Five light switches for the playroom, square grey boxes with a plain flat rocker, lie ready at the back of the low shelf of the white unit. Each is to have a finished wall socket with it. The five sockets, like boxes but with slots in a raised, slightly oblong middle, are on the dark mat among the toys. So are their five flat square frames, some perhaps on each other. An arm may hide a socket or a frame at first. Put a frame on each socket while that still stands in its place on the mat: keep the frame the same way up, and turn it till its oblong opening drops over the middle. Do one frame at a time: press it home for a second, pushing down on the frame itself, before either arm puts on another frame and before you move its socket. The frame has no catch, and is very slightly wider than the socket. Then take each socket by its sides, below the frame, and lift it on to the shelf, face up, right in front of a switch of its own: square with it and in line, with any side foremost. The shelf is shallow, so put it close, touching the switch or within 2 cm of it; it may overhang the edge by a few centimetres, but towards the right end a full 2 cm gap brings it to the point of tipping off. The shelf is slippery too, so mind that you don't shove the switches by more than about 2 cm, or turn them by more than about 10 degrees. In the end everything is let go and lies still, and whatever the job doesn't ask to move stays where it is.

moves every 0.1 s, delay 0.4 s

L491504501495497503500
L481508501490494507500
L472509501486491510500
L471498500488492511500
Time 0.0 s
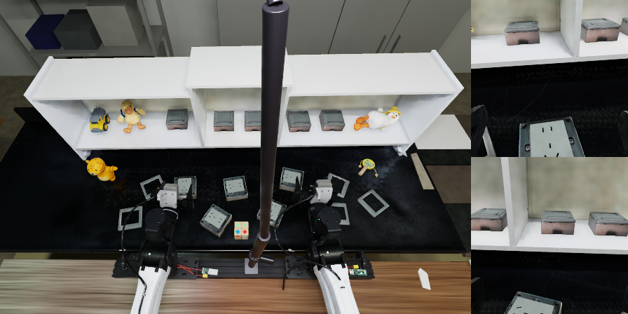C556 R562694357498503600600494502093 L447697359514507599599507485092

L471490499489494511500
L471491499488495511500
L470493498486496509500
L469493498486496508500
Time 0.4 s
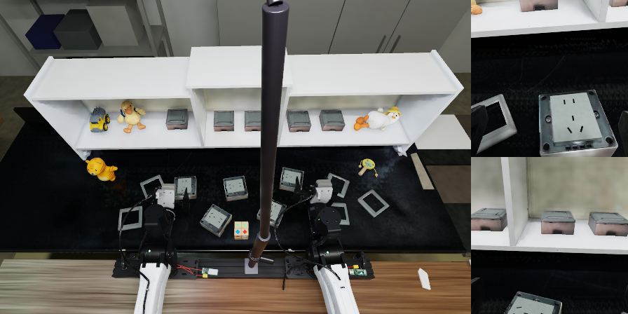C556 R562694357498503600600494502093 L438707359502527596599511495092

L467493496486496506500
L466494496485497505500
L464494494486498502500
L464494494487498501500
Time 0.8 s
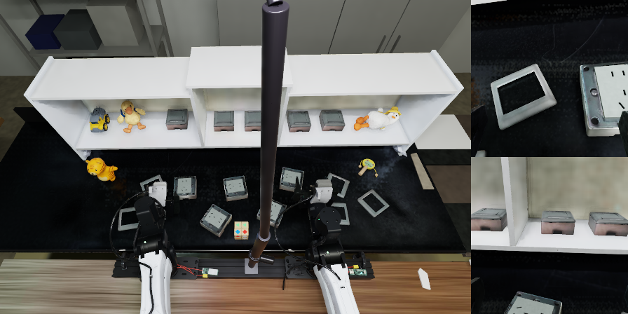C556 R562694357498503600600494502093 L426713357489548587598517503092

L476489499494501502500
L479488500496502501500
L475490497495501498500
L471491495495499497500
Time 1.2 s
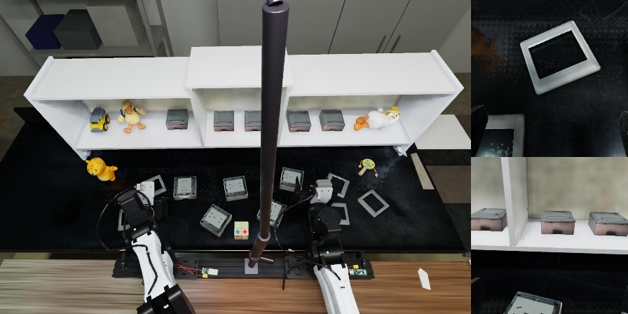C556 R562694357498503600600494502093 L413719352482567572598517509092

L472493495496500497500
L476493496498501498500
L477492498500501499500
L484488503502503501500
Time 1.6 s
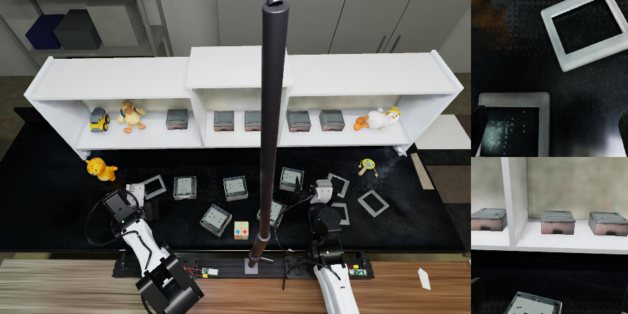C556 R562694357498503600600494502093 L405723347484578560599510512092

L485489503503503501500
L484490503503502500500
L485491503503501501500
L487491504503502501500
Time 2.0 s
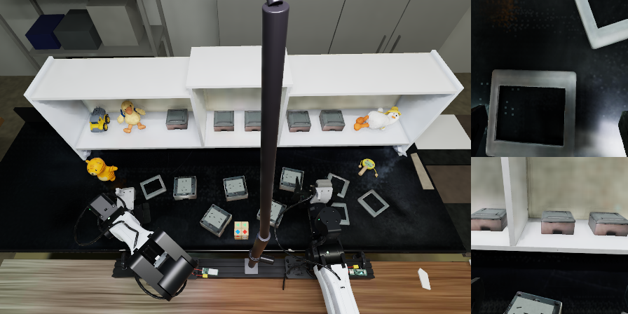C556 R562694357498503600600494502093 L401726344487582556599506514092

L487490505504502502500
L486491505504501502500
L487489506504502503500
L487490507505502503500
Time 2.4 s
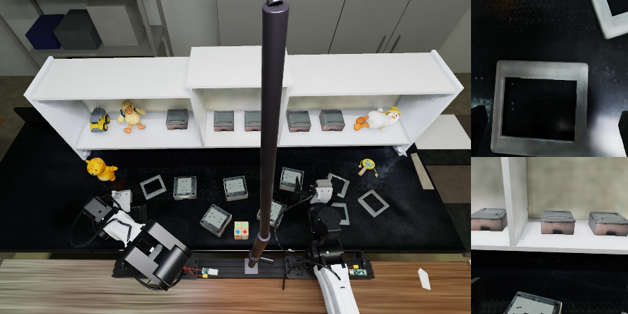C556 R562694357498503600600494502093 L399728342489583554599503515092

L487492507505502504500
L488493506505501504500
L491493505504501503500
L494494505503502501500
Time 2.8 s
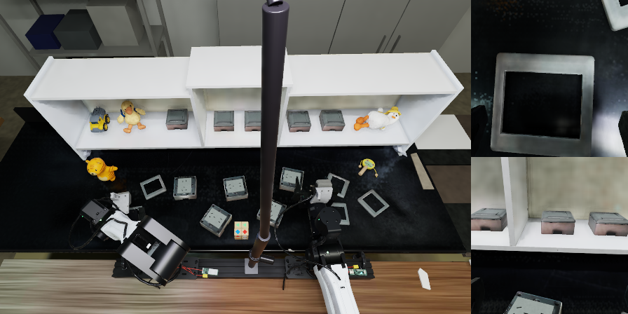C556 R562694357498503600600494502093 L398729341490584554599502515092

L496494505503502501500
L495493505503502501500
L495492505504501502500
L495492505504501502500
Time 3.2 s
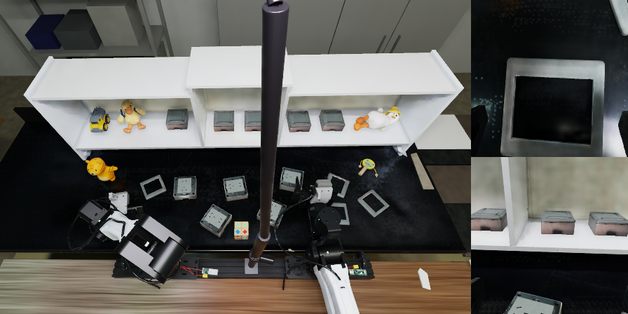C556 R562694357498503600600494502093 L396729341489583555599504515092

L495492505503501502500
L496493504
L495494503
L495494503
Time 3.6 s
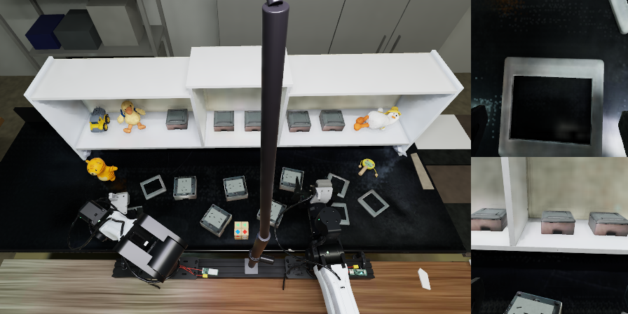C556 R562694357498503600600494502093 L396729342489582555599503515092

L496496502
L498498501
hold
hold
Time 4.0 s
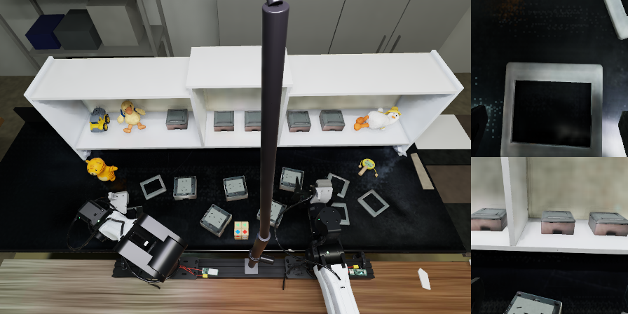C556 R562694357498503600600494502093 L396728342489582557599504514092

L499502500
L498504499499500499500
L499507499499500497500
L499509498498500497500
L501509499498500497500
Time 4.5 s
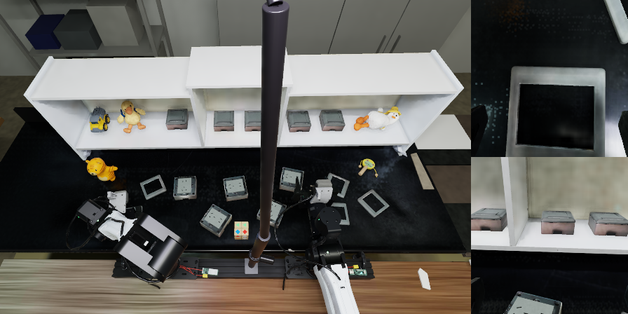C556 R562694357498503600600494502093 L395727343488581557599505514092

L502508498498501497500
L503509498498500496500
L503510498498500496500
L504510498498500496500
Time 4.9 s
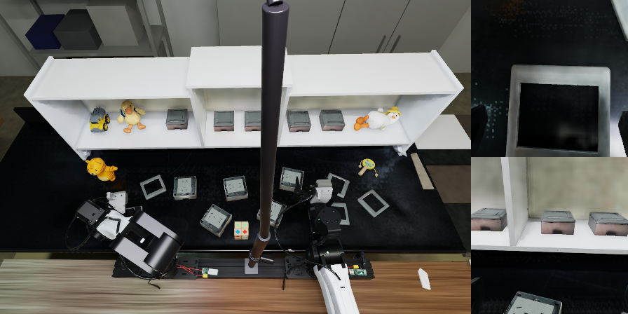C556 R562694357498503600600494502093 L394730343490582556599502514092

L504509498498500496500
L503509498499500497500
L501509499
L501507499
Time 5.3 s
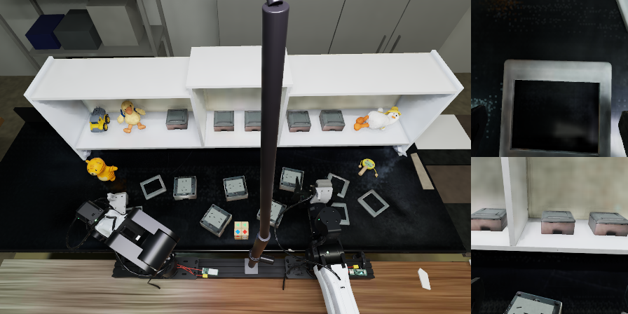C556 R562694357498503600600494502093 L395732342493584555599499514092

L504506498
L504506497
L504506497
L504506497
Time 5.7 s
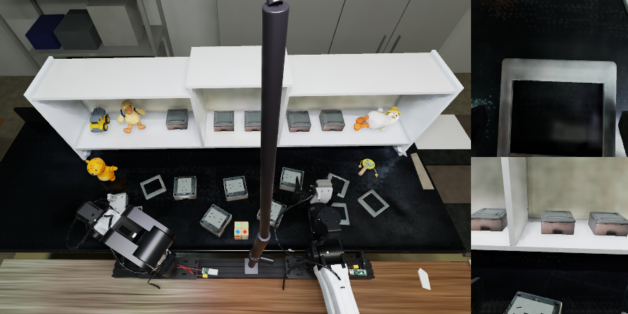C556 R562694357498503600600494502093 L395733342494583555599498514092

L504506497
L504506497
L504505497
L504505497
L502500498499500500500
L500495499500500503500
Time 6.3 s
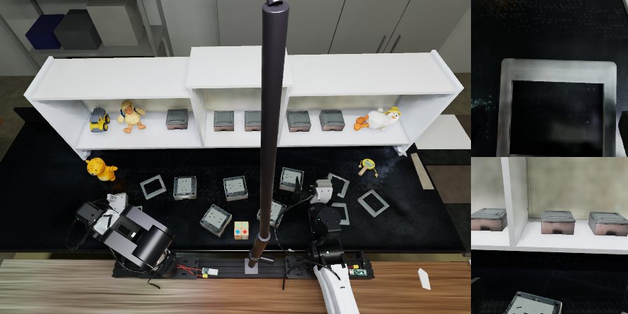C556 R562694357498503600600494502093 L395733342494583555599498514092

L498491500501500505500
L497486501502500507500
L497485502503500507500
L497485502503500507500
L499486501502500505500
L499485501502500505500
L499484501502500505500
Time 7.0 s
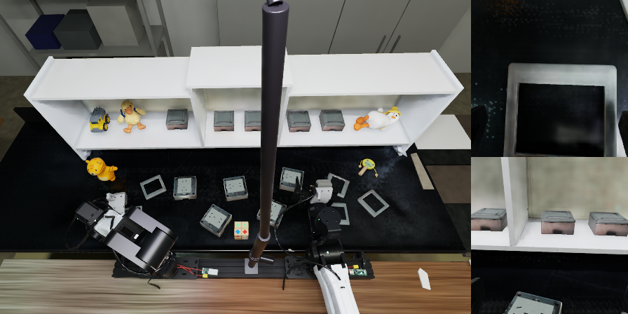C556 R562694357498503600600494502093 L393730343489581557599503514092

L497482502503500507500
L497482502503500506500
L497483503503500506500
L498490502501500503500
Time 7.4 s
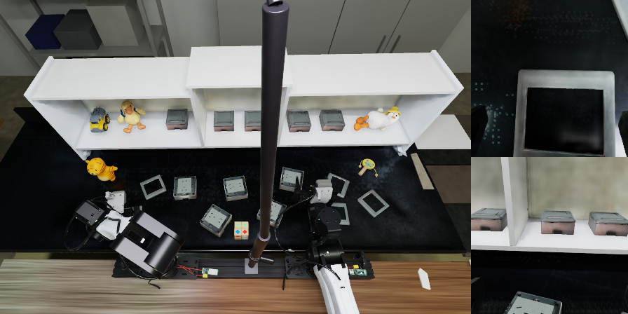C556 R562694357498503600600494502093 L393727343487580559599506514092

L499496501500500500500
L500501501499499498500
L500503501499499498500
L500502501499499498500
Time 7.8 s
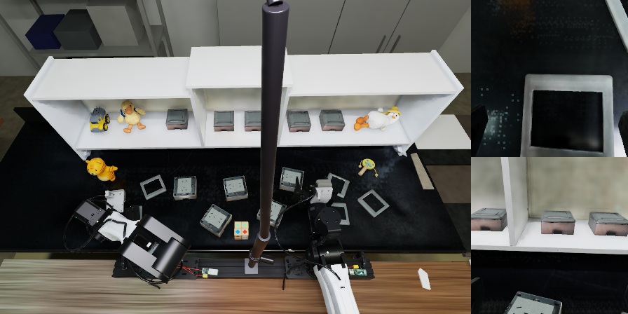C556 R562694357498503600600494502093 L393724343484578560599510514092

L499500501
L499501501499499499500
L500502501499500498500
L499502501
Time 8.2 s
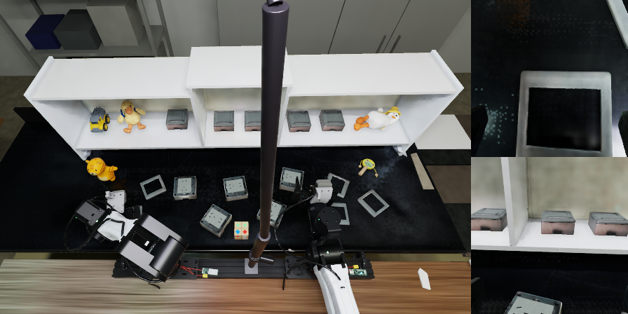C556 R562694357498503600600494502093 L393727343487580559599506513092

L498499501
L498496502
L497495502
L497495502
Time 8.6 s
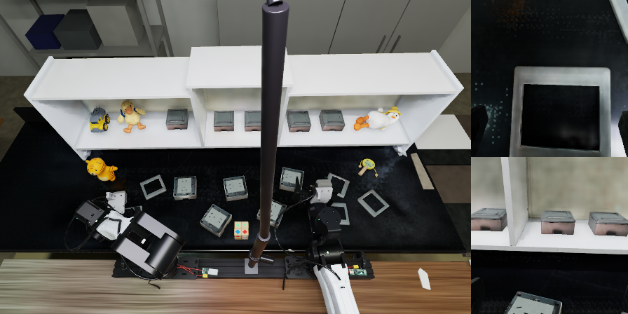C556 R562694357498503600600494502093 L394729342490581557599503513092

L498495502
L497495502
L497495502
L498495502
L498495502
L498495502
L498496502
L498497501
L498498501
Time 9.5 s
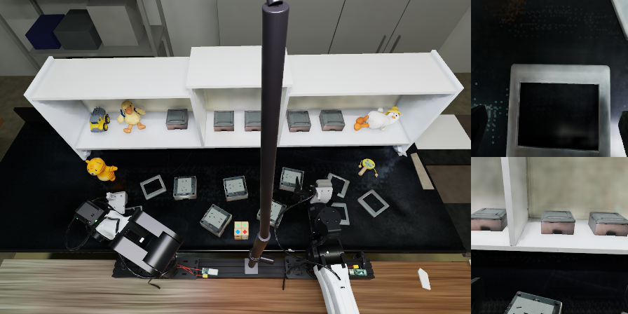C556 R562694357498503600600494502093 L394729342490582557599503513092

hold
hold
hold
L502502501499500499500
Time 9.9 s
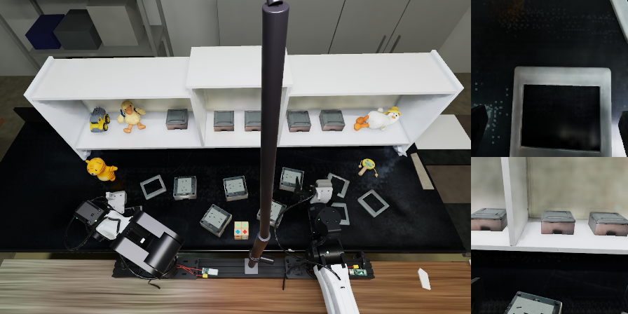C556 R562694357498503600600494502093 L394728343489581557599504513092

L504504502498501497500
L505506501498501497500
L505509500497500495500
L507511498497500494500
L507512498497500494500
L505512497497499495500
L504512496497499494500
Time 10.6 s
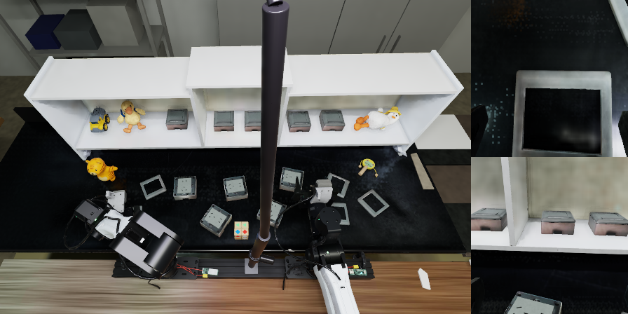C556 R562694357498503600600494502093 L394728343489581557599504513092

L504511496497499495500
L504510496497499495500
L505510497497499495500
L504512497498499496500
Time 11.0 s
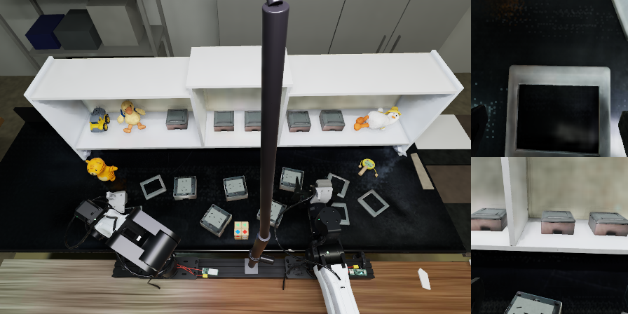C556 R562694357498503600600494502093 L394730343492583555599500513092

L503512498
L503510498
L506510497498500497500
L506509496498500497500
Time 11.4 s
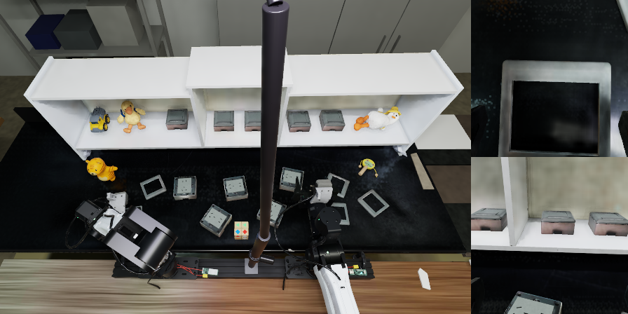C556 R562694357498503600600494502093 L395732342494584554599498514092

L506509496498500497500
L506509496499500497500
L506509497499500497500
L507509497499500497500
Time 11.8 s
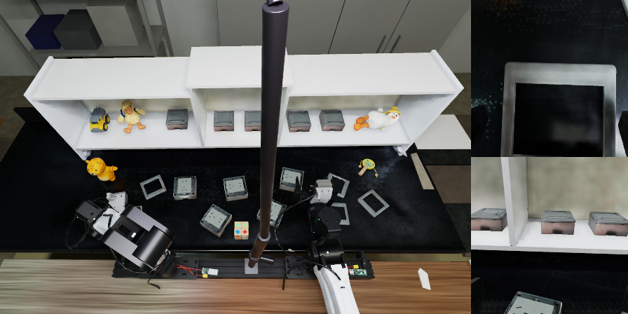C556 R562694357498503600600494502093 L394732343493584554599499514092

L507508496
L507507497
L506506497
L506505497
L505505497
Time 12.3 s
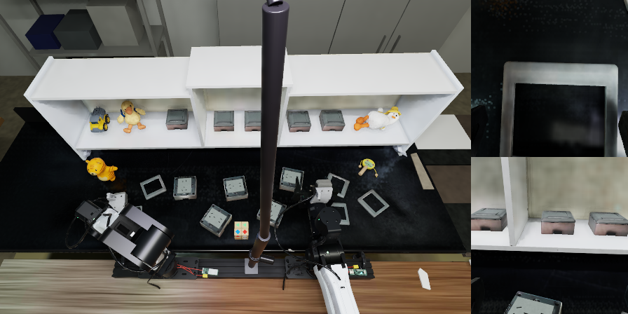C556 R562694357498503600600494502093 L394733343494584554599498514092

L505505497
L503500498500500500500
L501496499501500502500
L500491499502500504500
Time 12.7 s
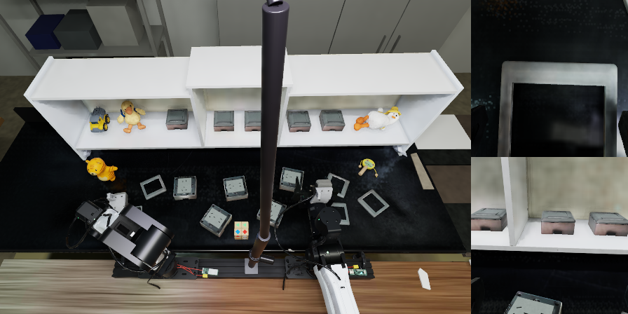C556 R562694357498503600600494502093 L394733343494583555599498513092

L497487501502500506500
L494483502503500508500
L492481503503500508500
L493481502503500507500
L494481502502500506500
L493480502503499507500
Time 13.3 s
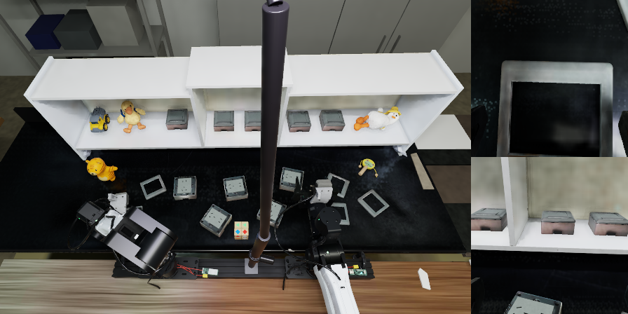C556 R562694357498503600600494502093 L395731343491582556599501513092

L491478503504499508500
L491479503503499508500
L492480502503499507500
L493487502501499504500
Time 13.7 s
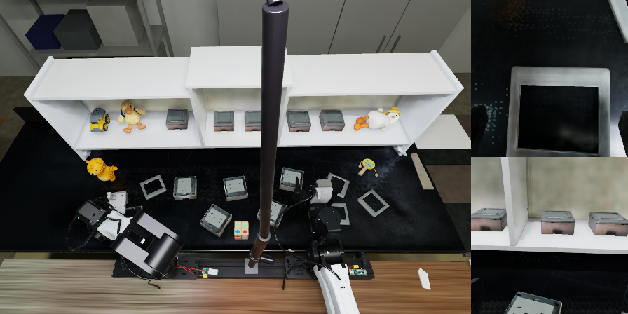C556 R562694357498503600600494502093 L394728343488581558599505513092

L494493501500499501500
L495498501499499499500
L496500501499499499500
L495499501499499499500
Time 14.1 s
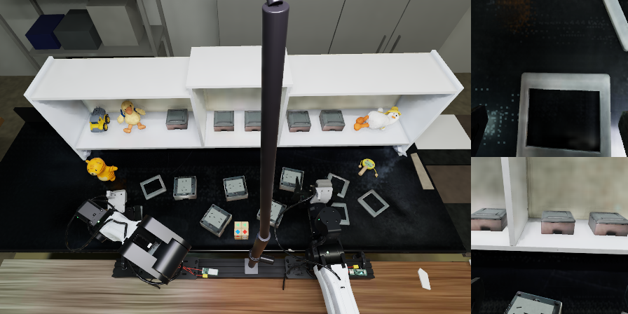C556 R562694357498503600600494502093 L394725343485579560599509514092

L494497501
L495498501499499500500
L495498501499499500500
L495498501
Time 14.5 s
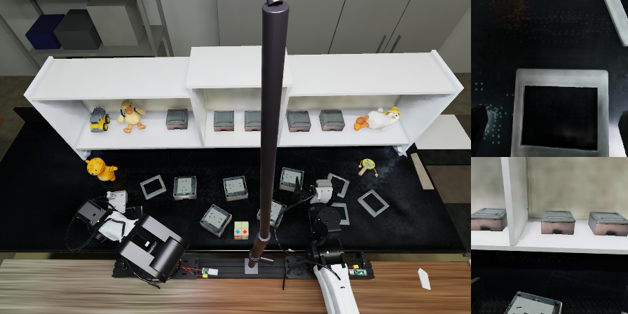C556 R562694357498503600600494502093 L395727343488580558599505514092

L494496502
L494494502
L494494502
L494493502
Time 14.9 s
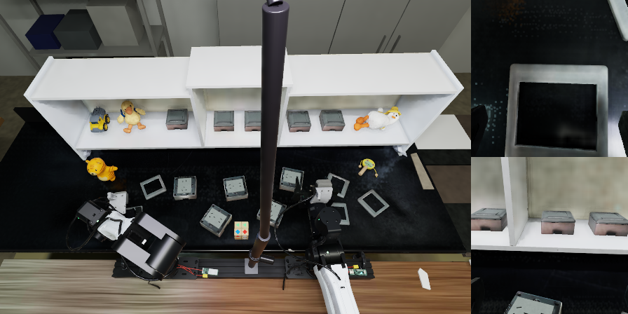C556 R562694357498503600600494502093 L395729342490582557599503514092

L494493502
L494493503
L494493503
L494493503
L494493503
L496495502
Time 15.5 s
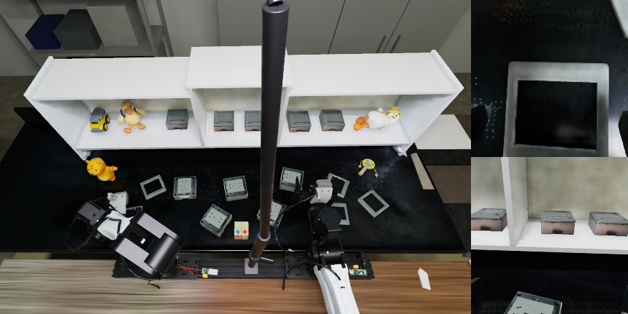C556 R562694357498503600600494502093 L395730342490582556599503514092

L498497501
hold
hold
hold
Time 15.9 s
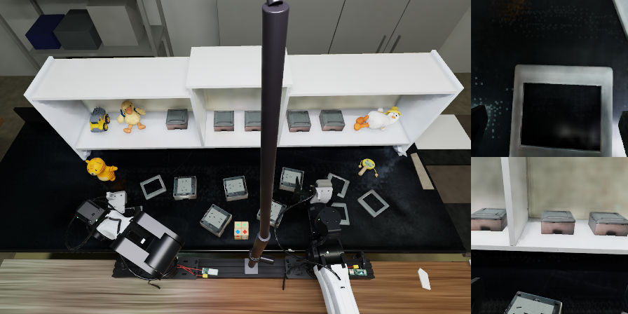C556 R562694357498503600600494502093 L394728343488582556599504515092

hold
L501502500500501498500
L502504500499501497500
L504506499499501496500
L505508499499501495500
L505509499498501495500
L505509499499501495500
L505509499499501496500
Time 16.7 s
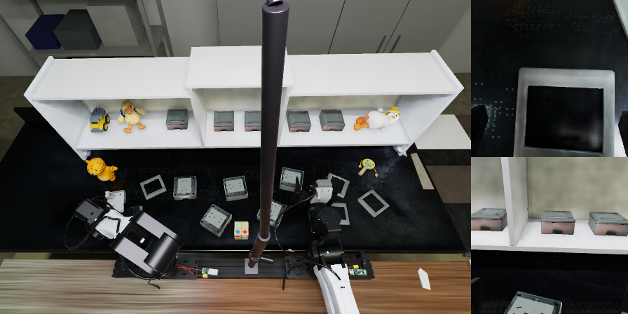C556 R562694357498503600600494502093 L394728343489582556599503515092

L505510499498501495500
L506511498498501495500
L506511498498501495500
L504510499500501497500
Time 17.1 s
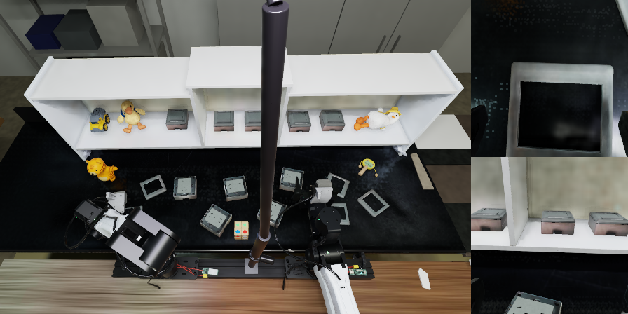C556 R562694357498503600600494502093 L394731342492584554599500515092

L503510500500501499500
L503508500
L506509498
L508510497499501497500
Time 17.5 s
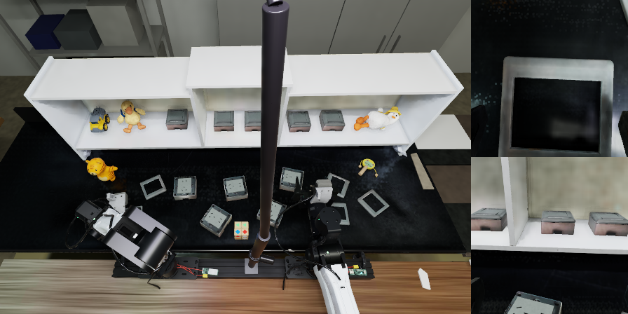C556 R562694357498503600600494502093 L395732342495585553599497515092

L508510497499501497500
L508510497499501497500
L508510497499501497500
L509509497499501497500
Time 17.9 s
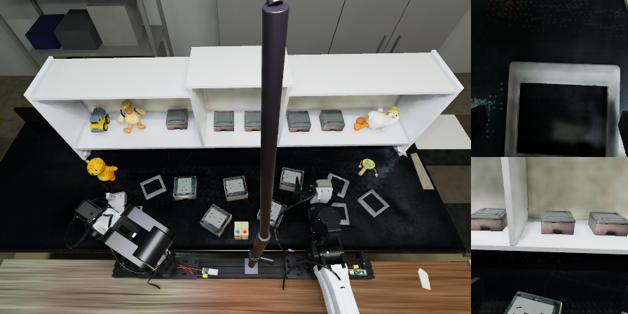C556 R562694357498503600600494502093 L394732343493584554599499515092

L508507497
L506506498
L506505498
L505505497
L504505497
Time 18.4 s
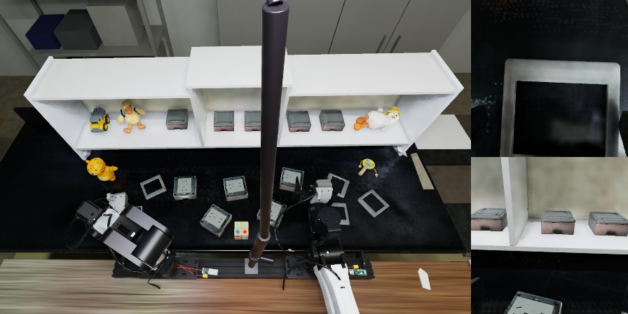C556 R562694357498503600600494502093 L394733343494584554599498514092

L504505497
L503504497
L503504497
L503503497
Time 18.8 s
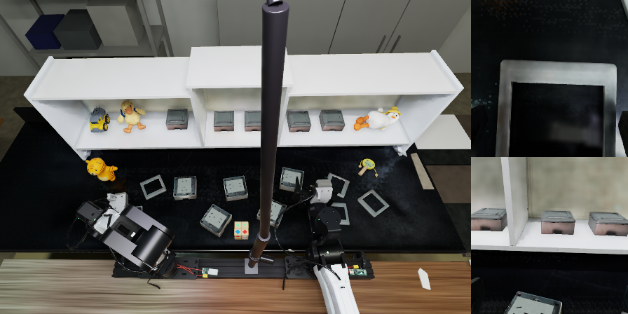C556 R562694357498503600600494502093 L395733343495583555599497514092

L504503497
L504503497
L504504497
L503504496
L503504496
L503504496
L504504496
L504504496
L503504496
L503504496
L503504497
L502501497499499500500
L501499497499499501500
L500497498500499502500
L498495499500499503500
L498496499
L498498499499499501500
L498500498
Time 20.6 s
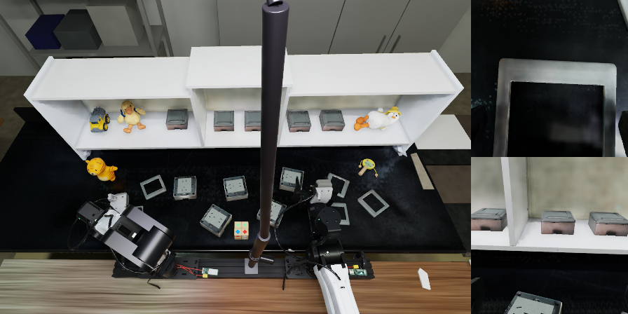C556 R562694357498503600600494502093 L396733343494583555599497514092

L498501498498499500500
L499503498
L500504498498499498500
L497500500
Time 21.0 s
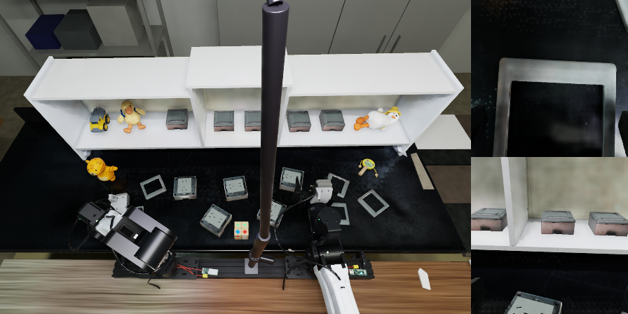C556 R562694357498503600600494502093 L396733342494583556599498514092

L496498501
L496498501
L496498501
L496498501
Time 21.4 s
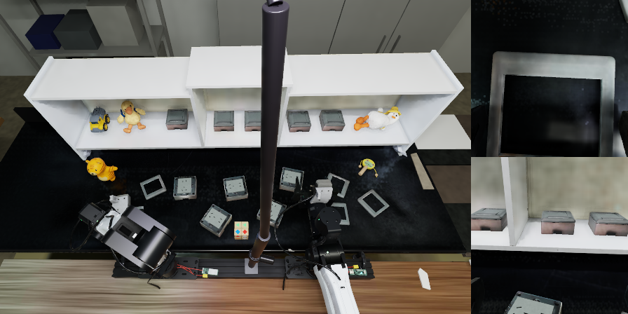C556 R562694357498503600600494502093 L397735342496584554599496514092

L497498501
L496498501
L496498501
L496498501499500501492
L496498502499500501492
L497498501500500500491
L496497501500499500493
L494489503502500504493
L490480505504500508494
L495473505504500508504
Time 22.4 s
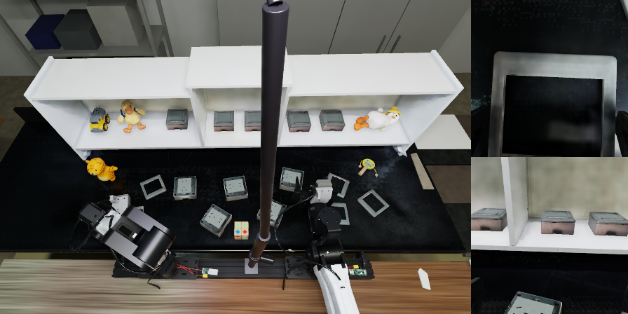C556 R562694357498503600600494502093 L397735342495584554599497514086

L500467505504500508500
L512468505503500507500
L521470507504501506500
L522475507504500505500
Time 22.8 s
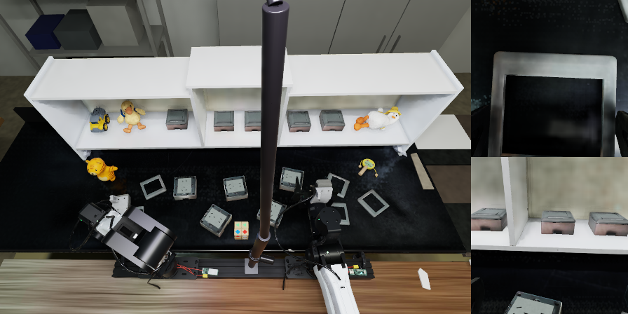C556 R562694357498503600600494502093 L398732341495584554599497514086

L527484504503500503500
L534490501502500501500
L537490500502501501500
L521491501502498502500
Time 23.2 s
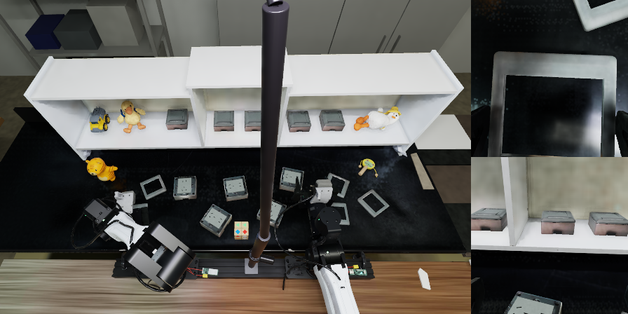C556 R562694357498503600600494502093 L405725342493582556600501510086

L521492501502499501500
L528493500502500500500
L536492500502502500500
L521492502503499501500
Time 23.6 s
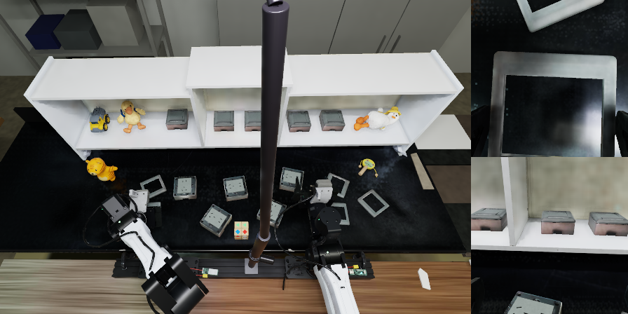C556 R562694357498503600600494502093 L418723342496582558600502504086

L519493501503498500500
L525493500502500499500
L534491500503503499500
L535490501504503498500
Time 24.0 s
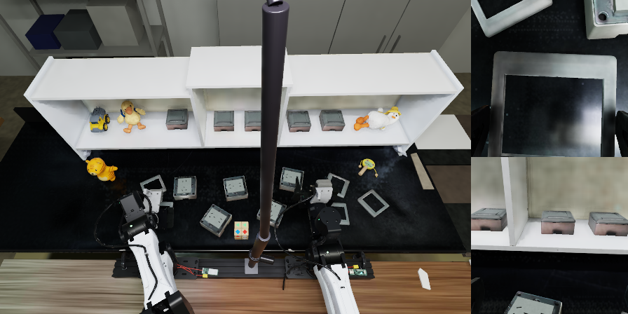C556 R562694357498503600600494502093 L430721342502581558600501495086

L533488502505502498500
L525488504505499498500
L525486505505500498500
L529484506506503497500
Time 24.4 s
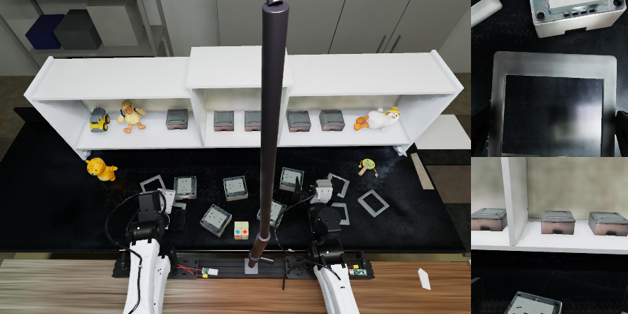C556 R562694357498503600600494502093 L446721340513582556598499479086

L521483509506501497500
L521480510507502496500
L525478511508506495500
L532476511508510494500
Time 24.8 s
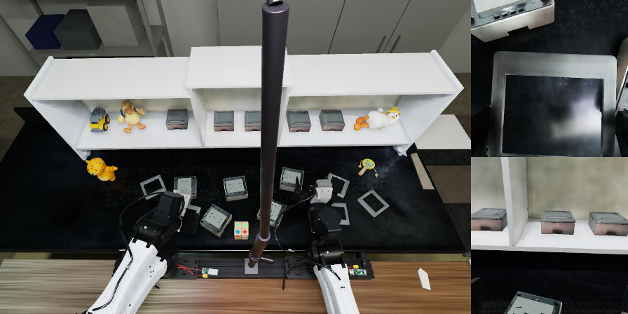C556 R562694357498503600600494502093 L456722338519583552595498468086

L532475510508511493500
L531477509507511493500
L531478508506510493500
L523479507506507494500
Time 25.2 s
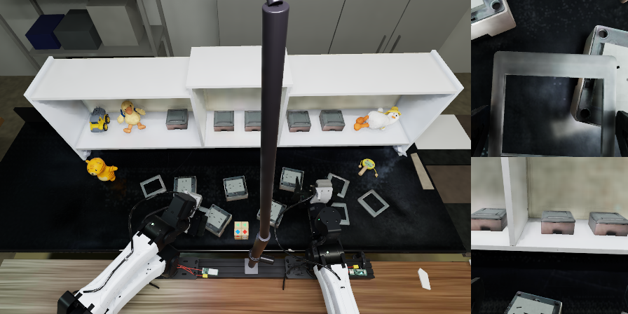C556 R562694357498503600600494502093 L465722338527582550591496458086

L522479507505506494500
L522479507506505493500
L521480507506504494500
L518481507506502494500
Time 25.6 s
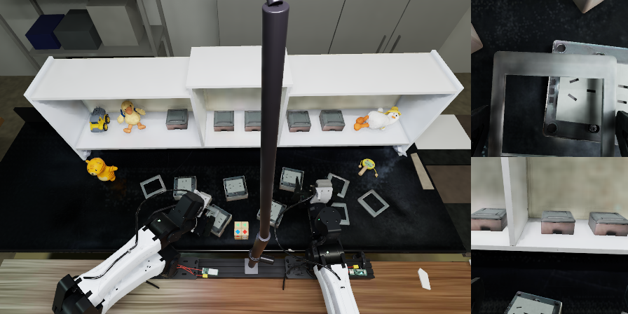C556 R562694357498503600600494502093 L471722337532582548586495450086

L516483507505501494500
L516484507505500494500
L513485507505499494500
L511487507505498495500
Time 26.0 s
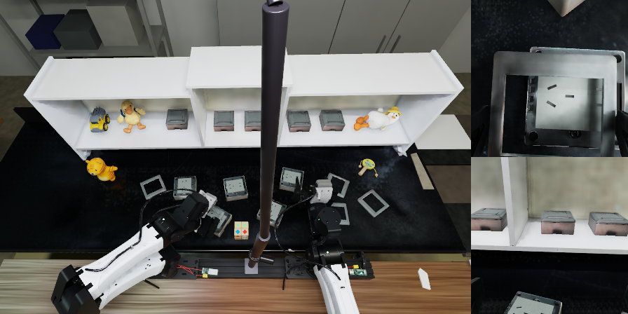C556 R562694357498503600600494502093 L475722337536581546583495445086

L508490507505498496500
L507493506505498496500
L504493505504497497500
L502494504503497498500
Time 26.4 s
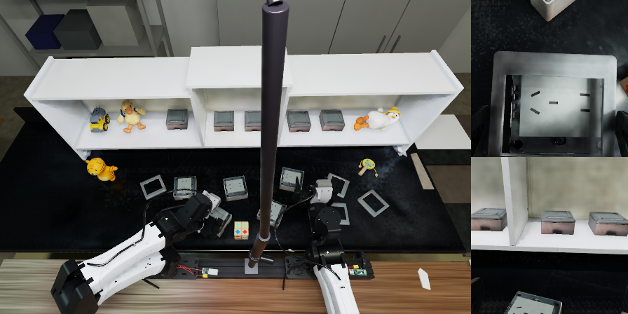C556 R562694357498503600600494502093 L478721337539580546582493443086

L501494504503497498500
L501494505503498498500
L501494504504498498500
L501494504504498498500
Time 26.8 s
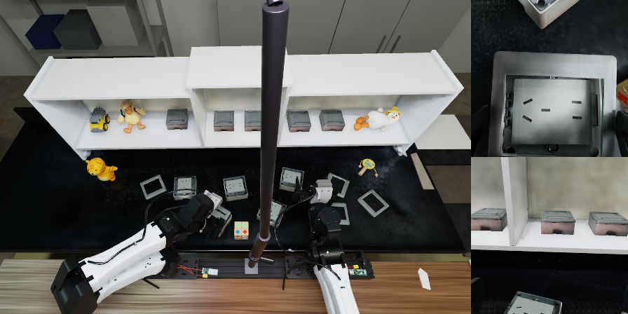C556 R562694357498503600600494502093 L480721337540579546582492443086

L501494504503498498500
L500496503
L500497502
L501497502
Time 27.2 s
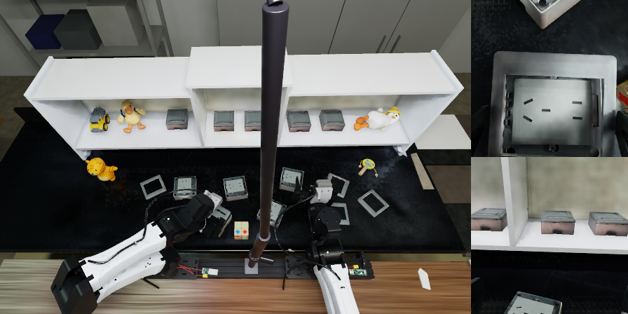C556 R562694357498503600600494502093 L480721337539579547582493443086

L500499501
hold
hold
L502500501500500501500
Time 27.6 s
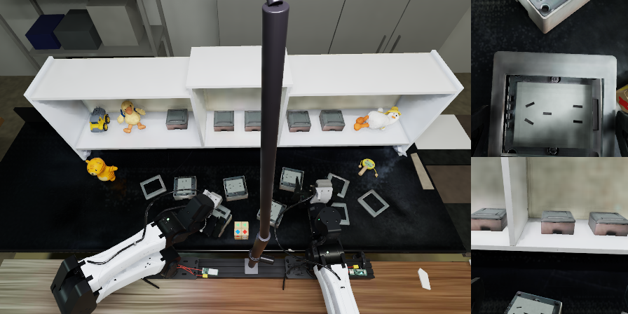C556 R562694357498503600600494502093 L480720338540578549583493444086

L505500501499500502500
L505502501498499503500
L505503501498499503500
L505498502
L504496502500499500500
L503498501500500500500
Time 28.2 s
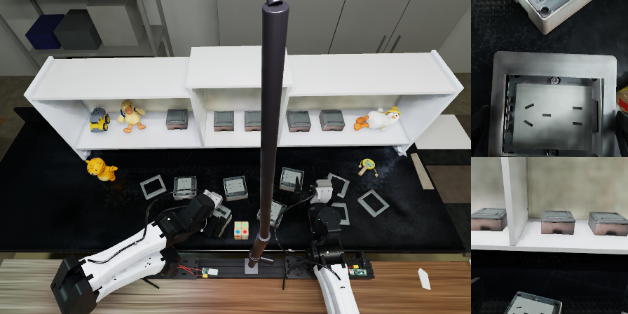C556 R562694357498503600600494502093 L480722337538579548583494445086

L502500500499500501500
L502500500
L502499500
L502498501
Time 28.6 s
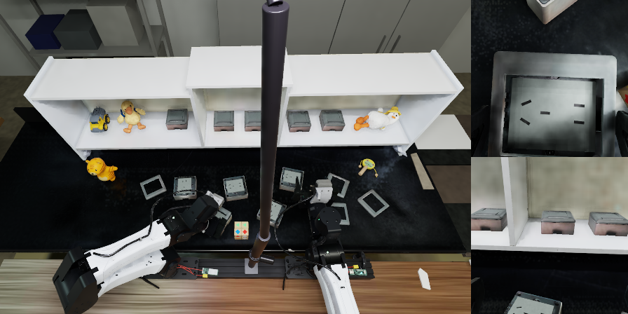C556 R562694357498503600600494502093 L480723337535581547584495446086

L502497501
L502497501
L502497501
L502497501
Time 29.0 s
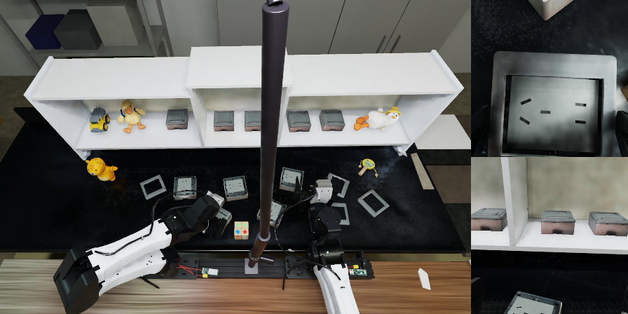C556 R562694357498503600600494502093 L480724337534582546584495446086

L502497501
L502497501
L502496501
L502496501
L502496501
L502497501
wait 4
L499503499499500501500
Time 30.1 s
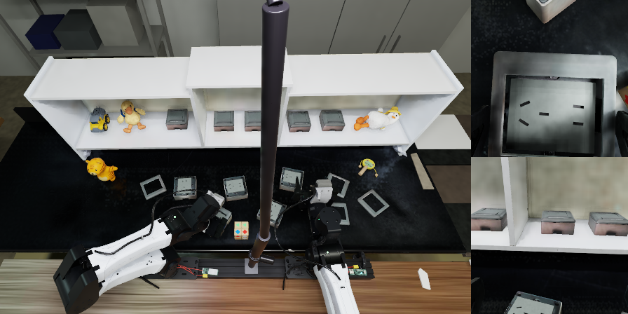C556 R562694357498503600600494502093 L480723337535582546584495446086

L498506499498500503500
L499506499498500503500
L498506498498500503500
L498507498498500503500
L498505499
L498503500
L498502500
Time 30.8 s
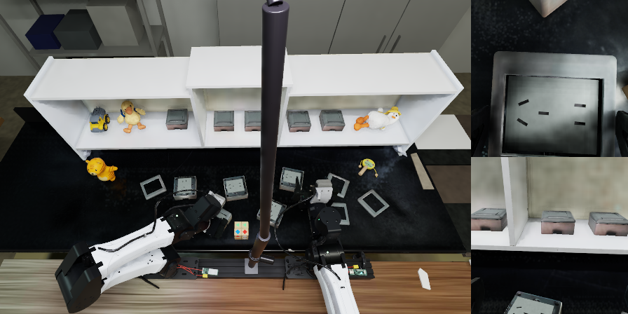C556 R562694357498503600600494502093 L480726337532584544584496445086

L498502500
L499502500
L498502500
L498502500
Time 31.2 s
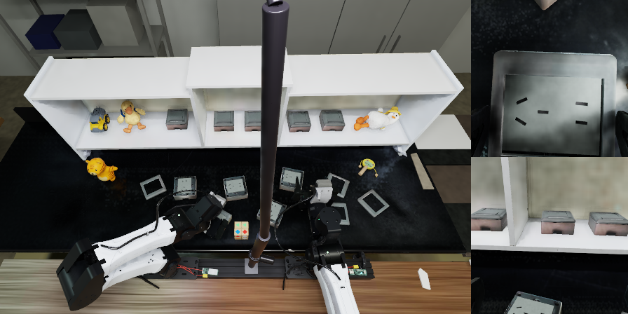C556 R562694357498503600600494502093 L480727337531585543584497446086

L499502500
L499502500
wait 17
R506501502497503500500 L500496500501500498514
R513502503494506501500 L501491501503500496506
R519501505490509502500 L503486503505500494500
R522494505491510503500 L503483503506500493500
R523483505493511504500 L502488501504500495492
R523472506496511504500 L501493500502501497492
R524471507497511504500 L500501499499501501483
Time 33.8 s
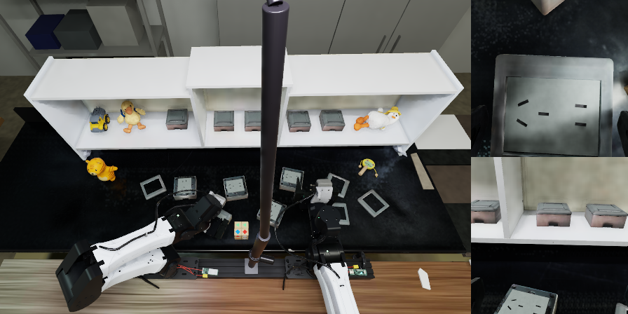C556 R566701358504515599600493496093 L480724337534582546584496446090

R525473508496512504500 L499504498497502504485
R526475509496512505500 L498508497495502506492
R526475510497512505500 L498509497495502506500
R527476510497512505500 L496509494494502506500
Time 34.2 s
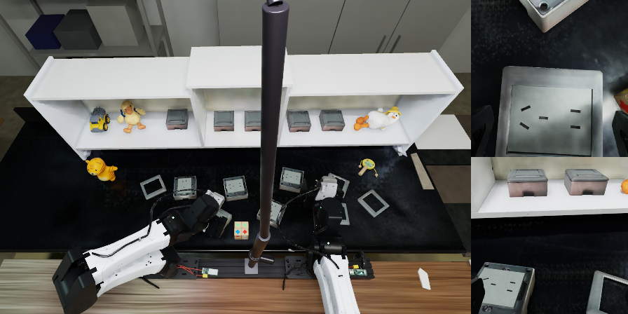C556 R573703358514527595599495487093 L481721338536579549584495446076

R527477510497512505500 L492513490493502507500
R528477511497512505500 L488518486491502508500
R528477512498512505500 L485522483489503510500
R530479512498512505500 L483525480488503511500
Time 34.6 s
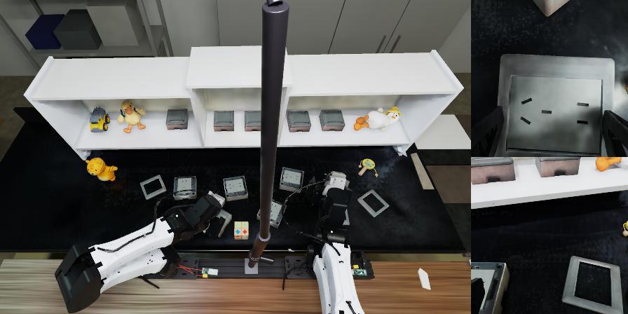C556 R581705359525540588597496474093 L479725337531584545584497446068

R530480512498513504500 L482527477487503512500
R531482512498513504500 L482527477487503511500
R533483512498513504500 L481527478488503511500
R536484510498514504500 L481527478488503510500
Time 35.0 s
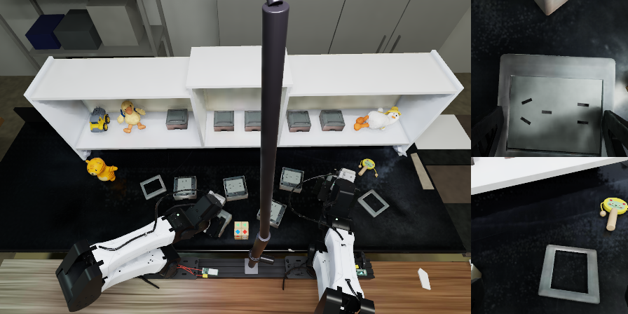C556 R589707359534552579592498462093 L479725337530585544584498446068

R536486510498514504500 L481527478488503510500
R536486511498513504500 L482527478488503510500
R537488510498514504500 L482527478488503510500
R537489509499513504500 L482527478488503511500
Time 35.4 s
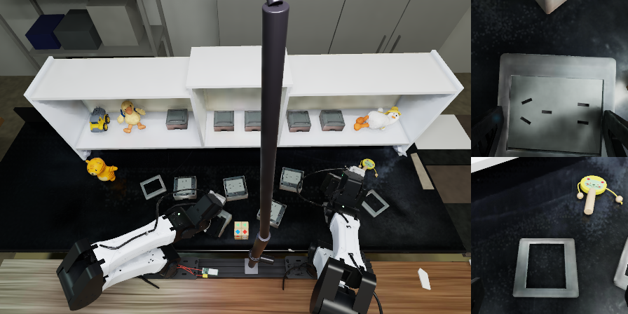C556 R598712359539563567587499450093 L479725337530585544584498446068

R537490509499513503500 L482527478488503510500
R536491508499512503500 L482527478488503510500
R534491508499512502500 L482527478488503510500
R532491508500511502500 L482527478488503510500
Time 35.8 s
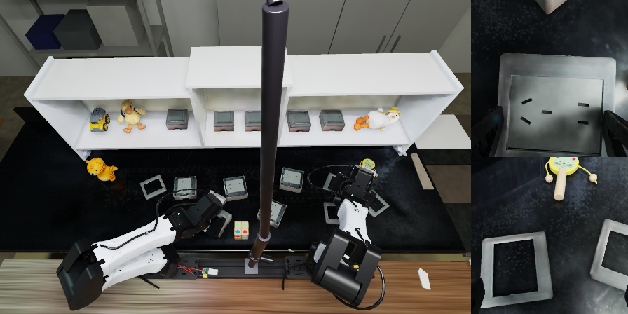C556 R607716358542572555579500439093 L479725337530585544584498446068

R532491508501510501500 L482527478488503510500
R531491508501510500500 L490516486493503506500
R529492508501509500500 L498506494498503501500
R528491508501508500500 L502496499502502497500
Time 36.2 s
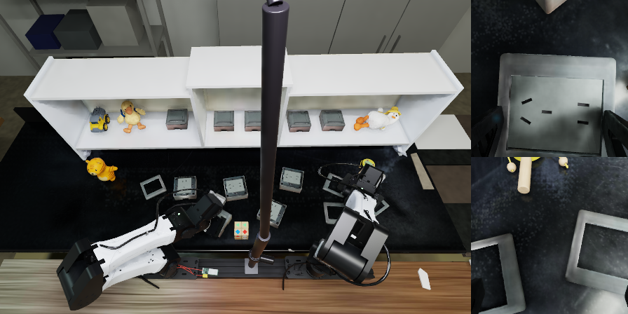C556 R614721356542579544572500431093 L479725337530585544584498446068

R527491507501508500500 L506487503505502493500
R526491508502507499500 L506480503507502491500
R525491508502506499500 L507473504509502488500
R524491509502506498500 L504478502508502489523
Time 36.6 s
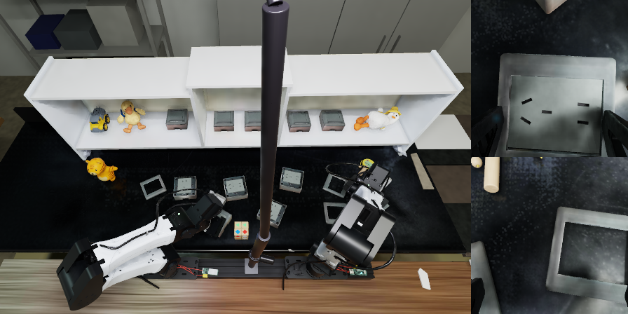C556 R619725354542583537566500425093 L479725337530585544584498446068

R524490510503505498500 L501486500505502490523
R523490510503505497500 L499493498504503489511
R524489511504505497500 L499494497504504487500
R523489512504504497500 L501493496505505485500
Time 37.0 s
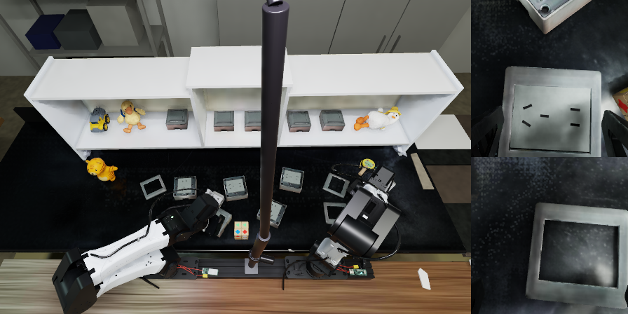C556 R622728352541586532563499422093 L481718338539577551584494446080

R522489512504504496500 L502492495505507484500
R520489513505503496500 L502494494504507486500
R519490513505502496500 L504493494503508488500
R517490511504502496500 L506498493500508494500
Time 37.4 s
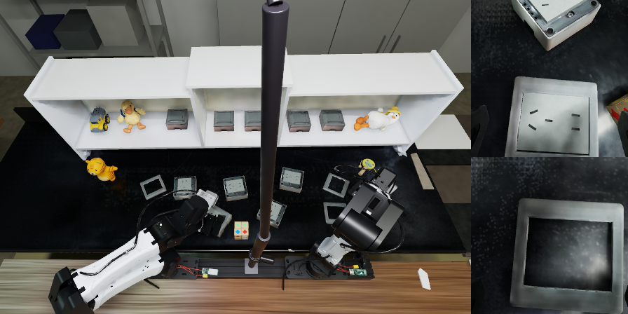C556 R624731350540587529560499420093 L479714339547567558584486447090

R515490511503502497500 L507502494498508498500
R513489511503501497500 L506506494496507500500
R513488511503501497500 L504509495495505502500
R513488511504501497500 L503509495496505502500
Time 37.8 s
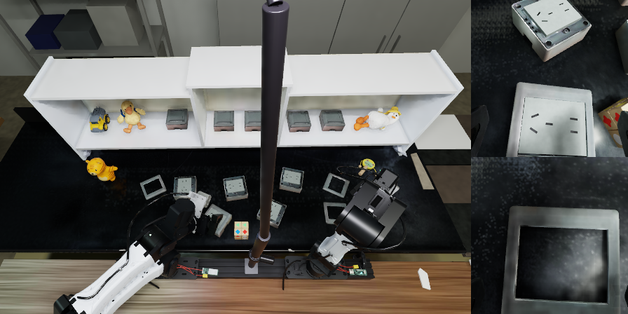C556 R626732351541586529559499419093 L477713339555559559581478446090

R513487511504501497500 L503508496496504502500
R513488510503501497500 L503508496496504502500
R509490508503501498500 L503507496497504501500
R505495504 L503502497499504500500
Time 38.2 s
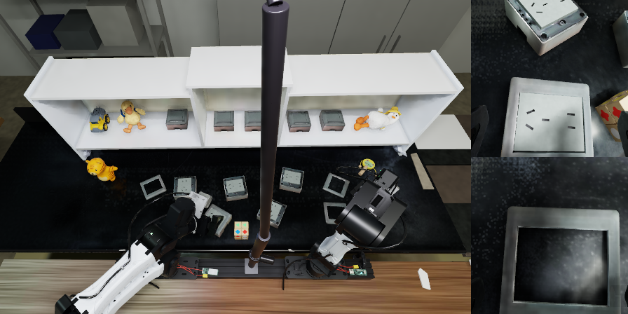C556 R626732351541586529559499419093 L478715338555562555581477445090

R502498502 L503500497500504499500
R501499501 L503500497500504499500
L503500497500504499500
L503500497500504499500
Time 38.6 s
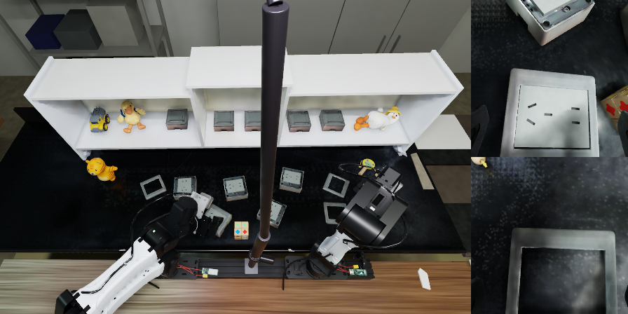C556 R629730353543585531558500419093 L478718338554566553581478446090

L503499498500503499500
L502499498
hold
hold
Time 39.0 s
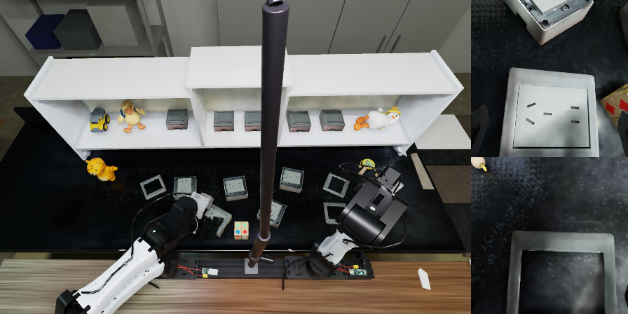C556 R629730353543585531558500419093 L478718337555566552580477444090

hold
hold
hold
R501500500 L499503500498500501500
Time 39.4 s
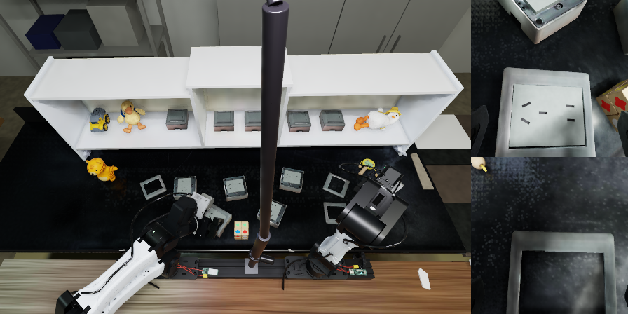C556 R629730353543584531558500418093 L479717337556565551579477443090

R501501500 L499506499497500502500
L499508499496500503500
R500502499 L499509498496500503500
R500503498 L499509498496500503500
R500503498499500500500 L499508498496500503500
R500504498 L499510498495500503500
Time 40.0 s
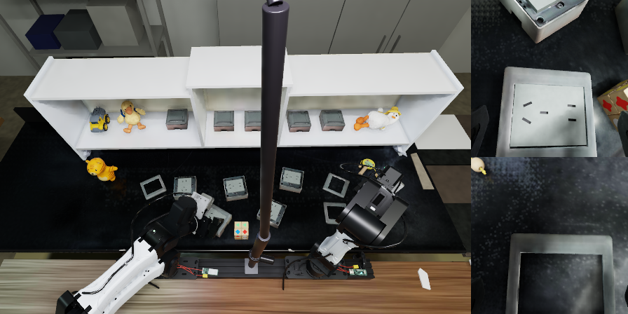C556 R630729353544584531558500418093 L478719337555567550579477444090

R499505497 L499510497495500504500
R499505497498500501500 L499509497496500503500
R499505497 L499508498496500503500
R499505497 L499509497496500503500
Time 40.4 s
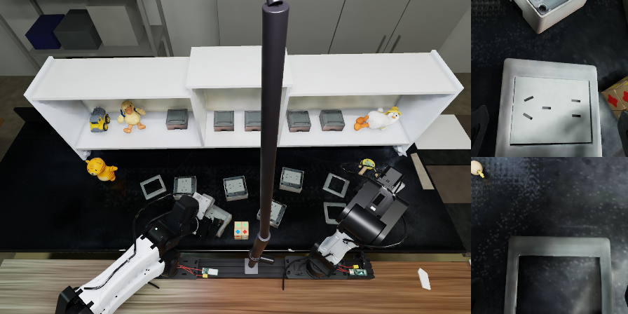C556 R630729353544584531557500418093 L478721336553570547580477445090

R499504497 L499509497496500503500
R499504497 L500506498497500502500
R498505498 L501504498
R498506498498499501500 L502502497499502501500
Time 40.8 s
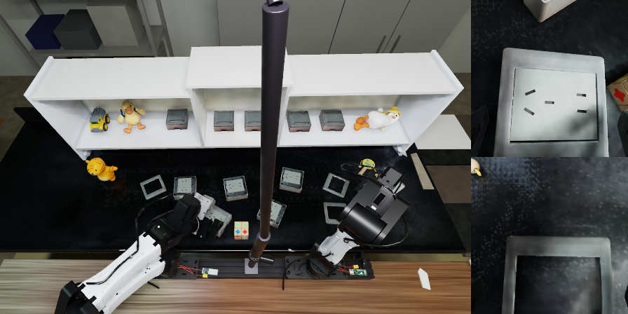C556 R630730353544584531557500418093 L478724336551574544581477446090

R497506497498499502500 L503501497
R497507497497499502500 L504501496499503501500
R497506497497499502500 L506502495499504501500
R497507497497499502500 L506502494499504501500
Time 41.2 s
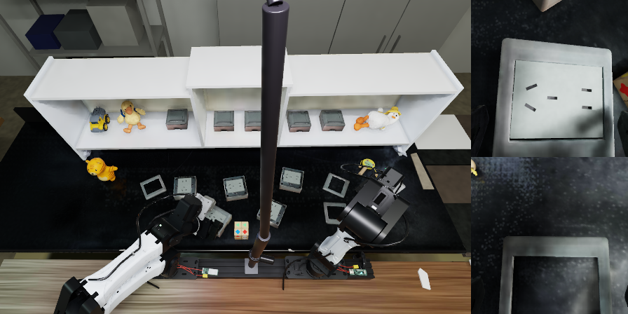C556 R631731352544584531557500418093 L477725335550576543581477446090

R496507497497499502500 L507501493499505501500
R496507497497499502500 L505501494499504501500
R496507497497499502500 L504502495499503501500
R496506497497499502500 L503505495498503502500
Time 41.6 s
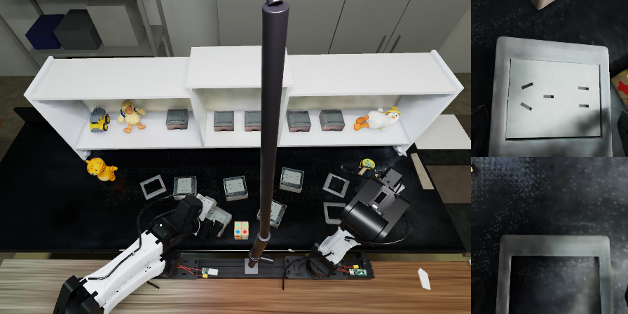C556 R631732352543585530556500417093 L478726334551576541580477444090

R496506497498499502500 L502508494496502503500
R496505497 L501509495496502504500
R496506498 L501508498500500505500
R497506497 L502508501504499506500
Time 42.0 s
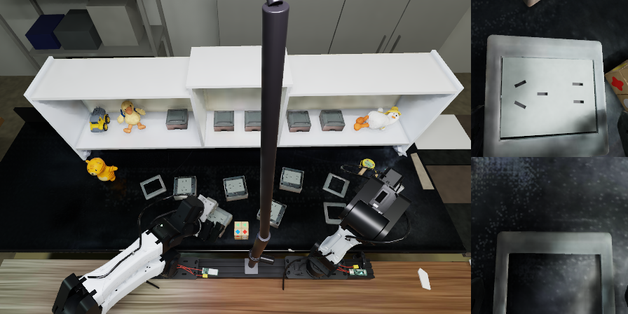C556 R630733352542586529556500417093 L479726333551576539578477442090

R497506497 L501508503507496508500
R497505498 L498509505507494508500
R497506498 L495509507507492508500
R498506498 L494509508508491508500
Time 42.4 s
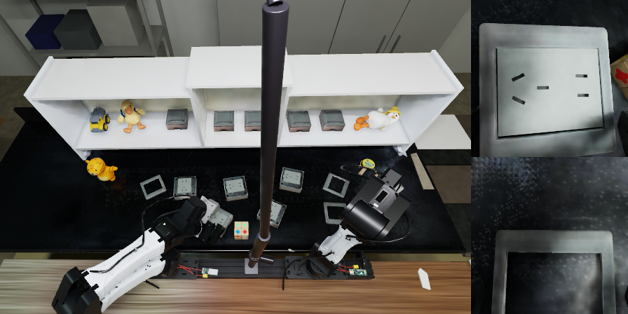C556 R630733352542586528556500417093 L480728332550578537577480440091

R497506498 L494509509509491509500
R497506498 L494506508507492507500
R497505497 L493502507505492505500
R497505497 L495499506504494502500
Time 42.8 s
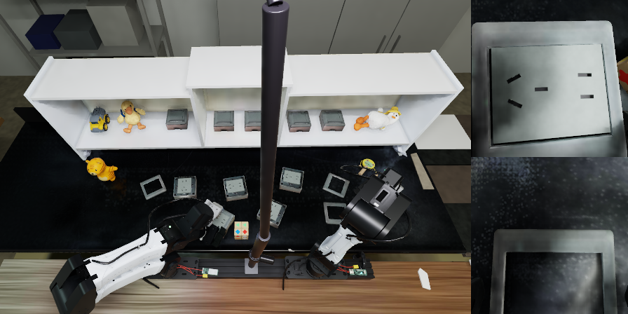C556 R630734352542586528556500417093 L481732332543579544579490440091

R497504497 L496499505503495501500
R497504497 L497499504503496501500
R497504497 L497499503502497501500
R497504497 L498500502502497501500
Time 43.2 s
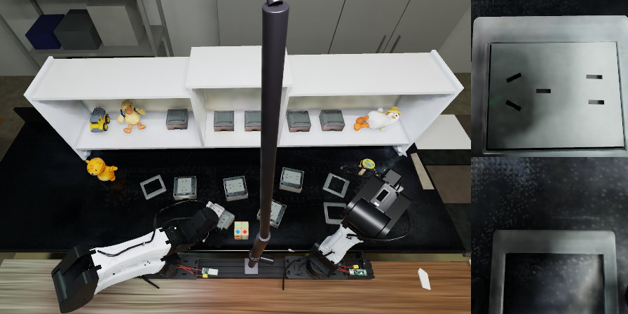C556 R630734352542586528556500417093 L480733333538579548582495442091

R497504497 L499500502
R497504497
R497504497
R497503498
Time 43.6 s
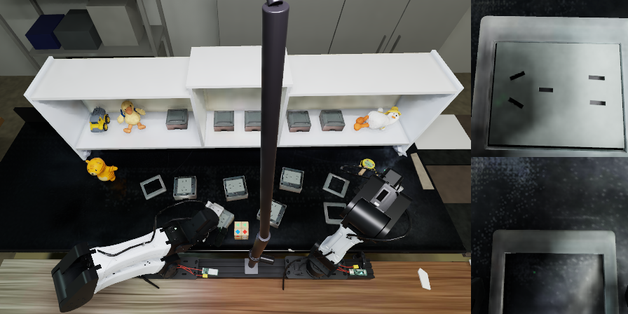C556 R630734352542586528556500417093 L480733334537578550583497444091

R497503498
R497503498
R498502498
hold
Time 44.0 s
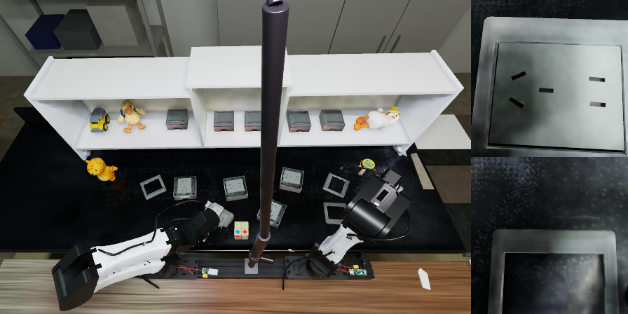C556 R630734352542586528557499418093 L479733335536578552584498446091

hold
hold
R500500501500500500492 L500500499500501500492
R500499501500500500492 L500500499500501500492
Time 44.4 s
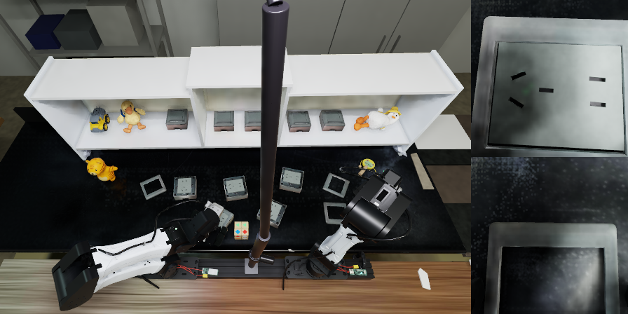C556 R630735351541587528557499418093 L479733335536578552584498446091

R500499501500500500491 L501499499500501500487
R500499501500500500493 L500500499500501500489
R503488503502500497494 L503492501502501496492
R505477505505500495494 L506485503505501493492
R500470505505500495504 L502480504504500493490
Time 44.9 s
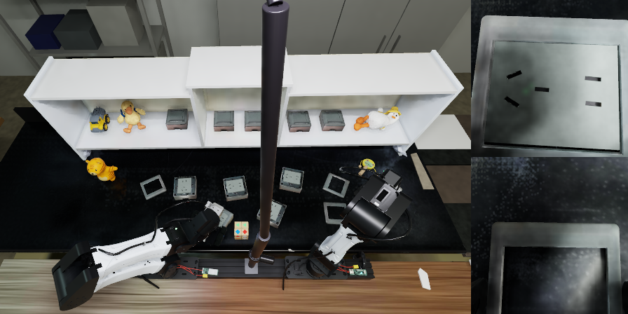C556 R630735351541587528557499418086 L480733335536578552584498445086

R494465504504500495500 L497478505502500495490
R483469502503495496500 L491473508
R474473503503491496500 L491462514503501496490
R467481501502485497500 L494449520504501495490
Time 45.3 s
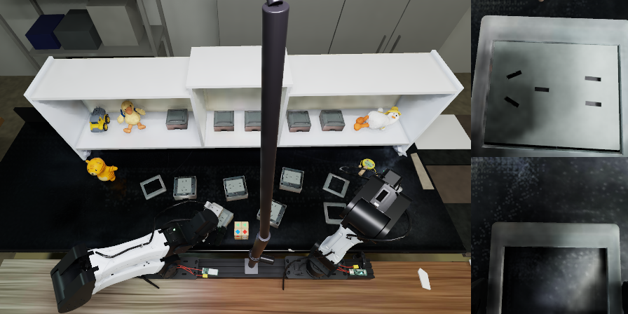C556 R630733351542586529557499418086 L480731335539575553584496445086

R463487500501480498500 L497442524505502494490
R461491500501476498500 L498445528505500495490
R459491501501474498500 L500449529505500496490
R459491502501473498500 L503455532503498498490
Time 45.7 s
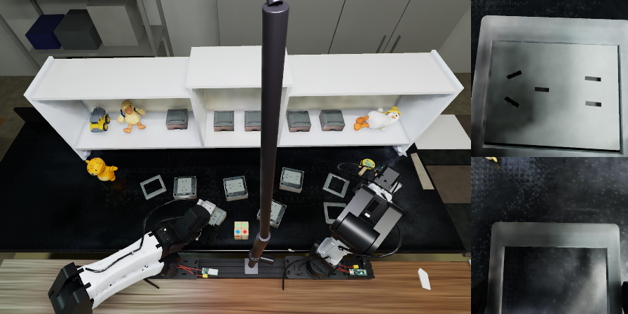C556 R623725351542584533562499422086 L472727336534578553586496450086

R458492502501472498500 L505457535503496498490
R458492502501472498500 L509460540503493498490
R457493502501472498500 L510461544504491497490
R459492502502473498500 L513464548505489497490
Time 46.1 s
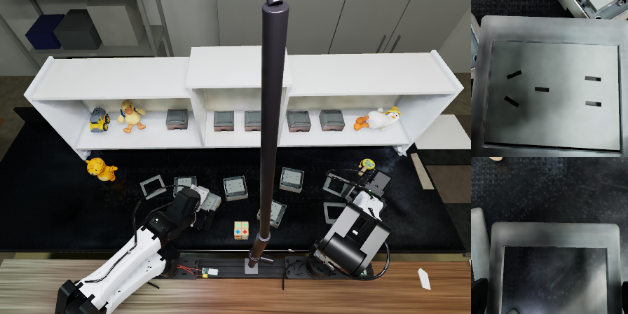C556 R610724349532585542581499441086 L469714346530577555590497456086

R460493501502474498500 L513467550505486497490
R471494502502480498500 L509470540506488496490
R470495501502480498500 L510472540506487496490
R467496500501479499500 L512472543505487497490
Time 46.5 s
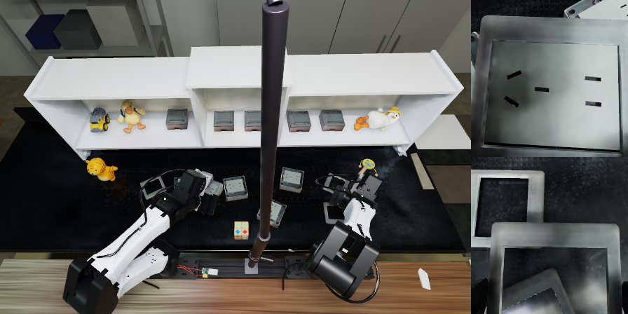C556 R599723349522585548592498461086 L472710355526580554592497460086

R471496500502482499500 L511473540506488497490
R470495500502481499500 L512474541506488497490
R465495498502479499500 L514474544506487497490
R459495498502476499500 L515476549505486497490
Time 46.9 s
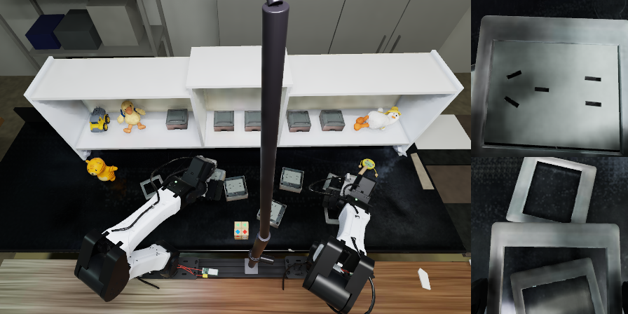C556 R590722348513585552598497481086 L475708367519581556596498471086

R458494498502474499500 L514478547505486497490
R458495497502474499500 L511480543505488498490
R458495497502474499500 L510481541505489498490
R458495497502475500500 L508483539505491498490
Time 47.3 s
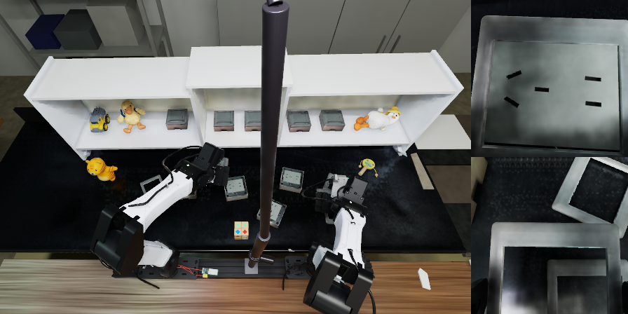C556 R581720348502584554600496502086 L478706378512581557598499481086

R458495496502475500500 L507484538505492498490
R459495495502475500500 L505486535505493498490
R459493495502475500500 L504487534505495498490
R459493496502475500500 L501488533505495497490
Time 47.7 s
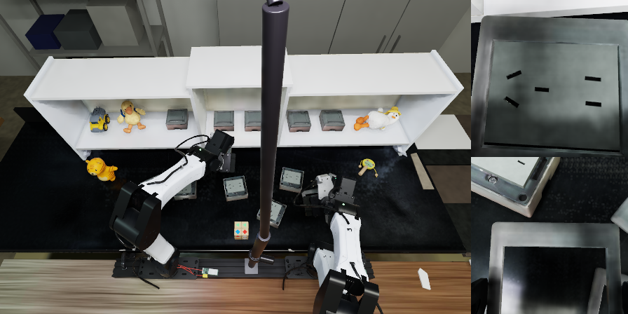C556 R567720348487584552595495532086 L482706390506581558600500491086

R460491497503476500500 L500488533505496497490
R462489498504476500500 L500487532506497497490
R464488500504476501500 L501487531506497497490
R467487502505476501500 L502487530505498497490
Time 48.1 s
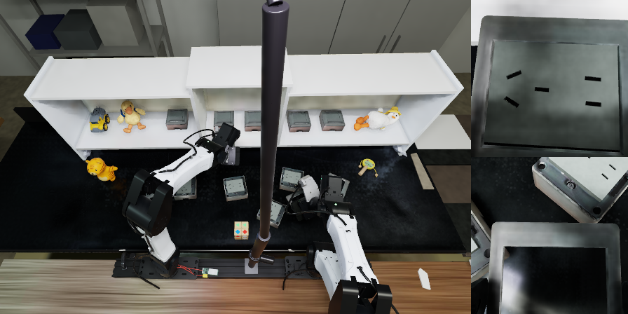C556 R555720346475585547584495553086 L484708396504582557600500493086

R468485504506475502500 L501487529505498497490
R476483506506482502500 L500487524505499498490
R478484506506481502500 L500489522504499498490
R479486505506481502500 L501490521504500498490
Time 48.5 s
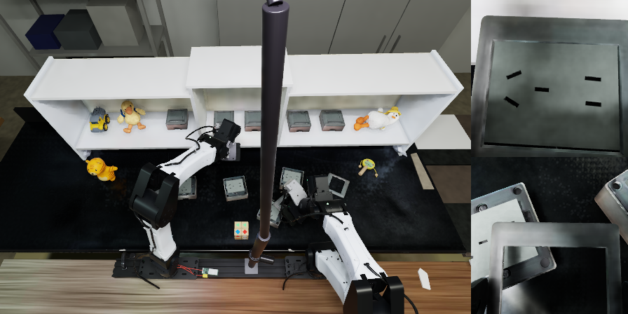C556 R545721344465586538568495573086 L485709402503581558600500495086

R480486506507483503500 L500490520504500498490
R481487506507486503500 L499491519503500498490
R483488506506489503500 L499492519503500498490
R484490505505491503500 L499493519503500498490
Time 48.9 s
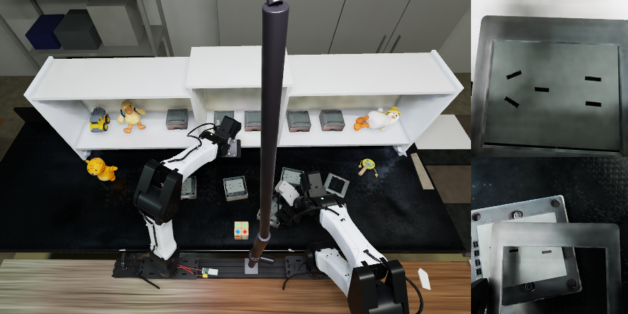C556 R539722344459586530552496585086 L485709405503580559600499496086

R487489506505494503500 L499493516503500498490
R489491505505495503500 L500494516
R490494504504497503500 L499495516
R490498502503497502500 L499496517
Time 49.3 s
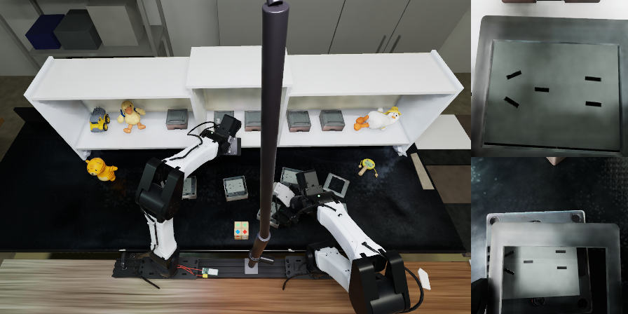C556 R536722344456585527544495589086 L485710407503580560600499496086

R492499499501498502500 L499496515
R495501498 L498496513
R497500498 L498496512
R497500498 L498495511
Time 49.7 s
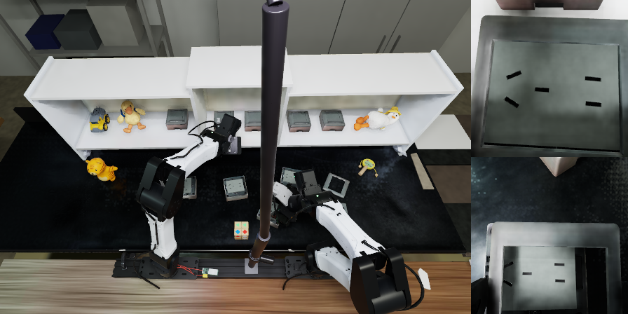C556 R534721345454584530542491590086 L486710409503579561600498496086

R496499498 L498495511
R496500498 L498495511
R497499499 L499495509
R498499499 L500496506
R498499499 L501496503
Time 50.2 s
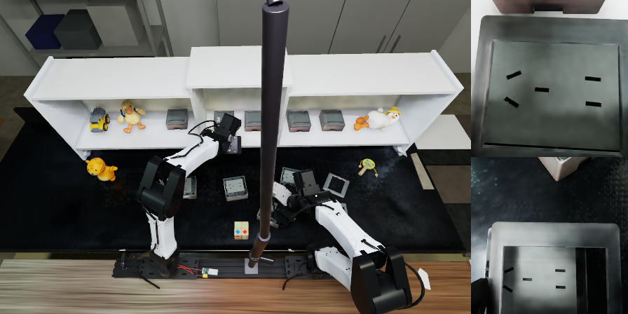C556 R534721345454584529541491591086 L486710410504579561600498496086

R498499499 L501496502
R499498500 L501496501
L501496501
L501496501
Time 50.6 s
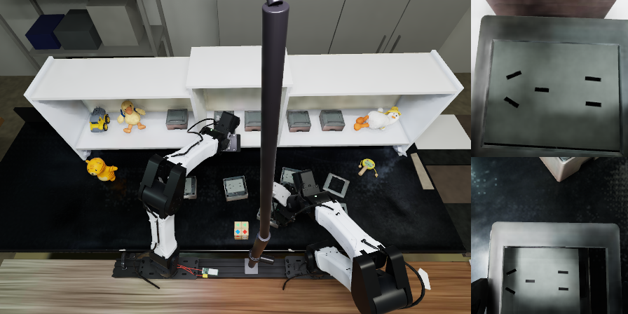C556 R533722345453584529541492591086 L485710412504579561600498496086

L500496501
L500497501
L500498500
hold
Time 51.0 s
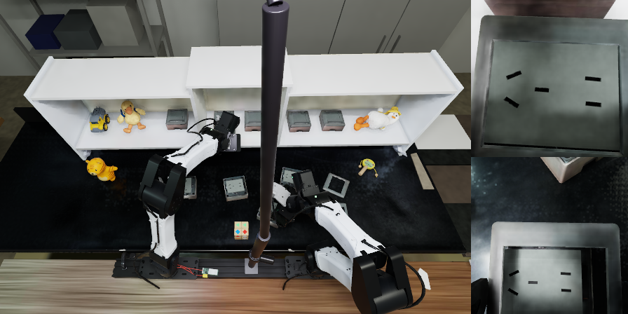C556 R533721345452583529541492591086 L485710412504579561600498496086

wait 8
R499502499499500500500 L499499502
R498505498498499499500 L498500504
R498505498 L498501504
R497508497497499499500 L497502505
R497509496496500499500 L497504505
R497509496496500499500 L498504505
R499509497496501499500 L500505504
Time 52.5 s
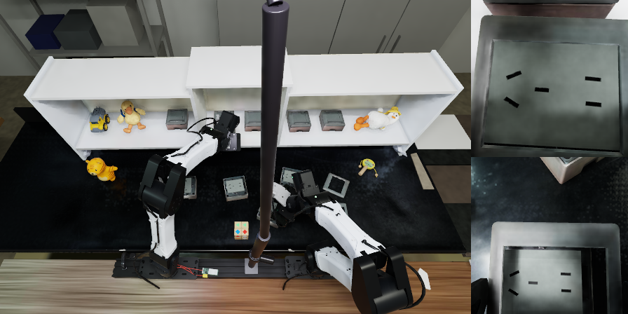C556 R533722345452583528541493591086 L485709412504579562600497496086

R500509497496501499500 L501505503
R500508497497501499500 L502506503499501501514
R500506497 L501506502499501501507
R500506497 L501507502499501501505
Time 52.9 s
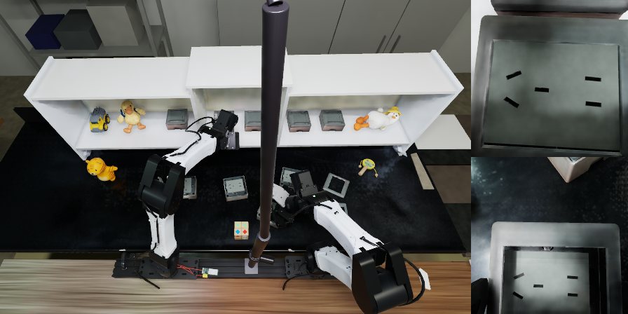C556 R532723344452584526540494592086 L484708413504578562600497497086

R500506497 L500511499
R500506497 L499511498497501501500
R501506497 L499508498
R501505498 L500504498
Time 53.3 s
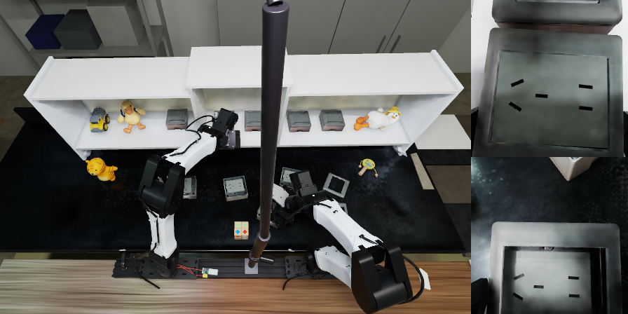C556 R532723344453584525540495591086 L484707415505577563600496497090

R501503499 L500503498
R501502500 L500503498
L500503498
L499503498
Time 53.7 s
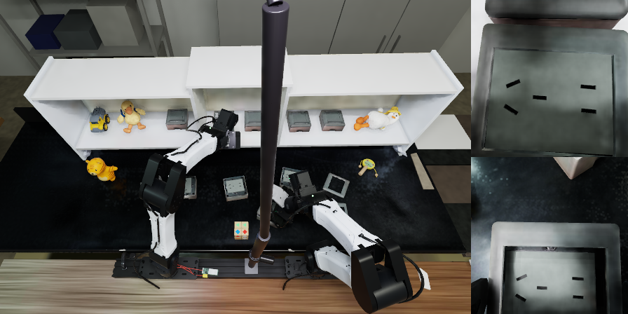C556 R532724343453585524540497591086 L484709415504578562600497496090

L499503498
L499502498
L499503498
L499502498
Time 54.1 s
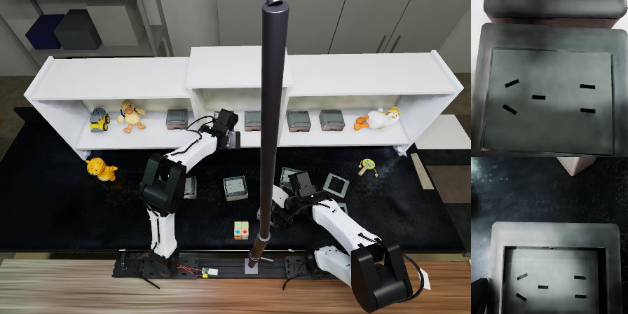C556 R532725343453585524541497591086 L485709415505578562600497496090

L499502498
L499502498
L499502499
L499502499
L499502499
L500502499
L500502499
L500502499
L500502499
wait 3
R500502499499499499500
R501504499497500499500
R501506498497500499500
R501505499497500499500
R501503499
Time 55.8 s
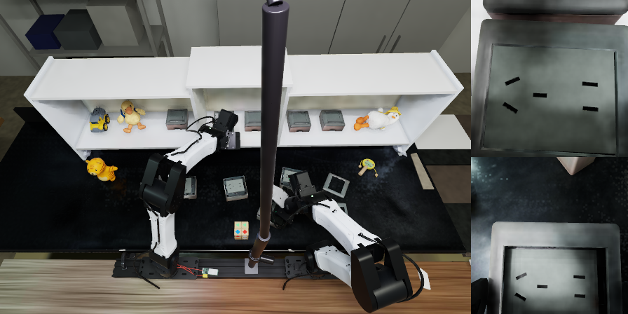C556 R532725343453585524541497591086 L484710414505579562600497496090

hold
hold
hold
R500495502502500500514 L500488500503500499500
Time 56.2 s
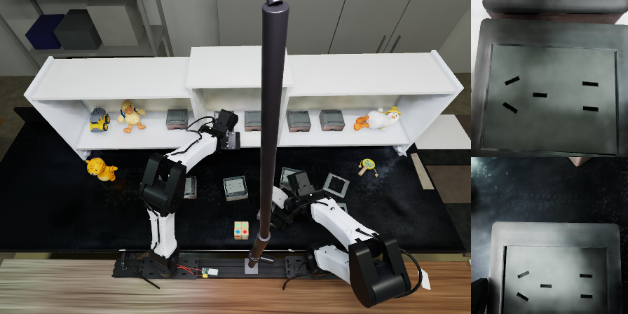C556 R532727342454587520541500591086 L484710414505579562600497496090

R499490504505500501507 L500477500505500498500
R499484506508500502505 L499466499508500497500
R498479507510500503500 L499455499510500496500
R499484505508500502492 L499449499511500495500
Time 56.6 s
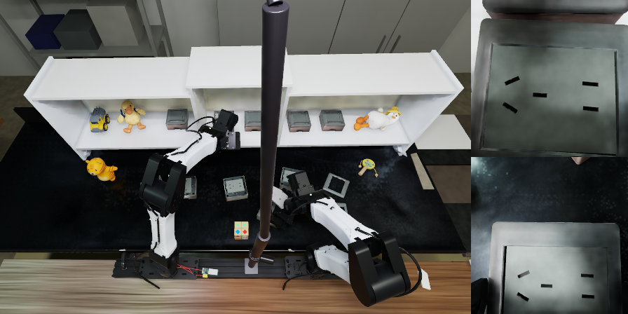C556 R532727342454587521541500591089 L484710414505579561600497496090

R499490503505500501492 L499449499512500495500
R500499500499500500483 L500457496509500496500
R501504499494500498485 L500463492507500497500
R501508497492500497492 L501469484505500498500
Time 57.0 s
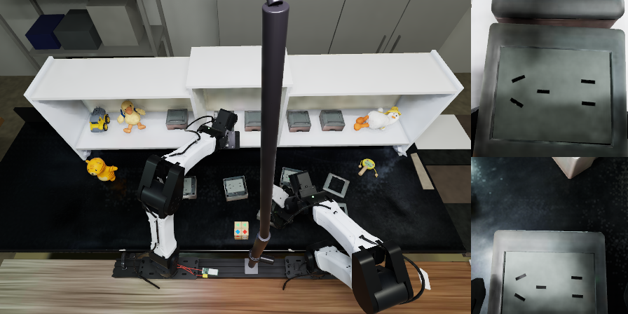C556 R532723344452584527541493591088 L484704414506576564600496496090

R501507498493500498500 L501471478505500498500
R503508497494500497500 L501474471505499498500
R508513491492501495500 L503476468505499498500
R510516487491501493500 L498479469505498498500
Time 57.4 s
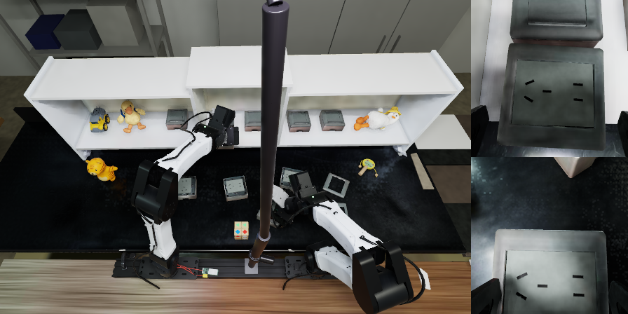C556 R532725342454586522540498591070 L483698411507574567600494496090

R513519484489501492500 L493480473505498498500
R514522482488502491500 L484481475505497498500
R515524479487502491500 L478481476505497498500
R515524479487502491500 L470481477505497499500
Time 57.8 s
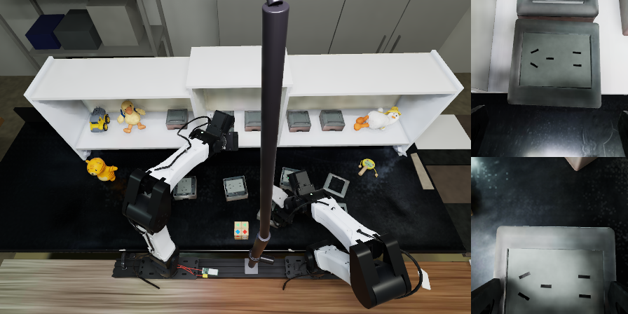C556 R532725343454586521540499592070 L483696402508574567600494494090

R515524479488502491500 L464482479505497499500
R515524479488503492500 L460483482504497499500
R515524479488503492500 L460484483503498499500
R515524479488503492500 L463485485503499499500
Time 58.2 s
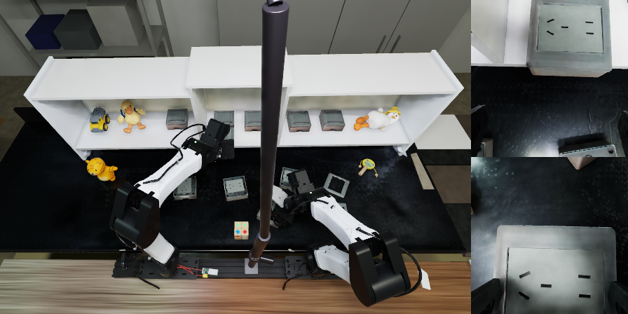C556 R532725343455587519539500592070 L477694393507574567600494496090

R515524479488503492500 L464486486503500500500
R515524479488503492500 L467487487502500500500
R515524479488503492500 L469488488502500500500
R515524479488503492500 L472488489503500500500
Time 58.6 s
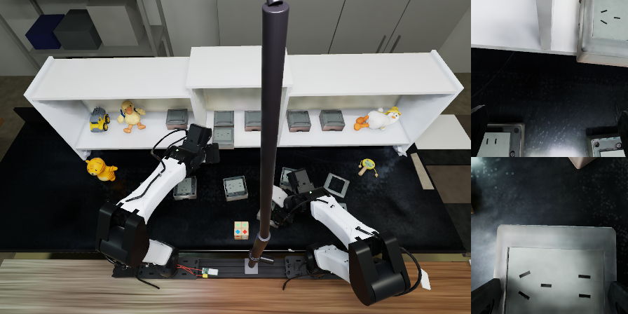C556 R532725343455587519539500592070 L462693388503573568600494502090

R515524479488503492500 L473488490503500500500
R515524479488503492500 L476489491502500501500
R515524479488503492500 L477489492502500501500
R509515488493502495500 L479489492502500501500
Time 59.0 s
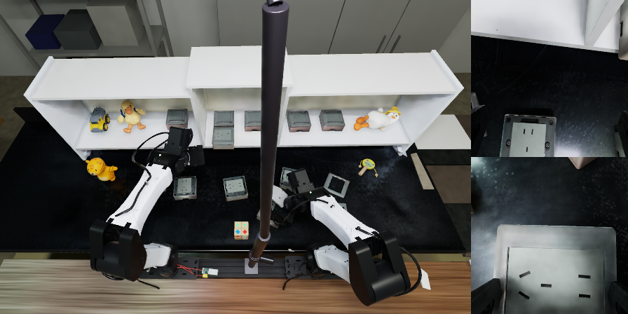C556 R532725343455587519539500592070 L449692385499574568600495507090

R504506496498502498500 L479489492503500500500
R501497501502502501500 L482488493503500500500
R498488505506501503500 L483489493502499501500
R499481507510501504500 L485489494
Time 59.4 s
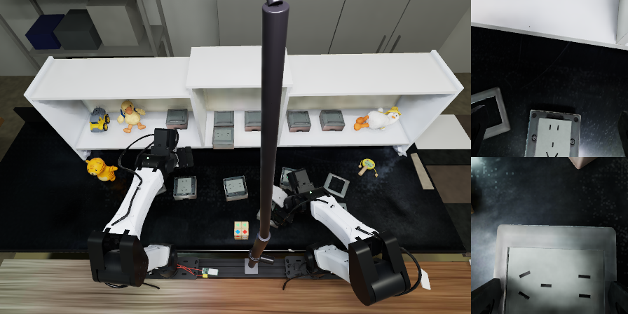C556 R532725343455587519539500592070 L440691382495575566599496511090

R498473509514501505500 L485488495503499501500
R501476507510501505523 L486487495504499501500
R506483505504501505523 L487486495504499501500
R507487504500499508511 L488486495503499501500
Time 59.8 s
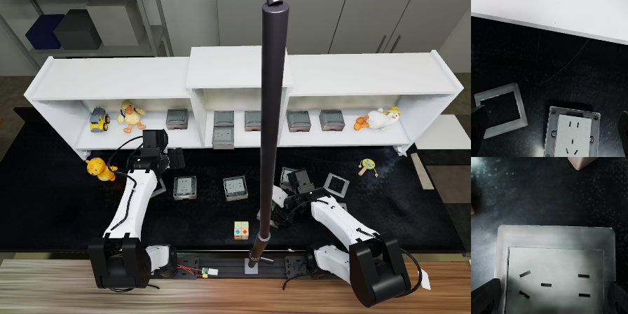C556 R532723343454586523539497592070 L433692380493576564599497515090

R505484504500497511500 L489487496503499501500
R502481505501496511500 L489486498504499501500
R499479505502495510500 L490484499505499501500
R497483506502495508500 L490484498504500501500
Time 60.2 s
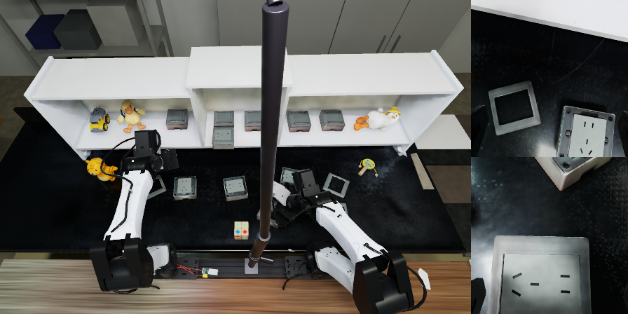C556 R534719345451582529542493590091 L428692379490577563598498518090

R496489506501496506500 L491484498504500501500
R496494504499497504500 L493483500505501501500
R497495504498498503500 L495482502506501501500
R498495505498499502500 L495482502506501501500
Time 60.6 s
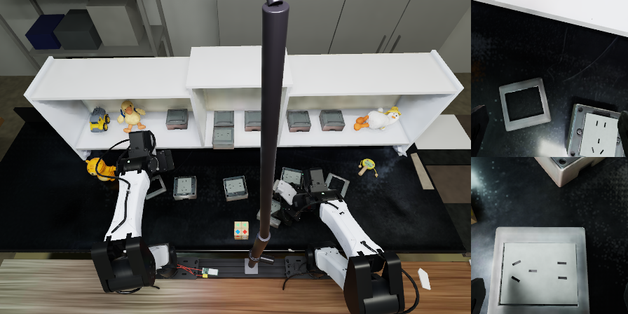C556 R535718345444579526541499591091 L424692377487578562598499521090

R498492506 L497482502506501501500
R499492507500500502500 L496482502506501501500
R499493506499500502500 L496482502506501501500
R499494506 L496482502506501501500
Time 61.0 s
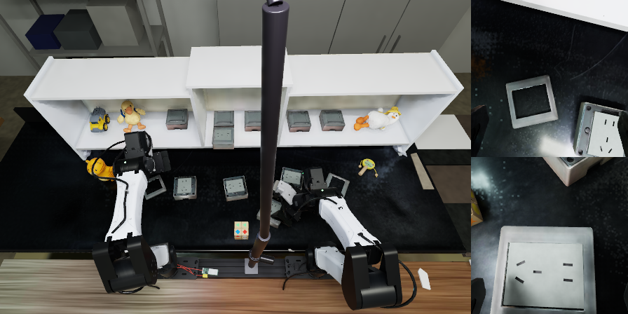C556 R535721343443580520539505592091 L421693376487578561597499522090

R498491507 L498481502506502501500
R498489508502500503500 L500482502506502501500
R498489508503500503500 L500481503506502501500
R498488508503500503500 L501481503506502501500
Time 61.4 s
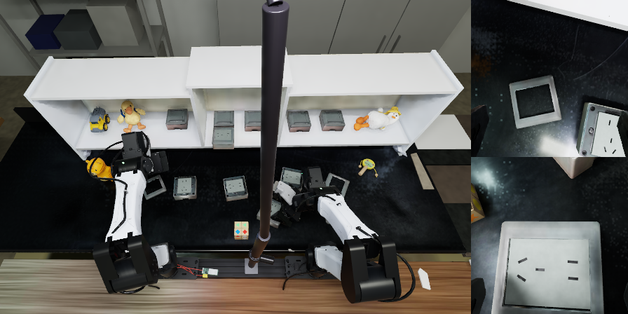C556 R535723343443581517539508592091 L419693376486578561597499523090

R499488508503500502500 L500481503506501501500
R499489507503500502500 L500483503505501501500
R499493503 L500486503504500500500
R499497501 L500490502
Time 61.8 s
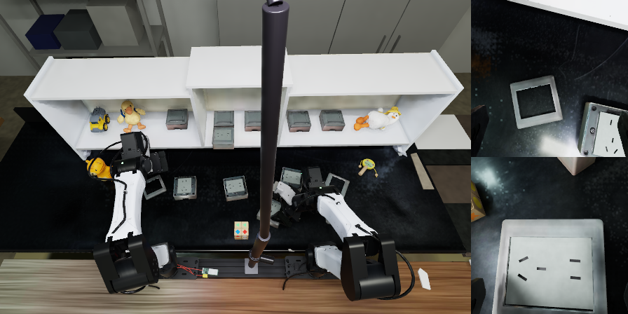C556 R535722343443581517539509591091 L419692376487578561598499522090

L500495501
L500498501
hold
hold
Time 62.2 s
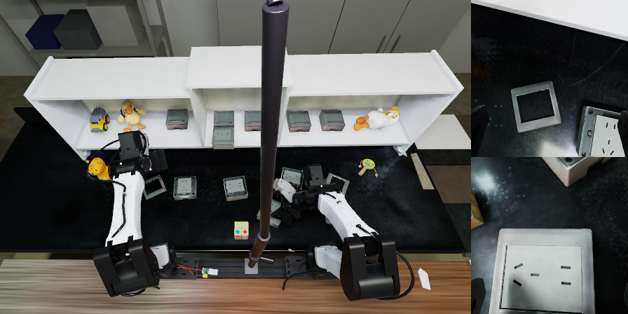C556 R534720345442579518539508592091 L420688377487575564598499521090

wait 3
L498511501
L495521501498499500500
L493537500494498498500
L493555496488497497500
L496552496488497496500
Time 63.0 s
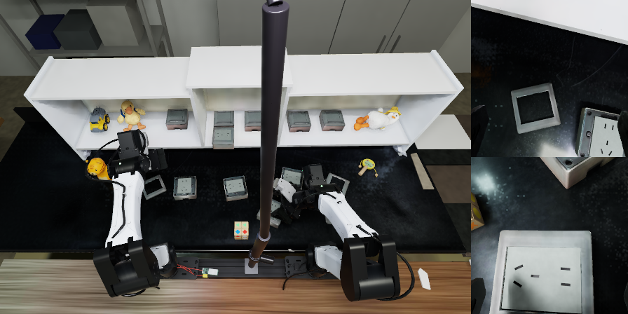C556 R534720345442579519539507592091 L419687377487575565598499521090

L496551495486496495500
L494550495484494495500
L493554495481491493500
L493551494480490493500
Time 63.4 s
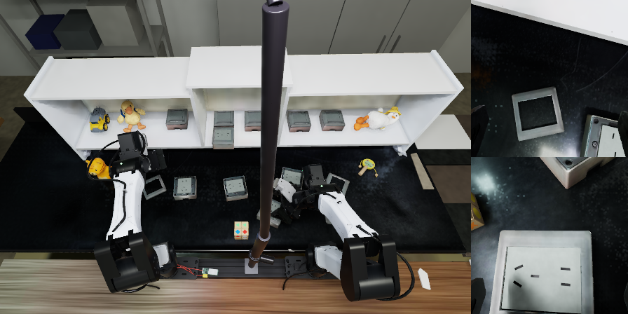C556 R534720345442579519539507592091 L417696379487578561597498523090

L492542494481489493500
L490532499483488494500
L490527500485488494500
L490526499486489494500
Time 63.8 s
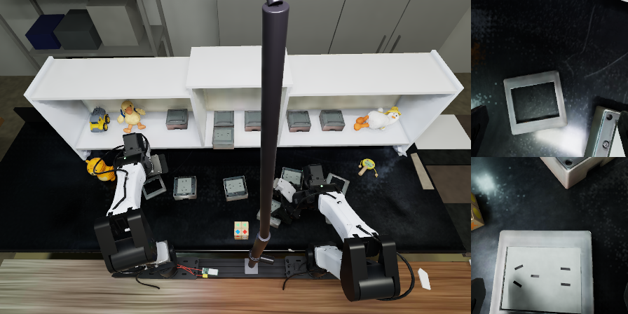C556 R534720345442579519539507592091 L416711378490588546596496528090

L491524498488490495500
L493521499491492496500
L496517498493494498500
L497515497495496499500
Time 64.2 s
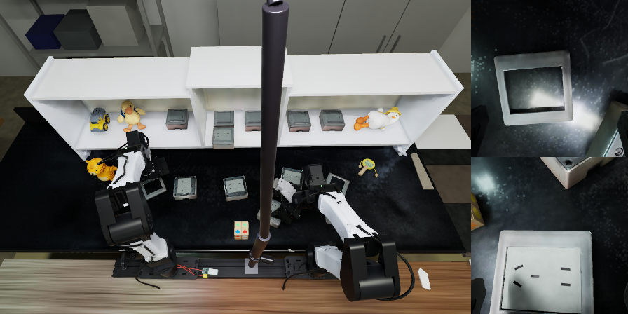C556 R534720345442579519539507592091 L414720378494596528592495538090

L497514497496497499500
L497515497497497499500
L497513498497498500500
L497514497497498500500
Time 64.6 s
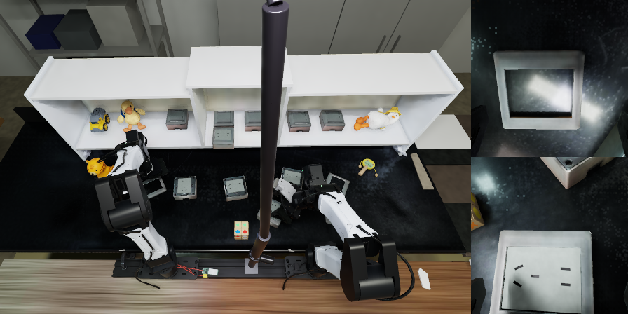C556 R534720345442579519539507592091 L412725378496598521590495544091

L497516496497498500500
L497517496497498500500
L498516494497499500500
L500515492496499499500
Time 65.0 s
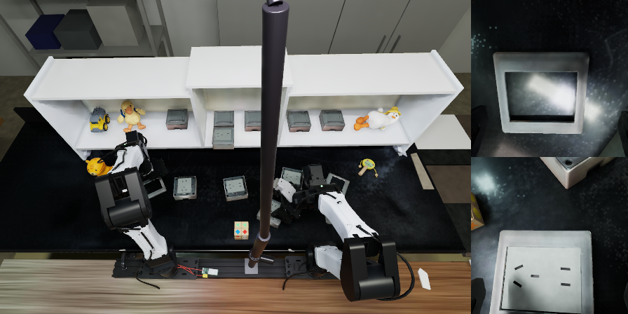C556 R534720345442579519539507592091 L411726378496598521589495545091

L501514491496499499500
L501515490495499499500
L501515490495499499500
L501514490495499499500
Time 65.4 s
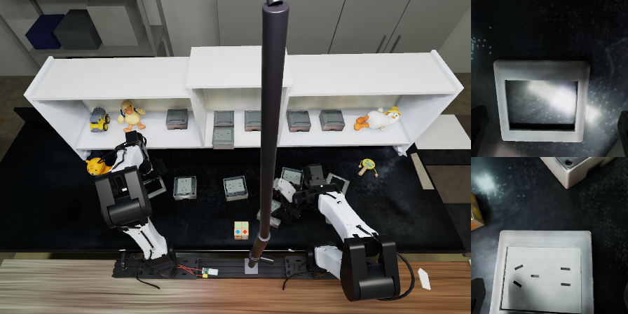C556 R534720345442579519539507592091 L410727379495597522589494545091

L501513491496499499500
L501509493497500500500
L501505496
L501502498
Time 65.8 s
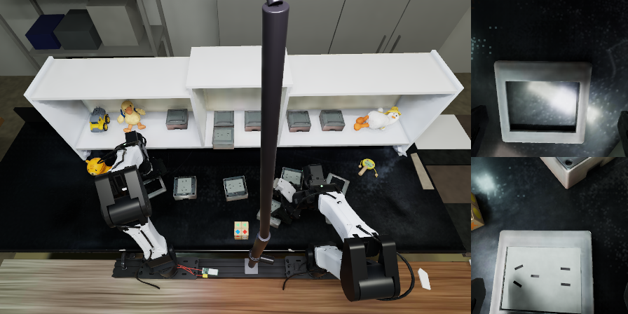C556 R534720345442579519539507592091 L410728379495598521589495546091

hold
hold
hold
hold
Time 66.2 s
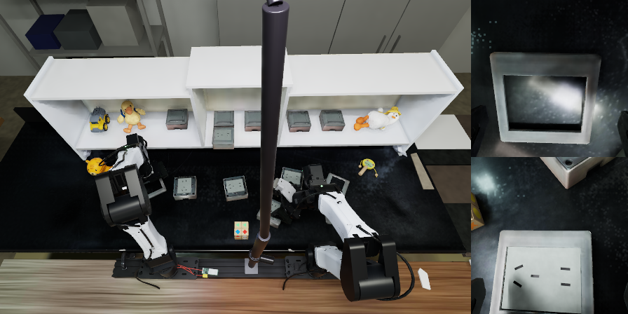C556 R534720345442579519539507592091 L411730377496598518589495546091

R500503499498500500500 L499501500
R501506498496500500500 L499502499
R500506498496500500500 L499502499
R500508497495500500500 L499502498499500500500
R500509497495500500500 L498502499
R500508497495500500500 L498502499
R500509497495500500500 L498502498498499500500
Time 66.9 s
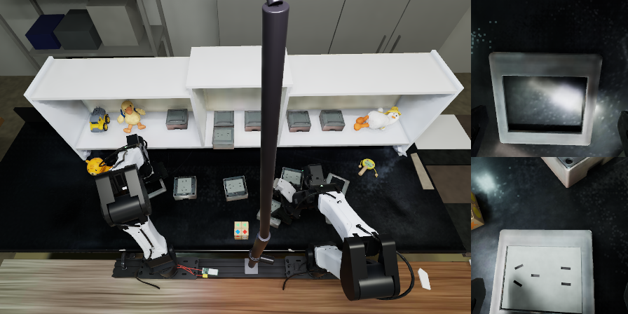C556 R534721345442579518539509592091 L411731377496598518589495546091

R501509497494500499500 L497503498
R501508497495500500500 L497502498
R500508497495500500500 L497501498
R500509496495500500500 L497501498
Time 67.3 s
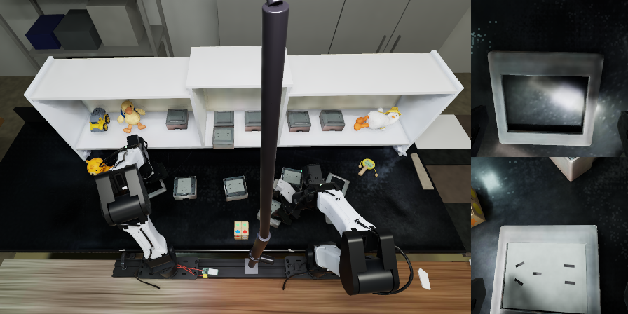C556 R535722344442580515539512591091 L411731377496598518589495546091

R500508497495500500500 L497501498
R500509496495500500500 L497502498499499500500
R500510496494500500500 L497502498
R500509496495500500500 L497502499
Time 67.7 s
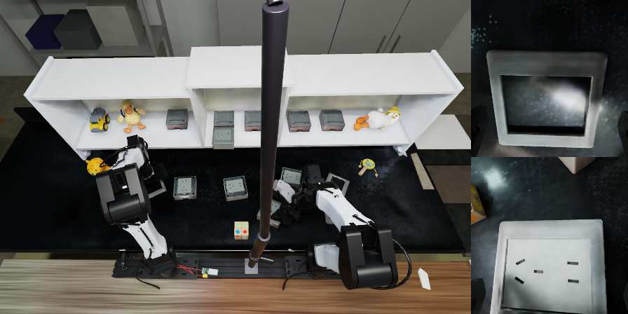C556 R535724343442581511540515591091 L411732376496598517589495546091

R500506497496499500500 L497502499499500500500
R499504497 L498503499498500499500
R498503498 L498503499
R498503497 L498502499
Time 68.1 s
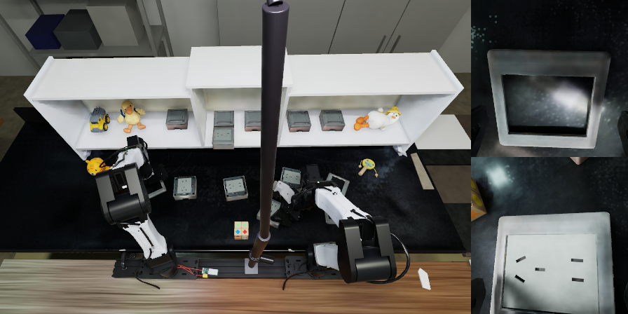C556 R535726342443582508540519590091 L411732376496599516588495546091

R497504496498498500500 L498501500
R496504495498497500500 L498502499499500500500
R494504494498496500500 L499503499
R493504493498496500500 L499504499498500499500
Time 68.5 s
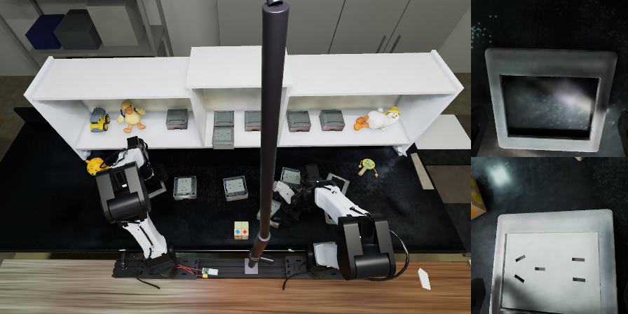C556 R535726342443582507539520590091 L410734375497599515588496547091

R494504493498496500500 L499504499
R495505494497497500500 L499503499
R496508493496497500500 L499502500
R497510492494498500500 L499502500499500500500
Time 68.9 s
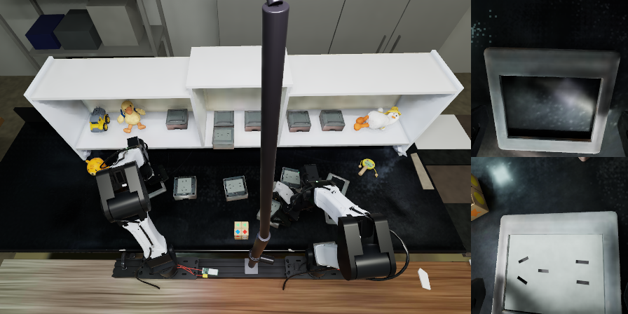C556 R534727342443582506537520591091 L411735375497599513588496547091

R498509493494498500500 L499502499
R499510494500499498500 L499502499
R499510496506500497500
R501513496509502496500 L499501500
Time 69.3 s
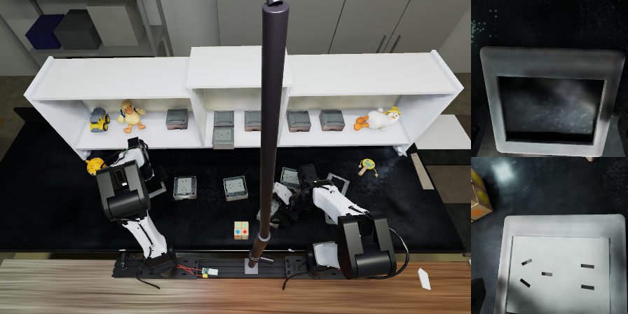C556 R533728341443582503536522591091 L411736375498599513588496547091

R504516491506503496500 L498502500
R507521490505504494500 L498502500
R508524489505504492500 L498501501
R511528489505505490500 L498501501
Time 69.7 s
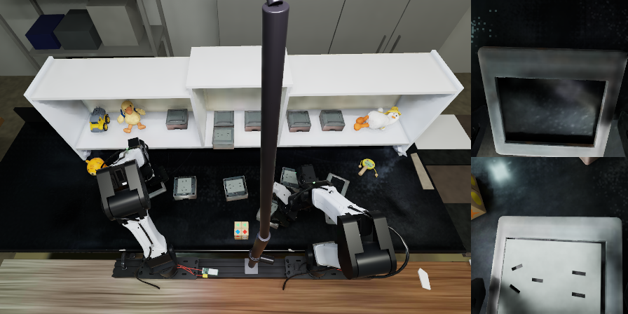C556 R532727343443581512536512593092 L411737375498599512588496547091

R500500500500500500500 L500500500
R500500500500500500500
hold
hold
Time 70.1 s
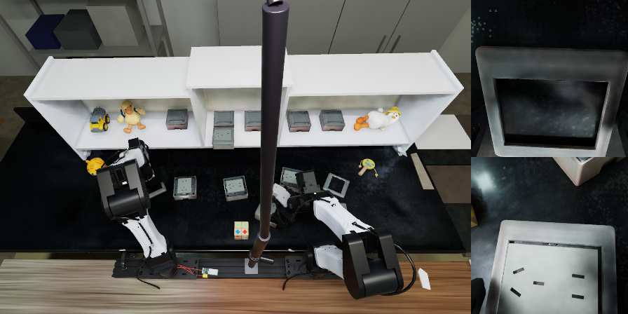C556 R530726344441577523537501593092 L411737375498599512588496547091

R500503499
R500503499
R501504497
R501504497
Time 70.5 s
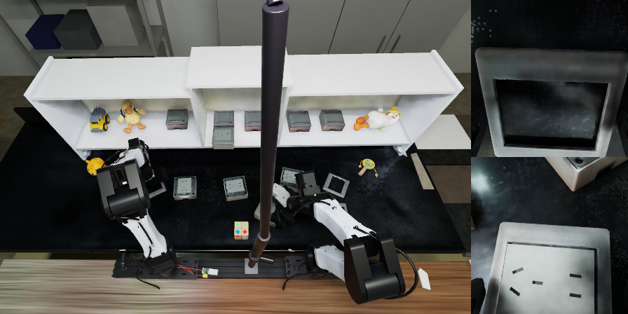C556 R530725345441578523538501593092 L411737375498599512588496547091

R501504497
R501503497
R500501497501500500500
R500499499
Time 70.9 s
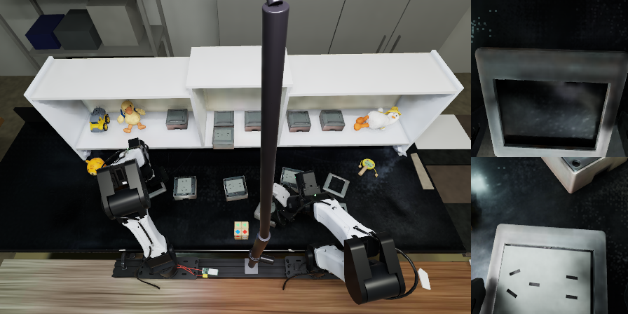C556 R530725345441577524538500593092 L411737375498599512588496547091

R500497499502500500500
R500497500
R500497500502500501500
R501493500500500501500
R502489501498501501500
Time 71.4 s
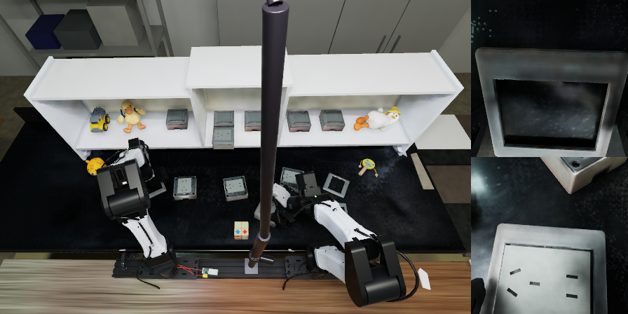C556 R531725345441577526538498593092 L411737375498599512588496547091

R503486502496502501500
R502479508498503503500
R501477511499502503500
R500478509499502504500
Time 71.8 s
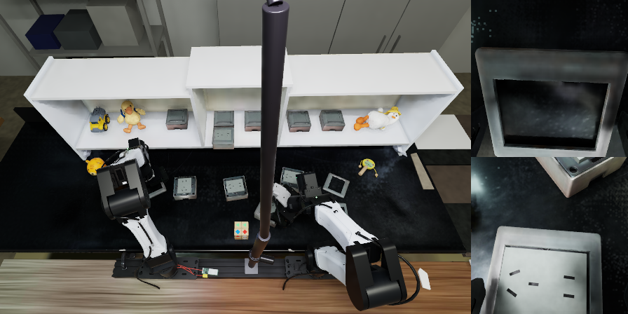C556 R531724344442577525538499592092 L411737375498599512588496547091

R498484507499501503500
R497490505498500503500
R496495503497499502500
R497497503496500502500
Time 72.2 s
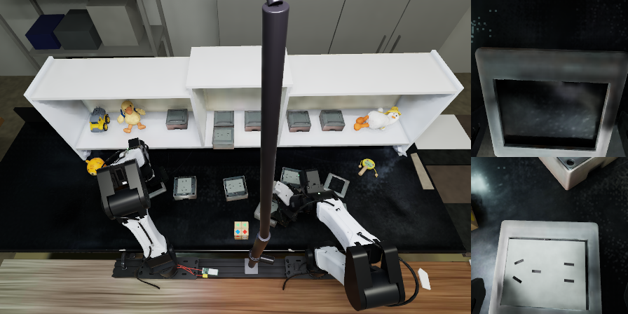C556 R533721345443578524541502591092 L411737375498599512588496547091

R497497503497500502500
R497497503497500502500
R497496504498500502500
R497494504
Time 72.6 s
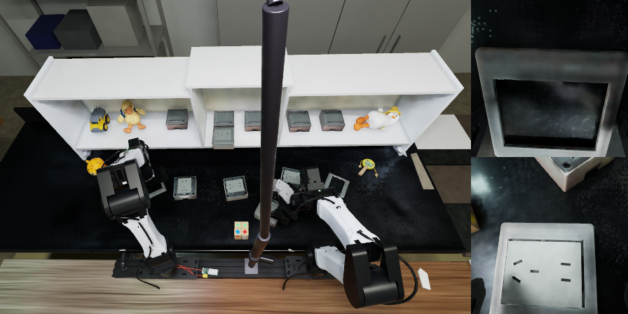C556 R533721345443579522542505591092 L411737375498599512588496547091

R497493505
R496492505
R496492505
R497492505
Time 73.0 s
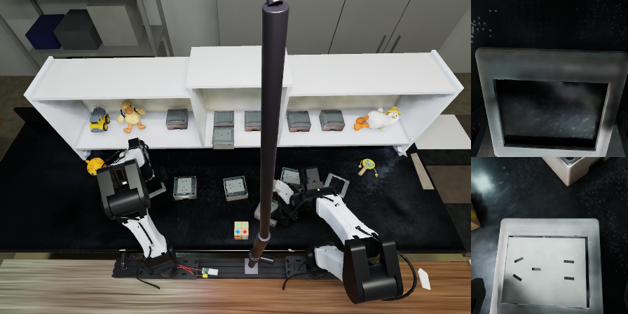C556 R533722344443580520542507591092 L411737375498599512588496547091

R497494503
R498496501
R499498500
hold
hold
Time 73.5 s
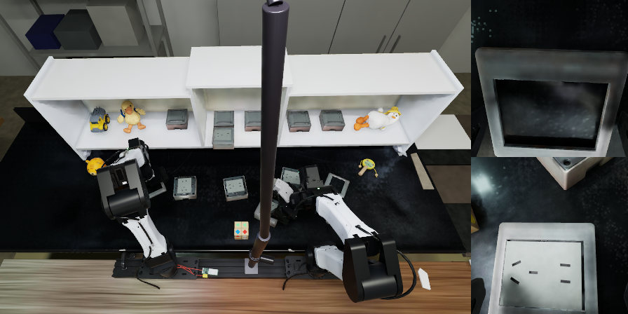C556 R533721346442579520541507591092 L411737375498599512588496547091

hold
hold
R499503499498499500500
R498505497497498500500
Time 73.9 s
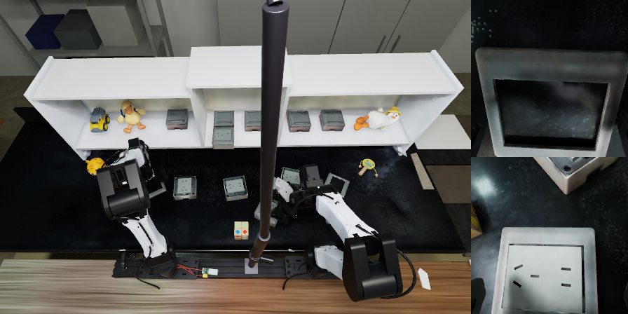C556 R532720346442579520541508591092 L411737375498599512588496547091

R497506496497498500500
R497507496497498499500
R498508496497498499500
R498507496497498499500
R498507496497498499500
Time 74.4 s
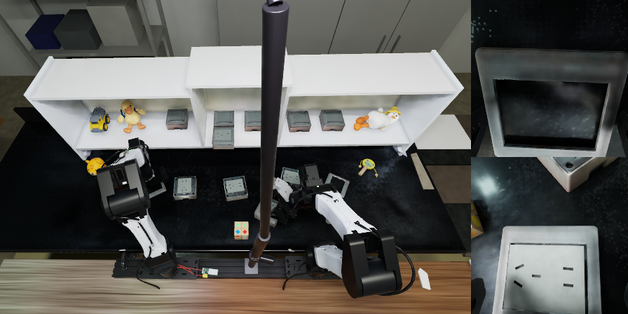C556 R532722345441579517541511590092 L411737375498599512588496547091

R498508496497498499500
R498506496497498499500
R498507496497498499500
R498507496497498499500
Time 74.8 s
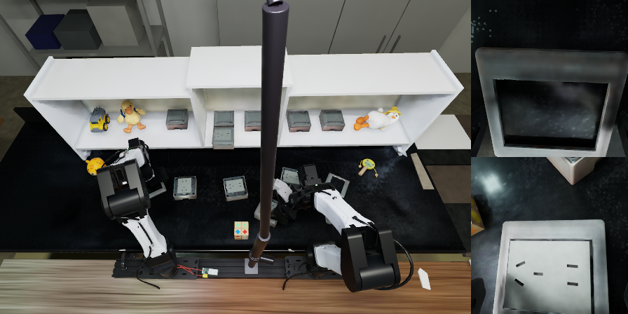C556 R532724344442580513541515590092 L411737375498599512588496547091

R498507496497498499500
R498504497
R498502498
R497501498
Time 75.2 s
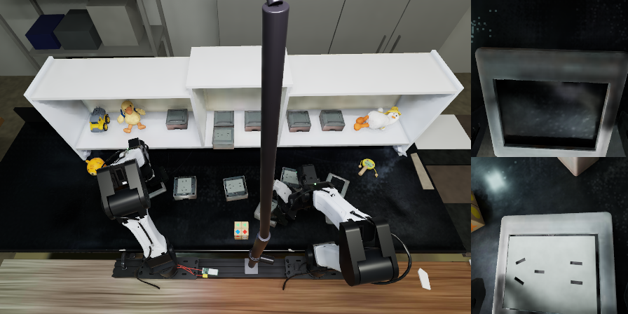C556 R532726343442581510541518589092 L411737375498599512588496547091

R497501498
R496501497
R497501497500498500500
R497502497500497500500
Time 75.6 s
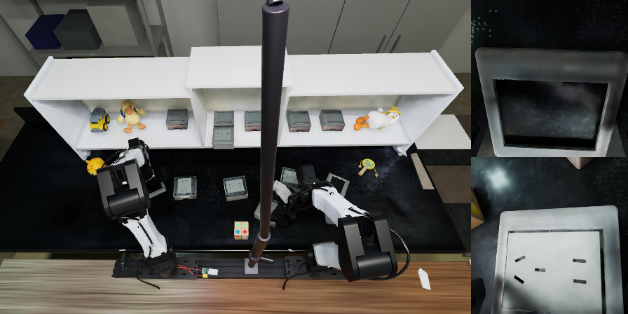C556 R532727343443581509541520589092 L411737375498599512588496547091

R496502496500497500500
R495503495499496500500
R496503496499497499500
R497505495498498499500
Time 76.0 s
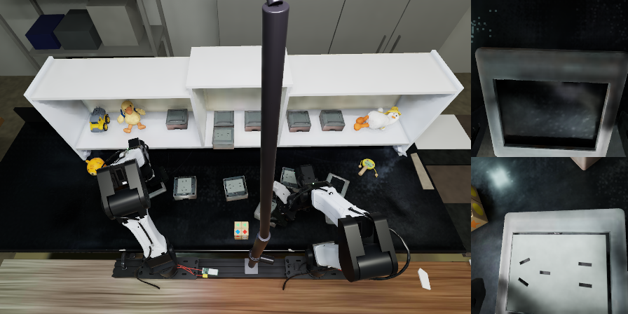C556 R531727343442581508540520589092 L411737375498599512588496547091

R499507495497498499500
R500507495497499499500
R501509497502500498500
R501509499507501497500
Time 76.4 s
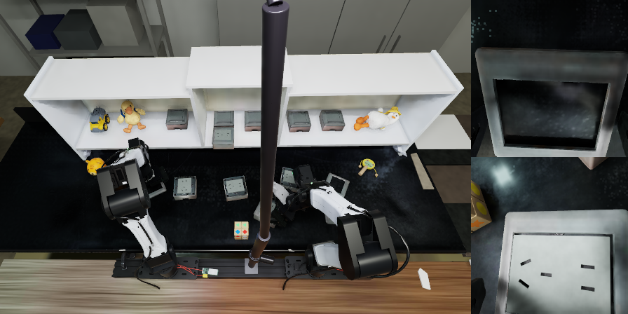C556 R530728342442582505538521590092 L411737375498599512588496547091

R504512497509502495500
R507515493507503493500
R509517494508504493500
R510518495509505492500
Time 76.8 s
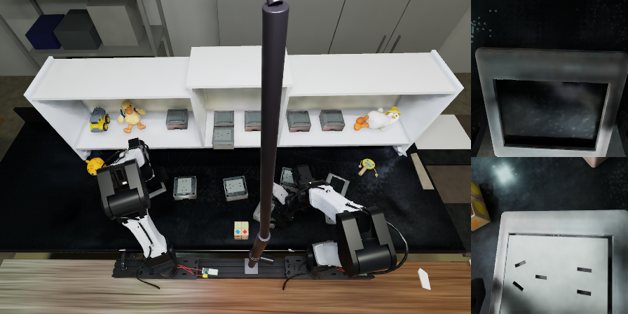C556 R529728343442581507537519591092 L411737375498599512588496547091

R511519495509506491500
R510516495506505492500
R510514494502504494500
R509511494500503495500
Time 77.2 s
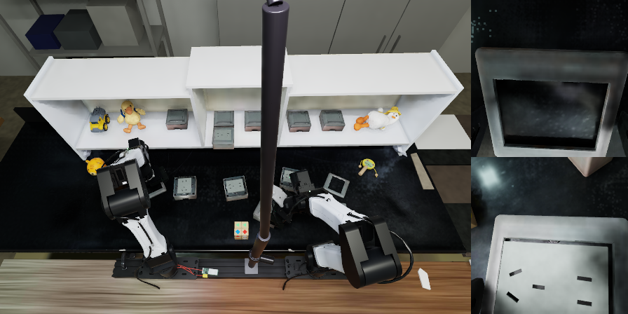C556 R529730343444581518539507592092 L411737375498599512588496547091

R507510494500502496500
R507509494500502496500
R507509494500502497500
R505507496500502497500
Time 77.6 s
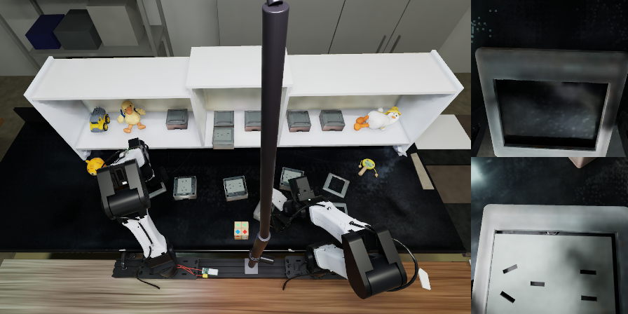C556 R530732343448582523542501591092 L411737375498599512588496547091

R502504498
hold
hold
hold
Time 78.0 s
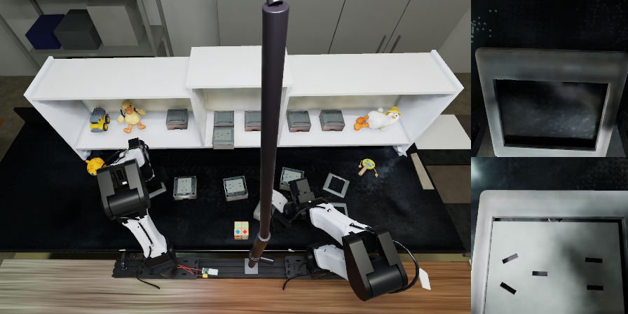C556 R532734342451584524543500590092 L411737375498599512588496547091

hold
hold
R500499500500499501492 L500500500500500500492
R500499500500499501492 L500500500500500500492
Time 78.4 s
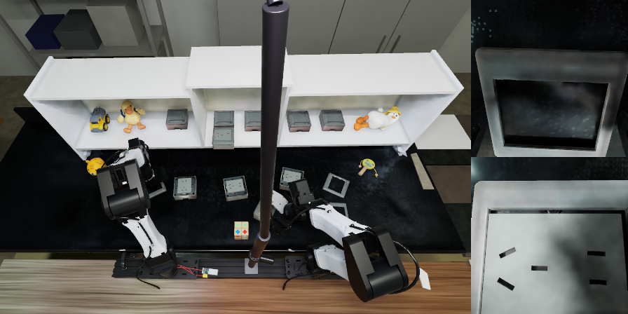C556 R532734342452584524544499590092 L411737375498599512588496547091

R500499500500499501487 L500500500500500500491
R500499500500499501490 L500499500500500500493
R499496501501499501490 L499489503503500501493
R498493502503499502492 L498479506507500502493
R500483505503500502490 L498472505507500502490
R503474506 L499468506506500502490
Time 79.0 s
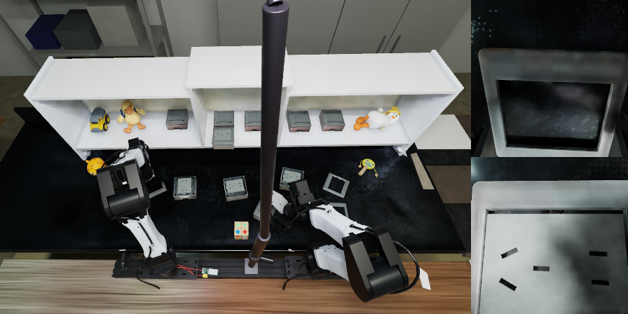C556 R532734342452584524544499590086 L410737375498599512588496547086

R508465518502505502490 L501469505504498501504
R510455534506509503490 L501468509504496501500
R507461533507508503490 L499469515506496502490
R511466531505511502490 L500467517508491502490
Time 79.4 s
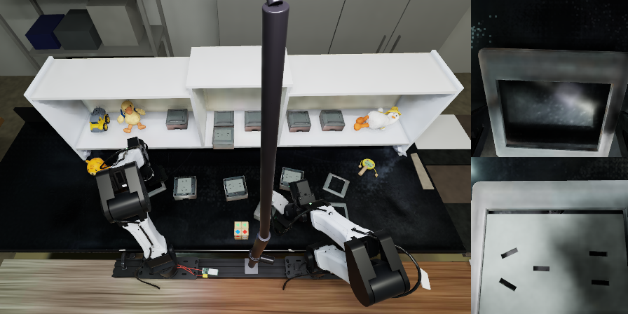C556 R534733339453585522544501590086 L411733374497599515588496547086

R517468532503516502490 L505467515507487501504
R514471530503515502490 L505470514507489501500
R518472533503517501490 L508470515507487501490
R522475534501520500490 L510470514506485501490
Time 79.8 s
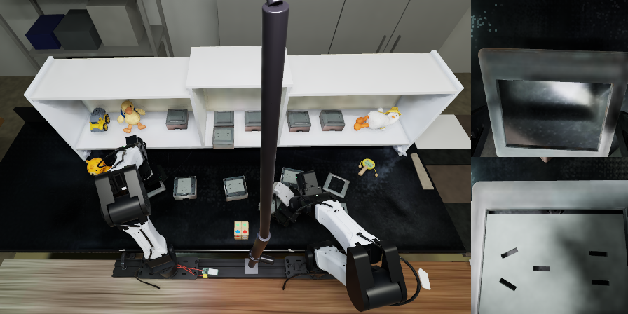C556 R537725346455585528552500585086 L411729373497599512586497552086

R520478531501517500490 L509472514507487501504
R521477533501519500490 L511473514508485501500
R525477535501521500490 L513474512507483501490
R522478531501518500490 L512476513506486501490
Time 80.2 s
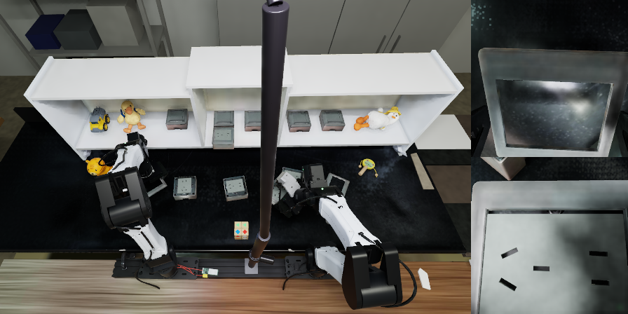C556 R543719353459584536566499575086 L414726372496599510578497562086

R523477533502519500490 L513477513507485500504
R525477536501521500490 L514478513507483500500
R522480532501519500490 L512479512507486500490
R524479535502520499490 L514480512507485500490
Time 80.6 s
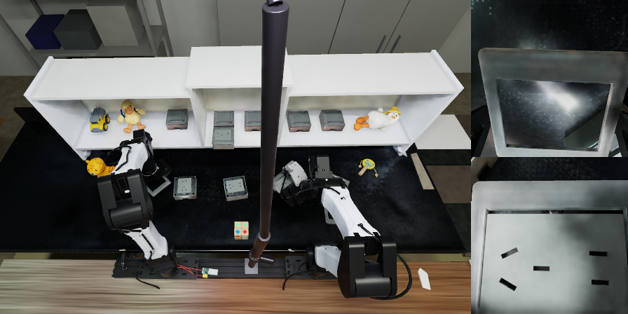C556 R549715361466584542578500563086 L417723372494599510569497573086

R526478538502522499490 L516481511507483500504
R523479535502519499490 L514481511506486500500
R523479538503521499490 L515482510506484500490
R524480542502523500490 L517483509506483500490
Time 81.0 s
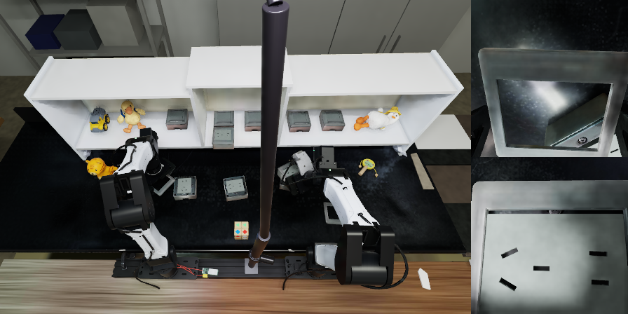C556 R555712368474585546587501549086 L421722372494599509558496582086

R521482536503520500490 L514483510507486500504
R520483538503521499490 L515484509507484500500
R519484540503522499490 L517485508506482500490
R516486545503519499490 L522487506505480499490
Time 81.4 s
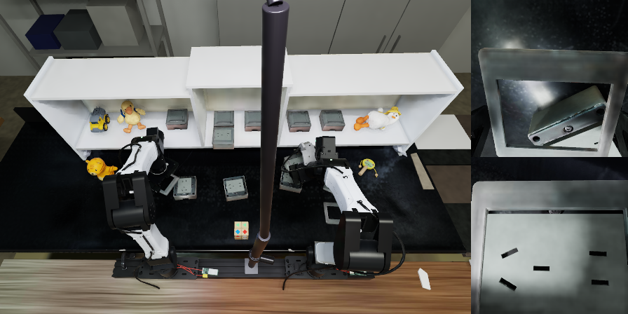C556 R560709378484586548595501531086 L426722371492599508543496590086

R512489544504515499490 L523489505505478499504
R507490541504509498490 L521490505506477499500
R503491538504506498490 L520491505505477498490
R502489528505504498490 L513491503504483499490
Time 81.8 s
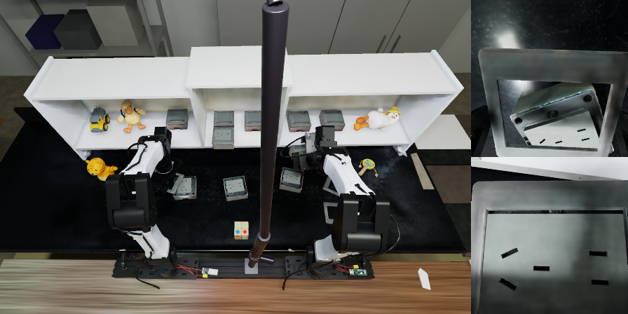C556 R565708387492587549599502514086 L432721371491599509528494596086

R502490526505503499490 L512493503504484499504
R502490526505502499490 L513495503504485499500
R502490526504502498490 L512495502503487499490
R501491523504502498490 L510497501503491499490
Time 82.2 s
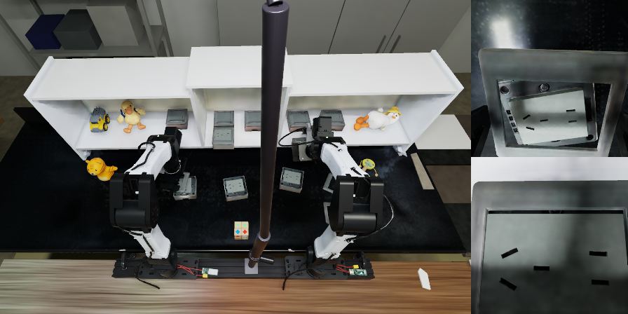C556 R565710394494587549600501509086 L436721371490599509510492599086

R501491522504502498490 L508499501502494500504
R501492521504502499490 L508500501502496500500
R501492519504502499490 L507499502502497500490
R501494518504502499490 L506500501
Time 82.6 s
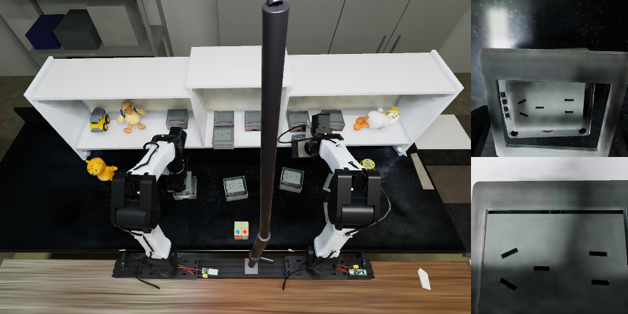C556 R566710398494587550600501509086 L439721371490599509497491600086

R501495519503502499490 L505501501501499500504
R501496519503502499490 L505502501
R500496516502502499490 L505501502501501500490
R501496513502502499490 L504500502
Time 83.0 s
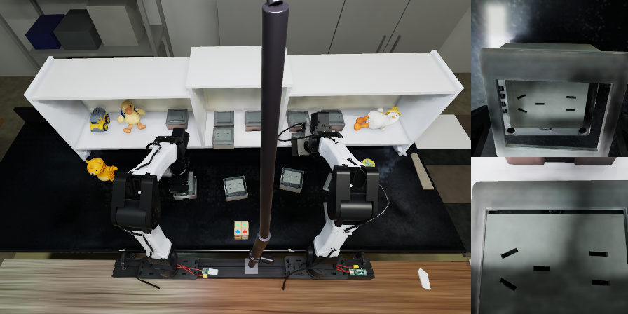C556 R566711401495586551600501509086 L440723370490599509494490599086

R500496511 L504499501501501500504
R500495511 L504499501
R500496511 L504498501500501500490
R501495511 L504497502
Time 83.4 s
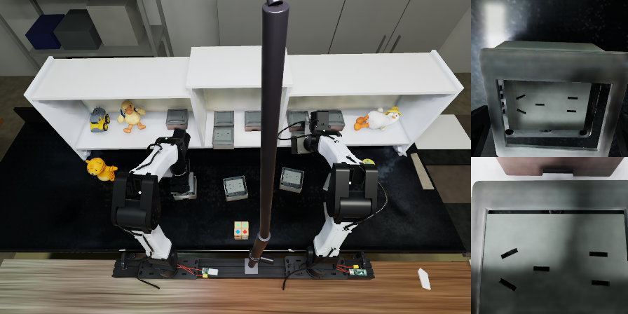C556 R566711403495586551600501509086 L441723370490599510493490599086

R501496508 L503497503501501500504
R501496505 L502497503
R501496504 L501497503501500500490
R501495503 L500497503
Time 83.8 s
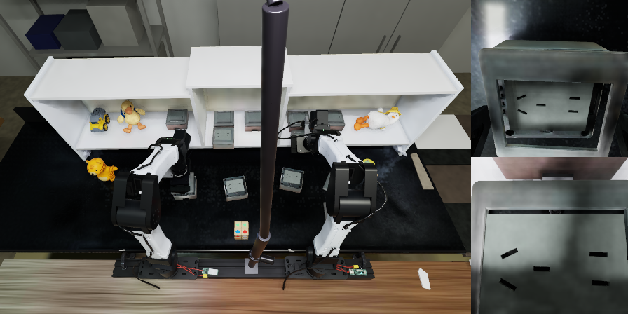C556 R565711404495586551600501508086 L441724370490599510493490599086

R501496502 L500497503501500500504
R500497501 L500497503
R500498501 L500497503501500500490
R500498501 L500497503
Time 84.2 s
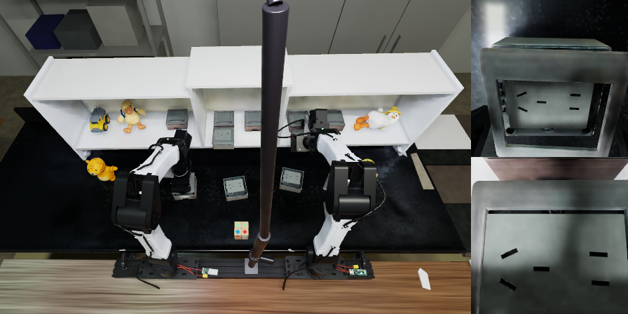C556 R566711405496585552600500507086 L442724370490599510494490599086

R500498501 L500498503501500500504
hold
L500500500500500500490
hold
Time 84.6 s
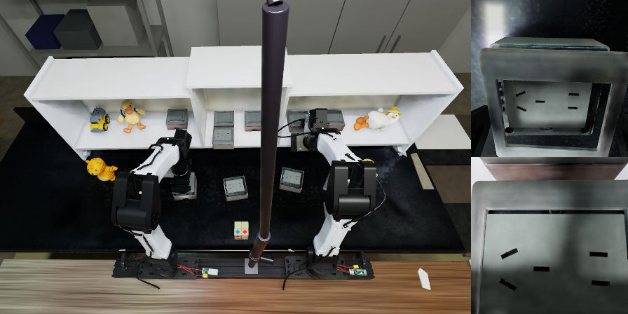C556 R566710405497585552600500507086 L442723371490599510494489599086

R500501501 L500502499499500500504
R499502503 L501505498498500501500
R499504504 L501507498497500501490
R499506504 L502510497496500501490
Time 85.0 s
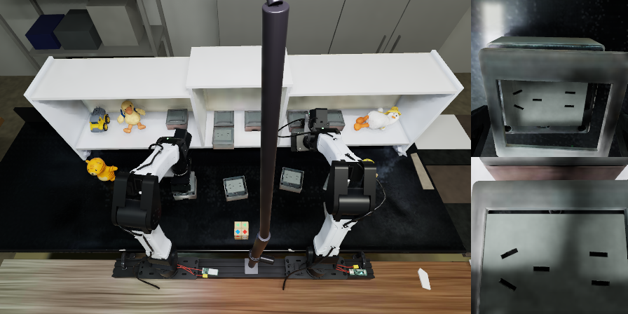C556 R566710405497585552600500507086 L442723371490599511494489599086

R500507503 L501509497496500501504
R500506501 L501508498497500501500
R500504500499500500514 L500505498498500500490
R499503500500500500507 L500504499
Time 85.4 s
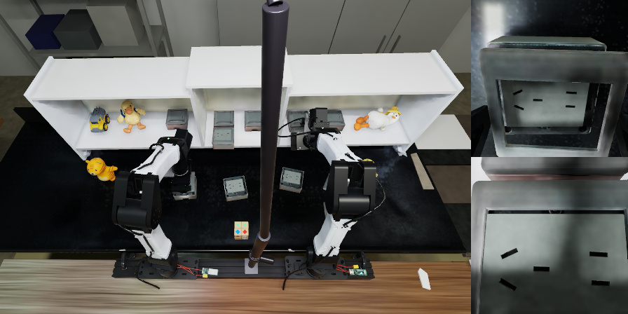C556 R566710407497584554600500507086 L442724371489599509494490599086

R500503500500500500505 L500504499499500500504
R500506497 L500504499
R500506496 L500504498498500500490
R500506496 L499504497
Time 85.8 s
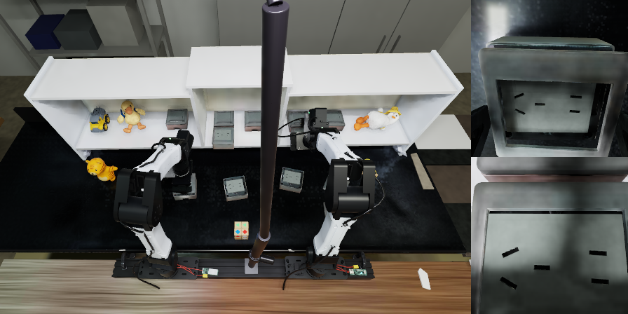C556 R566710408497584554600500507091 L442725370489599508494492599086

R500506496 L500503498499500500504
R500506496
R500506496 L500501499499500500490
R500506496 L500501498
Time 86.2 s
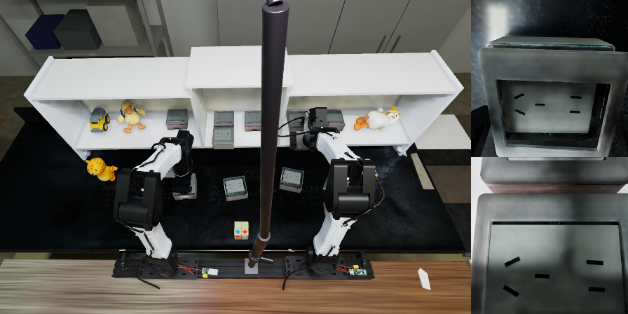C556 R566710408497584555600500507091 L442726370488599507494492600086

R500505496 L500501499500500500504
R500505496
R500505497 L500500499500500500490
R500504498
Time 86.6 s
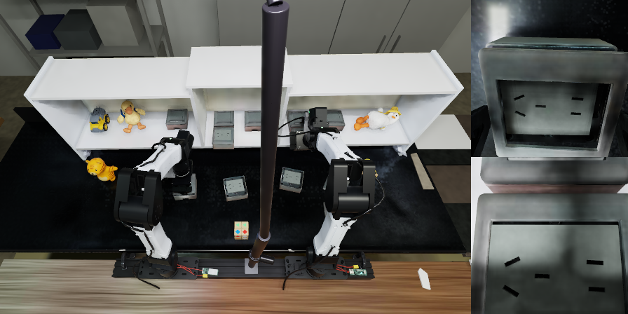C556 R566710408497584555600500507091 L442726370488599507494493600086

R500503498 L500500499500500500504
R500502499
L500500499500500500490
hold
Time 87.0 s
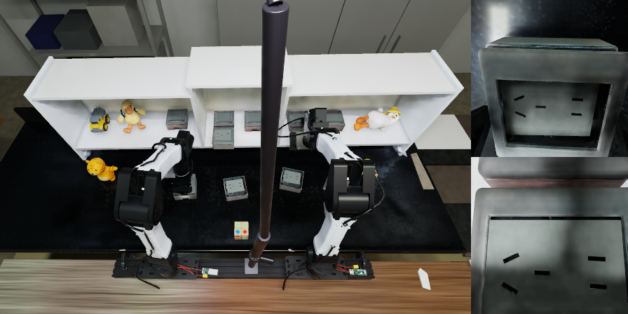C556 R566711407496584554600500507091 L442726370488599507494493600086

L500500499500500500504
L500503498499500500500
L500505498498500500490
L499508497497500500490
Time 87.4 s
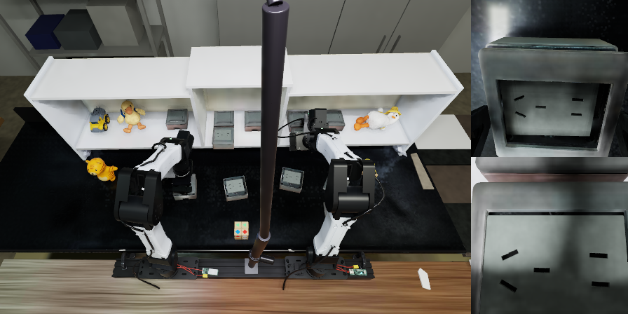C556 R566711407496584553600500507091 L442726370488599507494493600086

L499510496496500500504
L499509496496500500500
L499507496497500500490
L500505497
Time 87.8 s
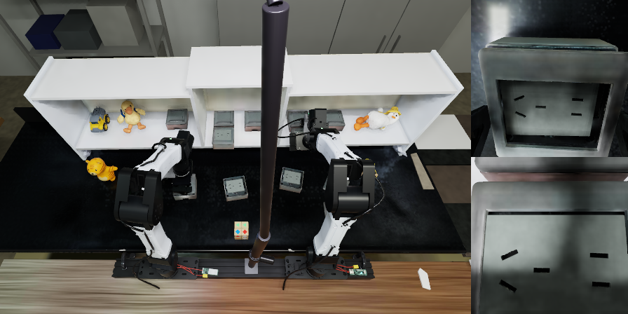C556 R566711407496585553600500507091 L442726370488599506494493600086

L500505497498500500504
L499505497
L500505497497500500490
L500504497
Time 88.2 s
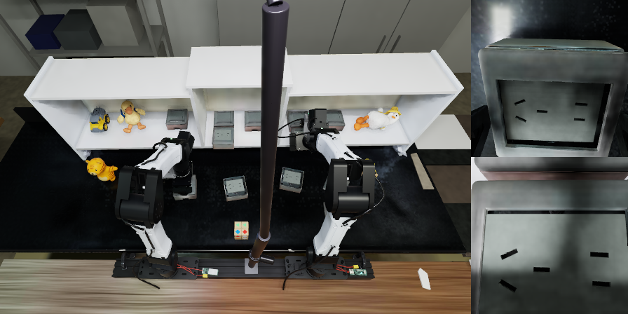C556 R566711407496585553600500507091 L442727370488599505494494600086

L500503499499500500504
hold
L500500499500500500490
hold
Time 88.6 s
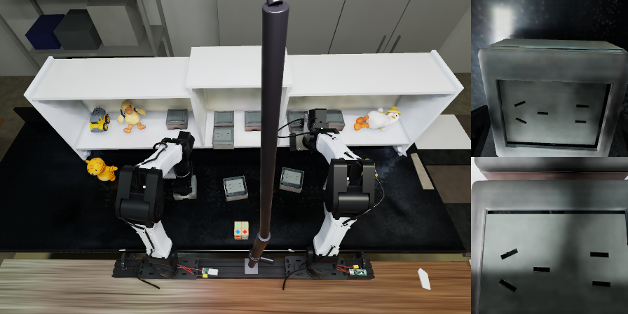C556 R566711407496585553600500507091 L442729370488599503494496600086

R500488501503500500500 L500495501502500500514
R500477501506500500500 L500490502504500499506
R500466501508500500500 L500483504507500499505
R500456500511500500500 L501477505509500499500
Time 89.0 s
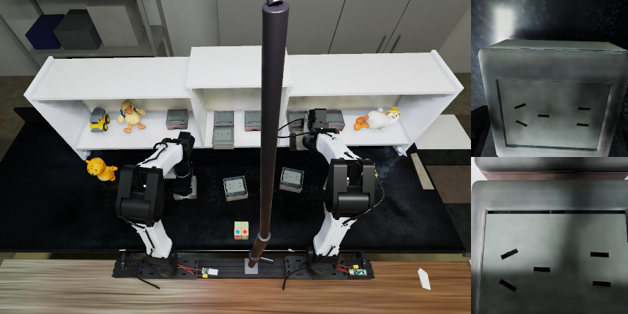C556 R566711407496585553600500507091 L442729370488599503494496600086

R500451501513500500500 L501480504508500499492
R500452501513500500500 L500486503506500499492
R500460497510500500500 L499495500500500500483
R500466493507500500500 L497501497497501501485
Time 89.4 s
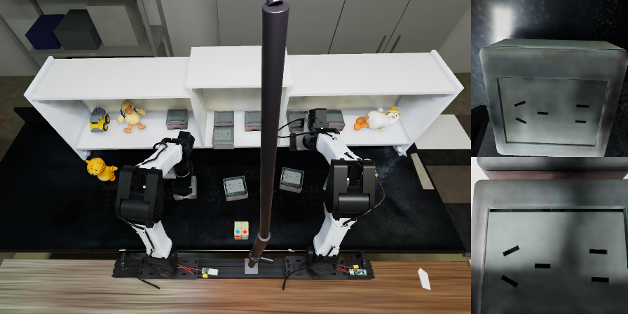C556 R566709406496584554600500507091 L442726370488599507494493600090

R501471484506500500500 L497506498495501501492
R501474478506500500500 L498510499494501501500
R501480470504499500500 L499512498494501501500
R502489466 L500510499496501500500
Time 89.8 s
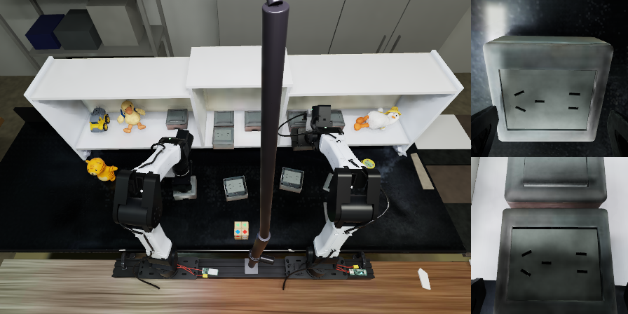C556 R566700406497580560600499507091 L442725370489599508494491599070

R506497467500496499500 L500514497494501500500
R509501468499493499500 L500517494493501500500
R513505472497488499500 L500519492492501500500
R515508474497485499500 L500521491491501500500
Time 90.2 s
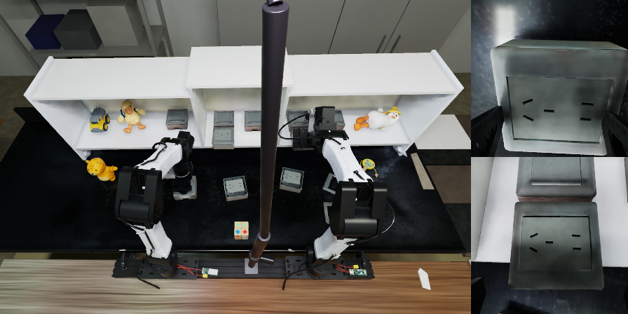C556 R565695398497578563600499507091 L442727369488599503494496600069

R515511478497482499500 L499521491491501500500
R514512479497480498500 L499521490491501500500
R514512483497479498500 L500521490492501500500
R514515485497479498500 L500521490492501500500
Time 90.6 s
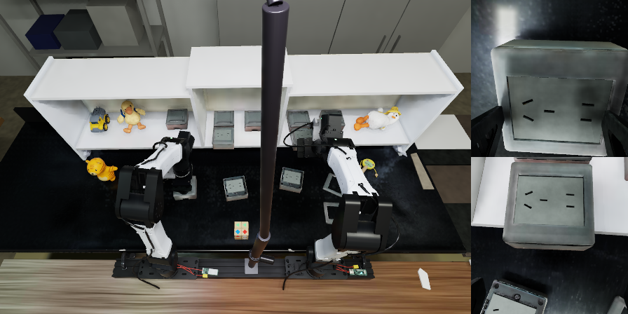C556 R570697390494581558599498513091 L442727369488599502494497600068

R514519487496479498500 L500521490492501500500
R515520489496479498500 L499521490492501500500
R516518491497479498500 L499521490492501500500
R518515494499479497500 L499521490492501500500
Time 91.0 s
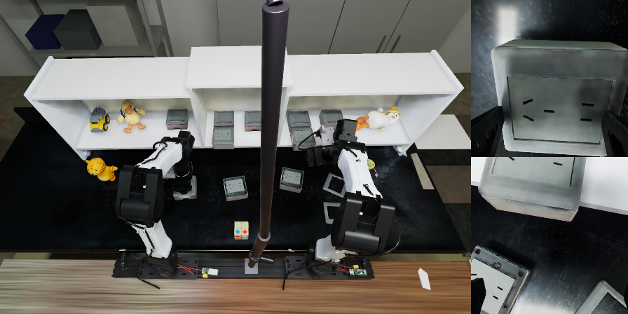C556 R577702384488585551596497527091 L442727369488599502494497600068

R519511498501479497500 L500521490492501500500
R519508500501479496500 L500521490492501500500
R519507501501479496500 L500521490492501500500
R518507501502479496500 L499521490492501500500
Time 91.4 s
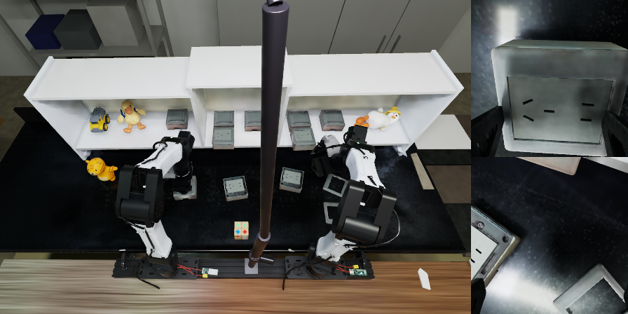C556 R583711379482590539590500543091 L442727369488599502494497600068

R518506501502480496500 L499514494495501500500
R517506500502480496500 L499507498498501500500
R516505501502480495500 L499498501501501500500
R516506500501481494500 L499490504504501500500
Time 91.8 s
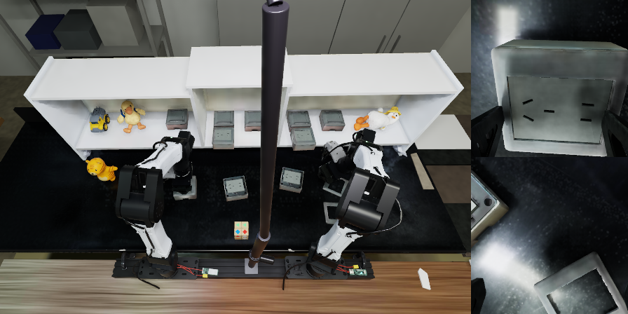C556 R589717377479593530581500558091 L442727369488599502494497600068

R516506500501481494500 L499481505508501500500
R516506500500482493500 L500473507512501499500
R516506500500482493500 L499474506510504501523
R516506500500482493500 L499482503506507503523
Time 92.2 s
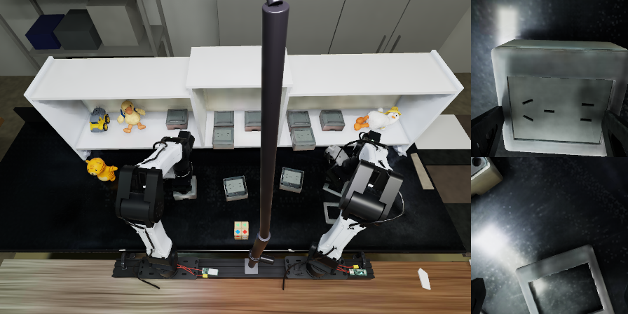C556 R593721377477594523569499572091 L442727369488599502494497600068

R515506499501484493500 L498490501502513506511
R514506499501486494500 L499491502501519509500
R513505499501490496500 L499490502501523511500
R512505500502494497500 L498490502501524512500
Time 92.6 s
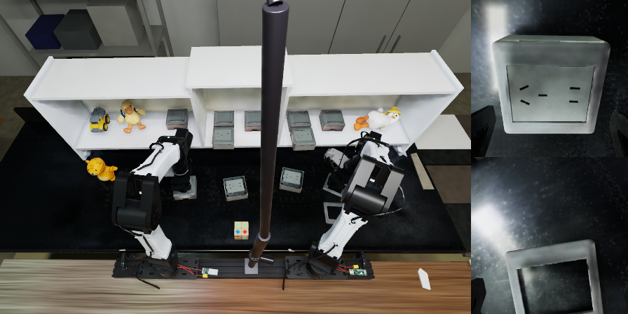C556 R596724376479596516556498583091 L442722370488599510495490599090

R511505501502496498500 L497490502502524513500
R509505501502498499500 L497489501502524513500
R508504501 L496489500502524514500
R507502501 L496489501503524514500
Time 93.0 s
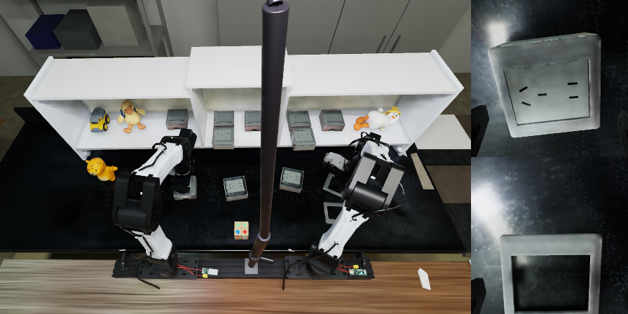C556 R598727375481597512546498589091 L443721371481598512518491598090

R506500500 L496489502504524513500
R505500501 L495489501505524513500
R505500501 L495489501505524513500
R505500501 L496488501505524514500
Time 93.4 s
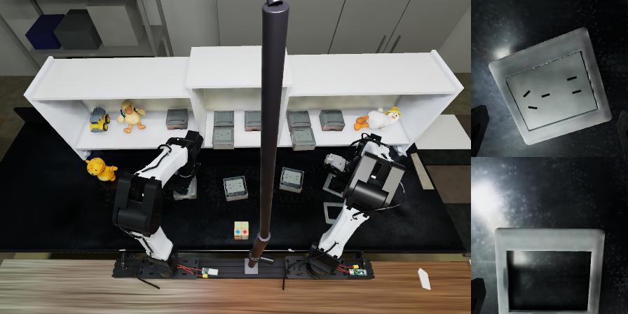C556 R599729375482598512545498589091 L444720370474595516538495593090

R504500500 L497489502505524514500
L496489502506524514500
L496488501506523513500
L496488501507523513500
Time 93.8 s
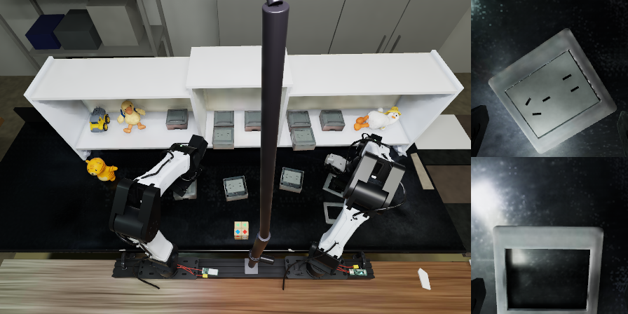C556 R600729375482598513545497589091 L444719371469591527560497580090

L497488501507523513500
L497489500507523514500
L497489500507523514500
L497489500507523513500
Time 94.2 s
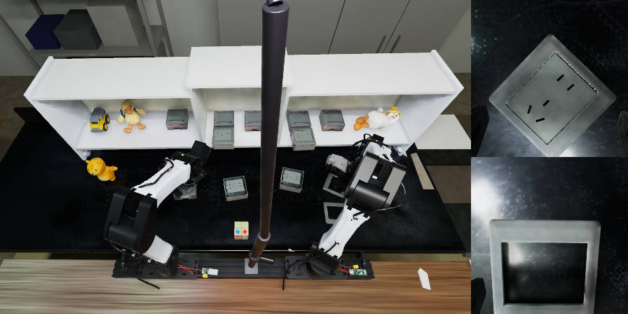C556 R601728375482598513544496590091 L445718371468586541577498564090

L497489500508522513500
L498490500508522513500
L499491499508522512500
L499491499508522512500
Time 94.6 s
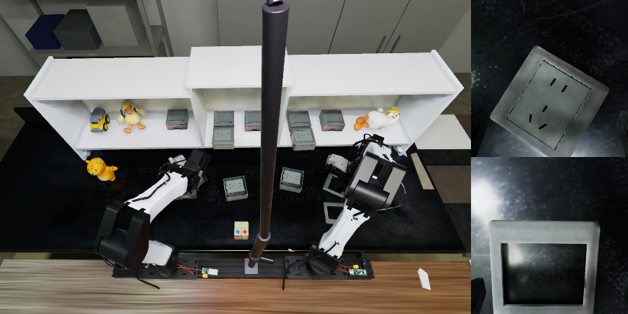C556 R601728375482597513544496590091 L446716372471579553588500548090

L500492499508522511500
L501493499507523510500
L502495498505520509500
L501495499504517507500
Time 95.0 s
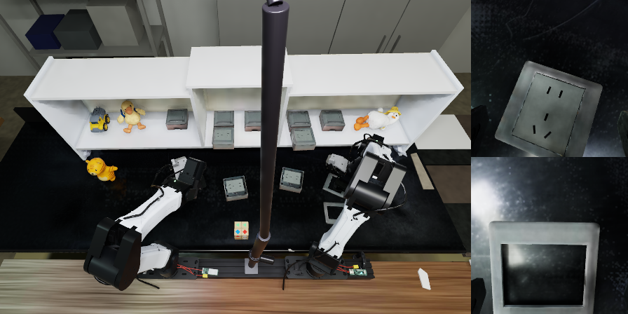C556 R601728375482597514544496590091 L446714372477570567596503529090

L501500499501511505500
L501504500499507504500
L501507500497504503500
L500508500497503502500
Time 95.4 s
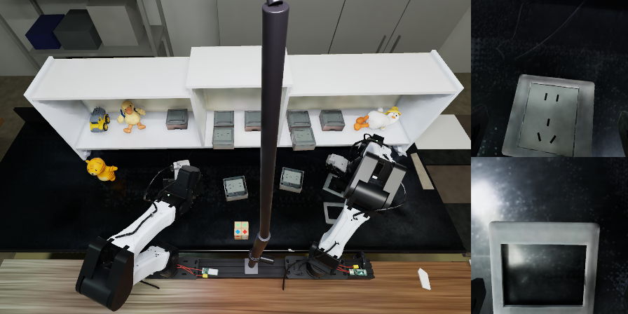C556 R601728375482597514544496590091 L448713371486563576599509511090

L500508500497502502500
L500505501498502501500
L499505501498501501500
L499505501498501501500
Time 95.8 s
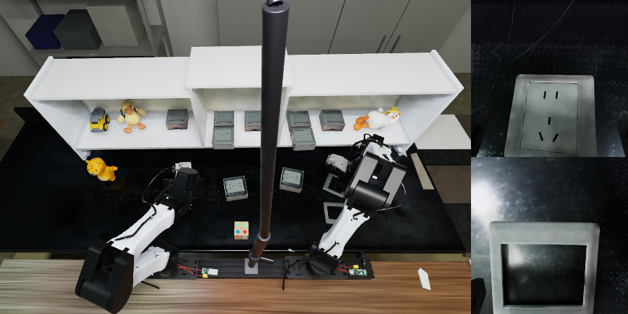C556 R601728375482597514544496590091 L448715371487565575599513506090

L499505501
L499502501
hold
hold
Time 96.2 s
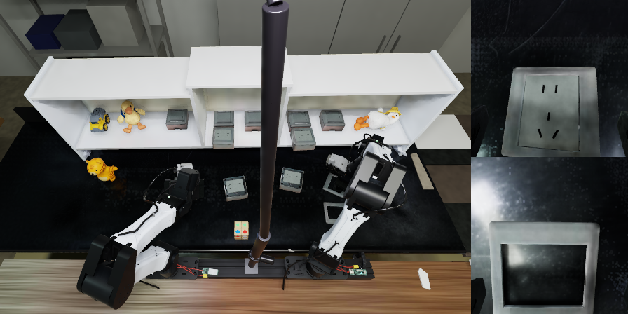C556 R601728375482597514544496590091 L448718370486567573599515505090

L500499502
L499499502
L499499501
hold
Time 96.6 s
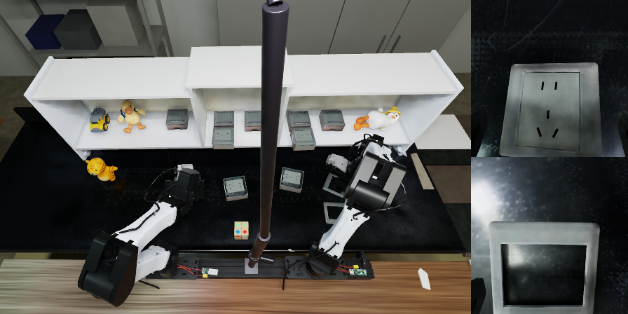C556 R601728375482597514544496590091 L448719370486568572599515505090

hold
hold
hold
R500501500 L500502500498500500500
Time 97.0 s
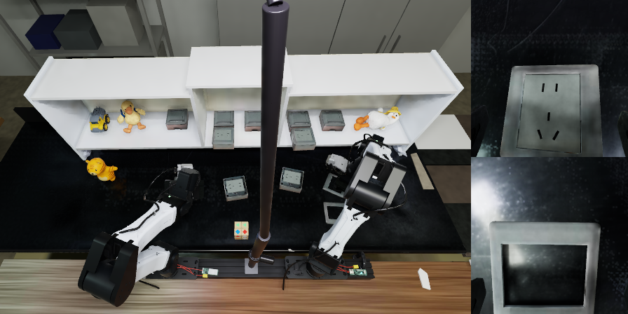C556 R601729375482597513544496590091 L448719370486568572599515504090

R500502499 L500505499497500501500
R500502499 L500505500
R501502499 L500506499497500501500
R501502499 L500507499496500501500
R501502499 L500506499497500501500
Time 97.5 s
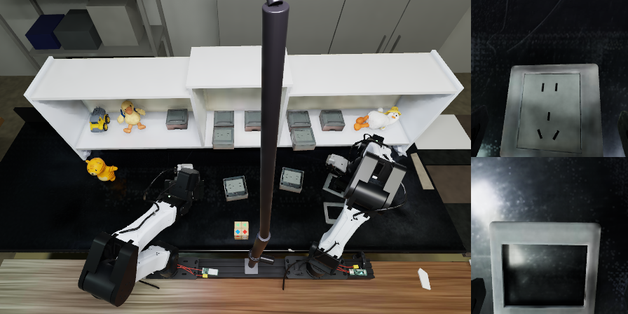C556 R601729375482597513544496589091 L448720370487569571599515504090

R500502499499500501500 L500506499497500501500
R501502499 L499507499497500501500
L499506499497500501500
R501500500 L499507499496500501500
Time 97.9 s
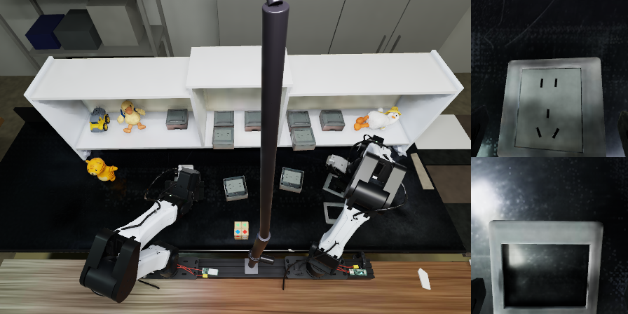C556 R601729375482597513545496589091 L448722370486570570599516503090

R500500500 L500508498496500502500
L500507499497500501500
R500502500499500501500 L500503499
R500502500 L500501500
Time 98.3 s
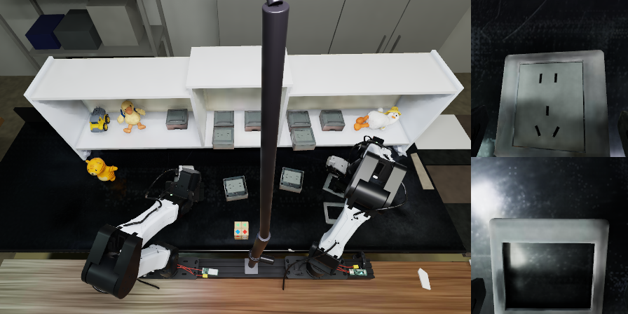C556 R601730374481597513545497589091 L447724369485572568598517503090

R499503500 L499501500
L498501500499499501500
R499501500499500500500 L497502500
R499503500 L495502500499498501500
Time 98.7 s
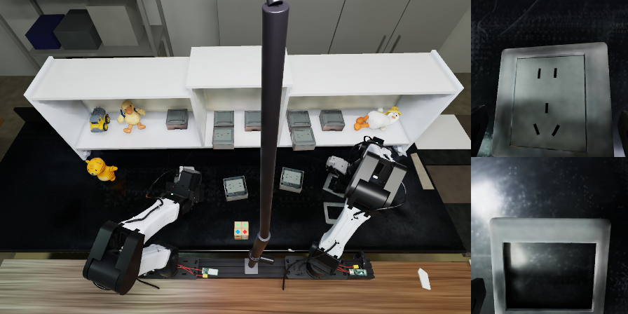C556 R601732374480597511545499589091 L447725369485573566598518502090

R499504500499500501500 L494501500499497501500
R499504500 L493502500499497501500
R499504500499500501500 L494502500499497501500
R499503500 L494502500498497501500
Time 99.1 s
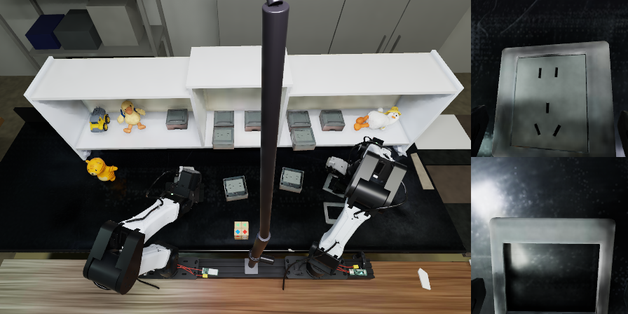C556 R601732374480597511545499589091 L447726369484574566598518503090

R499503500499500501500 L495505499497498501500
R499502500 L496506499497498502500
L497505499497499502500
R499501501 L498505501499499497500
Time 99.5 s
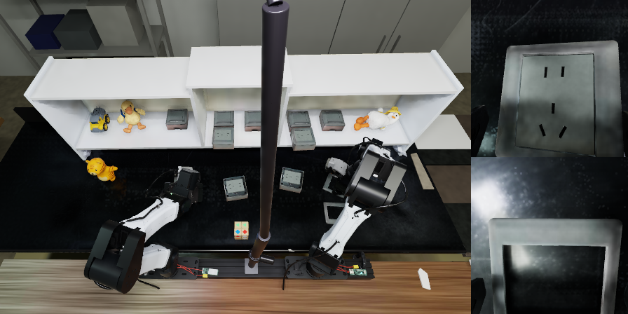C556 R601734373479597510545501589091 L445726369483574565598518504091

R500501501 L499506502501500493500
R500502501 L500508502502501490500
L502509500501502491500
R500501501 L504509500501502490500
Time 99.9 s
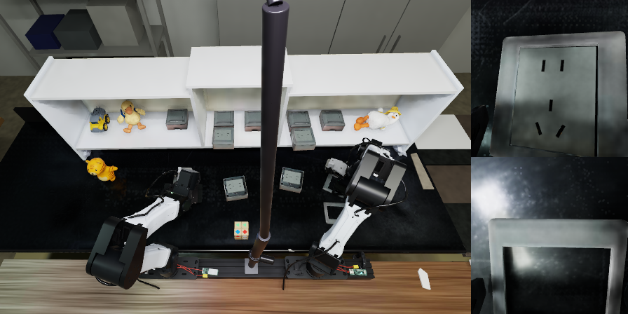C556 R601734373479597509545502589091 L445728369483576563598518505091

R499502501 L505508501501503489500
R500502501 L505509501501503488500
L505508500500503492500
L506506499499503495500
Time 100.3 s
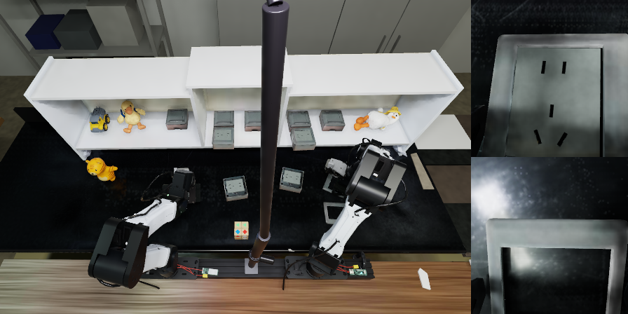C556 R601735373479597509545501589091 L444730370491575565600507506091

L505503499499502498500
L503502499
L502502500
L502502500
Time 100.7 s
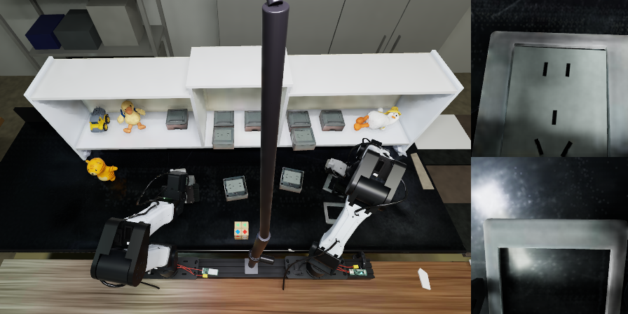C556 R601735373479597509545501589091 L444732370497575566600500505091

L502501500
hold
hold
R499501500500500500492 L501500500500501499492
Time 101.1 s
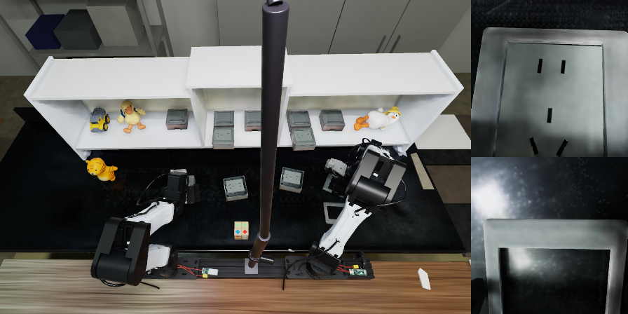C556 R601735373479597509545501589091 L444732370498575566600499505091

R499501500500500500492 L501500500500500499492
R499500499500499500492 L501499500500500500488
R499500498500500500494 L501499500500500500489
R500489502503500498494 L501490503504500499492
R502478504506500496494 L500480506507500498492
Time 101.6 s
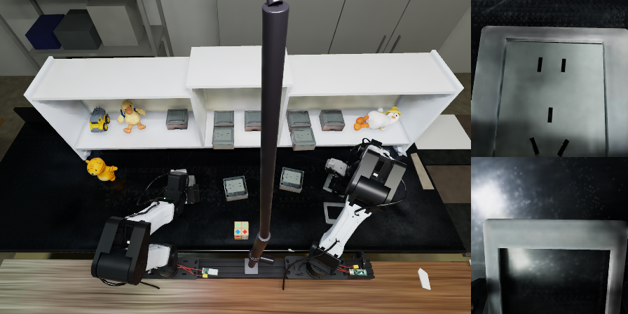C556 R601735374479597510545501589086 L445732370498575566600499504086

R501470504506500496504 L500473507507500499490
R501461505506500496500 L499469509506500499490
R497456507505505497500 L494463518505500500490
R495453511506511496500 L491450531507500500490
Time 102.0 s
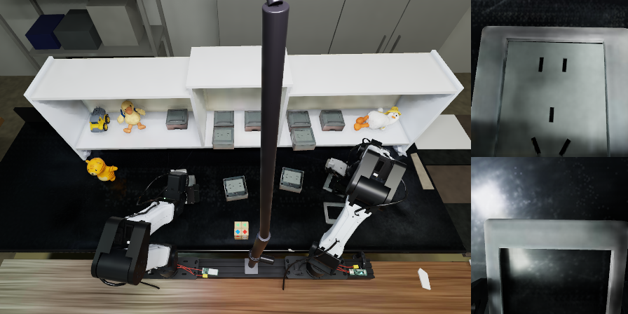C556 R601735374479597510545501589086 L445731370499574567600498504086

R492454516507516496500 L488441541509500500490
R487456516507519496500 L487442542508501501490
R489464513505518497500 L490455533506502501490
R484470510504520498500 L490460533504503501490
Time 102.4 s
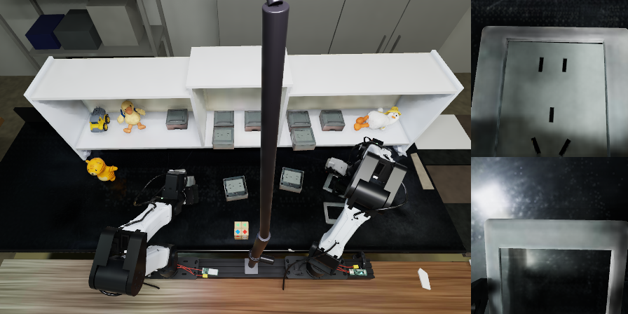C556 R599729371479597510549502587086 L444727370500576565600497504086

R480474507503523499500 L488459535502503501490
R484478504503518498500 L491464531504502501490
R483480504503520498500 L492464533506502502490
R482482505503522498500 L491467533504502502490
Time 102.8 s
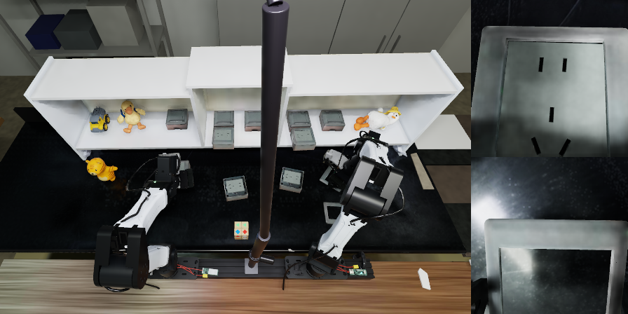C556 R594722375481597515562499579086 L440716379500575566600497504086

R475483504503525499500 L489469539503502502490
R474483505503527499500 L490469541504502502490
R474485505503529499500 L492475539504502501490
R475486505503529499500 L494479536504502501490
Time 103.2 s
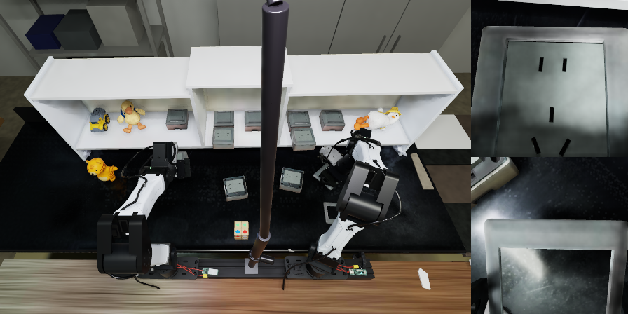C556 R587720374483597517575502567086 L438710387500577564600498502086

R475487504503530499500 L494483533504501501490
R476486505504530499500 L495485532504500501490
R477486505505531499500 L495485531505500501490
R478486505505531499500 L495485530505500501490
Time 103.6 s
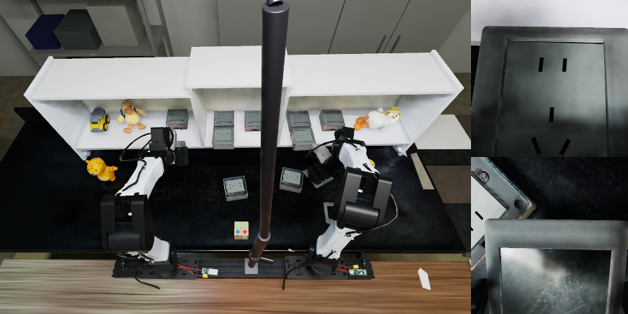C556 R576719375486597519588503548086 L436707397501578563600498501086

R480487505506531500500 L495484529506500501490
R482488506506531499500 L495485528506500501490
R491487505506524499500 L495485522505500501490
R493488506507523499500 L495486520505500501490
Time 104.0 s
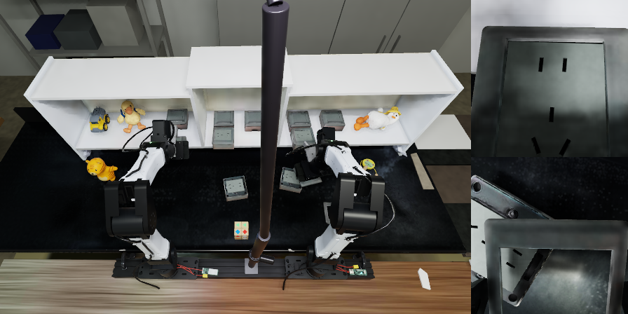C556 R565720375490597521597504525086 L436709404501579562600498500086

R494489506507523498500 L495487520505500501490
R494488505506519498500 L495487518505500501490
R496489506506516498500 L495488518505499501490
R498490506507513498500 L495489517504499501490
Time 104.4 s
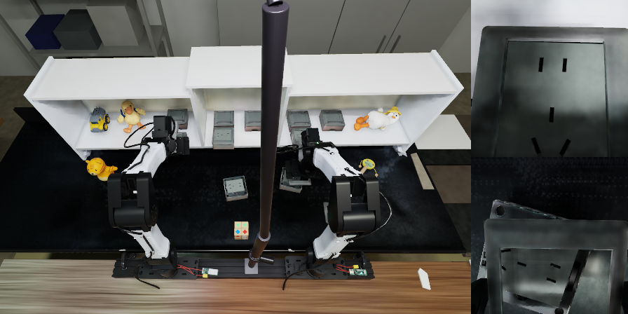C556 R559721375495597523600505502086 L436709408501578562600498500086

R496492506506511498500 L495490517504499500490
R498493504505509497500 L496490515504499500490
R499494505505506497500 L496491514503499500490
R500497505505504497500 L496492514503499500490
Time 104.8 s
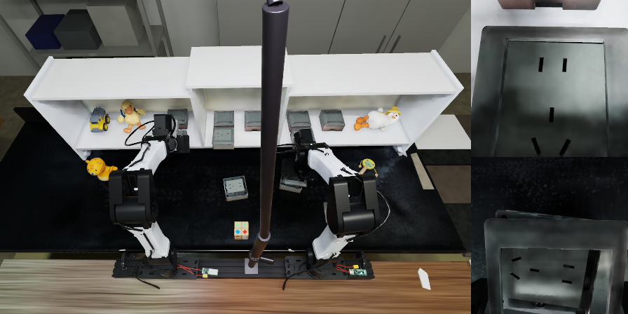C556 R555721375498597525599505488086 L436709411501578563600499500086

R501498505504503497500 L496493514503499500490
R501497504504502497500 L496494512
R502495504504502497500 L496493511
R502494504503502497500 L496493509
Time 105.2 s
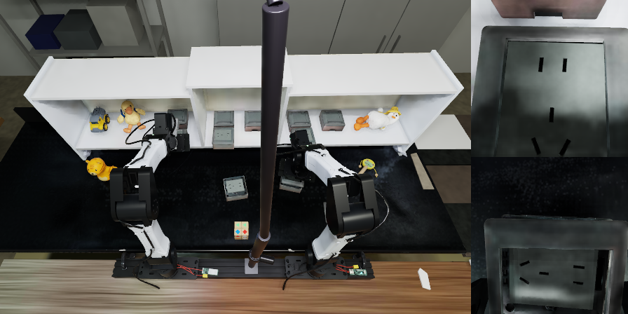C556 R554722375499597526598506482086 L436709413501577564600499500086

R502492505504502497500 L496493509
R502492505504501497500 L496493509
R502492505504501497500 L496493509
R502493505503501497500 L497493507
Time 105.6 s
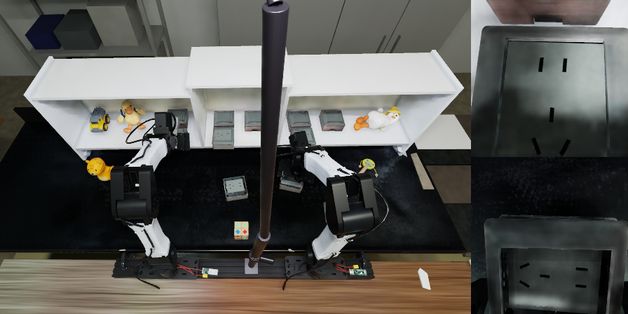C556 R554723375499597526598506482086 L436709414501577564600499500086

R501493504503501498500 L497493504
R501493504503501499500 L498493503
R500493504 L499494503
R499494504 L500494502
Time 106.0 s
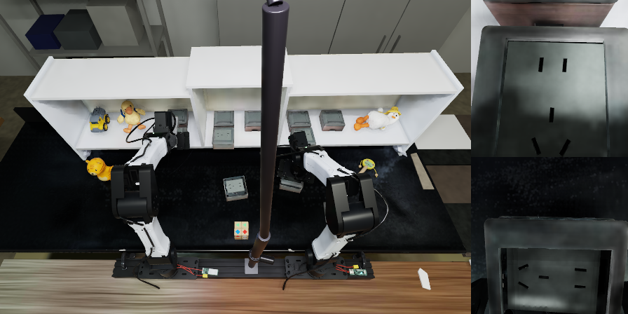C556 R554723375501596526598504481086 L435709415501577564600499500086

R499494503 L500496501
R499494503 L500497500
R499496503 L501498500
R499497502 L500498500
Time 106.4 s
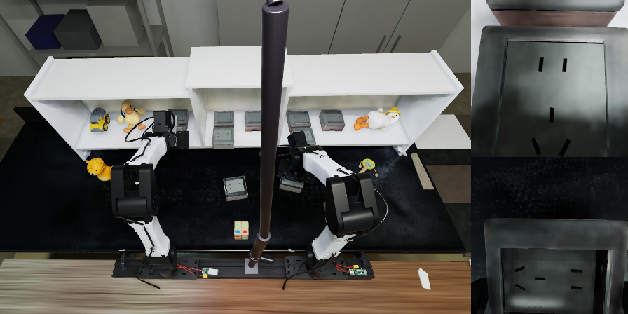C556 R554723375503596527598503480086 L435708416501576565600499500085

R499498502 L500498500
R499498502 L501498500
R499498502 L500498500
R499498502 L500498500
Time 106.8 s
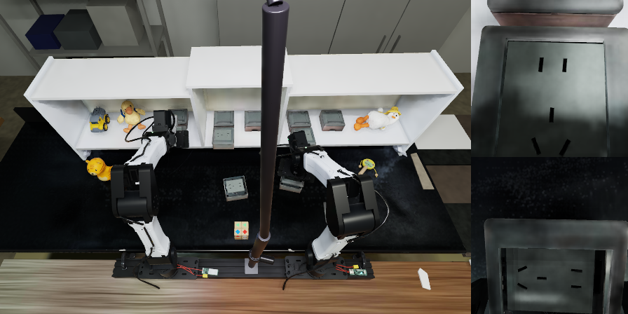C556 R554722375503596529598503480086 L435708416501576565600499500085

L500498500
L500498500
L500498500
L500498500
hold
L500498500
R499503499 L500499502
R498505499498499500500 L500501503
R497507498 L500502504
R497510498497499499500 L500505505
R498511497496500499500 L500506506
R500512497496500499500 L500509506
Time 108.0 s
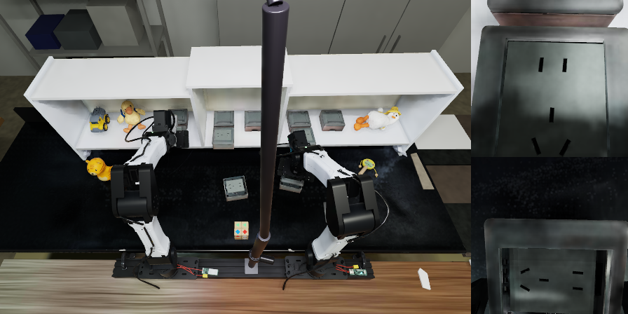C556 R554722376503596529598503481086 L435708416501576565600499500086

R502512497496501499500 L500510505
R502511497496501499500 L500512503
R502511498496501499500 L500511502498500500514
R502511498496501499500 L500510502498500500507
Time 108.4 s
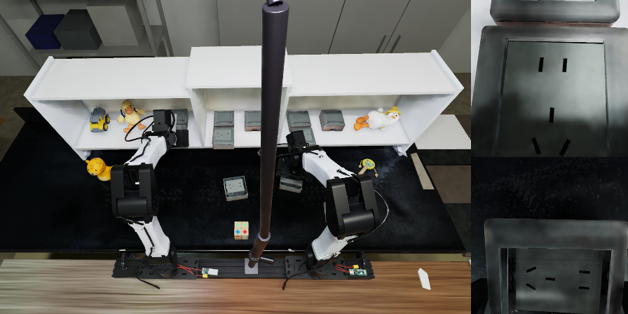C556 R553722376502596529598503482086 L434707417501574567600499500086

R502510497496500499500 L500510502498500500505
R502508497 L501513500
R502504498 L500514499497500500500
R502503498 L500511499
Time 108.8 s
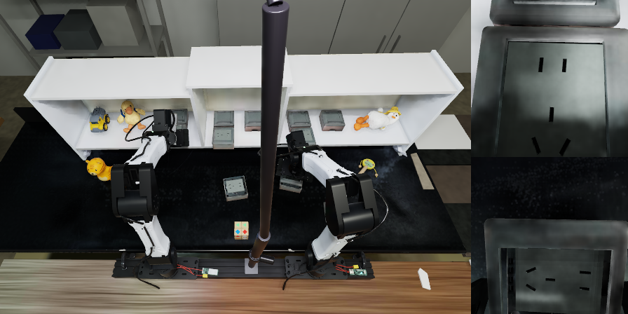C556 R553723376502596528598503481086 L434707418501574567600499500090

R501502499 L500507498
R501501499 L501505498
R501501499 L500504498
L501504498
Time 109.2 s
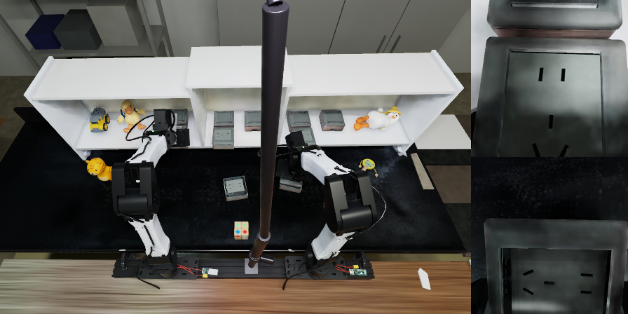C556 R553724376503596526598502481086 L434709419501575566600499500090

L501504498
L500504498
L501503498
L501503498
L500503498
L500503498
L500503498
L501503498
L500502498
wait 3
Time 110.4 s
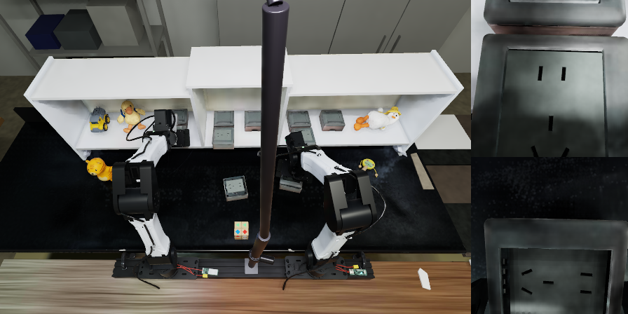C556 R553724375503597526598502481086 L434709418501575566600499500090

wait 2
R501500500
hold
R501500500
R501502499
R501503499499501500500
R501506498
R501509498497501499500
R501508498
R501506498
R501502499
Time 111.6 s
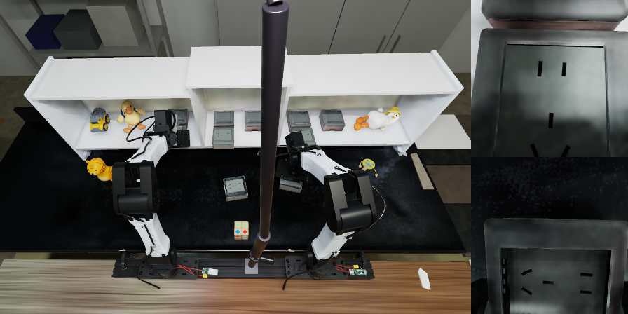C556 R553725375503597525598502482086 L434710418501575566600499500090

hold
hold
R500495501502501501514 L500488500503500500500
R500489502504501501507 L500477500505500501500
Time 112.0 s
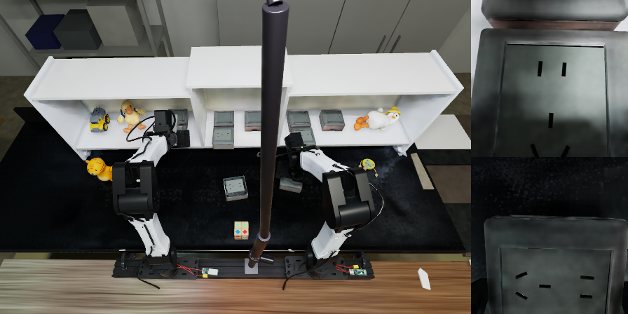C556 R553726375504597523598500481086 L434710418501575566600499500090

R499483503506501502505 L501467499508500501500
R499476505509500502500 L500457499510500501500
R499478504508500502492 L500456498511500501500
R500485502506500501492 L500461497510500500500
R500496500500501501483 L500469494507500500500
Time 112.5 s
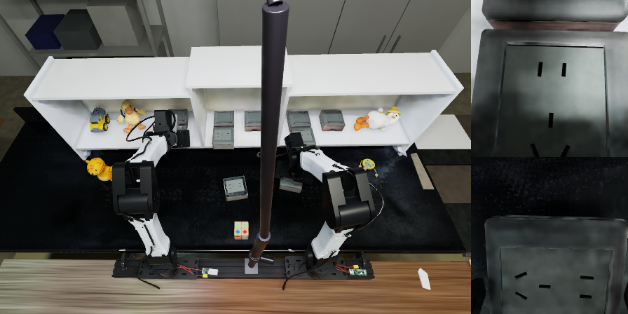C556 R553725375504597525598501481091 L434706418501573568600499500090

R501503499495502500485 L501474490504500500500
R501508499494502500492 L501479481
R500512501495502500500 L501481474
R501515495494502500500 L502484469
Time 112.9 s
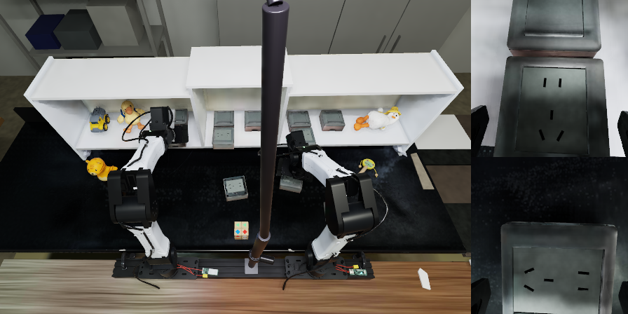C556 R553722376503596528598502481077 L434697417500568573600499500090

R502516490492502500500 L502487468
R502519486490502500500 L501490468
R502524482489501500500 L501492470
R502527481488501500500 L500492473
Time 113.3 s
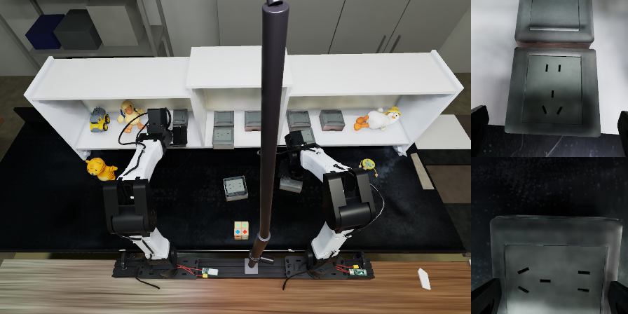C556 R553725375504597522598500481070 L435694410500568574600499500090

R503529478487501500500 L500492474
R503529478488501500500 L499493476
R502529478488501500500 L499493477
R503529478488501500500 L498494479
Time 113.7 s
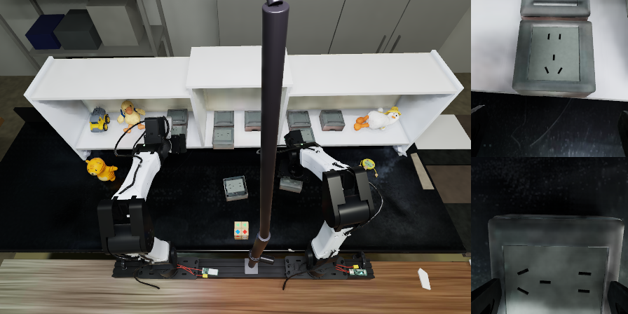C556 R553725375504598520598500481070 L435693400500567574600499500090

R503529478488501499500 L497494480
R503529478488501499500 L497495482
R503529478488501500500 L497495483
R503529478488501499500 L498495484
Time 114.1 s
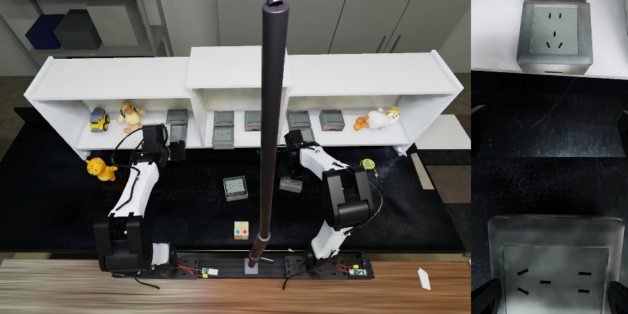C556 R553725375504598520598500481070 L436692392500567574600499500090

R503528478488501499500 L498495485
R503529478488501499500 L498495486
R503528479488501500500 L498496486
R503528478488501499500 L499496487
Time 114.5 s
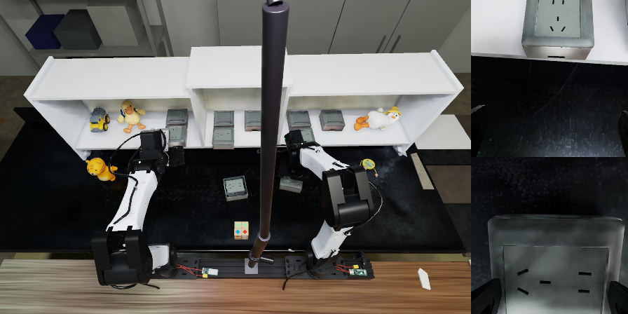C556 R553725375504598520598500481070 L435692387500567574600499501090

R502529478488501499500 L499496488
R502519487493501500500 L499496489
R501510495498501500500 L499497490
R501500499502501501500 L499497493
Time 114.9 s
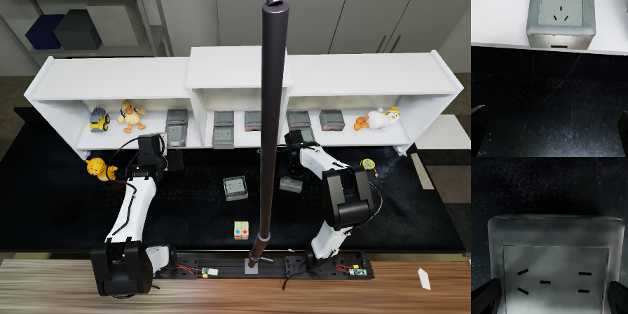C556 R553725375504598520598500481070 L435691383499567574600499501090

R500491503506501501500 L499497496
R500482504509501502500 L499498497
R500474503510501502500 L499498497
R500477501511501501523 L499498497
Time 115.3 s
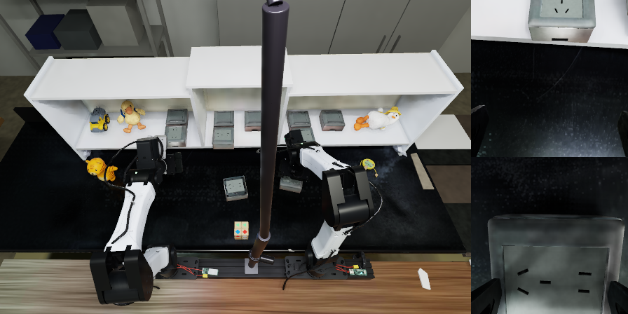C556 R553725375504598520598500481070 L435691380500567575600499501090

R500485499510501499523 L499497497
R500492496511501496511 L500497498
R499495494513501493500
R498494494515501492500
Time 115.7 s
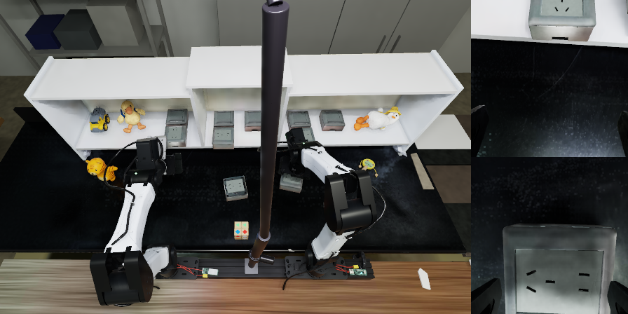C556 R553719378503596529598503481081 L434691380500567574600499501090

R500493494516502491500
R502494494516503490500
R503494494516503490500
R504494494516503490500
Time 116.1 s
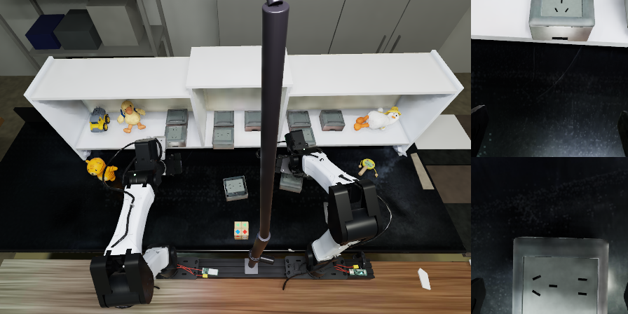C556 R552717379508589545598500482091 L434690379500566575600499500090

R504494493516504490500
R504494493513504491500
R504494493511504492500
R505499494506503494500
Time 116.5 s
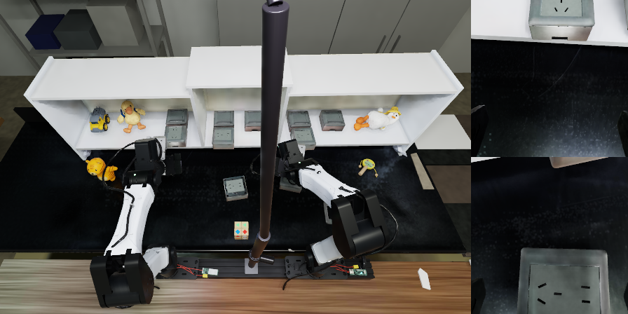C556 R551715379517578561598494481091 L434690379500566575600499500090

R505505494501502496500
R504510493499502497500
R502513493497501498500
R502517493496501498500
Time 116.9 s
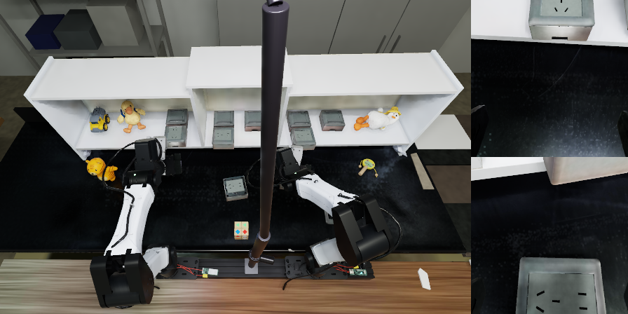C556 R551714379523570567597488479091 L434690379500566575600499500090

R501516493497500498500
R501515493497500498500
R501515493497500498500
R501515493496500498500
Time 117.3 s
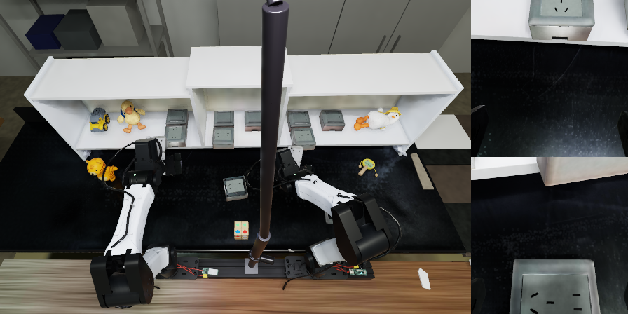C556 R552715379525571566596486478091 L434690379500566575600499500090

R500513493497500499500
R500510494
R500508494
R500508494
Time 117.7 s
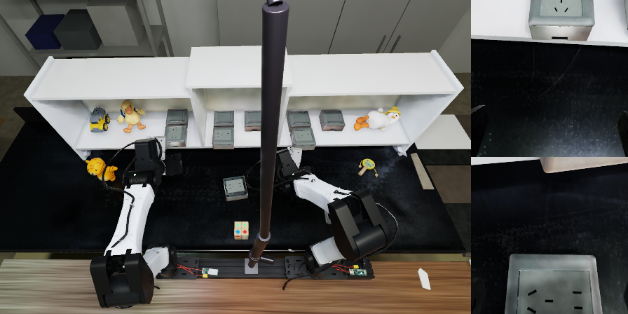C556 R552717378527572564596484478091 L434690379500566575600499500090

R500508494
R500508494
R500506495
R500504497
hold
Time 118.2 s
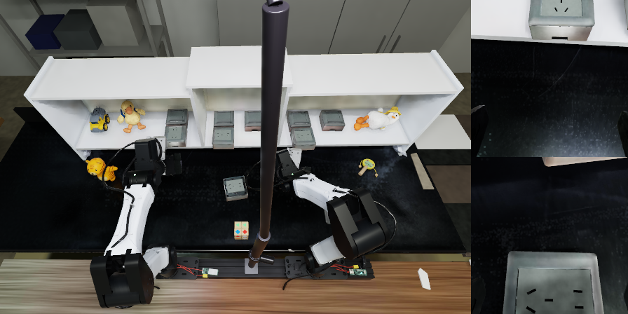C556 R552718378527572564596483478091 L434690379500566575600499500090

hold
hold
hold
R500503499499500499500
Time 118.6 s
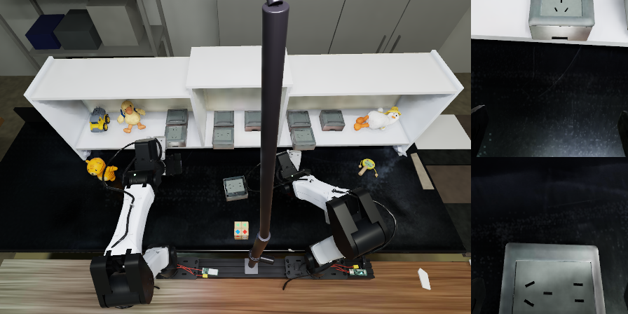C556 R552720377527573563596483478091 L434690379500566575600499500090

R500506499498500499500
R500506499
R501506499498500499500
R501506499498500499500
R501505499
R501506499498500499500
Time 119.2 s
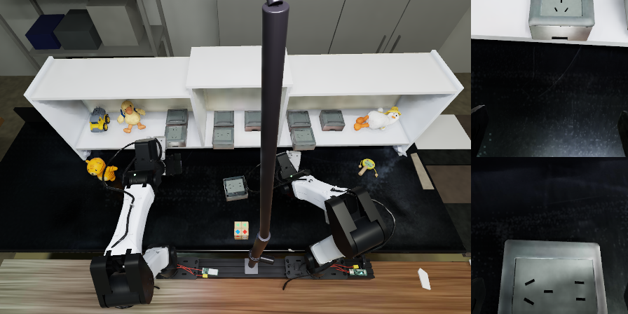C556 R552722376528574562596482479091 L434690379500566575600499500090

R501507499497500499500
R501506499
R501506499498500499500
R501506499497500499500
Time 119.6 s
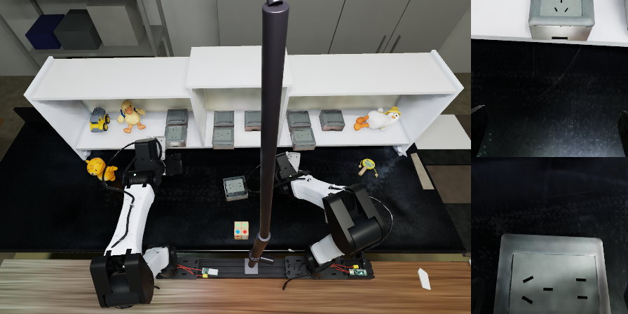C556 R553723376528575560596481479091 L434690379500566575600499500090

R501506499
R502503500
R502500501
R503500501500501500500
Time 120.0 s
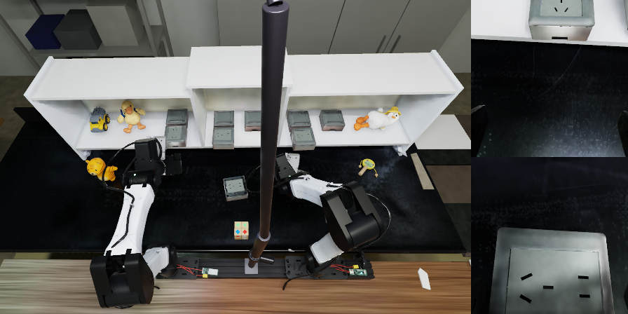C556 R553725375529576558596479480091 L434690379500566575600499500091

R504500501
R506500501499502500500
R508501501
R509501501499503500500
R510501501499503500500
R509502501499503499500
R509502500499503499500
R508505500498503499500
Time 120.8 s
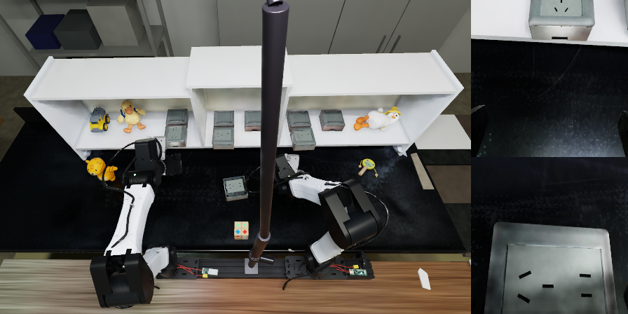C556 R554726375530577557595478479091 L434690379500566575600499500091

R508507499497502499500
R508506499497502499500
R506506500500501503500
R504507500502500507500
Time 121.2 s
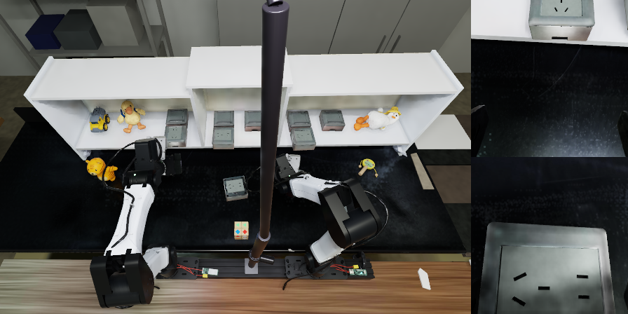C556 R554728375531577556595478478091 L434690379500566575600499500091

R502510499502498510500
R500508498500497510500
R498506499501496511500
R496504500503495512500
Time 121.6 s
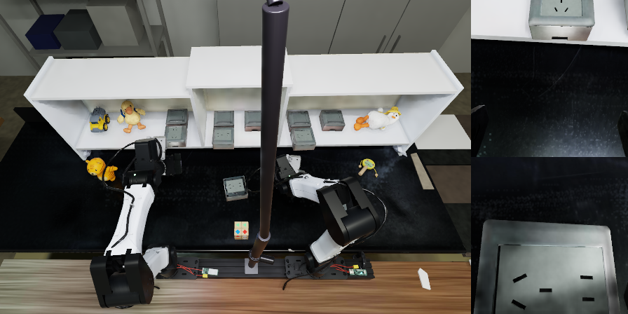C556 R555729375530577557595480477091 L434690379500566575600499500091

R494503500503495513500
R495500500502495509500
R495497502501496506500
R496495502501497504500
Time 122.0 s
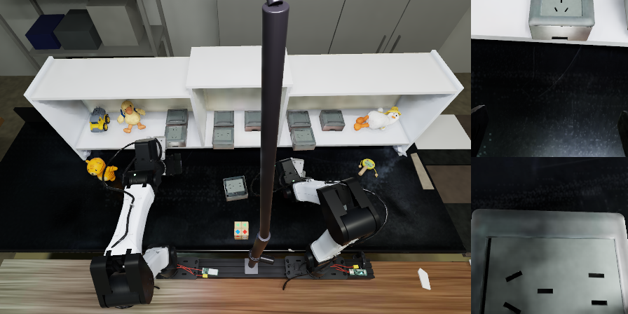C556 R556734375522578559597490477092 L434690379500566575600499500091

R498494502501497503500
R498494502501498503500
R499494503501498502500
R499495502
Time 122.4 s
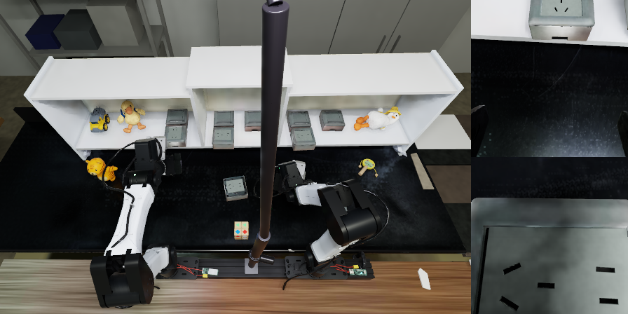C556 R555735374516579560598496479092 L434690379500566575600499500091

R499497502
R499497501
hold
hold
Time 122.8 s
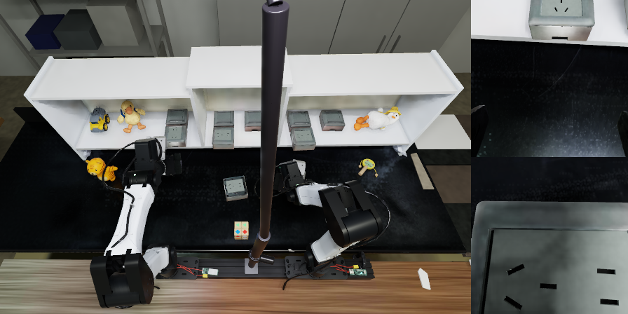C556 R554734375514579560598498480092 L434690379500566575600499500091

hold
hold
R500499501501500500492
R500499502501500500492
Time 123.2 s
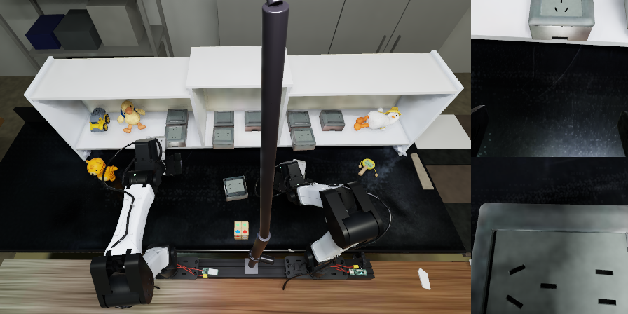C556 R554734375513578561598498481092 L434690379500566575600499500091

R500499502501500500487
R500499501501500500490
R500496502502500501492
R500494503503500501492
R504484503
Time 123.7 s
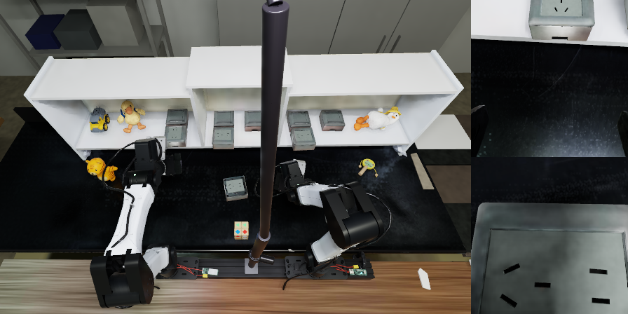C556 R554734375513579560598498481086 L434690379500566575600499500091

R510475503
R526466505502499500490
R537459510503498500490
R538458515504495500490
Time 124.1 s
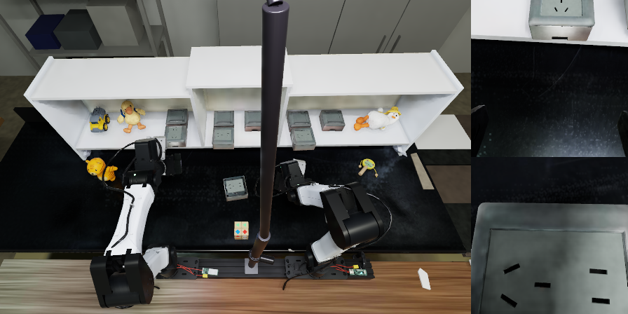C556 R554733375512578561598499481086 L434690379500566575600499500091

R532461516505492500490
R529466514504490500490
R517475511503491500490
R517473513503490499490
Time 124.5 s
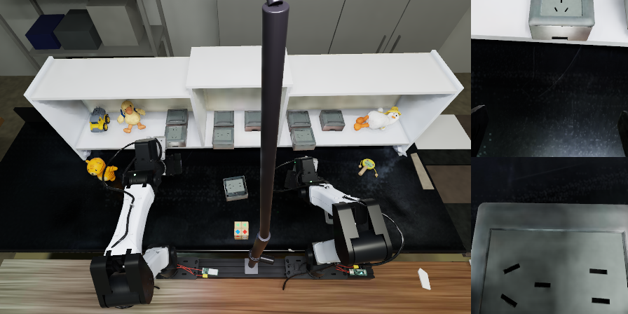C556 R567724373515579559597499477086 L434690379500566575600499500091

R522471513503489500490
R530466515504489500490
R520472515505490499490
R517475518504489499490
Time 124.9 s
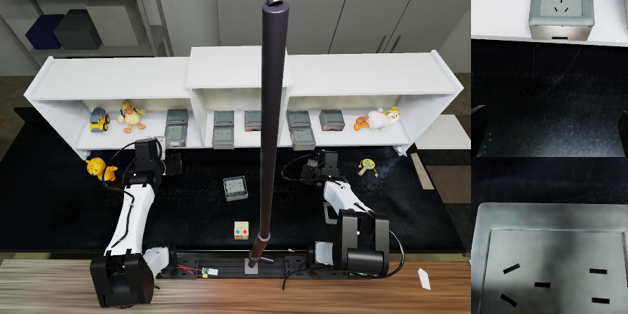C556 R577719374512580559598499482086 L434690379500566575600499500091

R521479519501489500490
R525478521501490500490
R524478529503489500490
R521480535503488500490
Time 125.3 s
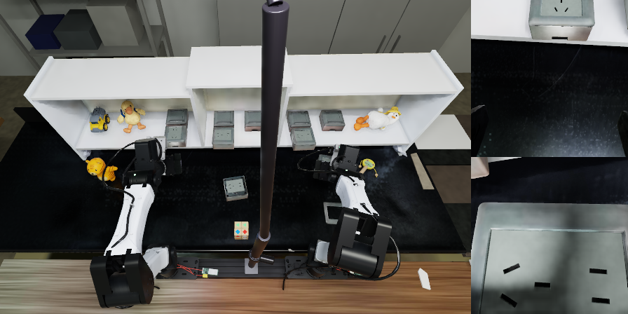C556 R588711376509579560599498488086 L434690379500566575600499500091

R514486529502490500490
R507491531502491500490
R503494535502492501490
R501497540502494501490
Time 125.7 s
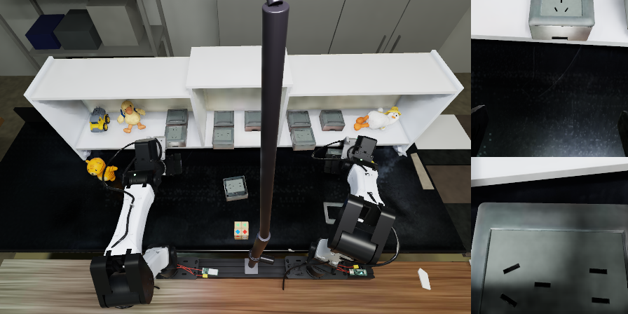C556 R597706382505580560600498494086 L434690379500566575600499500091

R499499538502496501490
R495499536502497501490
R495498535502498501490
R497496527
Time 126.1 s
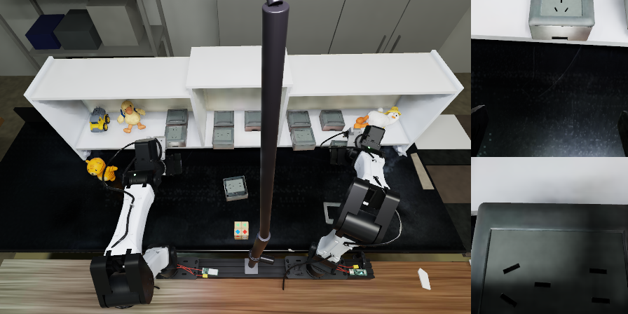C556 R601705391503580561600497499086 L434690379500566575600499500091

R498497525
R499498524
R498499522
R498500520
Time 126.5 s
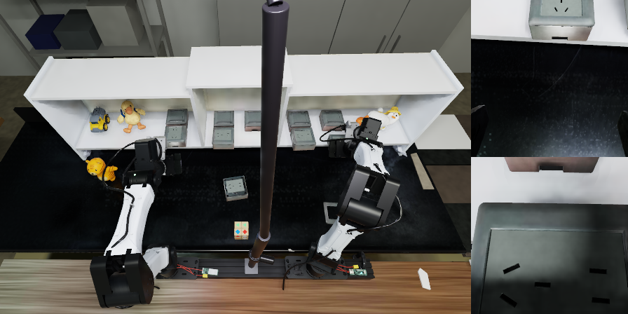C556 R600707399500580560600498503086 L434690379500566575600499500091

R499499520
R499498521
R498498518
R498499517
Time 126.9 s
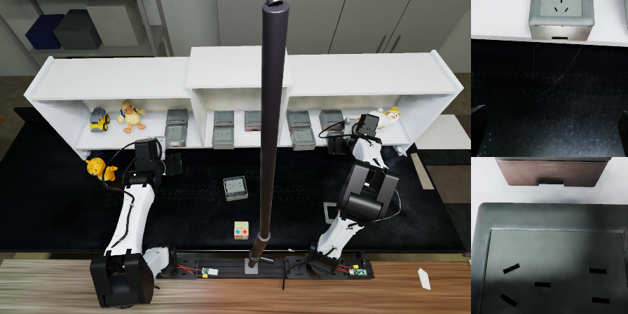C556 R600708402500580560600498503086 L434690379500566575600499500091

R498500517
R498501518
R498500516
R498498514
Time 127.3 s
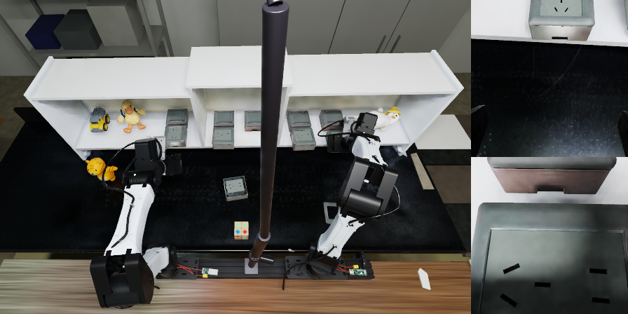C556 R601709405500580560600498502086 L434690379500566575600499500091

R498496512
R498495512
R498495512
R498497509
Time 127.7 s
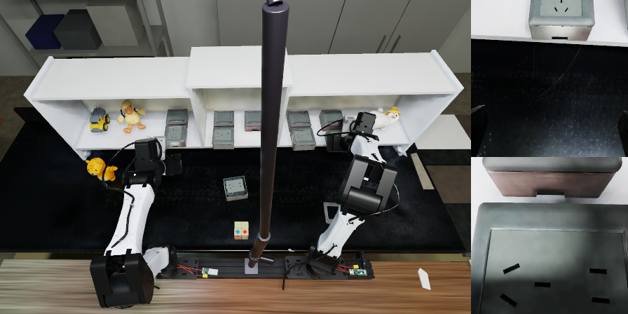C556 R601710406500580560600498502086 L434690379500566575600499500091

R499499505
R500501502
hold
hold
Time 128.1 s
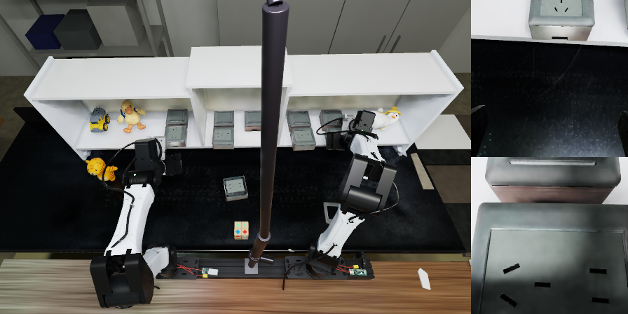C556 R600709409500579561600498502086 L434690379500566575600499500091

hold
hold
R499501502500498500490
R498502503501497501490
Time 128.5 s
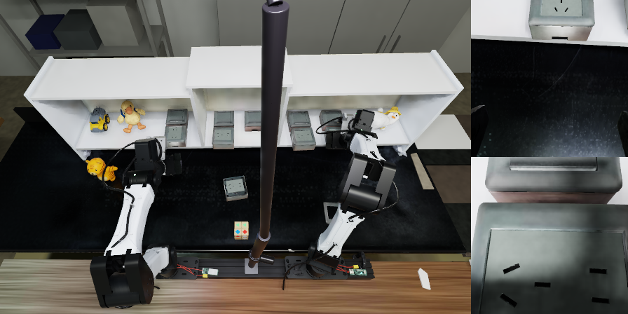C556 R600709409500579561600498502086 L434690379500566575600499500091

R498504504501497501490
R497505503500496501490
R497506503500496501490
R496505503500496501490
R497503502500496500490
R498502501500497500490
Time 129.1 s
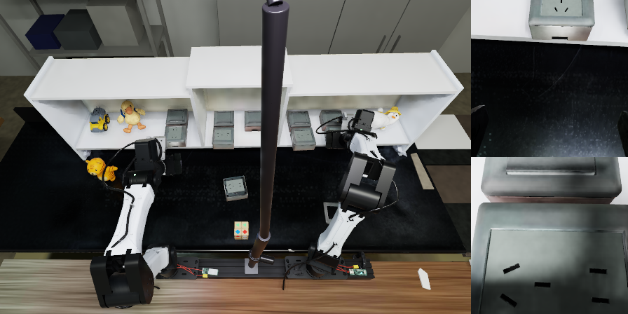C556 R601710410500579562600498502086 L434690379500566575600499500091

R498502500500497500514
R498502499500498500508
R498502499500498500505
R497504497
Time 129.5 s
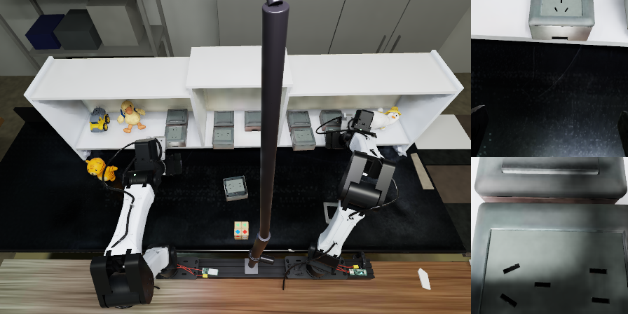C556 R601711411500579562600498503086 L434690379500566575600499500091

R497504497
R497504497
R497493497501498500500
R497481497504498499500
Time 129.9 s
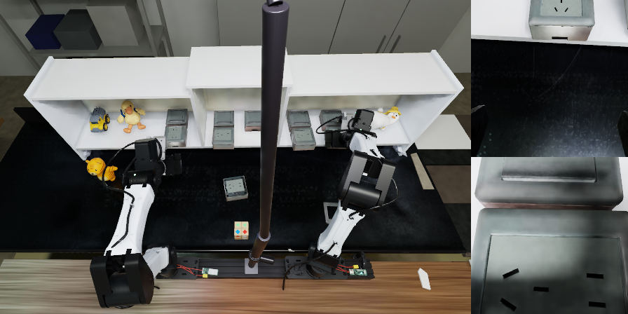C556 R601710412500578563600498503091 L434690379500566575600499500091

R497471497506498498500
R498461496508499497500
R498457496509499497500
R497460495509499497500
R498467487506500498500
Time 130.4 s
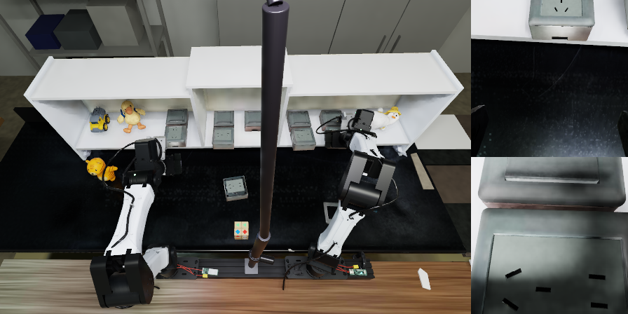C556 R601708412500577564600496504091 L434690379500566575600499500091

R498471479503500499500
R499481465
R500491455
R501500452
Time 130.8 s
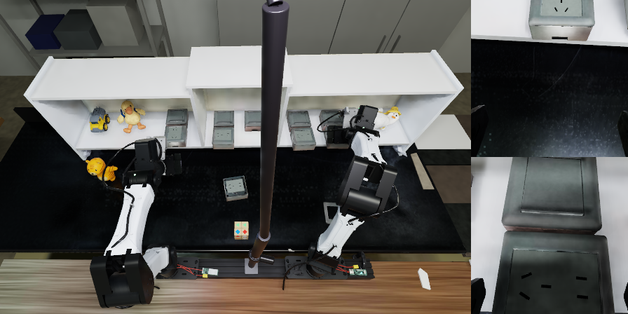C556 R600697412502572570600493504091 L434690379500566575600499500091

R500509452497500501500
R498516452496500501500
R497521449495500501500
R497516462496500501500
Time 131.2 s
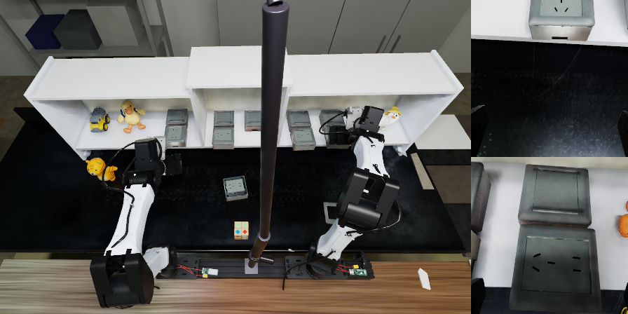C556 R600692402502570571600492505091 L434690379500566575600499500091

R497518463495500501500
R496522461494501501500
R495528453492502501500
R496521464494501501500
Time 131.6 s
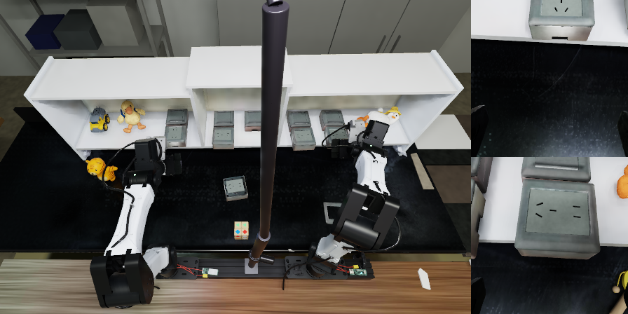C556 R599696390503572569600492504091 L434690379500566575600499500091

R497522464492501501500
R497526461489502501500
R495529458488502501500
R496529458486503500500
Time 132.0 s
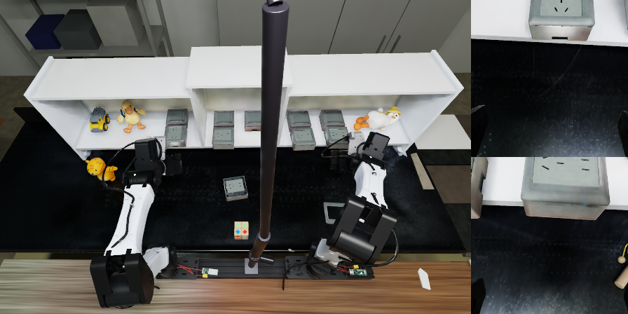C556 R598701379503576565600493505091 L434690379500566575600499500091

R498531456484504499500
R500525464487504499500
R501525464485505498500
R501526462483505499500
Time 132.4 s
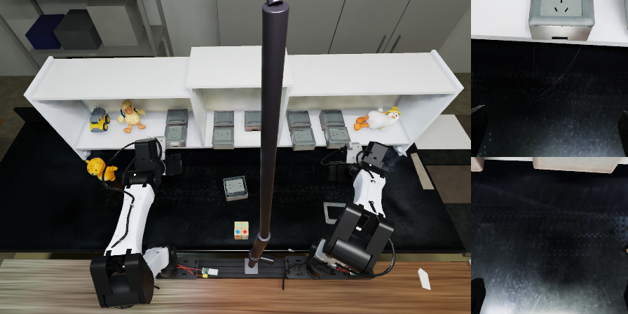C556 R595707370501582557600496505091 L434690379500566575600499500091

R500529459480505499500
R500528461480505499500
R501528464480505499500
R500529465481505499500
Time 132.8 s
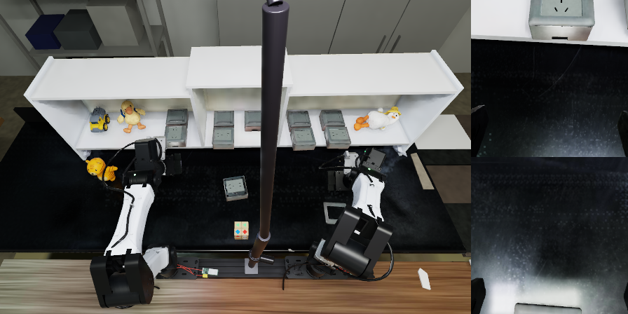C556 R594713360501590543600497503091 L434690379500566575600499500091

R500524472486504499500
R499522474488503500500
R498522475488503500500
R497522476489503501500
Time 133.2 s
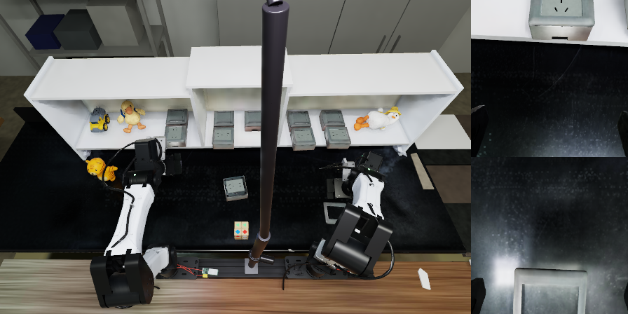C556 R594718353503596528600496500091 L434690379500566575600499500091

R497521477490503501500
R497520478492502501500
R498520479492502501500
R499517481493502501500
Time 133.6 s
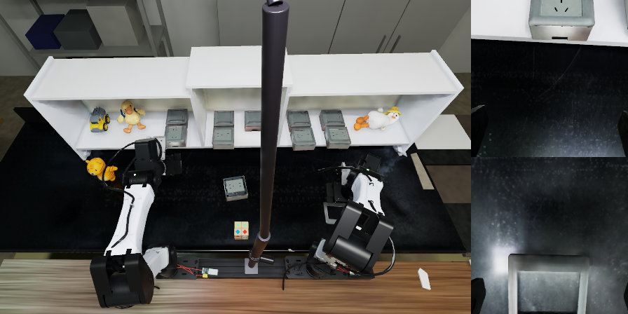C556 R594721350504597523600496500091 L434690379500566575600499500091

R500516484495502500500
R501517484495502500500
R501518483495502500500
R501516484495502500500
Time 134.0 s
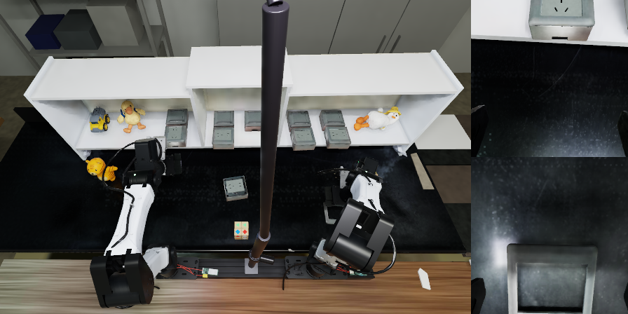C556 R594724348503598520600497500091 L434690379500566575600499500091

R500514484495502501500
R500512485495502501500
R499511485495502501500
R499511485495501500500
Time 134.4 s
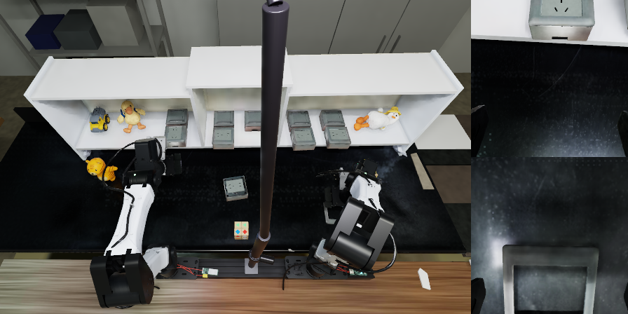C556 R594726347503598520600497499091 L434690379500566575600499500091

R499511486495501500500
R500508489496501500500
R501504493
R500502496
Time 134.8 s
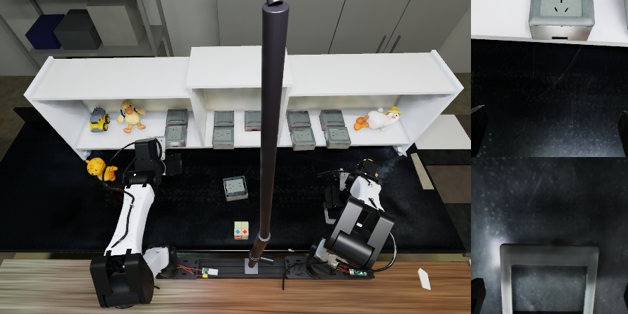C556 R594727346503598519600497499091 L434690379500566575600499500091

R499501498
hold
hold
hold
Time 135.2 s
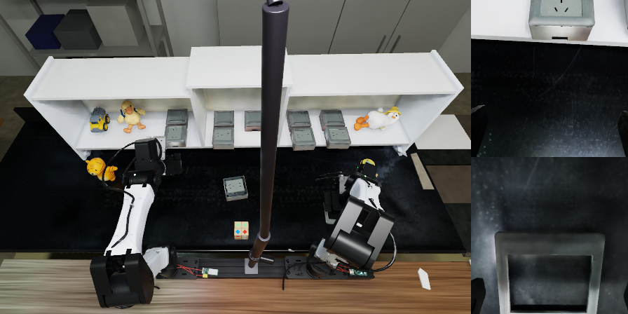C556 R594728344503599516600497498091 L434690379500566575600499500091

R499503498499500501500
R499505496498501502500
R500507495498501502500
R501507495498501502500
R500506496498500502500
R499506498498500502500
R499507498497500502500
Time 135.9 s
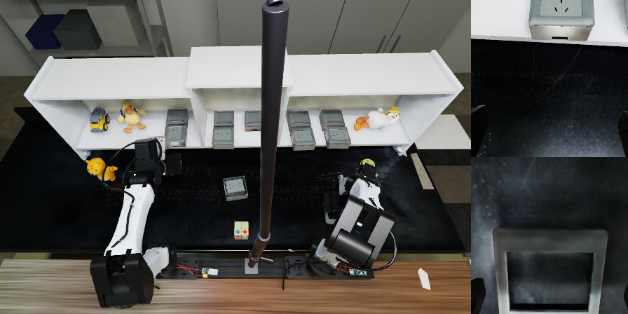C556 R594730343503599514600498498091 L434690379500566575600499500091

R498508497497500502500
R499505499
R499504499498500501500
R499505499498500502500
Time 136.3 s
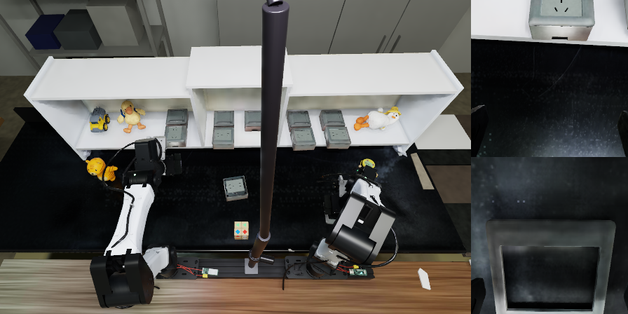C556 R594732341500599510600500497091 L434690379500566575600499500091

R500506501499500501500
R501505503501500500500
R502503503
R501502502
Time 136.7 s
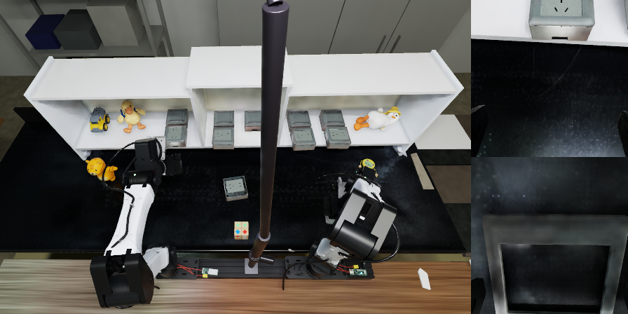C556 R593734340498600507600502497091 L434690379500566575600499500091

R500501502
hold
hold
R501501502
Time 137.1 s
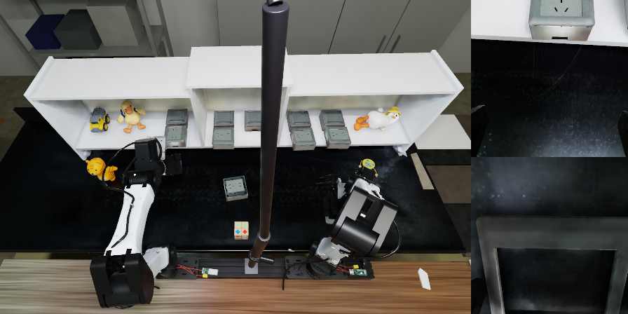C556 R593735340498600507600502497091 L434690379500566575600499500091

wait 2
R501501502501500500492
R501501502501500500492
R500501502501500500492
R500500501501500500494
R502492505505500498494
R505484508508500495494
R499477509508500496504
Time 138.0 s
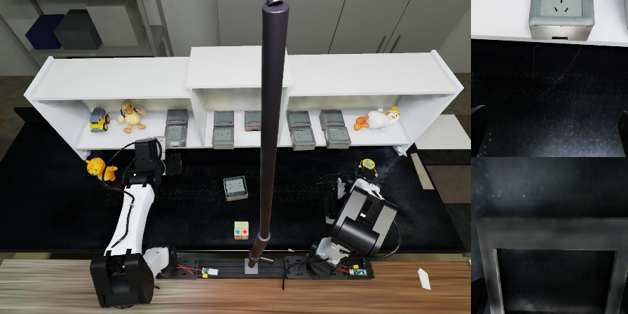C556 R593735340499600507600501497086 L434690379500566575600499500091

R492472509506500497500
R478475510503500499500
R468476516504500498500
R468476519505502498500
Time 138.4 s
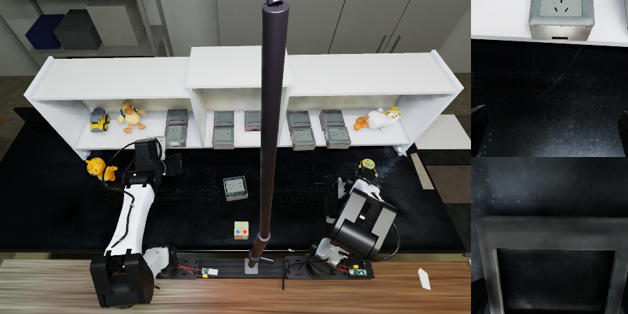C556 R594732341502599512600499497086 L434690379500566575600499500091

R468478519505504498500
R466480519504504499500
R464480520505504499500
R474481518505505498500
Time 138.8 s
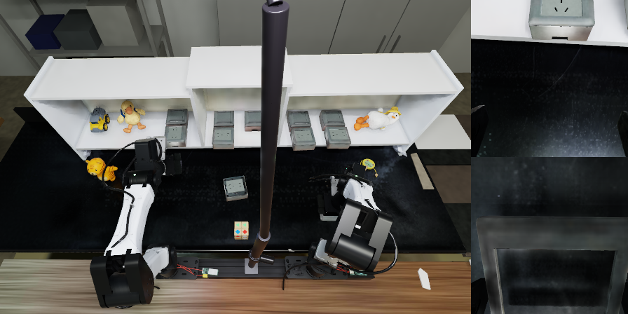C556 R582729343500599511600500503086 L434690379500566575600499500091

R473481518505506499500
R469481519505505499500
R462482520505504500500
R472485516504504500500
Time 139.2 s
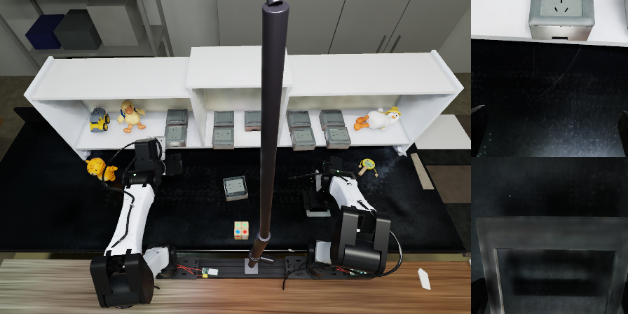C556 R572728346500599510600500505086 L434690379500566575600499500091

R471486515503504500500
R467485516503503500500
R459484518503502500500
R470485516503503501500
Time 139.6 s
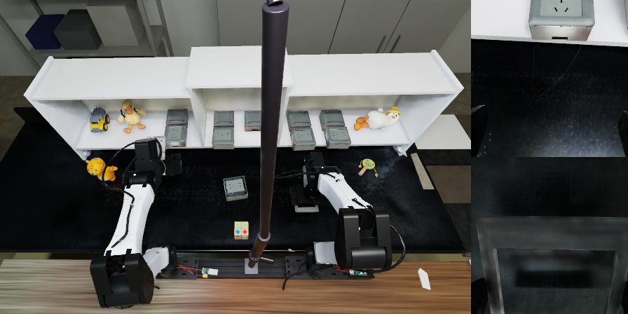C556 R560726349500599512600500505086 L434690379500566575600499500091

R469485516503503501500
R465485516503502501500
R457484517503500501500
R468485515503502501500
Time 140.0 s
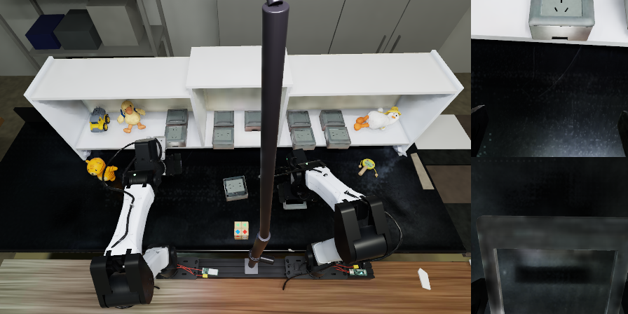C556 R549724353499599511600500507086 L434690379500566575600499500091

R467485515503502501500
R464485515503501501500
R458485516503499501500
R457484516503499502500
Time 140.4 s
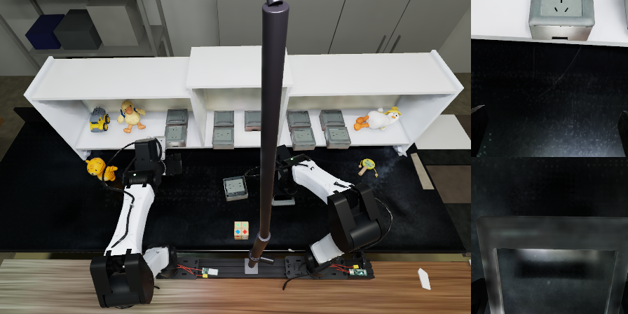C556 R539723356498599511600501510086 L434690379500566575600499500091

R456484516503499502500
R465485513503500502500
R465486512503499502500
R463485512502498502500
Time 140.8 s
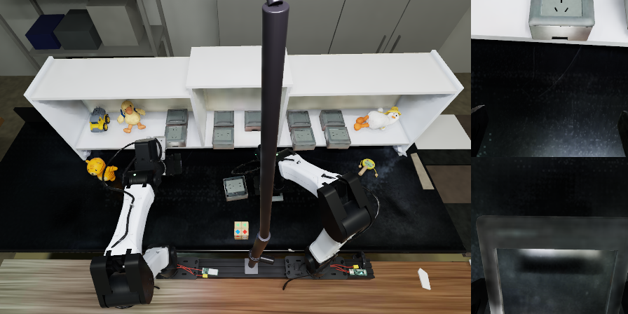C556 R527722359497599510599502512086 L434690379500566575600499500091

R460486512502497502500
R461486512502497503500
R465487510501498503500
R466488509501498503500
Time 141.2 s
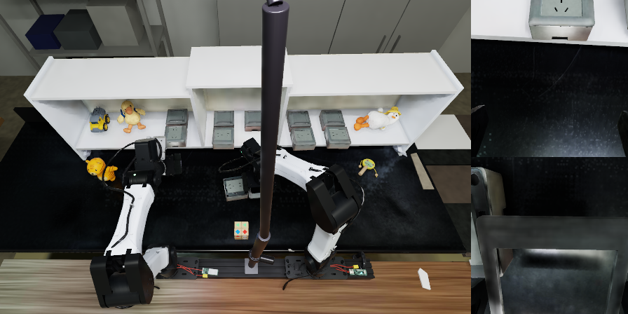C556 R516721363496599510599502516086 L434690379500566575600499500091

R475490505501499503500
R476491503501499503500
R477491503
R478491503
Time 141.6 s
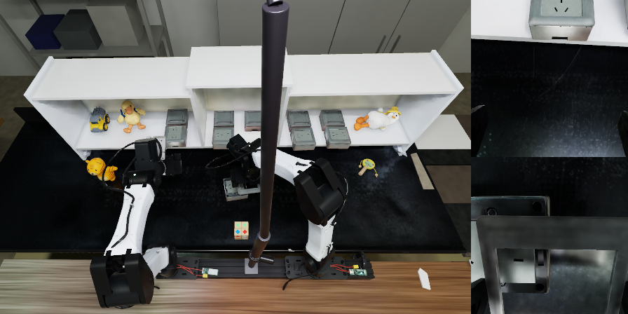C556 R507720366495599510598503519086 L434690379500566575600499500091

R480493502
R482493502
R482494502
R484493501
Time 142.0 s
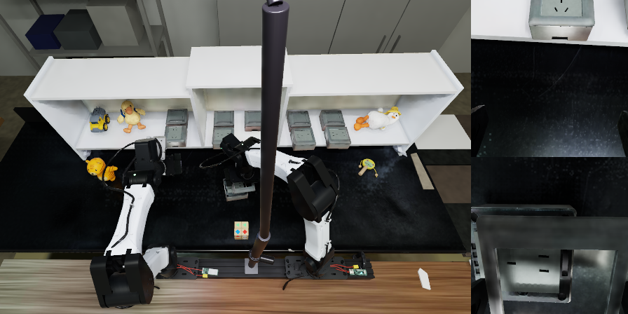C556 R503721367495599509598503521086 L434690379500566575600499500091

R486494500
R487496500
R487497500502500503500
R488497501
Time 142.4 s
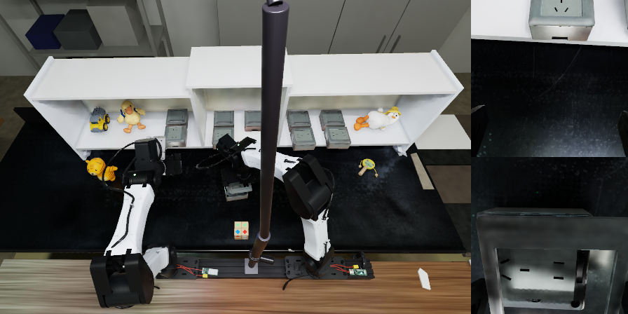C556 R501722367495600509598503521086 L434690379500566575600499500091

R490497499
R492497498
R492497498
R492497498
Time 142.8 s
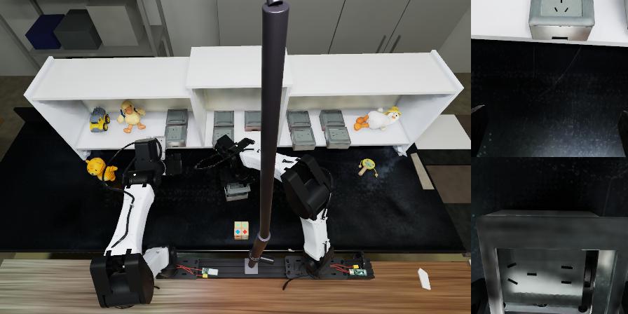C556 R499722367494599510598504521086 L434690379500566575600499500091

R492497498
R493496499
R495496500
R496496502
R497496502
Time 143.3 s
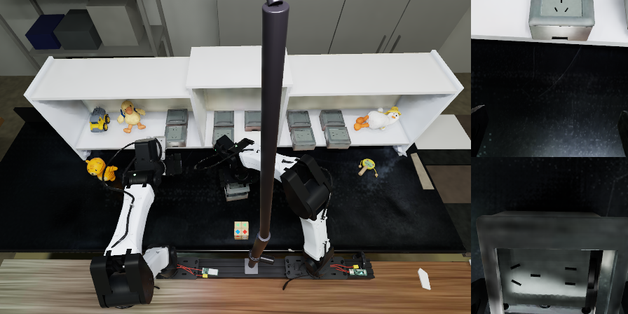C556 R498722366494599510598504521086 L434690379500566575600499500091

R498496502
R499498501
hold
hold
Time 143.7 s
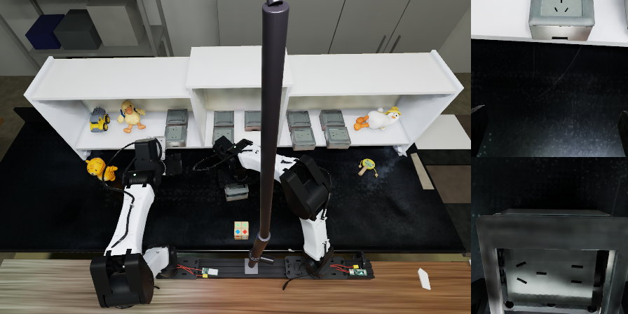C556 R498722366493599510598505520086 L434690379500566575600499500091

hold
R499502499499499499500
R499504498
R500507496498500498500
R501509495498500497500
R502509496498500497500
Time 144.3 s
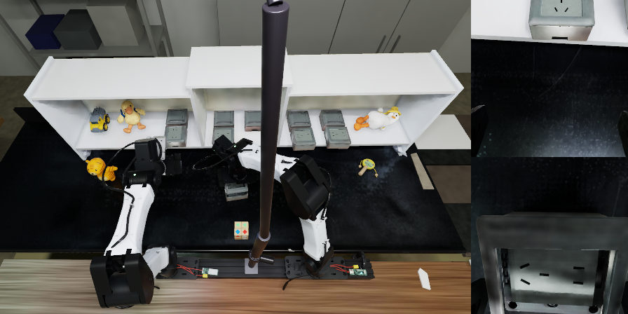C556 R497722367493599511598505521086 L434690379500566575600499500091

R502508496498500497500
R503505498
R502503498
R502501499
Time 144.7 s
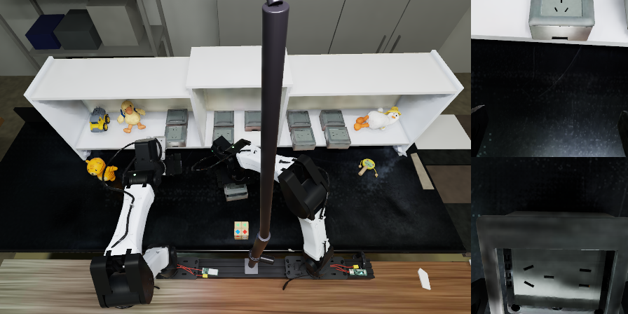C556 R496723366494599509598504521086 L434690379500566575600499500091

R502501499
R502501499
R502501499
R502501499
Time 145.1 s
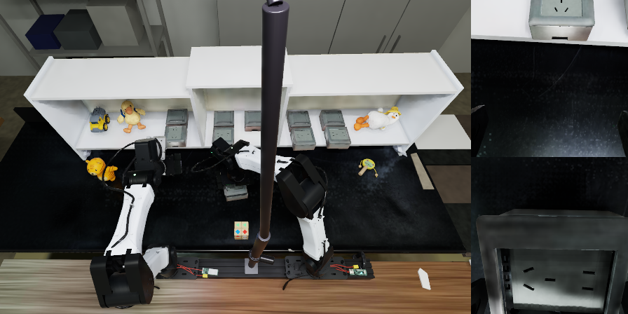C556 R496724366495599508598503521086 L434690379500566575600499500091

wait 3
R505503501499501499500
R507504501
R509505501499502499500
R510504501
R511504499
R508503498
R505502498500500499500
R502501499
R504501499
R504501499
R504501500
R504501500
R504501500
R504501499
R504501499
R504501499
R504501499
R503501499
R502500499
hold
hold
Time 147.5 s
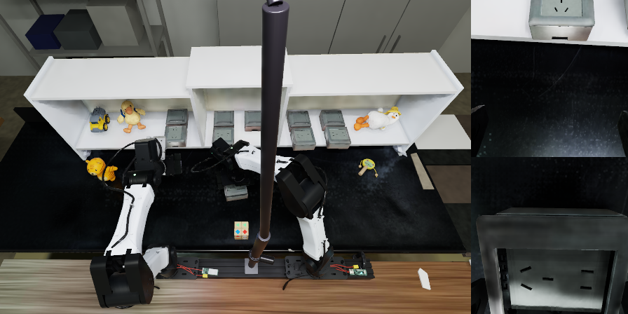C556 R497725365496600508598502521086 L434690379500566575600499500091

hold
hold
hold
hold
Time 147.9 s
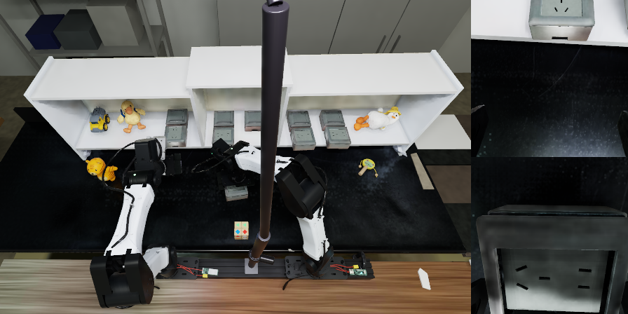C556 R497725365496600508598502521086 L434690379500566575600499500091

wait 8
R500499501
hold
R500499501500500501500
R499499502
R499500501
hold
R499504501
R500507500499500500500
R500507500
R499505501
R499505501
R499505501
R499505501
R499505501
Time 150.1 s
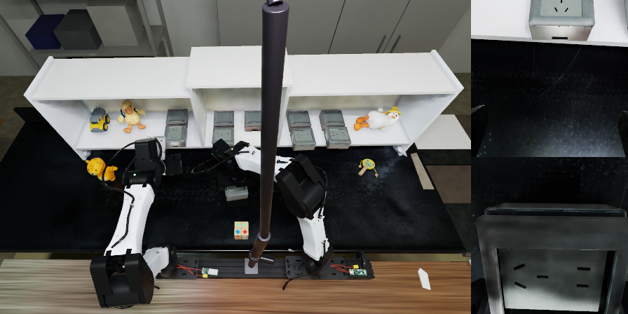C556 R497725365496600508598502521086 L434690379500566575600499500091

R499505501
R500505500
R500504499
R500504499
R499504499
R500504499
R500504499
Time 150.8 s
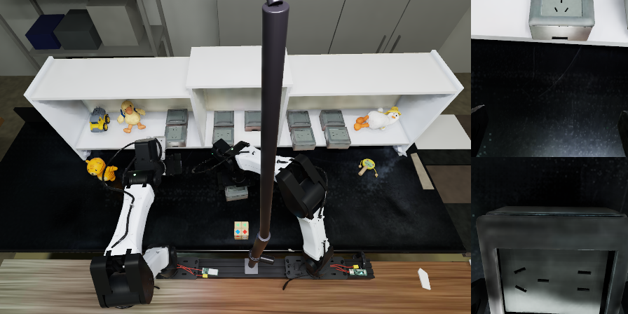C556 R497726365496600508598502520086 L434690379500566575600499500091

R500504499
R500503500
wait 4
R499493501501500501514
R498487502503500502507
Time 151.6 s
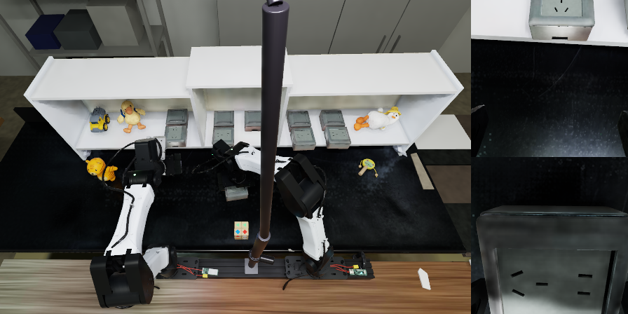C556 R497727365497600507598502520086 L434690379500566575600499500091

R497479503504500504505
R496472504506500505500
R496472504506500506492
R496474503505500505492
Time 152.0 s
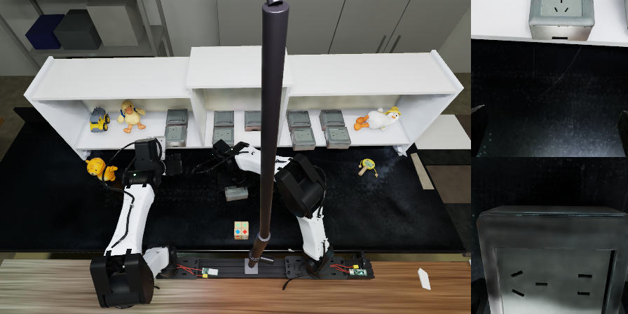C556 R497727365497600507598502520091 L434690379500566575600499500091

R497485503502500502483
R497494504500500499485
R497500504499500498492
R497506504498500498500
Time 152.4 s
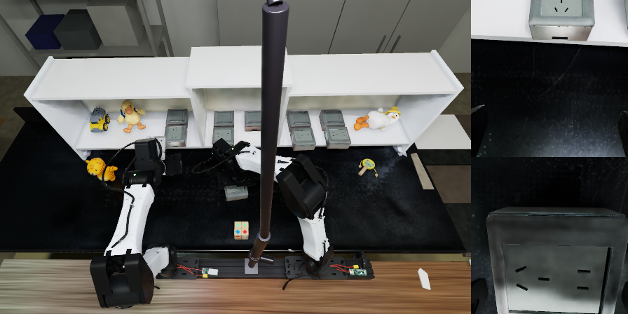C556 R497724366495599509598503520084 L434690379500566575600499500091

R501511500497500496500
R503515497495500495500
R505521494494500494500
R508526491493500493500
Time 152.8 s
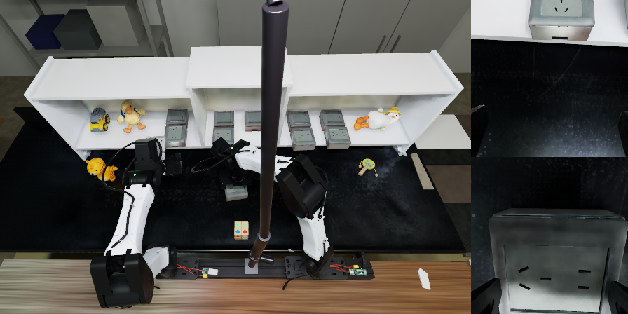C556 R497725366496600508598502520070 L434690379500566575600499500091

R510529489492500493500
R511532488491499492500
R511532488491499492500
R511532488492500492500
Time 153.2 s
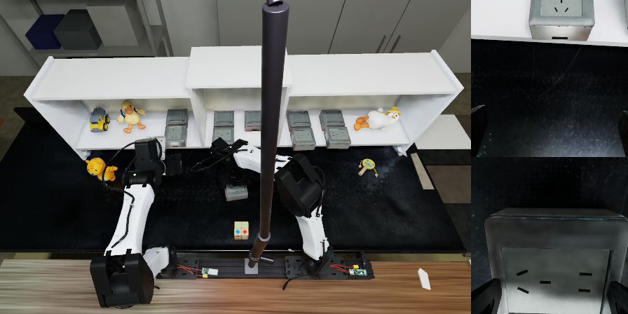C556 R497725366497600506598501520070 L434690379500566575600499500091

R511532489492500492500
R511532488492500492500
R511532488492500492500
R511532488492500492500
R511532488492500492500
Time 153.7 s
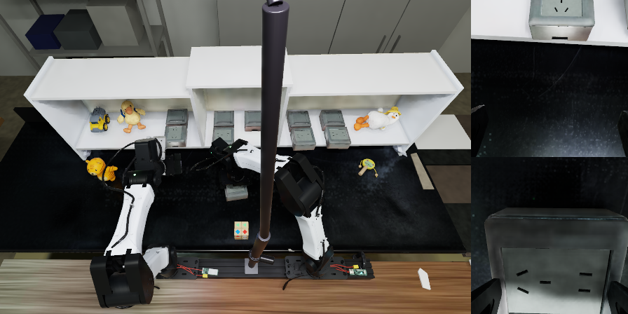C556 R497725366497600506598501520070 L434690379500566575600499500091

R511532488492500492500
R511532488492499492500
R511532488492499492500
R511532488492500492500
R511532488492500492500
R507521493495500495500
R503510497498500497500
R501500500501500500500
R498490503503500502500
R497481503505500504500
R496473504506500506500
R496471504509499506523
R497472503512499505523
R498476501516499503511
R500480500519500500500
R500480498521500499500
R500479499523500499500
R502478501524501499500
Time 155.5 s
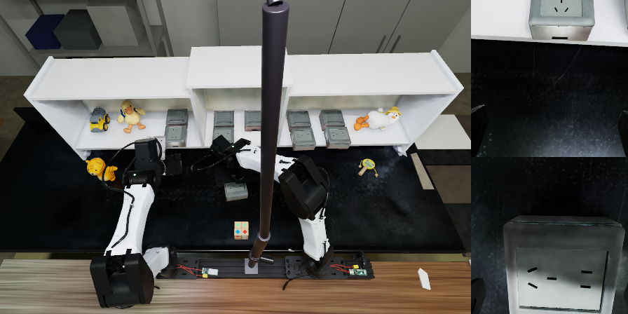C556 R496721368492598517598504521091 L434690379500566575600499500091

R503478501524502499500
R504478501524503498500
R504478501524504498500
R504477502524504499500
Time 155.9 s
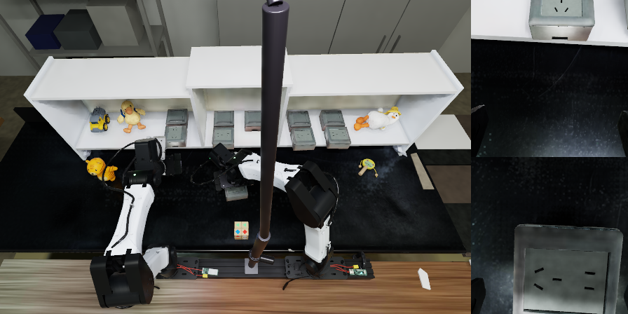C556 R494720367491593536597500524091 L434690379500566575600499500091

R504477502524504499500
R505476502521504499500
R505476501518504499500
R505483501513504499500
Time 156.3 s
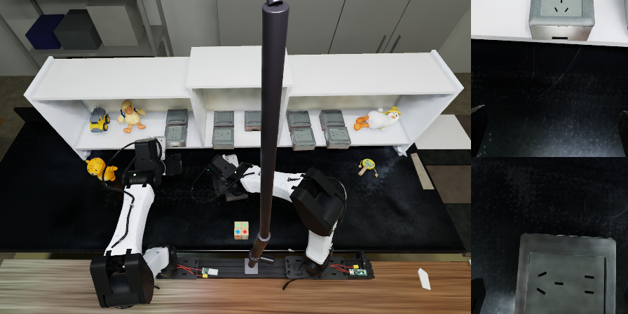C556 R494719367492584553597494524091 L434690379500566575600499500091

R504490501508503498500
R503495500505502498500
R502499499503502498500
R501502499502501497500
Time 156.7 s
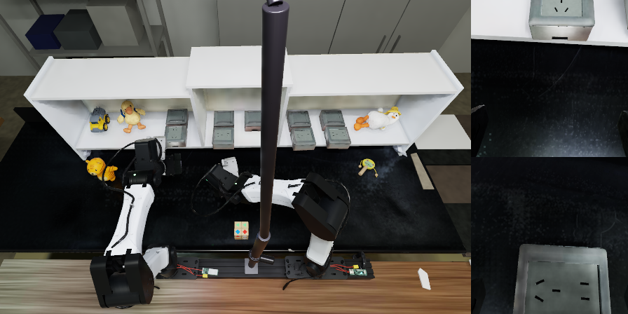C556 R494717367494576565597489521091 L434690379500566575600499500091

R501503498502501497500
R501504498502501497500
R501504498502501497500
R501506498502501496500
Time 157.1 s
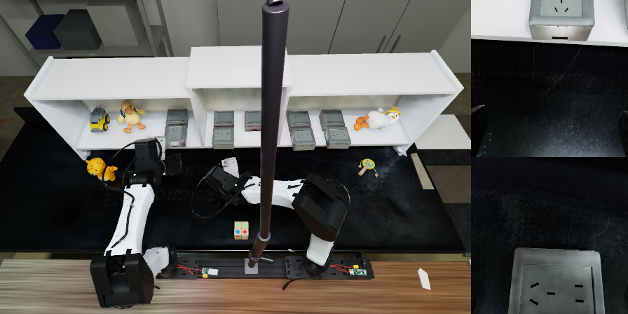C556 R495717368496575566597487520091 L434690379500566575600499500091

R501503498502501497500
R500500498502501498500
R500496498
R500496498503501499500
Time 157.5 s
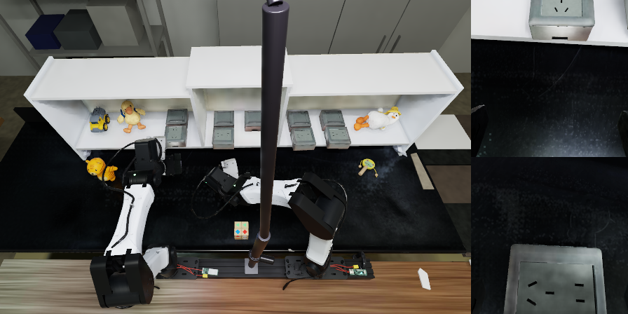C556 R495720367498576565597485520091 L434690379500566575600499500091

R500496498503501499500
R500496498
R500497499
R501498500
hold
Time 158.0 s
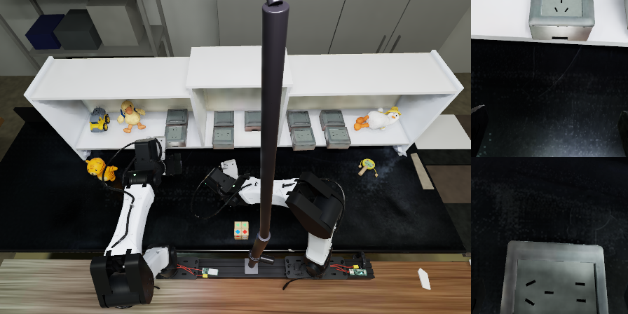C556 R495720367499575566597484520091 L434690379500566575600499500091

hold
hold
hold
R500503499
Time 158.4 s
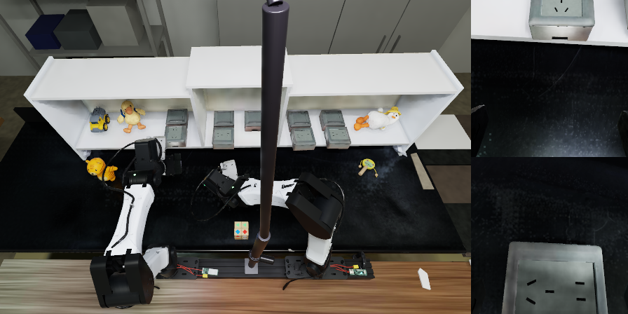C556 R495720367500574567597483519091 L434690379500566575600499500091

R501506499499499499500
R501506499
R500508499498500498500
R500510499498500498500
R500509500
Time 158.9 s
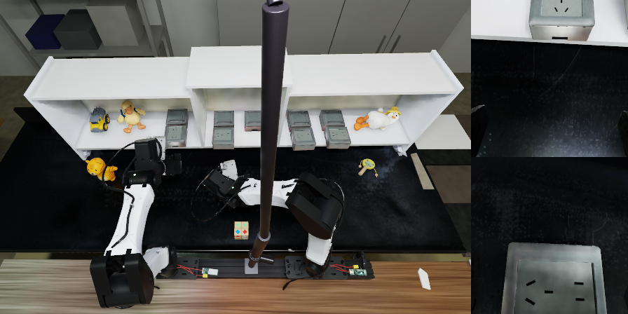C556 R495720367500574567597482519091 L434690379500566575600499500091

R499507500499499498500
R500508500498499498500
R499508500
R500509500
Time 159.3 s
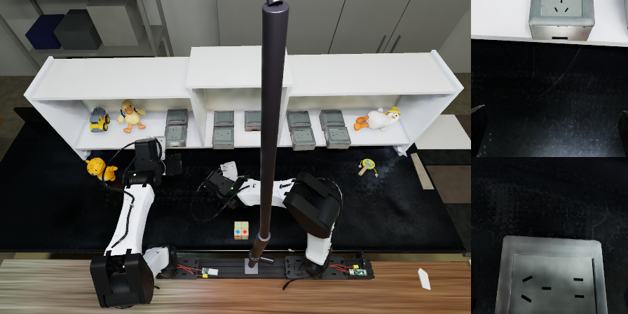C556 R496722367502575566596480519091 L434690379500566575600499500091

R500509500498499498500
R500509500
R500507501
R501504502499500499500
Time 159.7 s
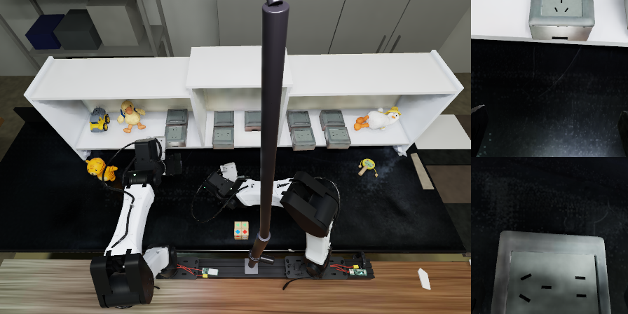C556 R496724366503576565596479519091 L434690379500566575600499500091

R502503503
R503503505499501500500
R505503506499502500500
R507503508
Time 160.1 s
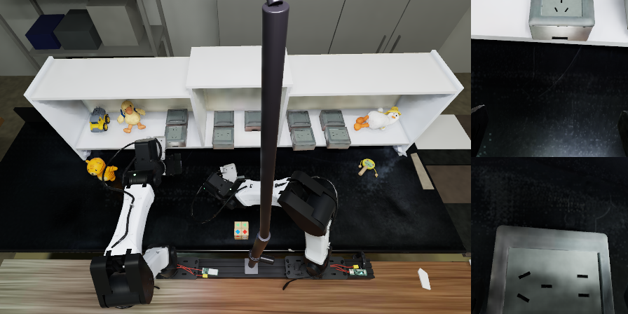C556 R497725366504576565596478519091 L434690379500566575600499500091

R508504508499503499500
R509504509499503499500
R507505508
R507505507
R507508506498502498500
R506510505498502498500
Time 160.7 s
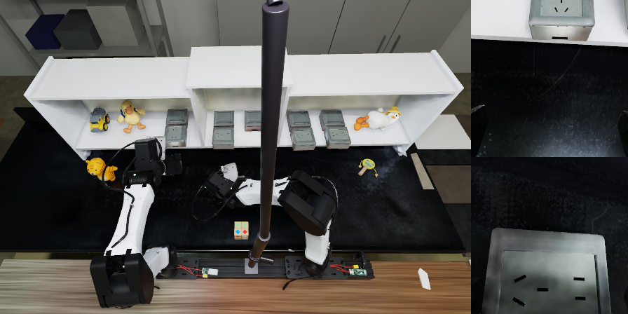C556 R498726367506576564596478518091 L434690379500566575600499500091

R506510504498501498500
R504509503498501502500
R502509502498500507500
R501511500498499510500
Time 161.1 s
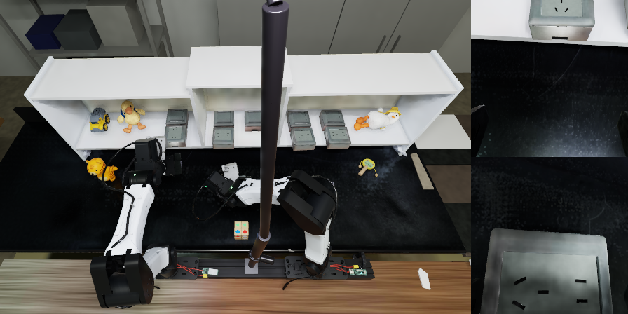C556 R498727368507577564596477517091 L434690379500566575600499500091

R500509498497498511500
R499505497497497512500
R496501498497497513500
R495499498498497514500
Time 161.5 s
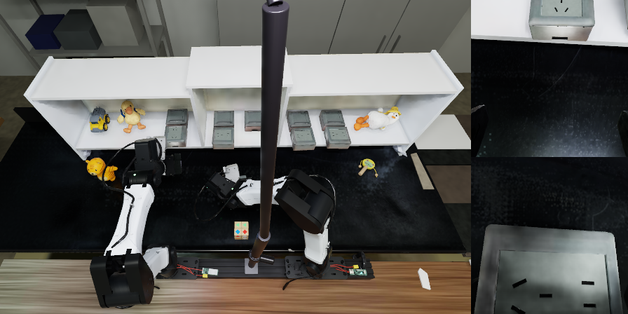C556 R499731368504577564597481517092 L434690379500566575600499500091

R495497499498497512500
R497496500498497508500
R497495501498498505500
R497494501499498504500
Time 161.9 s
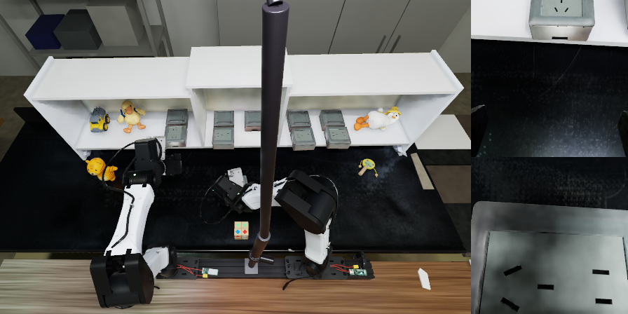C556 R499735366495578563598491519092 L434690379500566575600499500091

R497494501499498504500
R497494502499498504500
R497494502500499504500
R498494503
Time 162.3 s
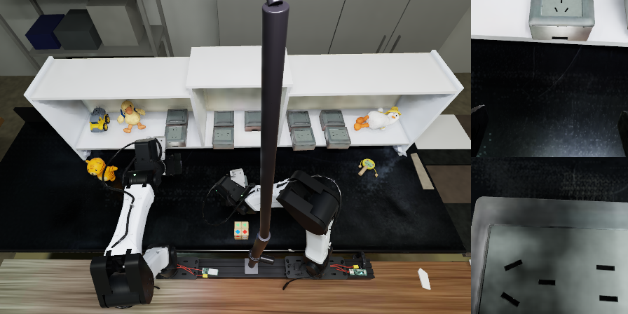C556 R499735366492578562598494519092 L434690379500566575600499500091

R499497501
R499498501
hold
hold
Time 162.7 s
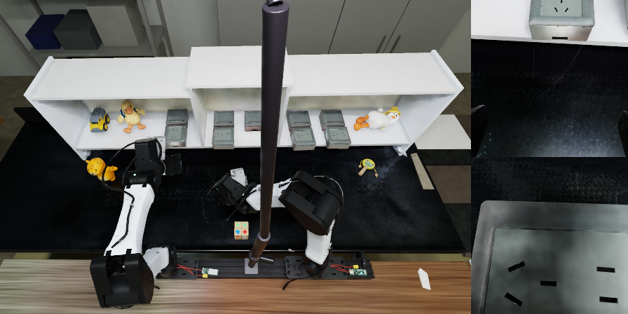C556 R498734366489578561598498520092 L434690379500566575600499500091

hold
R500499501500500500492
R500499500500500500492
R500499500500500500488
R499499500500500500490
R499496501501500500492
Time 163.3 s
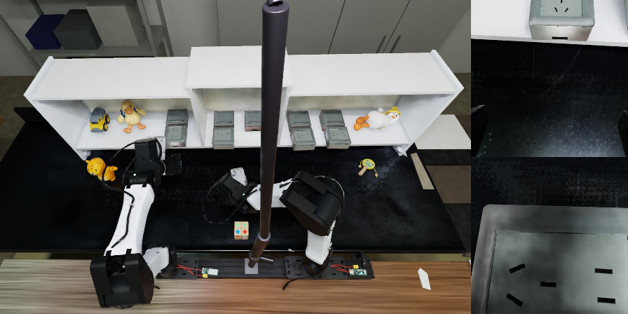C556 R498734366488578561598499521088 L434690379500566575600499500091

R498494501501500501492
R501484503
R504475506
R512461516
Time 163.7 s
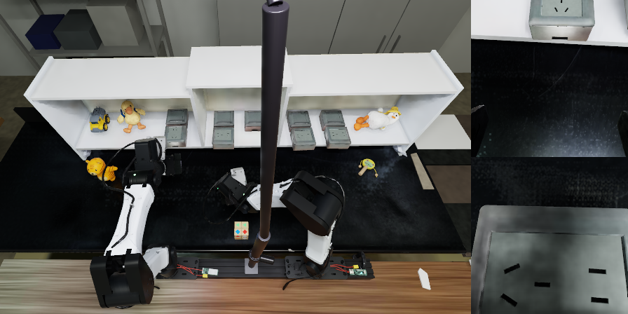C556 R498734366488578561598499521086 L434690379500566575600499500091

R517452526503502502490
R520444536504504502490
R520441539504504503490
R519446540504505502490
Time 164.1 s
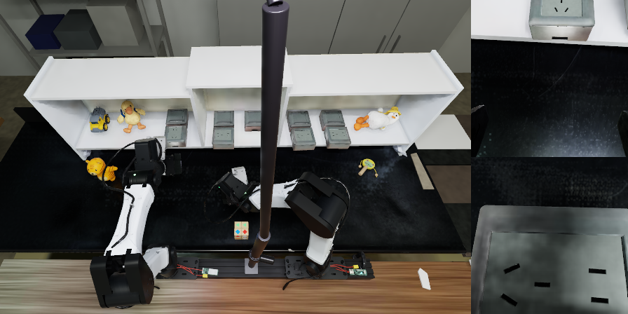C556 R503728366490580559598497520086 L434690379500566575600499500091

R518452540503505502490
R513460540503505502490
R510466541503505502490
R505477541502503501490
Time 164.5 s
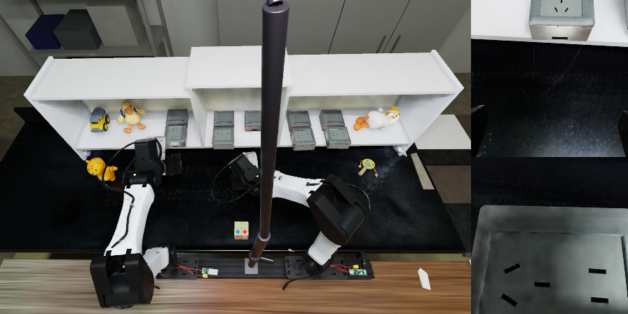C556 R512715376494580560599497513086 L434690379500566575600499500091

R502489540500502500490
R499500536
R496503534
R494503532
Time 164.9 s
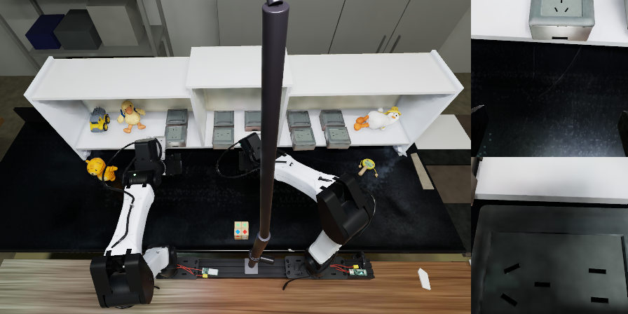C556 R517704388496578563600499506086 L434690379500566575600499500091

R494503531
R494501522
R494501521
R494500522
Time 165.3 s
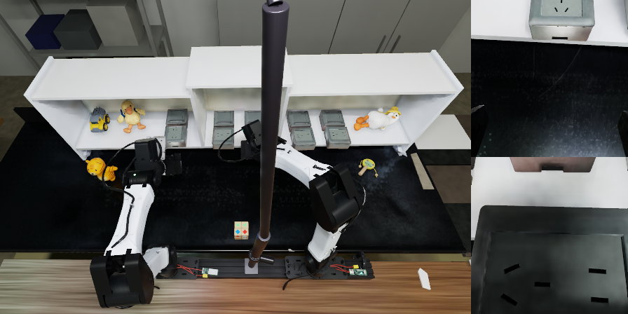C556 R519705398498579561600499505086 L434690379500566575600499500091

R495499521
R496501520
R495500519
R494501519
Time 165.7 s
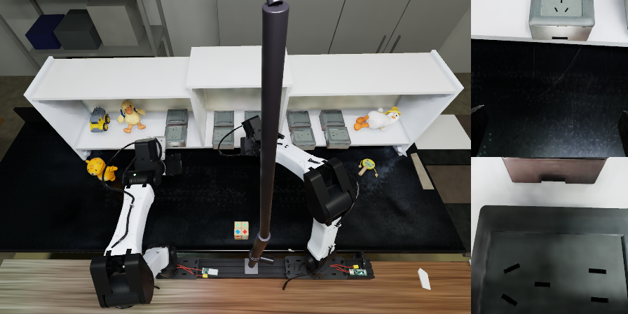C556 R518706402498579561600498506086 L434690379500566575600499500091

R495500516
R495501516
R495501517
R495502518
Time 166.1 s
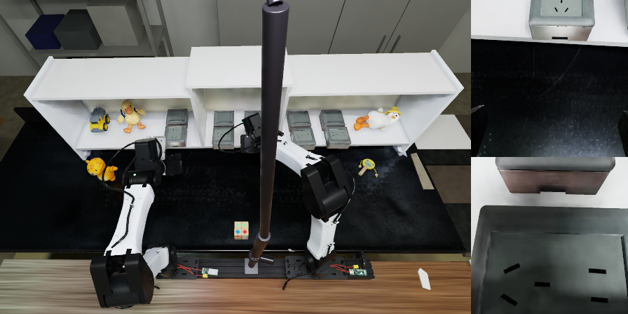C556 R518708405498580561600498506086 L434690379500566575600499500091

R495501515
R496500513
R496498512
R496497512
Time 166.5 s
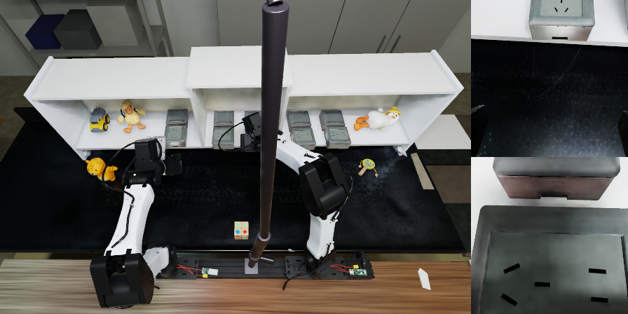C556 R518709406498579561600498506086 L434690379500566575600499500091

R495498511
R495498511
R497499508
R499500504
R500499503
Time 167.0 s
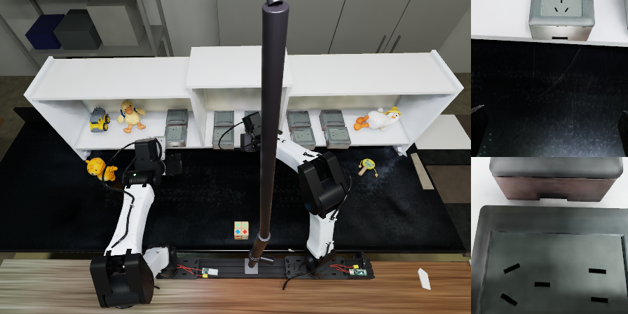C556 R518709408497579561600498506086 L434690379500566575600499500091

R499499501
R499500501
hold
hold
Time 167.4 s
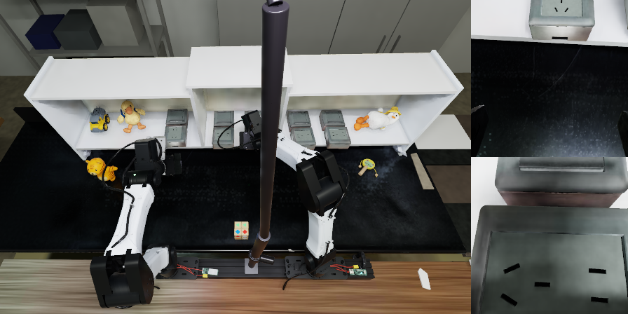C556 R517709409497579562600499506086 L434690379500566575600499500091

hold
hold
hold
R500501501
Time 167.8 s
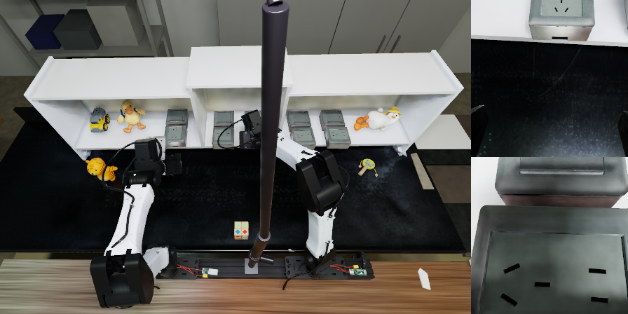C556 R517709410497579562600499506086 L434690379500566575600499500091

R500504502
R500506503
R501507503
R501508503
R502507503
R501505502
R501503500
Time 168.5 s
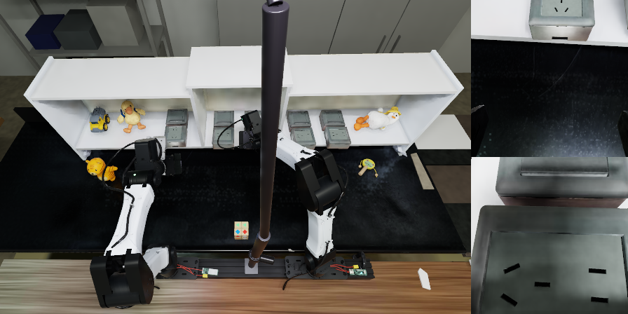C556 R517710411497578562600499506086 L434690379500566575600499500091

R501503499499500499514
R502503499499500499507
R502503499499500499505
R502505498
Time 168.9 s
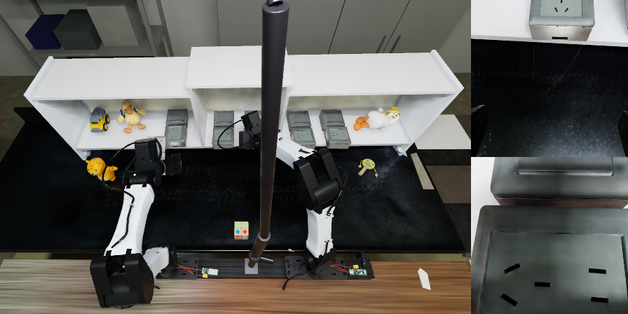C556 R517711411497578562600499506086 L434690379500566575600499500091

R502505498
R502505498
R502493498501500501500
R502481498504500502500
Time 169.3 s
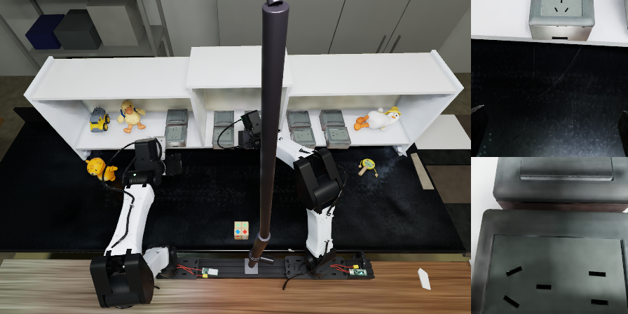C556 R517710412497578563600499506091 L434690379500566575600499500091

R501471498506500503500
R501460497508500504500
R501454496509500505500
R501453496510500505500
R502460487507500504500
R502466479505500502500
R502475465503500501500
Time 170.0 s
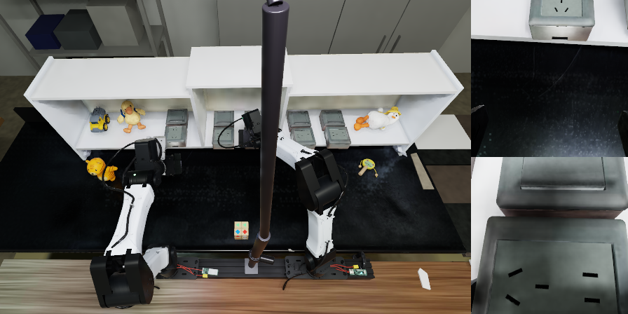C556 R517705412496575566600501506091 L434690379500566575600499500091

R503485454
R500494459
R501497461
R503499459
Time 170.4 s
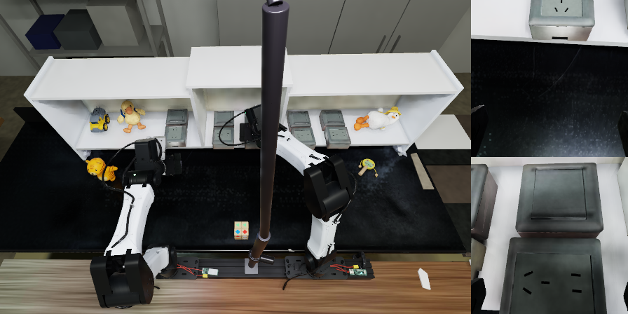C556 R518695409494571570600503506091 L434690379500566575600499500091

R503498456
R503495457
R504496462501503502500
R504499465500503501500
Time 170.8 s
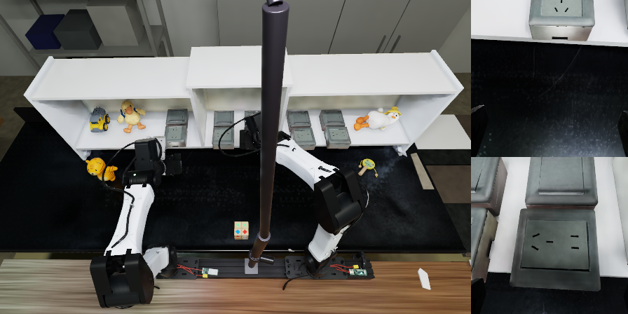C556 R517694398493571570600502508091 L434690379500566575600499500091

R504501474
R504501477
R505501477
R505501478
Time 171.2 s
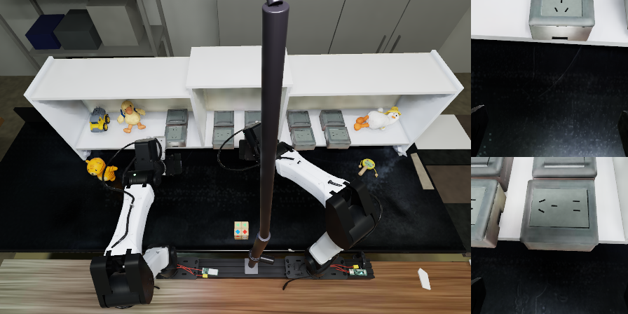C556 R517693387492571570600503508091 L434690379500566575600499500091

R505499480
R505500481
R504502480
R504502483
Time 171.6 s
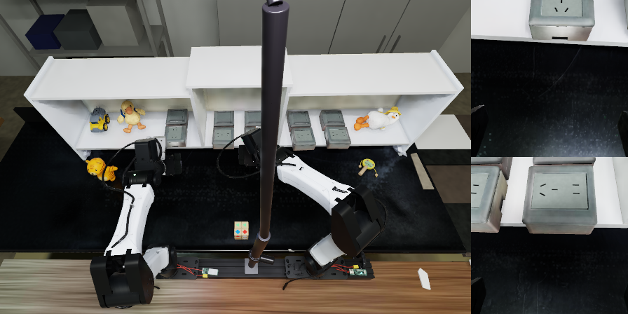C556 R516693383493571570600503507091 L434690379500566575600499500091

R505502483
R505502483
R505502482
R505501485
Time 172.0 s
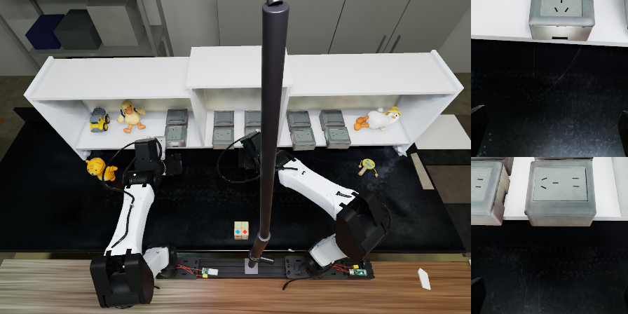C556 R516692379493571570600503507091 L434690379500566575600499500091

R505502488
R505502490
R505503490
R504503490
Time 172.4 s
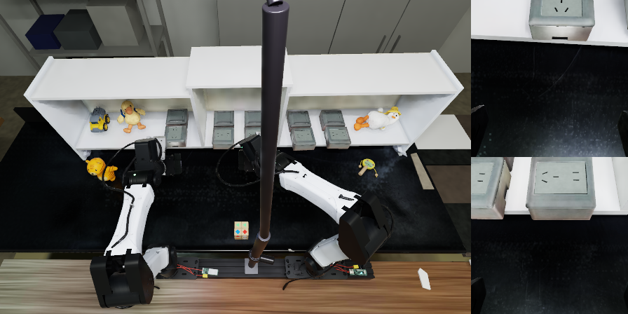C556 R516692377493571570600503507091 L434690379500566575600499500091

R504503490
R503501493
R503500496
R502501498
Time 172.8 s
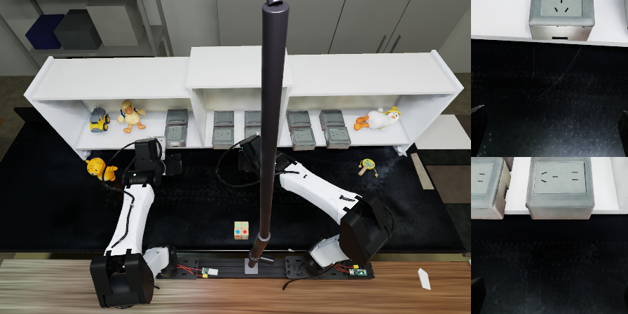C556 R517692377493571570600503506091 L434690379500566575600499500091

hold
hold
hold
hold
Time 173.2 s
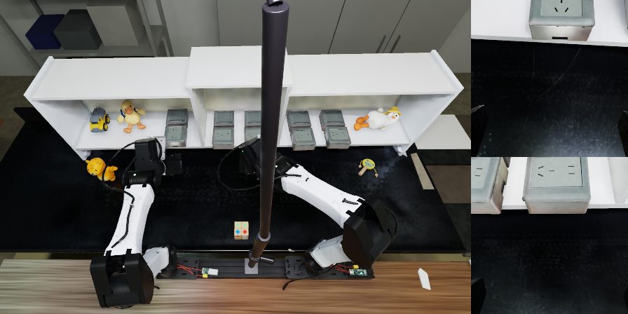C556 R518692375494571571600503505091 L434690379500566575600499500091

hold
hold
hold
hold
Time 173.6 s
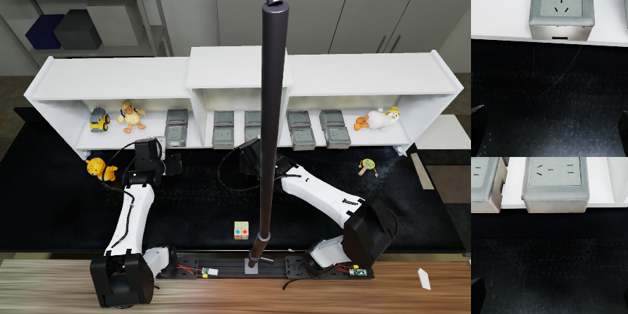C556 R518693375494571570600503505091 L434690379500566575600499500091

hold
hold
hold
hold
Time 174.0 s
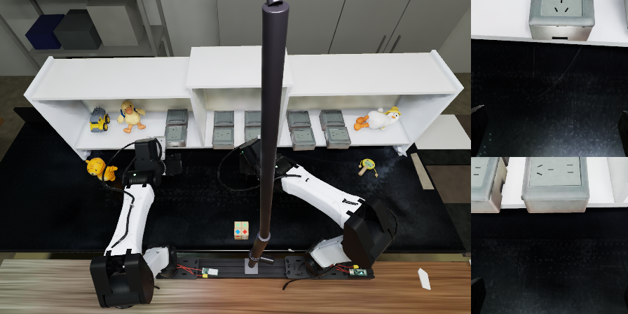C556 R518693375494571570600503505091 L434690379500566575600499500091

hold
hold
hold
hold
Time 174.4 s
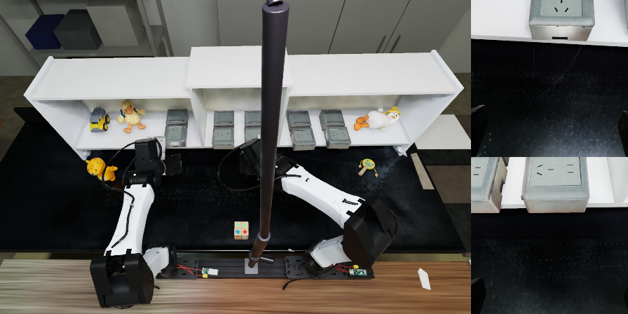C556 R518693375494571570600503505091 L434690379500566575600499500091

done
